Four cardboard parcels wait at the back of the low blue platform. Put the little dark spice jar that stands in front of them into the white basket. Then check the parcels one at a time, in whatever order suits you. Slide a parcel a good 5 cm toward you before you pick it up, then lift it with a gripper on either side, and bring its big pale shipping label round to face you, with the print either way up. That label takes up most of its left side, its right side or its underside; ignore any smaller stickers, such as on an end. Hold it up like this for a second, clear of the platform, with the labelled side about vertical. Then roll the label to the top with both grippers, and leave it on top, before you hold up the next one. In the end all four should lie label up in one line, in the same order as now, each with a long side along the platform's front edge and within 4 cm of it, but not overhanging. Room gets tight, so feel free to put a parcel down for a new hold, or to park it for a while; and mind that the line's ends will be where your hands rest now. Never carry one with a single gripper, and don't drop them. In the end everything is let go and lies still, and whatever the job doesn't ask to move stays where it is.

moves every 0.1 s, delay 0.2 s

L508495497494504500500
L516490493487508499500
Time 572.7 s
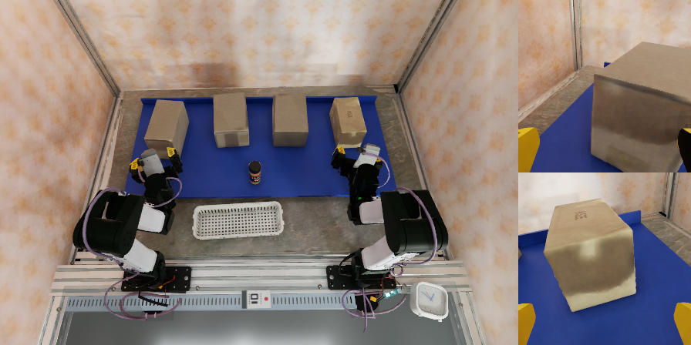C561 R581714394516519597597513481093 L416706385467507594594493534093

L527485489483512499494
L537490490480517500494
L544508489474519502493
L546520486470520503500
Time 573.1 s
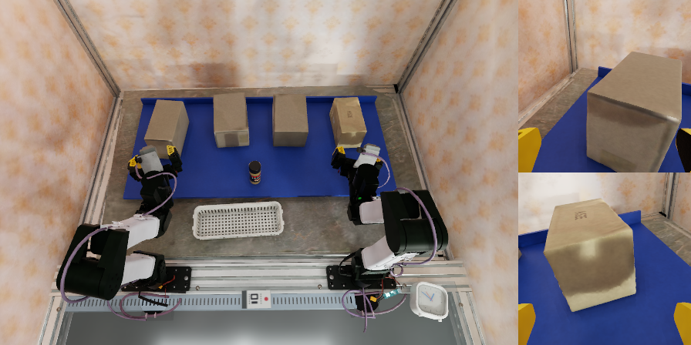C561 R581714394516519597597513481093 L420697382472510596596493528089

L547517483472520503494
L546510482475519503500
L532506485482514502500
L531504485484514502500
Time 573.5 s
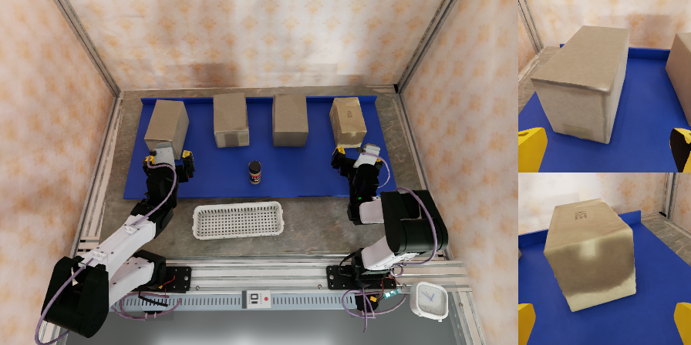C561 R581714394516519597597513481093 L434697379491531594600500509082

L534501484485514501500
L530495488489512500500
L535492488489514499493
L536495487487514500493
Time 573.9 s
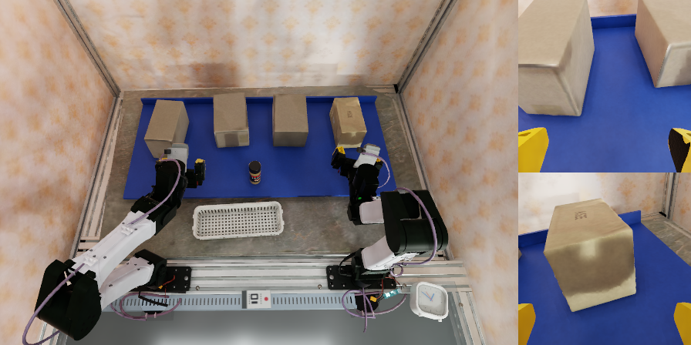C561 R581714394516519597597513481093 L445699375503546588600504494081

L529497490489512501500
L534497489488514501500
L536499487486515502500
L530498490489512501500
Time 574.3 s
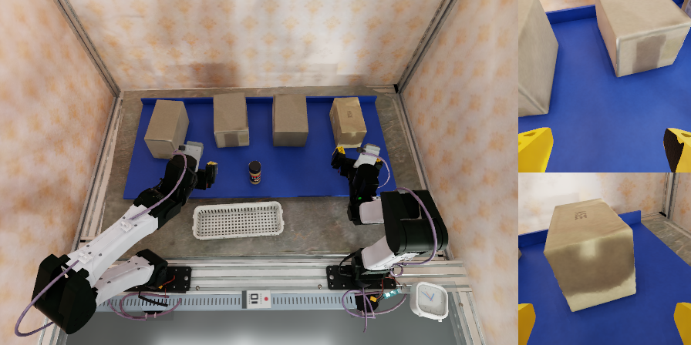C561 R581714394516519597597513481093 L455697373515555582598504480074

L535497488488514501500
L536499487487515502500
L530498490489513502500
L534497489489515502500
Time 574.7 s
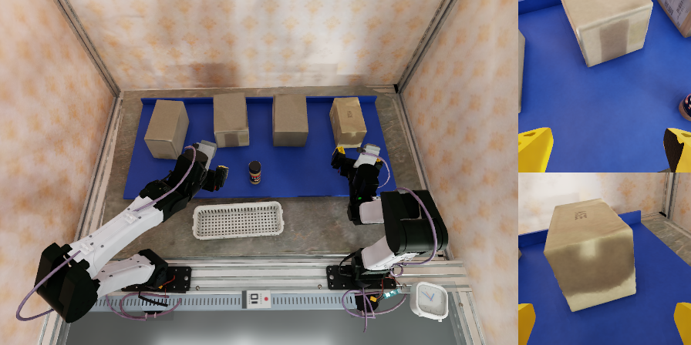C561 R581714394516519597597513481093 L465697370523564573594504467074

L533499488488516503500
L530498491490514503500
L529499491491515503500
L524501491491514504500
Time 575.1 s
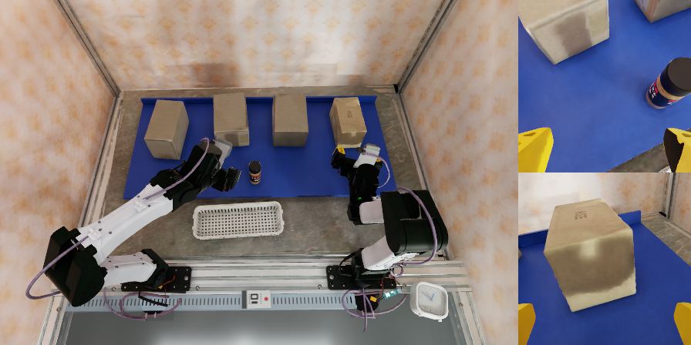C561 R581714394516519597597513481093 L475696369531572563589501455074

L525500492492514504500
L522499493493513503500
L518500494494512503500
L515501496495511504500
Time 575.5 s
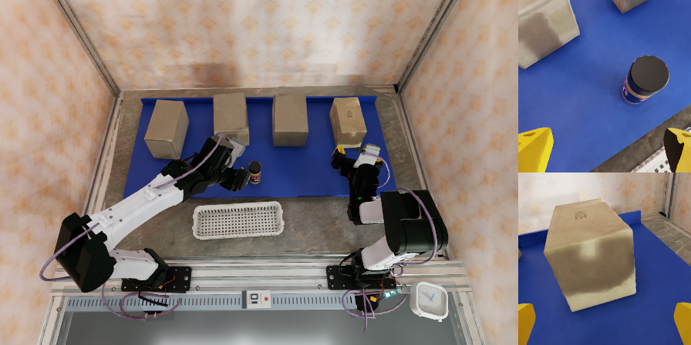C561 R581714394516519597597513481093 L482697368535577553584500446074

L514501498495511504500
L513502498496511504500
L512501498496511503500
L512501498496510503500
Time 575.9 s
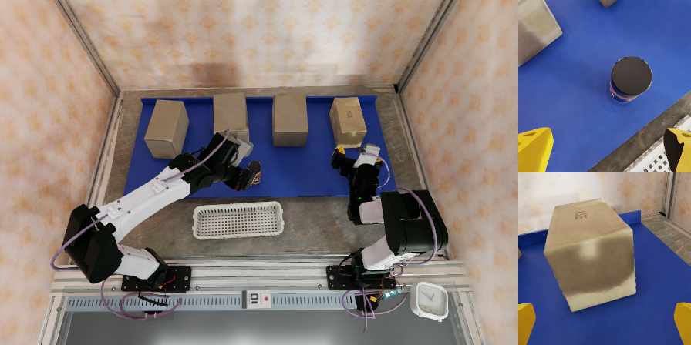C561 R581714394516519597597513481093 L486698368536581547580500439074

L511500498496509502500
L508499498497507501500
L505499497498505501500
L504498497498504501500
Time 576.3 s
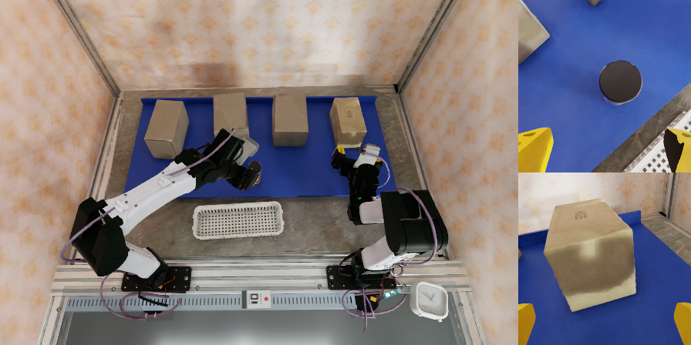C561 R581714394516519597597513481093 L489699368537583542575500434074

L504497498499504501500
L503497498499503500500
L503498498
L502500498
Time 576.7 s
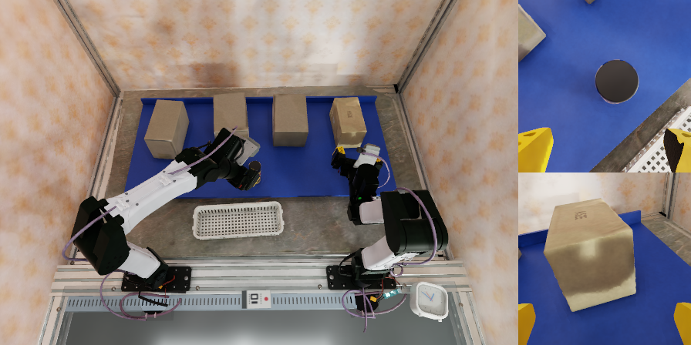C561 R581714394516519597597513481093 L489699368537583541574500433074

hold
hold
hold
hold
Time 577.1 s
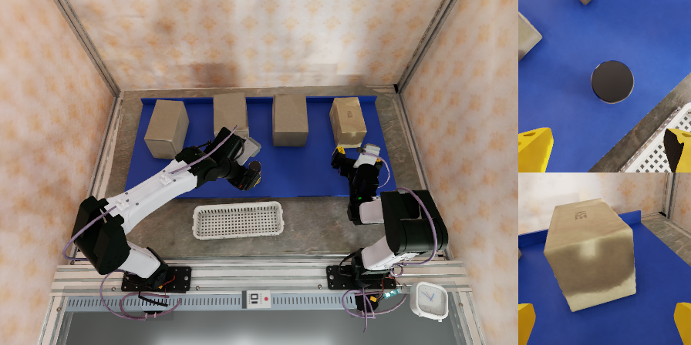C561 R581714394516519597597513481093 L490699367538584540573499432074

L507511507
L514522514
L519527518
L521527520
L521524521504500497500
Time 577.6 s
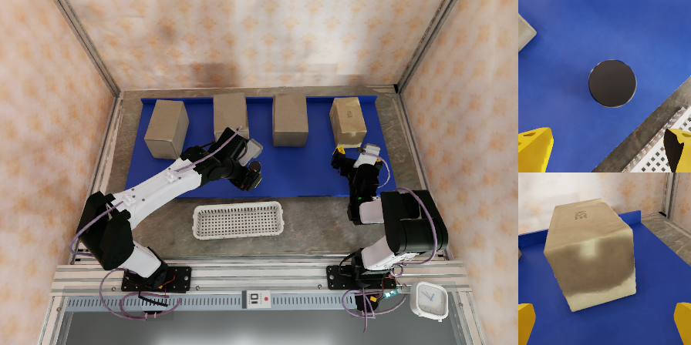C561 R581714394516519597597513481093 L491704369536586537573499431074

L518518519504500496500
L514515516504500497500
L509507511504500497495
L506502507504500497495
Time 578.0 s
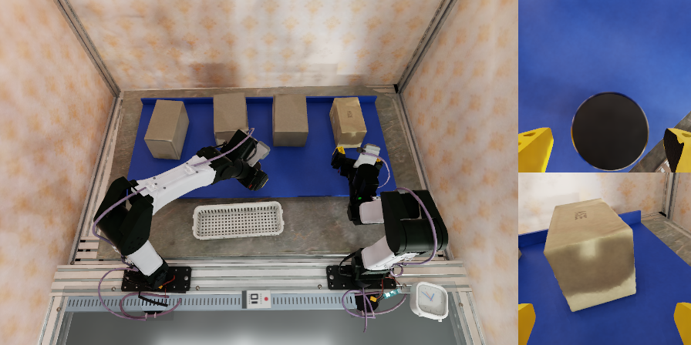C561 R581714394516519597597513481093 L496712373536586536572499431074

L504500505503499497490
L502501504502499498490
L501502503502499498490
L501502502502499499490
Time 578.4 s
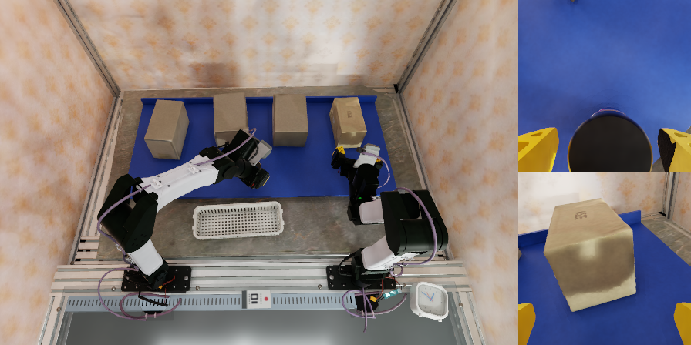C561 R581714394516519597597513481093 L498713375537585538572499431064

L501503502501499499490
L499504500500499500490
L498504499500499500490
L498504499500499500490
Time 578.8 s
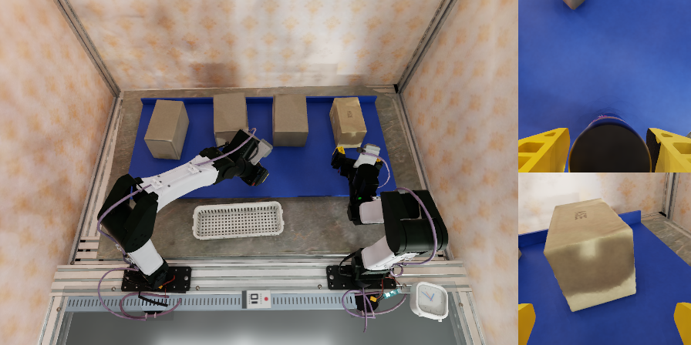C561 R581714394516519597597513481093 L498713376538584539572499431050

L498502500500499500490
L499499500500500500490
L499498501500500500490
L500498501500500500495
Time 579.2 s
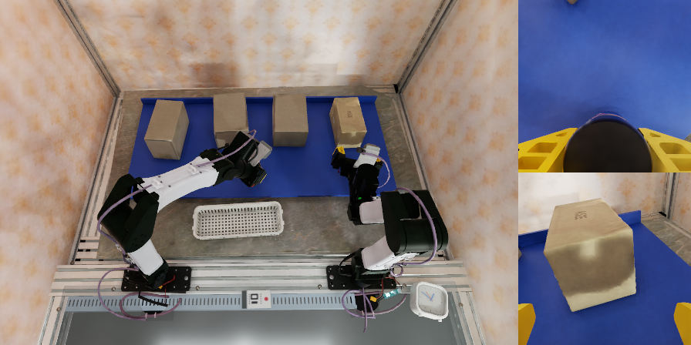C561 R581714394516519597597513481093 L498714375538584539572499431038

L500498501500500500495
L500490501500500500495
L500482501500500500505
L500469500
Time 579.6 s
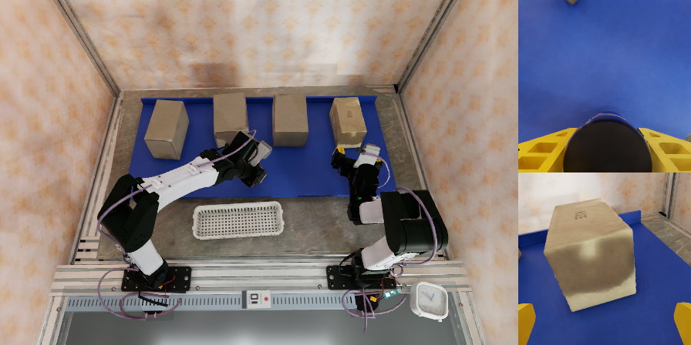C561 R581714394516519597597513481093 L498714375538584539572499431038

L501457501
L500462501
L498473499
L496485496
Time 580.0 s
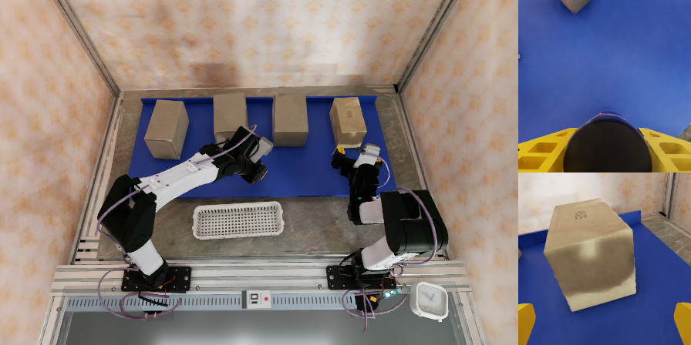C561 R581714394516519597597513481093 L499708376538584539572499431038

L496486496
L498484498
L500483499
L501484501503500498500
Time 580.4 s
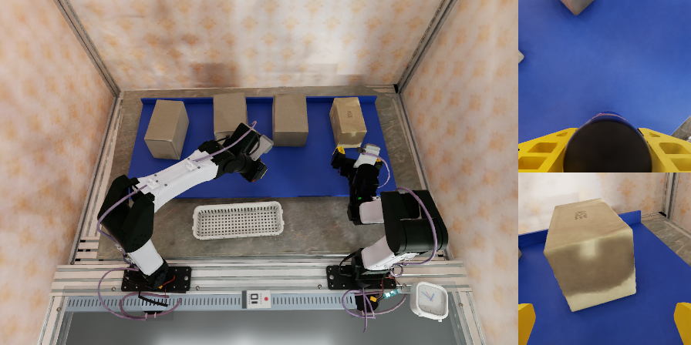C561 R581714394516519597597513481093 L498707375536585537572499431038

L501489501
L500496501
hold
L500503500
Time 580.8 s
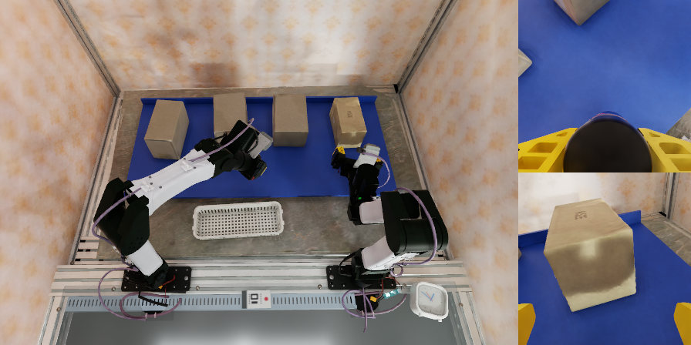C561 R581714394516519597597513481093 L498703375538584539572499431038

L500502501
L500502501
L500502501
L500502501
L500502501
L500502501
L501502500
L501502500
L494502489500501500500
L488502478500503500500
L482502465500504500500
L480499458500506499500
L483498461501506499500
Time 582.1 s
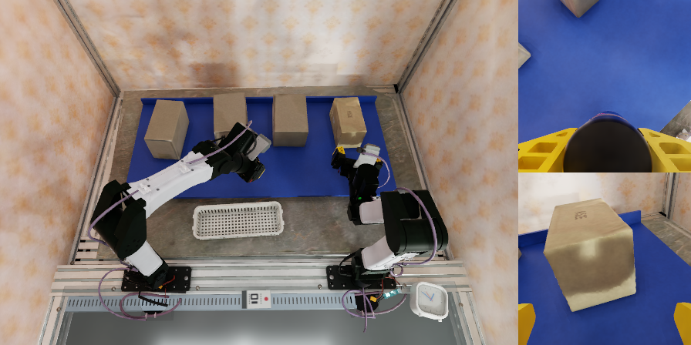C561 R581714394516519597597513481093 L496704372538584538572499431038

L482502461500506500500
L480506458499507501500
L480508459498507502500
L478508458498507502500
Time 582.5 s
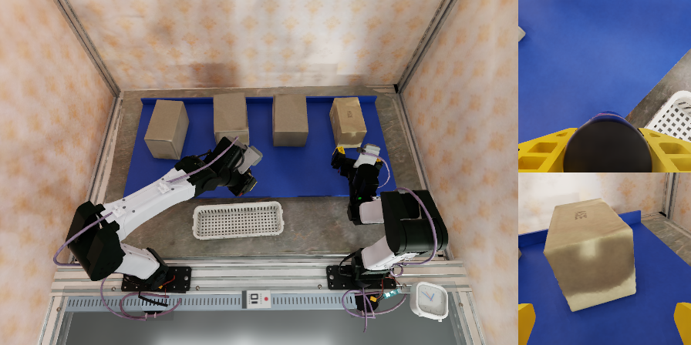C561 R581714394516519597597513481093 L490701361541582539569499428038

L478508457498507502500
L479511457497507503500
L479518460497507503500
L480526464497506504500
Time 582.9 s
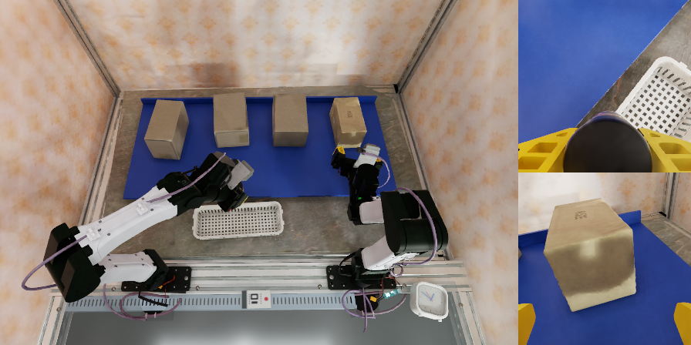C561 R581714394516519597597513481093 L484700349544581538565500424038

L484538474497504504500
L490541484497502504500
L496538494498501502500
L501529499
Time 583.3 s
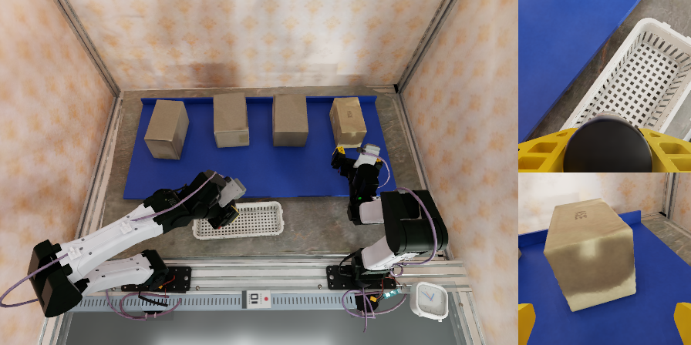C561 R581714394516519597597513481093 L479706339545583534561500420038

L505518502
L505516502
L504516502
L502519500
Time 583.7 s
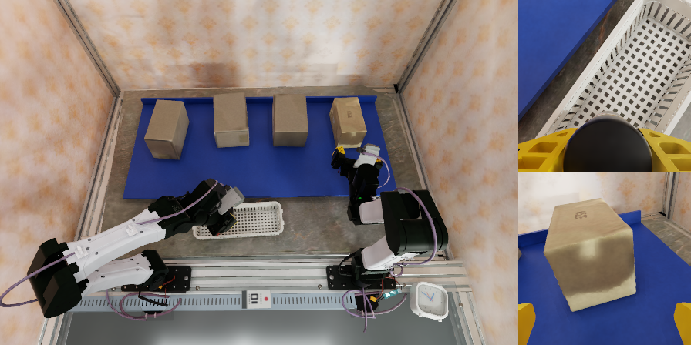C561 R581714394516519597597513481093 L478714338543584532560500420038

L501520499
L501518500
L502517500
L501517499
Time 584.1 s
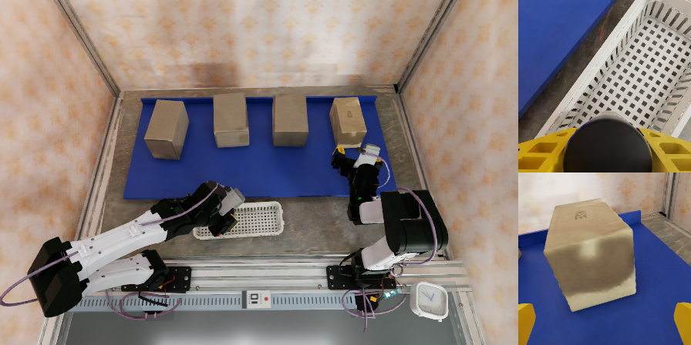C561 R581714394516519597597513481093 L478716338544583533560500420038

L501515499
L500514499
L501512499
L500512498499500501530
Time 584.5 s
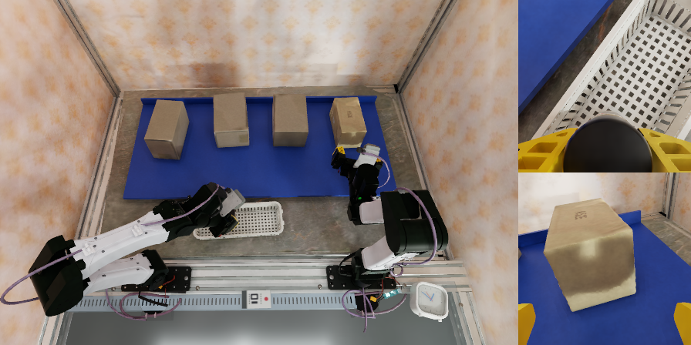C561 R581714394516519597597513481093 L479718338545583533560500420038

L499511498499500501530
L499512497498500502518
L498513497
L497513496498500502500
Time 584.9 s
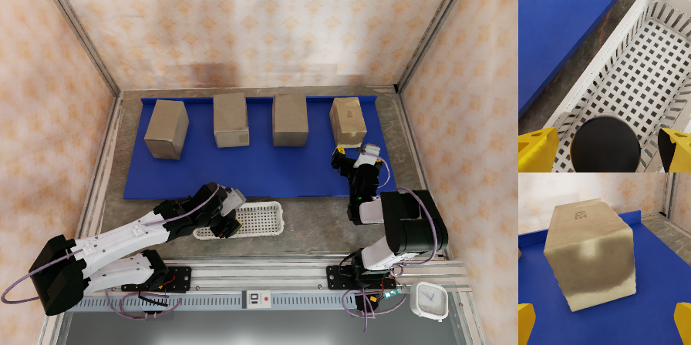C561 R581714394516519597597513481093 L479718339546582534560500420067

L497511497
L498507497
hold
hold
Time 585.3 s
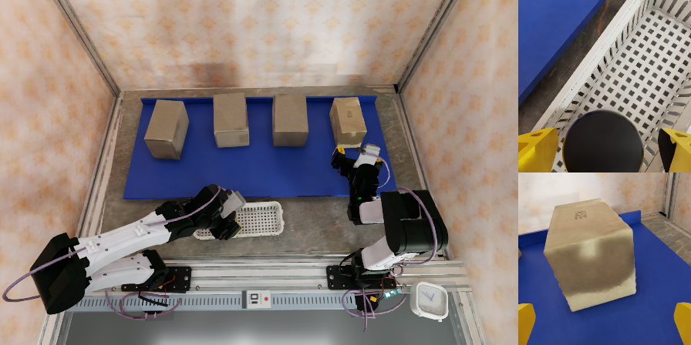C561 R581714394516519597597513481093 L479721338544584533560500420067

hold
hold
hold
hold
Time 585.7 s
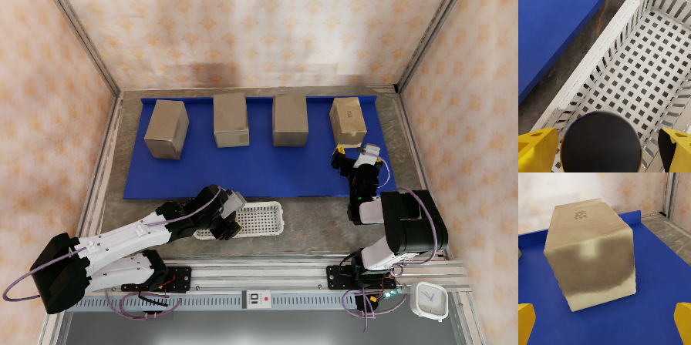C561 R581714394516519597597513481093 L479721338544583533560499420067

hold
L498485499
L497470498
L496460498
L496447498
L493447495
L490449493
L489464492498500502500
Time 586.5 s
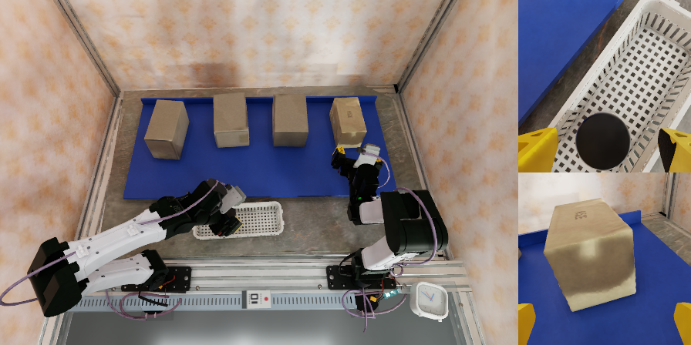C561 R581714394516519597597513481093 L480711338546582534560499420067

R506493502494498496487 L502476496503496499491
R511485503487495492487 L514485499508491496491
R514480506485493491479 L527487509512489493485
R512480508484490491486 L534489524514486491490
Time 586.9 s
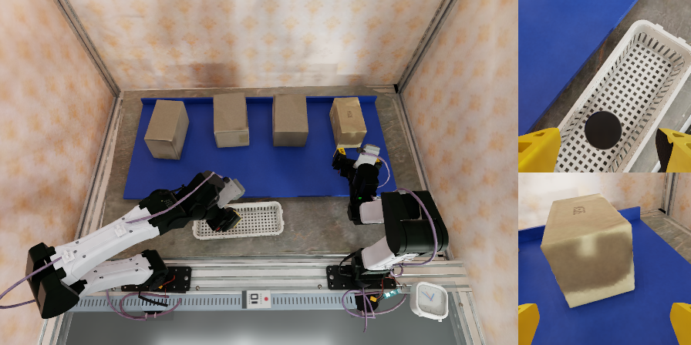C561 R582714394516522596597511481085 L480701337546582535561500420061

R507498504480489492493 L534492533514485490495
R505509502478487494487 L535494536514486490490
R505504501479487495487 L537492536515489488490
R506496503483487496492 L537491536515490488494
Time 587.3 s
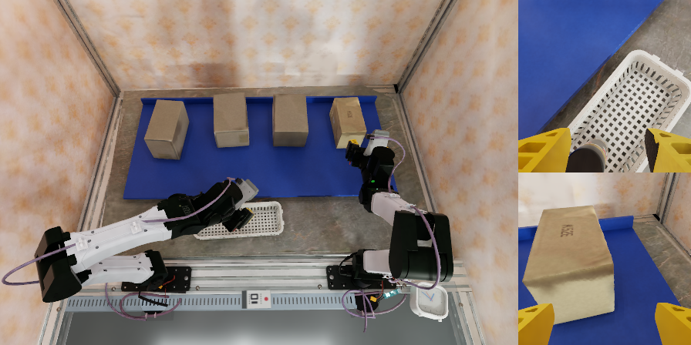C561 R587707397514532594599501485065 L490702340546576546567505426047

R505493505484486496486 L537492536514492488490
R505497504484485497487 L538491536514493489490
R505501504483485499493 L538490536513493489495
R505505504482484500486 L539488537514493488490
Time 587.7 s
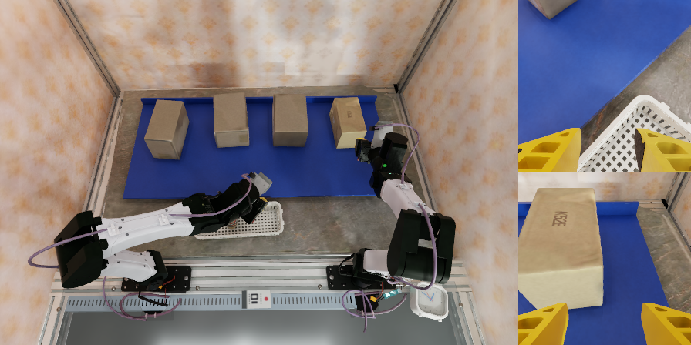C561 R591705400508546588600495494046 L501704349547568557573507432033

R504505504482484502486 L541482539514494487490
R503503504483484502492 L542477540515494486494
R502503503484484504487 L543475541515495486490
R502503502485483506487 L542477542515495487490
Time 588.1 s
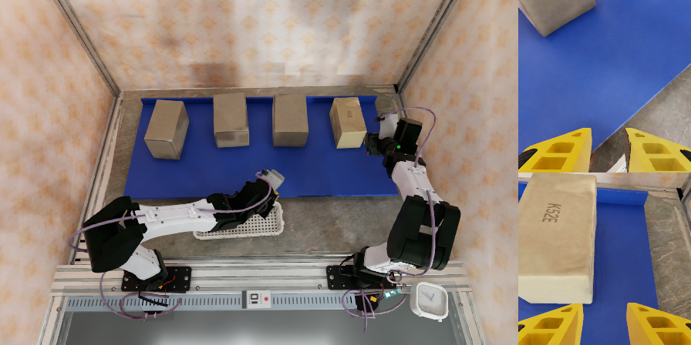C561 R595705403499559581600494506029 L510710357547561564576509436021

R502504502485484507492 L539480542514495488494
R501504502486484509490 L537481544514495489494
R500504502486483510490 L535482544514495489494
R499504501487483511500 L534482544514495489500
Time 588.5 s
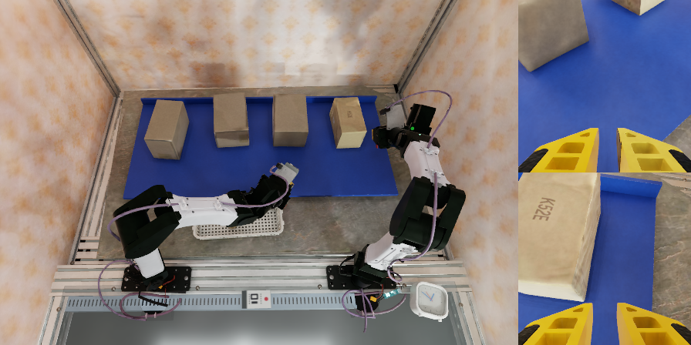C561 R599705407488569572598498518013 L523711365550551570579507439010

R499505500488484513496 L534484543513496490496
R496506499489484515500 L534485544513496490500
R495505499489485516500 L532485543513496490500
R494505500491485518500 L531487544512496491500
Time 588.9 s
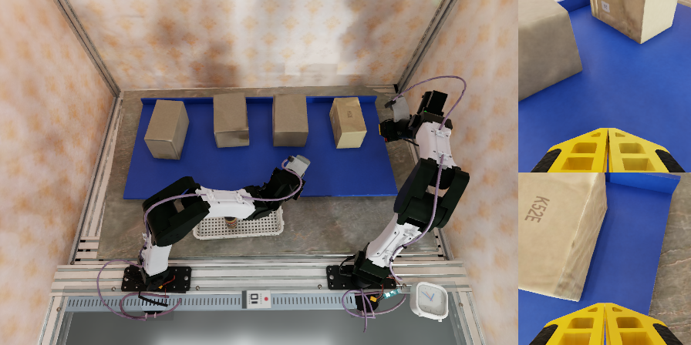C561 R602706411475574562595507530000 L533713375551542575581506442000

R493505500492486519500 L530488544512496491500
R492505498492487520500 L530489544511496491500
R490506498493488521500 L528490544511497492500
R488506499494489523500 L527492544510497492500
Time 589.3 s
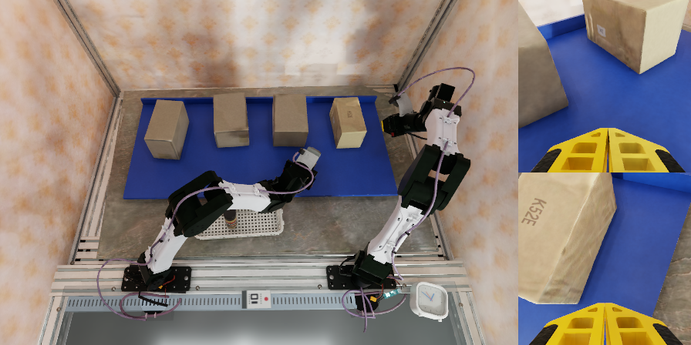C561 R603708416460575553589520540000 L544714386552532579583504444000

R486506498495490523500 L526493543509497493500
R484509499496491525500 L526495543509498493500
R482509499497492525500 L525496543508499493500
R481508500498493525500 L523498540507500494500
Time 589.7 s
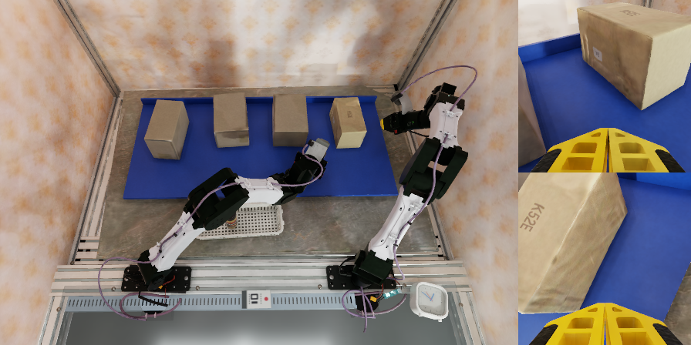C561 R603712419445569546582533548000 L553716397552523582584501446000

R484503497499495520500 L514497531506501496500
R483502497500497519500 L511498527505502498500
R482501497500497517500 L510499524504503499500
R481505498500498517500 L511500524503504499500
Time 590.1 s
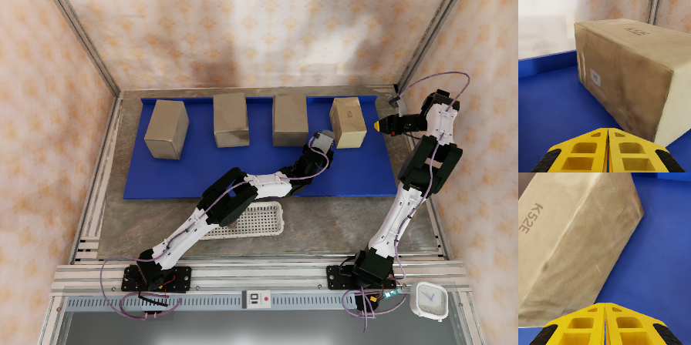C561 R600716421433561542573545552000 L559716407552515584585498448000

R481511498499498516500 L508504522502504500500
R482512498498498514500 L506507519501504502500
R485510499499498513500 L505508516501503502500
R485508499499498512500 L505508514500503502500
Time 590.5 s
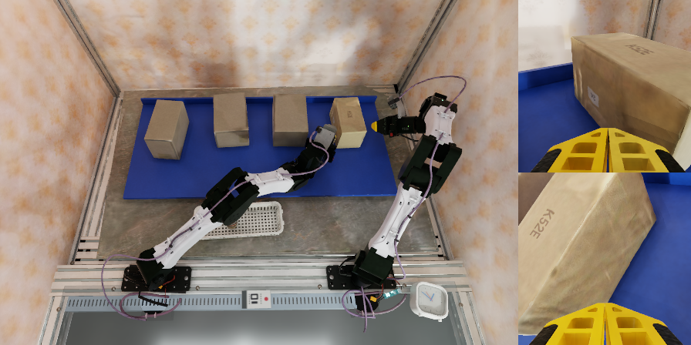C561 R597717421427554542568549554000 L562715412554510584584495446000

R484508499499498512500 L505507514500503502500
R483508499499498512500 L505507514500503502500
R484508499498498512500 L503506515500503502500
R486507498498499511500 L501507512500502502500
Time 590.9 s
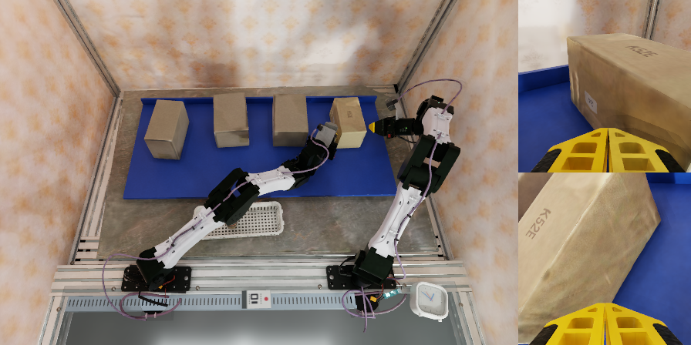C561 R596719422425551543566551555000 L564716415555509583583495445000

R488505497497499510500 L499507510500502503500
R490503496497499509500 L499507507500502503500
R490501497497499508500 L500506507500502502500
R491501497497499508500 L499505507
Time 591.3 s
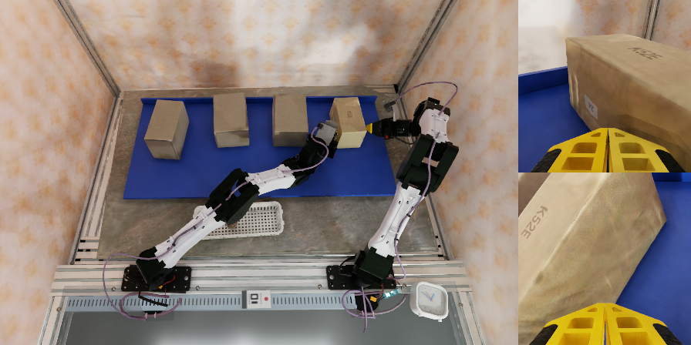C561 R594720422424549542564553556000 L565716416556509583583494445000

R491501497497499508500 L499505507
R492501496497499508500 L499505506
R493499496498500506500 L499503504
R496496497499500503500 L500501502
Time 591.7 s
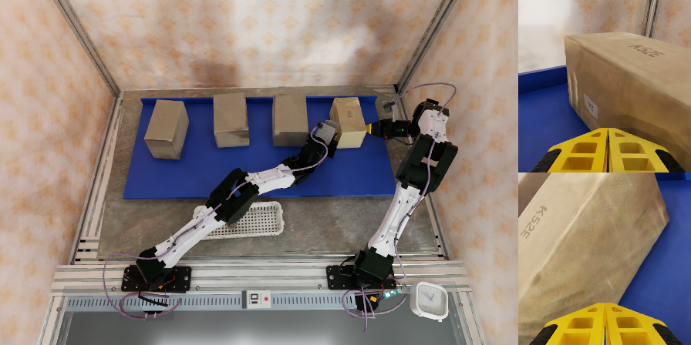C561 R593721422422547542562555555000 L565717417556509582583495444000

R498496498
R499497498
R499498498
R500498499
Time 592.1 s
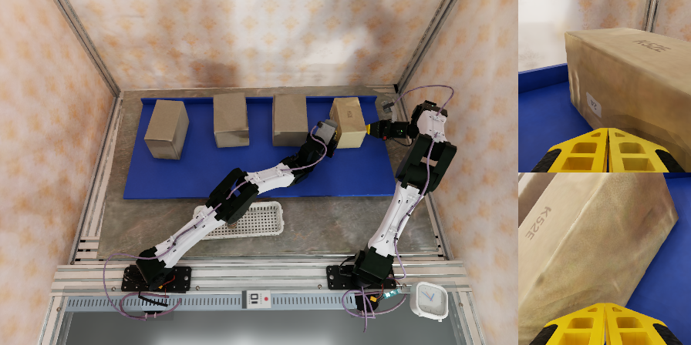C561 R592721422420544541560558555000 L565718418557510582582496443000

hold
R500497500
R500497500
R500497500
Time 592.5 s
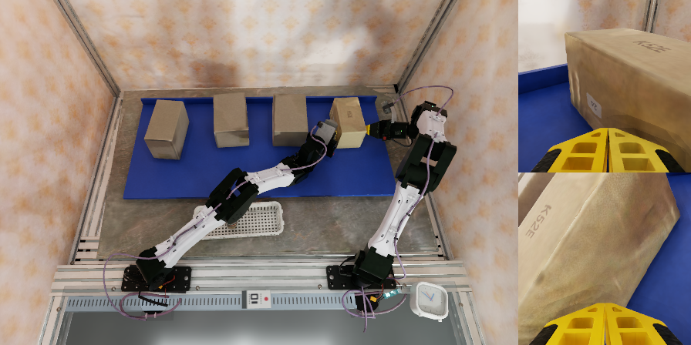C561 R592722422420544541560559554000 L565717418557510582582496443000

R500497500
R501497500
R501496500
R501496501
R501496501
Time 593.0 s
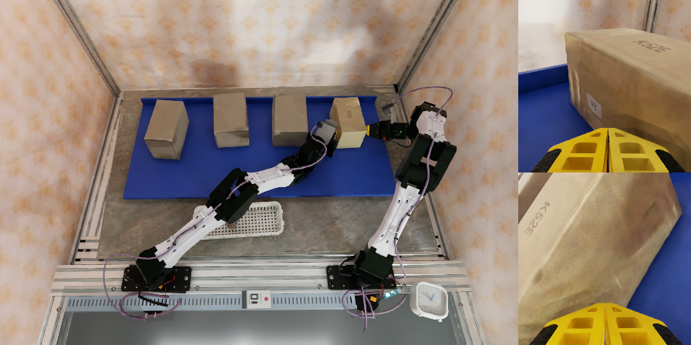C561 R591722421420544540559560554000 L565718418557510582582496443000

R499493497 L502494497
R496490493 L504489495
R492493494 L509490495
R489497499 L514492495
R484500502501498501500 L522493484501505499500
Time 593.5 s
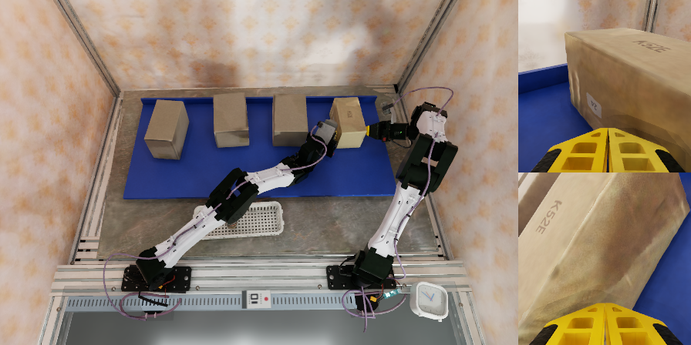C561 R590720419419544540559560553000 L565717418557510582582496443000

R480501502500497504500 L528502471499510501500
R474501500498495506500 L535503461499515501500
R477500497499496506500 L535491455502518498500
R480499494500496506500 L536481449504522495500
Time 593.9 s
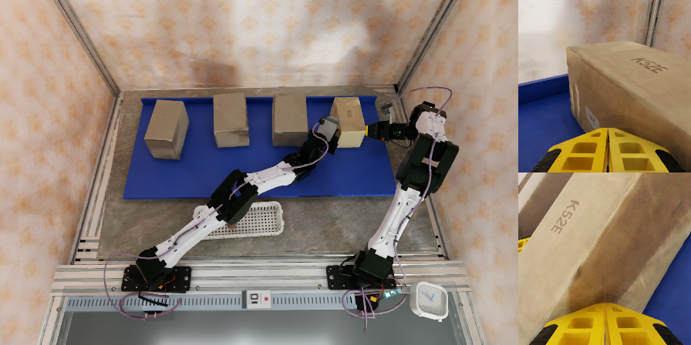C561 R589719419420544541560559554000 L566714420556508582583495444000

R482499492500497506500 L538471443506526493500
R482499493499497506500 L538470446505525495500
R484498492500497506500 L540456443506527493500
R484498494500497506500 L538455447506524493500
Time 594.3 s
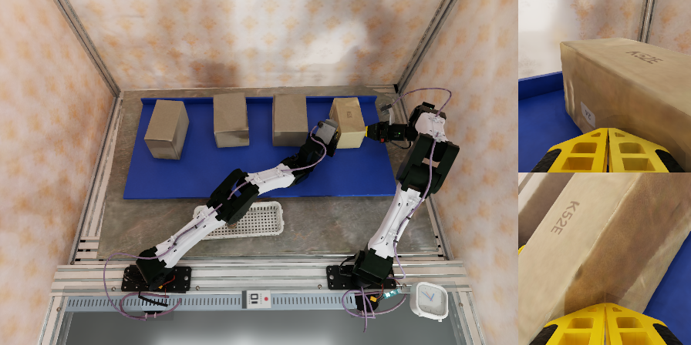C561 R588719418420543541560559555000 L566716418559506580580495441000

R483498495499496506500 L537455449505522494500
R483498497499496506500 L535455452505520494500
R483498497499496506500 L534454454505519494500
R482498497499496506500 L534455454505518494500
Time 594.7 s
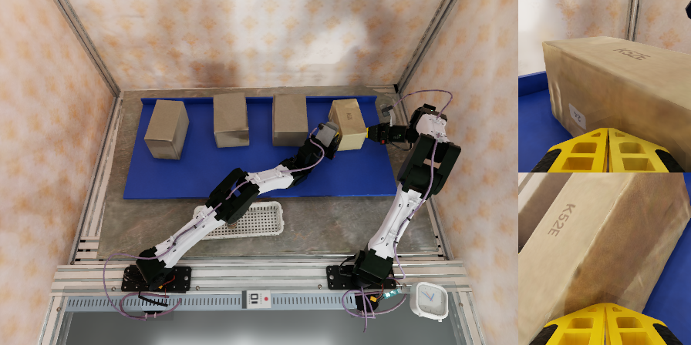C561 R589719417420543542560558555000 L567717415564505576577495436000

R483498497499496506500 L534455454505518494500
R484498486498498507500 L528455445506525494500
R484498486498498507500 L528455446506525494500
R485498489498498507500 L529455449506524493500
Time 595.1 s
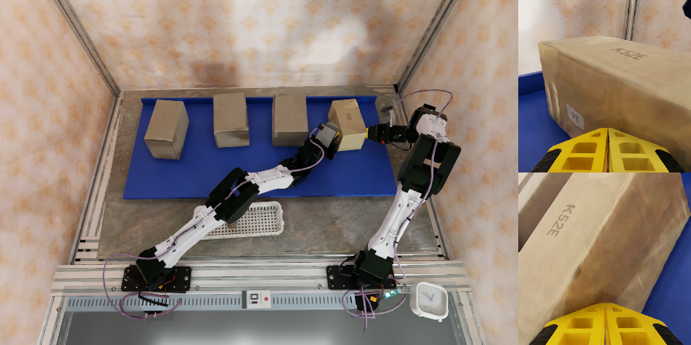C561 R589719417420543542560558555000 L567717414565505576576495435000

R488497486500499506500 L526455445507528493500
R487497488500499506500 L525455448507526492500
R487496490501499505500 L526454451507524493500
R485496490502500505500 L519456453507526493500
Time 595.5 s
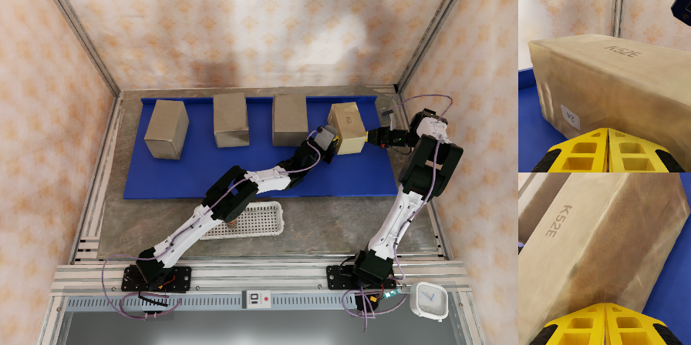C561 R588719412419542542559561553000 L566717410571507570570495429000

R482495484501500506500 L509458450507530494500
R478495478500502507500 L504459444507535495500
R478495480501502507500 L502460442507537495500
R476494481502503506500 L499461444507537495500
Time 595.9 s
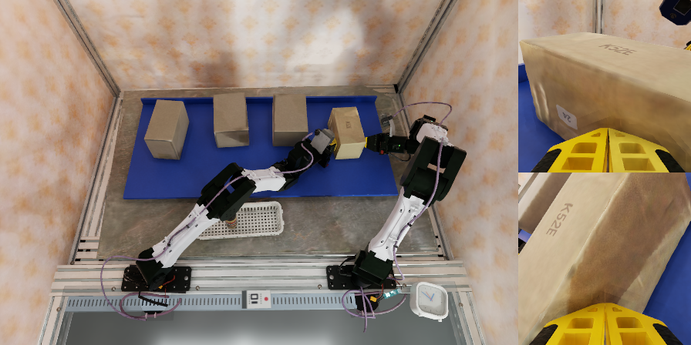C561 R586720406419541543559562552000 L564717405579507560561495421000

R474493484503503506500 L496462445507537495500
R471492485504503506500 L494464448507535495500
R470491487505503505500 L492464451506533494500
R473492490505504504500 L492465453506530494500
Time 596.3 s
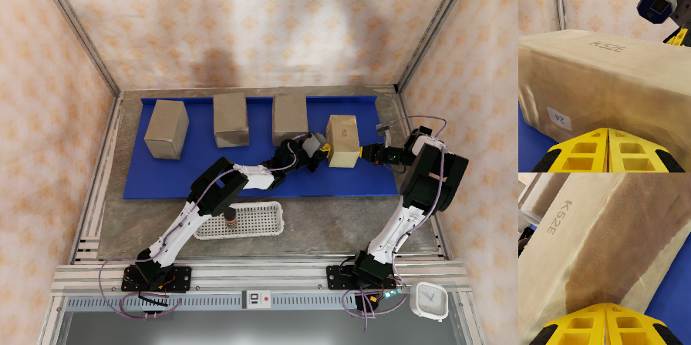C561 R580720397420540545560565547000 L558717398591509540540495409000

R477492492504505503500 L493465454506528494500
R481493495504506501500 L494466455506526495500
R484495497505507499500 L494466457506525495500
R484495499505508498500 L493467458506524495500
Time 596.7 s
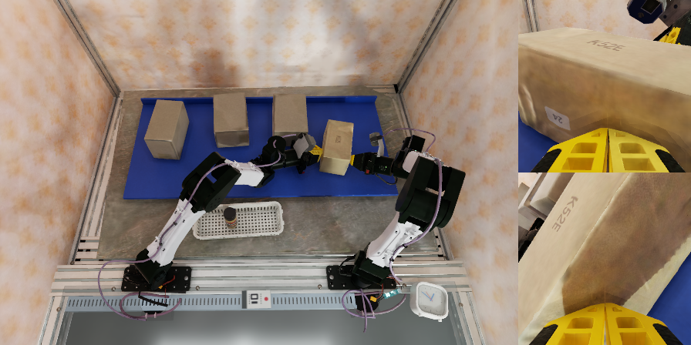C561 R572720389422539550561567542000 L552717393597509523524494403000

R485494500506508498500 L492467459506524495500
R485492501506510498500 L490468458506524495500
R486491502507511498500 L489468458506524494500
R485490501507513498500 L486468457506524494500
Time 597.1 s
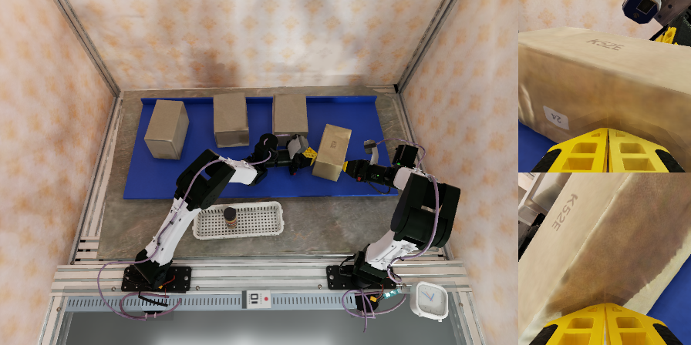C561 R566720383427540555564568536000 L546718390599510510511493401000

R484489502508514498500 L484468457506524494500
R479487500508514498500 L479468457506525494500
R475485498509513498500 L474468457507525494500
R484485504509511498500 L482468461507521494500
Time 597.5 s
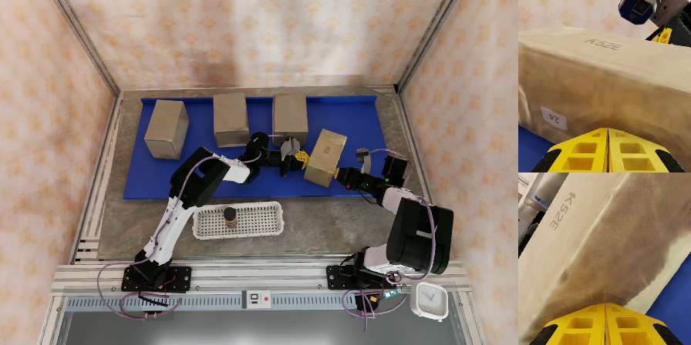C561 R559720377432541561567568530000 L540718385600509498498491400000

R482482507511508499500 L482469465507519494500
R479480509513505499500 L480471469507517494500
R480479509514504499500 L481473470506516495500
R477482513512500499500 L481473475506514495500
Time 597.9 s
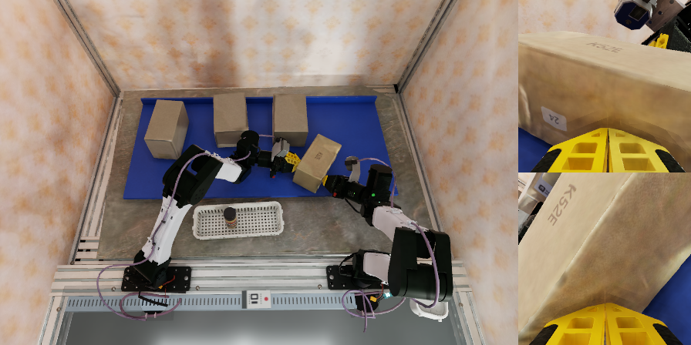C561 R549721371435542564569567526000 L532717382599508487488491401000

R476485519511498500500 L482474481506512495500
R478483523512498499500 L484477484505510495500
R482480527513498500500 L488480485504508496500
R497478519512501500500 L488487496502503498500
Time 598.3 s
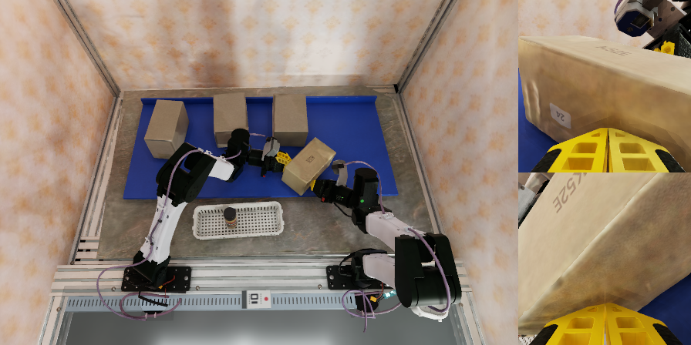C561 R539722368431542559567567531000 L524715382598507483483493402000

R507478510511502501500 L485493508499497501500
R513479501509502501500 L482498518498494502500
R513483498508501501500 L483500521497492502500
R520473494505501500500 L474483519497493502500
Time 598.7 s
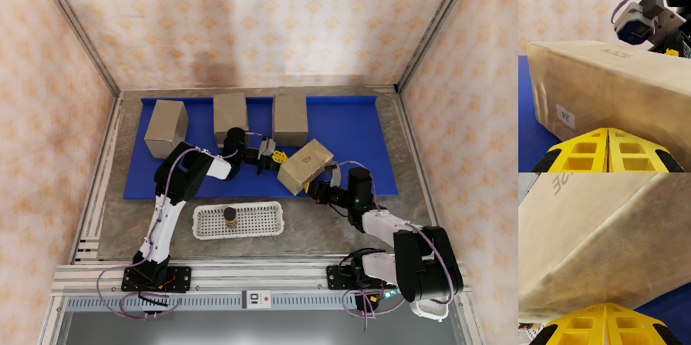C561 R536722366428541556565568534000 L522715383598506482482495402000

R525463490502502499500 L467468517497495502500
R521465495503502499500 L472468513497496502500
R512474501504501498500 L479473507498497501500
R506495504 L488489501497498502500
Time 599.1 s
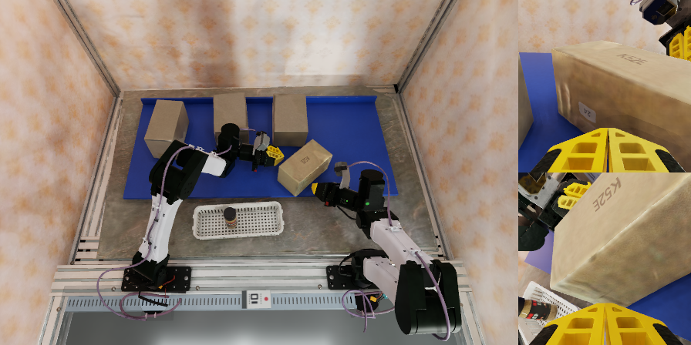C561 R541713362427537558564568537000 L517712387599506486486495401000

R507500507500502498500 L492500499495499503500
R508496511503503498500 L493501499495499503500
R508493513504503498500 L493500500496498502500
R507492513505503498500 L493498500497498502500
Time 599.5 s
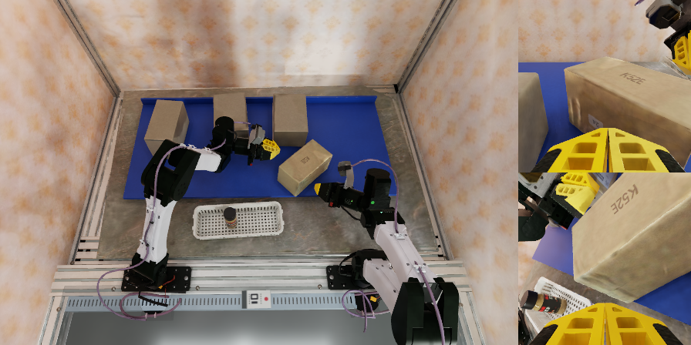C561 R541711359426539555563569536000 L514707388599506487487496401000

R504490511505502498500 L494495502
R503493508505502499500 L496494503
R503495506504502499500 L498497503
R503498505503502499500
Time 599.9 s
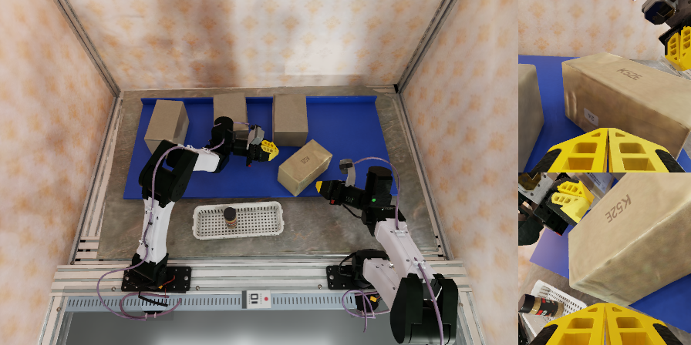C561 R542710361427539556564568536000 L513707388599508487488492401000

R502499503 L500502501
R501500502 L500502501
R501501501
hold
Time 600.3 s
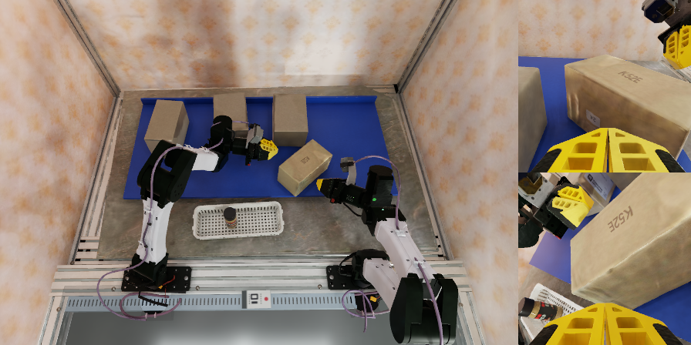C561 R543708363427537558564567538000 L513706388599508487488492401000

hold
hold
R499502499
R499501499
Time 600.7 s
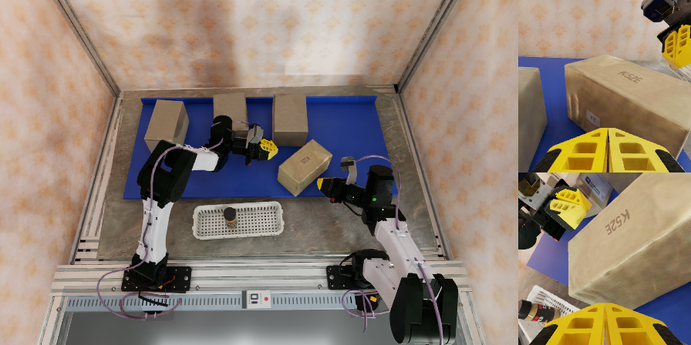C561 R543708363428537559565566538000 L513706388599508487488492401000

R499501499
R499502499
hold
R505493510500498500500 L494498496506498502500
R511485521501496500500 L487495491511497505500
R513478525502494500500 L485492489513497506500
R513478527503489498500 L485486489517497506500
R510483525503484496500 L487490487519496507500
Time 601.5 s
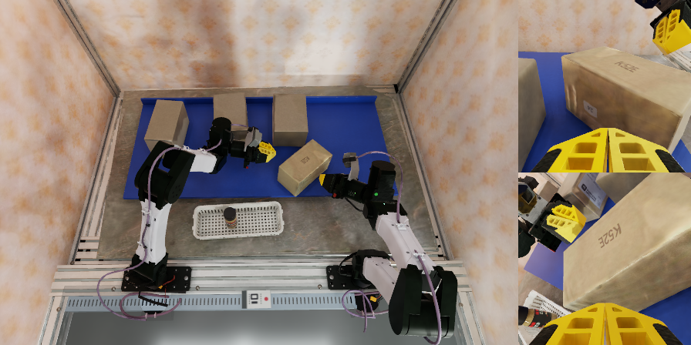C561 R546707368430538560566565537000 L510708386599511489490496401000

R508490522501483496500 L488499487515496507500
R508496521501480496500 L489504485516496508500
R508499520500478496500 L491505485518495509500
R505500513499481498500 L493503488515496508500
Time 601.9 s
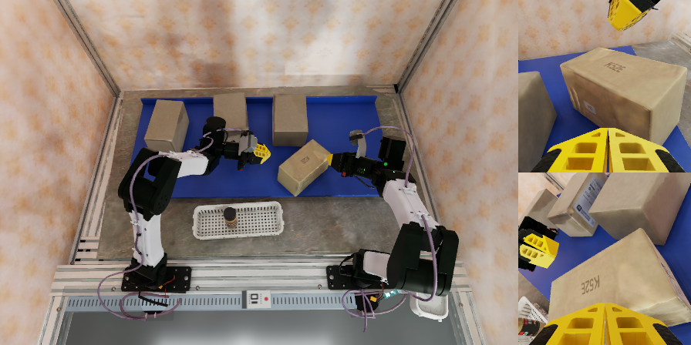C561 R551701381427540555567559545000 L506704382598518496493513401000

R504503511500480499500 L497502487517496509500
R503505510499477500500 L499504485519496510500
R504507517500475500500 L501509479520496512500
R504511516500474501500 L504510478522496513500
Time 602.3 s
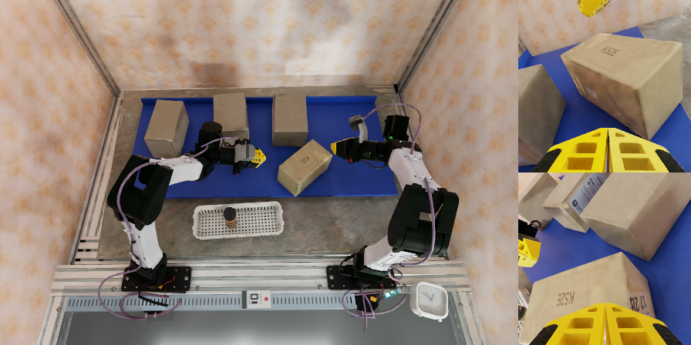C561 R555701391422545544563552558000 L503706378596526505498529404000

R500515507499474503500 L508511480522496515500
R497517503498474504500 L510513482522495516500
R491524495496474505500 L517515483522496517500
R486527488495476505500 L520517484520497518500
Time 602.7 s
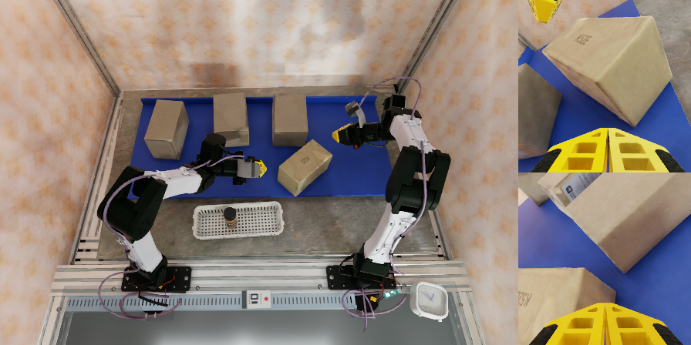C561 R558705403417549527550543575000 L504710370592537515495547412000

R485521482493482506500 L516513490515497514500
R483517477492486505500 L515509495509497510500
R484512477492490503500 L515506498505498506500
R485512479491492502500 L517505498503499505500
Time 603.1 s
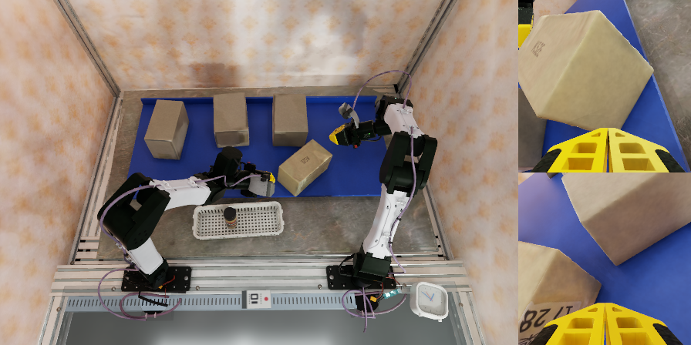C561 R557714405414549511534540585000 L511716364585548522487560421000

R487514480490494502500 L520504497502500503500
R488515480489495503500 L520503499
R490516480488496503500 L518503501500500502500
R490517481487497503500 L517502501
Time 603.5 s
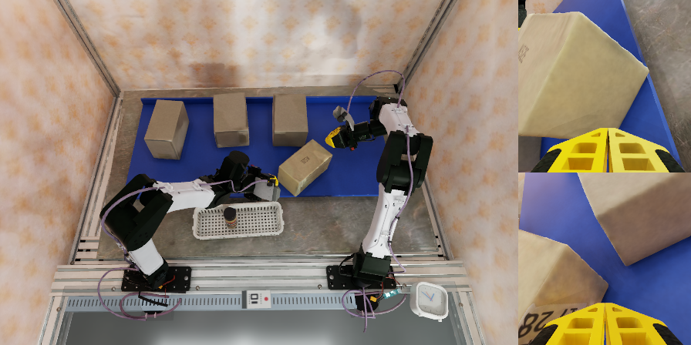C561 R554716404414550506528537588000 L514718362582551526485562423000

R490517481487497503500 L518500501
R490517482488497503500 L518502499499501501500
R491516483489497503500 L517502499
R492514484489498503500 L514501500
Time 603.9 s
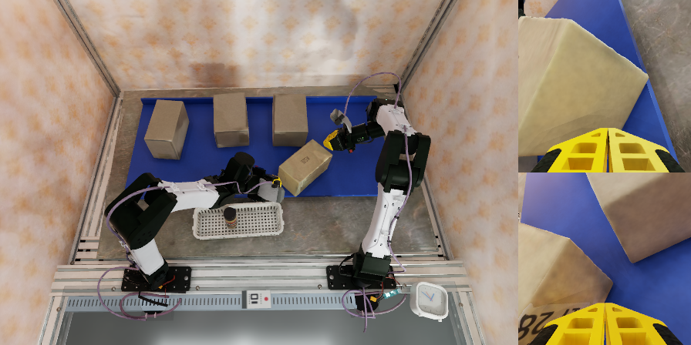C561 R553718402414551504527538589000 L516719362581553526484563424000

R493511485489498504500 L511500500
R494510486490499504500 L510500501
R494509486490499504500 L510500501
R494508486490499504500 L510500501
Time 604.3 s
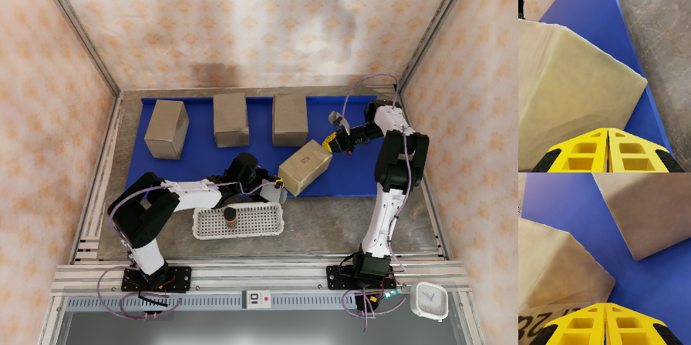C561 R552719401415552502526538589000 L518719362580554526483562424000

R494508487490499504500 L509499500
R494506487490499504500 L505499499
R495503488491500503500 L502499499
R496498491493500503500 L501500500
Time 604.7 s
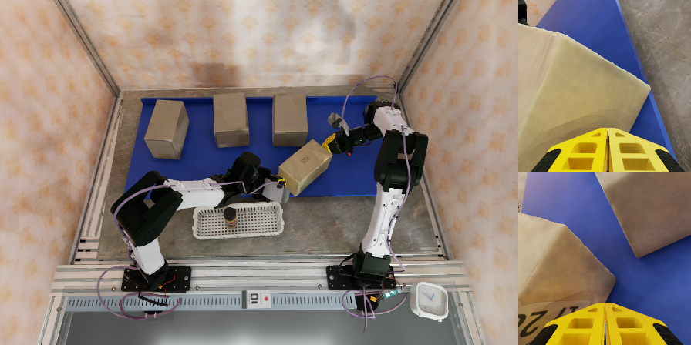C561 R551722400414551500525540588000 L520719362581553525482562424000

R497495495496500502500
R498495498498501502500
R499496501
R499497502
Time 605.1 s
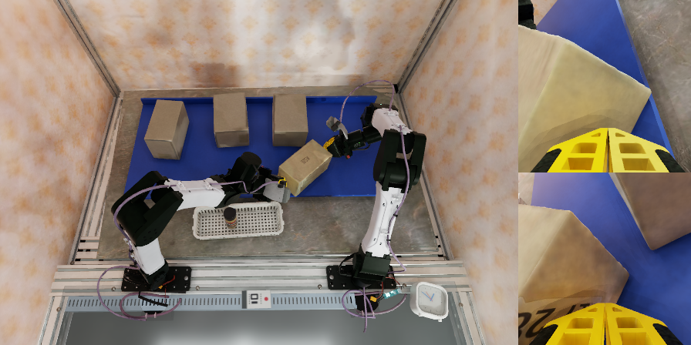C561 R551723397414550496523547585000 L520719362581553525483562423000

R500497502
R500498501
hold
hold
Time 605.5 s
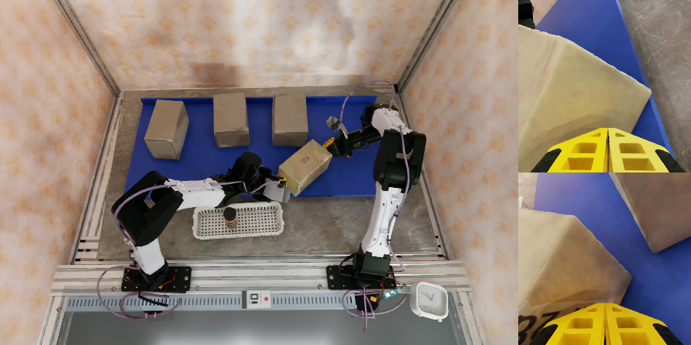C561 R550722397413549497523547585000 L520719362581553525483562423000

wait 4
R496500495 L504501504
R492501489 L508501508
R487498483497498501500 L510490516505498497500
R483491482495497502500 L509478521510496493500
R486491480491497504500 L510474519513499491500
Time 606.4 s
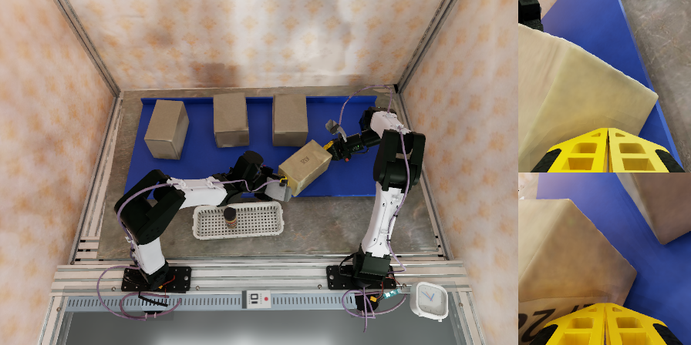C561 R550724395412548496524550583000 L521719363581554525483561423000

R490491478488497505500 L512471517515503489500
R493491476486498507500 L515468515517506488500
R495491473484498509500 L517464514520509486500
R497492474485499509500 L516466513519512486500
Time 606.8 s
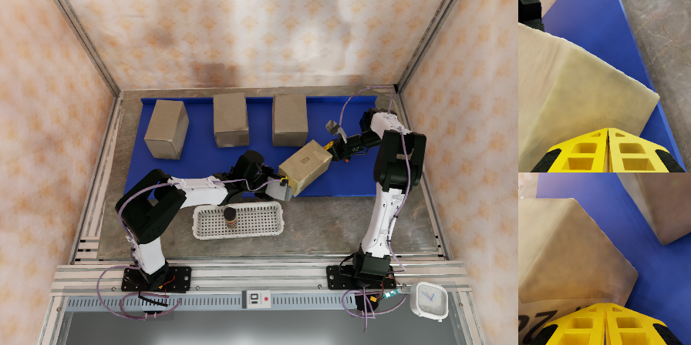C561 R550724395412548497523549584000 L522719363581554525482562423000

R497494475486500510500 L514467513519514487500
R497495476487501510500 L513468513518515488500
R498496477488501511500 L513470511518516488500
R503494480495504509500 L510478510515520491500
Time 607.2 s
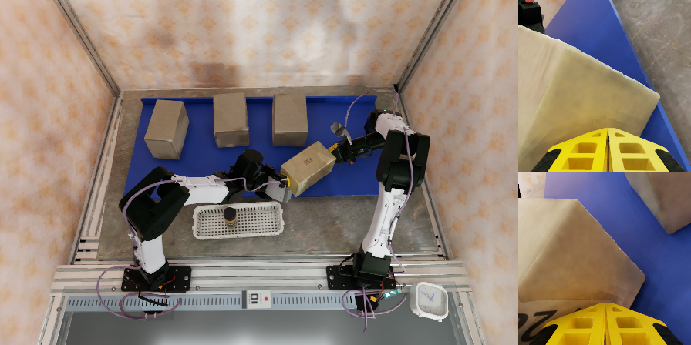C561 R553723392411545496523552582000 L523720363584550519477566428000

R508493483502506507500 L508487509511524494500
R511492480505508505500 L509488512510525495500
R512489478509508501500 L510490513509525496500
R509488476510507501500 L513489514509522495500
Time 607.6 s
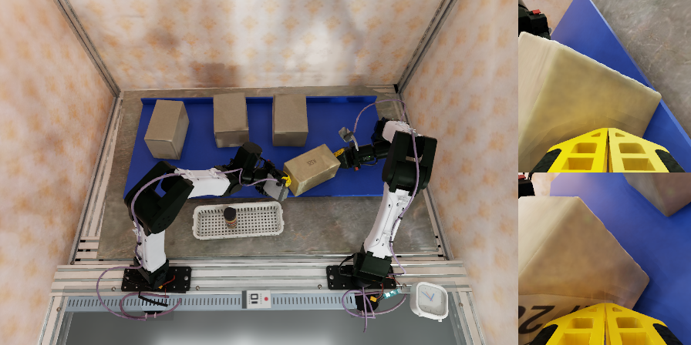C561 R557724389407538503525555579000 L523720365587548506467569436000

R506488477509506502500 L515488514508518495500
R501488480507504503500 L515486514508513494500
R498488481504503504500 L516484512508509493500
R500487488504501503500 L505487506506506495500
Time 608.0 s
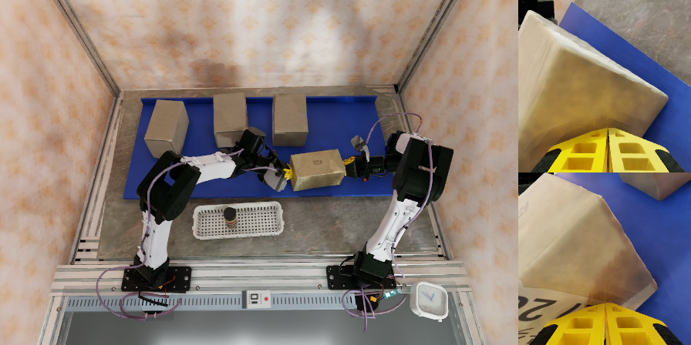C561 R564724382409538516535549580000 L525720372587549494457570443000

R503487493505499501500 L496490501503505496500
R506487497505498500500 L489493499501504497500
R509487498504499500500 L485494499500503498500
R510488500504499499500 L484495497499503499500
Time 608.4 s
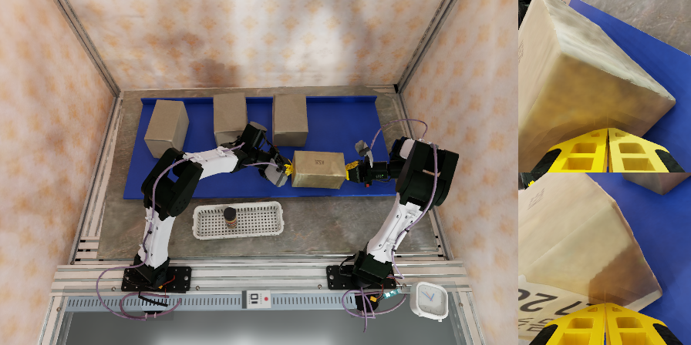C561 R565724379409537519536547581000 L526720375587549494456571445000

R509490501504499499500 L486495496498503499500
R507493502511499496500 L488495494499503498500
R506495502517498493500 L491494493500502496500
R505496502524498491500 L492493492502502496500
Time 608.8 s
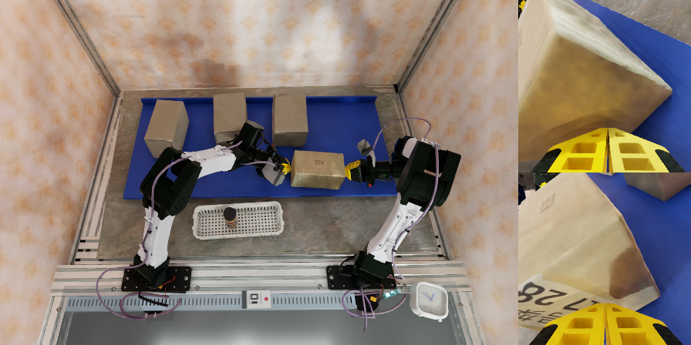C561 R566722378409536519535545582000 L524721377586550494455571445000

R506496503529498489500 L492493493503501495500
R507496506532498487500 L494489495504501494500
R508496509534499487500 L495486497505500493500
R508496510534499487500 L496484498506500493500
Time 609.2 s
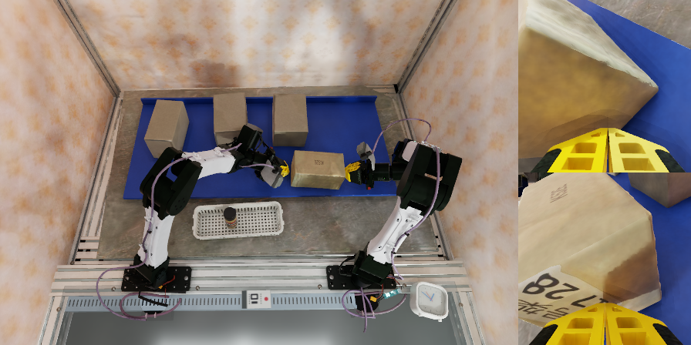C561 R566722377410538522535530589000 L522723376586550494455571445000

R509496511535499487500 L496483498506499493500
R509496513535499487500 L496482499506499493500
R509495513535498487500 L496481499506498493500
R509494513536498487500 L497481500506498494500
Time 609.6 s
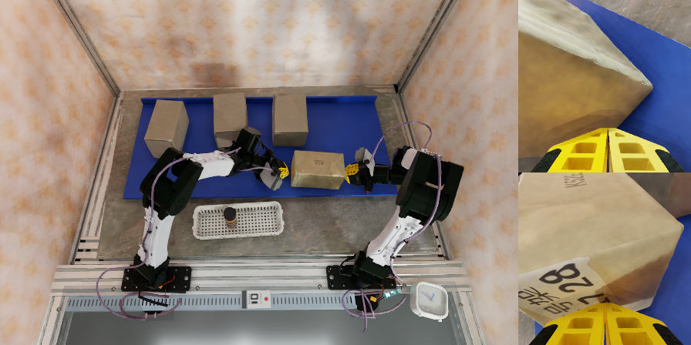C561 R566722377414540531535503594000 L522725375588548496458573447000

R509493513536498487500 L497482499506498494500
R509493512536499487500 L497482499507498494500
R509492513537499486500 L496483499507498494500
R506491513529499489500 L499483499506498495500
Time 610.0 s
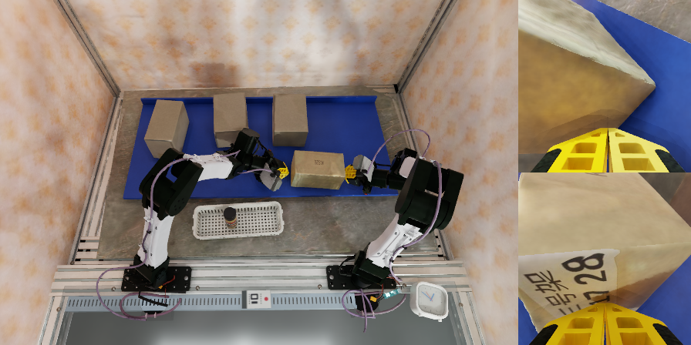C561 R566723378416538539532476592000 L522725376589545499461576448000

R503490513522500491500 L503481500505499495500
R500490513515500494500 L505481499504499496500
R500491510511500496500 L504483497503500496500
R501491509509500497500 L503484498503500497500
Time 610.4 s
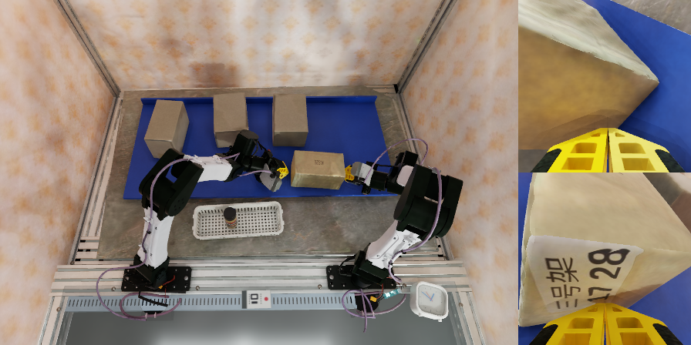C561 R566723379419536546529456585000 L522725376590544502463578449000

R502491507507500497500 L501484499503500497500
R502492506507500497500 L500484500503500497500
R502492506506500497500 L500484500503500497500
R502492505506500497500 L500484500503500497500
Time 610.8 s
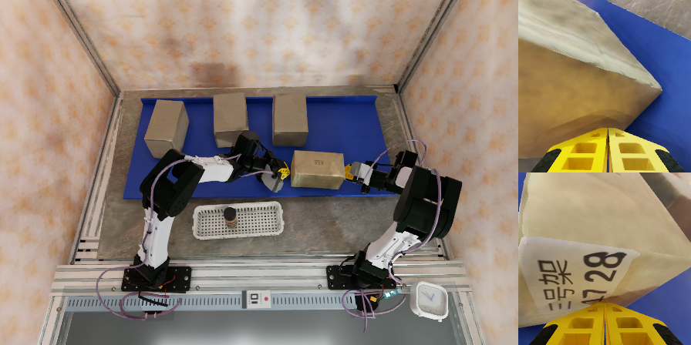C561 R566722380419535548529453583000 L523725376590544502463578449000

R501493504505500498500 L500484500503500497500
R501496503504500499500 L500486499503500497500
R501499502 L499491499
L498499498
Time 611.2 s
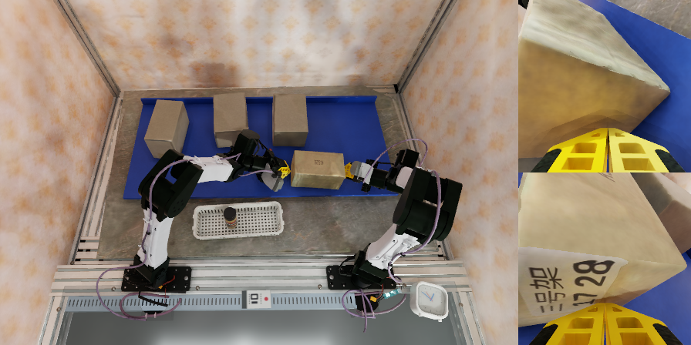C561 R566720381420535549528449581000 L524722376591542503465580451000

L498506497
L498507497
L499505498
L499503499
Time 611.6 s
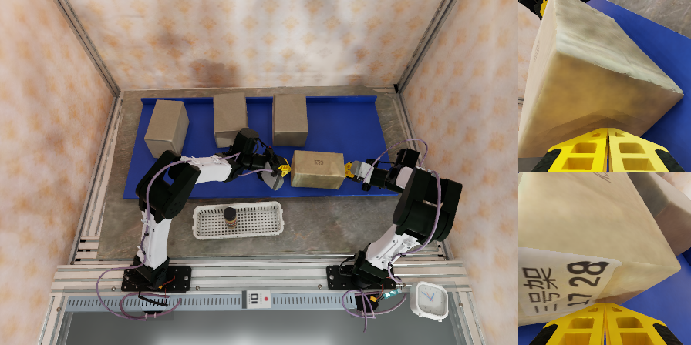C561 R566720381420534549528448581000 L524720376591541504466581452000

L499503499
L500502500
L500502500
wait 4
R500501498 L501501503
R500500497 L501500506
R500500496 L502499508
R499499496 L503498510
R499499496 L503499509
R500498497 L501504506
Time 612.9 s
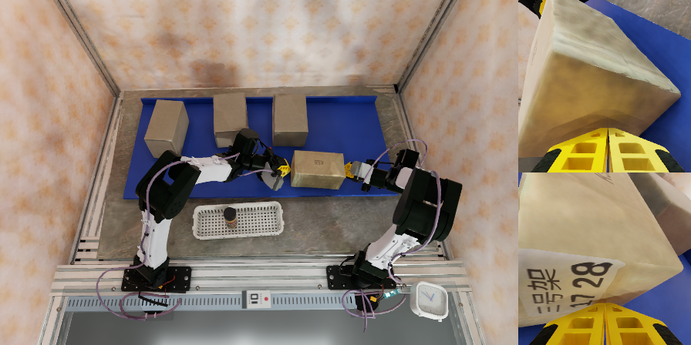C561 R566720381420534549528448581000 L524719376591541504466581452000

R500497497 L500508504497501502500
R500497498 L499509503497501502500
R500497498 L499509504498501502500
R500497498 L499509504
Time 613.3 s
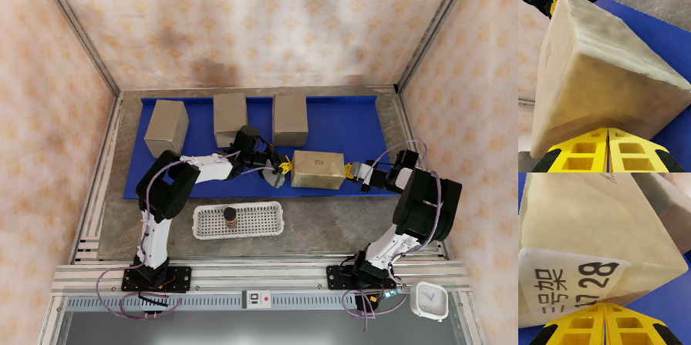C561 R566721380420534549528448581000 L524717377592540504467582453000

R500497498 L499508503
R501497499 L499506502
R501498499 L499503500
hold
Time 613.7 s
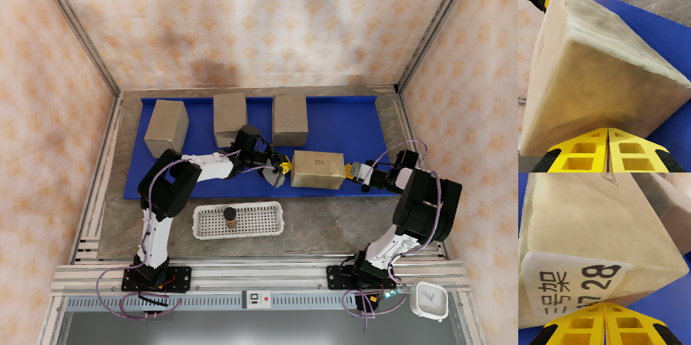C561 R566720380420534549527448581000 L524719378591541503465580451000

hold
hold
hold
R495501502 L505501501
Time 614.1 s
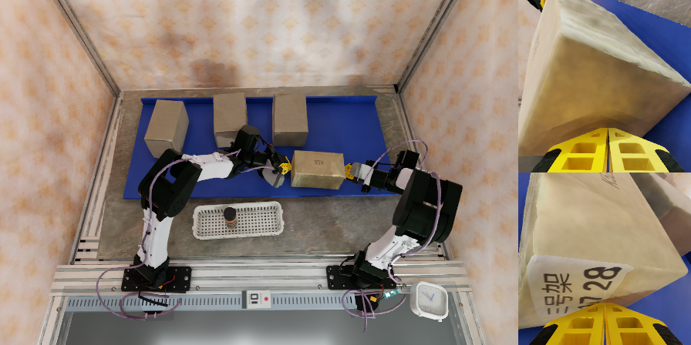C561 R566720380420534549527448581000 L524720378591541503465580452000

R489502503 L509502502
R483500498499498503500 L516496495502503497500
R479498495499495506500 L521489487503507494500
R482490496497494507500 L518478484502507494500
R484481495495494507500 L517467481502508493500
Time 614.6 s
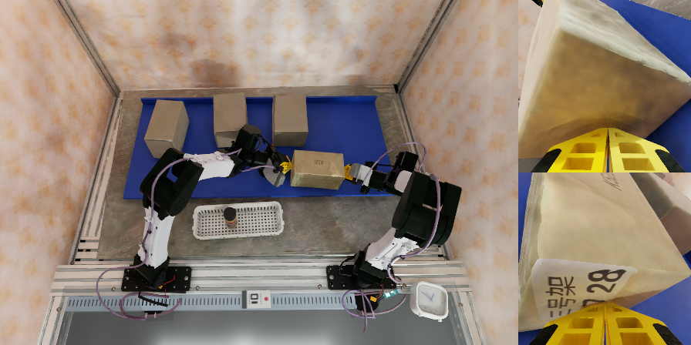C561 R565720379420533550529448581000 L525720379591541503465581452000

R486474494495494507500 L517458478501509492500
R487467493496494506500 L517448475500511490500
R491464492496495506500 L519439476499510488500
R494463491495496506500 L521429478500509487500
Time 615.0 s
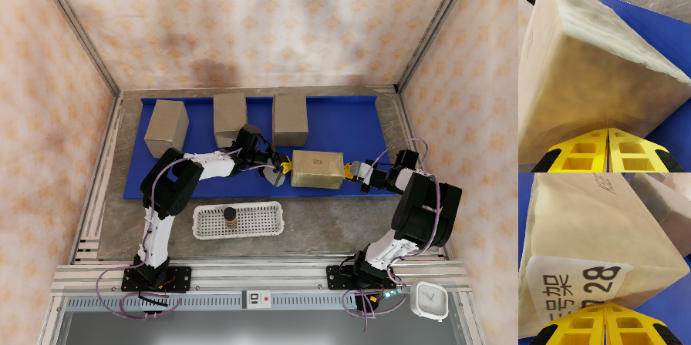C561 R564717379419534548529452583000 L525720378591542501464579451000

R494473492496496506500 L521432481502508487500
R495478492492497507500 L522429482502507485500
R494481492487498508500 L523428482500506483500
R493485493489498508500 L522433483501506484500
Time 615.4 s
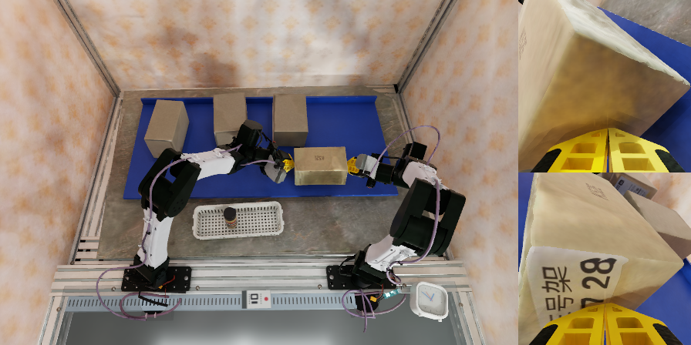C561 R565708378418534547529453584000 L526714377592538496466578447000

R493491495487499508500 L522436483501505484500
R493497495485499508500 L521440483499505485500
R493498497482499509500 L522442483498505485500
R494500498480499509500 L522444483497505484500
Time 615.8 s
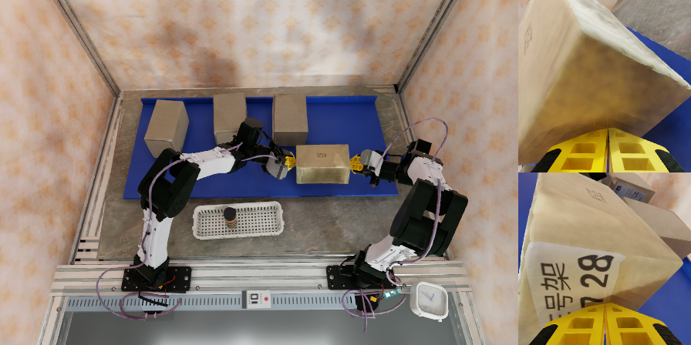C561 R566704377418534545531460586000 L528711377594535494469573440000

R495501497476501510500 L523452483493504485500
R497500496473502511500 L523460482488504486500
R497500495471503511500 L523466480485503487500
R497502495469503511500 L522473478482503489500
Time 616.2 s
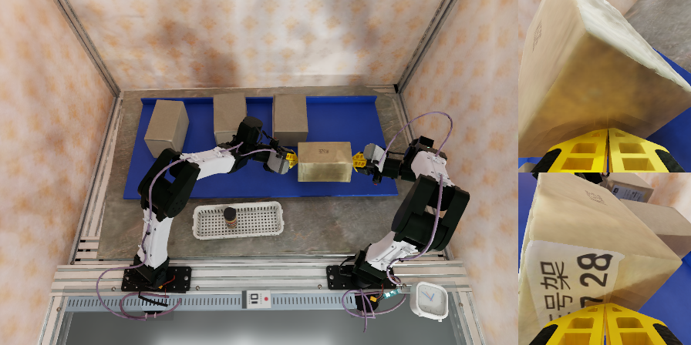C561 R568702377416534543534471589000 L529707377595530494474566430000

R497505494468504511500 L521481477480503490500
R497506494467505511500 L520489475478503492500
R497507494467505511500 L520492474478503493500
R496506495467506512500 L519492475478503494500
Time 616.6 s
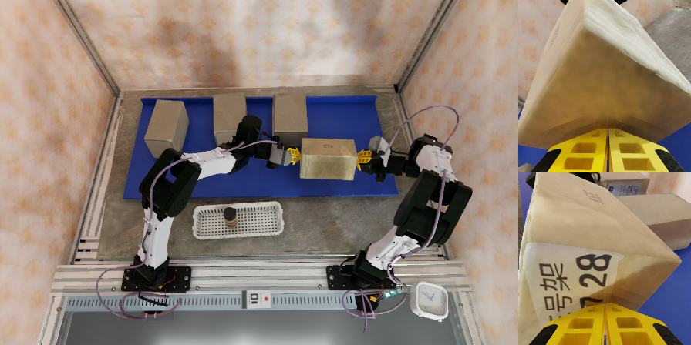C561 R570700378416536541541492591000 L531703378597523493481552417000

R496506496467506512500 L518490477479502494500
R495506496468506512500 L516489478479502494500
R494506496468506512500 L515489478480501495500
R493506496468507512500 L514489479480501495500
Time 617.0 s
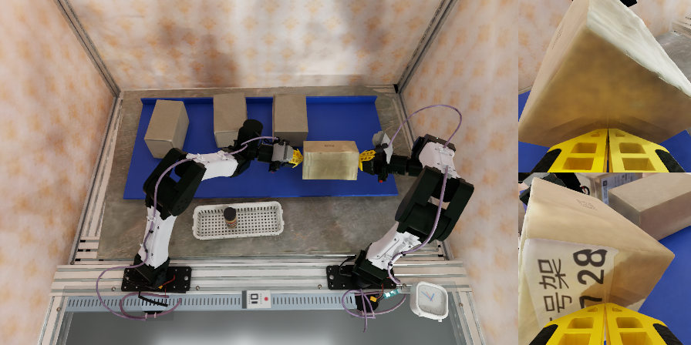C561 R571701377416537539547515587000 L532704377598519490485531406000

R493506496468507512500 L514489481481500495500
R493506496468507513500 L513489483481499496500
R493505496468508513500 L513489484481498496500
R492505496468508514500 L513489486482497496500
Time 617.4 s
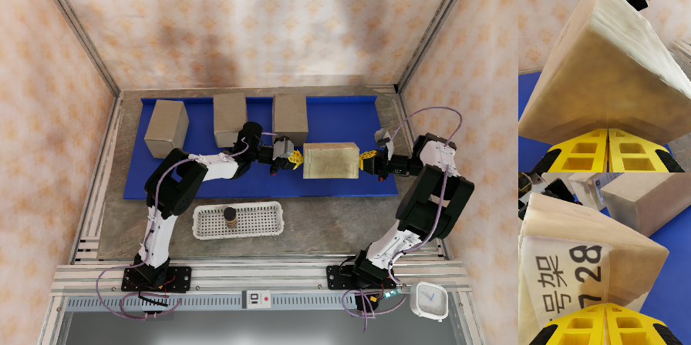C561 R571701377416538538552538577000 L533704377598517490488509401000

R492504496469508515500 L513487487482496496500
R491504496469509515500 L512486489483494496500
R491504496470509517500 L512484489483494496500
R490503496471510518500 L512482488484494496500
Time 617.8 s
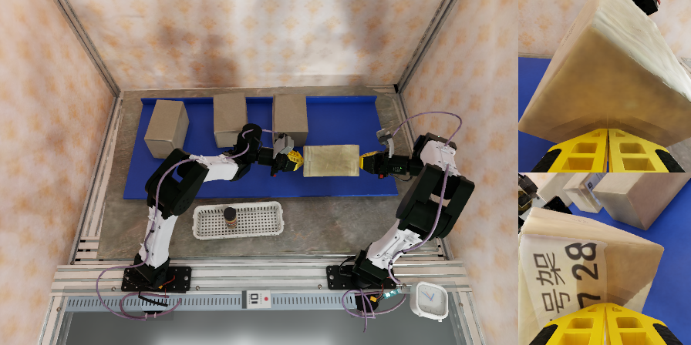C561 R572701377416538538554558562000 L533704376598515490492487401000

R490502497474509517500 L511476487485495496500
R490501498477509517500 L511472486487495495500
R491498500482508514500 L511469485490496495500
R492497500486507511500 L511467484493497495500
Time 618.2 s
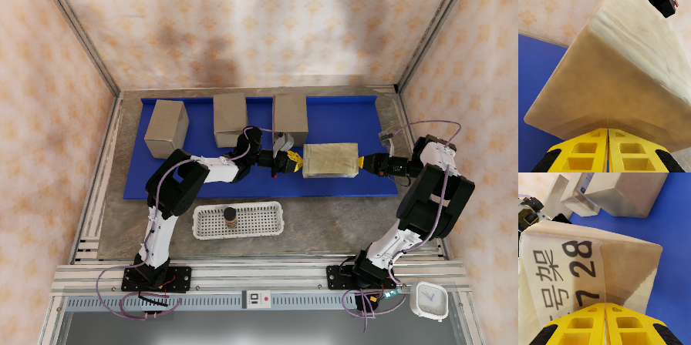C561 R572702376415537539552575541000 L533706377598516492498466406000

R492496500492504508500 L511465483498499494500
R492495500496501505500 L511464483503500493500
R493498500498499503500 L510466487505500493500
R495502499498499501500 L509468490506499494500
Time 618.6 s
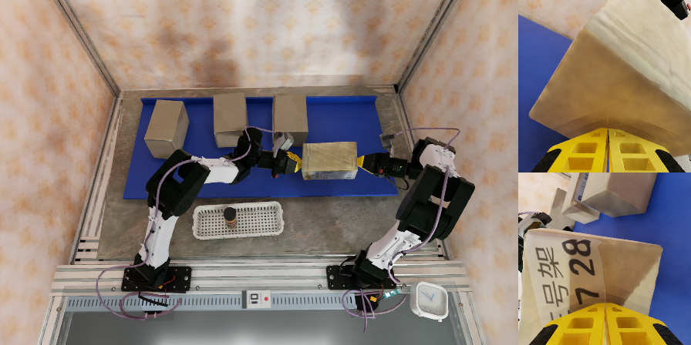C561 R571702376416535541548583528000 L533707377598517493502454411000

R496503499498499499500 L508469493506498494500
R496505499498498498500 L507470495506498494500
R497506499498498497500 L507472497506497494500
R498508499498498496500 L506473499506497495500
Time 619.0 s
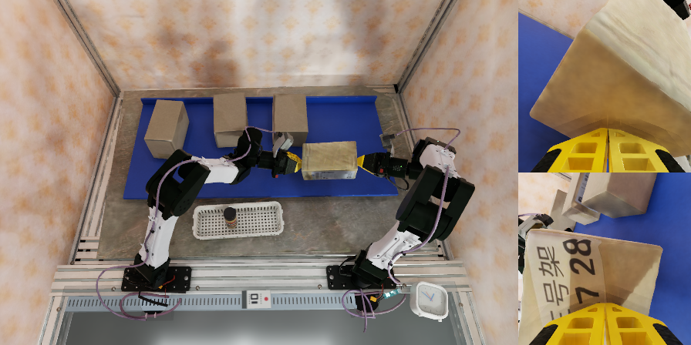C561 R572702376416535541548583528000 L533707377598517494502453412000

R499509499498498495500 L505474501506496495500
R498509499498498495500 L505474500506497495500
R498508499498498496500 L506474500506497495500
R497507498498498497500 L506474499505497495500
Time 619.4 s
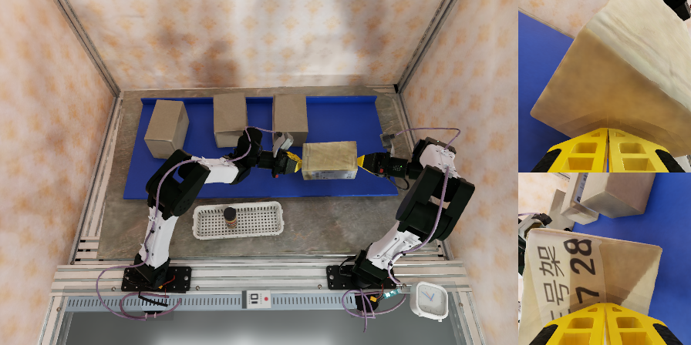C561 R572703376416536541549582528000 L533707377598517494503453412000

R497506498498498497500 L505474499505497495500
R497506498498498497500 L505474499505497495500
R497506498497498497500 L505474499506497495500
R497505499498498498500 L505474499506498495500
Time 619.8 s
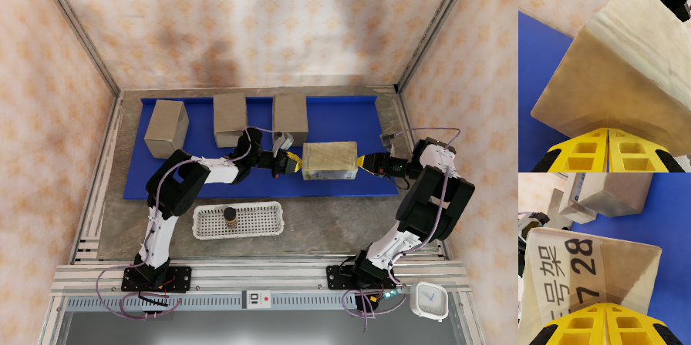C561 R572703376417537541550582528000 L533707378598517495504453412000

R497503499 L505475497506499494500
R497501500 L505479496505500495500
R496500500 L504486495504501496500
R496499500 L504495493502502498500
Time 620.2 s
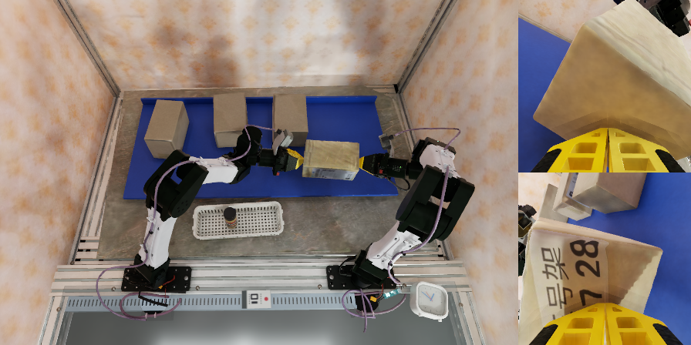C561 R572705376417540540552581527000 L533703379599515499506455411000

R496498501 L503502493
R497497500 L503505493
R497497500 L503506493498503501500
R497497500 L503506494498502501500
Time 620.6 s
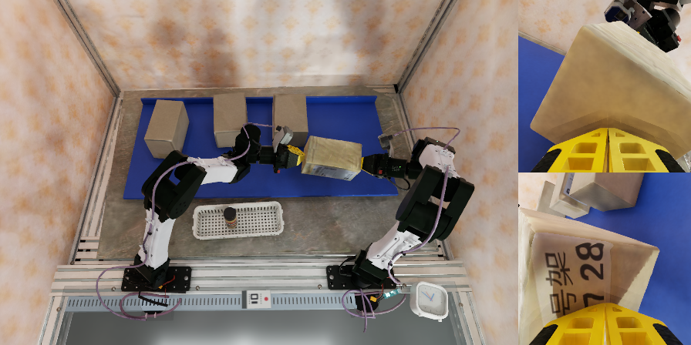C561 R572705376418541539553580527000 L533699379599512500505459409000

R497497500 L503507494498502501500
R497497500 L503507494498502501500
R497497500 L503507494498503502500
R497497500 L503507494498502502500
R497497500 L503507493499502502500
R497497500 L502507494498502502500
R497497500 L502507494498502502500
R497497500 L503507494498502502500
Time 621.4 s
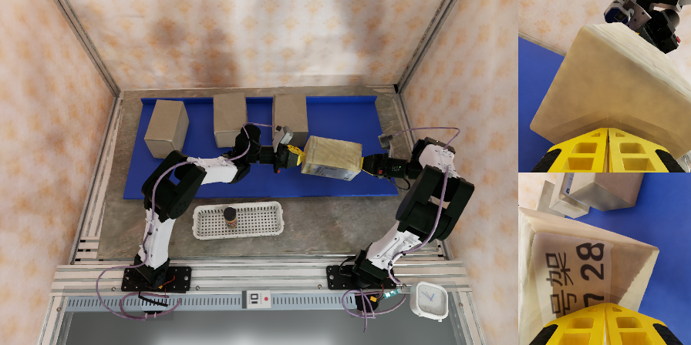C561 R572705376418541539553580527000 L533699379599511500505458409000

R497497500 L502507494498502502500
R497497500 L503507494498502502500
R497497500 L502507494498502502500
R497497500 L502507494498502502500
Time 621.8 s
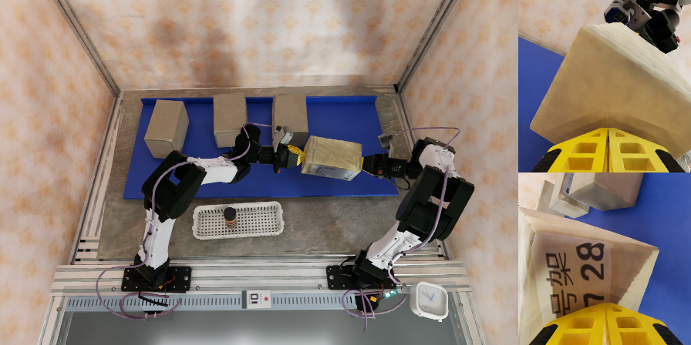C561 R572705376418541539553580527000 L533699379599511500505458409000

R497497500 L502507494498502502500
R497497500 L502507494498502502500
R497497500 L502507494498502502500
R495493501497502507500 L504504487495505502500
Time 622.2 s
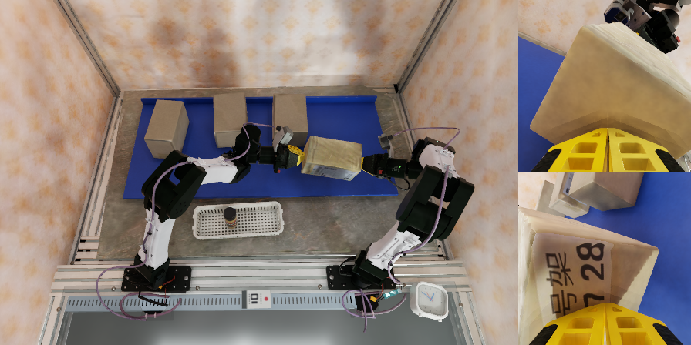C561 R572705376418541539553580527000 L533699379599511500505458409000

R493490501494503511500 L506501481492507502500
R491486501492505515500 L508498475489509502500
R490483501491506518500 L509496469487511502500
R490483501490506519500 L510498470485512503500
R491484501489507519500 L511503471484512503500
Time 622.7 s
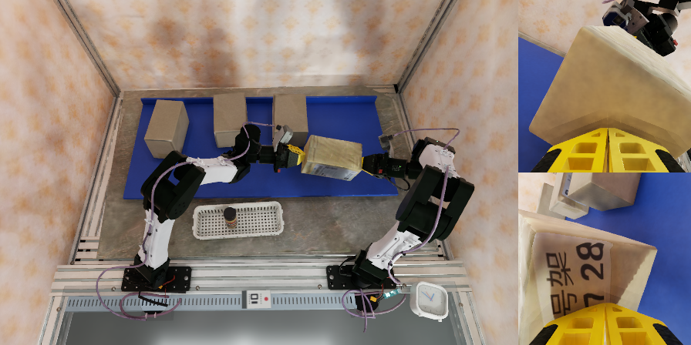C561 R572705376418541539552582522000 L533697379599511500505455411000

R491486501487507520500 L512509472483512504500
R492486501486508520500 L512512474482512504500
R493487501486508521500 L513513476483511505500
R493487502486508521500 L514513477483511505500
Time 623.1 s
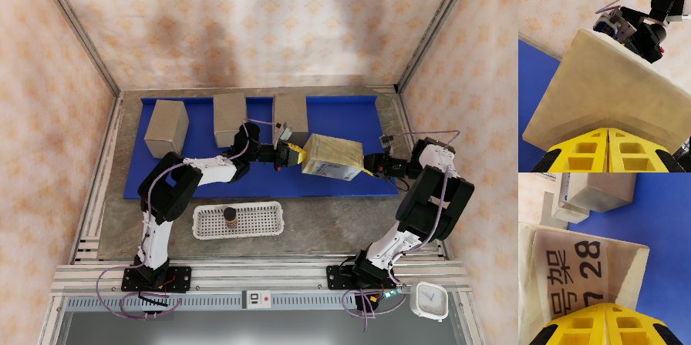C561 R572705376418541540549586512000 L533694377600509497502447415000

R494488502485508522500 L516513478484510506500
R494488502485508522500 L516514480483509506500
R496488502481510523500 L518515483481506507500
R497487503478511524500 L519515485478503508500
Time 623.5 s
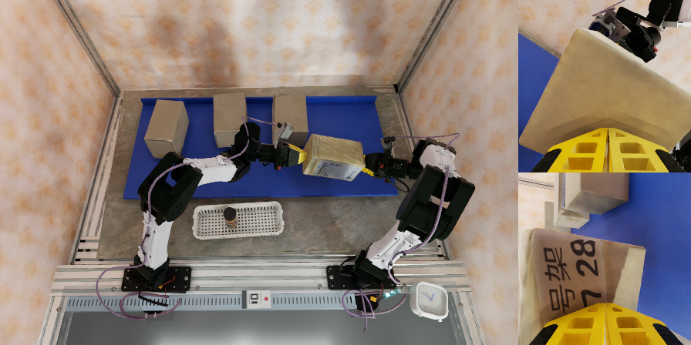C561 R573705376418540540544590501000 L534694377600508495501439421000

R499485504476512524500 L520514487476501508500
R500484505475512524500 L521513489474498509500
R501483505475513522500 L521511490474497508500
R501484503474513521500 L521508490474495508500
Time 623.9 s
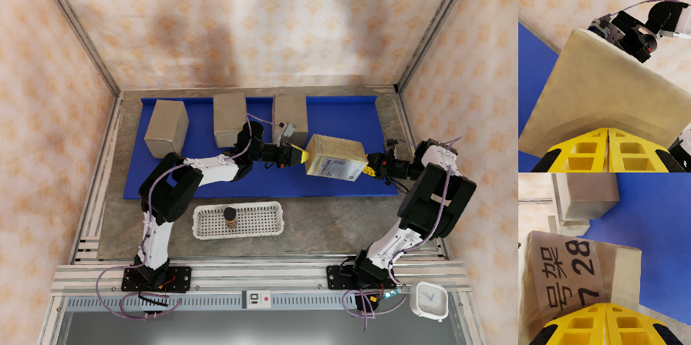C561 R575706376418539542535592482000 L536693376599509494503428431000

R501488501473513519500 L521508491474494508500
R501490500473512516500 L521508493474492508500
R501490500474512514500 L520509495474491508500
R501490499475511513500 L520510496474489508500
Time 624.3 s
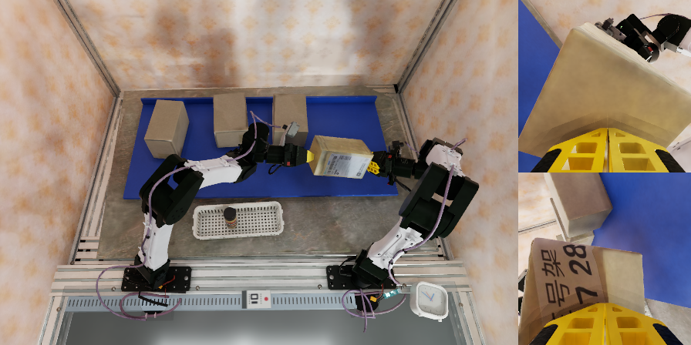C561 R578705377420540545522589460000 L539692375599511497508415448000

R500489498475512513500 L519511497474488508500
R500488497475512512500 L519511499474487508500
R498492495473511513500 L518514500474487509500
R497494494471511513500 L517517501474488509500
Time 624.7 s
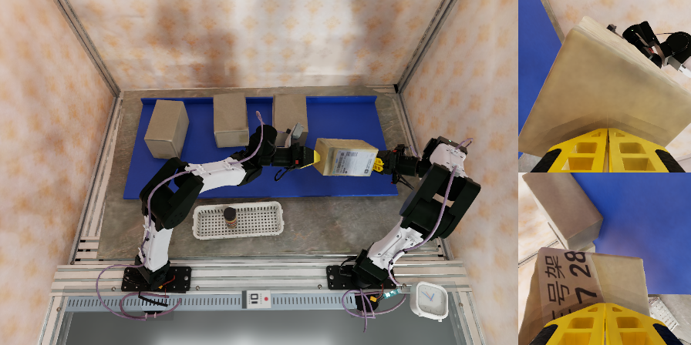C561 R582706378424545546511579440000 L543691373599514503514406468000

R494494491473509513500 L515524501476490510500
R492495489475507513500 L513531502478492510500
R489496487476505514500 L512536502480494510500
R488496485476504515500 L512540502481495511500
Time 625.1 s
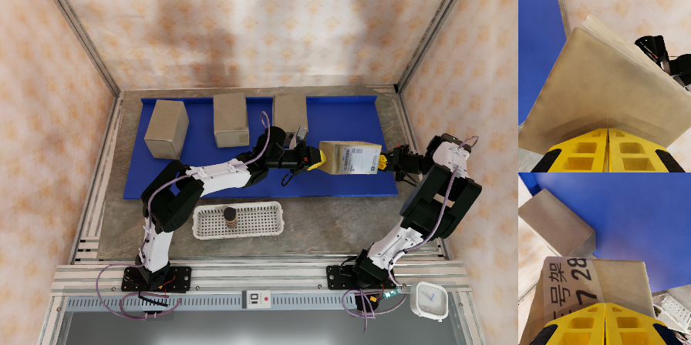C561 R585707379428553545502566425000 L547691373598519509520403489000

R489499484472504514500 L514545502478495512500
R492502484469505513500 L515550502474496514500
R492504484467504511500 L516553497471500515500
R490505483465503511500 L516555492468503515500
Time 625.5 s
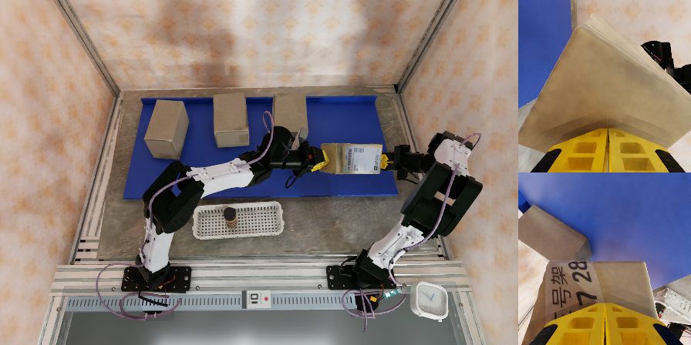C561 R587708378430559540497555416000 L549692372597523510523403504000

R487504482464500510500 L514556490468505515500
R484504482464499509500 L512556489467507515500
R487505486468498508500 L511556493470509514500
R490507490471498507500 L510555497472510513500
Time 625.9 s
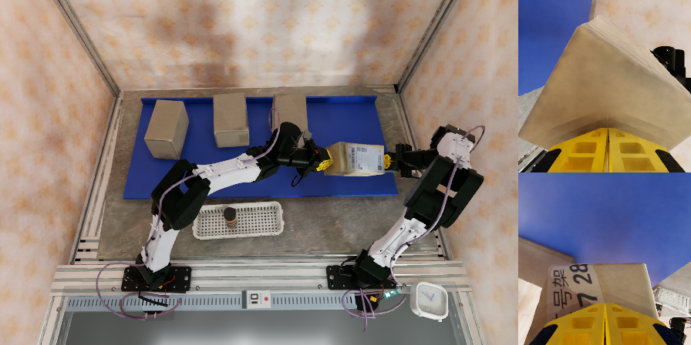C561 R591713377433569528497535406000 L553696374595531507528408526000

R491517491479499508500 L511557498480509510500
R490526491485500509500 L511559497487508508500
R487519489489501510500 L508551495492507506500
R487515491492501509500 L504550496494505506500
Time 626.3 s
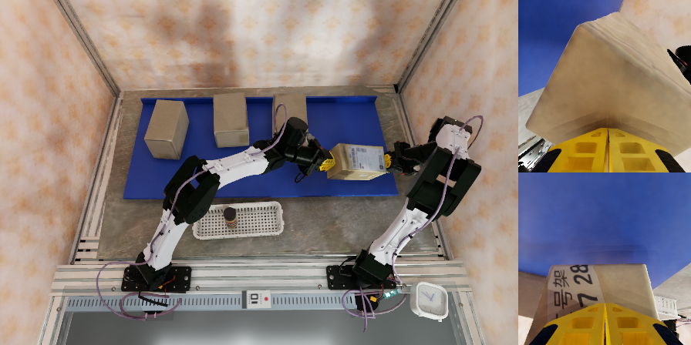C561 R595719378437576515501520402000 L556704376593538497536416541000

R489511492493501508500 L501550496495504505500
R490510491492502508500 L499550496494503506500
R491509490492502508500 L497549496493503507500
R496503490492501507500 L492546497493502508500
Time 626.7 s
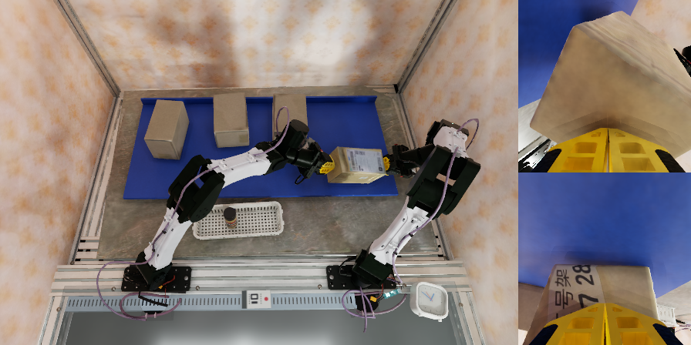C561 R596723378438577515501520402000 L556708376592539495537417542000

R500499490493501506500 L488543499494502508500
R503496490494501506500 L486541500494501508500
R505494490494501505500 L485537502495501508500
R507493490494501504500 L484531504496500507500
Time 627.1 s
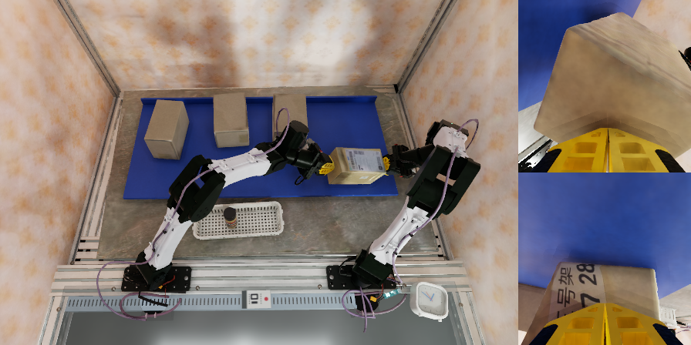C561 R596723378438577515501520402000 L556709376592540495538418543000

R509494490495502504500 L484526506497500506500
R511494490495502503500 L483524507497500506500
R512495491496502503500 L482519509498499505500
R514495492496502502500 L481516510499499505500
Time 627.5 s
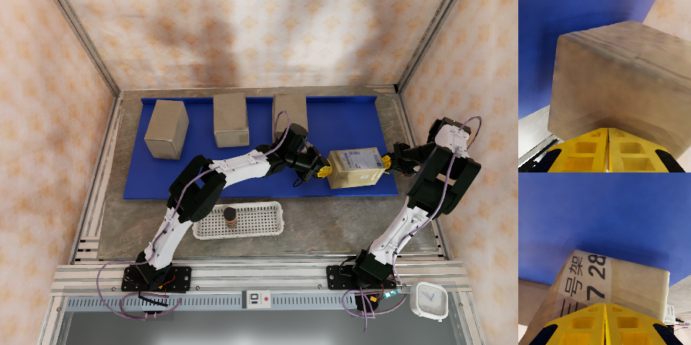C561 R596721378438577515502520402000 L555712375591542494540420544000

R513498492496502502500 L482515510499499505500
R512500493496502502500 L483511511499499504500
R512503493497502502500 L484511512499499504500
R513503494497502501500 L484511512499498504500
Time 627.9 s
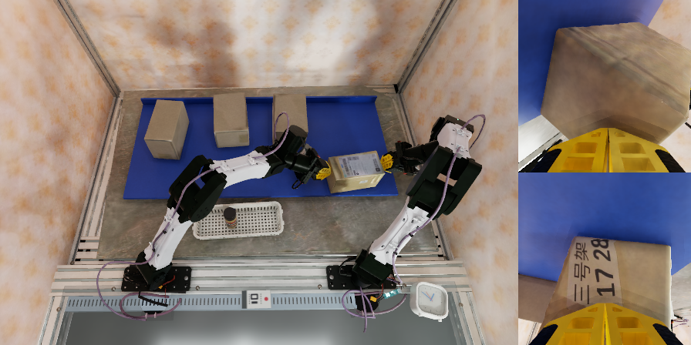C561 R596718378437576514502520402000 L554714374590543494541420545000

R513504494497502501500 L484511512499498504500
R513504494497502501500 L484511512499498504500
R511504495497502501500 L485511509498499504500
R507504497 L487510508498499503500
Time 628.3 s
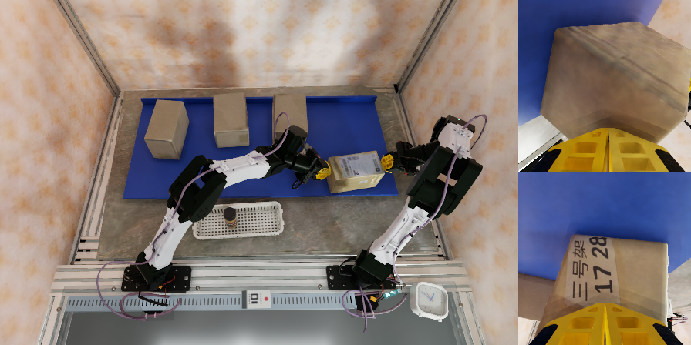C561 R597718377437576514502519402000 L554714374590543494541420544000

R503503499 L490508505497499503500
R502501499 L495506500498500502500
R502501499 L499503496
R501502499 L500501496
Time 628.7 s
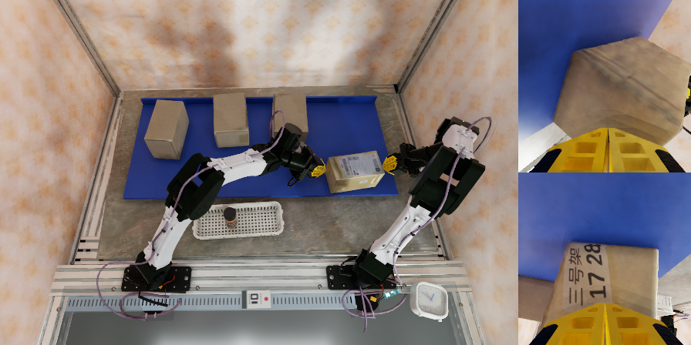C561 R599719376436575513500517402000 L551716378589545495542421545000

R501502499 L501500497
R501502499 L501499498
R501502499 L502499498
L502499499
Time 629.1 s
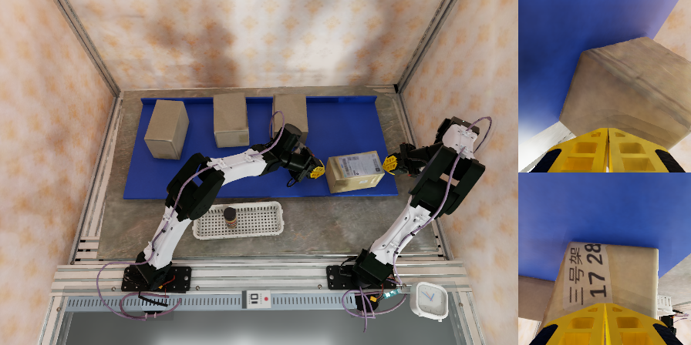C561 R599718376436575513500517402000 L550717377589546494543422546000

hold
hold
R494505501 L508501500500498500500
R488508502 L515503500500497500500
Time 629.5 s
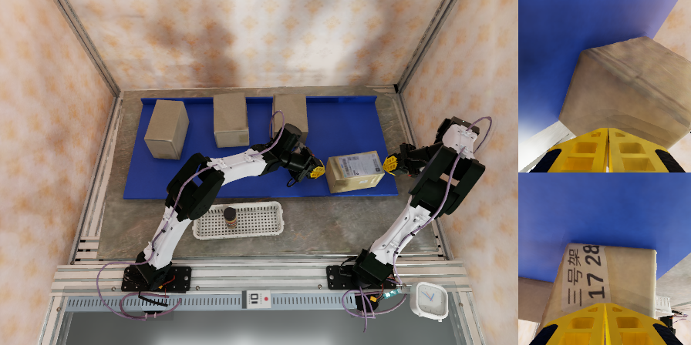C561 R599719376436576513500517401000 L550717377589546494543422546000

R485509501 L518503502500497500500
R484506502 L520503505500496500500
R481498501501500502500 L519502506501497499500
R479492499501499504500 L517507505501497499500
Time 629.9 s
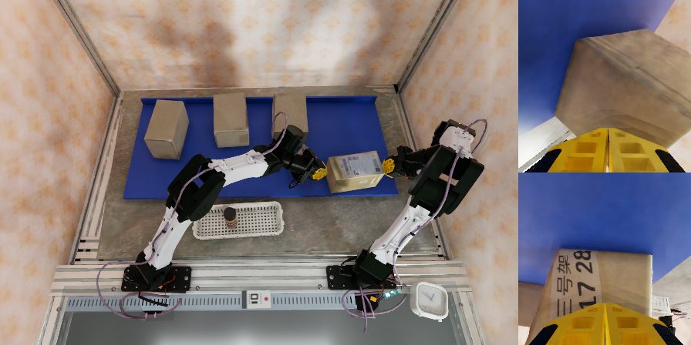C561 R597722375435575511500514401000 L553715375589545493543421545000

R487489493499500505500 L516515512499496500500
R495488487497501506500 L519517520499496501500
R500489488497501505500 L522516524499495500500
R501490491497501504500 L521517524499495500500
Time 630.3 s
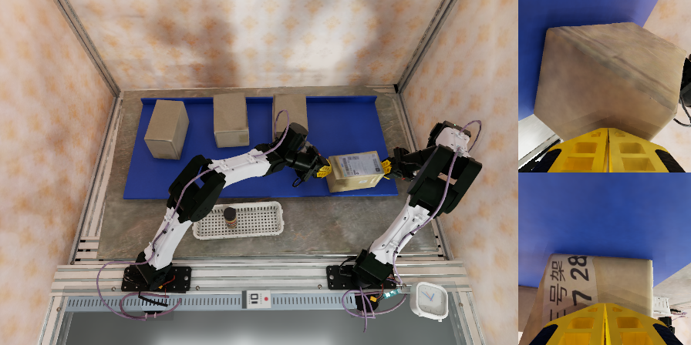C561 R596723375435575510500513401000 L555712376590543494541420544000

R496490494497500504500 L515519517499496501500
R491491497498499505500 L511520513499496501500
R493490498499499505500 L502520511498496502500
R497489499501499504500 L497520511498495503500
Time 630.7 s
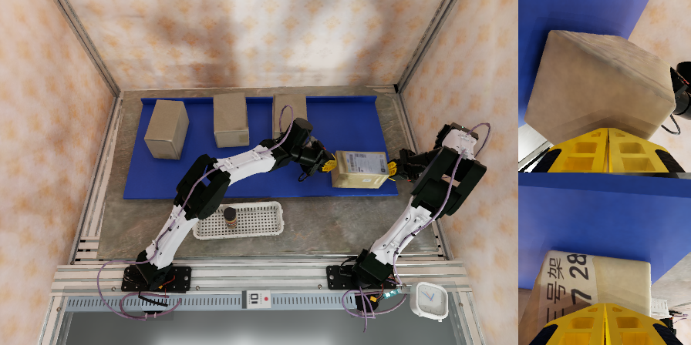C561 R600723373436576511498513401000 L559711380591541495539419544000

R499488501501499503500 L494521510498495503500
R500488501502499502500 L492521509498495503500
R501490501 L490518510498495503500
R502493501502500501500 L490510512499495502500
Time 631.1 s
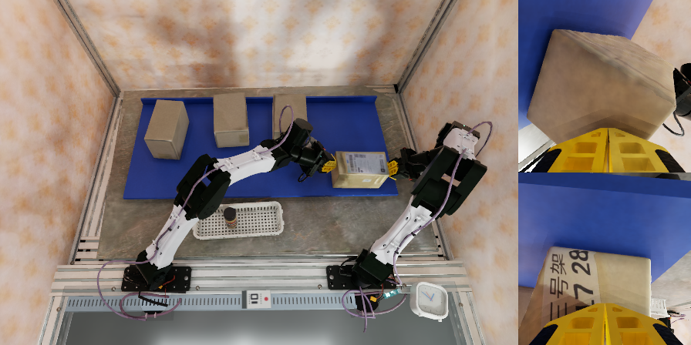C561 R601721374436576511500514401000 L559713379590543495540420545000

R504494502 L490504514500495501500
R505494502503500500500 L489502513501495501500
R504494502 L491499512501495500500
R502496501 L494497510502496500500
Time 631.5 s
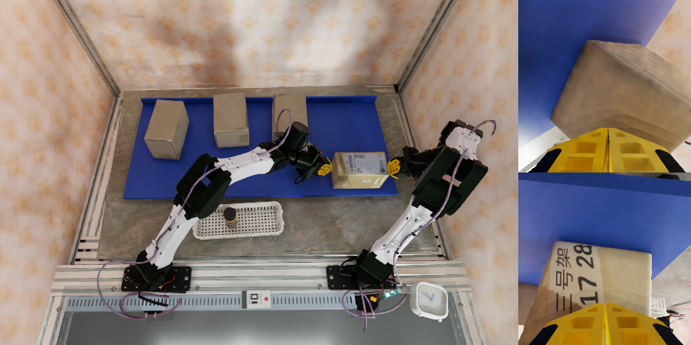C561 R602720374436576511500515401000 L556717379589545495542423547000

R500496501 L497496510502496499500
R499497501 L498497511502496499500
R499497501 L498498511502496499500
R499497500 L498498511502496499500
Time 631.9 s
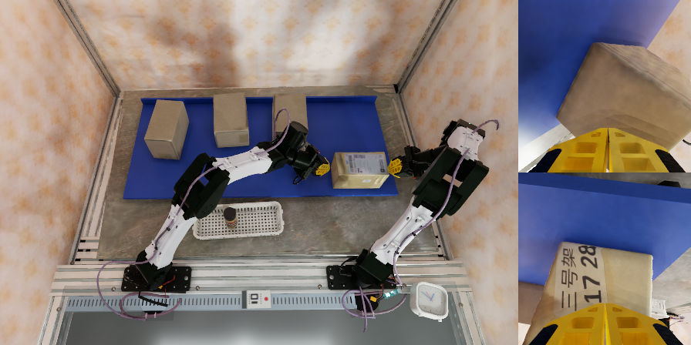C561 R603720374437577513500516401000 L555717379589546495543423548000

R499497500 L499498510502497500500
R499498500 L499499508502497500500
L500498505
L501498503
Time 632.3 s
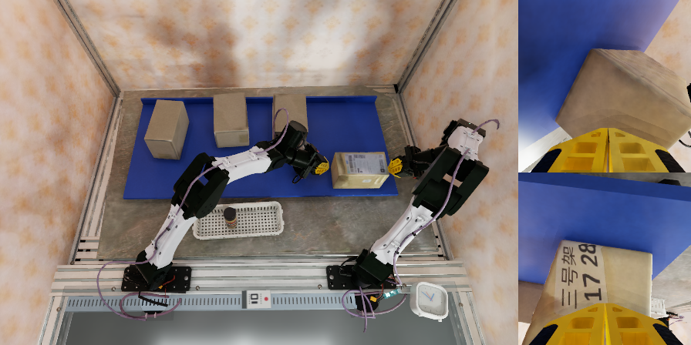C561 R603719374437576512501516401000 L554717381589546497542423548000

L501498501
L501498500
hold
R499499502 L501498500
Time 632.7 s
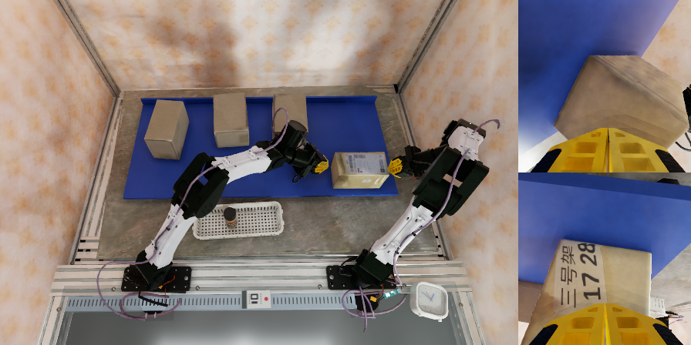C561 R603719374437576512501516401000 L554717382589546499541422548000

L501498500
hold
hold
hold
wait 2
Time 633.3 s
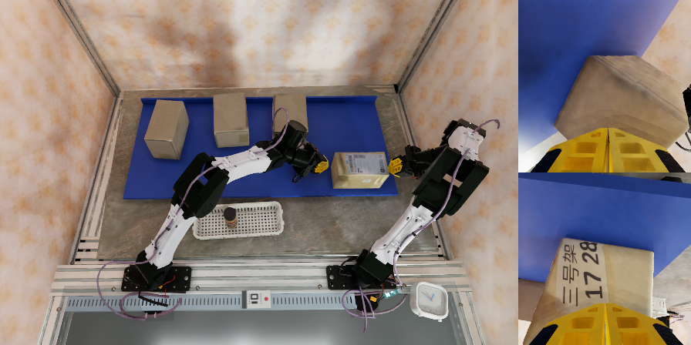C561 R603719374436576513500517401000 L554717382589546499541422548000

R505487501505498493500 L492492498505496500500
R510475502510496487500 L483486496510492501500
R508466503514494482500 L470482495514490503500
R505459502517492478500 L465479498517490504500
R504466501515493479500 L473487501515493503500
R500472502515492479500 L471495503515494505500
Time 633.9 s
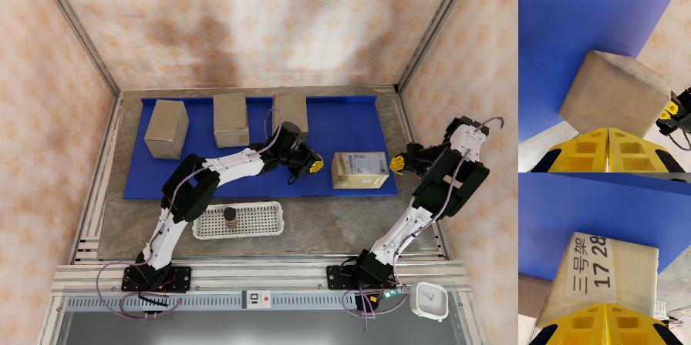C561 R604715375440578516503523403000 L547712381588547509539420545000

R495480503515491479500 L465502505514495507500
R493485503514491481500 L464506504512495508500
R489484503515490480500 L460501507512496508500
R487484505516490479500 L459497507513497508500
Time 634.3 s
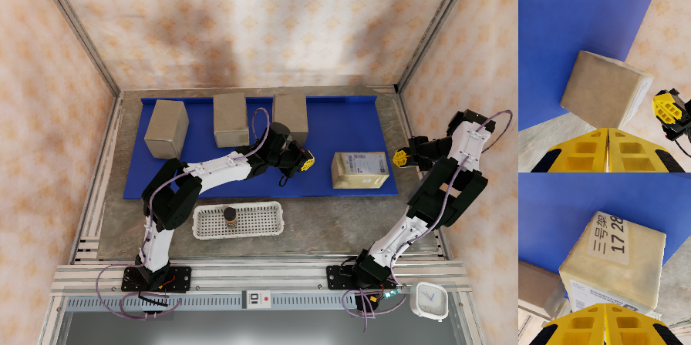C561 R603706375450583524512534407000 L538705380586547520538415537000

R488487505515491481500 L462501505511498508500
R485486506517490480500 L460504504510498509500
R483486507518490480500 L458508503509499510500
R484488508517491481500 L461513501507499510500
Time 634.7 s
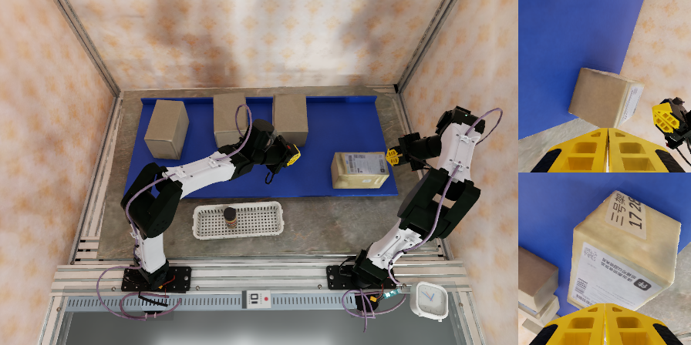C561 R596701375457586528525542413000 L527699382584546530538412528000

R480487510518490481500 L458512502507500511500
R478488511519490481500 L457511502507500511500
R480490510518491482500 L460513500505501511500
R477489511519492483500 L459513500505501511500
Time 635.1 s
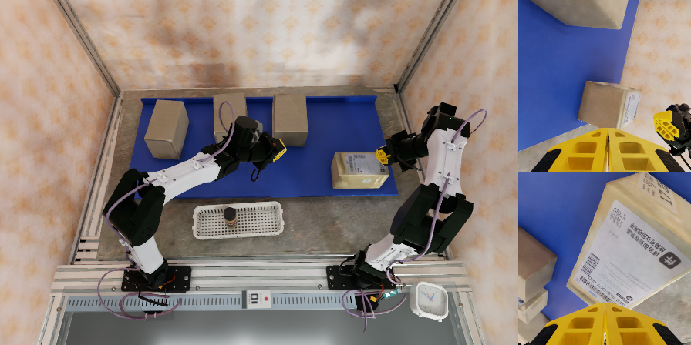C561 R587698375463587533540547421000 L515695384581546536541411520000

R475488513520492483500 L459514499504502511500
R476489514519493484500 L462517496503503511500
R474488516520493485500 L462516496502504510500
R474488517521493485500 L464515494502506510500
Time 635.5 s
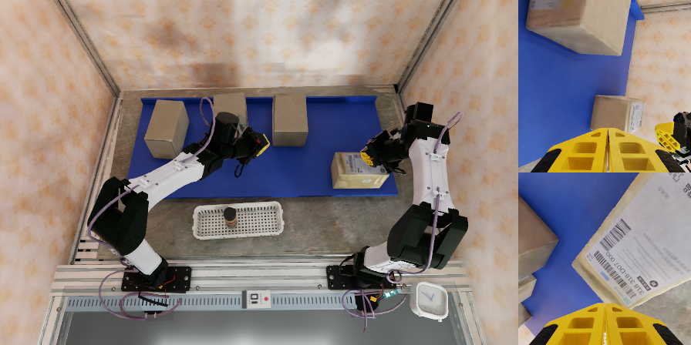C561 R575697375466587537555550433000 L503691387577546544545412514000

R472488516521493486500 L465516493501506509500
R470487517522493487500 L465516493501507509500
R469486519523494488500 L466517492501508508500
R467486520524494488500 L466517492501508508500
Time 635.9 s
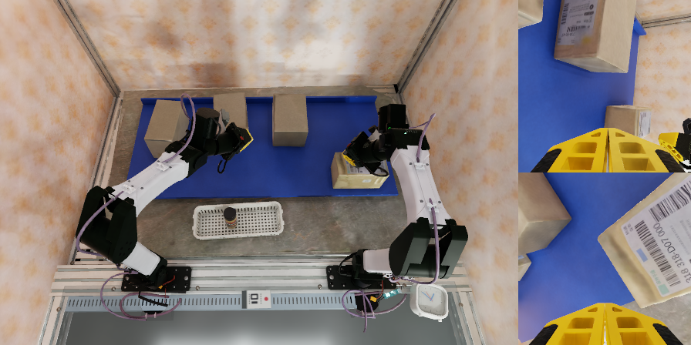C561 R563697375468586541568550447000 L491688390574547548550414509000

R466486521524494489500 L467517492500508508500
R466485522524495491500 L468516492500508508500
R465484523525495492500 L469515492500508507500
R477482522522499494500 L480515490499508505500
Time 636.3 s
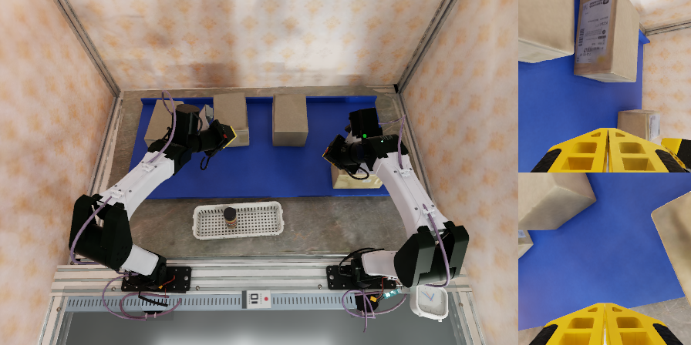C561 R549698376469584544579548463000 L478687392572548551554416503000

R476483522522498495500 L480514490499509505500
R472485523521498496500 L478513491499509505500
R463487523522495496500 L471512494500509505500
R471489522519497497500 L480509494500508504500
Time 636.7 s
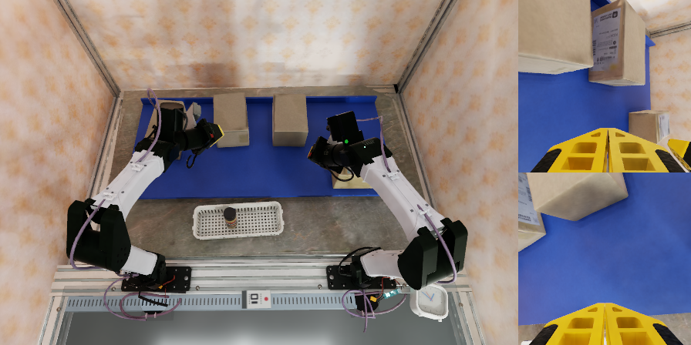C561 R539697377469581550585547477000 L469686393570549551558419499000

R471490523519498498500 L482505494501509503500
R468489523519497498500 L482502495502510502500
R460489523521495497500 L473500498503509502500
R468487521519496499500 L481503497501508502500
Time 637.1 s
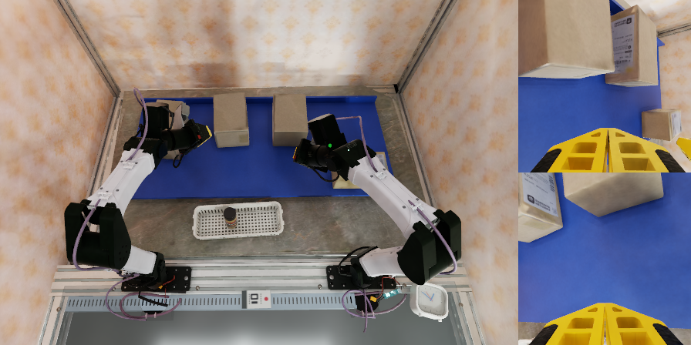C561 R528698378468579552589545488000 L460687393569551551561421496000

R468483524520496500500 L483505496501509502500
R464479525522495501500 L483508496500510502500
R455480526523494501500 L474508499500509502500
R461476523521495502500 L482511499499509501500
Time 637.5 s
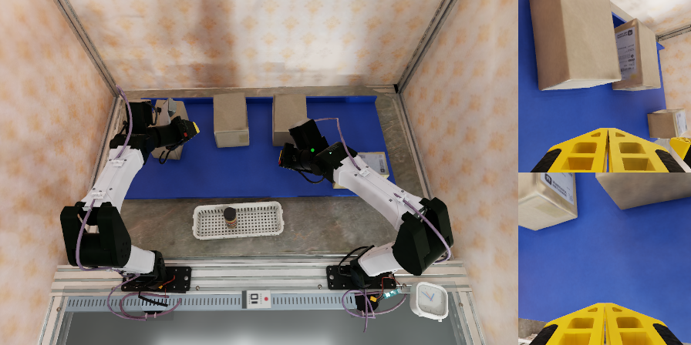C561 R518702379466578553591541498000 L451684395568550553564423490000

R461472526522496504500 L484515499498510500500
R459470527523495504500 L483518498498510500500
R451473528524493504500 L475516501499510500500
R460474523521495505500 L483515499498509499500
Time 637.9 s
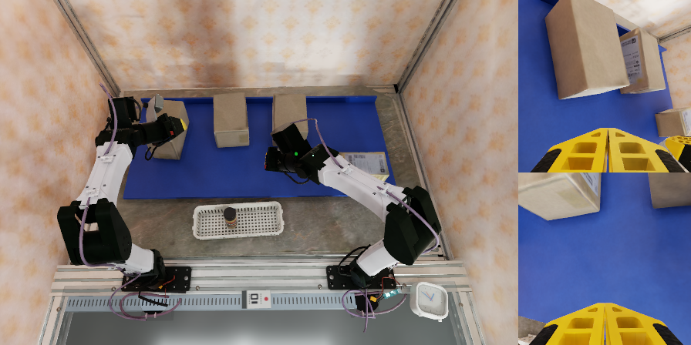C561 R507704380463576553592538510000 L442682396568549555566427484000

R460474524521495506500 L484514499498510499500
R458472525521495506500 L483515498498511499500
R449472526522494507500 L475515501499510499500
R458473522520496507500 L483516499498509497500
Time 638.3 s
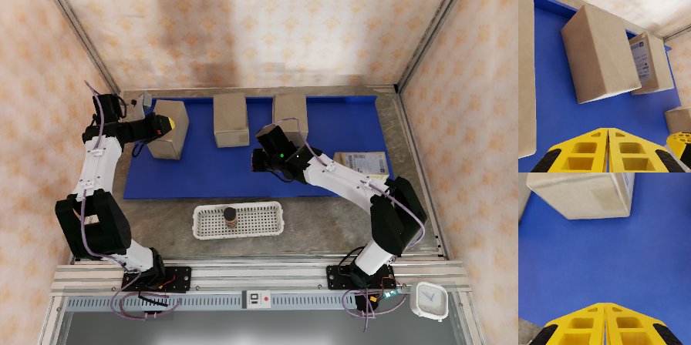C561 R496706382459573554591535522000 L433682398568549555568430478000

R459474522520496507500 L485518497498510497500
R457473524521495508500 L485517498499511496500
R448473526522493509500 L477516501500510497500
R457473521520495509500 L484517499498509496500
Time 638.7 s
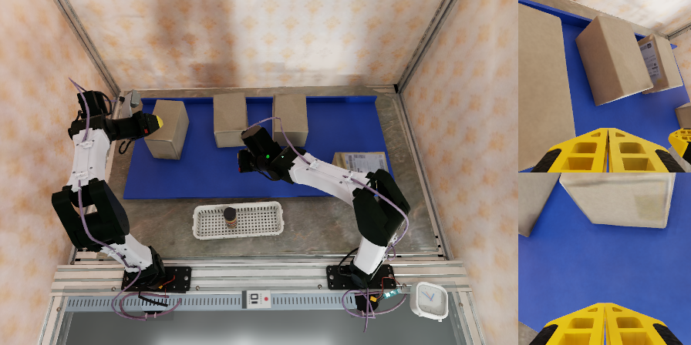C561 R485708384454570555589533532000 L424682400568549555570434473000

R457473521519495509500 L486518498499510495500
R453472521519494511500 L485518498500511495500
R445472524520493512500 L478520501501511495500
R455474518518494511500 L485519499499509494500
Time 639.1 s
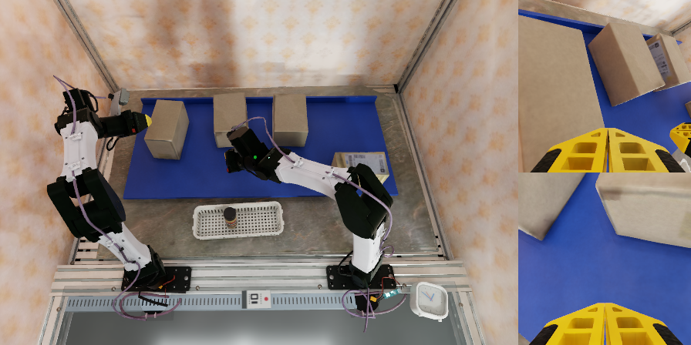C561 R474710387450566555586531542000 L416683402568549554571438466000

R455475517518494512500 L488522498499510493500
R452474519518493513500 L489524498500512493500
R444473522519491515500 L482527502501513493500
R454473517516493514500 L488526499499510492500
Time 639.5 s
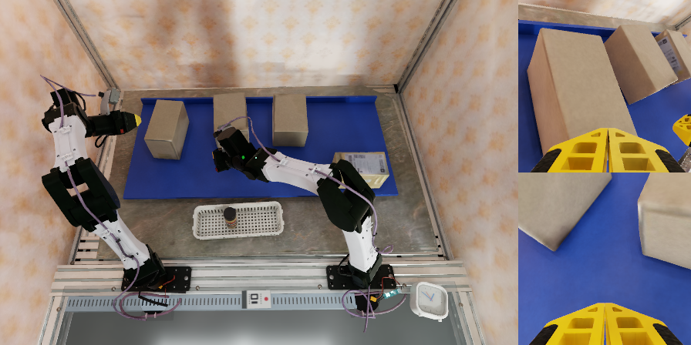C561 R464713391445562556582528549000 L407685404569549553572444458000

R455475516516493515500 L497532496498511492500
R453474519516493517500 L506535494499513491500
R449474522517492519500 L506537498500514491500
R456475517516493517500 L506536497498512491500
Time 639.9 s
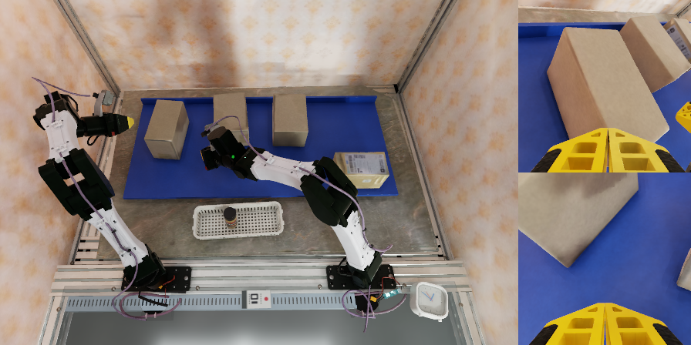C561 R453716395438556555577529557000 L400690407572549550570449450000

R464474516515494518500 L511533494496510490500
R468469517514496519500 L515526493495508490500
R470467519514497520500 L517524493495506490500
R474467518513497519500 L518525494494506489500
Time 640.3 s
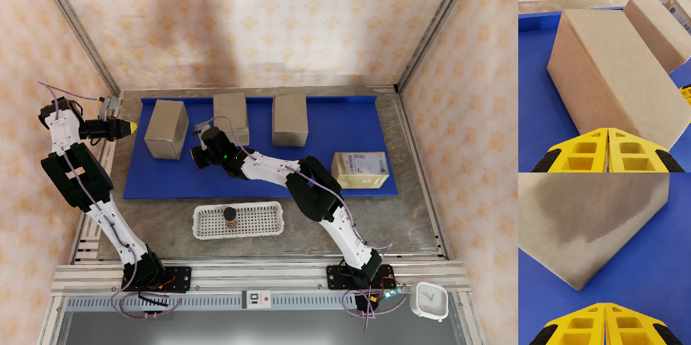C561 R443720399431550552571531563000 L400698408576549544565453441000

R478468516512498517500 L517526494493505489500
R482468516512499516500 L518528494492505488500
R484467517511500516500 L519528493491505488500
R486468517511500516500 L519528493491505488500
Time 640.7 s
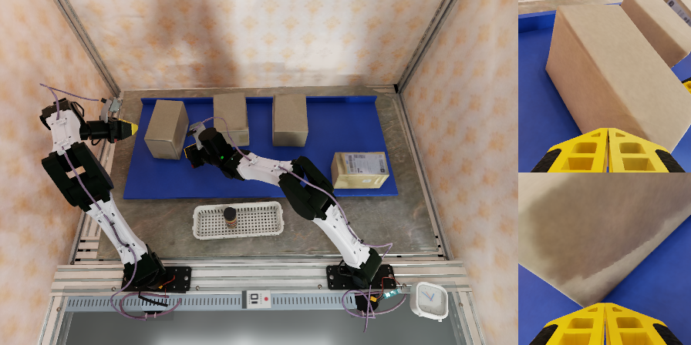C561 R437721401425544550565534567000 L400699408576549543564455437000

R487469518511501516500 L519528492490504488500
R488470516511501515500 L518528492490504488500
R490469514510501514500 L517526492490503488500
R492467512510501513500 L515524492490503488500
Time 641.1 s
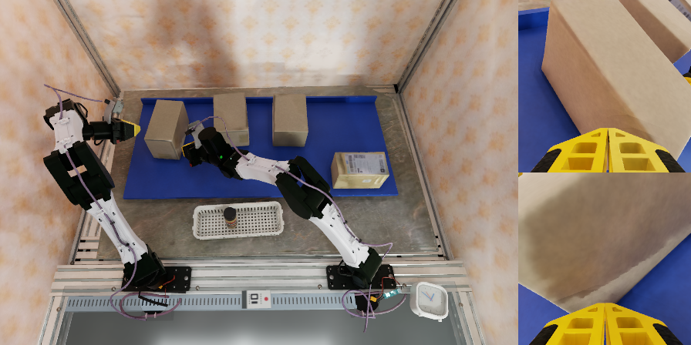C561 R434721403423540550563536569000 L402701408577549541562456435000

R493465512510502513500 L515523492490502488500
R493465512510502512500 L515523492490502488500
R493466512509502512500 L515522492490502488500
R494469511509502511500 L513519493491502489500
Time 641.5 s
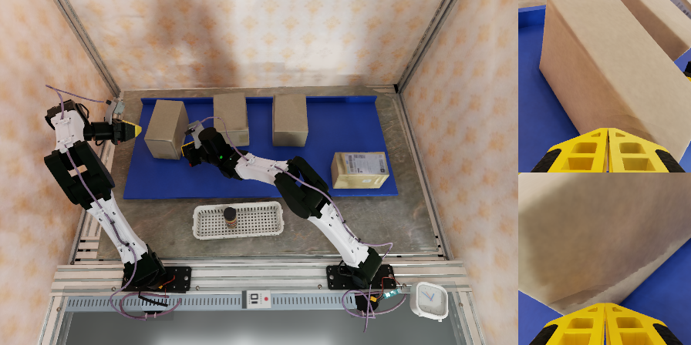C561 R434721403422538549562536570000 L402702408578549540561456435000

R496474509508502510500 L509511493493501492500
R497481506506502507500 L506502495496500495500
R497487504504502506500 L503497496498500497500
R498491502503501504500 L501496498
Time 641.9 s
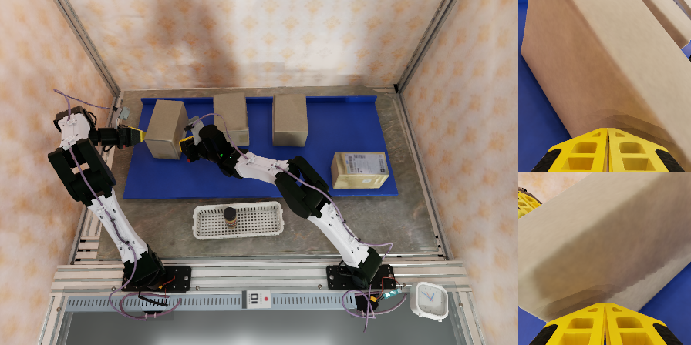C561 R432716405420531551560537571000 L405708407582545535556446437000

R499495502502501502500 L500497499
L499498500
L499499501
R501502500 L498499501
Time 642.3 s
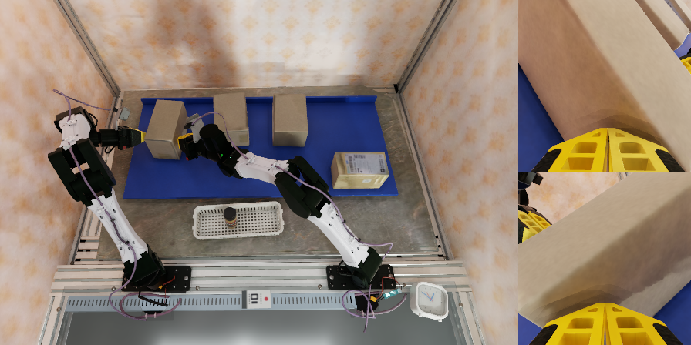C561 R432712406419525552558537572000 L406708406583543534555443438000

R501502500 L498499502
R500502499 L499499501
R500502499 L499499502
R500502499 L498499502
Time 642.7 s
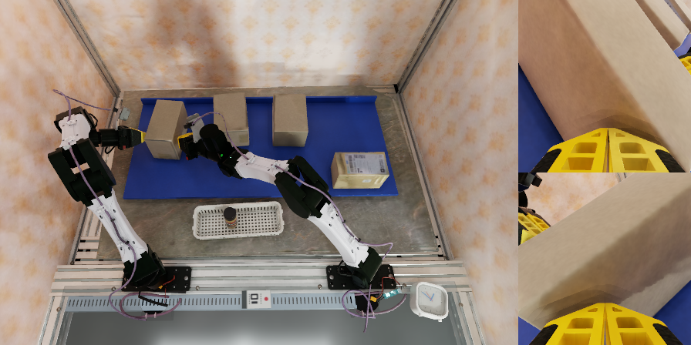C561 R432712406419525553559537572000 L406708406583543534555443438000

R500502499 L498499501
R500502499 L498499501
R500502499
R500502499
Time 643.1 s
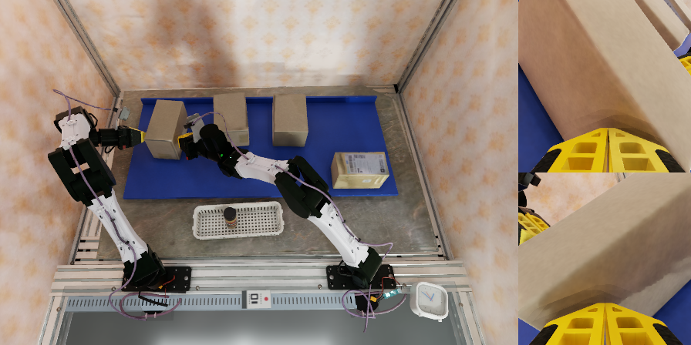C561 R432712406419525553559537572000 L406708406583543534555443438000

R500502499
R500502499
R500502499
R500502499
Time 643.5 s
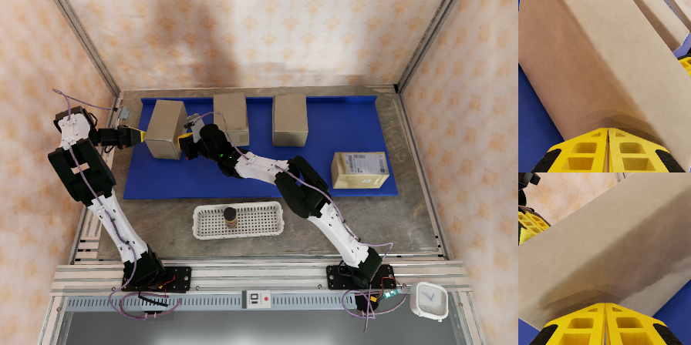C561 R432712406419525553559537572000 L406707406583543535555444438000

R494502499 L505503498
R487501499 L510505496
R480497489500496502500 L518504494498501497500
R476493477500492503500 L526498493496503495500
R480483469503488505500 L523490493498502495500
R482473464507485508500 L523489492499500495500
R483465459510483510500 L522488491500499495500
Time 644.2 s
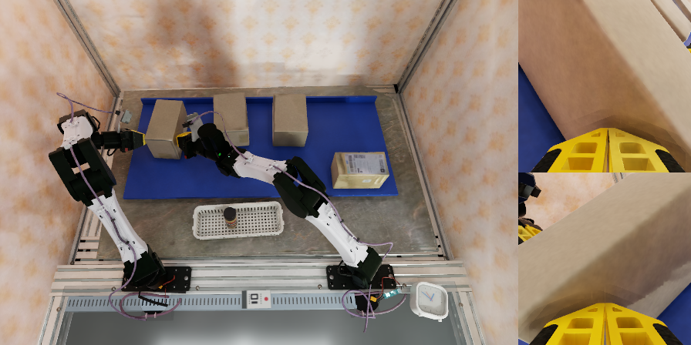C561 R431713408420525554560536571000 L407711405584543534554443438000

R483456454512480511500 L522488490500499494500
R492456449513476509500 L526488482500497493500
R501456446515473508500 L530487474500495491500
R505458446514471507500 L535487469500494491500
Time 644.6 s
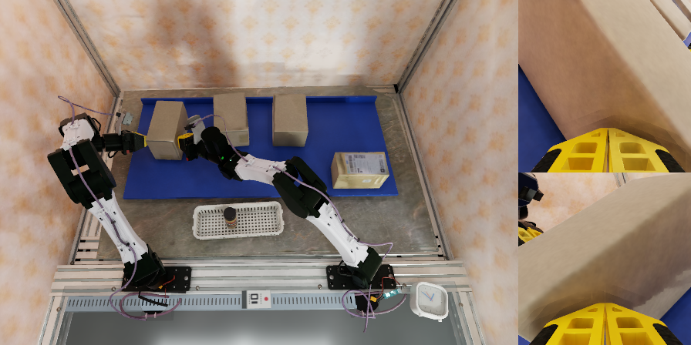C561 R432713406418520554557535574000 L408711404583543537556444438000

R505459449514471507500 L535485473501494491500
R504460453513472508500 L532484480502494492500
R504461454512473508500 L532483483503495493500
R504461456512473508500 L530484485504495494500
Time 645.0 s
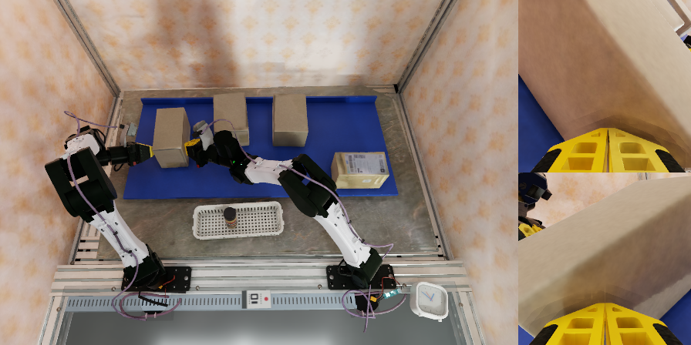C561 R437714399411518543546530583000 L414711393581541542558441445000

R504462455511473508500 L529484486505495495500
R503463456511473507500 L526486488505494497500
R504464456510472507500 L523488491504493499500
R504465455510471507500 L522488492504492499500
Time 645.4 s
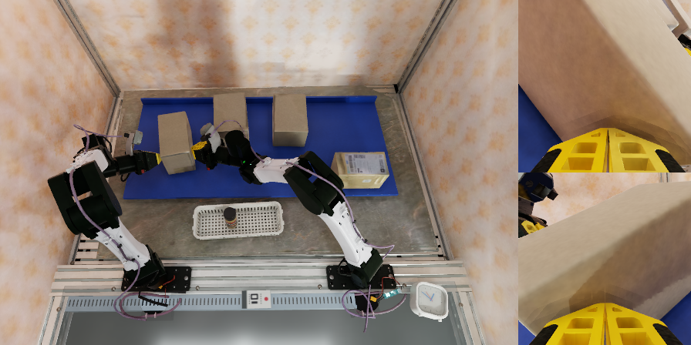C561 R443714396406515532535527590000 L420711387578540548562439450000

R505466454509471507500 L522487493505492499500
R507468453509469507500 L522487493506490500500
R508469452508467507500 L521486494506489500500
R512474450506465505500 L523485493506486501500
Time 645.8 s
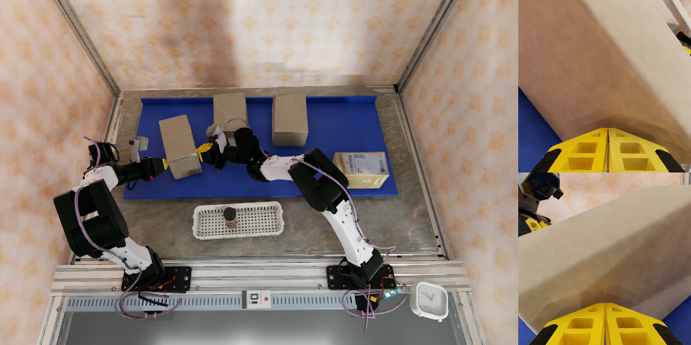C561 R447714393403514519522525594000 L426711382573541554566439457000

R516478449504463504500 L524484492507484501500
R521477450505462504500 L529484489508484501500
R524477451505462504500 L532483488509485501500
R516476455504469504500 L522483495509489500500
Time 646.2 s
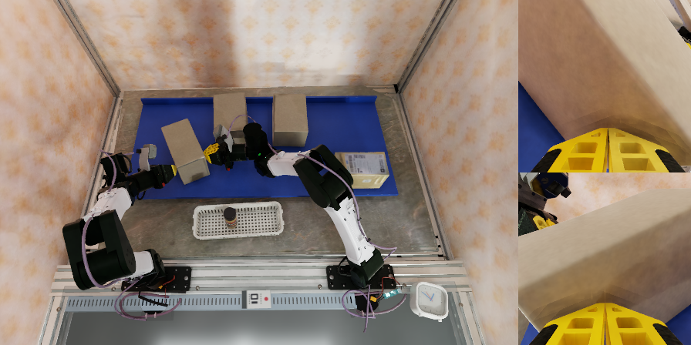C561 R453714390401512501503523597000 L433711376564544562573440467000

R515477457503473504500 L523482497510494499500
R516479459503477503500 L526481497511497499500
R516479460502478503500 L527480496513499500500
R515479460502481503500 L531478493514504499500
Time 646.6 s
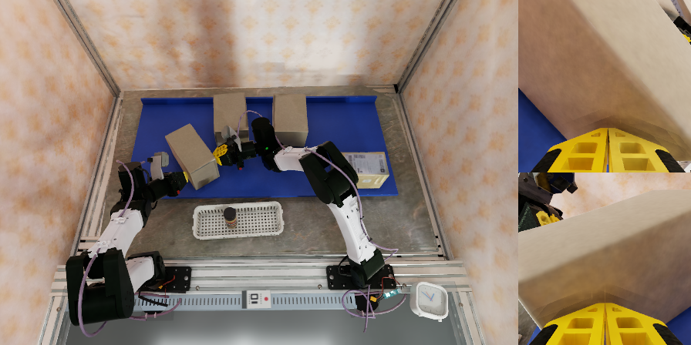C561 R459714387402511485488520597000 L442711370559546567577442473000

R513479461502483503500 L531477494515506499500
R511479462501485503500 L528476496515506499500
R508478462500486503500 L524476498515506498500
R507482477500491501500 L510479495511504496500
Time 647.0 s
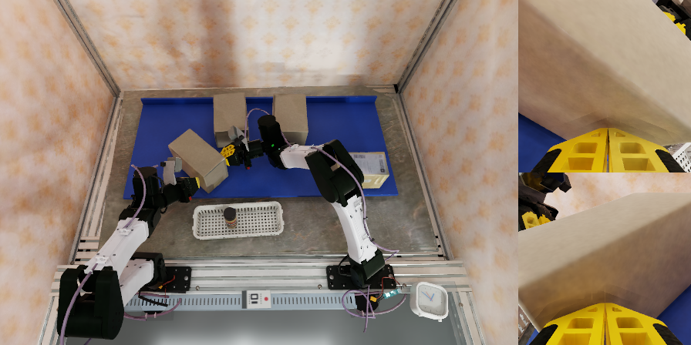C561 R465714386403512481484517597000 L452711365562546563576444466000

R509486492501495500500 L501482489508503495500
R510489504502499500500 L498485483505504495500
R511488509502501500500 L497493482502504496500
R518469510 L490483479500503498500
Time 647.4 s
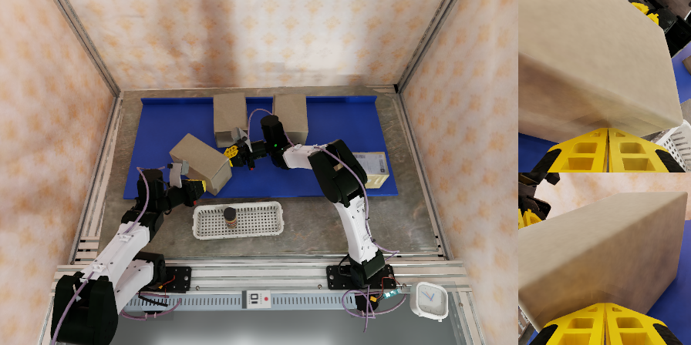C561 R467714385403514481483516597000 L456708361567543560572444459000

R527453512 L483467477
R523453507 L486465483503501499500
R515455500503497502500 L495472490504502499500
R506465491503495503500 L502494493501503500500
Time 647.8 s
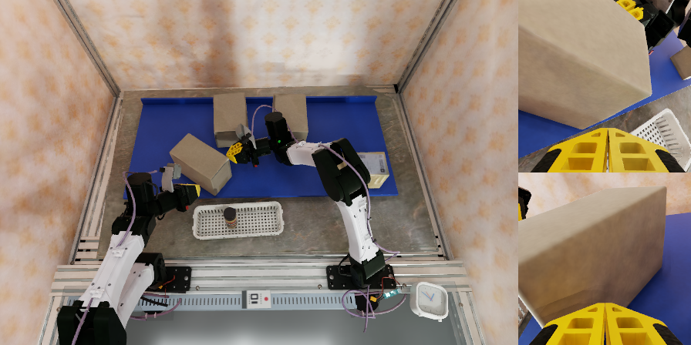C561 R472713390402516485487518598000 L452702356569542559571442459000

R504475488501494502500 L501501496
R503478488500494502500 L500497500503501500500
R502477488501494503500 L500494502505500500500
R501476490502495503500 L500494503505500500500
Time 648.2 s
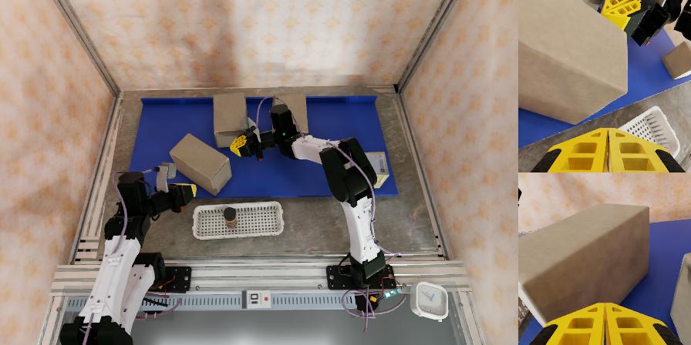C561 R474709392402516486489516598000 L452699353570542558570441458000

R501480494502497503500 L500494503505500500500
R501488497 L500495503504500500500
R500498499 L500496503504500500500
R500504501 L500497502
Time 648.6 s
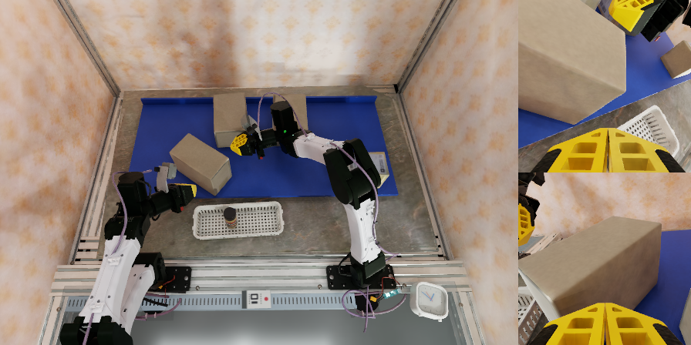C561 R475703389403514482484514598000 L452699353570542558569442458000

R500504501
R500504501
R499504501
R499504501 L500503499
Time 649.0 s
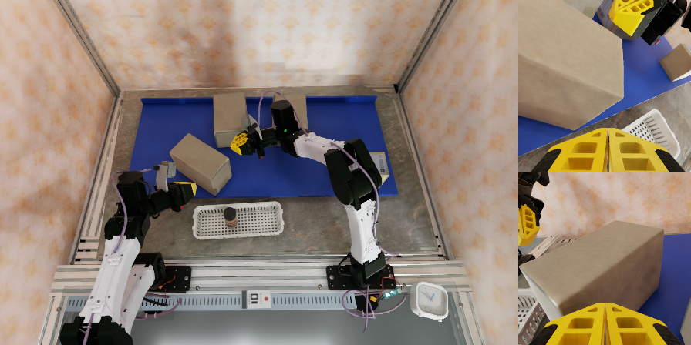C561 R475702389403514481483514598000 L452698354570540559569443456000

R500504502 L500503499
R500504502 L500503499
R500504501
R499504501
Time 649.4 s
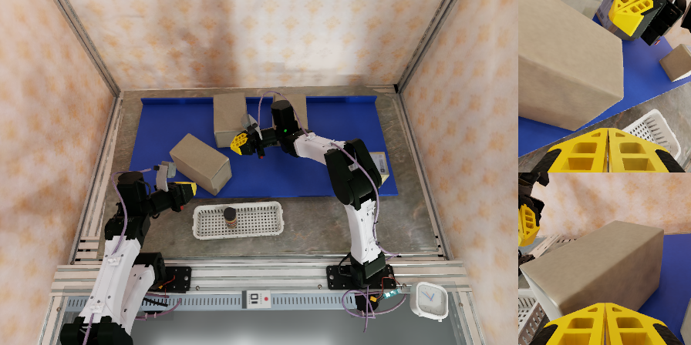C561 R475702389403514481483514598000 L452698354570540559569443456000

R500504501
R506501499504502502500 L487496505499501503500
R512497496507503504500 L474490511499502507500
R516495492510504505500 L463483515499503510500
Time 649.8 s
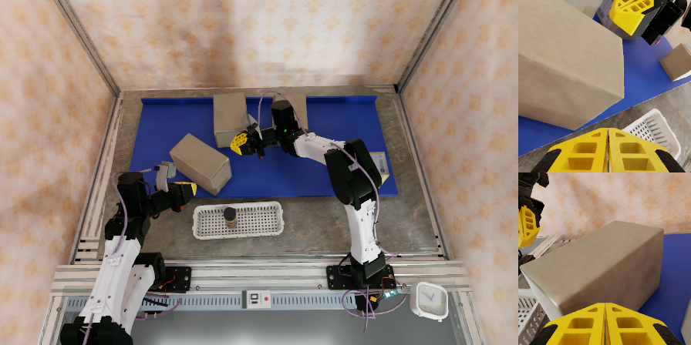C561 R475702389403513481483514598000 L452698354570540559569443455000

R517489491513506505500 L465485517499509511500
R515482492517507506500 L469493515498514511500
R513481492519508506500 L472500515497517511500
R509486497515507504500 L484502506497514507500
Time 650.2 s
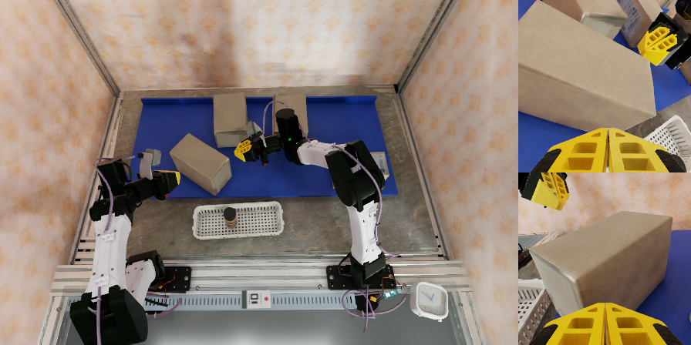C561 R478705385402512483485511598000 L439693362565546560575451456000

R506492496515507503500 L486503507498515506500
R504496495516508502500 L485502510499517504500
R505499489518509501500 L476505521498518504500
R503495494516507501500 L484504513498513502500
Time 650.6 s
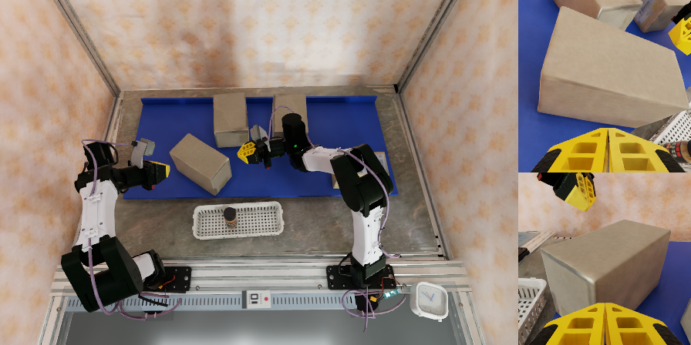C561 R481703382401511489489500599000 L432695368567554551574458447000

R499495492517507500500 L489505510499515500500
R497497491518507499500 L490506513499517498500
R498502486518507498500 L485510522498518497500
R495505486519508497500 L488516524499519494500
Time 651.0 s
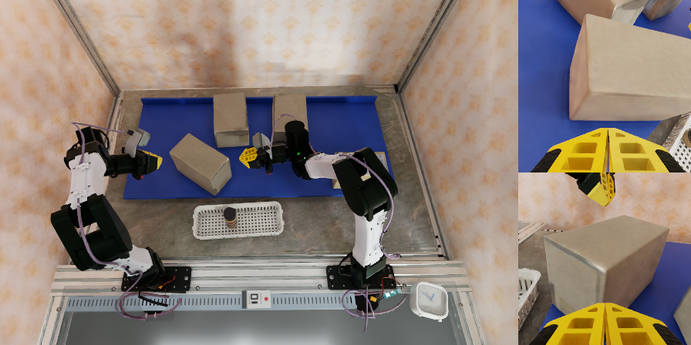C561 R482705379401512495494490599000 L424697377570557542568464436000

R493507486521508497500 L495517521499520492500
R494506489519508497500 L499513517499518491500
R491507491520508495500 L510514515500517488500
R489506493520508494500 L521514513500517486500
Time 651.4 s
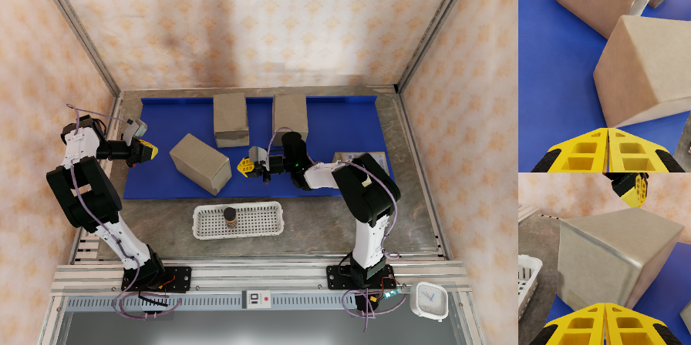C561 R480709373401517501497478597000 L418704389577556531555468423000

R488506493519508494500 L525514512499516486500
R488506495515506494500 L530512506497513487500
R490506500512506494500 L530507499496509488500
R491504503510505494500 L527502495494505489500
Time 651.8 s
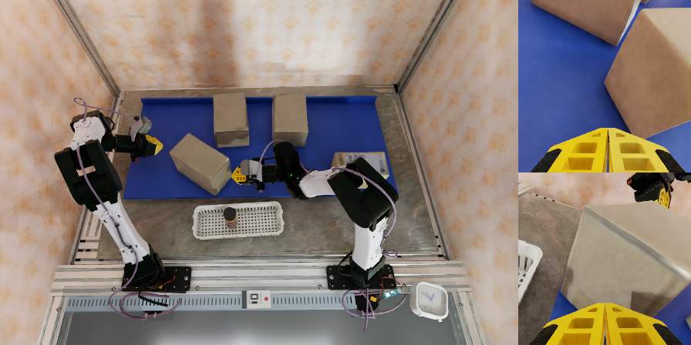C561 R475713369403522506498465594000 L420710396584550521539471413000

R492505503508505494500 L524502495493503490500
R493504503507504495500 L520506495491502491500
R493502504506503496500 L517508495491502492500
R494502505505503496500 L516510495491502492500
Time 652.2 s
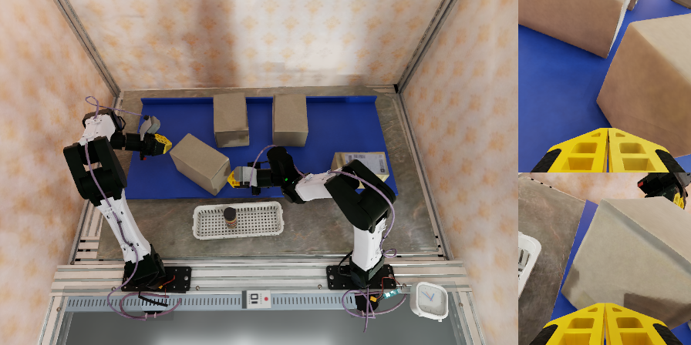C561 R472715367404526510498459591000 L427711397587546517532473409000

R493503505505503496500 L515511495491502492500
R494505503504503496500 L515511495491502493500
R494506503504502496500 L515510495491501493500
R496506503503502496500 L512509494491501493500
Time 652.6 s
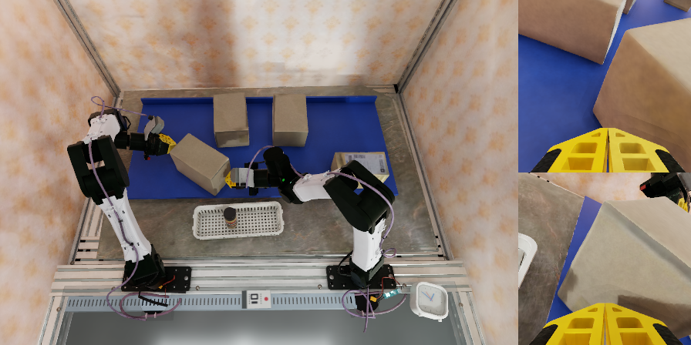C561 R470715367405528512498456590000 L430712398589544515529473408000

R497505504503502497500 L509508494490500494500
R498506504502502497500 L507507494490500494500
R498506503502502498500 L506507493490500494500
R498505503502502498500 L506507493489499494500
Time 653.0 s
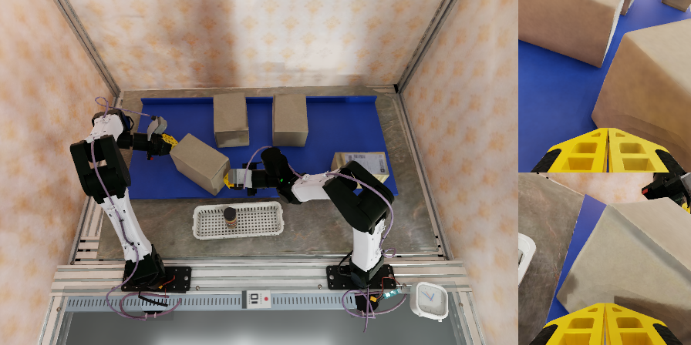C561 R470715367405529513498454589000 L432712398589543514527474407000

R498505503502502498500 L506507493489500494500
R499505503 L506506493490500495500
R500504502 L505502493491500496500
R500503502 L503497494494500498500
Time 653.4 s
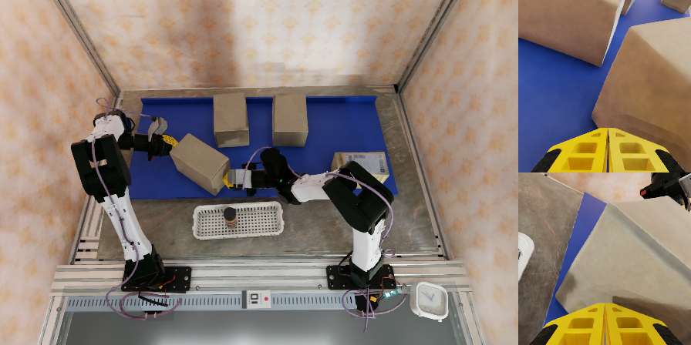C561 R469716368406530514498453588000 L432714398590541513527471408000

L502495496496499499500
L500497498
L500497499
L500497499
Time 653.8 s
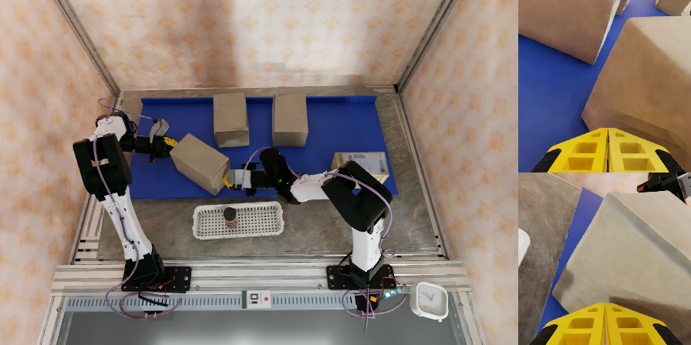C561 R469717368406531515499452588000 L433715397591540511526465410000

L500498500
L500498500
L500498500
L500498500
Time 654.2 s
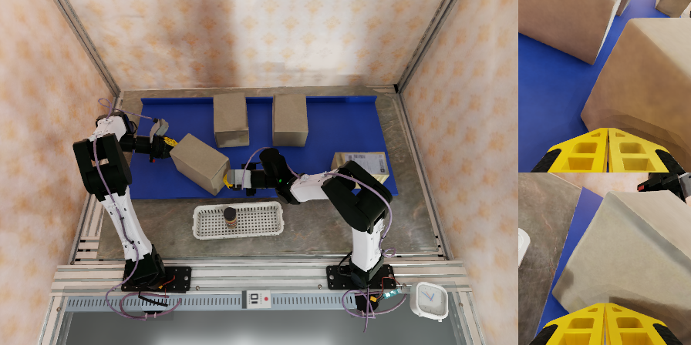C561 R469717368406531515499452588000 L433715397591540511526464411000

L500498500
L500498500
L500497500
L499497501
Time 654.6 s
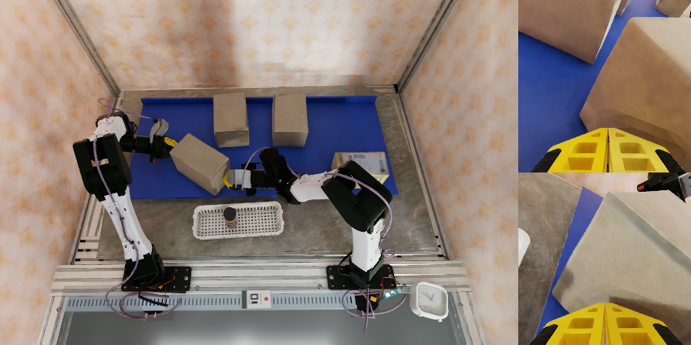C561 R469717368406531515499452588000 L433715397591539511526463411000

L499497501
L499497501
L499498501
hold
hold
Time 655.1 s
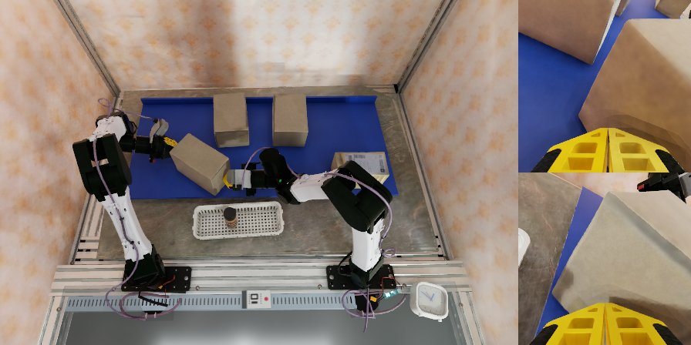C561 R469717368406531515499452588000 L433714397591540511527463411000

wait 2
R495500503 L505501496
R489500506 L511502492
R489494511503502502500 L517502486496502499500
R492488514506504504500 L519501485492503497500
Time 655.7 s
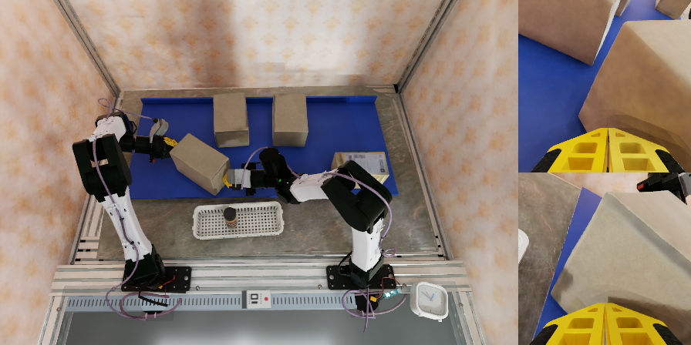C561 R468717369406531515499452588000 L434714396591540511527464411000

R493480509509500508500 L514501480485503494500
R491471505512494512500 L510499474480503491500
R494475507512491513500 L501498467478499488500
R496478511512488513500 L493497462477495486500
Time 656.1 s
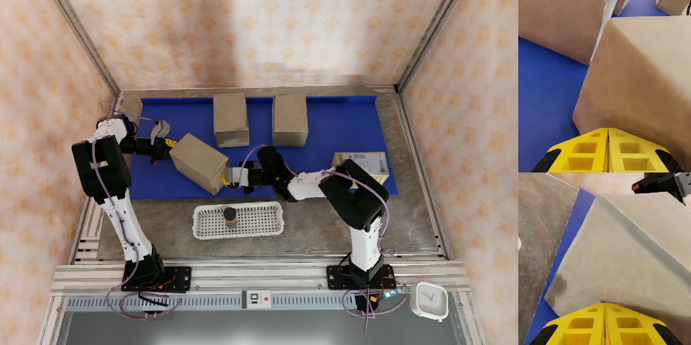C561 R467717370406530514498452588000 L434714395591540512527466410000

R495485513508488509500 L488502466481488487500
R497493516504490504500 L486503471487483489500
R495493516504493502500 L490500474491483493500
R493493515504495501500 L493499477493485497500
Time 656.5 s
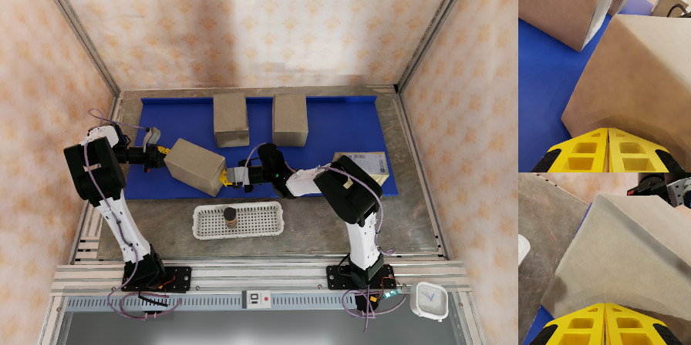C561 R466716370403524503490450586000 L428715388593534517531454417000

R493493513504496501500 L498498480493488498500
R493492511503497502500 L501498482493490498500
R493491508503497502500 L504498484493493497500
R493490505503498503500 L507499485493496497500
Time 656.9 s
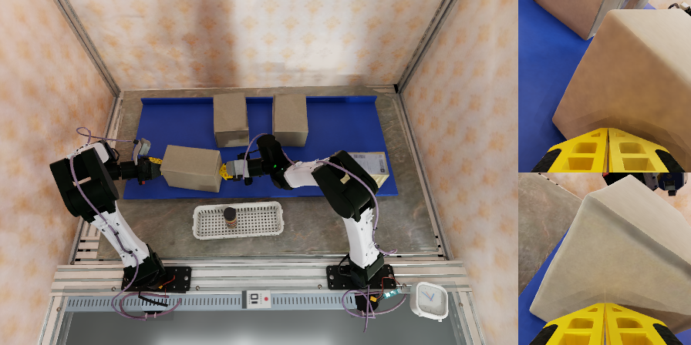C561 R465716375403525500487449585000 L424715380589534531545452424000

R500493504503500502500 L501500489495498498500
R507496503502501501500 L496500493496500498500
R511498504502502500500 L492499495497500499500
R514500504501503499500 L490499496498501499500
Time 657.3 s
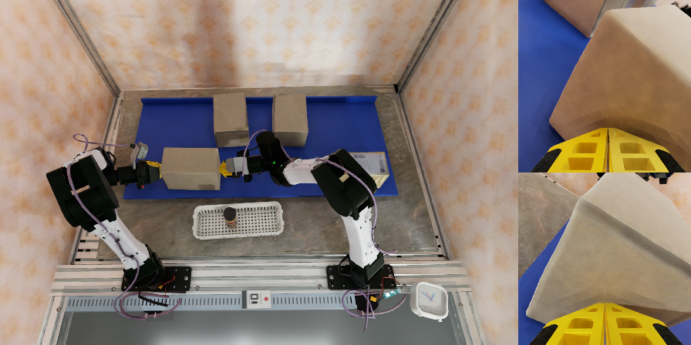C561 R465716377403525499486449585000 L423714377587535535549452427000

R515501502500503498500 L490500498
R514501502506501500500 L491503499496499499500
R512499502513499501500 L493507499493497499500
R510496502519498503500 L495509499491496499500
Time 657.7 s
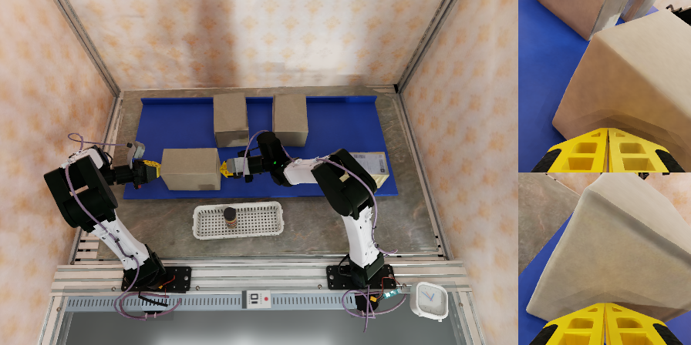C561 R466717377403526500486449585000 L422712377587535536549454426000

R508495502523497505500 L495509500490495500500
R507494502525496506500 L495509500491494501500
R507495503526496506500 L495508500492494502500
R507498502526495506500 L494506501492494502500
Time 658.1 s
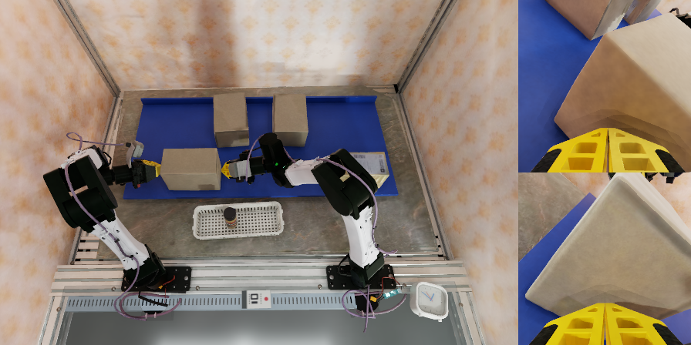C561 R467717377403525501484436575000 L421712377586536536551450430000

R508503501525495505500 L494507502492494502500
R505506499517496503500 L498508501493495502500
R502506498510497502500 L502508500495497502500
R499504498505498501500 L504507501497498502500
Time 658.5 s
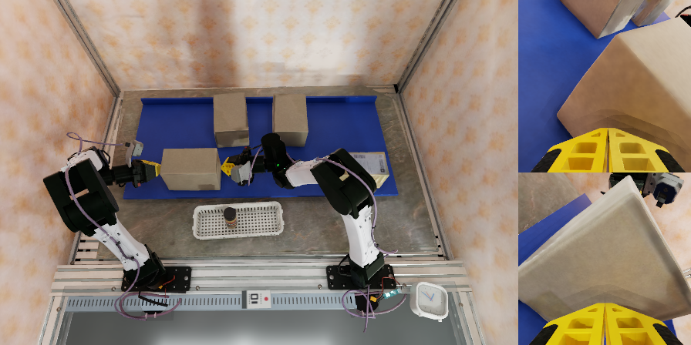C561 R467715378402519502485419557000 L421712377584538539554446435000

R499504497503499501500 L503506502498499502500
R500503498 L501506502
L499506501
L498506501
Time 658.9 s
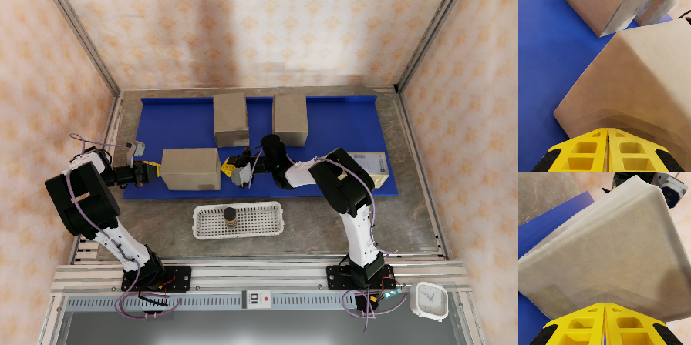C561 R466716378402519502485416552000 L422712377583539540556445438000

L498506500
R501501499 L499506500
R501502499 L499506500
R502502499 L499505500
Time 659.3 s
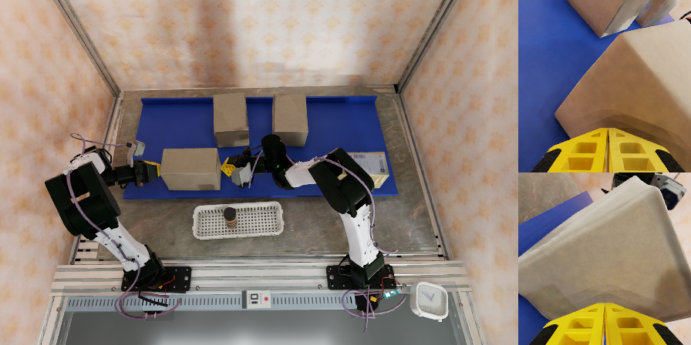C561 R466716378402518502486415551000 L422712377583540540556445438000

R502503498 L500503500
R502503498
R502504498
R502503499
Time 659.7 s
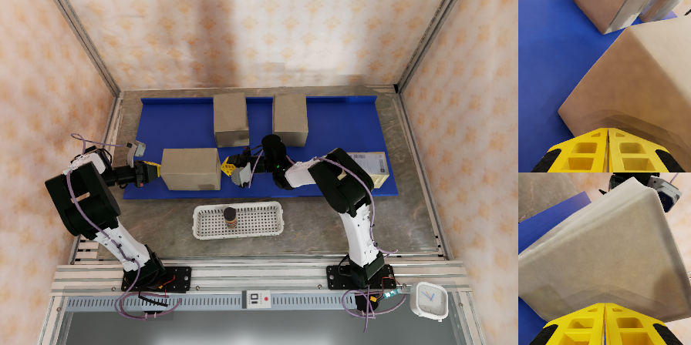C561 R466716378402517503486414550000 L421713378582541540557446439000

R501502499
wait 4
R493501500 L506502501
R486502500 L511503502
R482497496501498501500 L517500498498501496500
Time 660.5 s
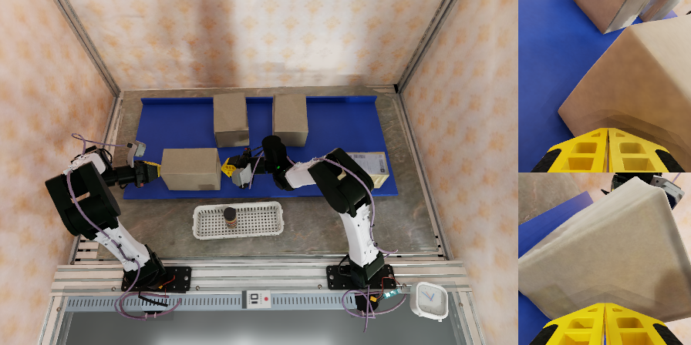C561 R467716378402518502486415551000 L422714377582541540557445439000

R479488492503496503500 L518495496498502494500
R481468493505497506500 L514479494496502492500
R482451493505496507500 L513467493495502490500
R480440493503496508500 L508455491493499489500
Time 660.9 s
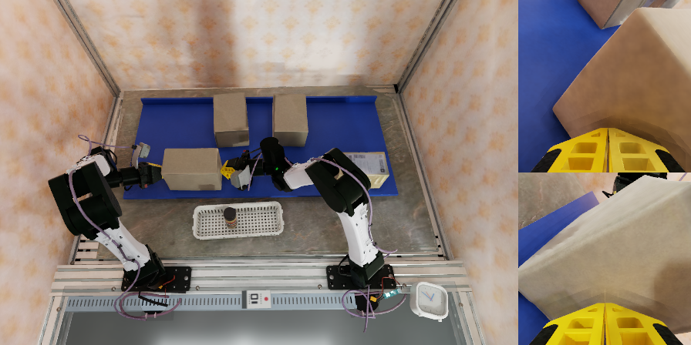C561 R466719377402519501485416551000 L424716377583541539556443440000

R479430492501496509500 L504446490493497489500
R480431491502496510500 L505454489494497489500
R480429488496494511500 L505458490488495487500
R480432487489493511500 L505463490482492484500
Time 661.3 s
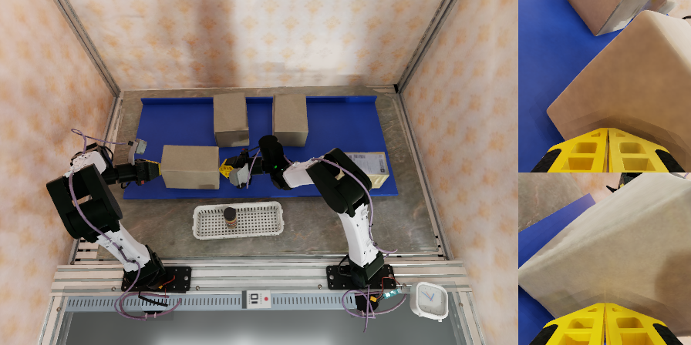C561 R464716377402518501485417554000 L423709377583541538556440443000

R479437487485492511500 L504465492478490482500
R479440487484493511500 L504467492478490482500
R479449487484493510500 L505471492477490482500
R479457487483494509500 L506475492476490482500
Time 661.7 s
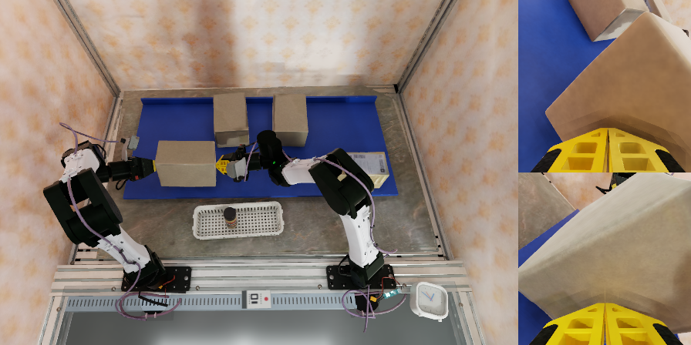C561 R462710377401515497487426566000 L421703376582541540556430456000

R479460488483495508500 L506478493476490482500
R478465489483495508500 L506480493476490482500
R478467489483495507500 L505482493475490482500
R478469489483495507500 L505484494474490481500
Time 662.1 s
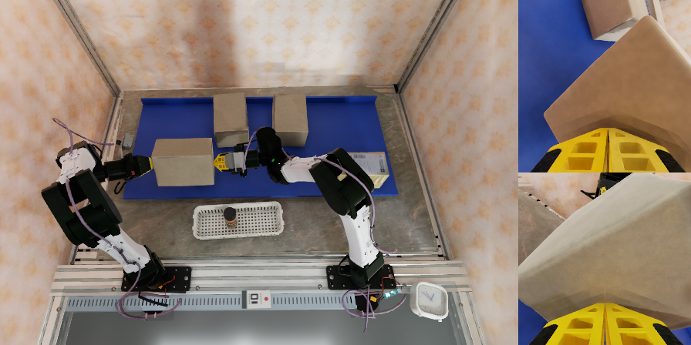C561 R461706377401512495489442581000 L419702375582540540551417477000

R478470488483496506500 L506485494474490481500
R479471488483496505500 L506487495473490480500
R480472488482497504500 L507489495473490480500
R481472488481497504500 L507490496472490480500
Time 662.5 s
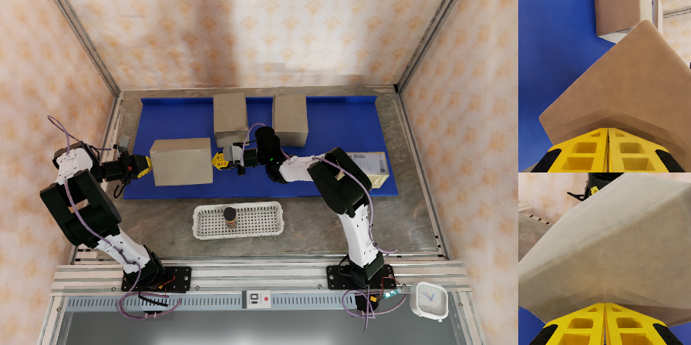C561 R460706378401510494490461592000 L418701375582540541544410500000

R482473488481498503500 L508491497472490479500
R482473488480498502500 L508491498471490479500
R483474488480499502500 L508491498471489479500
R483474488479500501500 L508490498472489479500
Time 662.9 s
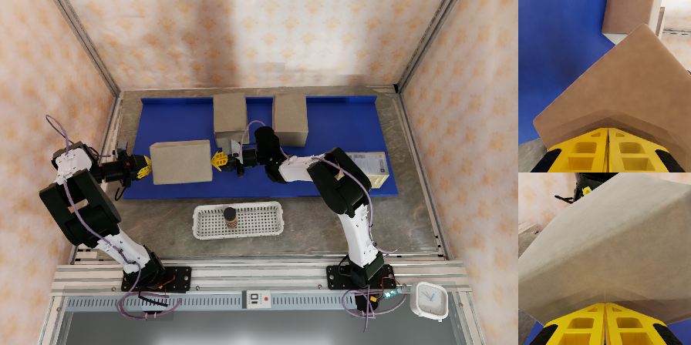C561 R460706378401510494492482598000 L417702375582539541532408523000

R484471488480501502500 L508490497472489479500
R484468489480501502500 L508490497472490479500
R485465490481503502500 L509490497472490479500
R486462491482504503500 L509491497472490478500
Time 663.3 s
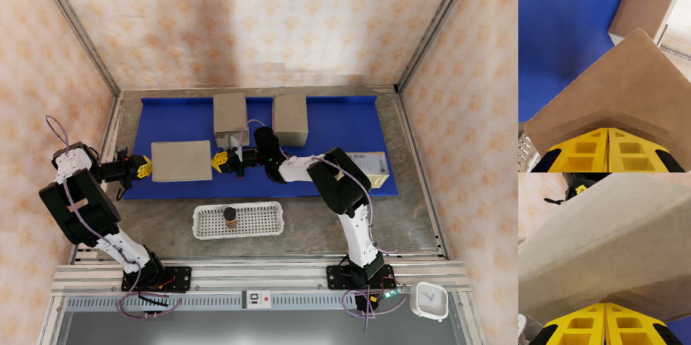C561 R460707378401512494495507600000 L417703375582538542518413546000

R486461491483504503500 L510490497473490478500
R487460490484504503500 L510490497473490478500
R487459489488503504500 L510490496476491479500
R488457488491502505500 L510490496479492481500
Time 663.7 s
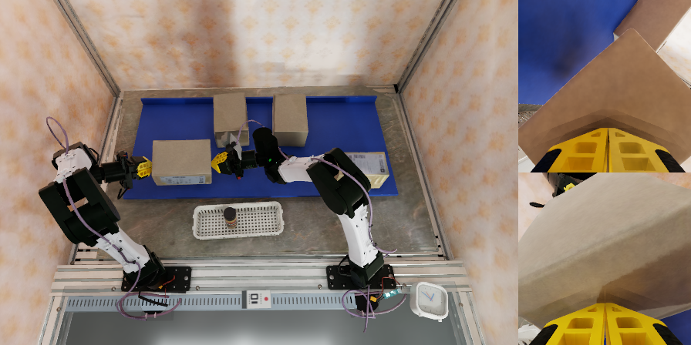C561 R459710378401514496501531595000 L416704375582538542503423564000

R488456487497500506500 L510490496484495484500
R488456487502499507500 L510490496489497486500
R489460490505499506500 L509491496493498489500
R490463494506500506500 L508492497495499491500
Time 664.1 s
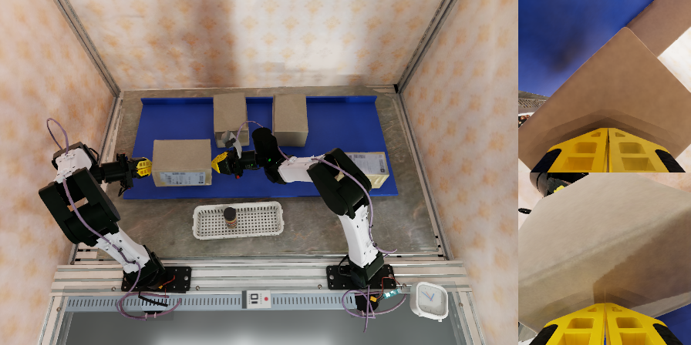C561 R459710378401516498505544590000 L416704374582538542493433574000

R491465496506501505500 L508492497496499492500
R492466498506501505500 L507493497497499493500
R492468499505502505500 L506494497498499494500
R493469501505502505500 L506494497499500495500
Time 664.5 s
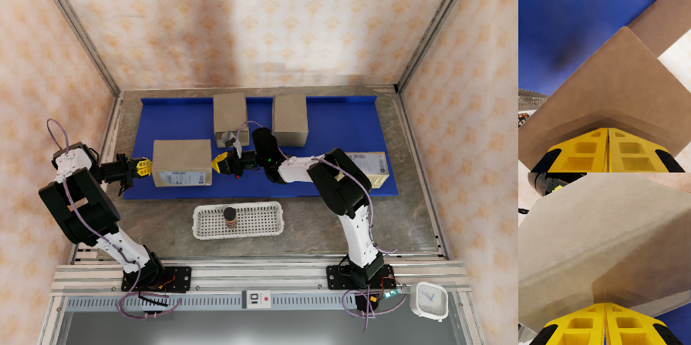C561 R460710378401516498506545589000 L416704374582538542492434575000

R494471503505502504500 L505495498500500496500
R494471503505502504500 L505494498501500497500
R494471502505502505500 L505495498501500497500
R493470502506502505500 L505494498501500497500
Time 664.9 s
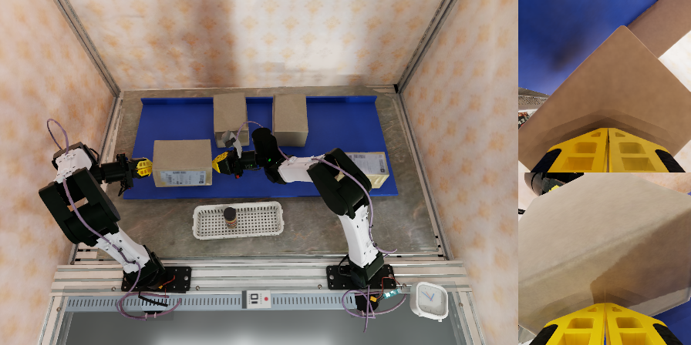C561 R460711379401517499507546588000 L416704374582538542492435575000

R493469502506501505500 L504494499501500497500
R493469501506501505500 L504493499501500497500
R493469501506501505500 L504493499501500497500
R493469501506501505500 L504494499
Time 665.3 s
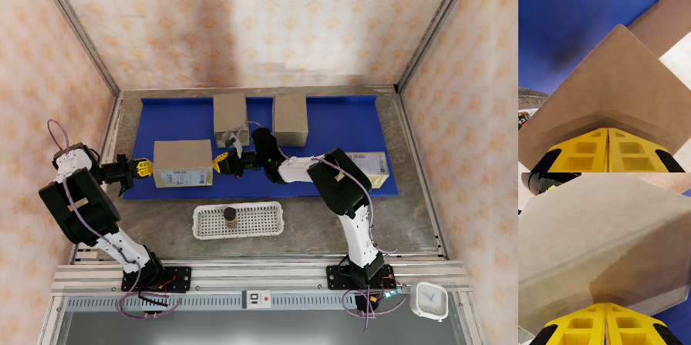C561 R460711379402518500508547588000 L416705374582538542491435576000

R494470500506500505500 L504494499
R494472499506499505500 L504495498
R494477497505498505500 L503496498
R494482496504497504500 L503496498
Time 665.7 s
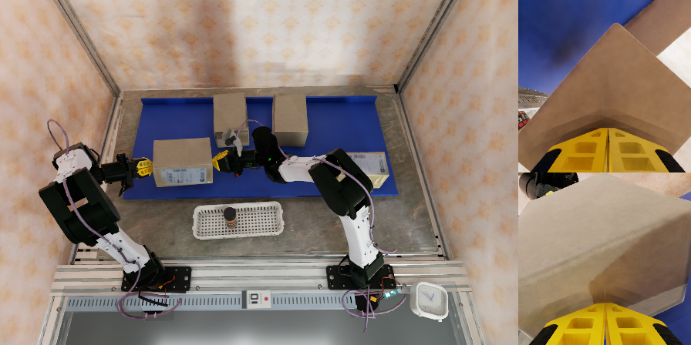C561 R460709380402517503510545589000 L417704374583536543490434575000

R494484496503497504500 L503496498
R494484495503497504500 L503496498
R495486495503497503500 L504497498
R495488495503497503500 L504497498
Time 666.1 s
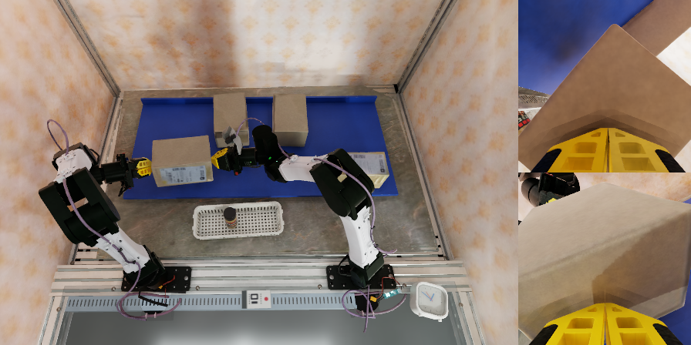C561 R460707381401516503510544589000 L416704374583536543490434575000

R495488495503497503500 L504497498
R495488495503497503500 L504497498
R495489495503497503500 L504497498
R495489494503497503500 L504496498
R495489495503497503500 L504496498
R495489495503497503500 L504497498
R495489494503497503500 L504497498
R495489494503497503500 L504496498
R495489494503497503500 L504497498
R495489495503497503500 L504497498
R495489495503497503500 L504496498
R495489494503497503500 L504496498
R495489494503497503500 L504497498
R495489494503497503500 L504497498
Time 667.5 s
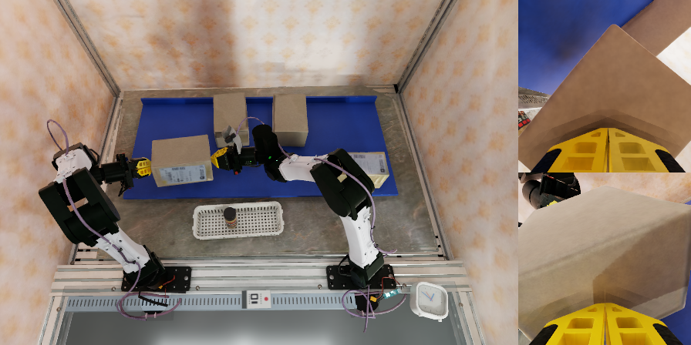C561 R459706381401516504510544589000 L416704374583536543490434575000

R495489494503497503500 L504496498
R495489494503497503500 L504497498
R495489494503497503500 L504497498
R495489494503497503500 L504497498
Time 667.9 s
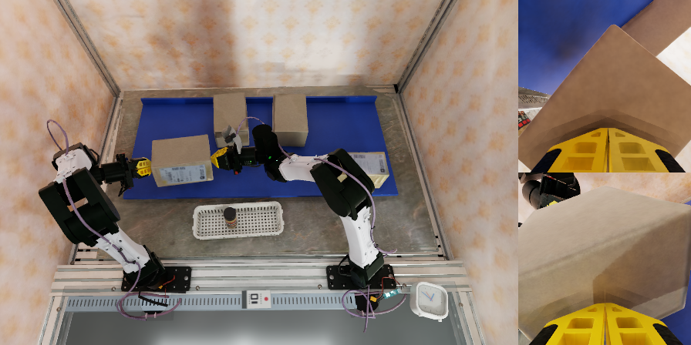C561 R459706381401516504510544589000 L416704374583536543490434575000

R495489494503497503500 L504497498
R495489494503497503500 L504497498
R495489494503497503500 L504496498
R493485489501496504500 L505495498496500496500
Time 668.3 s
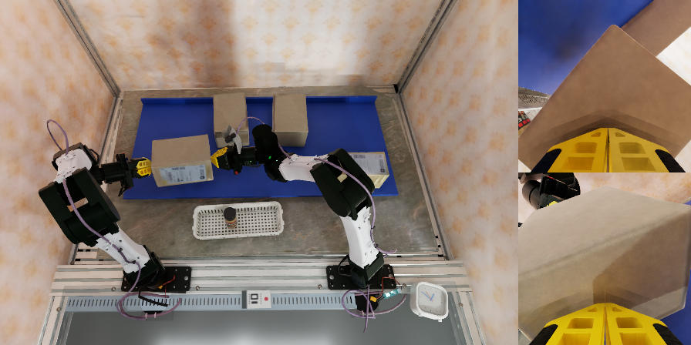C561 R460706381401516504510544589000 L416704374583536543490434575000

R491481483499494505500 L506494498492498492500
R490478478497493505500 L507493498488497489500
R488475474496491506500 L508492499485496486500
R486473474491491506500 L506491499481495484500
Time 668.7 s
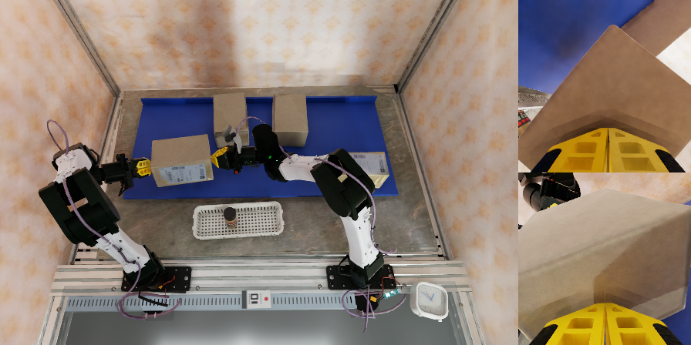C561 R460705381401515504511546588000 L417704374583536543488436576000

R484474475487491506500 L505491500478493482500
R482478476484491505500 L502491502476492481500
R481481476482491504500 L501491503476491481500
R480486475481492503500 L500491503475490481500
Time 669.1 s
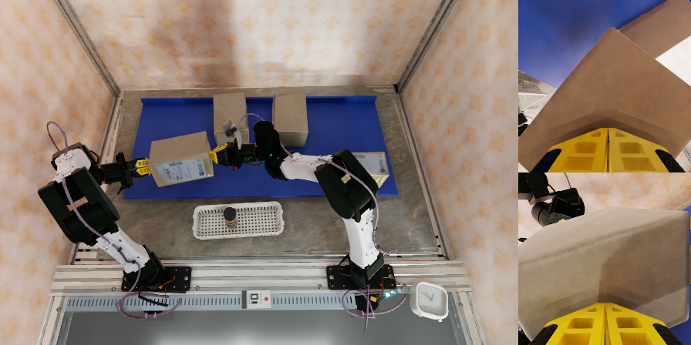C561 R459700381401512504511555583000 L417703373584534543479448583000

R480492474480492502500 L499491504476489482500
R480499474479493501500 L498490505476489482500
R480505475477494500500 L497490506476488481500
R479510476476494498500 L496489508479488483500
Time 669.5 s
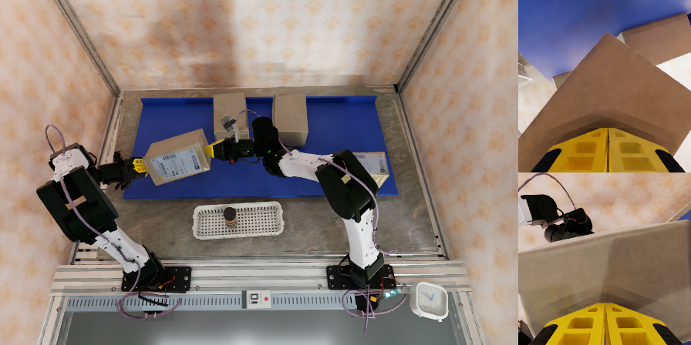C561 R457694382400508504509568573000 L415704373583534544466468588000

R479515478476495497500 L495489509481487484500
R479519479475496496500 L495487509483487485500
R480525480474497495500 L495485508484487486500
R480532482473497494500 L496486505483486485500
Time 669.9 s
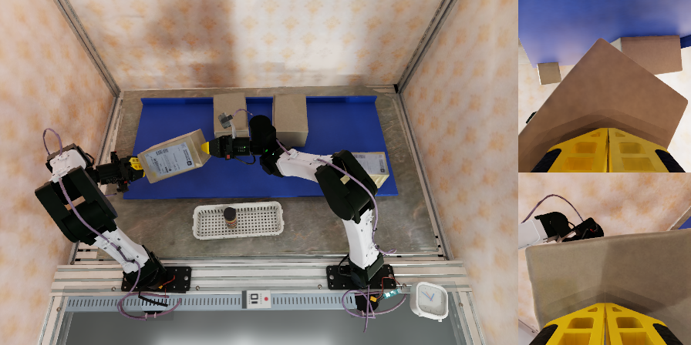C561 R454689381400505503506579561000 L413704373582534547454490588000

R480536484472498493500 L498488503482486485500
R480536485473498495500 L498493500480486487500
R479536486474498496500 L497499499478487489500
R478540485473498496500 L494503501477488491500
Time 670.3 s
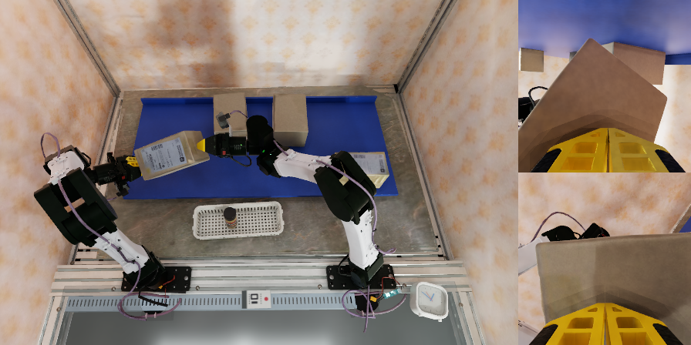C561 R452687380400503504505589545000 L411704373579535551443511581000

R477544486472497496500 L492507502477489492500
R478552486470497495500 L490509503476490494500
R478557487468497494500 L488511505475491494500
R479560487470497493500 L491509504476493495500
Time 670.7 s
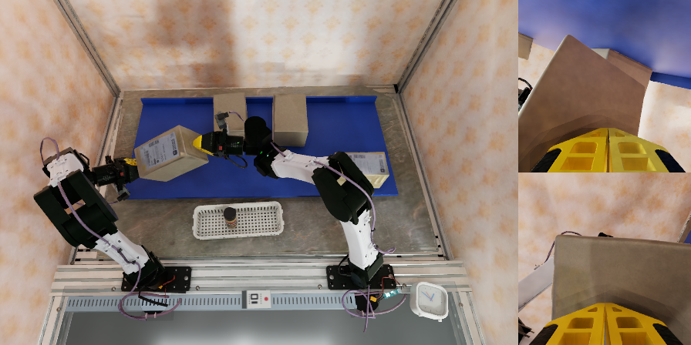C561 R450684380400499507501596529000 L410706372576539552436532570000

R480560486473497493500 L494508502478495495500
R482558486476497492500 L499506498479497495500
R483557487477497492500 L502504495479498494500
R483560489476497492500 L501506497478499496500
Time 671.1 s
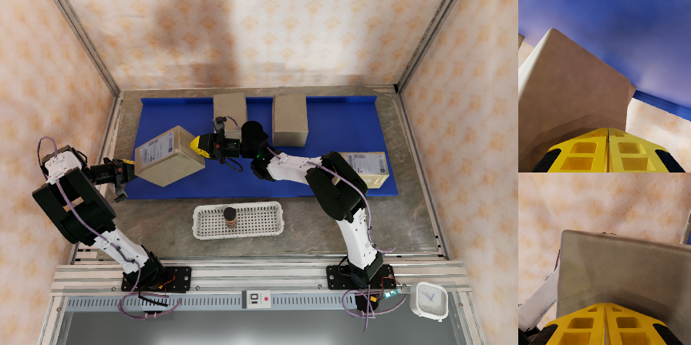C561 R447687380400497508498599510000 L407709372574547549433545559000

R483563492474498492500 L501509498478501498500
R483575494477499491500 L497519500483501500500
R486571493482498490500 L501516499488501499500
R486578493486498489500 L498523499492501499500
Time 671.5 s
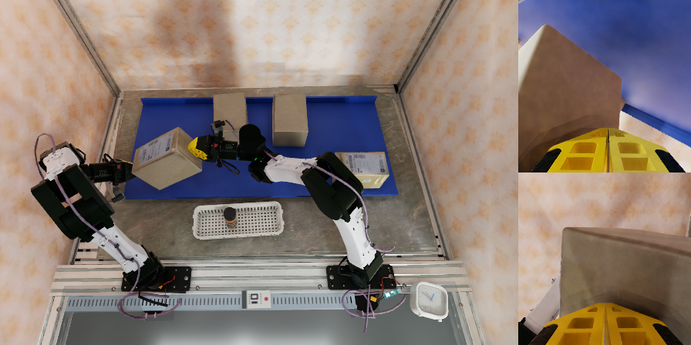C561 R445689380400496509495600495000 L405712372573554543431552551000

R487569491488498489500 L500516500495501498500
R490574491489498489500 L500519500496501499500
R493578490489499488500 L500520498496500500500
R494572489490498489500 L501515498497500499500
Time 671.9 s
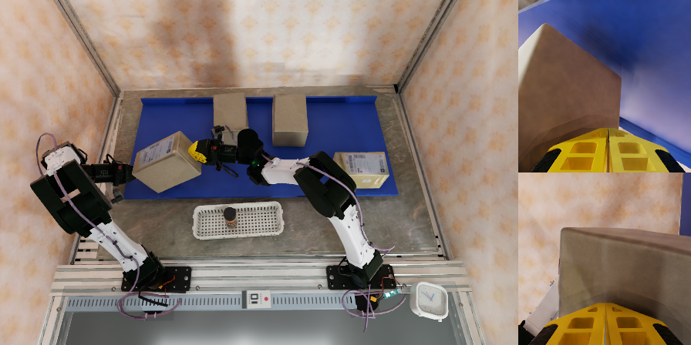C561 R444696381401497510496599489000 L403717373572558540430553549000

R494570489489498488500 L502512498496500499500
R494570489488498487500 L501510498496500499500
R494571489487498486500 L501510499497500499500
R494571489487498486500 L501509499497500499500
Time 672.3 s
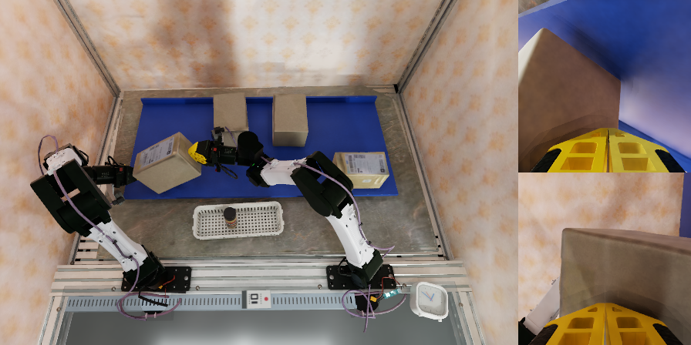C561 R444697381401495510494599491000 L403719372571558540430553549000

R495571490487498486500 L501509499496500499500
R495571490487498486500 L501508499496500499500
R495571490487498486500 L500507499497500499500
R495571491487499485500 L500505499
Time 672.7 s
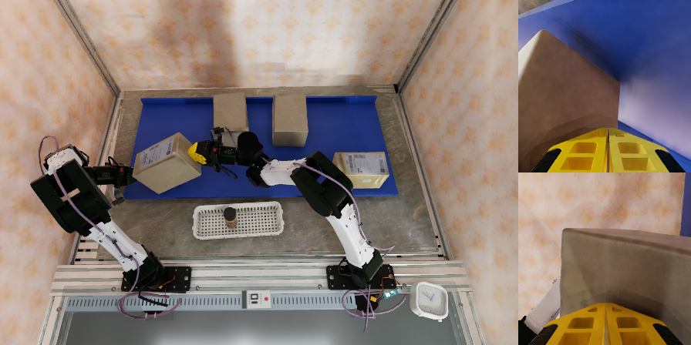C561 R444697381401494510493599491000 L403720372571558539430553548000

R497572493487499485500 L499503499
R498572494486499484500
R498572495486499484500
R498572495486499484500
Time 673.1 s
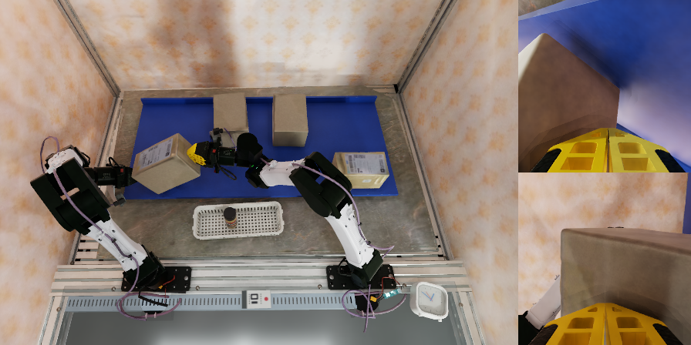C561 R443697380401493509492599491000 L403721372572558539431555547000

R498572495486500484500
R498572495486500484500
R499572495486500484500
R499572495486499484500
R499572495486499484500
R499572495486499484500
R499572496486500484500
R499572496486500484500
R499572496486500484500
R499572496487500484500
R500500500500500500500 L500500500
hold
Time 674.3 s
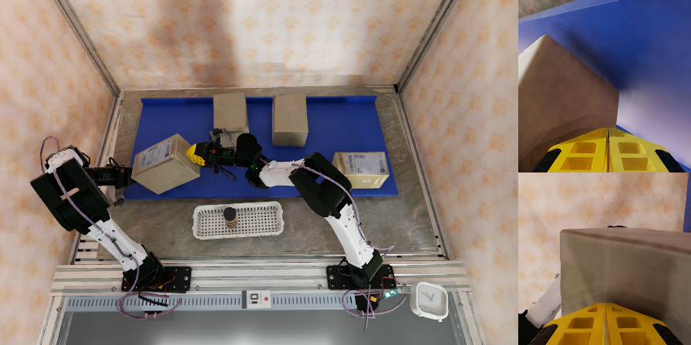C561 R443697380401493509492599491000 L403722372572558538431555547000

R500503500
R500504500
R500504501
R504518496497498492500 L510492499502501497500
R508533491495496486500 L519486498504503495500
R508534491494496485500 L520485498504503495500
R516541490494496481500 L523482500507504496500
R521549490494496478500 L524479502511505497500
R526555489494497475500 L525477502514506498500
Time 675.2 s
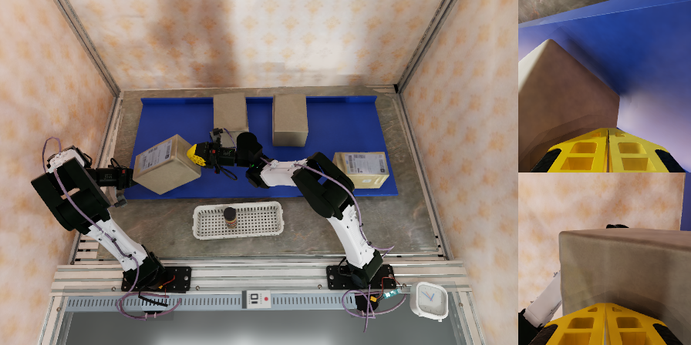C561 R444696379400496508496600492000 L404722371573558536432556547000

R527558490494497474500 L525474503515507499500
R525557491495497475500 L524474504516507499500
R523555490496497477500 L524475504516506499500
R520552489496496481500 L524477502514505498500
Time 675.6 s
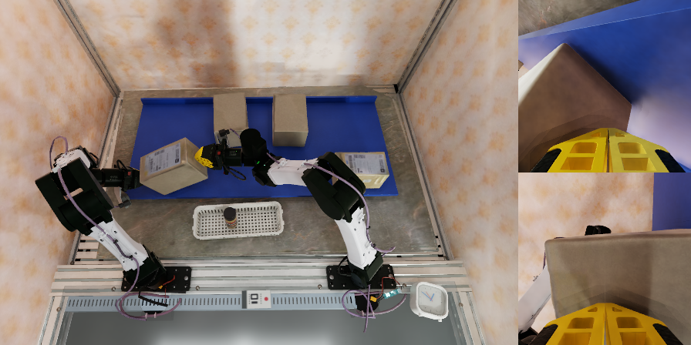C561 R450701379401511510510599492000 L409722370574558534434553554000

R518546488497496486500 L523479501512504497500
R513545488497495491500 L521481500509503497500
R508543488498495495500 L519482500507503496500
R505543489498495497500 L515483501507502497500
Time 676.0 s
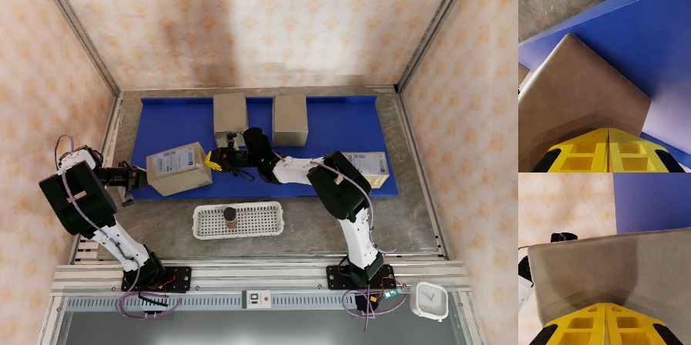C561 R456711380404524511523597490000 L413721370574558534435547560000

R504547491498495497500 L512484501506501497500
R504545491497496496500 L510484502507501497500
R505539490497496496500 L508485502507500498500
R510532490496497495500 L502484501506500498500
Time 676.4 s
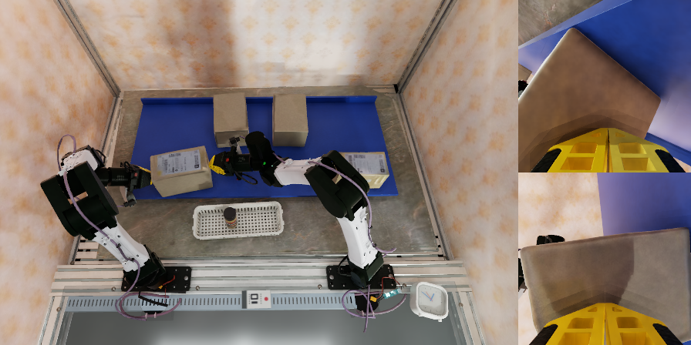C561 R457716380404526511525596490000 L414721370574558534436546561000

R513528491496497495500 L497484500505500498500
R516525492496497494500 L494483499505500499500
R517522493496498494500 L491483499504499499500
R518518494496498494500 L489484500504499499500
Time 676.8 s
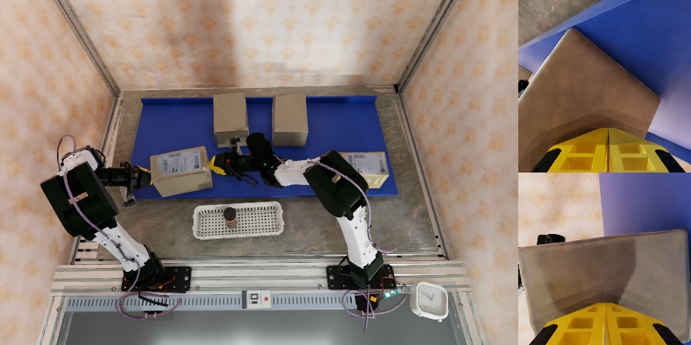C561 R458717380404525511524597491000 L414721370574558534436545562000

R519513495496498495500 L487485501504498500500
R520507498497499496500 L485487501503498500500
R520502501498500497500 L482491502503498501500
R520501503 L481493502503498502500
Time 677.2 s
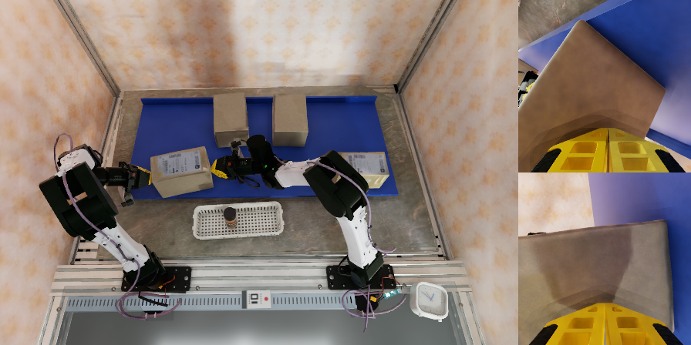C561 R459719378404528508527596489000 L413718369576557533438546563000

R518503503499501497500 L484495502503498502500
R518508503498501497500 L487496502503498503500
R518510504498501497500 L488496503503498503500
R517510504498501497500 L488496503503498503500
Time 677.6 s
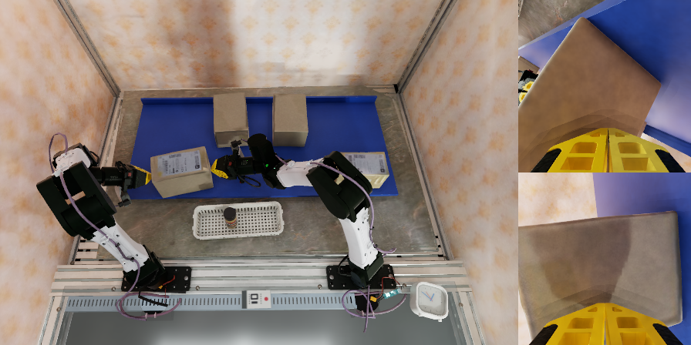C561 R459717377404528508527596490000 L412717369576556533438547563000

R517510505498501497500 L488496503503498503500
R517509505498501497500 L488496503503498503500
R514507505498501497500 L490497503503498503500
R509504504 L494498502502499502500
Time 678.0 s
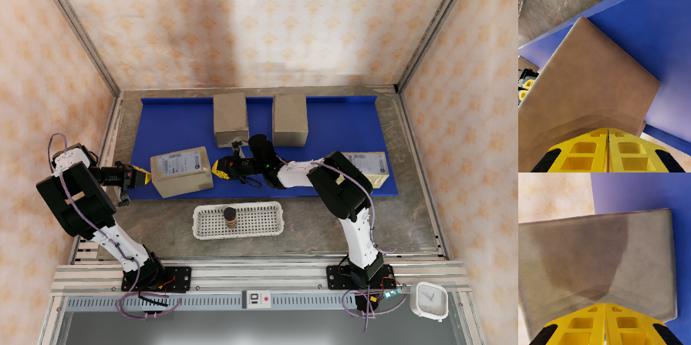C561 R461718376404529507528595489000 L411717369576556534438546563000

R504501501 L497499501
L498499501
L498500501
hold
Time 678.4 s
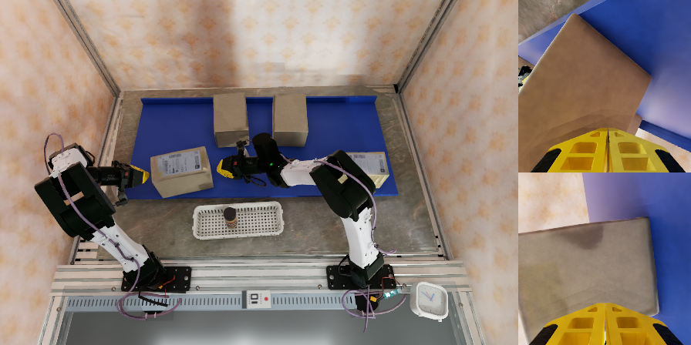C561 R464719378405531508530595488000 L409716369575556535436545563000

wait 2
R490500500 L508502503
R481501500 L517505505
R477501499 L520505505
R476502501 L522504503
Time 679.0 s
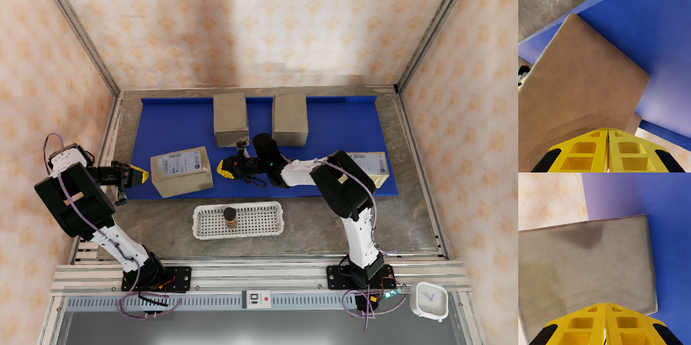C561 R464720377405531507530595488000 L409716370574556536436544563000

R478504500500502501500 L520500498498500497500
R481507501500502501500 L520499493497501494500
R474509501500504501500 L503499499494500493500
R465509500500505501500 L488500504491500492500
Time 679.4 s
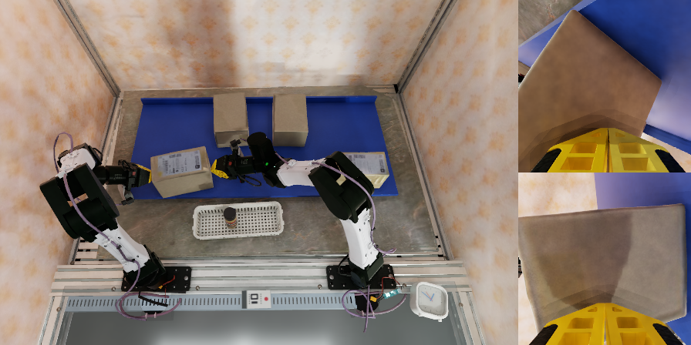C561 R459716375404529505528596491000 L414717370574557535436544564000

R459509498500506500500 L480501508489500492500
R456507495501504501500 L478503509490500493500
R461507497501503501500 L483504505492500495500
R469508503500504501500 L489504502493501496500
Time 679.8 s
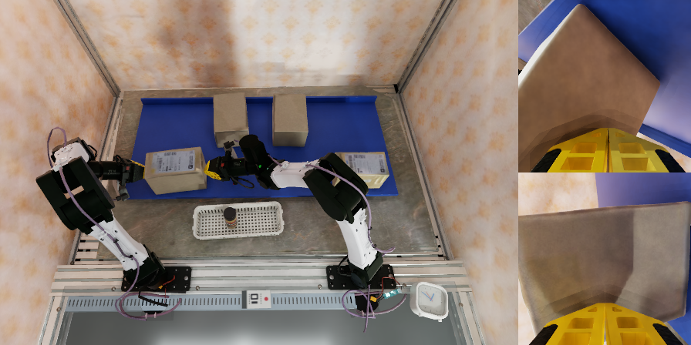C561 R453716374404529507528596491000 L407717375575557534437547562000

R478508506500504501500 L496505499493501497500
R485509506500503501500 L501506497494501497500
R494511507499503500500 L501503496497500498500
R499513507499503499500 L498502497499500499500
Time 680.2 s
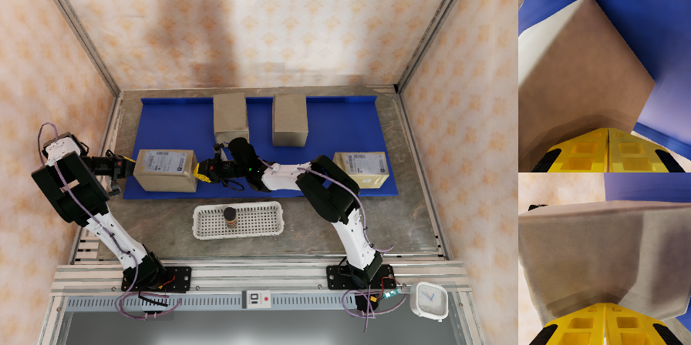C561 R446715372404527506527596492000 L402718378575557533437548561000

R502514508498503498500 L496500498500500499500
R504515507498503498500 L495499499501500500500
R506515507498503498500 L496498499501501500500
R509516507497503497500 L498499498501501499500
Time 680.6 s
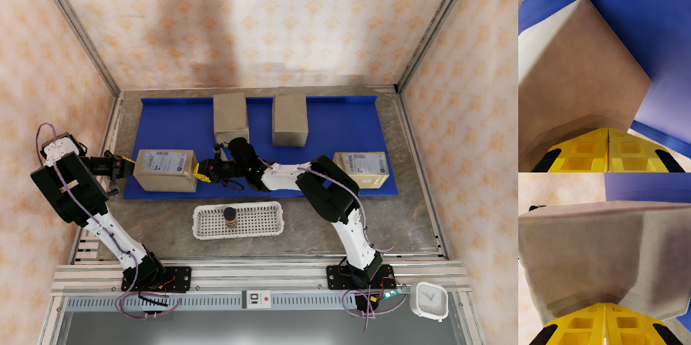C561 R446715372404527506527596492000 L400717378574557534436546561000

R509514506497502497500 L498499498501501499500
R508511505498502498500 L498499498501500499500
R506509503
R503506501
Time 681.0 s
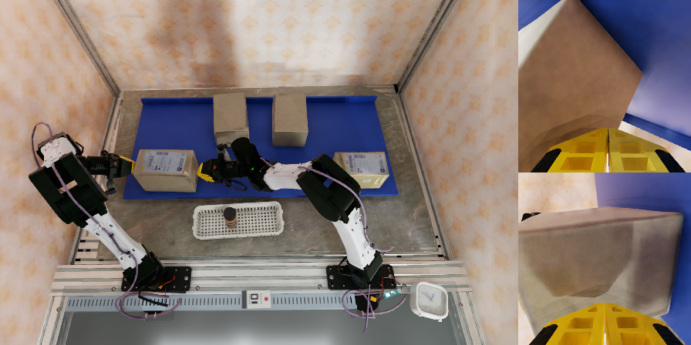C561 R449718374405530508529595490000 L398716378573558536435543563000

R501502501 L502499499
L502499499
L502499499
L502500499
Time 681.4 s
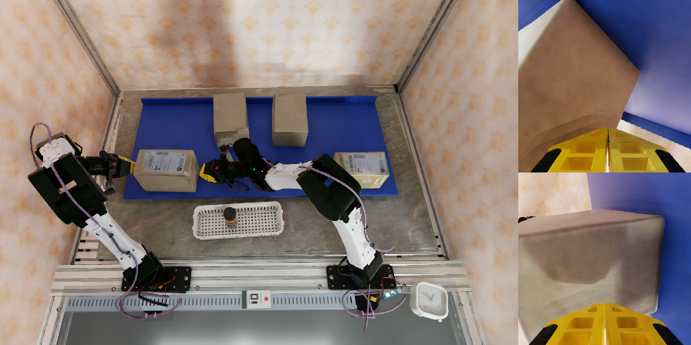C561 R450719374405531508530595488000 L398716378573558537435542563000

hold
hold
hold
R508495502500500498500 L499486503505502501500
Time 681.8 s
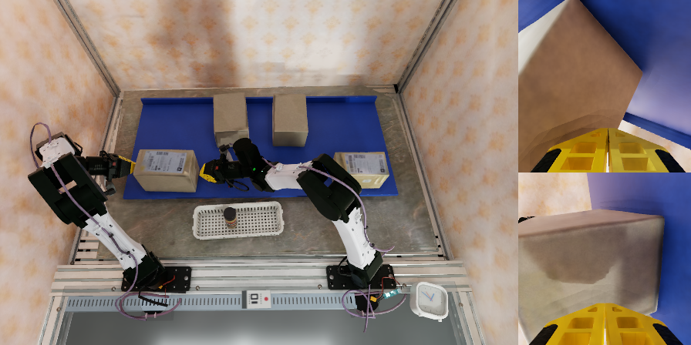C561 R450719374405531508530595488000 L398716378574557536436543563000

R516489502501499497500 L498471506510504503500
R521485502501499496500 L497462508513504504500
R527480503502499494500 L502456507517506507500
R531481503502498493500 L507452505519507509500
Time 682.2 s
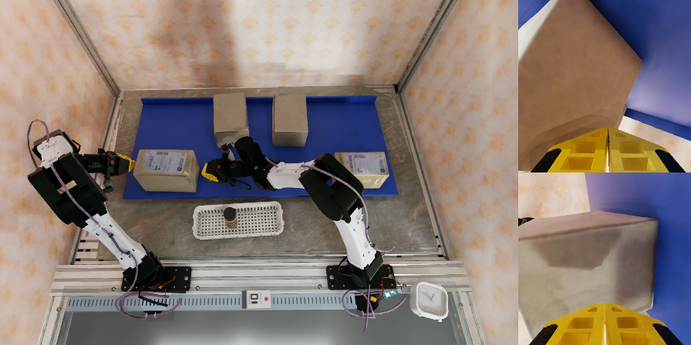C561 R453718375406532508531594488000 L397712379573557537436539566000

R524491500500498493500 L508459503516506508500
R527496500500498493500 L513458504518507511500
R530500500499497491500 L518460504520508513500
R537498501500497491500 L524461505522510515500
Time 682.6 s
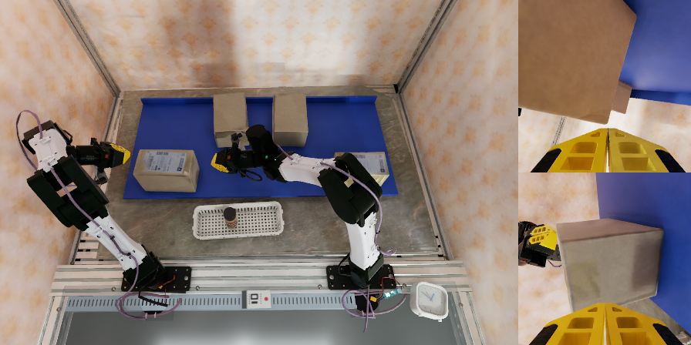C561 R461710378407534510534594492000 L397702381572556541437525574000

R540493505501497491500 L526461507525510518500
R541491504502497492500 L526468508526510519500
R539494503501496492500 L526475509526509520500
R538495503501496492500 L526480509525508521500
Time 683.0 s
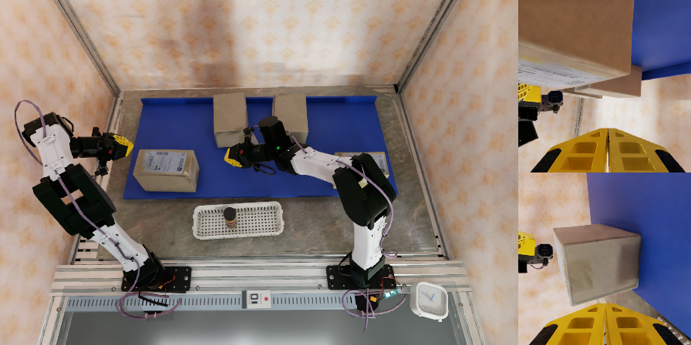C561 R473707382409541511540591494000 L403691382569557545443505582000

R538494504501495492500 L525482511526507522500
R538491506501495493500 L525484512526506523500
R537486507502495495500 L524486514526505523500
R537485506503495495500 L525488516526503524500
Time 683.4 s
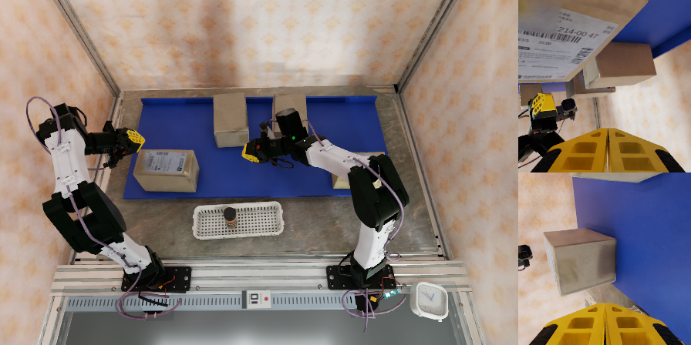C561 R487707385413547511547588495000 L414685382565558549453480586000

R536486505502494496500 L525487518527502524500
R536487505502494496500 L525487519529501523500
R536489506502494496500 L525485520531500523500
R536492505501494496500 L526486522532499522500
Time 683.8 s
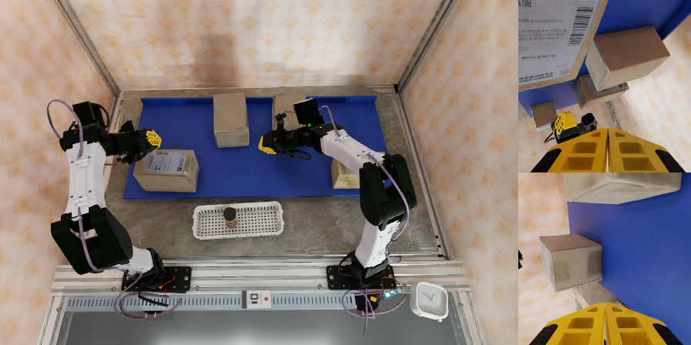C561 R500704390415551513552586499000 L426684382560560553467458585000

R536495505500494496500 L527484524533499521500
R535499506499494497500 L528482526534498520500
R535504507498494497500 L528481527536498519500
R535510508496495497500 L516478525542509530500
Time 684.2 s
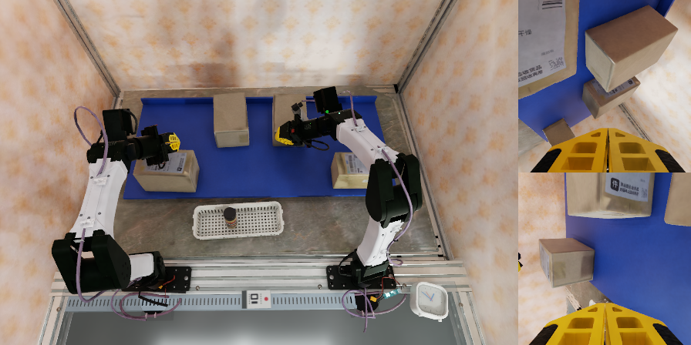C561 R513698395417553515555584506000 L439685383555560559484439577000

R534514507495495497500 L502473523548519541500
R534513507495495498500 L492470522553528551500
R533512508496494499500 L492471518554535557500
R533513509496495501500 L494474514554539561500
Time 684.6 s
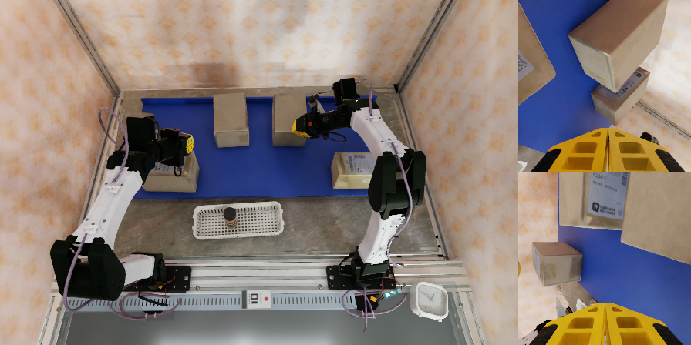C561 R526697401419556517558581510000 L447686385550557564514421560000

R532515510496495501500 L495475513554541563500
R530518510496495502500 L496475512554541564500
R528520511497496503500 L496475512554542564500
R522526512498496505500 L496474512554542564500
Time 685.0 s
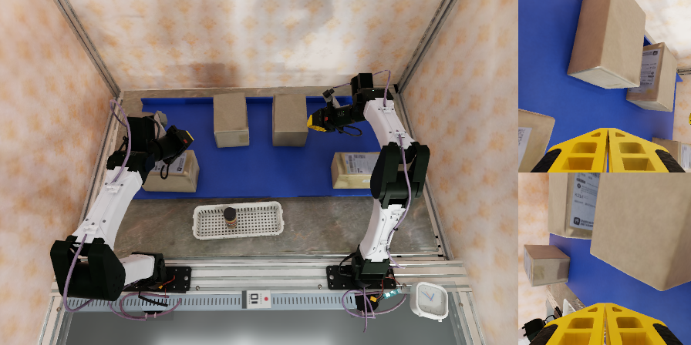C561 R539699408420557518559579515000 L448685386549558565570429511000

R518530513499497506500 L496474512554543564500
R505534512499498507500 L497474512552541561500
R495534510500498507500 L497474512549536555500
R489531509501499507500 L497474512544531547500
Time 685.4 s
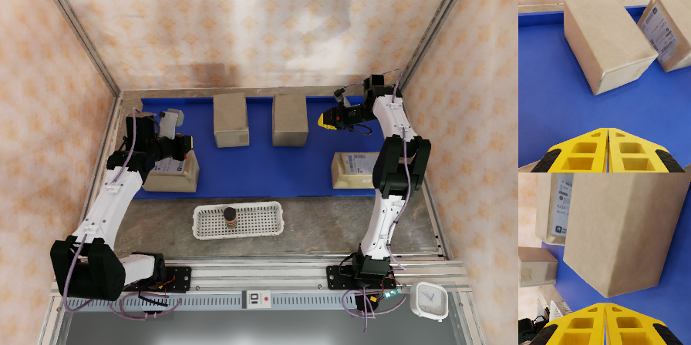C561 R548705413419555520558579518000 L449685385547560565587482454000

R489526506499499506500 L497474512535520533500
R487524504497499506500 L498474511532516527500
R486522503496499506500 L498474511529513523500
R484524500495499506500 L498474511528512521500
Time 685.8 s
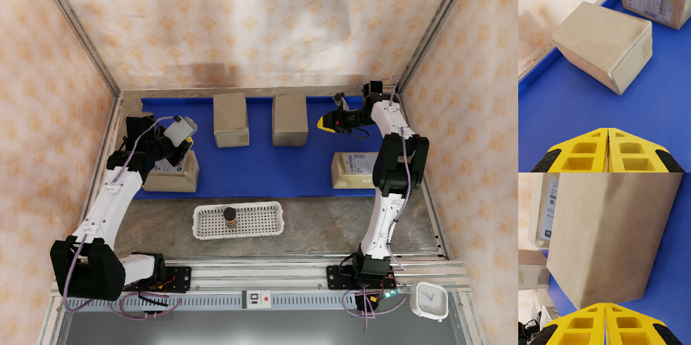C561 R548710416418552523556579523000 L449685385545560566565528429000

R483525499494499505500 L498474511527510519500
R483523498494499505500 L498474511525509517500
R484520499494499505500 L498474511525508516500
R485520499494499505500 L498475510524508515500
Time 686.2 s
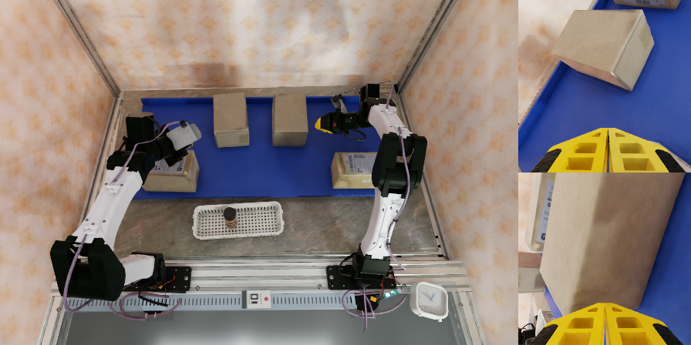C561 R546713417417550524555580524000 L449685384544560566547547425000

R485519498494499505500 L499475510523507514500
R487518497493499504500 L499475510521504510500
R488516496493499504500 L499475510519501506500
R490514496493499504500 L499475510517499503500
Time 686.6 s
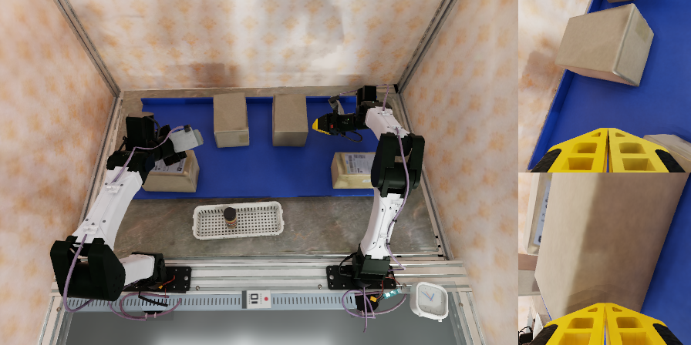C561 R545715418416549525554580525000 L449686384544560567533558426000

R490514495493499504500 L499475510516499502500
R490513495492498504500 L499476510515498502500
R490513495492498503500 L499476510515498501500
R492512495493498503500 L499477509514498501500
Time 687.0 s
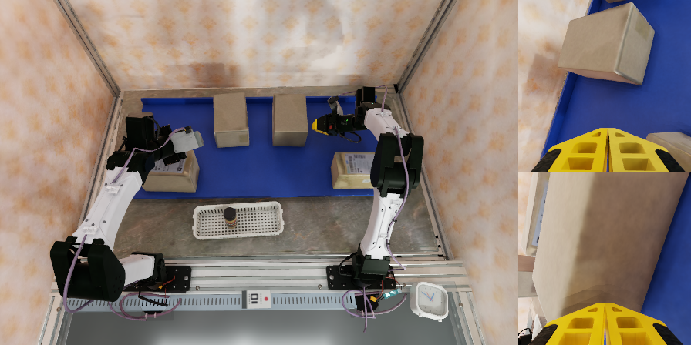C561 R544716418416548526554580525000 L449685384544560567530561427000

R495509496494499502500 L500481510512499500500
R498502498497500501500 L500485510509499500500
L500489508506500500500
L500493505504500500500
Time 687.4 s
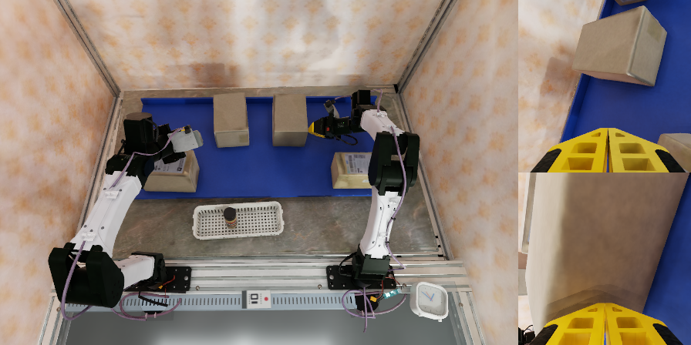C561 R542719417415547522552583522000 L449682385542554573530567432000

L501496503
L500498502
hold
R500498501
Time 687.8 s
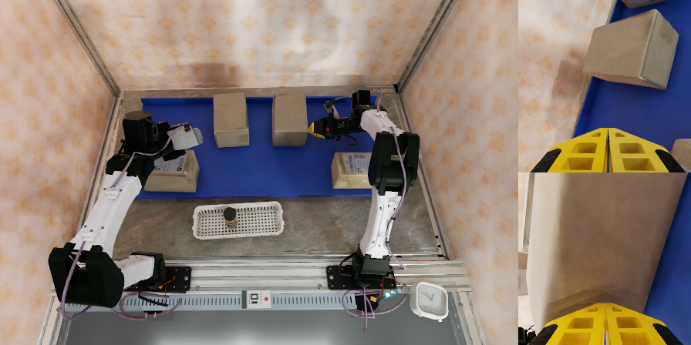C561 R542719417415547521551583521000 L449680386542551575530570436000

R500498501
R500498501
R500498501
hold
L514499494504501501500
L528498488509503503500
L538496483513503504500
L538493488517502504500
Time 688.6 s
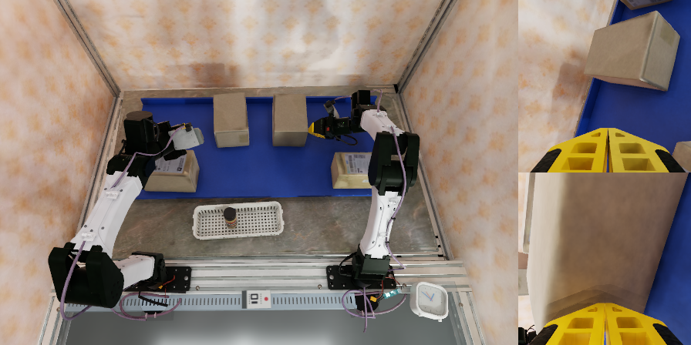C561 R542719417415547521551583521000 L451680386543550575528572436000

L535491497520500504500
L529493504520499504500
L529497510520499505500
L530499515521499505500
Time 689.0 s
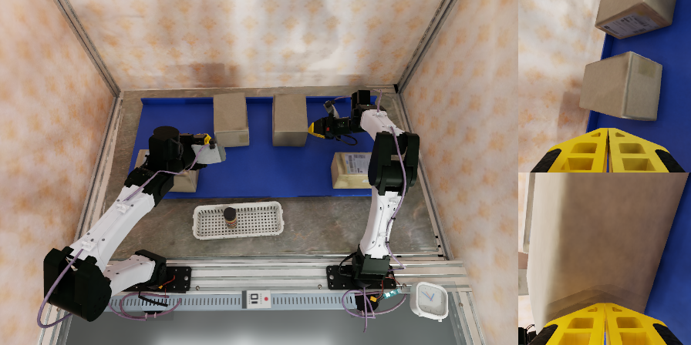C561 R542719417415547521551583521000 L467682379547543577518580443000

L530504517520499505500
L529507520520500505500
L529505523521500505500
L531505525522501504500
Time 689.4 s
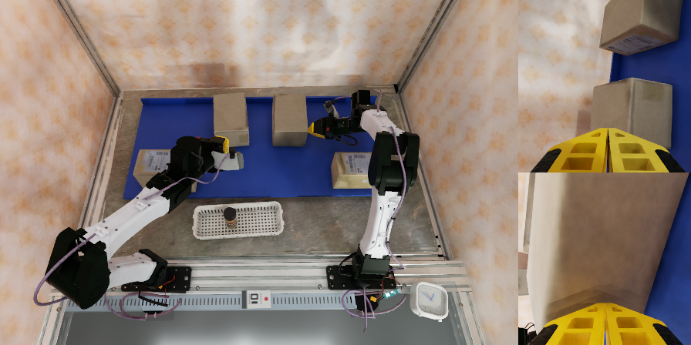C561 R542719417415547521551583521000 L478687381549534580510589456000

L531507525521501504500
L529507526520501503500
L528506527520501502500
L520496520516500500500
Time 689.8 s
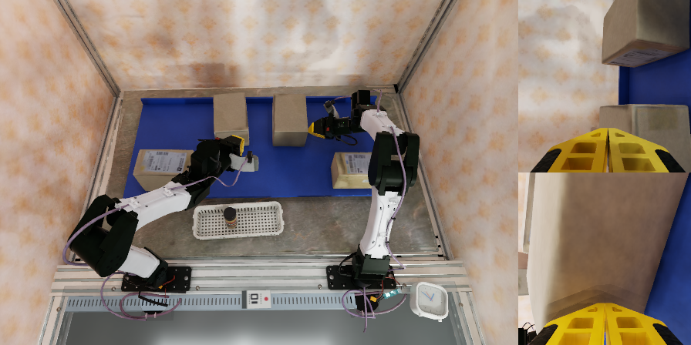C561 R542719417415547521551583521000 L489695387550526583501595470000

L521492523516501498500
L523488527517501497500
L528498532517502498500
L520500522512502499500
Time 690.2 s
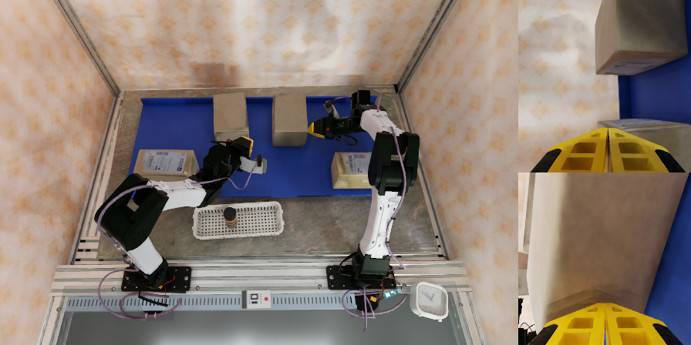C561 R542719417415547521551583521000 L495702393551520584496598480000

L519502522511502499500
L521500524511502497500
L525506529511503497500
L519509522508503498500
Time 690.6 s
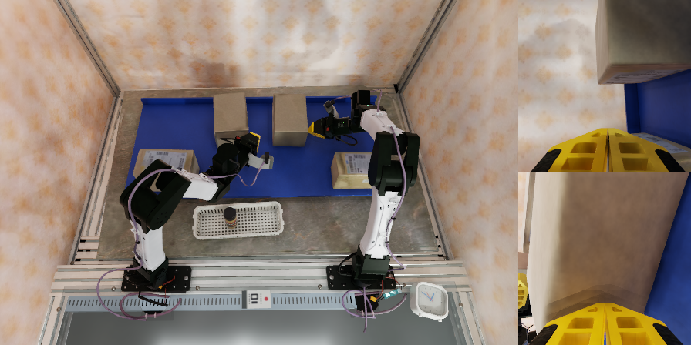C561 R542719417415547521551583521000 L501707401552513585494599488000

L514508518505503498500
L512503516503503497500
L511502517502502497500
L508507516501502498500
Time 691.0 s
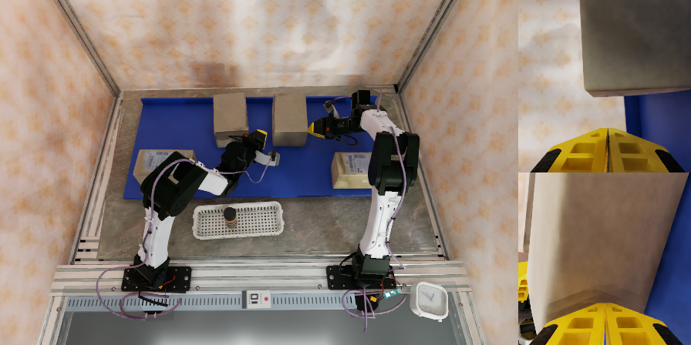C561 R542719417415547521551583521000 L506712407553509584494600493000

L506509514
L504510513
L503509512
L503508512500501498500
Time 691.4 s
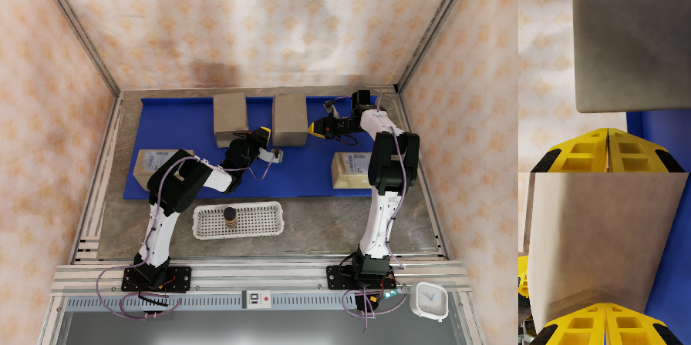C561 R542719417415547521551583521000 L509714411554508584494600494000

L503507512
L502507512499501498500
L501505510
L500504508
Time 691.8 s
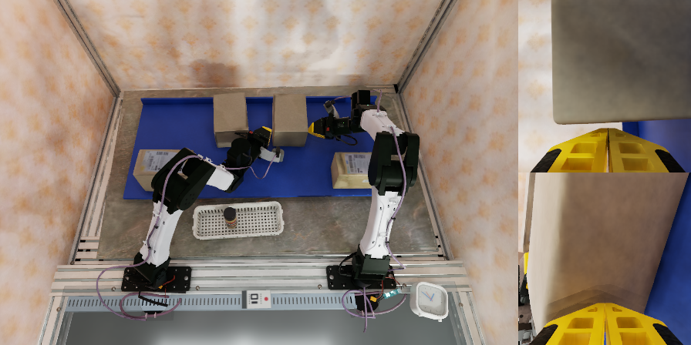C561 R542719417415547521551583521000 L510716413554508584494600494000

L500505506
L500506505
L501506505
L500506505
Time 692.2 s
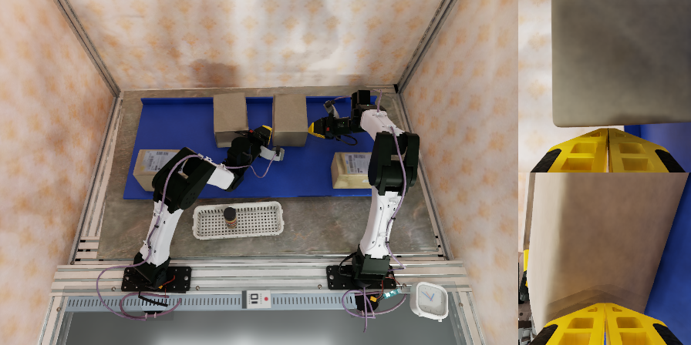C561 R542719417415547521551583521000 L510715413554508584495600494000

L500505503
L500502501
hold
hold
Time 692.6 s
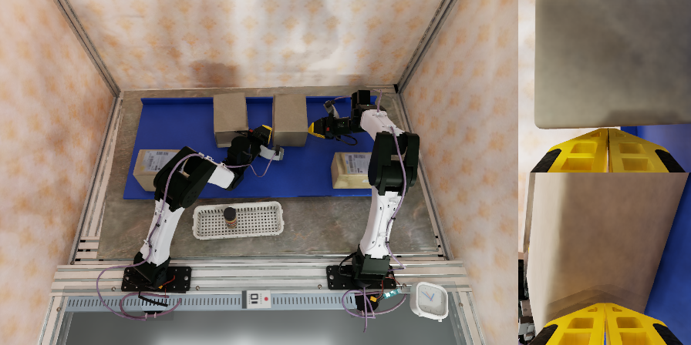C561 R542719417415547521551583521000 L510717415555508583495600493000

hold
hold
R494501500 L507501499
R487503501 L513502499
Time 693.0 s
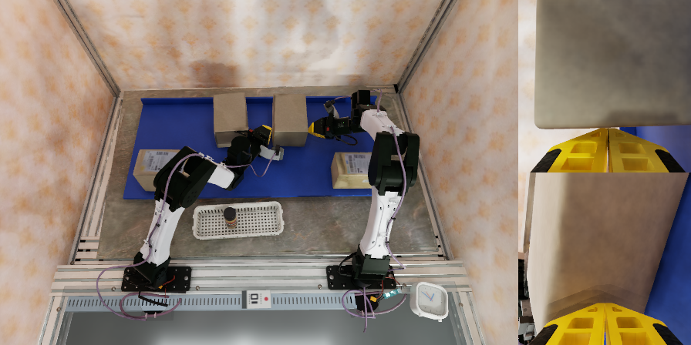C561 R542719417415547521551583521000 L510717415555508583496600493000

R479500497500497503500 L525501489501506500500
R475499494500495505500 L533502479500511500500
R476499492500494506500 L536502473500514500500
R477498484498492506500 L536498463500522501500
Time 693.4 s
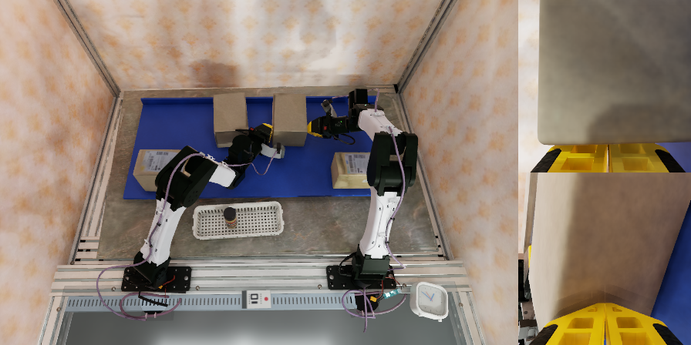C561 R540719417415548521552583520000 L511716416554507584497600494000

R479497477495490505500 L536494453499529502500
R479497471493488505500 L532496445498535504500
R480497466492486504500 L528497438496539506500
R480502465491484504500 L526496435496539507500
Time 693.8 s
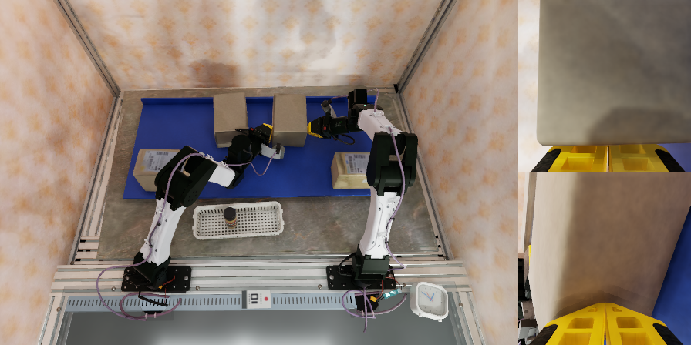C561 R539719416415549520552583519000 L511716415558507581497600494000

R481507465491484503500 L524496435496537508500
R481509465491483503500 L521496436496535509500
R482513463490482502500 L518497437496533510500
R482514461490480501500 L516496437495529511500
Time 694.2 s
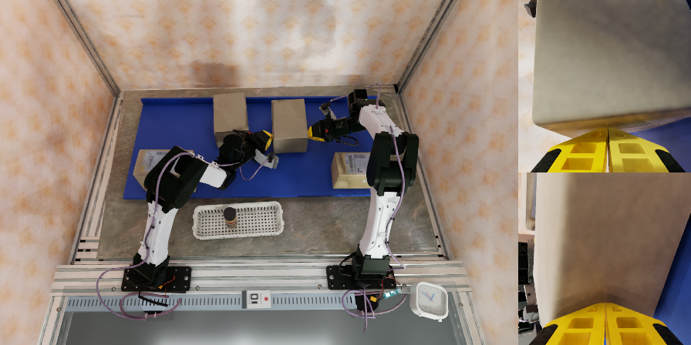C561 R539717409415552510553582521000 L511717406574515566490599489000

R483514460490478500500 L515496436495526512500
R483513460492477499500 L513495440495516513500
R485513461494476498500 L512493445496507514500
R485513463496477498500 L512490449497499513500
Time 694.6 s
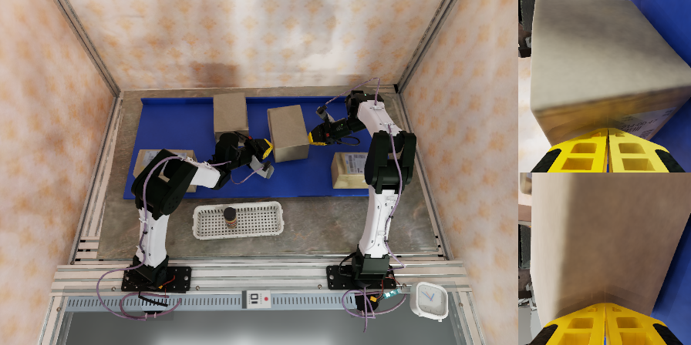C561 R539716402418557497554579528000 L510718396582527551478596484000

R484513467497477499500 L510487456498493511500
R482510469499478501500 L507485463499488509500
R481507470500479502500 L505482468499485507500
R481506467499479503500 L505480471499483504500
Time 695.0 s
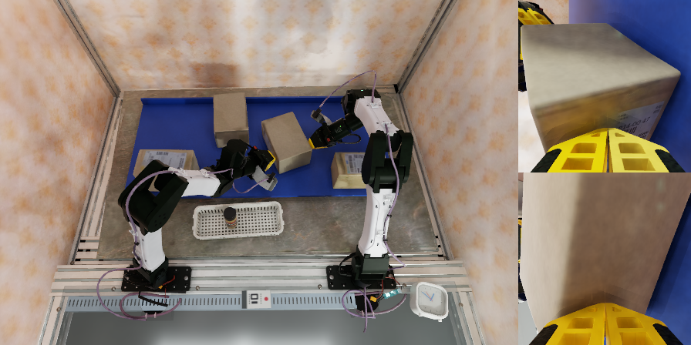C561 R539716396425564486553572544000 L512718383575542551465591477000

R480503464499479503500 L504478473499481502500
R479503462500479504500 L506470478500479498500
R479504461500479505500 L508463482501478495500
R478504462503478506500 L508462483502477493500
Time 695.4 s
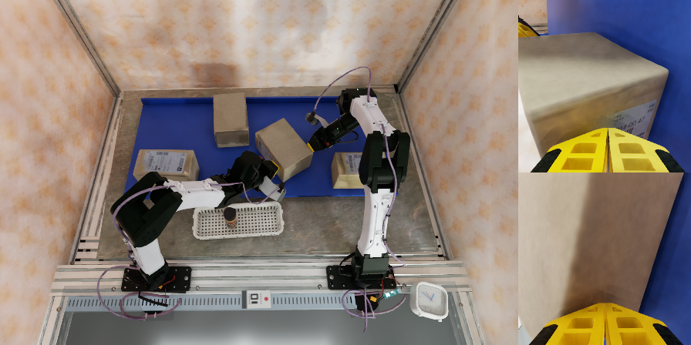C561 R538717394429568482547565561000 L514718374562552559460585466000

R477506467505477508500 L509460485503475491500
R475505467505478511500 L509466486503475491500
R473505465504479513500 L510472487504476492500
R474504465500482513500 L511473490505479491500
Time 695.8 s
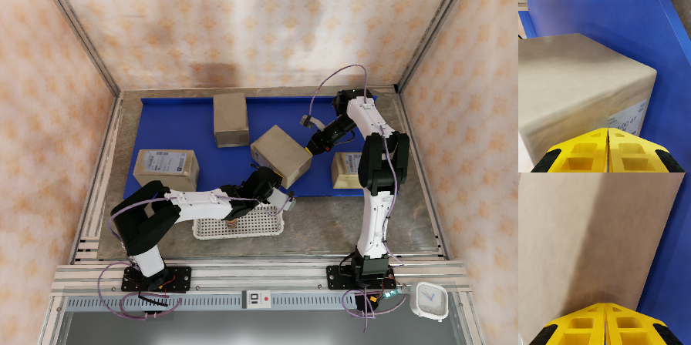C561 R535716390431569479533556576000 L516719365547559566463581454000

R475503466498485513500 L513475494506481491500
R478503467494489511500 L515474498507486490500
R481504467490492509500 L516473501507491490500
R492505480492494505500 L509476493505496493500
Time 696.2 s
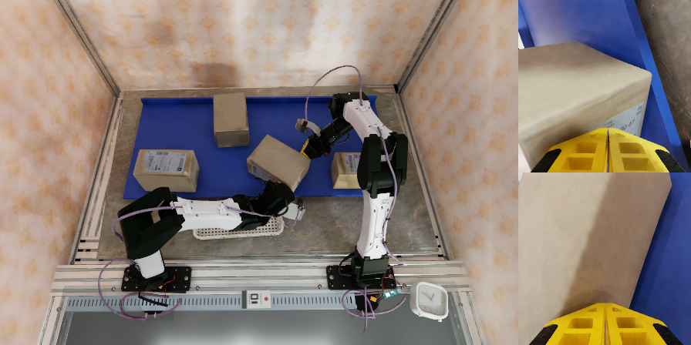C561 R532716388430567478518547586000 L519720357536561571468579448000

R501506493495495501500 L503480485503499496500
R509507503498496499500 L498484479502500498500
R509508504497497499500 L495485482
R508512499494498499500 L490476486503499500500
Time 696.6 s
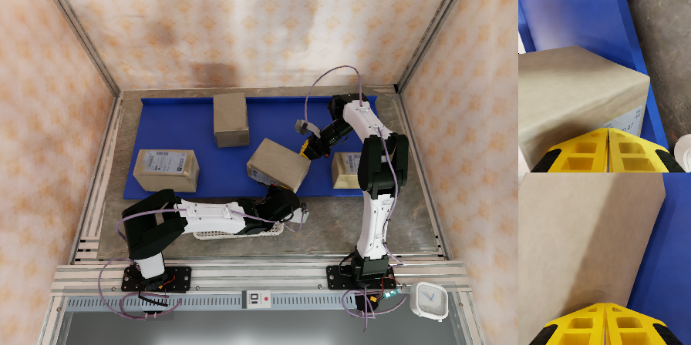C561 R531715387429567478513543589000 L521720354535561571471579447000

R506516493490499499500 L485472490503498501500
R506516492489500499500 L483470491503497501500
R506514494490500499500 L486470491504497501500
R506514494490500499500 L488472492504498501500
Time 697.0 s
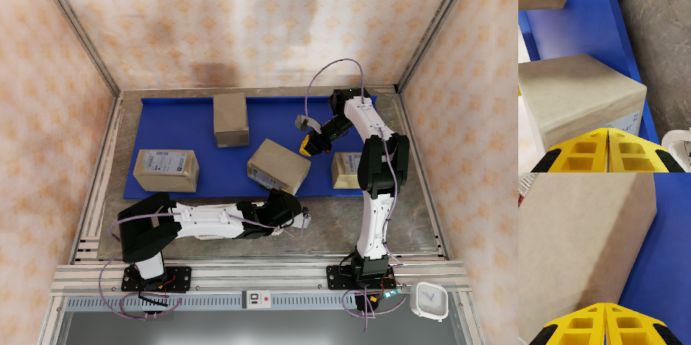C561 R531712389430568480511539592000 L521716350537561570471579447000

R506514494490500499500 L489474494504498501500
R505515494490500499500 L488475495504497501500
R505515494490500499500 L489475495504497501500
R505515495490500500500 L489475495504498501500
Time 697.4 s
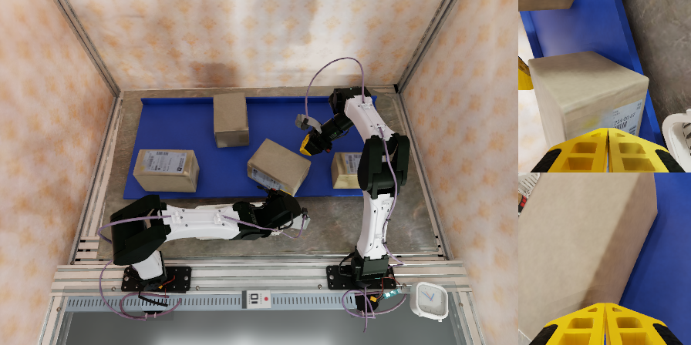C561 R532711389430568480511539591000 L520713348537561570471579446000

R505515494490500500500 L489475495504498500500
R505516494490500500500 L489477497504498500500
R505517494490500500500 L491479498504498500500
R505517495490500500500 L491481498504498500500
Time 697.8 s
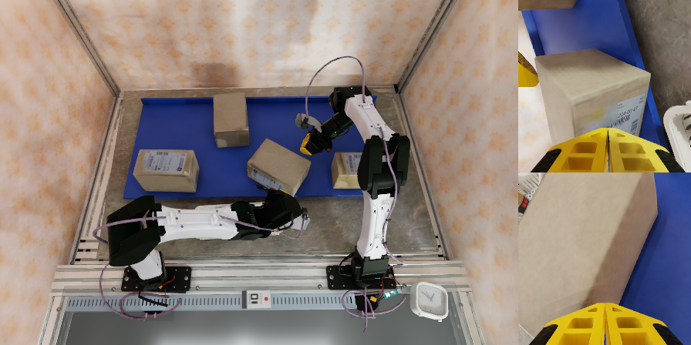C561 R532710389430569479511539592000 L519710347536561570470579446000

R505517495490500500500 L491483498504498500500
R505516496492501500500 L492483498504498500500
R503509496494501500500 L492483498504498500500
R501503497 L493485499504498499500
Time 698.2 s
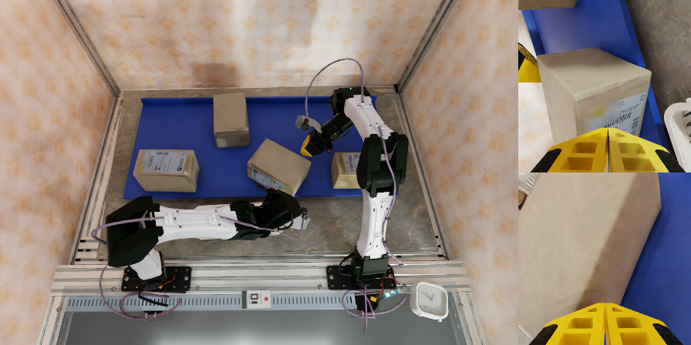C561 R532713388430568476511543590000 L519709347536562570470579446000

R499502496 L495490501503498500500
R499502498 L497497501
R499502498 L499502500
R499502498 L500502500
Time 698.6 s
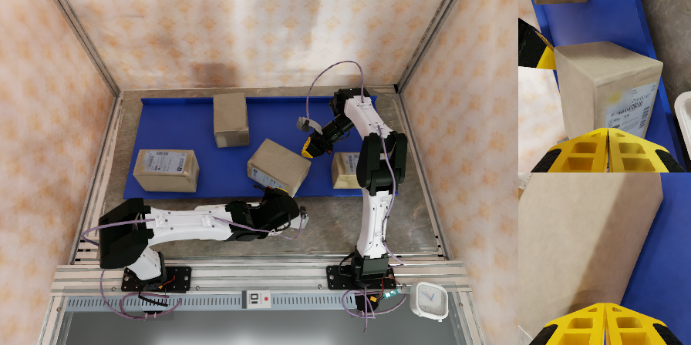C561 R533714388430567475512546588000 L517705346535559573472581449000

R499502499 L501502500
R499501499 L501502500
L501502500
L501502500
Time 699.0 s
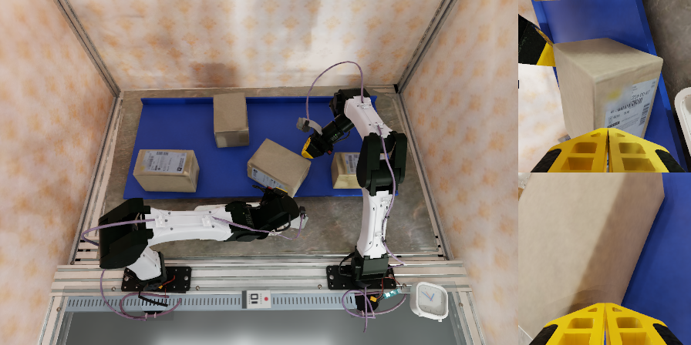C561 R533715388430567474512546588000 L517705346534558573471581449000

L501502500
L501502500
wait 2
R503489506508499504500 L497501503498505498500
R506479512515499507500 L493501507497510497500
R509471514522499510500 L486499512495514497500
R511464515528499511500 L479495516494517497500
R509460512534499511500 L480491517493519497500
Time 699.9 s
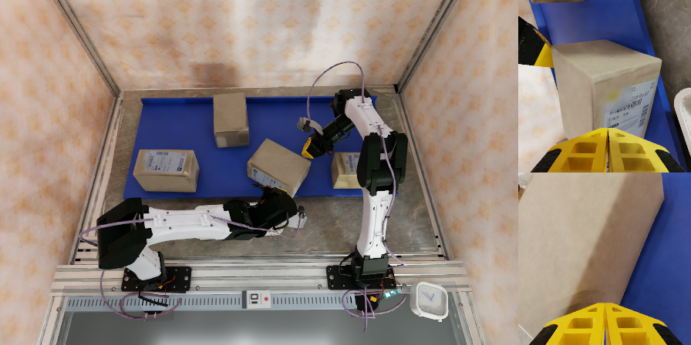C561 R534714388429566475510545589000 L515705348537560571471580448000

R506456510538499510500 L481492515492521498500
R504460507539499509500 L482496513491523499500
R504464507540499508500 L480500511490524500500
R504469505541500506500 L479502510490525501500
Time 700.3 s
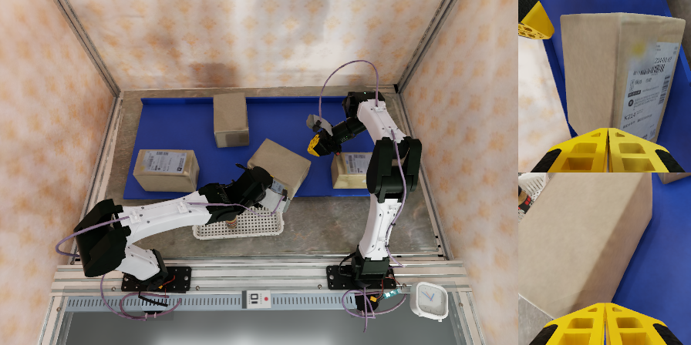C561 R537708388423563488507527596000 L506701357545562564469578446000

R504471504541501505500 L480499509490526499500
R504472502542502504500 L484493510490526497500
R503471503543502503500 L486491511490526495500
R503474501543503502500 L488497511489526494500
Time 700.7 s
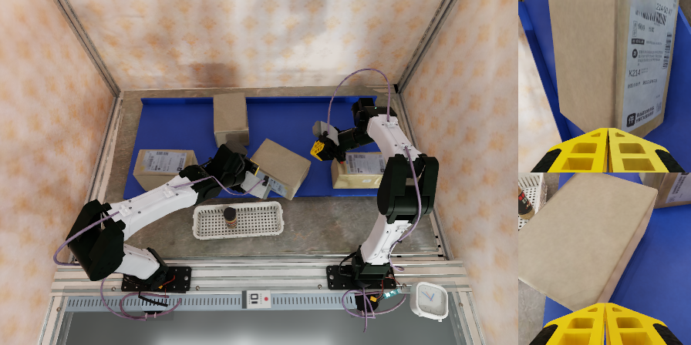C561 R538704383420560505507502600000 L496701366552568551461572443000

R502475501543503501500 L488507510488526495500
R502477499543505501500 L489514509487525494500
R502477499543505500500 L491513510487524492500
R501479497543506499500 L495515511488523489500
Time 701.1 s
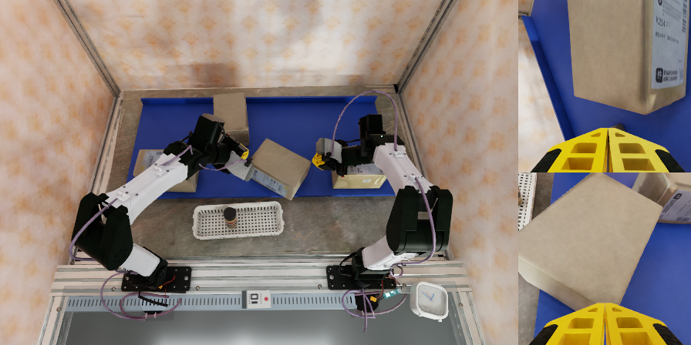C561 R539704376420555523509474596000 L489697377562569538457570444000

R501480498543507497500 L498518512488522487500
R499486497542508495500 L506526508488519486500
R498490497542509493500 L513530506489516486500
R496497502540509490500 L520532500490512488500
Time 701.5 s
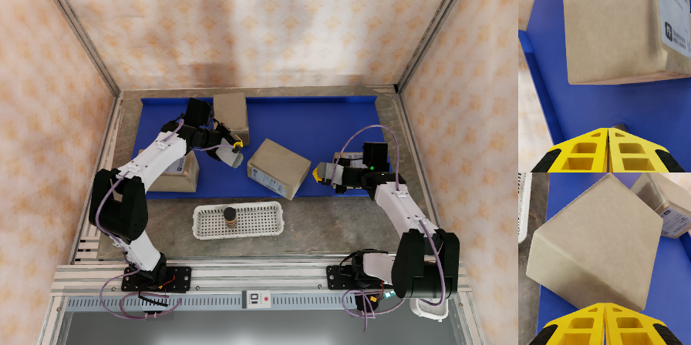C561 R539706367421547540512448585000 L485702387570567523453568444000

R496500509538510489500 L523527500493509489500
R498494516533510490500 L521518500497507491500
R500489526528510491500 L519512499498506492500
R501482533525509492500 L518510496497505493500
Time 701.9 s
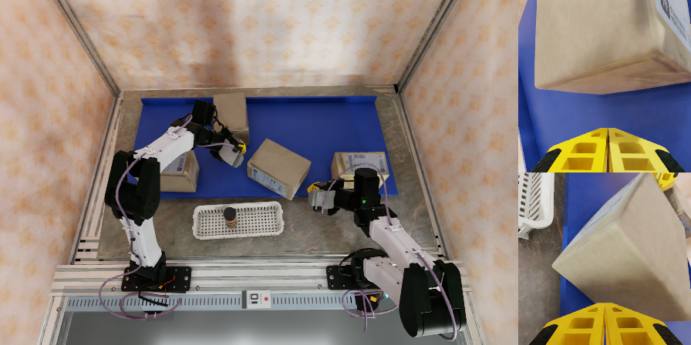C561 R535717359425544550506431572000 L487712390575565512453566441000

R501482534522507493500 L516511495496504493500
R501485530518506494500 L514511494496503494500
R500482528518505495500 L512511493495503494500
R499480526517505496500 L511512492495504495500
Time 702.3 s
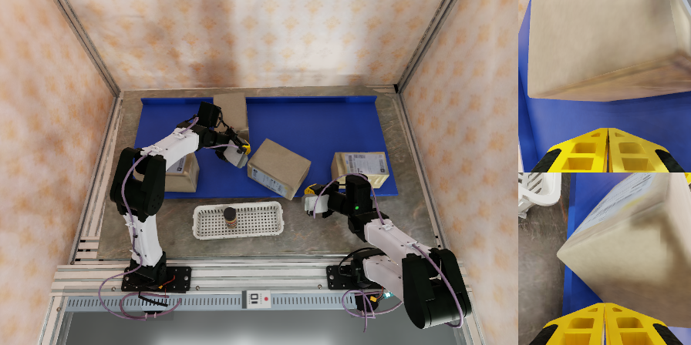C561 R534722361431547555502425567000 L491715391577563512454567443000

R499478526517504497500 L509515491494504496500
R499477526517504498500 L508515490494504496500
R498477526517504498500 L508514490494503496500
R497476526517504498500 L508513490494503496500
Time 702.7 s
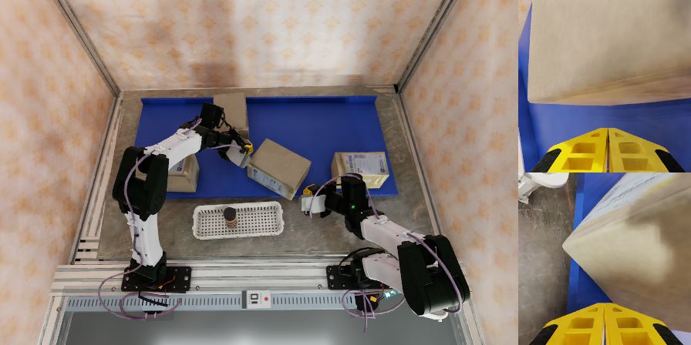C561 R534726363434551555498425567000 L493716392577562512454568443000

R498473526517504499500 L507513489494503496500
R499470525517504500500 L505514489494503497500
R500468525518504501500 L504514489494503497500
R499467524517504501500 L503514488493504497500
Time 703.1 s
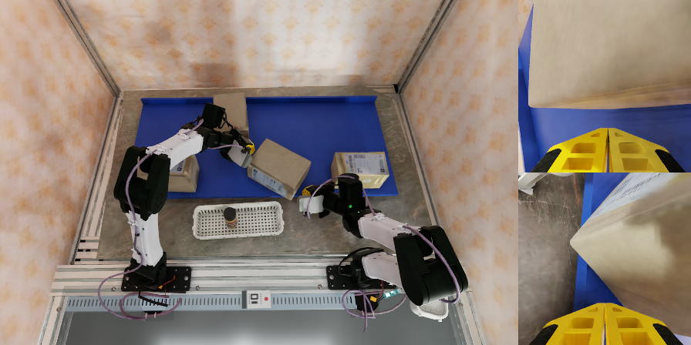C561 R534729363435553555495426567000 L494716392578561513455569443000

R499468524517503501500 L503514488493504497500
R499468523516503501500 L503513488494504498500
R498469521516503502500 L502508490496503498500
R498472518513502502500 L501502494498502498500
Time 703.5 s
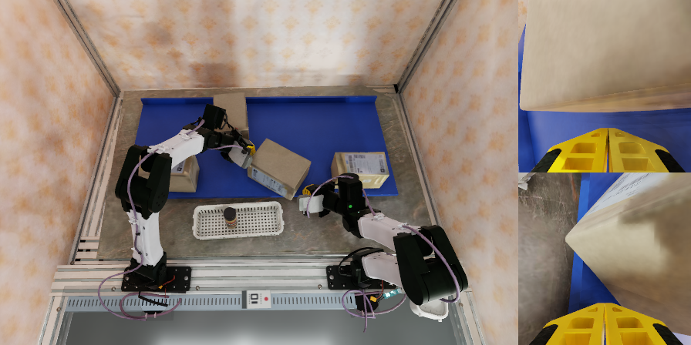C561 R534728364436552556495424565000 L495718392579561510455568442000

R498479512510501502500 L501499497
R499485508507501502500
R499492504504500501500
R500497501
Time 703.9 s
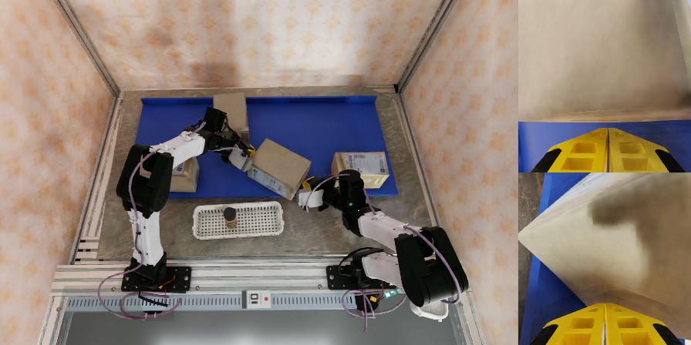C561 R534722369437546563497418557000 L495719389580560507455567440000

hold
hold
hold
R500501499
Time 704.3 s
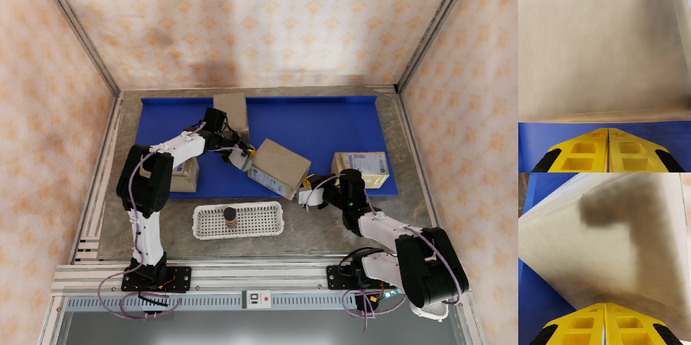C561 R534720370437544564498416554000 L495719389580559507455567441000

hold
R500501499
R500502499
R499502498
R499502498
R495499501500500501500 L506502497
R491496503502500502500 L512504494499501500500
R488493504503498502500 L516502488498503499500
R488490505504498503500 L517498484496505497500
R488487506505497504500 L520496478495507496500
R486485506506496505500 L522495474494509495500
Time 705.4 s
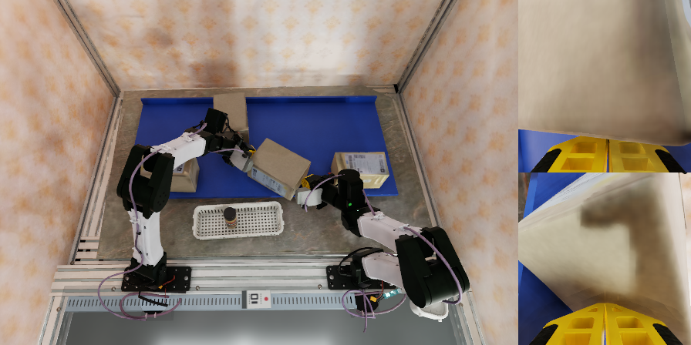C561 R532720370437543564497416554000 L496720389580559507455567441000

R488481502503496505500 L522486473493508493500
R490477498501495504500 L522477472492507491500
R492464501502495505500 L520459474495504487500
R493451505504494507500 L517441476500501483500
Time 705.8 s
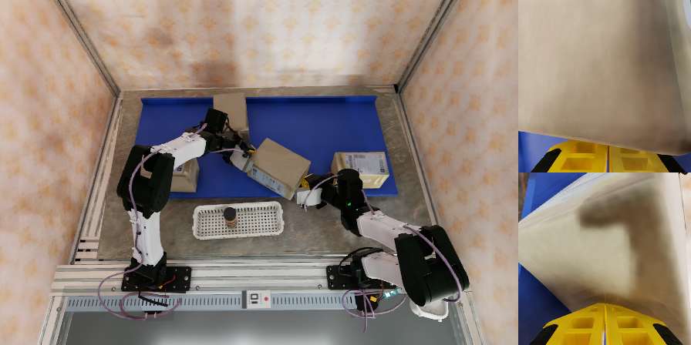C561 R532720370437544564496416554000 L496720389580559507456567441000

R491450513506493509500 L511428471504499481500
R489462510506492508500 L513432476506502483500
R484469510505490508500 L511431475509501483500
R481476509505488509500 L512445475510501485500
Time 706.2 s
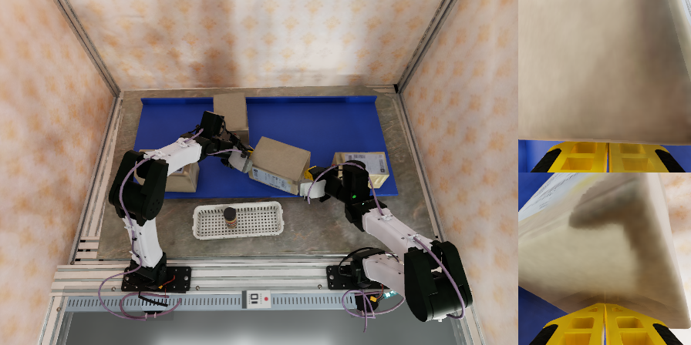C561 R534710373437541566499415552000 L495714386582555512464568436000

R479476511507487509500 L510455471510501488500
R479476508509487510500 L513458477511502489500
R480480504508488508500 L516463482511504491500
R481484500506489507500 L516468484510505492500
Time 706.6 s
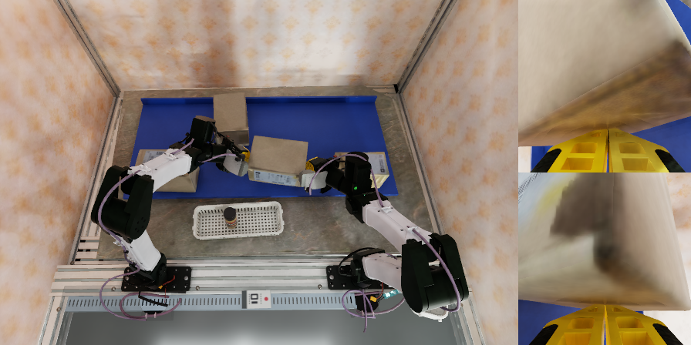C561 R534706378436538567501414550000 L492708380584551520472571436000

R482488498503490506500 L514472487507506493500
R484491497502491505500 L513473490506505494500
R486493497502492505500 L512473492505505494500
R487495497501493504500 L510476492503504495500
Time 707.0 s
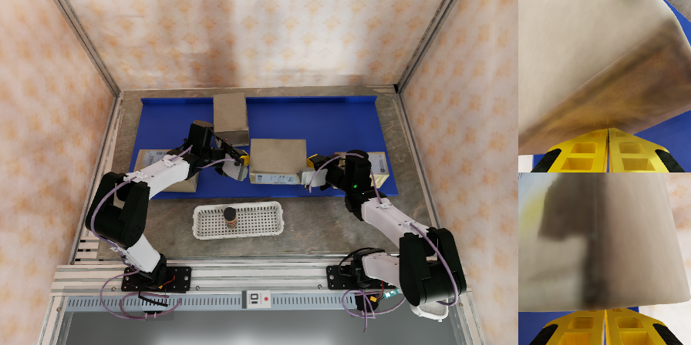C561 R534706380436536568502413549000 L491708377584551522473572437000

R488497498500495504500 L508478492502504495500
R489497498500495504500 L508478492502504495500
R488497498501495504500 L508477492503504495500
R488497497501495504500 L508477492503504495500
R488496497501495504500 L509476493503504495500
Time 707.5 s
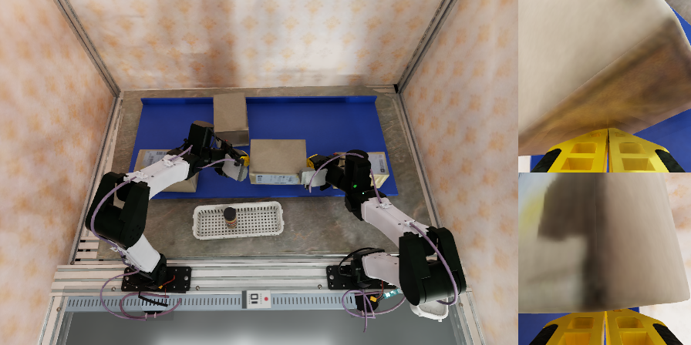C561 R534706380436537567502413549000 L491708377583551521472571436000

R489496497501495504500 L509476493503504495500
R489496497501495504500 L509476493504504494500
R489496497501495503500 L509477494504504494500
R490498496500495503500 L509480495503504495500
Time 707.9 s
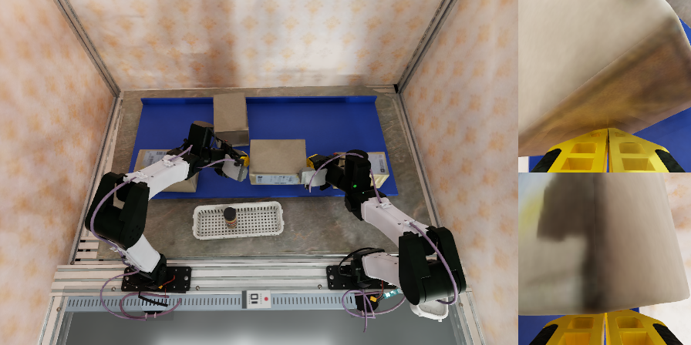C561 R534706380436536568502413549000 L491708377583551521472571435000

R490499495500495502500 L509486495502504496500
R491499495500495502500 L509491496502504497500
R491498494500494502500 L509492496501504497500
R491498494500494502500 L509492496502504497500
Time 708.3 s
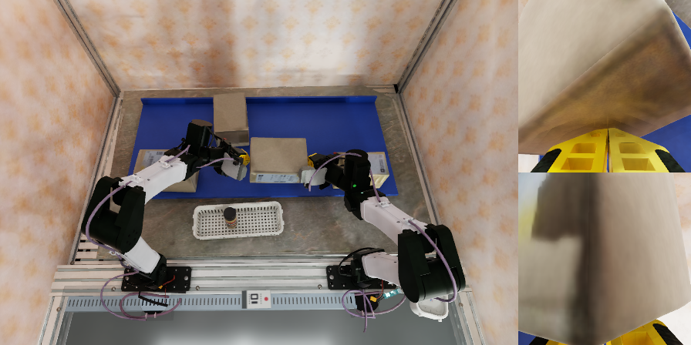C561 R534705381436535568504413548000 L491705376584550522474573437000

R491498494500494501500 L509492496502504497500
R491498494500495501500 L509492496502504497500
R491498494500494502500 L509492496502504497500
R491498494500494502500 L508492496502504497500
R491498494500494501500 L508492496502504497500
R491497494500495501500 L509492496502504497500
R491497494500494502500 L509492496502504497500
R491497494500494502500 L509492496502504497500
R490495493504493502500 L511489498506506496500
R488493492507492502500 L514486500510507495500
R487491491510491503500 L517482501514509494500
R486490489512490503500 L519479502518510493500
R486490490516490501500 L518478501522512493500
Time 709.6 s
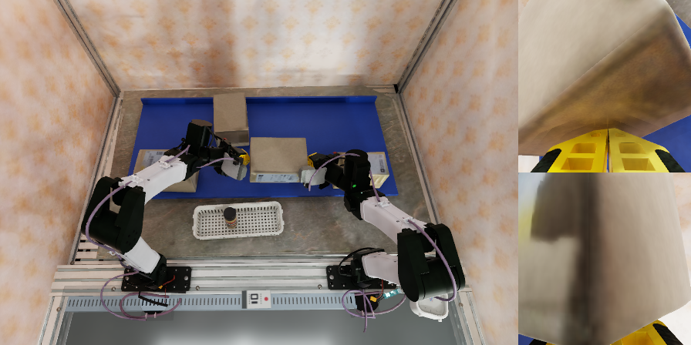C561 R534705381436533569504412547000 L491704376584549522474573437000

R487490490519491500500 L517478498525513493500
R486493489519491499500 L516481495525514493500
R485495487518490499500 L515484492524514494500
R485497487515490499500 L514486491521514494500
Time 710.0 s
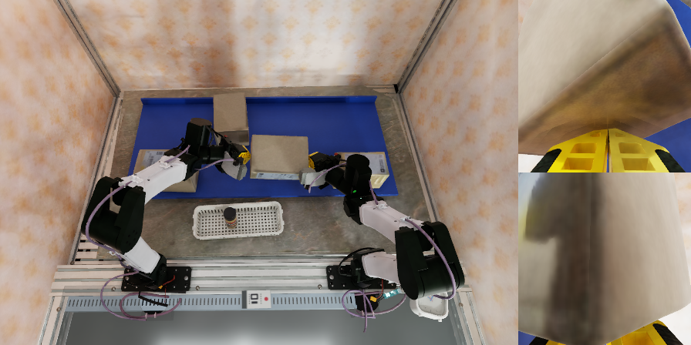C561 R534703382436525573505407535000 L492702378585545525473581448000

R484500486512490499500 L514486490518513495500
R484503485507490499500 L513486490514512495500
R484506485503490498500 L513487491511511495500
R485503487502490498500 L511491491508509496500
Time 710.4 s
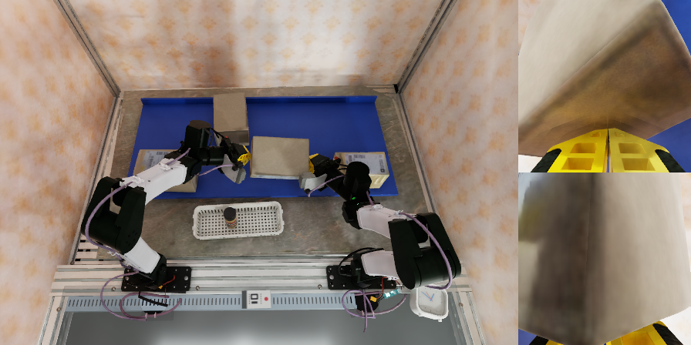C561 R535704381437518575504404526000 L492703378587542526471586459000

R485501489502491498500 L509494492505507497500
R486500490502491499500 L507497493504506498500
R487499492502492499500 L506500493503505498500
R487498493502492499500 L504502493502505499500
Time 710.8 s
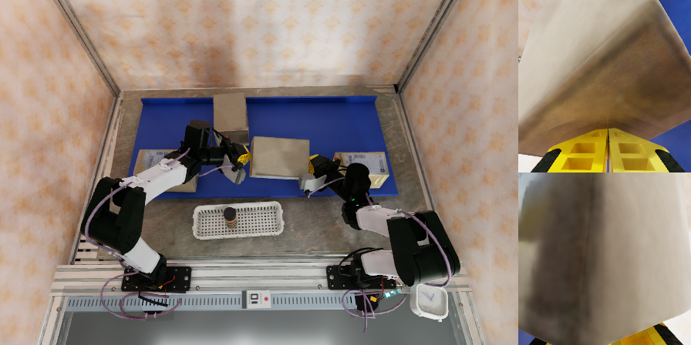C561 R535705381437517576504403525000 L492702378587542526470587462000

R488496494503492499500 L503504494501504500500
R488495494503492499500 L504503494501504500500
R488495494503492499500 L504502494501504499500
R488495494503492499500 L504502495501504499500
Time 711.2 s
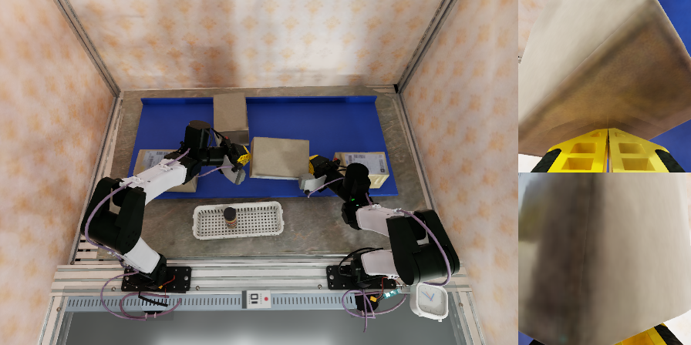C561 R535706381437518575503403526000 L492703377587542526470587461000

R488495494503492499500 L504502495501504499500
R488495494503492499500 L504502494501504499500
R488495494503492499500 L504502494501504499500
R488495494503492499500 L504502495502504499500
R488495494503492499500 L504502495501504499500
R488495494503492499500 L504502494501504499500
R488495494503492499500 L504502495502504499500
R488495494503492499500 L504502494502504499500
R488494494503492499500 L504502495502504499500
R488494494503492499500 L504502495502504499500
R488494494503492499500 L504502495502504499500
R488494494503492499500 L504502495502504499500
R485498490498490499500 L509492496499505497500
R483502486494488499500 L513483497497506495500
R483502486494488499500 L513483497497506494500
R482496485492487500500 L513483499494503494500
R481490484490486501500 L511487499491501494500
R481486484489486502500 L511490498488500494500
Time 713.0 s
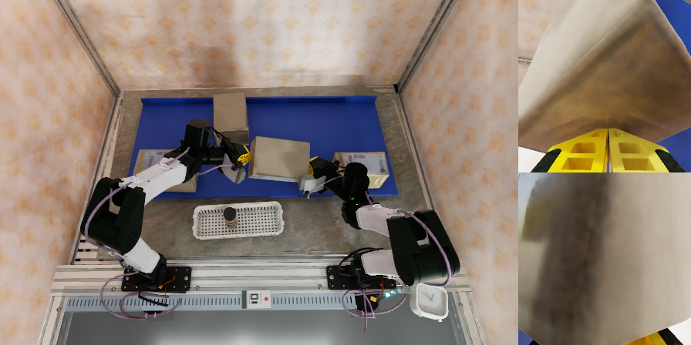C561 R535709381437524574502405532000 L492701377588541525471586459000

R481486483488485502500 L510492498486499494500
R481488482486485503500 L510495497483499495500
R481488481485484504500 L511496496482499495500
R482487481484485505500 L511496496481499495500
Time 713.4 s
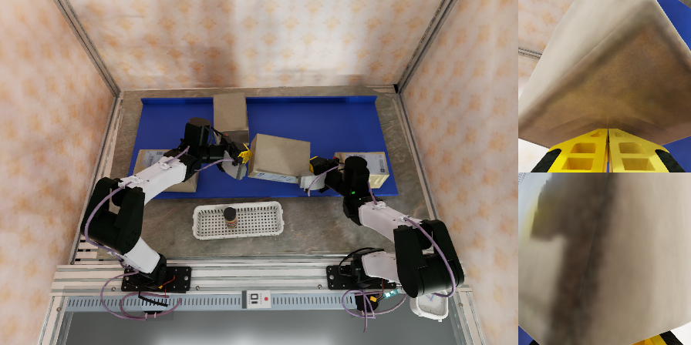C561 R535709380437533571501410543000 L493700378588541525476582448000

R482487482484485505500 L512498495480499494500
R482487484486485506500 L512499496482500495500
R482488487487486506500 L512499496484502495500
R482487490492486507500 L512499497489503496500
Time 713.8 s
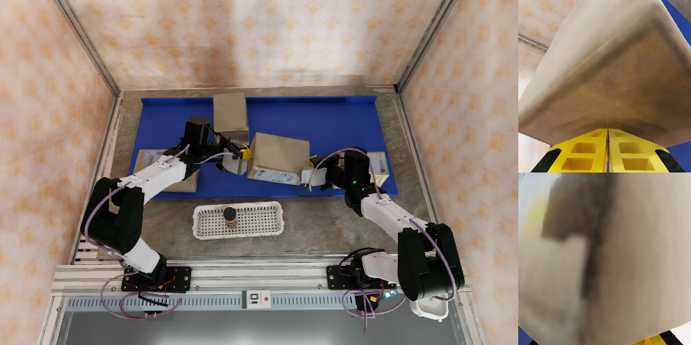C561 R535708380436544564500418557000 L492699378587543523482573434000

R482487492496487506500 L512501497493505497500
R483489491499488506500 L510505495495505498500
R485490492500490505500 L509507495496504499500
R486490493501491504500 L507509495496503499500
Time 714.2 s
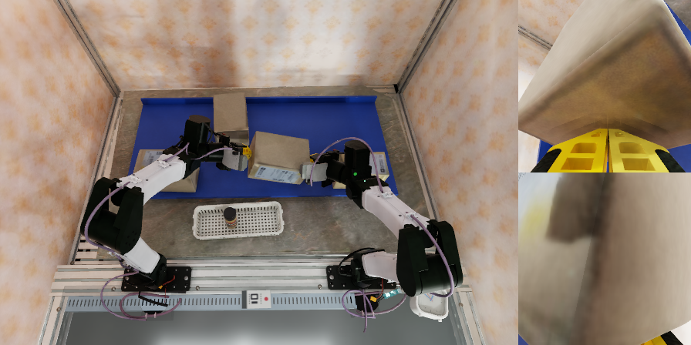C561 R535708381435548559500422563000 L492698378587543523486567428000

R488491494501492503500 L505511494496503500500
R489492495501493503500 L504512494496502501500
R489492495501493503500 L504513494496502501500
R489491495501493503500 L504512494496502501500
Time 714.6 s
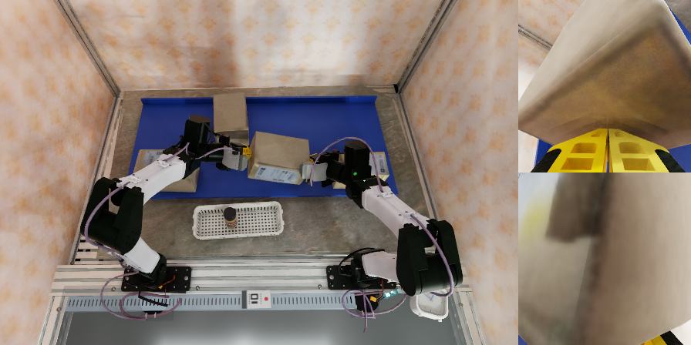C561 R535708381435548559501423564000 L492698378587543522486567427000

R489491495502493503500 L504512494496502501500
R488491495502492503500 L504512494496502500500
R488491495502492502500 L504512494496502500500
R489491495502492502500 L504512495497502500500
R489490495502493503500 L505510495497503500500
R489490495502493503500 L505510496498503500500
R488490495502492503500 L505510496498503500500
R489490495502492503500 L505510496498503500500
R488490495502492503500 L505510496498503500500
R488490495502492503500 L505510496498502500500
R489490495502493503500 L505510496498502500500
R489490495502493503500 L505510496498502500500
R489490495502492503500 L505509496498503500500
R489490495502492503500 L505510496498503500500
R488490495502492503500 L505509496498503500500
R488490495502492503500 L505509496498503501500
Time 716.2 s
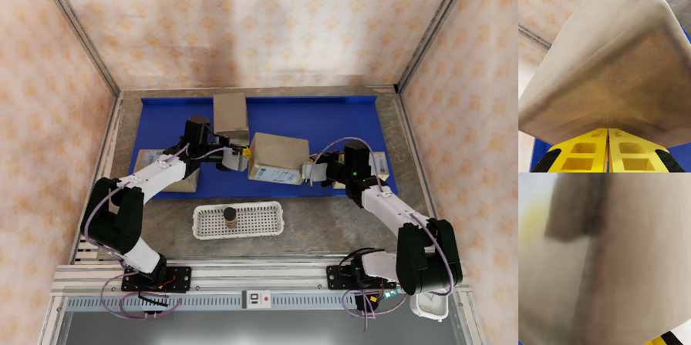C561 R535709381435548559501423564000 L492699378587543522486565426000

R489490495502492503500 L505510496498502501500
R489490495502493503500 L505510496498502500500
R489490495502493503500 L505509496498503500500
R488490495502492503500 L505509496498503500500
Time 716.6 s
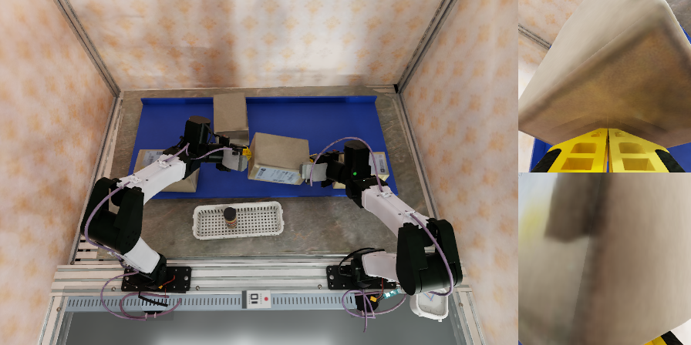C561 R535709381435548559501423564000 L492699377587544522486565426000

R488490495502492503500 L505509496498503501500
R489490495502492503500 L505510496498502501500
R489490495502493503500 L505510496498502500500
R488490495502492503500 L505509496498503500500
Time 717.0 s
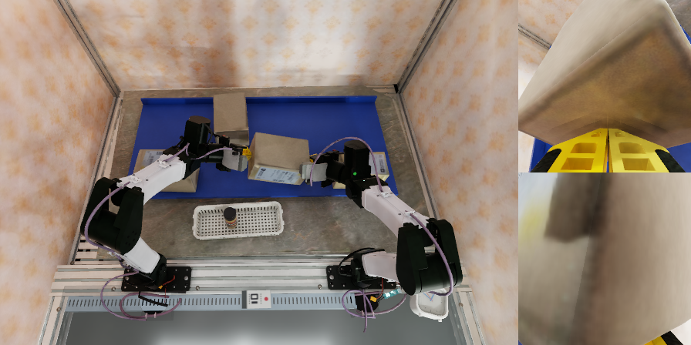C561 R535709381435548559501423564000 L492699377587544522486565426000

R486487492497487504500 L506504499493503498500
R483484490492481506500 L508499502488504496500
R483485488486478507500 L508501502483502495500
R484487483483477507500 L508504503480501494500
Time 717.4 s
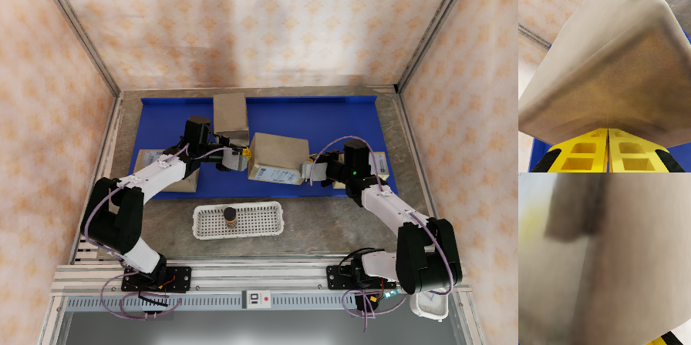C561 R534708381435550557500425566000 L492699377587544521487564424000

R484492477480478508500 L507510499477499495500
R483494473478479509500 L506512498476498496500
R483493472476480510500 L505511499475496497500
R483491472475481511500 L505510501476495497500
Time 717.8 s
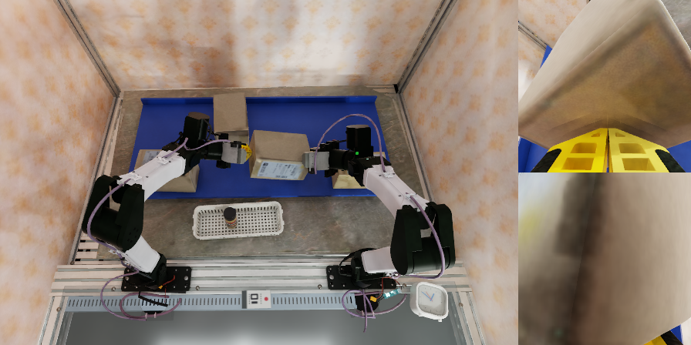C561 R534707384430556544495434575000 L493697378590541516491553415000

R483490471474483513500 L504509502475494497500
R483489470472485514500 L503510502474493498500
R482488469471488515500 L502510502474490499500
R482486469470490516500 L501510502474488499500
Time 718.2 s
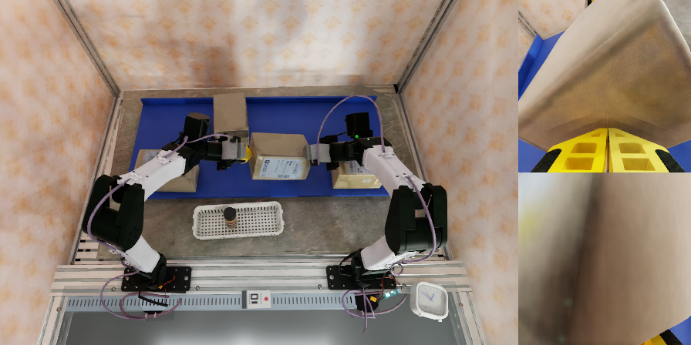C561 R534707384427562528489449585000 L493697376590541513498534406000

R482484469470492518500 L501509502475486500500
R482483469469494519500 L501509502477484501500
R482482469468496519500 L501509500478483502500
R482481469468498519500 L501510500478483502500
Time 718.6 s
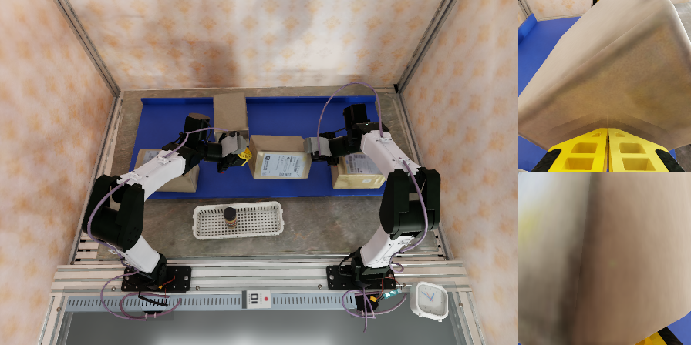C561 R534708385425564515489466593000 L493696376590541511508510401000

R483479471467500519500 L502511502479483502500
R483478471466502519500 L502512504479483501500
R482478472466503518500 L501514505480483501500
R481478471465504518500 L502514505481483501500
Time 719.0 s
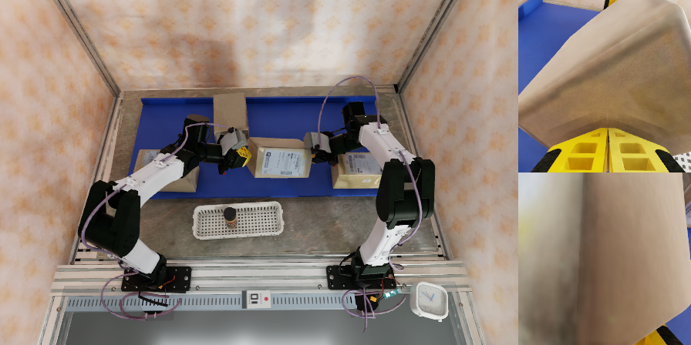C561 R533709384422562504492483598000 L493695375590542514520489403000

R480479472465505516500 L501516506480483502500
R479480473465505515500 L501517506479482503500
R479482473465505512500 L501517507479482504500
R478484473465504510500 L502516506478482505500
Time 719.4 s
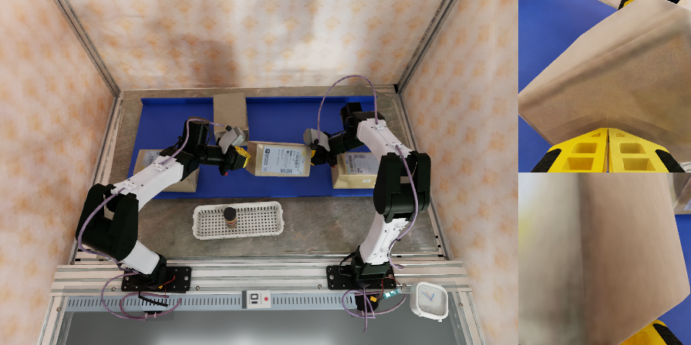C561 R532710382420560498499502600000 L492696375588544517533468411000

R478486472465503506500 L502516505478483505500
R479488471464502502500 L503514506478483505500
R480489471464502499500 L505511506480483504500
R481490470464502497500 L507509507482484503500
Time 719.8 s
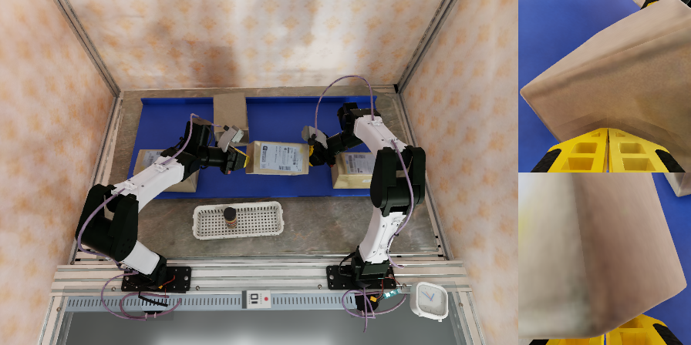C561 R532712382421561492506521598000 L491699377584550521548451427000

R483491468464503495500 L508512507483484503500
R485492467464503493500 L508513508484484503500
R487495467466503491500 L508515509485485504500
R488498468468503489500 L508518511486486504500
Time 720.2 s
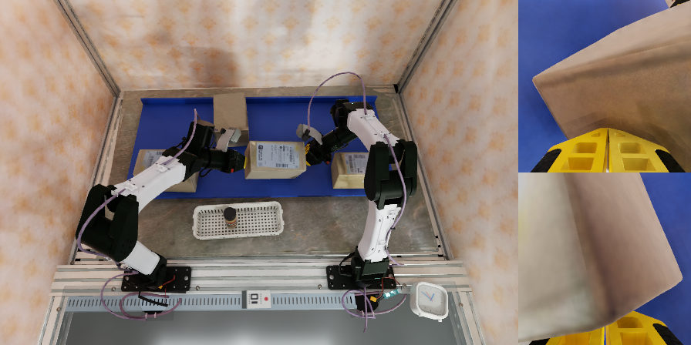C561 R531715382427566483513538592000 L489703377577559524562440450000

R488507471475502492500 L509523511491491504500
R487514475482500494500 L509528510497496504500
R491521473484499497500 L509528510501499502500
R494528470484499498500 L507529510504500502500
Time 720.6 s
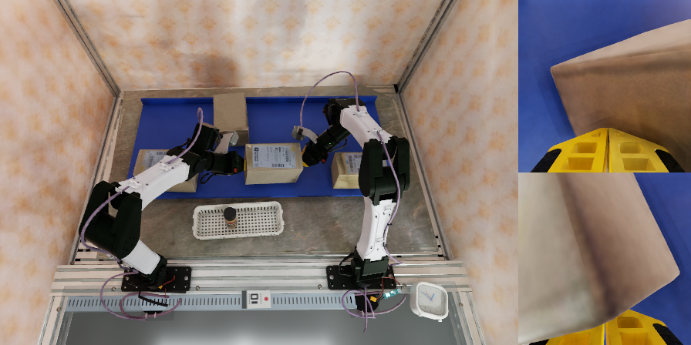C561 R530718382435572476522548585000 L487710377570568524572437470000

R496523468483499499500 L506525508504501501500
R498517468483498499500 L506521508504501502500
R505493480485498500500 L493504500501502502500
R514474490487499501500 L480490492499502502500
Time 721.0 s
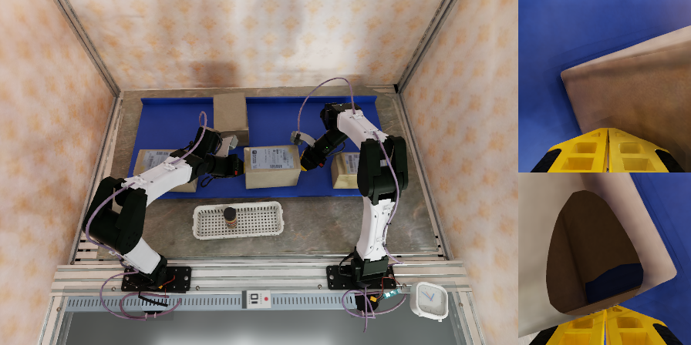C561 R530723381437574476525549584000 L487715378567570524574438473000

R513474489487499501500 L481491491498502503500
R513478484488500501500 L483492495
R513490474484500500500 L486501502501500504500
R514495473484500499500 L485509507500498506500
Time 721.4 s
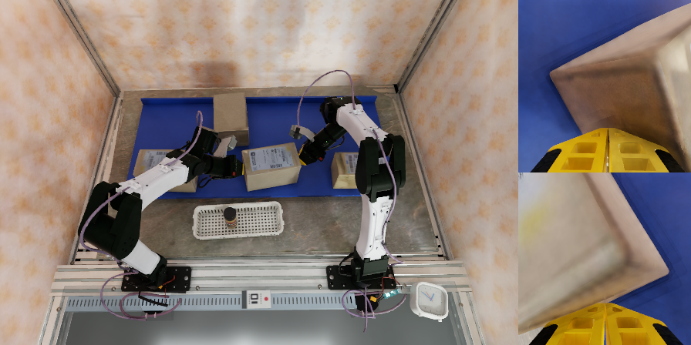C561 R529719384436573477523547585000 L486711374570568521571436472000

R514495474484500499500 L485509509501497506500
R515496475485500498500 L485509510501497506500
R514497477486500498500 L486508509501497506500
R511498479487500497500 L490508508501497505500
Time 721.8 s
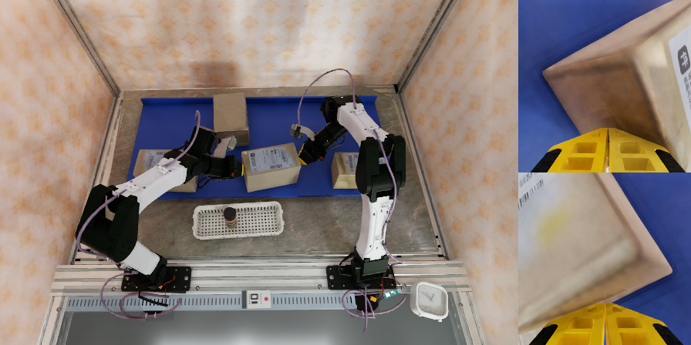C561 R529718383435572475521549584000 L486710373571568520570435470000

R508499481488500497500 L493507506500497504500
R505500484490500497500 L495507504500498504500
R504501487492500498500 L496507503499498503500
R503501491495500498500 L498505502
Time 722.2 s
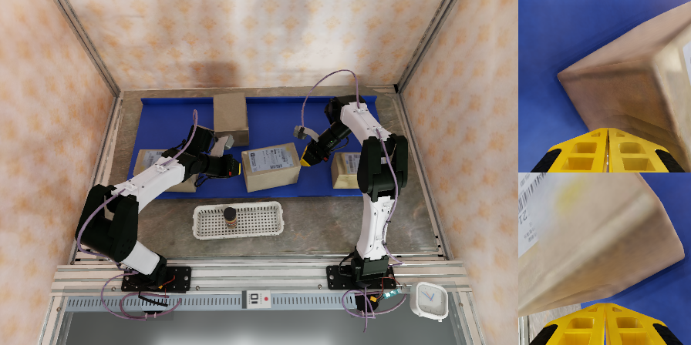C561 R532717380435570471522554581000 L483711375569569521572438470000

R502501494496500498500 L499504501
R502502496
R502502498
R502502499
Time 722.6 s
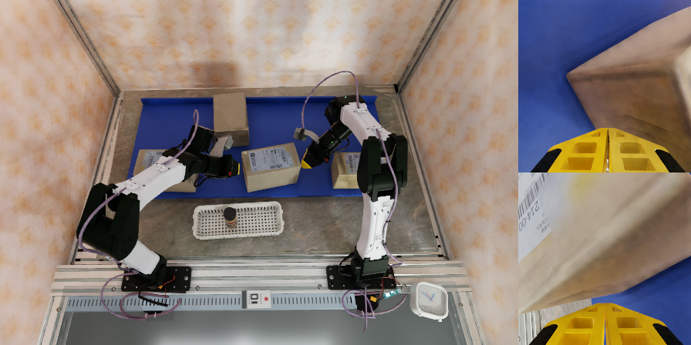C561 R532716378435569467522558578000 L483712375567571522574439472000

R501502500
R501502500
hold
hold
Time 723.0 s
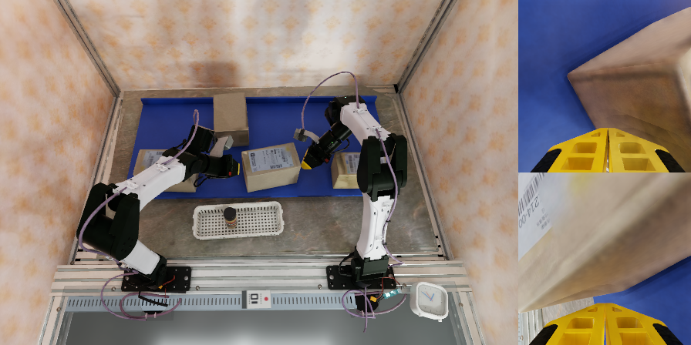C561 R532717377436569466522559578000 L483712375567571522574439472000

hold
hold
R503495509507499499500 L493492489503503505500
R507489517513497498500 L486485479506506511500
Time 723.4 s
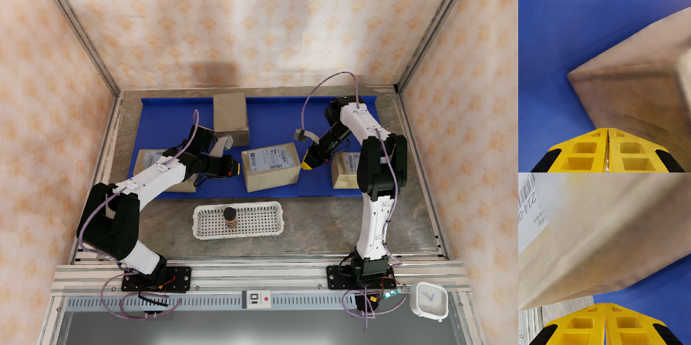C561 R533717377436569466523559578000 L483712375567571522574439472000

R507488518514497499500 L485483478507506512500
R510478525520499499500 L487477478511511513500
R513470528523501499500 L489479480512516514500
R515460532527505500500 L491485481512520515500
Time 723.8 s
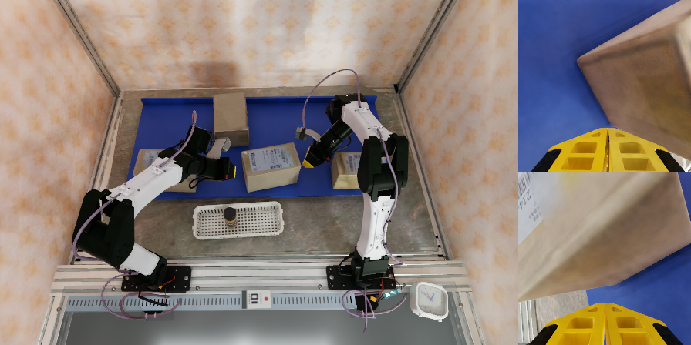C561 R534716379438572468523555580000 L479710372561576522578446469000

R516449534531509500500 L491487482512523515500
R513444528530513502500 L494489484513525513514
R509446522526517502500 L496490487513527511510
R503456510519520503500 L498492489513528509518
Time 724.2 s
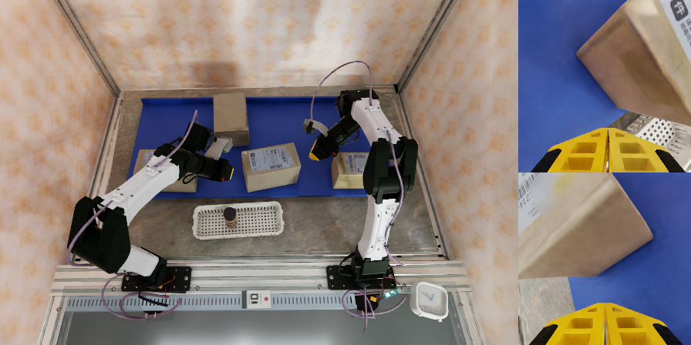C561 R540710386438577483529542586000 L477706369555581520578459452001

R497463504514522505500 L500494492513529508509
R489471494509523505500 L502499494512530507516
R482474488507523505500 L504503496511530506511
R483477495508517504500 L506507497510531504517
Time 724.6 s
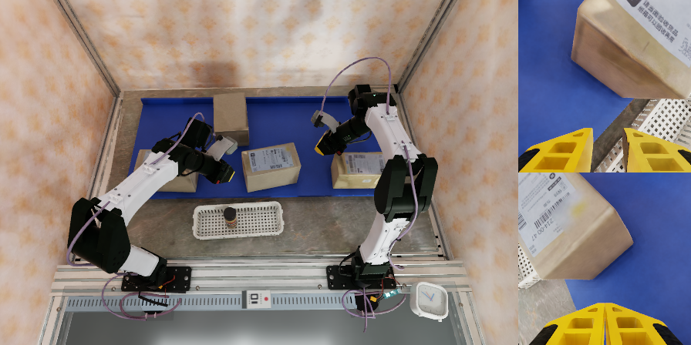C561 R542702385437577503545533583000 L477703367553583518566473430022

R487478505509510503500 L507507498509531501511
R493480516511505503500 L508508500509531498516
R496484515511503502500 L509508501510530496511
R496484513511501501500 L510511502510530494506
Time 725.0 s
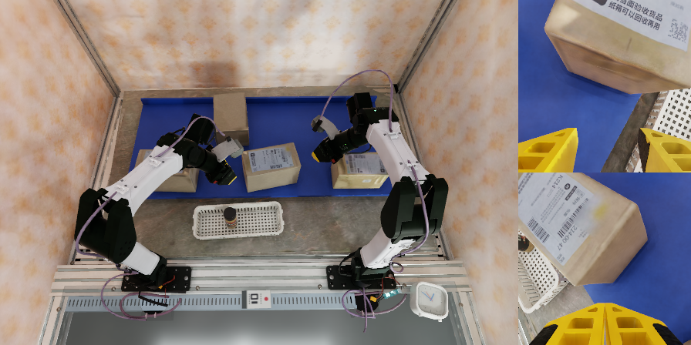C561 R539699379437577511557537574000 L478705369552584513546485413043

R496485511511500501500 L512512505511530492500
R497485509510500501500 L515516510511530488500
R498487507508500501500 L517519512512529485500
R498490504506500501500 L524512508510522487500
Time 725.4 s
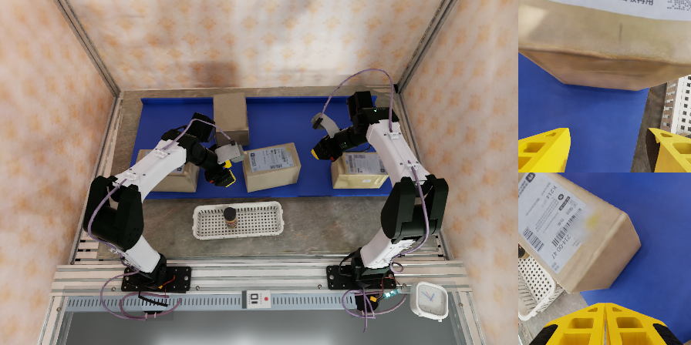C561 R539698381437576515559535573000 L479711370556583505522490403051

R498496502 L530502503508515489500
R498499501 L539492501506509491500
L546490502504506492500
L551492503501503494500
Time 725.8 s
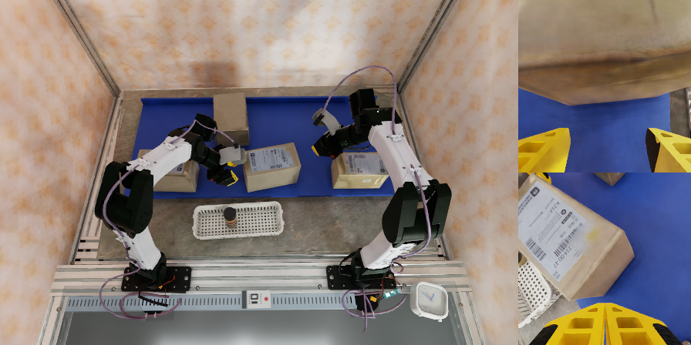C561 R539695383436574520559530575000 L482717374562579500505496400051

R500502499 L551496505499500495500
L550498504499499496500
L549499503499499497500
L541499502499500498500
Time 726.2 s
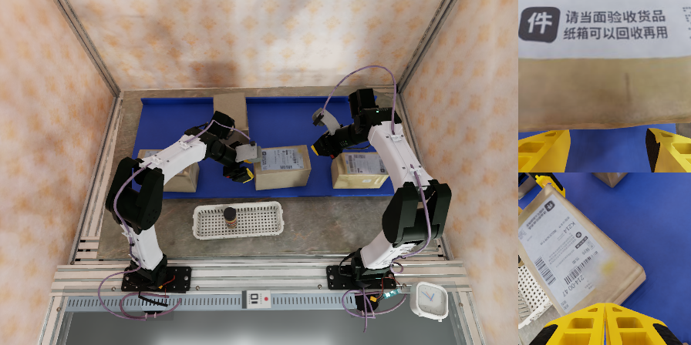C561 R538695383436574520559530576000 L496715376565576500501499400051

L535498501500501498500
L524498500
L517499499
L502501498
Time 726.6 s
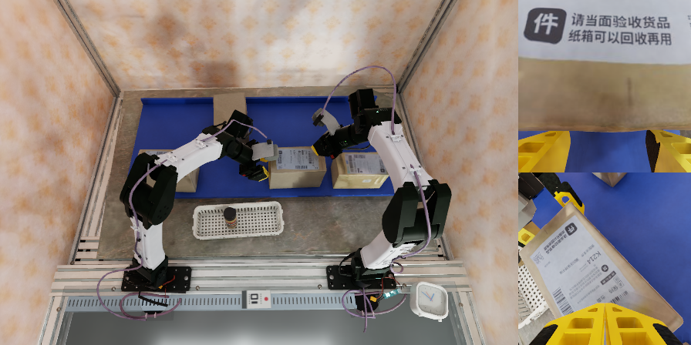C561 R538695383436574520559530575000 L507715377565576499500499400051

L490502498
L487493497
L487486495
L489479492
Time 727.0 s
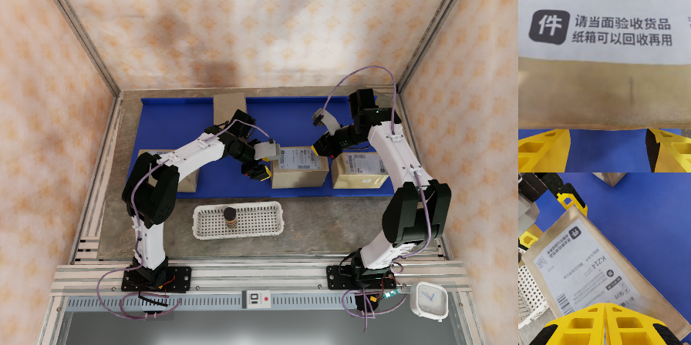C561 R538695383436574520559530575000 L508715378565576500501499400051

L492475489499503499500
L494470489500504498500
L496469491501503497500
L495471490501503497500
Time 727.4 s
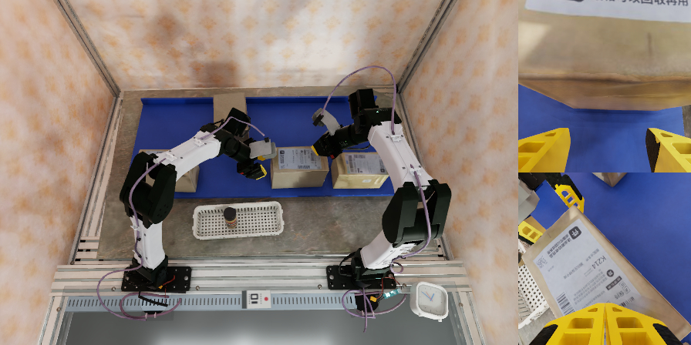C561 R538695383436574520559530575000 L504714378564577499503497400051

L496474489501503497500
L496474490501503497500
L497474490501503497500
L498475491501503496500
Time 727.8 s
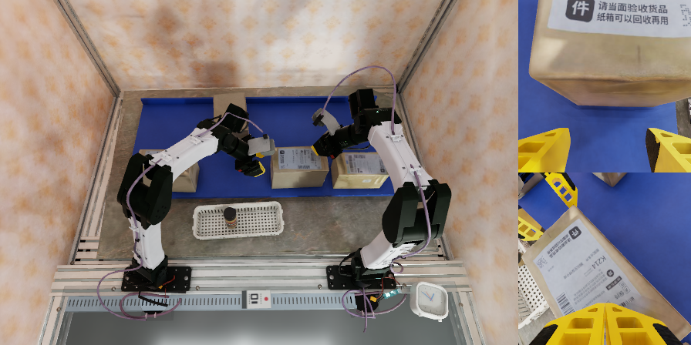C561 R538695383436574520559530575000 L503710378563577499502497400051

L499478491501503496500
L499480491501503496500
L500481490501503496500
L500481491501503496500
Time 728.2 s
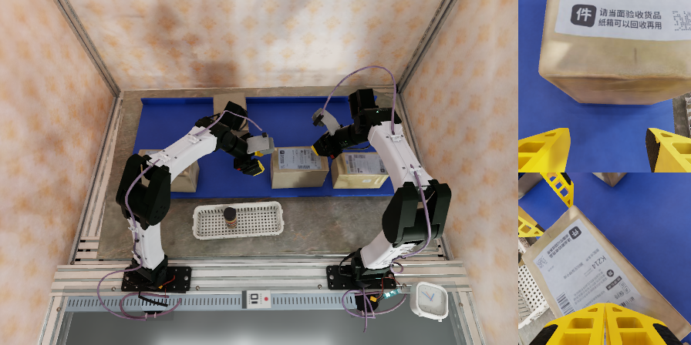C561 R538695383436574520559530575000 L502709378563578499502497400051

L501481491501503496500
L501483492501503496500
L501489495500502497500
L501497497
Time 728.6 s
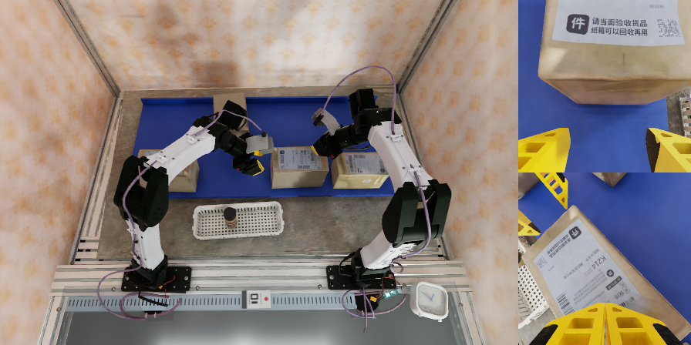C561 R538695383436574520559530575000 L502706377564576499501498400051

L500502499
L500503500
L500503500
L500503500
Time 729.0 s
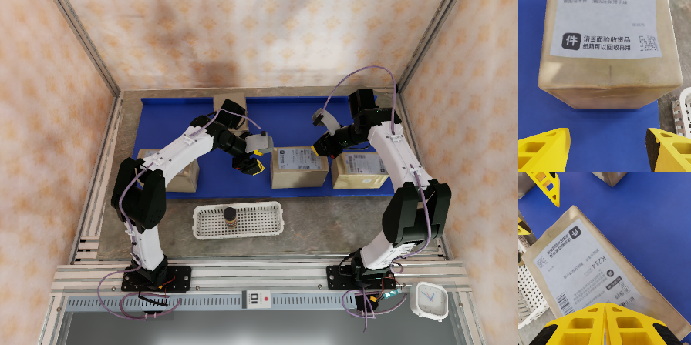C561 R538695383436574520559530575000 L502703376566575498499498400051

L500503500
L500503500
L500503501
L500503500
L500503500
L500503500
R498497503498496501500 L488494504497494501494
R497494506497493502500 L476486507494489502494
R496491508497492503500 L470481508492486502500
R492488511500489505500 L464476510490483500492
R489488512500487507500 L463474510489481499492
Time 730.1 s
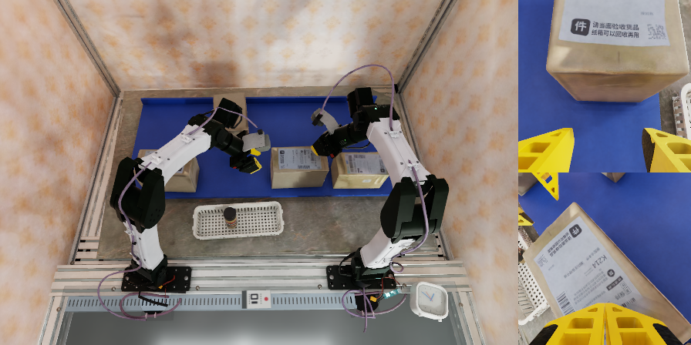C561 R538696384436575516556533576000 L499703378565576499504495400046

R490490510501489506500 L472480506490485499495
R487494512501489507500 L472485507488485497492
R484495513502488508500 L472487507485484496492
R479496521504486510500 L466489511483481495489
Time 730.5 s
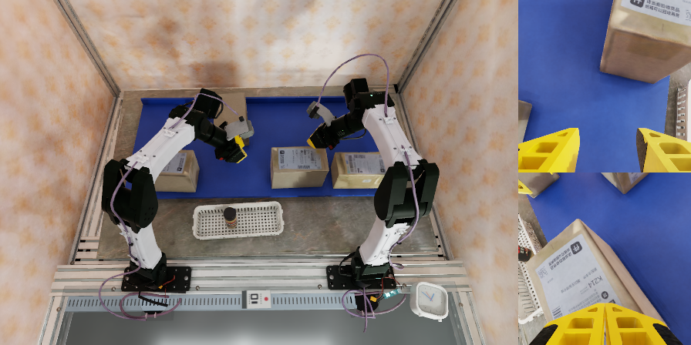C561 R535695388431572508547536581000 L488698383565576504522487403036

R476500523504485511500 L464491515482479494492
R472503521504485511500 L467497514480480493488
R470504521505485511500 L469503514478480493492
R469504521507486512500 L472508515477481492489
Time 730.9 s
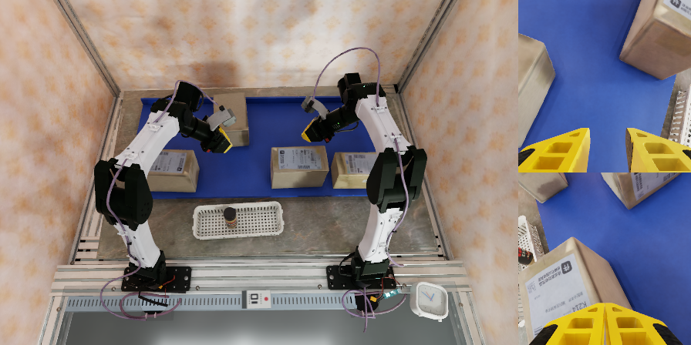C561 R530697395426567502536537586000 L476695389567574508539474412022

R469505522507487512500 L473513516476481492493
R469507522508487512500 L475514516475481491493
R468509523508488512500 L477514516475481490500
R467510521509488512500 L479514517476482489494
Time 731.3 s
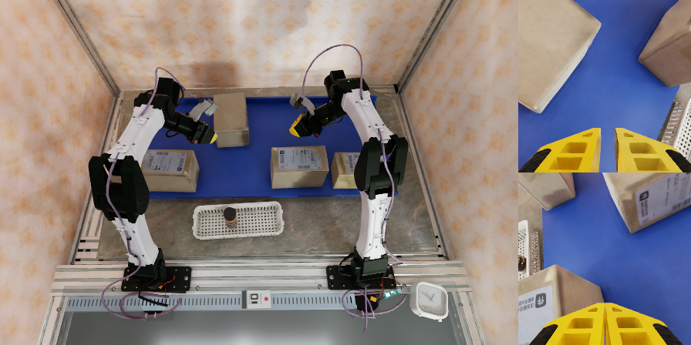C561 R521700403420560495521535591000 L464695396570570510553457427007

R467511520509489512500 L481516516476482489500
R467511520510490512500 L484517517475482489500
R467512521511491512500 L486518517475482488500
R466513522512492512500 L490520518475483487500
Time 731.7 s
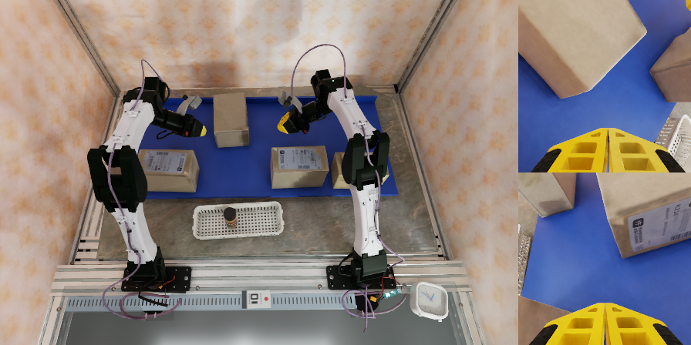C561 R512706410416554490508530595000 L455699403574566511561440448000

R465514522514492512500 L493521518474483487500
R465514520515493511500 L500524518474484487500
R467513518516494510500 L505523517476485487500
R473508516514496508500 L507520513481488489500
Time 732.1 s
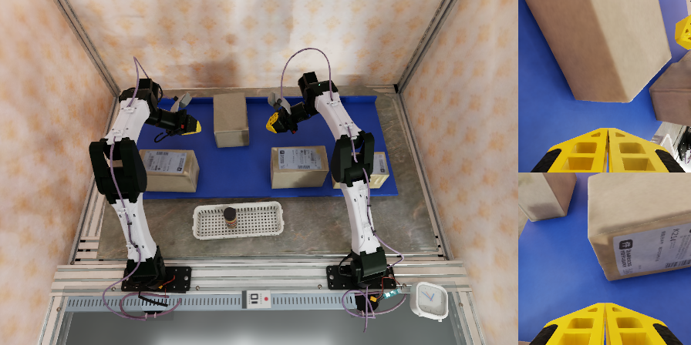C561 R503712415413548488499523597000 L450704410579560512561426472000

R478506512512498507500 L510517513485491491500
R483509509508499506500 L513515512489493492500
R487510506506500504500 L516516511490495493500
R487497507508500505500 L516516509491496494500
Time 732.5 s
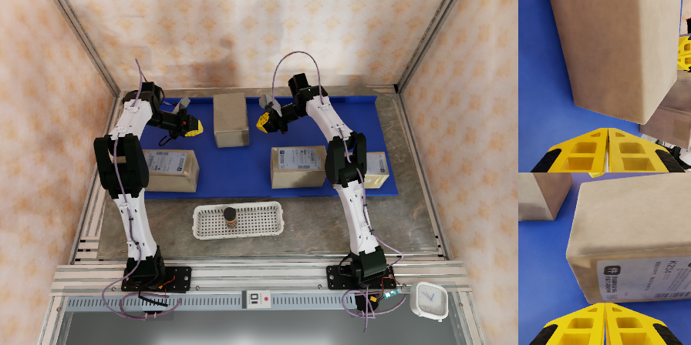C561 R496716418411544489494512599000 L451709413583555511556418493000

R488492507509500504500 L517517507492498495500
R488487506509500504500 L516517505493498495500
R489483506510500504500 L515517505493499495500
R490482506509500504500 L514517505493498495500
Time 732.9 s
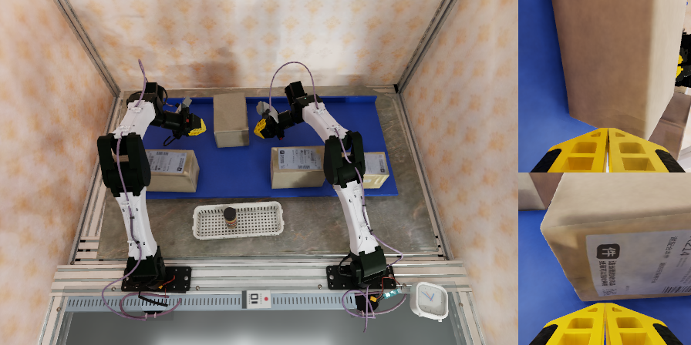C561 R493723418411544490494511599000 L453710416584553512553415501000

R491479506510500504500 L514519503493499496500
R492475506510500504500 L512518502494499497500
R494475505509500503500 L510517500495500497500
R494474505508500503500 L508517499495500498500
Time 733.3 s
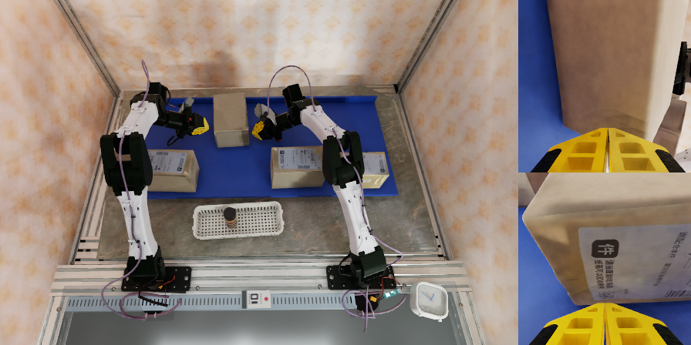C561 R492725418410543491494509599000 L455711418585551513551414504000

R495473505508500503500 L507517498495501498500
R495473505507500503500 L507518497495501498500
R496476503506500502500 L507518497495501498500
R497484502504500501500 L506516497495501499500
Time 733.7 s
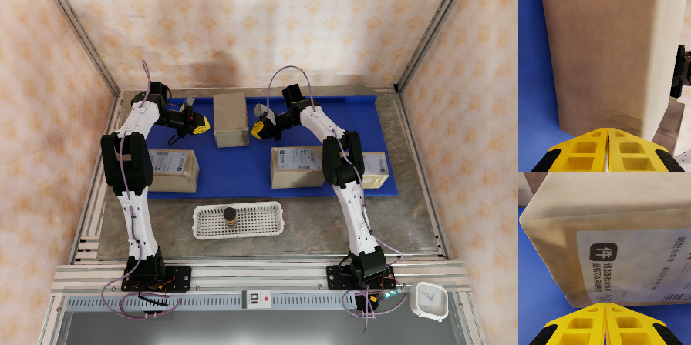C561 R491724419410542492494507600000 L456711418586550513550414505000

R498493502 L504510497497501499500
L502503499
R500503502
R501503502
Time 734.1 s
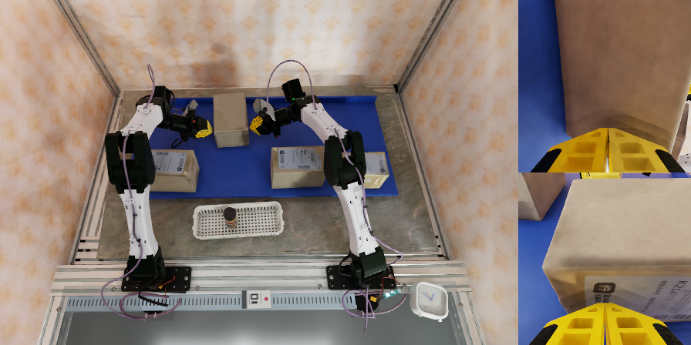C561 R490718419409541494494502600000 L457716417586550510549413508000

R501503502
R501504501
R501506500
R501508499
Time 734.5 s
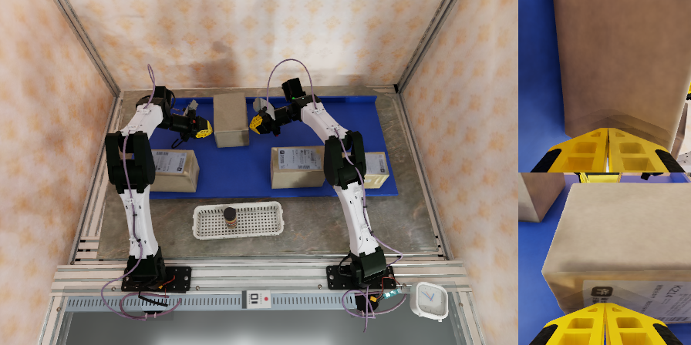C561 R490717419409540494494500600000 L458716417586549510549413508000

R501508499
R501508499
R495507499 L508499501
R489508499 L516499502
R480505492499497501500 L525495498501503497500
R472503485500493504500 L530491495502506495500
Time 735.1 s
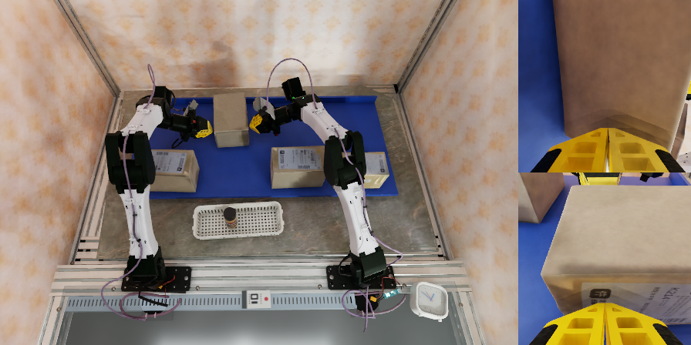C561 R489716420409541494494500600000 L458716418587549510548413508000

R477501480500496499500 L525485487502507490500
R481500474500499494500 L524480480502509486500
R482501470498500490500 L521483477500509486500
R481500468497500487500 L518485476498508488500
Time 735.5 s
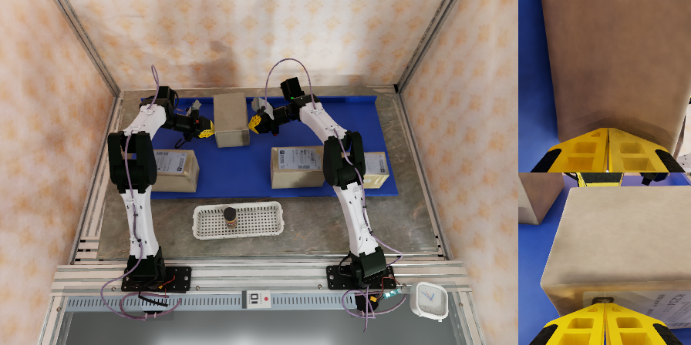C561 R489717419409542495495502600000 L460716418588547510547412508000

R480497469497500487500 L514486478496507489500
R481498466494500487500 L511488477493506490500
R480497464494501486500 L509487480493507489500
R480495465495503484500 L508486485494507487500
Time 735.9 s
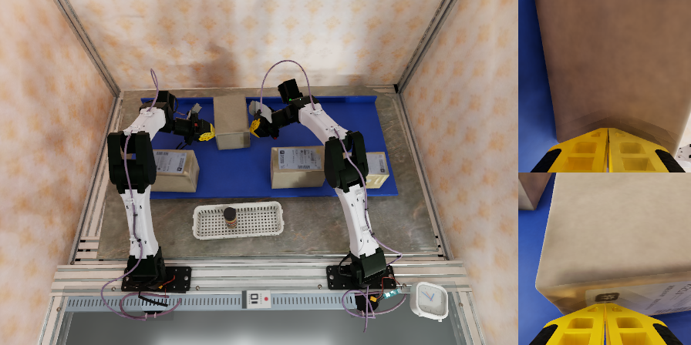C561 R490719416416554499501504600000 L461717415591542507541409508000

R479493466497506483500 L508486487494506486500
R479491467498507483500 L508486488495506486500
R477488470499510486500 L507486488494505487500
R475485475502511488500 L507486490494505486500
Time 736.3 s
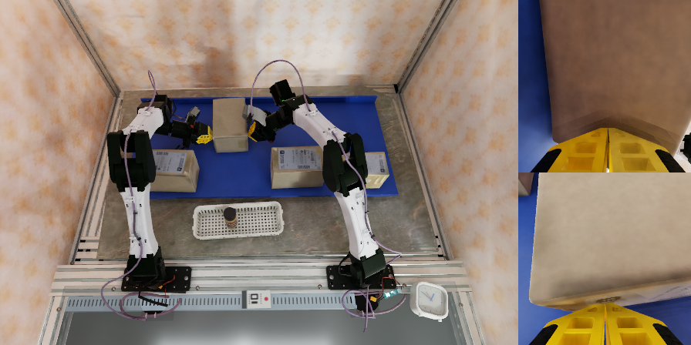C561 R489720411427569503510506599000 L459717412593536502536407513000

R474481482505511494500 L509486491494504488500
R473477489508510499500 L511486491494504489500
R472473495511510503500 L513486491493503490500
R470469502514509506500 L513487493493503491500
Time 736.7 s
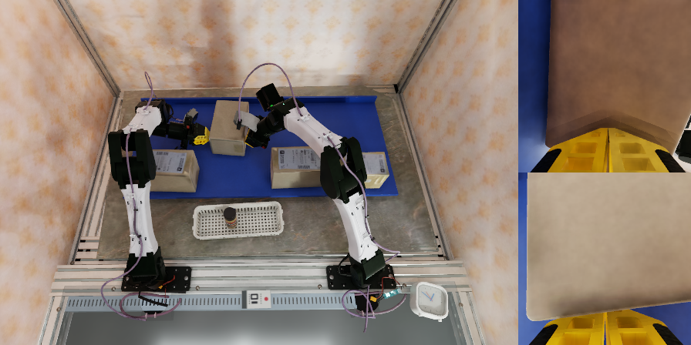C561 R487721406442581511524504597000 L457717412596529499529406515000

R468464503519512509500 L513488495492502491500
R466460503522515511500 L513489497491501490500
R466457501525518513500 L515490497490501490500
R467454502526520515500 L517491498489501491500
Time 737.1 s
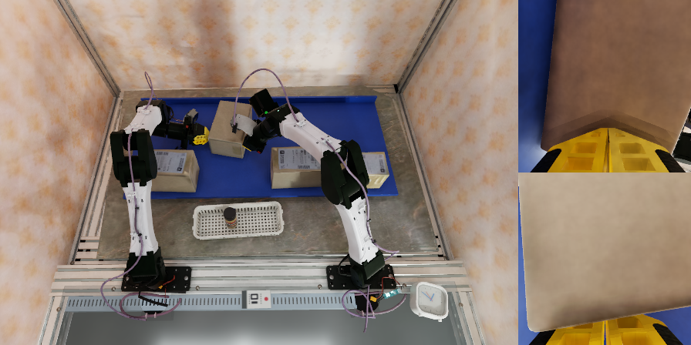C561 R487721403451584521536498593000 L457717412597525497525405517000

R469452506527521518500 L520493500492501492500
R472450509528521520500 L522495501494502494500
R477449512528522522500 L526496499493502495500
R480448514528523523500 L529498497492503495500
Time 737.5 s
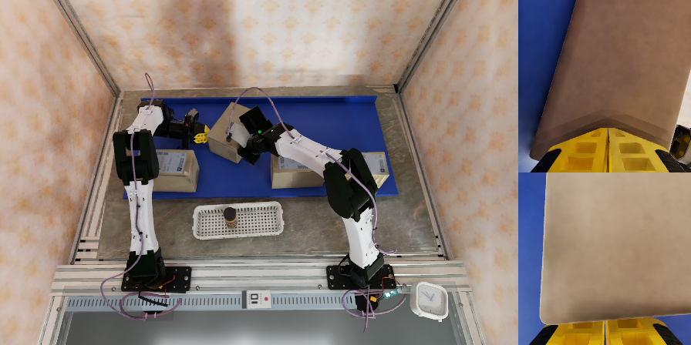C561 R485721397458582539551486585000 L458717414598519498519404521000

R482448516528523524500 L529497498492503496500
R484447517528523524500 L527497499492503497500
R485447518529523526500 L527498500494503499500
R487447519529522526500 L527498502496504500500
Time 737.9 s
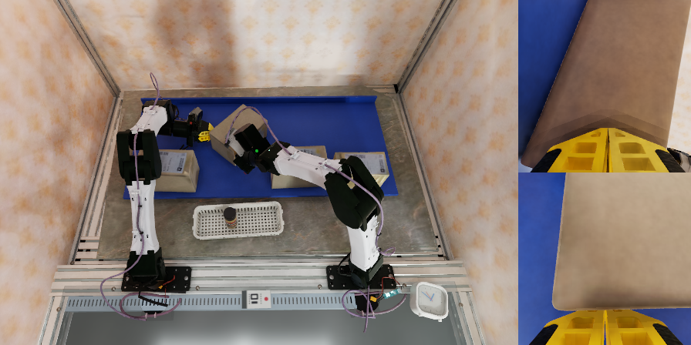C561 R484721395464574557566478571000 L461717416599517498517404522000

R489455518528521525500 L527500502498504501500
R492462518526520524500 L527501501499505503500
R493470516524518521500 L526502499499505503500
R494478515521516518500 L524503498499505504500
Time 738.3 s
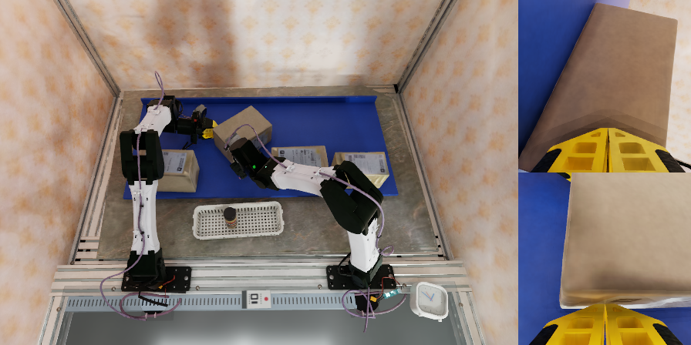C561 R484721394470562572579473556000 L465717419599517498517404520000

R494483513517512514500 L521503496498504503500
R494488512513508511500 L518503494496504502500
R498486501509505509500 L504499500499502503500
R500486492507504506500 L492495505501501504500
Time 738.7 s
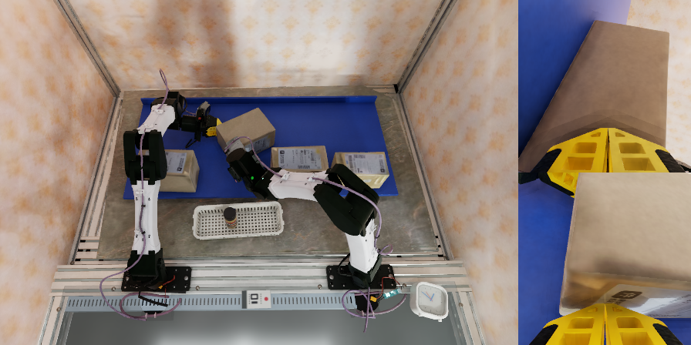C561 R483721394474552581585473545000 L467717421598519497519403516000

R501486486506503504500 L484493507503500505500
R506465479505503504500 L485477504502499505500
R512442477506504505500 L487464498499499504500
R513442485506505505500 L490471496497499504500
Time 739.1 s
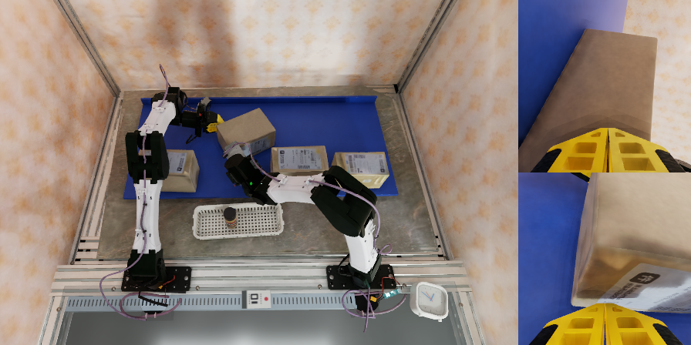C561 R482722390473551582585473545000 L468714424598520497520403511000

R513458493506506504500 L493482495497500504500
R512485500503506501500 L495500494495500503500
R511498502502505499500 L494506495495500503500
R509496502502505500500 L494507497496499503500
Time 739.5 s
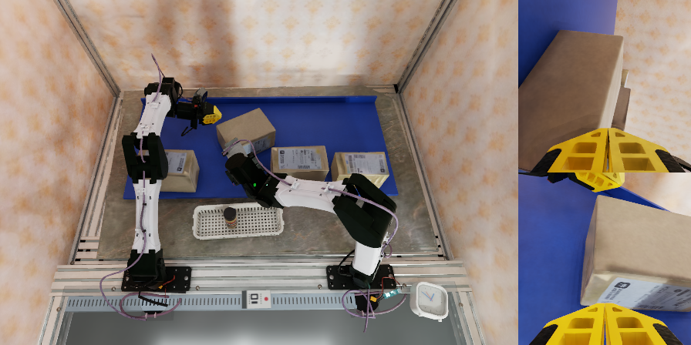C561 R482708385470547583586476545000 L466704424598520498520403509000

R508494503503505501500 L495506498497499503500
R507495502503504501500 L495504498498499503500
R505495501502503501500 L496503498498499503500
R503496501 L497500498
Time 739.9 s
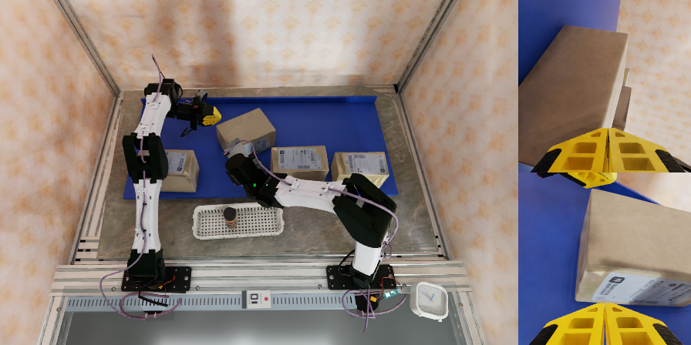C561 R484708386473547584587474542000 L466705424598521497521403512000

R500494501 L499498499
R499494500 L500494499
R499494500 L501493499
R499495500 L501493499
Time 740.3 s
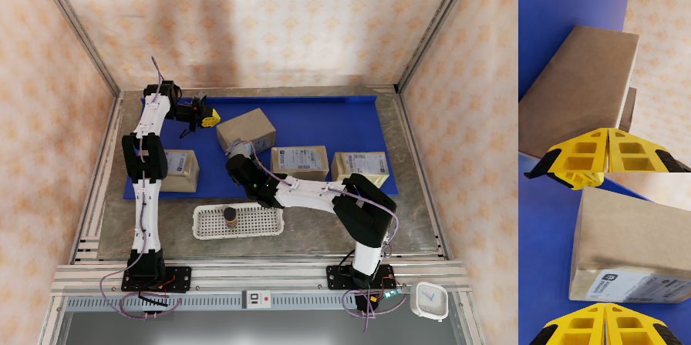C561 R485708386475546585588473540000 L465708423597523497524404514000

R499497500 L501493500
R498499500 L501491500
L501491500
L501491500
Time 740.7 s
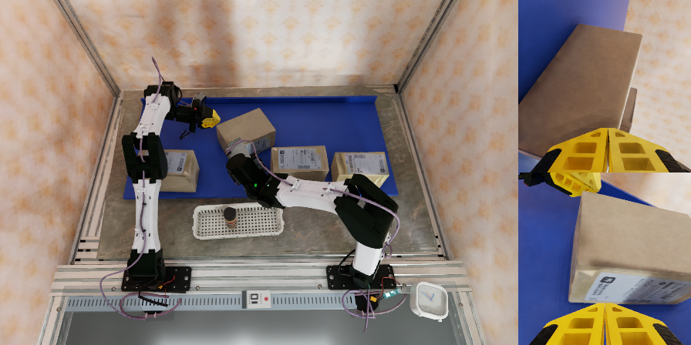C561 R485707386475546585588474540000 L465708423597524497524404516000

L501493501
L501497501
hold
hold
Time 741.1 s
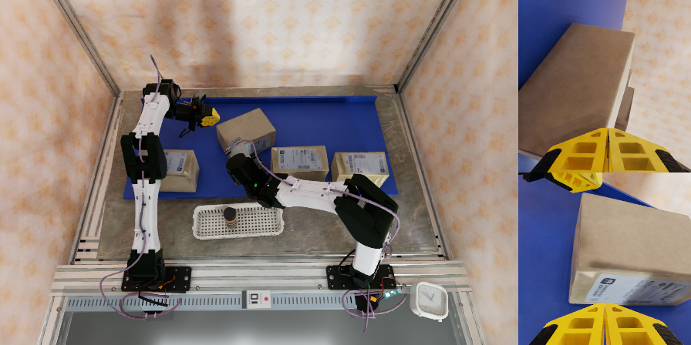C561 R485707386475545586588474540000 L465706423597524497524404515000

hold
R504489506496497498500 L493498501503500501500
R509477513491494496500 L486494501505499503500
R509469515489492495500 L482492501506498504500
R517466524486490497500 L477494498505498505500
R523476524484487496500 L475492495506498506500
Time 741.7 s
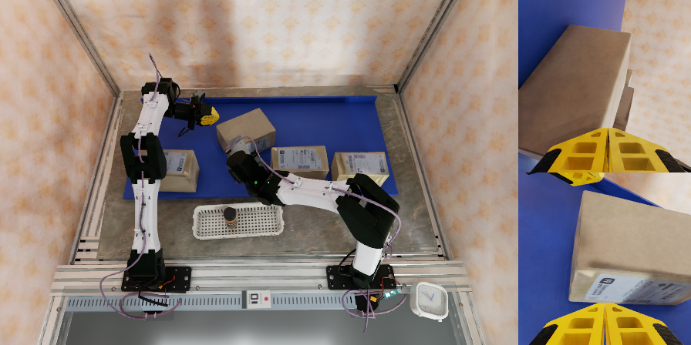C561 R486705387474549583587475542000 L463705423597524498524404512000

R523492519482486494500 L478492493506499506500
R523502518481484495500 L481496489507500507500
R521505517480482498500 L482501486507500507500
R517507516481482499500 L485505486506501507500
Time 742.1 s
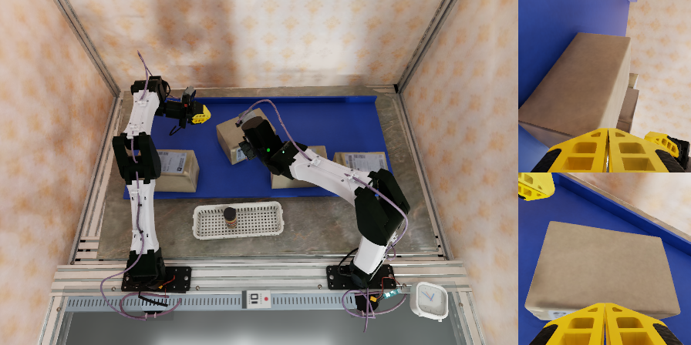C561 R493695398470556577586480548000 L456702423596529503529404507000

R518513519481482501500 L487510488509502506500
R516522520479480503500 L489514488511503506500
R513527515480481503500 L492516487509503506500
R515528517480481506500 L497516487510504505500
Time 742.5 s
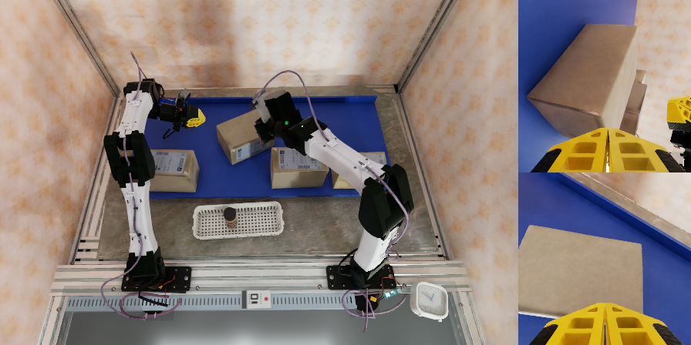C561 R502691407461564566581489558000 L453703418594534503534406505000

R514526516480480509500 L501516487510505504500
R509521513484482509500 L502514489509505503500
R511524514484482512500 L507515488508506502500
R510527513483481515500 L512517485507507501500
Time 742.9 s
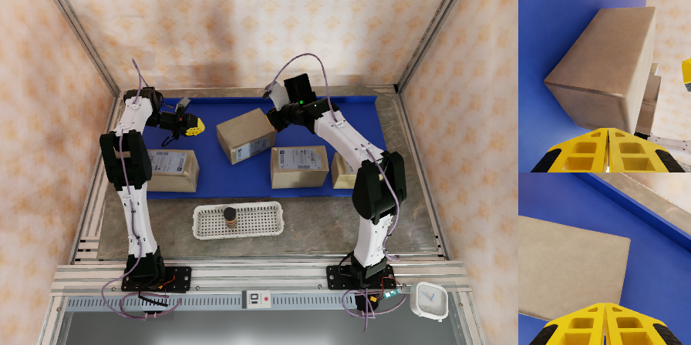C561 R509696417450569552574503567000 L452707413593537502537407500000

R503523508486483513500 L510513487506506501500
R505528508486484515500 L516512487505506500500
R502530505485483518500 L519511486505507500500
R495535508487482523500 L524512483504507498500
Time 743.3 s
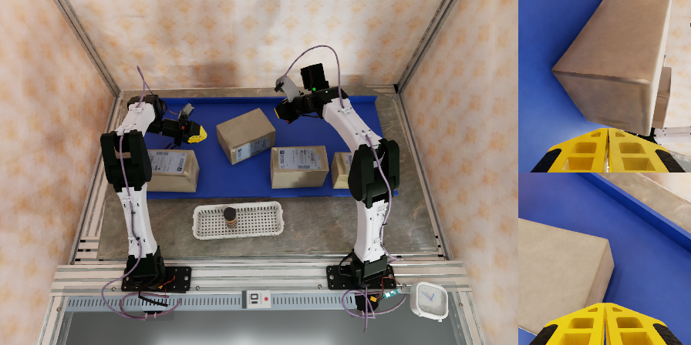C561 R514701424439568540566517573000 L454712409593537499537407497000

R494540505487484524500 L525511484504507498500
R493534499489487520500 L519508489504506497500
R486523495494488518500 L515503493503504497500
R483516493497490516500 L512501496503503496500
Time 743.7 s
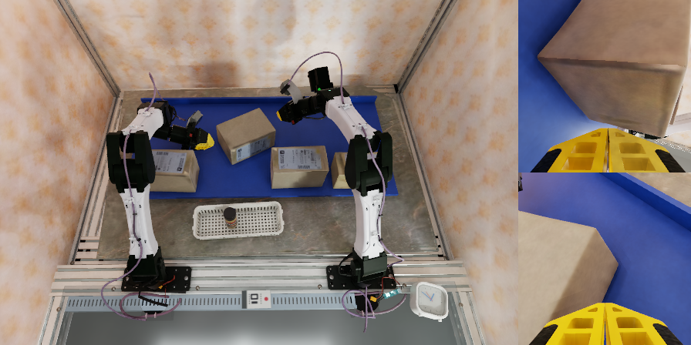C561 R514711428425561526555535576000 L461716404593537494537407495000

R484517492497491514500 L511501495502503496500
R486522492495493511500 L511500495501502496500
R488521493495494510500 L511499495501502495500
R488523492494494509500 L511499494501502495500
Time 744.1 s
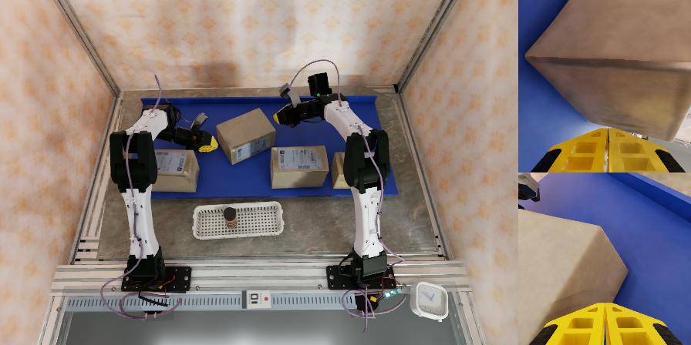C561 R511713428418552522546540579000 L463718403592537492537407493000

R488524491493494508500 L509497496501502495500
R488525490493494508500 L509496496500502496500
R489525490492494508500 L509496496500502496500
R490524490492494507500 L509497496500502496500
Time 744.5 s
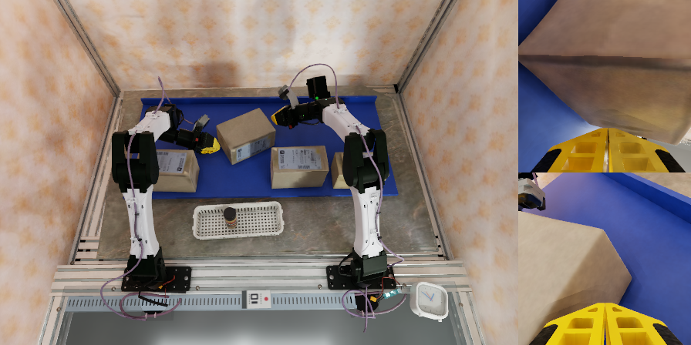C561 R509715428415548522543541580000 L465719402593536491536407492000

R492522491493495506500 L508497496500501496500
R494519490493495505500 L506497497500501496500
R495518490493495505500 L505497497500501496500
R496516491493495504500 L505496498500501496500
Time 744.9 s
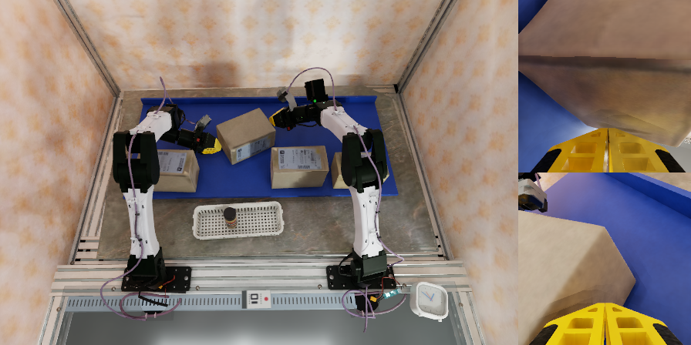C561 R507717428413546521542542581000 L466719401593536490535407492000

R496517491493495504500 L505496498500501496500
R497516491493496503500 L504497498500501497500
R498510493495497503500 L503498498
R499502495497498502500 L502499498
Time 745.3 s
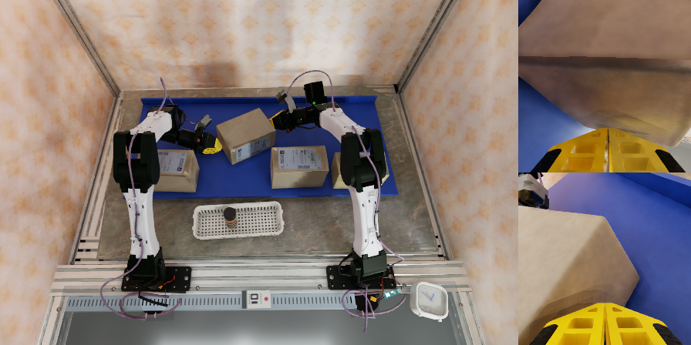C561 R507720427412544518539545580000 L467718401593534490534406492000

R499499497
hold
hold
hold
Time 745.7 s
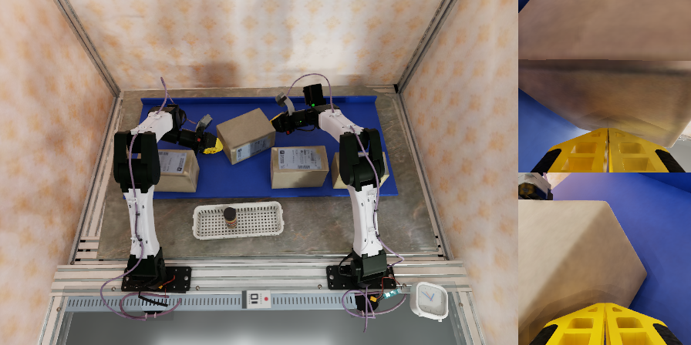C561 R506721426411542515536548580000 L467717401594533489532406490000

hold
hold
hold
hold
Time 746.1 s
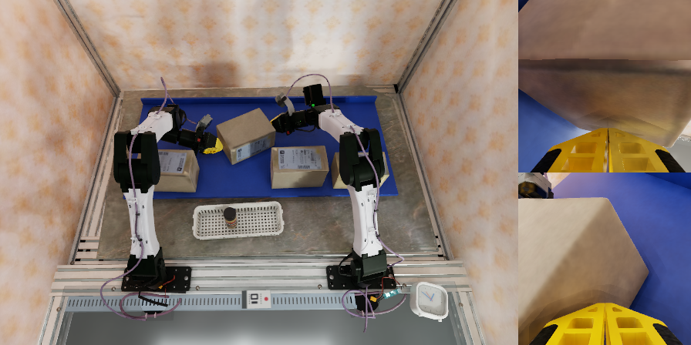C561 R506721425411543514536549579000 L467717401594533489532406490000

hold
R495503498 L505501501501500500500
R489507495500499500500 L511500503
R483504488499496502500 L513498505503500498500
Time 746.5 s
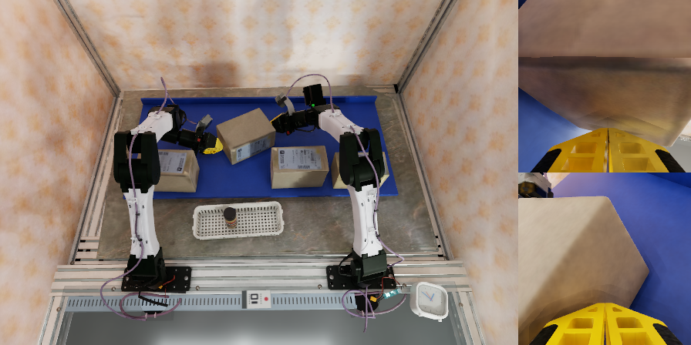C561 R506721425411543514536549579000 L467717401594533489532406491000

R479500484499494503500 L513495509506501497500
R477498480498492504500 L512494510507501496500
R474497476497491505500 L514494510508501496500
R471484476497491506500 L511480512508499498500
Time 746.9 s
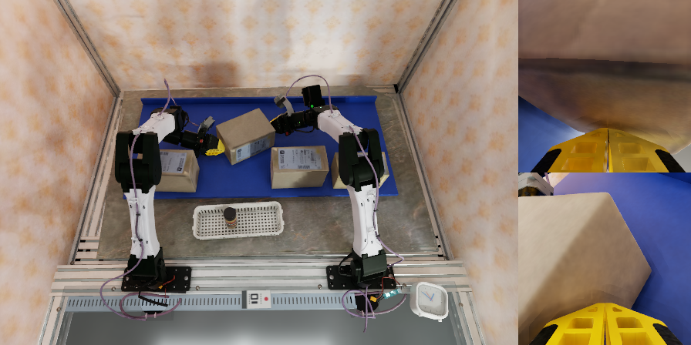C561 R505722424411543513536550579000 L469718400594533488532406493000

R469471475497491507500 L508465512508497500500
R468460473498491508500 L500456516508494503500
R467450471499492509500 L492449520508491505500
R464436474506493511500 L488448524508489504500
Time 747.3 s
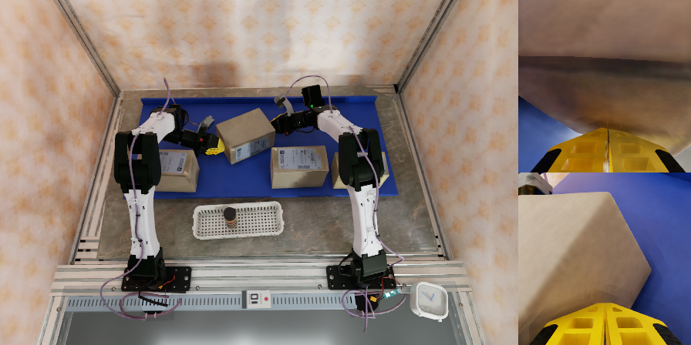C561 R505722424411543513536552578000 L469716400593535489534406496000

R466437475508493510500 L491461523508491502500
R465427481515494511500 L491461525509491502500
R469436485515494510500 L498471521509494501500
R469439483516496509500 L494468526511493501500
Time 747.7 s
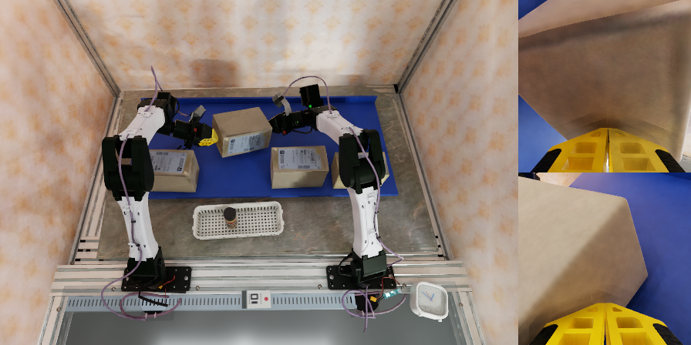C561 R502717422410541513536556575000 L464706402592540498540408500000

R468440481517499508500 L490465530513492501500
R467445476516498508500 L489469531514492501500
R466447475516497508500 L490473528515493500500
R469452477515494508500 L497479521514496499500
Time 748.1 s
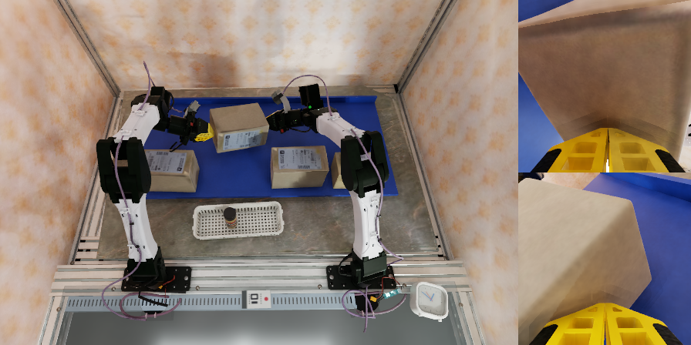C561 R500712421410539519539553576000 L461701405590543504543410504000

R473455479513493507500 L502483517512499499500
R479457483512493507500 L505490513509500499500
R482457486512494506500 L506495512507501499500
R485457487511494506500 L506498512506500499500
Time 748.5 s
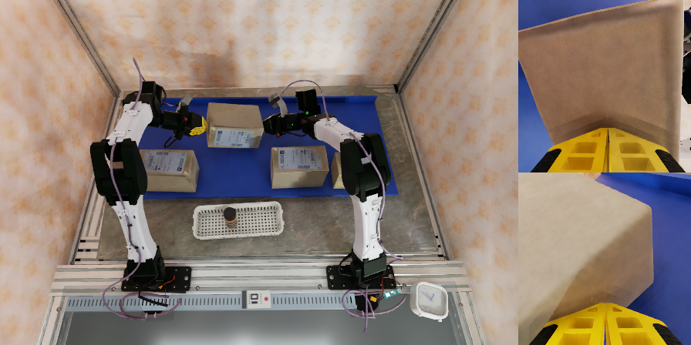C561 R498712418410539521540553575000 L457698408590543511543410501000

R487457489511495506500 L505500512505500499500
R489458490510496505500 L505503513504500500500
R491460490509496505500 L504505513503500500500
R492460491509496505500 L504506513
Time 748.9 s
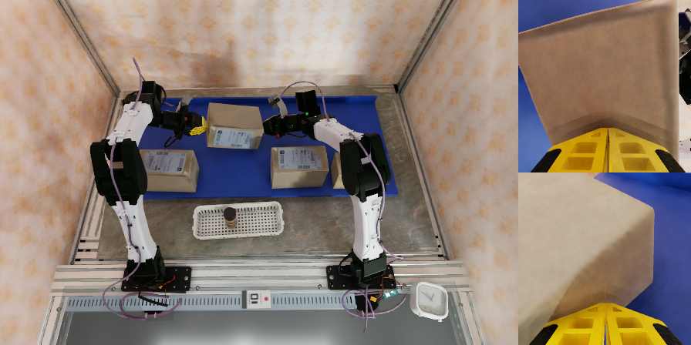C561 R498713417410539521540553574000 L457698408590543511543410501000

R491459491509496505500 L504506513
R491459491509496505500 L504506513
R491459492510496505500 L504506513
R491459492510496505500 L504506513
R491458492510496505500 L504505512
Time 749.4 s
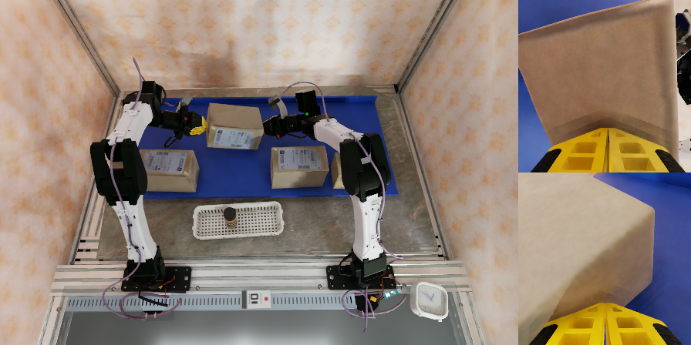C561 R498714417410539520540554574000 L457698408590543511543410501000

R491460492510496505500 L504504510
R490464492509496505500 L504502506
R489474492507495505500 L505500502
R488485492505495504500 L505498500
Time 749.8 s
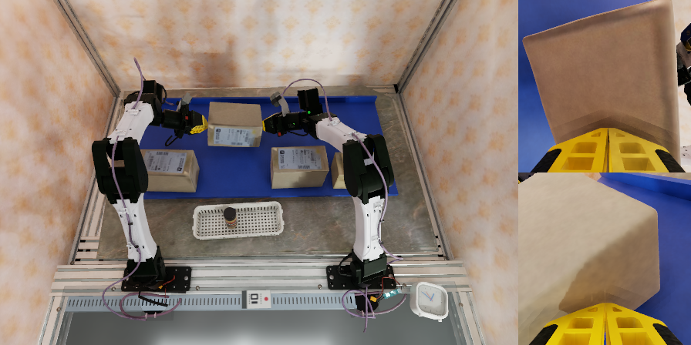C561 R499708417410538523541551575000 L457700411589544512544410500000

R488491493503495503500 L506497499
R488493492502495503500 L506497499
R489493492502495503500 L506497499
R489494492501496502500 L505497498
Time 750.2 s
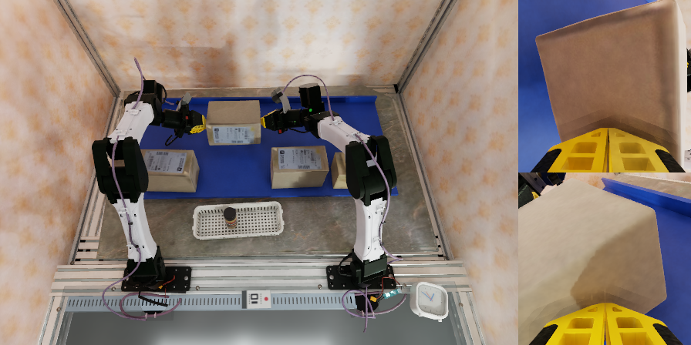C561 R499705418410536524540549577000 L456700412589544513545411500000

R490495492501496502500 L505497498
R490495492501496502500 L506496498
R490495492501496502500 L506496498
R490495492500496502500 L506497498
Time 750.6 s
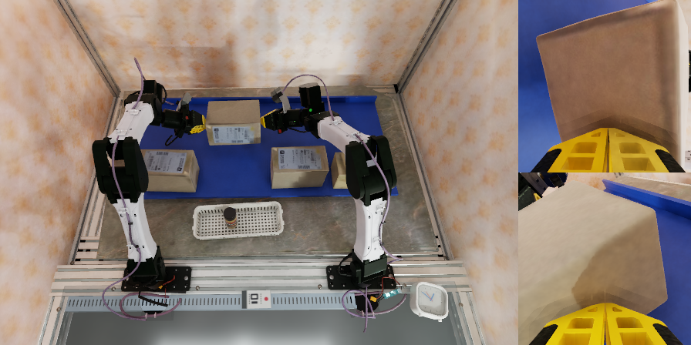C561 R499704418410536524540549578000 L456701412589544513545411500000

R490495492500496502500 L506496498
R490495492500496502500 L506496498
R490495492500496502500 L506496498
R490495492501496502500 L506496498
R490495492501496502500 L506496498
R490495492501496502500 L506496498
R490495492500496502500 L506496498
R490495492500496502500 L506496498
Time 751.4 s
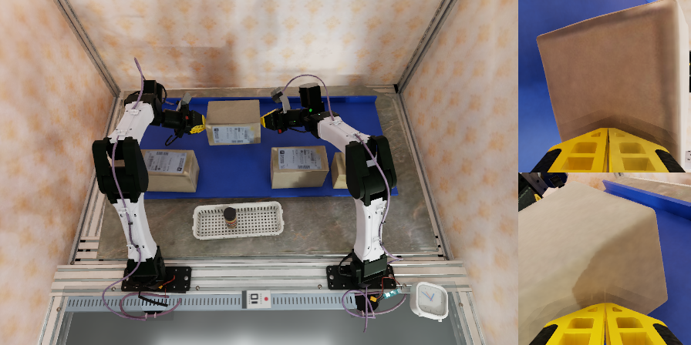C561 R499704418410535524540549578000 L456701412589544513545411500000

R490495492500496502500 L506496498
R490495492500496502500 L506496498
R490495492500496502500 L506496498
R490495492501496502500 L506496498
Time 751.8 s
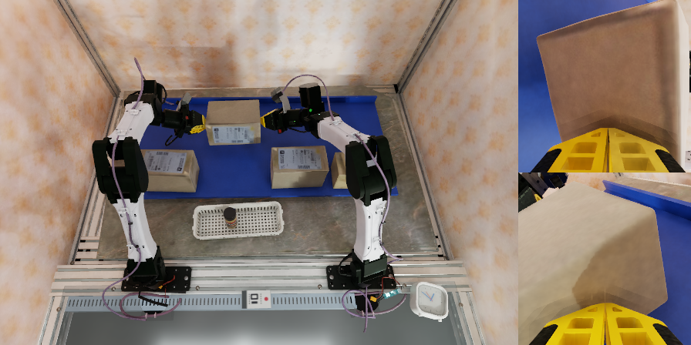C561 R499704418410535524540549578000 L456701412589544513545411500000

R490495492501496502500 L506496498
R490496492501495502500 L506496498
R490496492500496502500 L506496498
R485492491504496503500 L506493497503501498500
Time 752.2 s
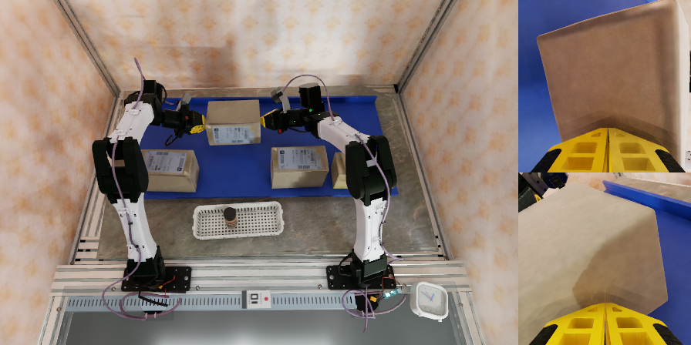C561 R499704418410535524540549578000 L456701412589544513545411500000

R481489490509497505500 L507490496506500498500
R476486490512497506500 L508487495509499498500
R472482490515498506500 L509482492511499498500
R473483493507499505500 L510475492505499497500
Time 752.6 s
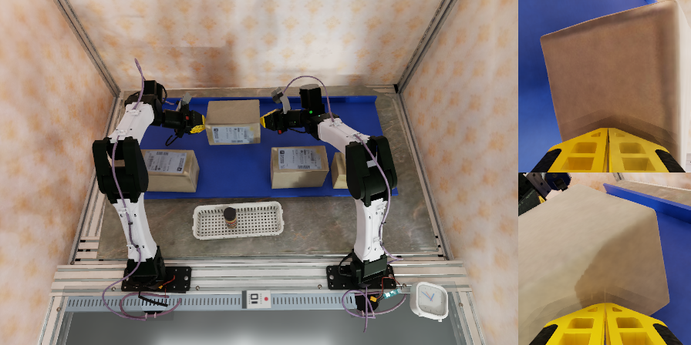C561 R499704418409533526539547579000 L456702412588545515545411500000

R475487491497499504500 L511470492498500496500
R477493490488499502500 L512472491490501495500
R478498489483498501500 L513475489484501494500
R478500490479499501500 L513478491481500493500
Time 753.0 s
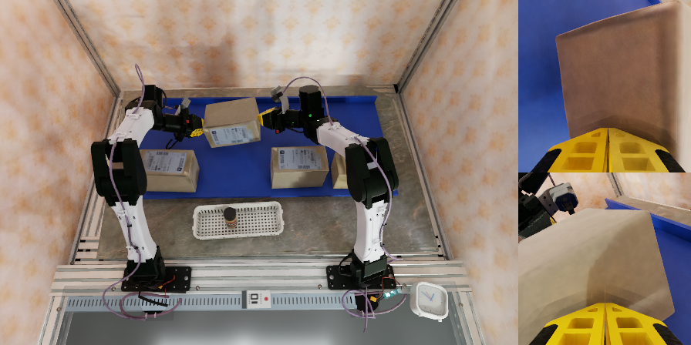C561 R497701418409528530540545580000 L455704412586547518547412504000

R478506489475500501500 L514484490477498491500
R478511488472500501500 L514487489474495490500
R477512489471501501500 L514487488474493490500
R476513489471500501500 L514484489475492490500
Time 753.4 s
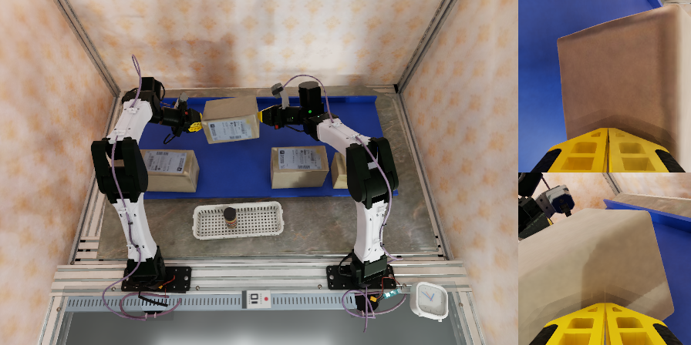C561 R497699419409530530542557571000 L454701413586549515547413518000

R476516489471500501500 L514482490476491490500
R476517488471499501500 L514480491479490489500
R477519486471498501500 L515478491482489489500
R479518487472496502500 L515478490484488489500
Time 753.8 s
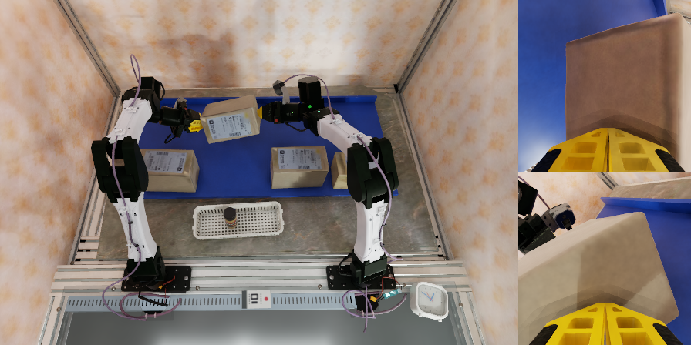C561 R497696419410533528543571555000 L454701413586549514540418542000

R481515487473495503500 L516474489485488489500
R482516488474495504500 L517471489487488490500
R483518488474495504500 L519470491488488490500
R484522488473495504500 L520475491487488491500
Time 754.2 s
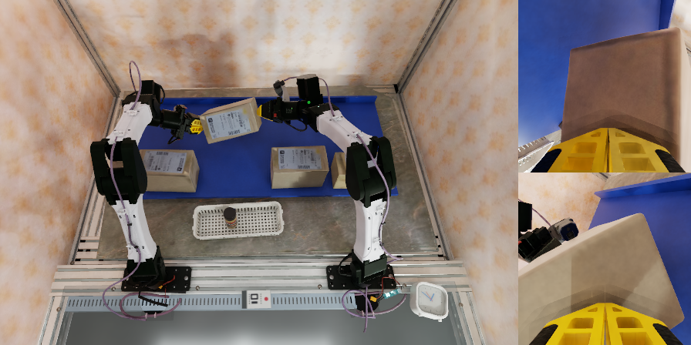C561 R496697419410536526544582538000 L453703412586548518527428564000

R485527489471496503500 L522477492486489491500
R486532489470497502500 L523480493485491492500
R488535490469498502500 L525481492485493492500
R489537490471499501500 L525481491486496493500
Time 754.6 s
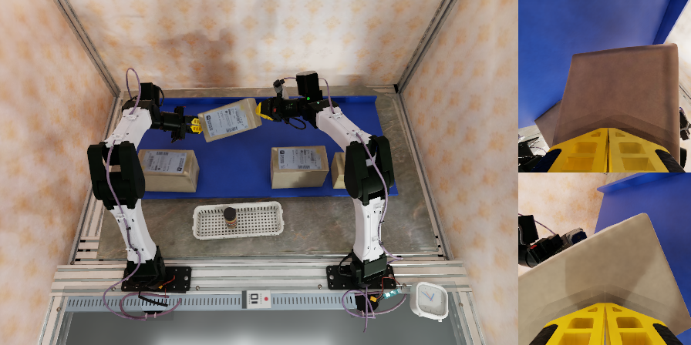C561 R495695418409536521540588524000 L452705412584549524511442580000

R489539490473499500500 L525483490487499493500
R489540491474499499500 L525485489487501492500
R490541492475499498500 L526487490486503492500
R490545493472501497500 L527490488482504492500
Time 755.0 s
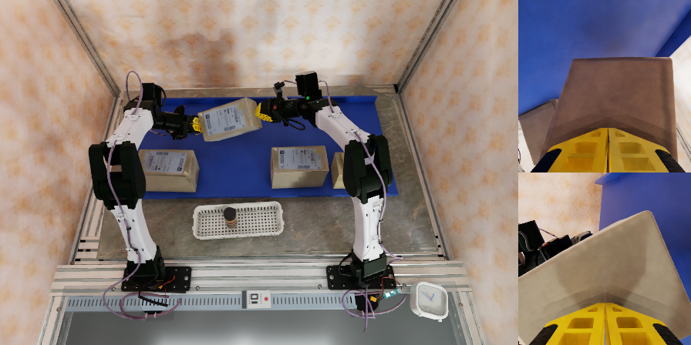C561 R495696417408535516537593508000 L452707412580554526500456590000

R491548492468502497500 L528492485478504493500
R494551495468503497500 L526493485479505494500
R495552498469504496500 L525493485480506494500
R498563499474504495500 L523501486486506493500
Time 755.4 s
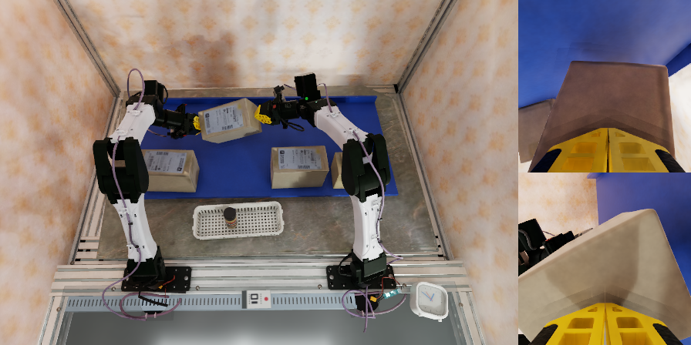C561 R494699416407535513535593492000 L451710414578559521497471596000

R501573499479505494500 L522509486491506493500
R502571499483504493500 L522506484494506492500
R503577499485505492500 L519510485495505493500
R504579501486505491500 L517514485496505494500
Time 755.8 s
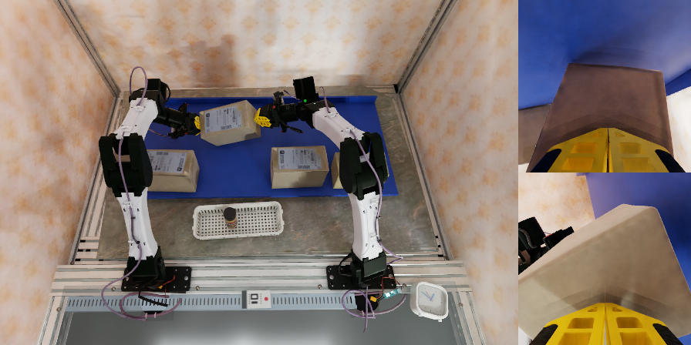C561 R494704416407535510532592479000 L451714416577562516497479598000

R503572501487505491500 L517512484496505494500
R504564501488505490500 L515508483494504494500
R505553502490505490500 L513505483494504495500
R517531500491505490500 L500488486496503494500
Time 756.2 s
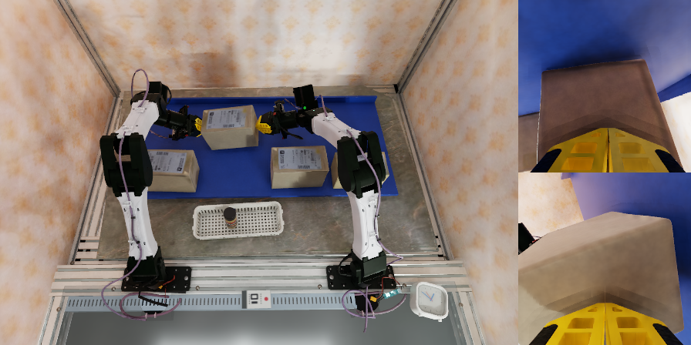C561 R495713415407537508533590472000 L451717416577562517497478597000

R530516496490506489500 L486473489498503492500
R529516496490506489500 L487474489498503492500
R527513500493506491500 L488478490498502493500
R525511505496506492500 L490491487495500496500
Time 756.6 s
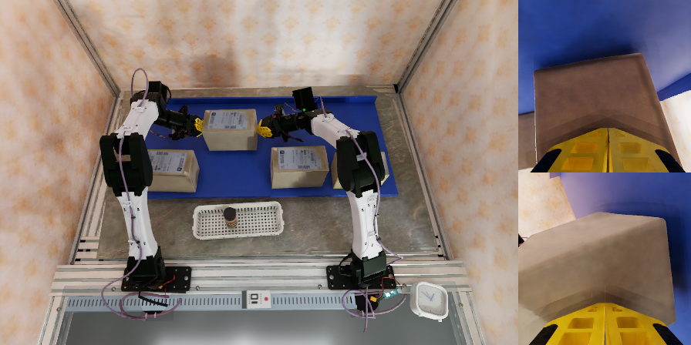C561 R496715413408539506536588468000 L451714416579560516498477597000

R524514507496507492500 L488498487494499498500
R524516508495507492500 L488499489494499499500
R524516509495507492500 L487500490495499499500
R521515508496507493500 L489500491495499500500
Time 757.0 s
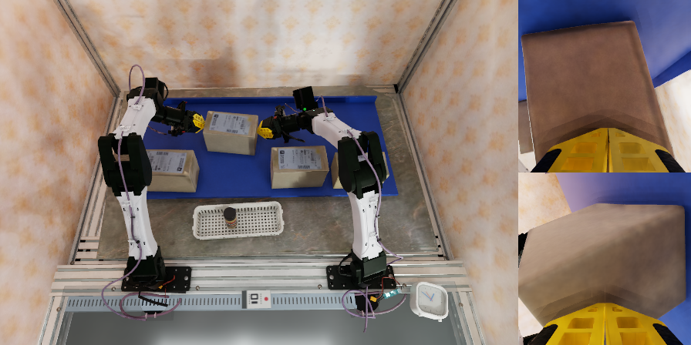C561 R497714411409540504537587467000 L451710416582556515500475597000

R518513509497506494500 L490501494496498501500
R514511508498506495500 L492501496497498501500
R508509505498503496500 L495501499
R502506502499502497500 L497501499
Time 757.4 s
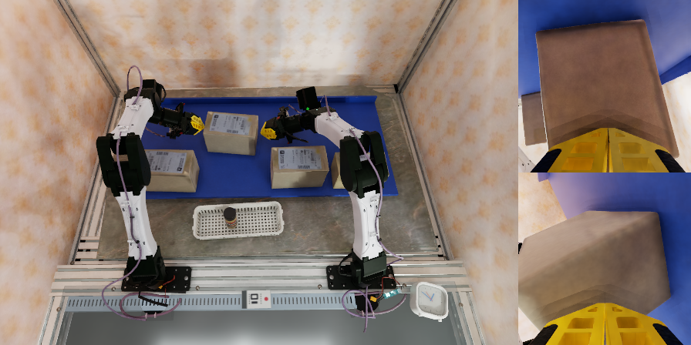C561 R501716412410544506539585464000 L450710414583555513499479598000

R500504500
R499501501
hold
R498500500
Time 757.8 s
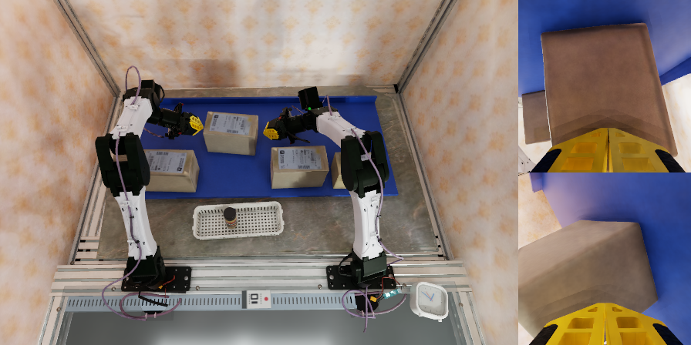C561 R502718413412547508541583462000 L449710414583555513498480598000

R498500500
hold
hold
hold
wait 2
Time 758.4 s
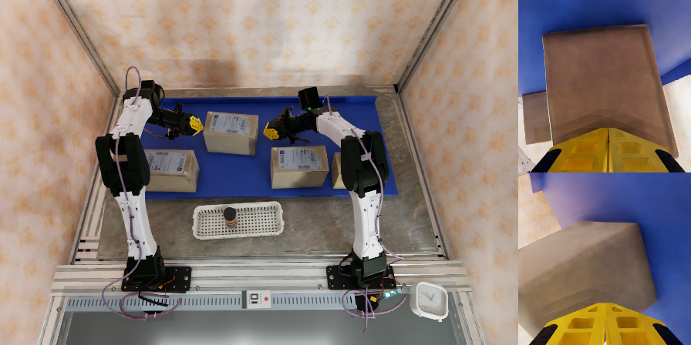C561 R502718413412547508541583462000 L449711413583555512498480598000

hold
L500498501
L500498501
R505492503501499499500 L492487501508503503500
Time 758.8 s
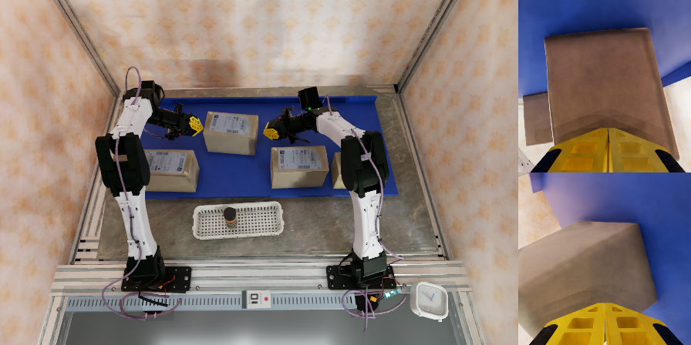C561 R502718413412547508541583462000 L449711413582556512498481598000

R511485505503499497500 L484476502515507506500
R516478504504499495500 L483469503521510510500
R523478502505500493500 L487464504524512512500
R527480496505500491500 L495467503524513514500
R528476492506500489500 L501472502523514515500
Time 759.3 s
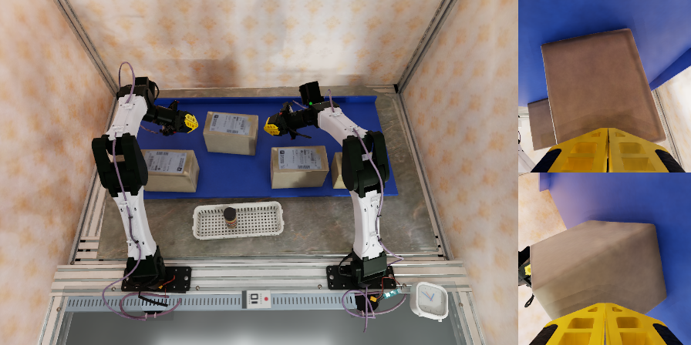C561 R504714415413548509542584465000 L444707415579559516504470595000

R526470489509500489500 L505477504522514516500
R524467487510500489500 L508479505522515517500
R524469485510500489514 L512480506522515517514
R525476483509500489508 L514480506523515518508
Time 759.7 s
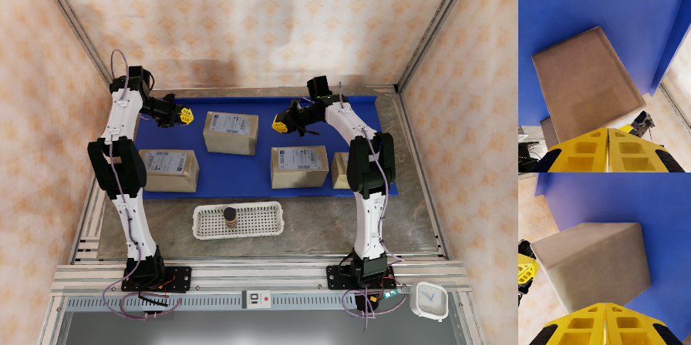C561 R510709414417554512549581469000 L442699417573565521518452586000

R526483481508500489516 L513480508523515518513
R526488479506500488509 L513479511525515519506
R525490478506500488519 L514479514525514519516
R524489478506500488513 L515480515526514520512
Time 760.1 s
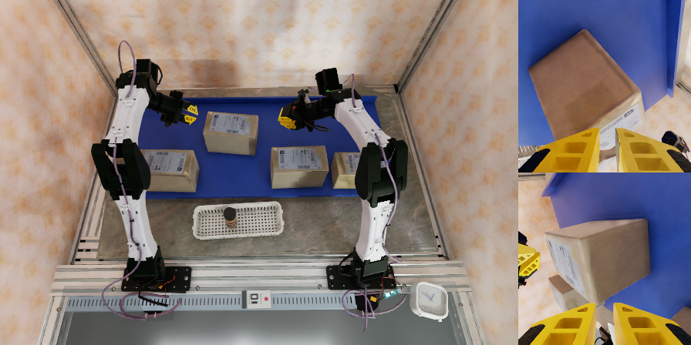C561 R516699411421559519555581479014 L446696417565573523537444574012

R524489477506500488520 L516479519527514520517
R524489477507500487513 L517478521528514520511
R524490476507500487519 L517478523528514520516
R523491475506500487513 L517478524528514521511
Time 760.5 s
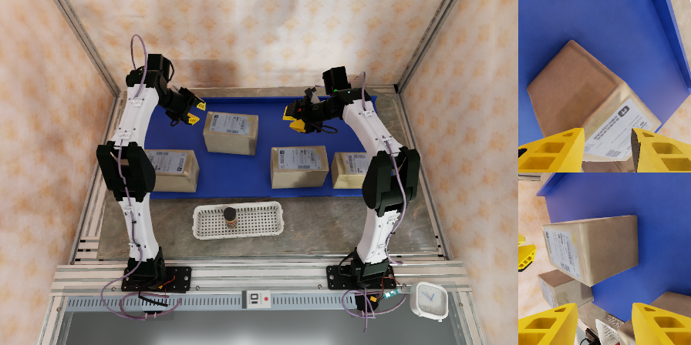C561 R521693406427564524562577485039 L451694419555579527556441558034

R523492475506500488520 L518477525528514521517
R523493476506500488513 L519477525528513521512
R523495475506501487519 L520477526527513522517
R523494475506501487513 L520478527527513522511
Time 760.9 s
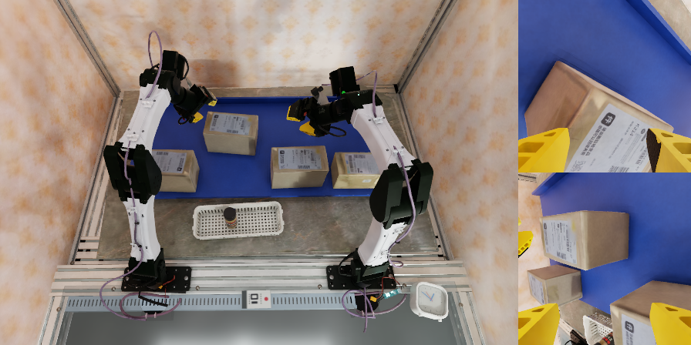C561 R526688400433568529569572492064 L457692421544583534573445540055

R523494474506501487520 L521478528527513522517
R522494474506500487513 L521484530525512523512
R521496474506500487507 L522488531524512523506
R520498473505500486500 L523491534523512524500
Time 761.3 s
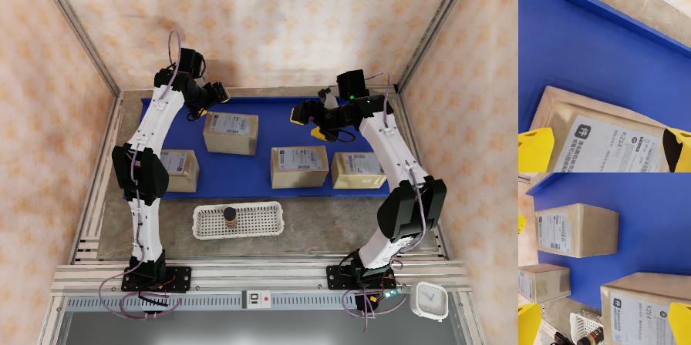C561 R531683393439571536575566497089 L464689424533584543587455520076

R518499473505501486500 L524503535520511524500
R516500475505501487500 L522512534517509524500
R513502479503500489500 L518514530513507520500
R510505483502500491500 L515511528511506517500
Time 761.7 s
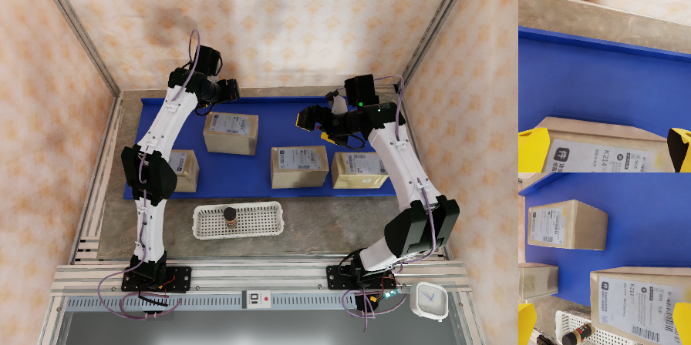C561 R536679387447573542581559501092 L472685428523581555596472502079

R508507486501500492500 L512507527511505514500
R507509487501500493500 L511507524509504512500
R506506488501500493500 L512510520507504511500
R506505489502500494500 L513511520506503510500
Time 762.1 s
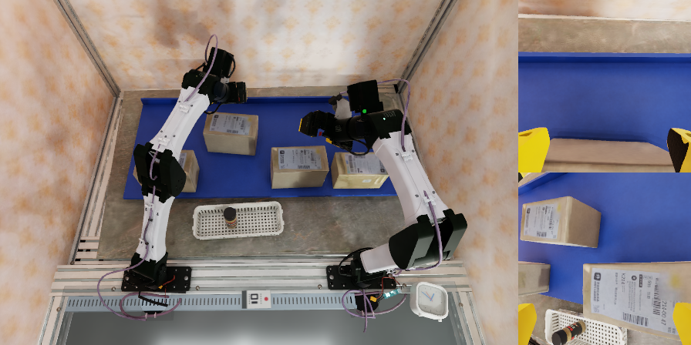C561 R538678383451574545584554503092 L475688432515580559599486494079

R506504490502500494500 L513514516505503510500
R506505490501500494500 L512515514504503510500
R505504492501500495500 L510515512503503509500
R504505494501500495500 L509512511503502506500
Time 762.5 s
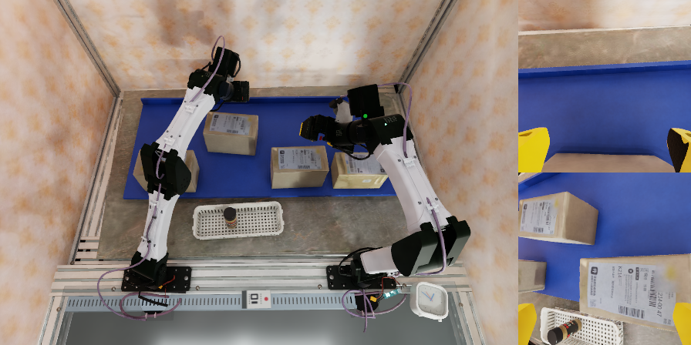C561 R539678380453575547585552504092 L477688435511578562599493491079

R504506494500500496500 L507511509502501505500
R503506495500499496500 L507511508502501504500
R503506496500499496500 L507511508502501504500
R503506496500500496500 L508511508502501504500
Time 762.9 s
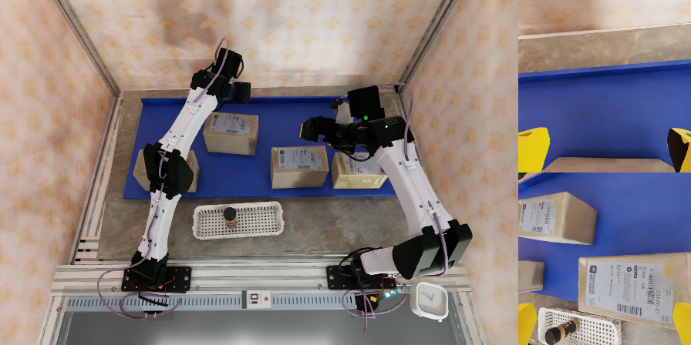C561 R539678380454575548586551504092 L478689436509577563599496490079

R503505496500500497500 L508510508502501503500
R502502497 L506505507
R502501499 L502499505
L500493505503500499500
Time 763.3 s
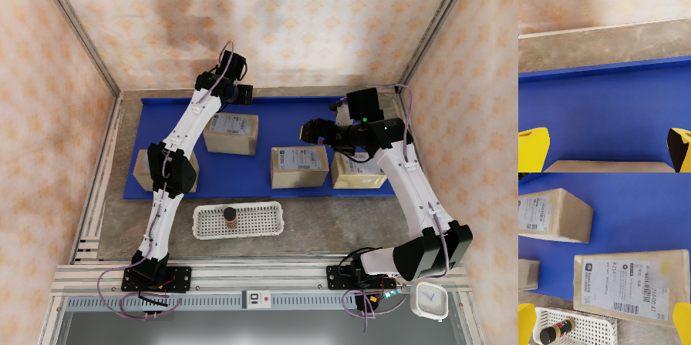C561 R539679379455576548587549504092 L480693437507578562599500489079

L500492504503500498500
L500494502
L500496501
L500498499
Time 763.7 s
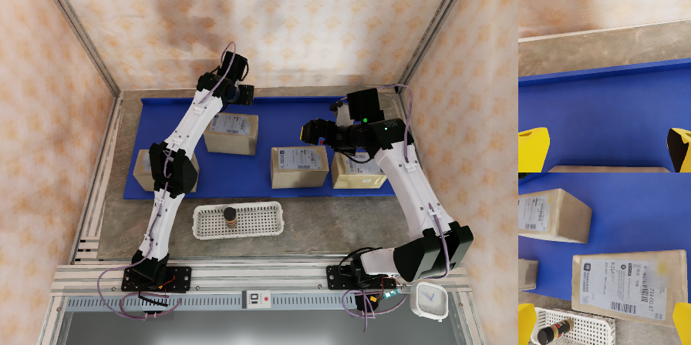C561 R540679379456576548588548505092 L480693438507577563599500489079

L500499498
L500499498
L500499497
L500500497
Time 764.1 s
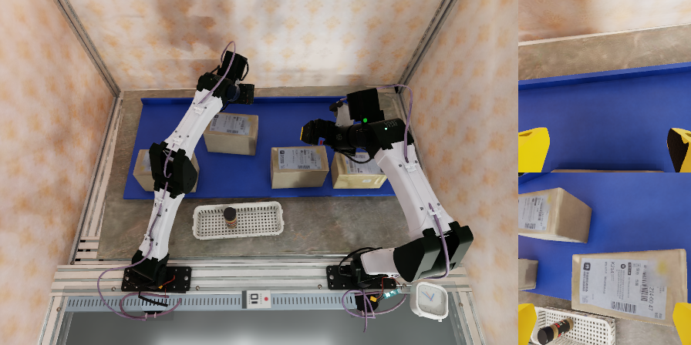C561 R540679379456576548588548505092 L481692439507576564599500489079

L500500497
L500497498
L501493499
L501492499
L501492499
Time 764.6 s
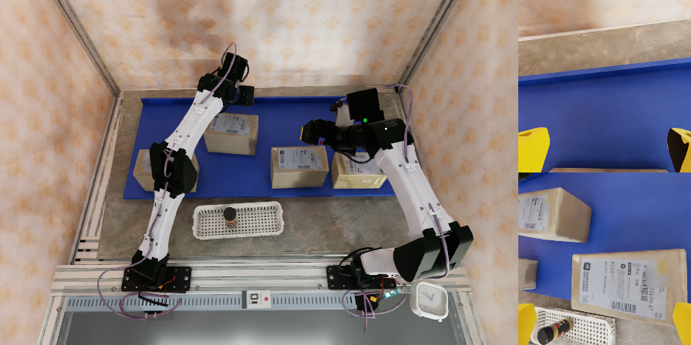C561 R540679379456576548588548505092 L480694438507577563599500488079

L500507498497500500500
L500523498493499500500
L499537498489499501500
L499539491487499501500
L498543485485499502500
L496549470480498503500
L495548458477496503500
L496533462481496502500
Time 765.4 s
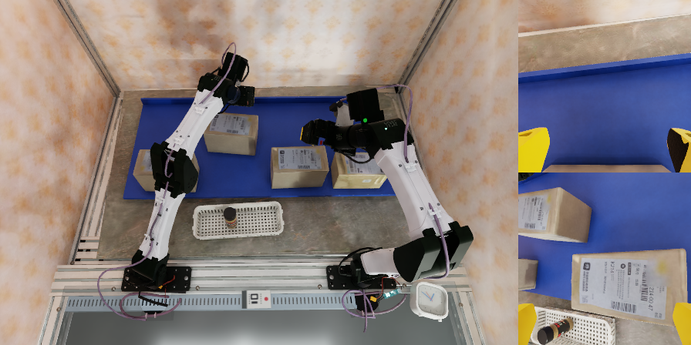C561 R540679379456576548588548504092 L481697437508580560599499488079

L498512458485495500500
L501512449483495501500
L501516442480495501500
L501517440479495502500
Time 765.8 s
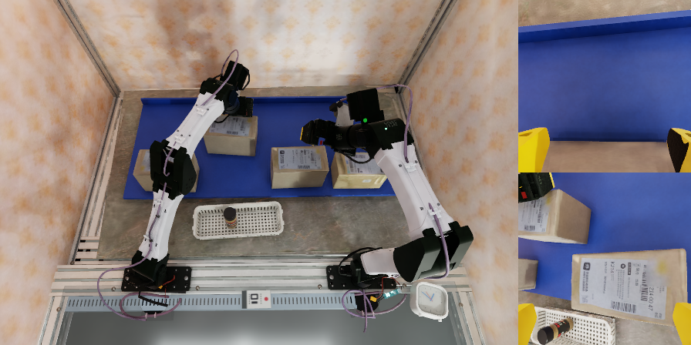C561 R540679379456576548588548504092 L479704430505587550600499491079

L499519440478495502500
L497520442479494503500
L496519450481495503500
L496519455482496503500
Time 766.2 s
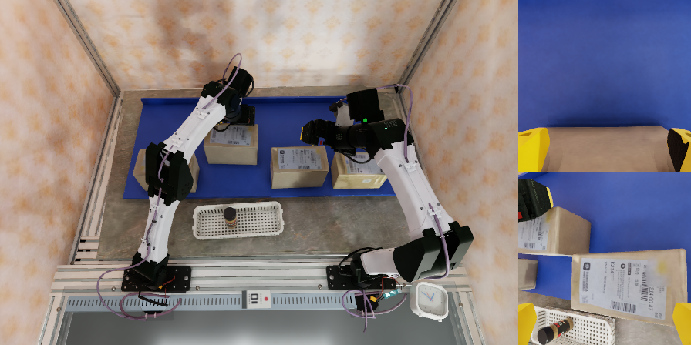C561 R540679379456576548588548504092 L481703418505591541600497495079

L495519458482496503500
L495518460483497504500
L495518461483497504500
L495518462484498504500
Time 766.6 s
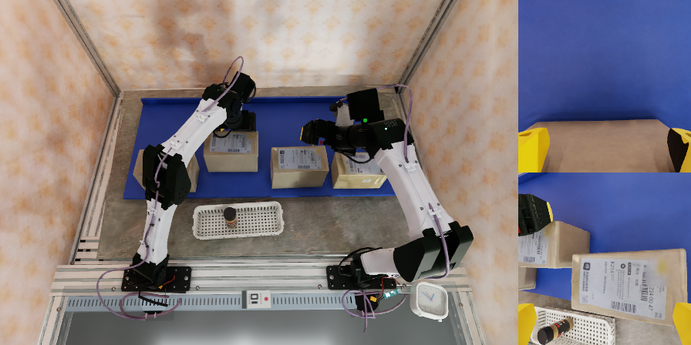C561 R540679379456576548588548504092 L481703411504593536600496498079

L495518467485498504500
L494518468485498504500
L495518469486499504500
L495518467486499504500
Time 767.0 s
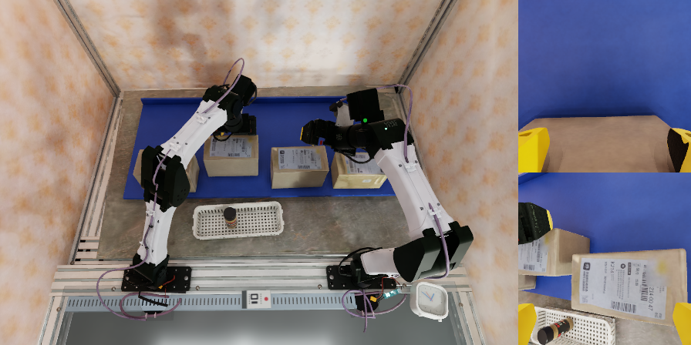C561 R540679379456576548588548504092 L482704407504595532600496499079

L495517467486499504500
L496517471486499505500
L496516474487499505500
L495516475488499505500
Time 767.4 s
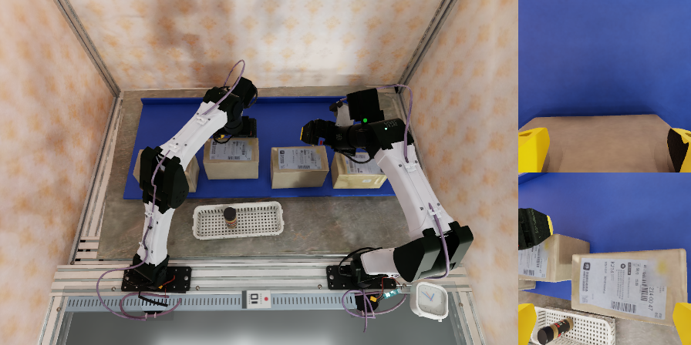C561 R540679379456576548588548504092 L482704405504595530600496499079

L495516476488499504500
L494516477488499504500
L494516477488499505500
L494515478489500505500
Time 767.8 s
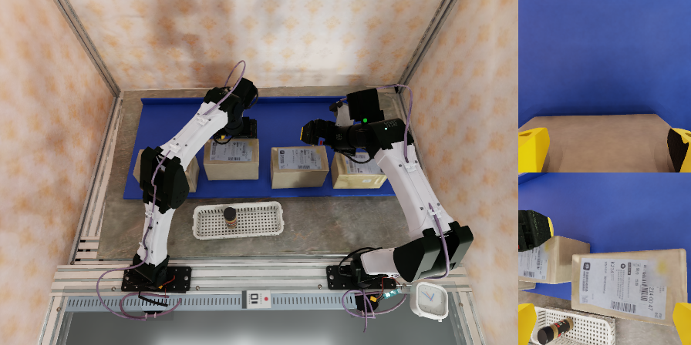C561 R540679379456576548588548504092 L482704404504595530600496499079

L494515480489500504500
L494514483491500504500
L494510488493500503500
L495507494496500503500
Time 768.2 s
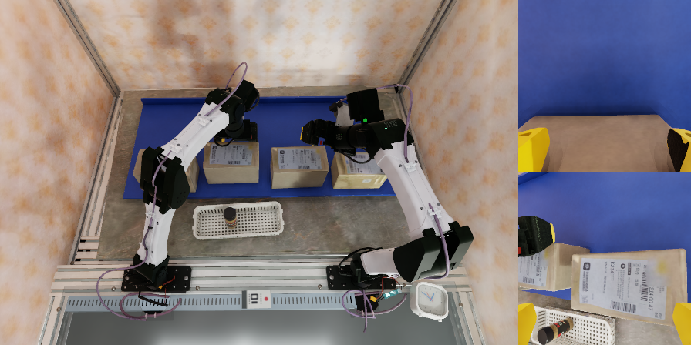C561 R540679379456576548588548504092 L482706401503597525600497500079

L498502501
L500501505
L501501507
L501501507
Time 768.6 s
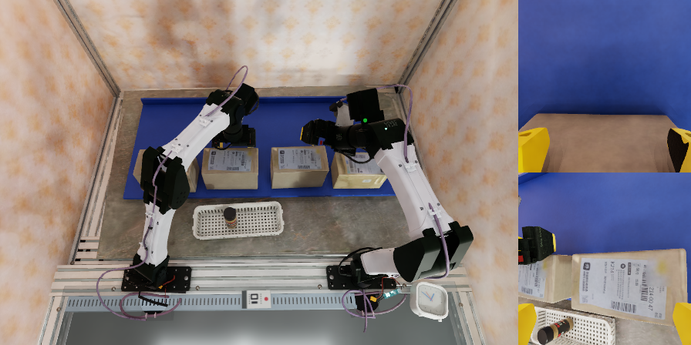C561 R540679379456576548588548504092 L481708397500598518600500500079

L501500507
L502500507
L502500507
L501500506
L501499505
L501498505
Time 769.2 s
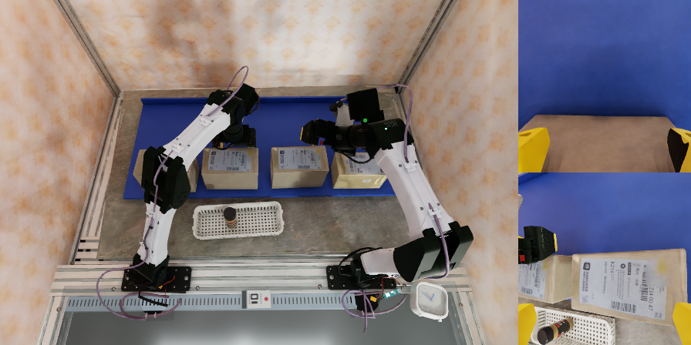C561 R540679379456576548588548504092 L481708397500598518600500500079

L501498505
L501488507501500500500
L500479509499500500500
L498459503504500500500
L494447490507500502500
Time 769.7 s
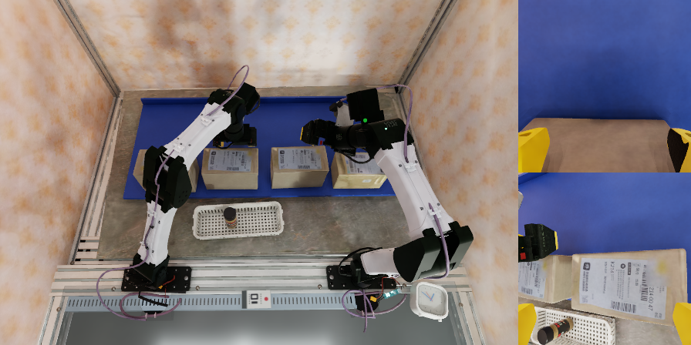C561 R540679379456576548588548504092 L482707399501598519600499500079

L482450475511502500500
L475449469518505496500
L469450465521506494506
L472447475525507491506
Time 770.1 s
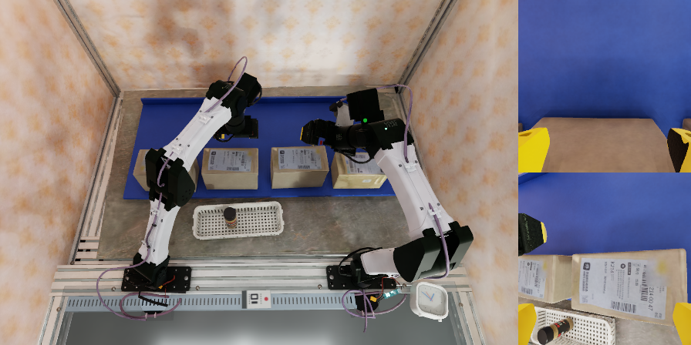C561 R540679379456576548588548504092 L481699397500597523600500499079

L477454485525507491500
L477466484522506494507
L474471483519505496507
L473471483518504496500
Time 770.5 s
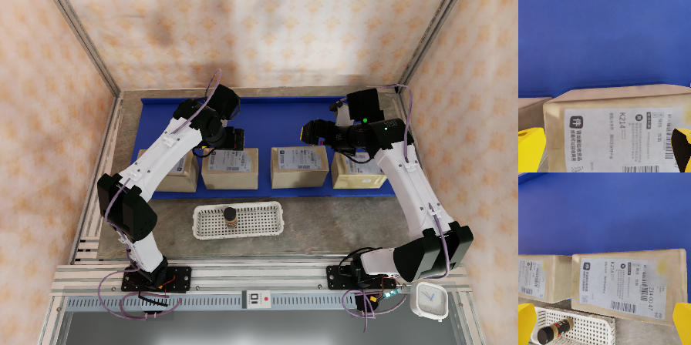C561 R540679379456576548588548504092 L472688384507592538600496492086

L479472490516503496500
L482474492513503498500
L485477494511502499500
L484481492509502500500
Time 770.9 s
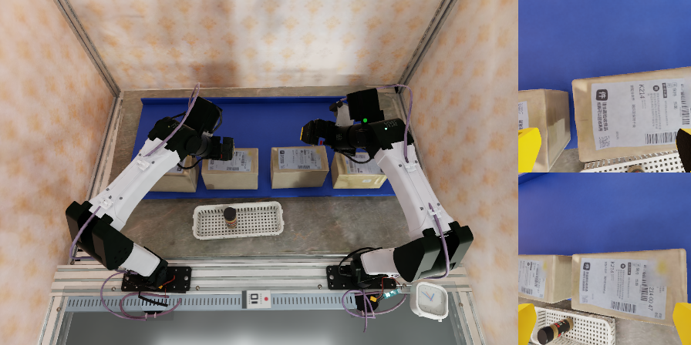C561 R540679379456576548588548504092 L465683377511588547599495487091

L483481491508501500500
L484481492507501500500
L485484492506500500500
L486487491505500500500
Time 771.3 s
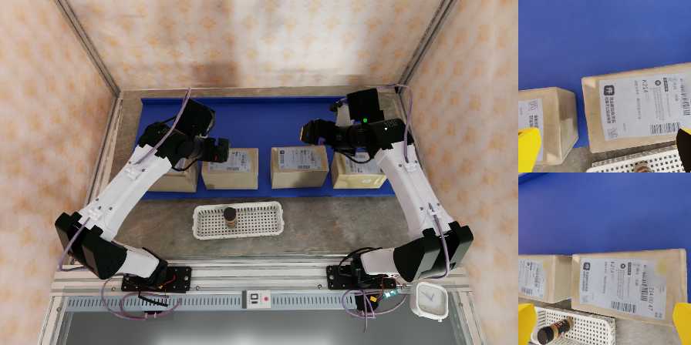C561 R540679379456576548588548504092 L463679375512585551599496484091

L485488490505500501500
L484488489505500501500
L484489489504500501500
L486491491503500501500
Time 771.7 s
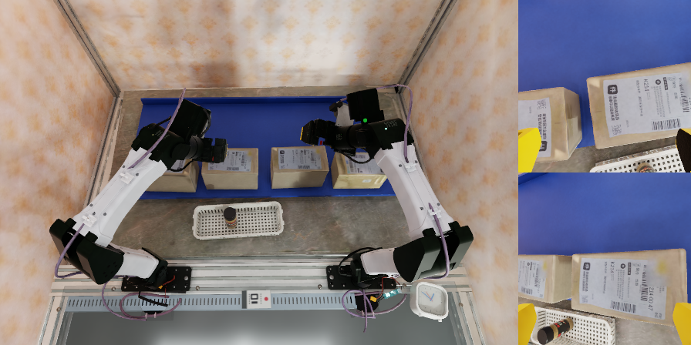C561 R540679379456576548588548504092 L461677373512584553598497483091

L488493493
L490494494
L491494494503499500500
L491493495503499499500
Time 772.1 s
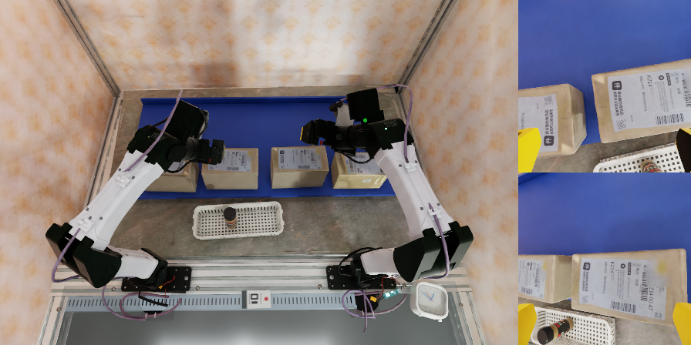C561 R540679379456576548588548504092 L460676372512584553598498482091

L492494496503499499500
L495495498
hold
hold
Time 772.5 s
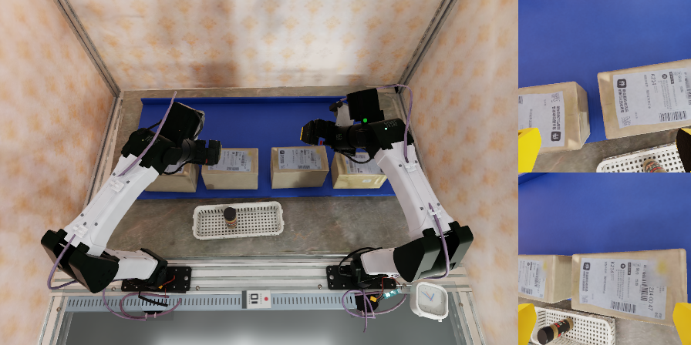C561 R540679379456576548588548504092 L458674371512582555598498483091

L501502501
hold
hold
L501499501
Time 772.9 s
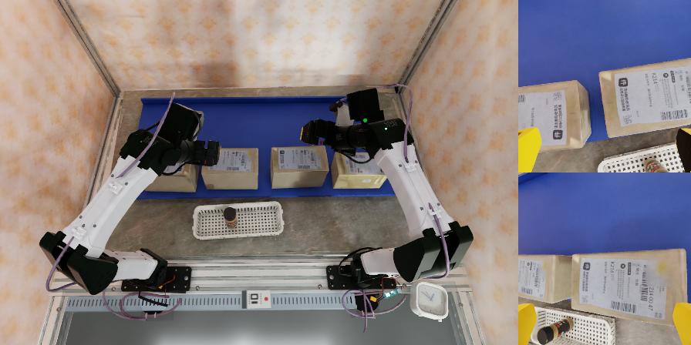C561 R540679379456576548588548504092 L457674371511582555598498483091

L501499501
L501499501
L501499501
L501499501
L501499501
L501499501
L501499501
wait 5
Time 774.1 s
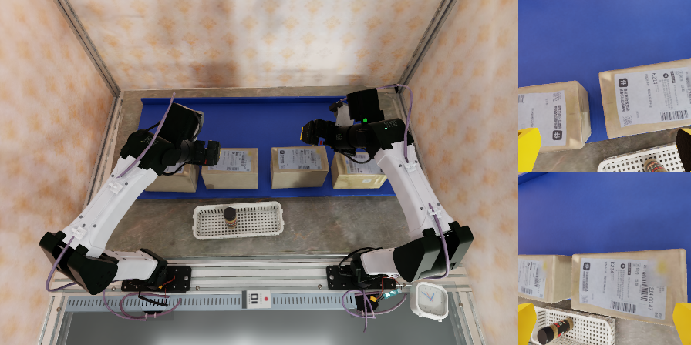C561 R540679379456576548588548504092 L457674371512582556598498483091

hold
hold
hold
hold
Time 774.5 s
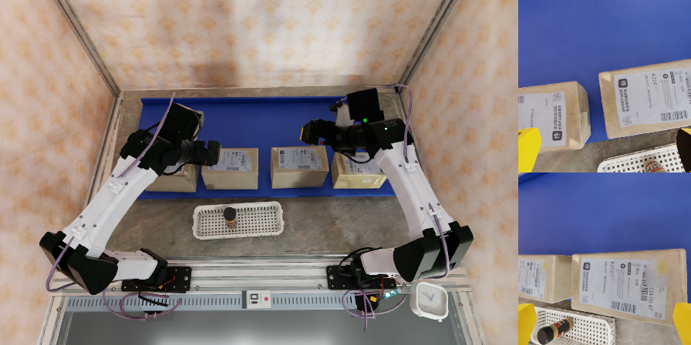C561 R540679379456576548588548504092 L457674371512582556598498483091

done
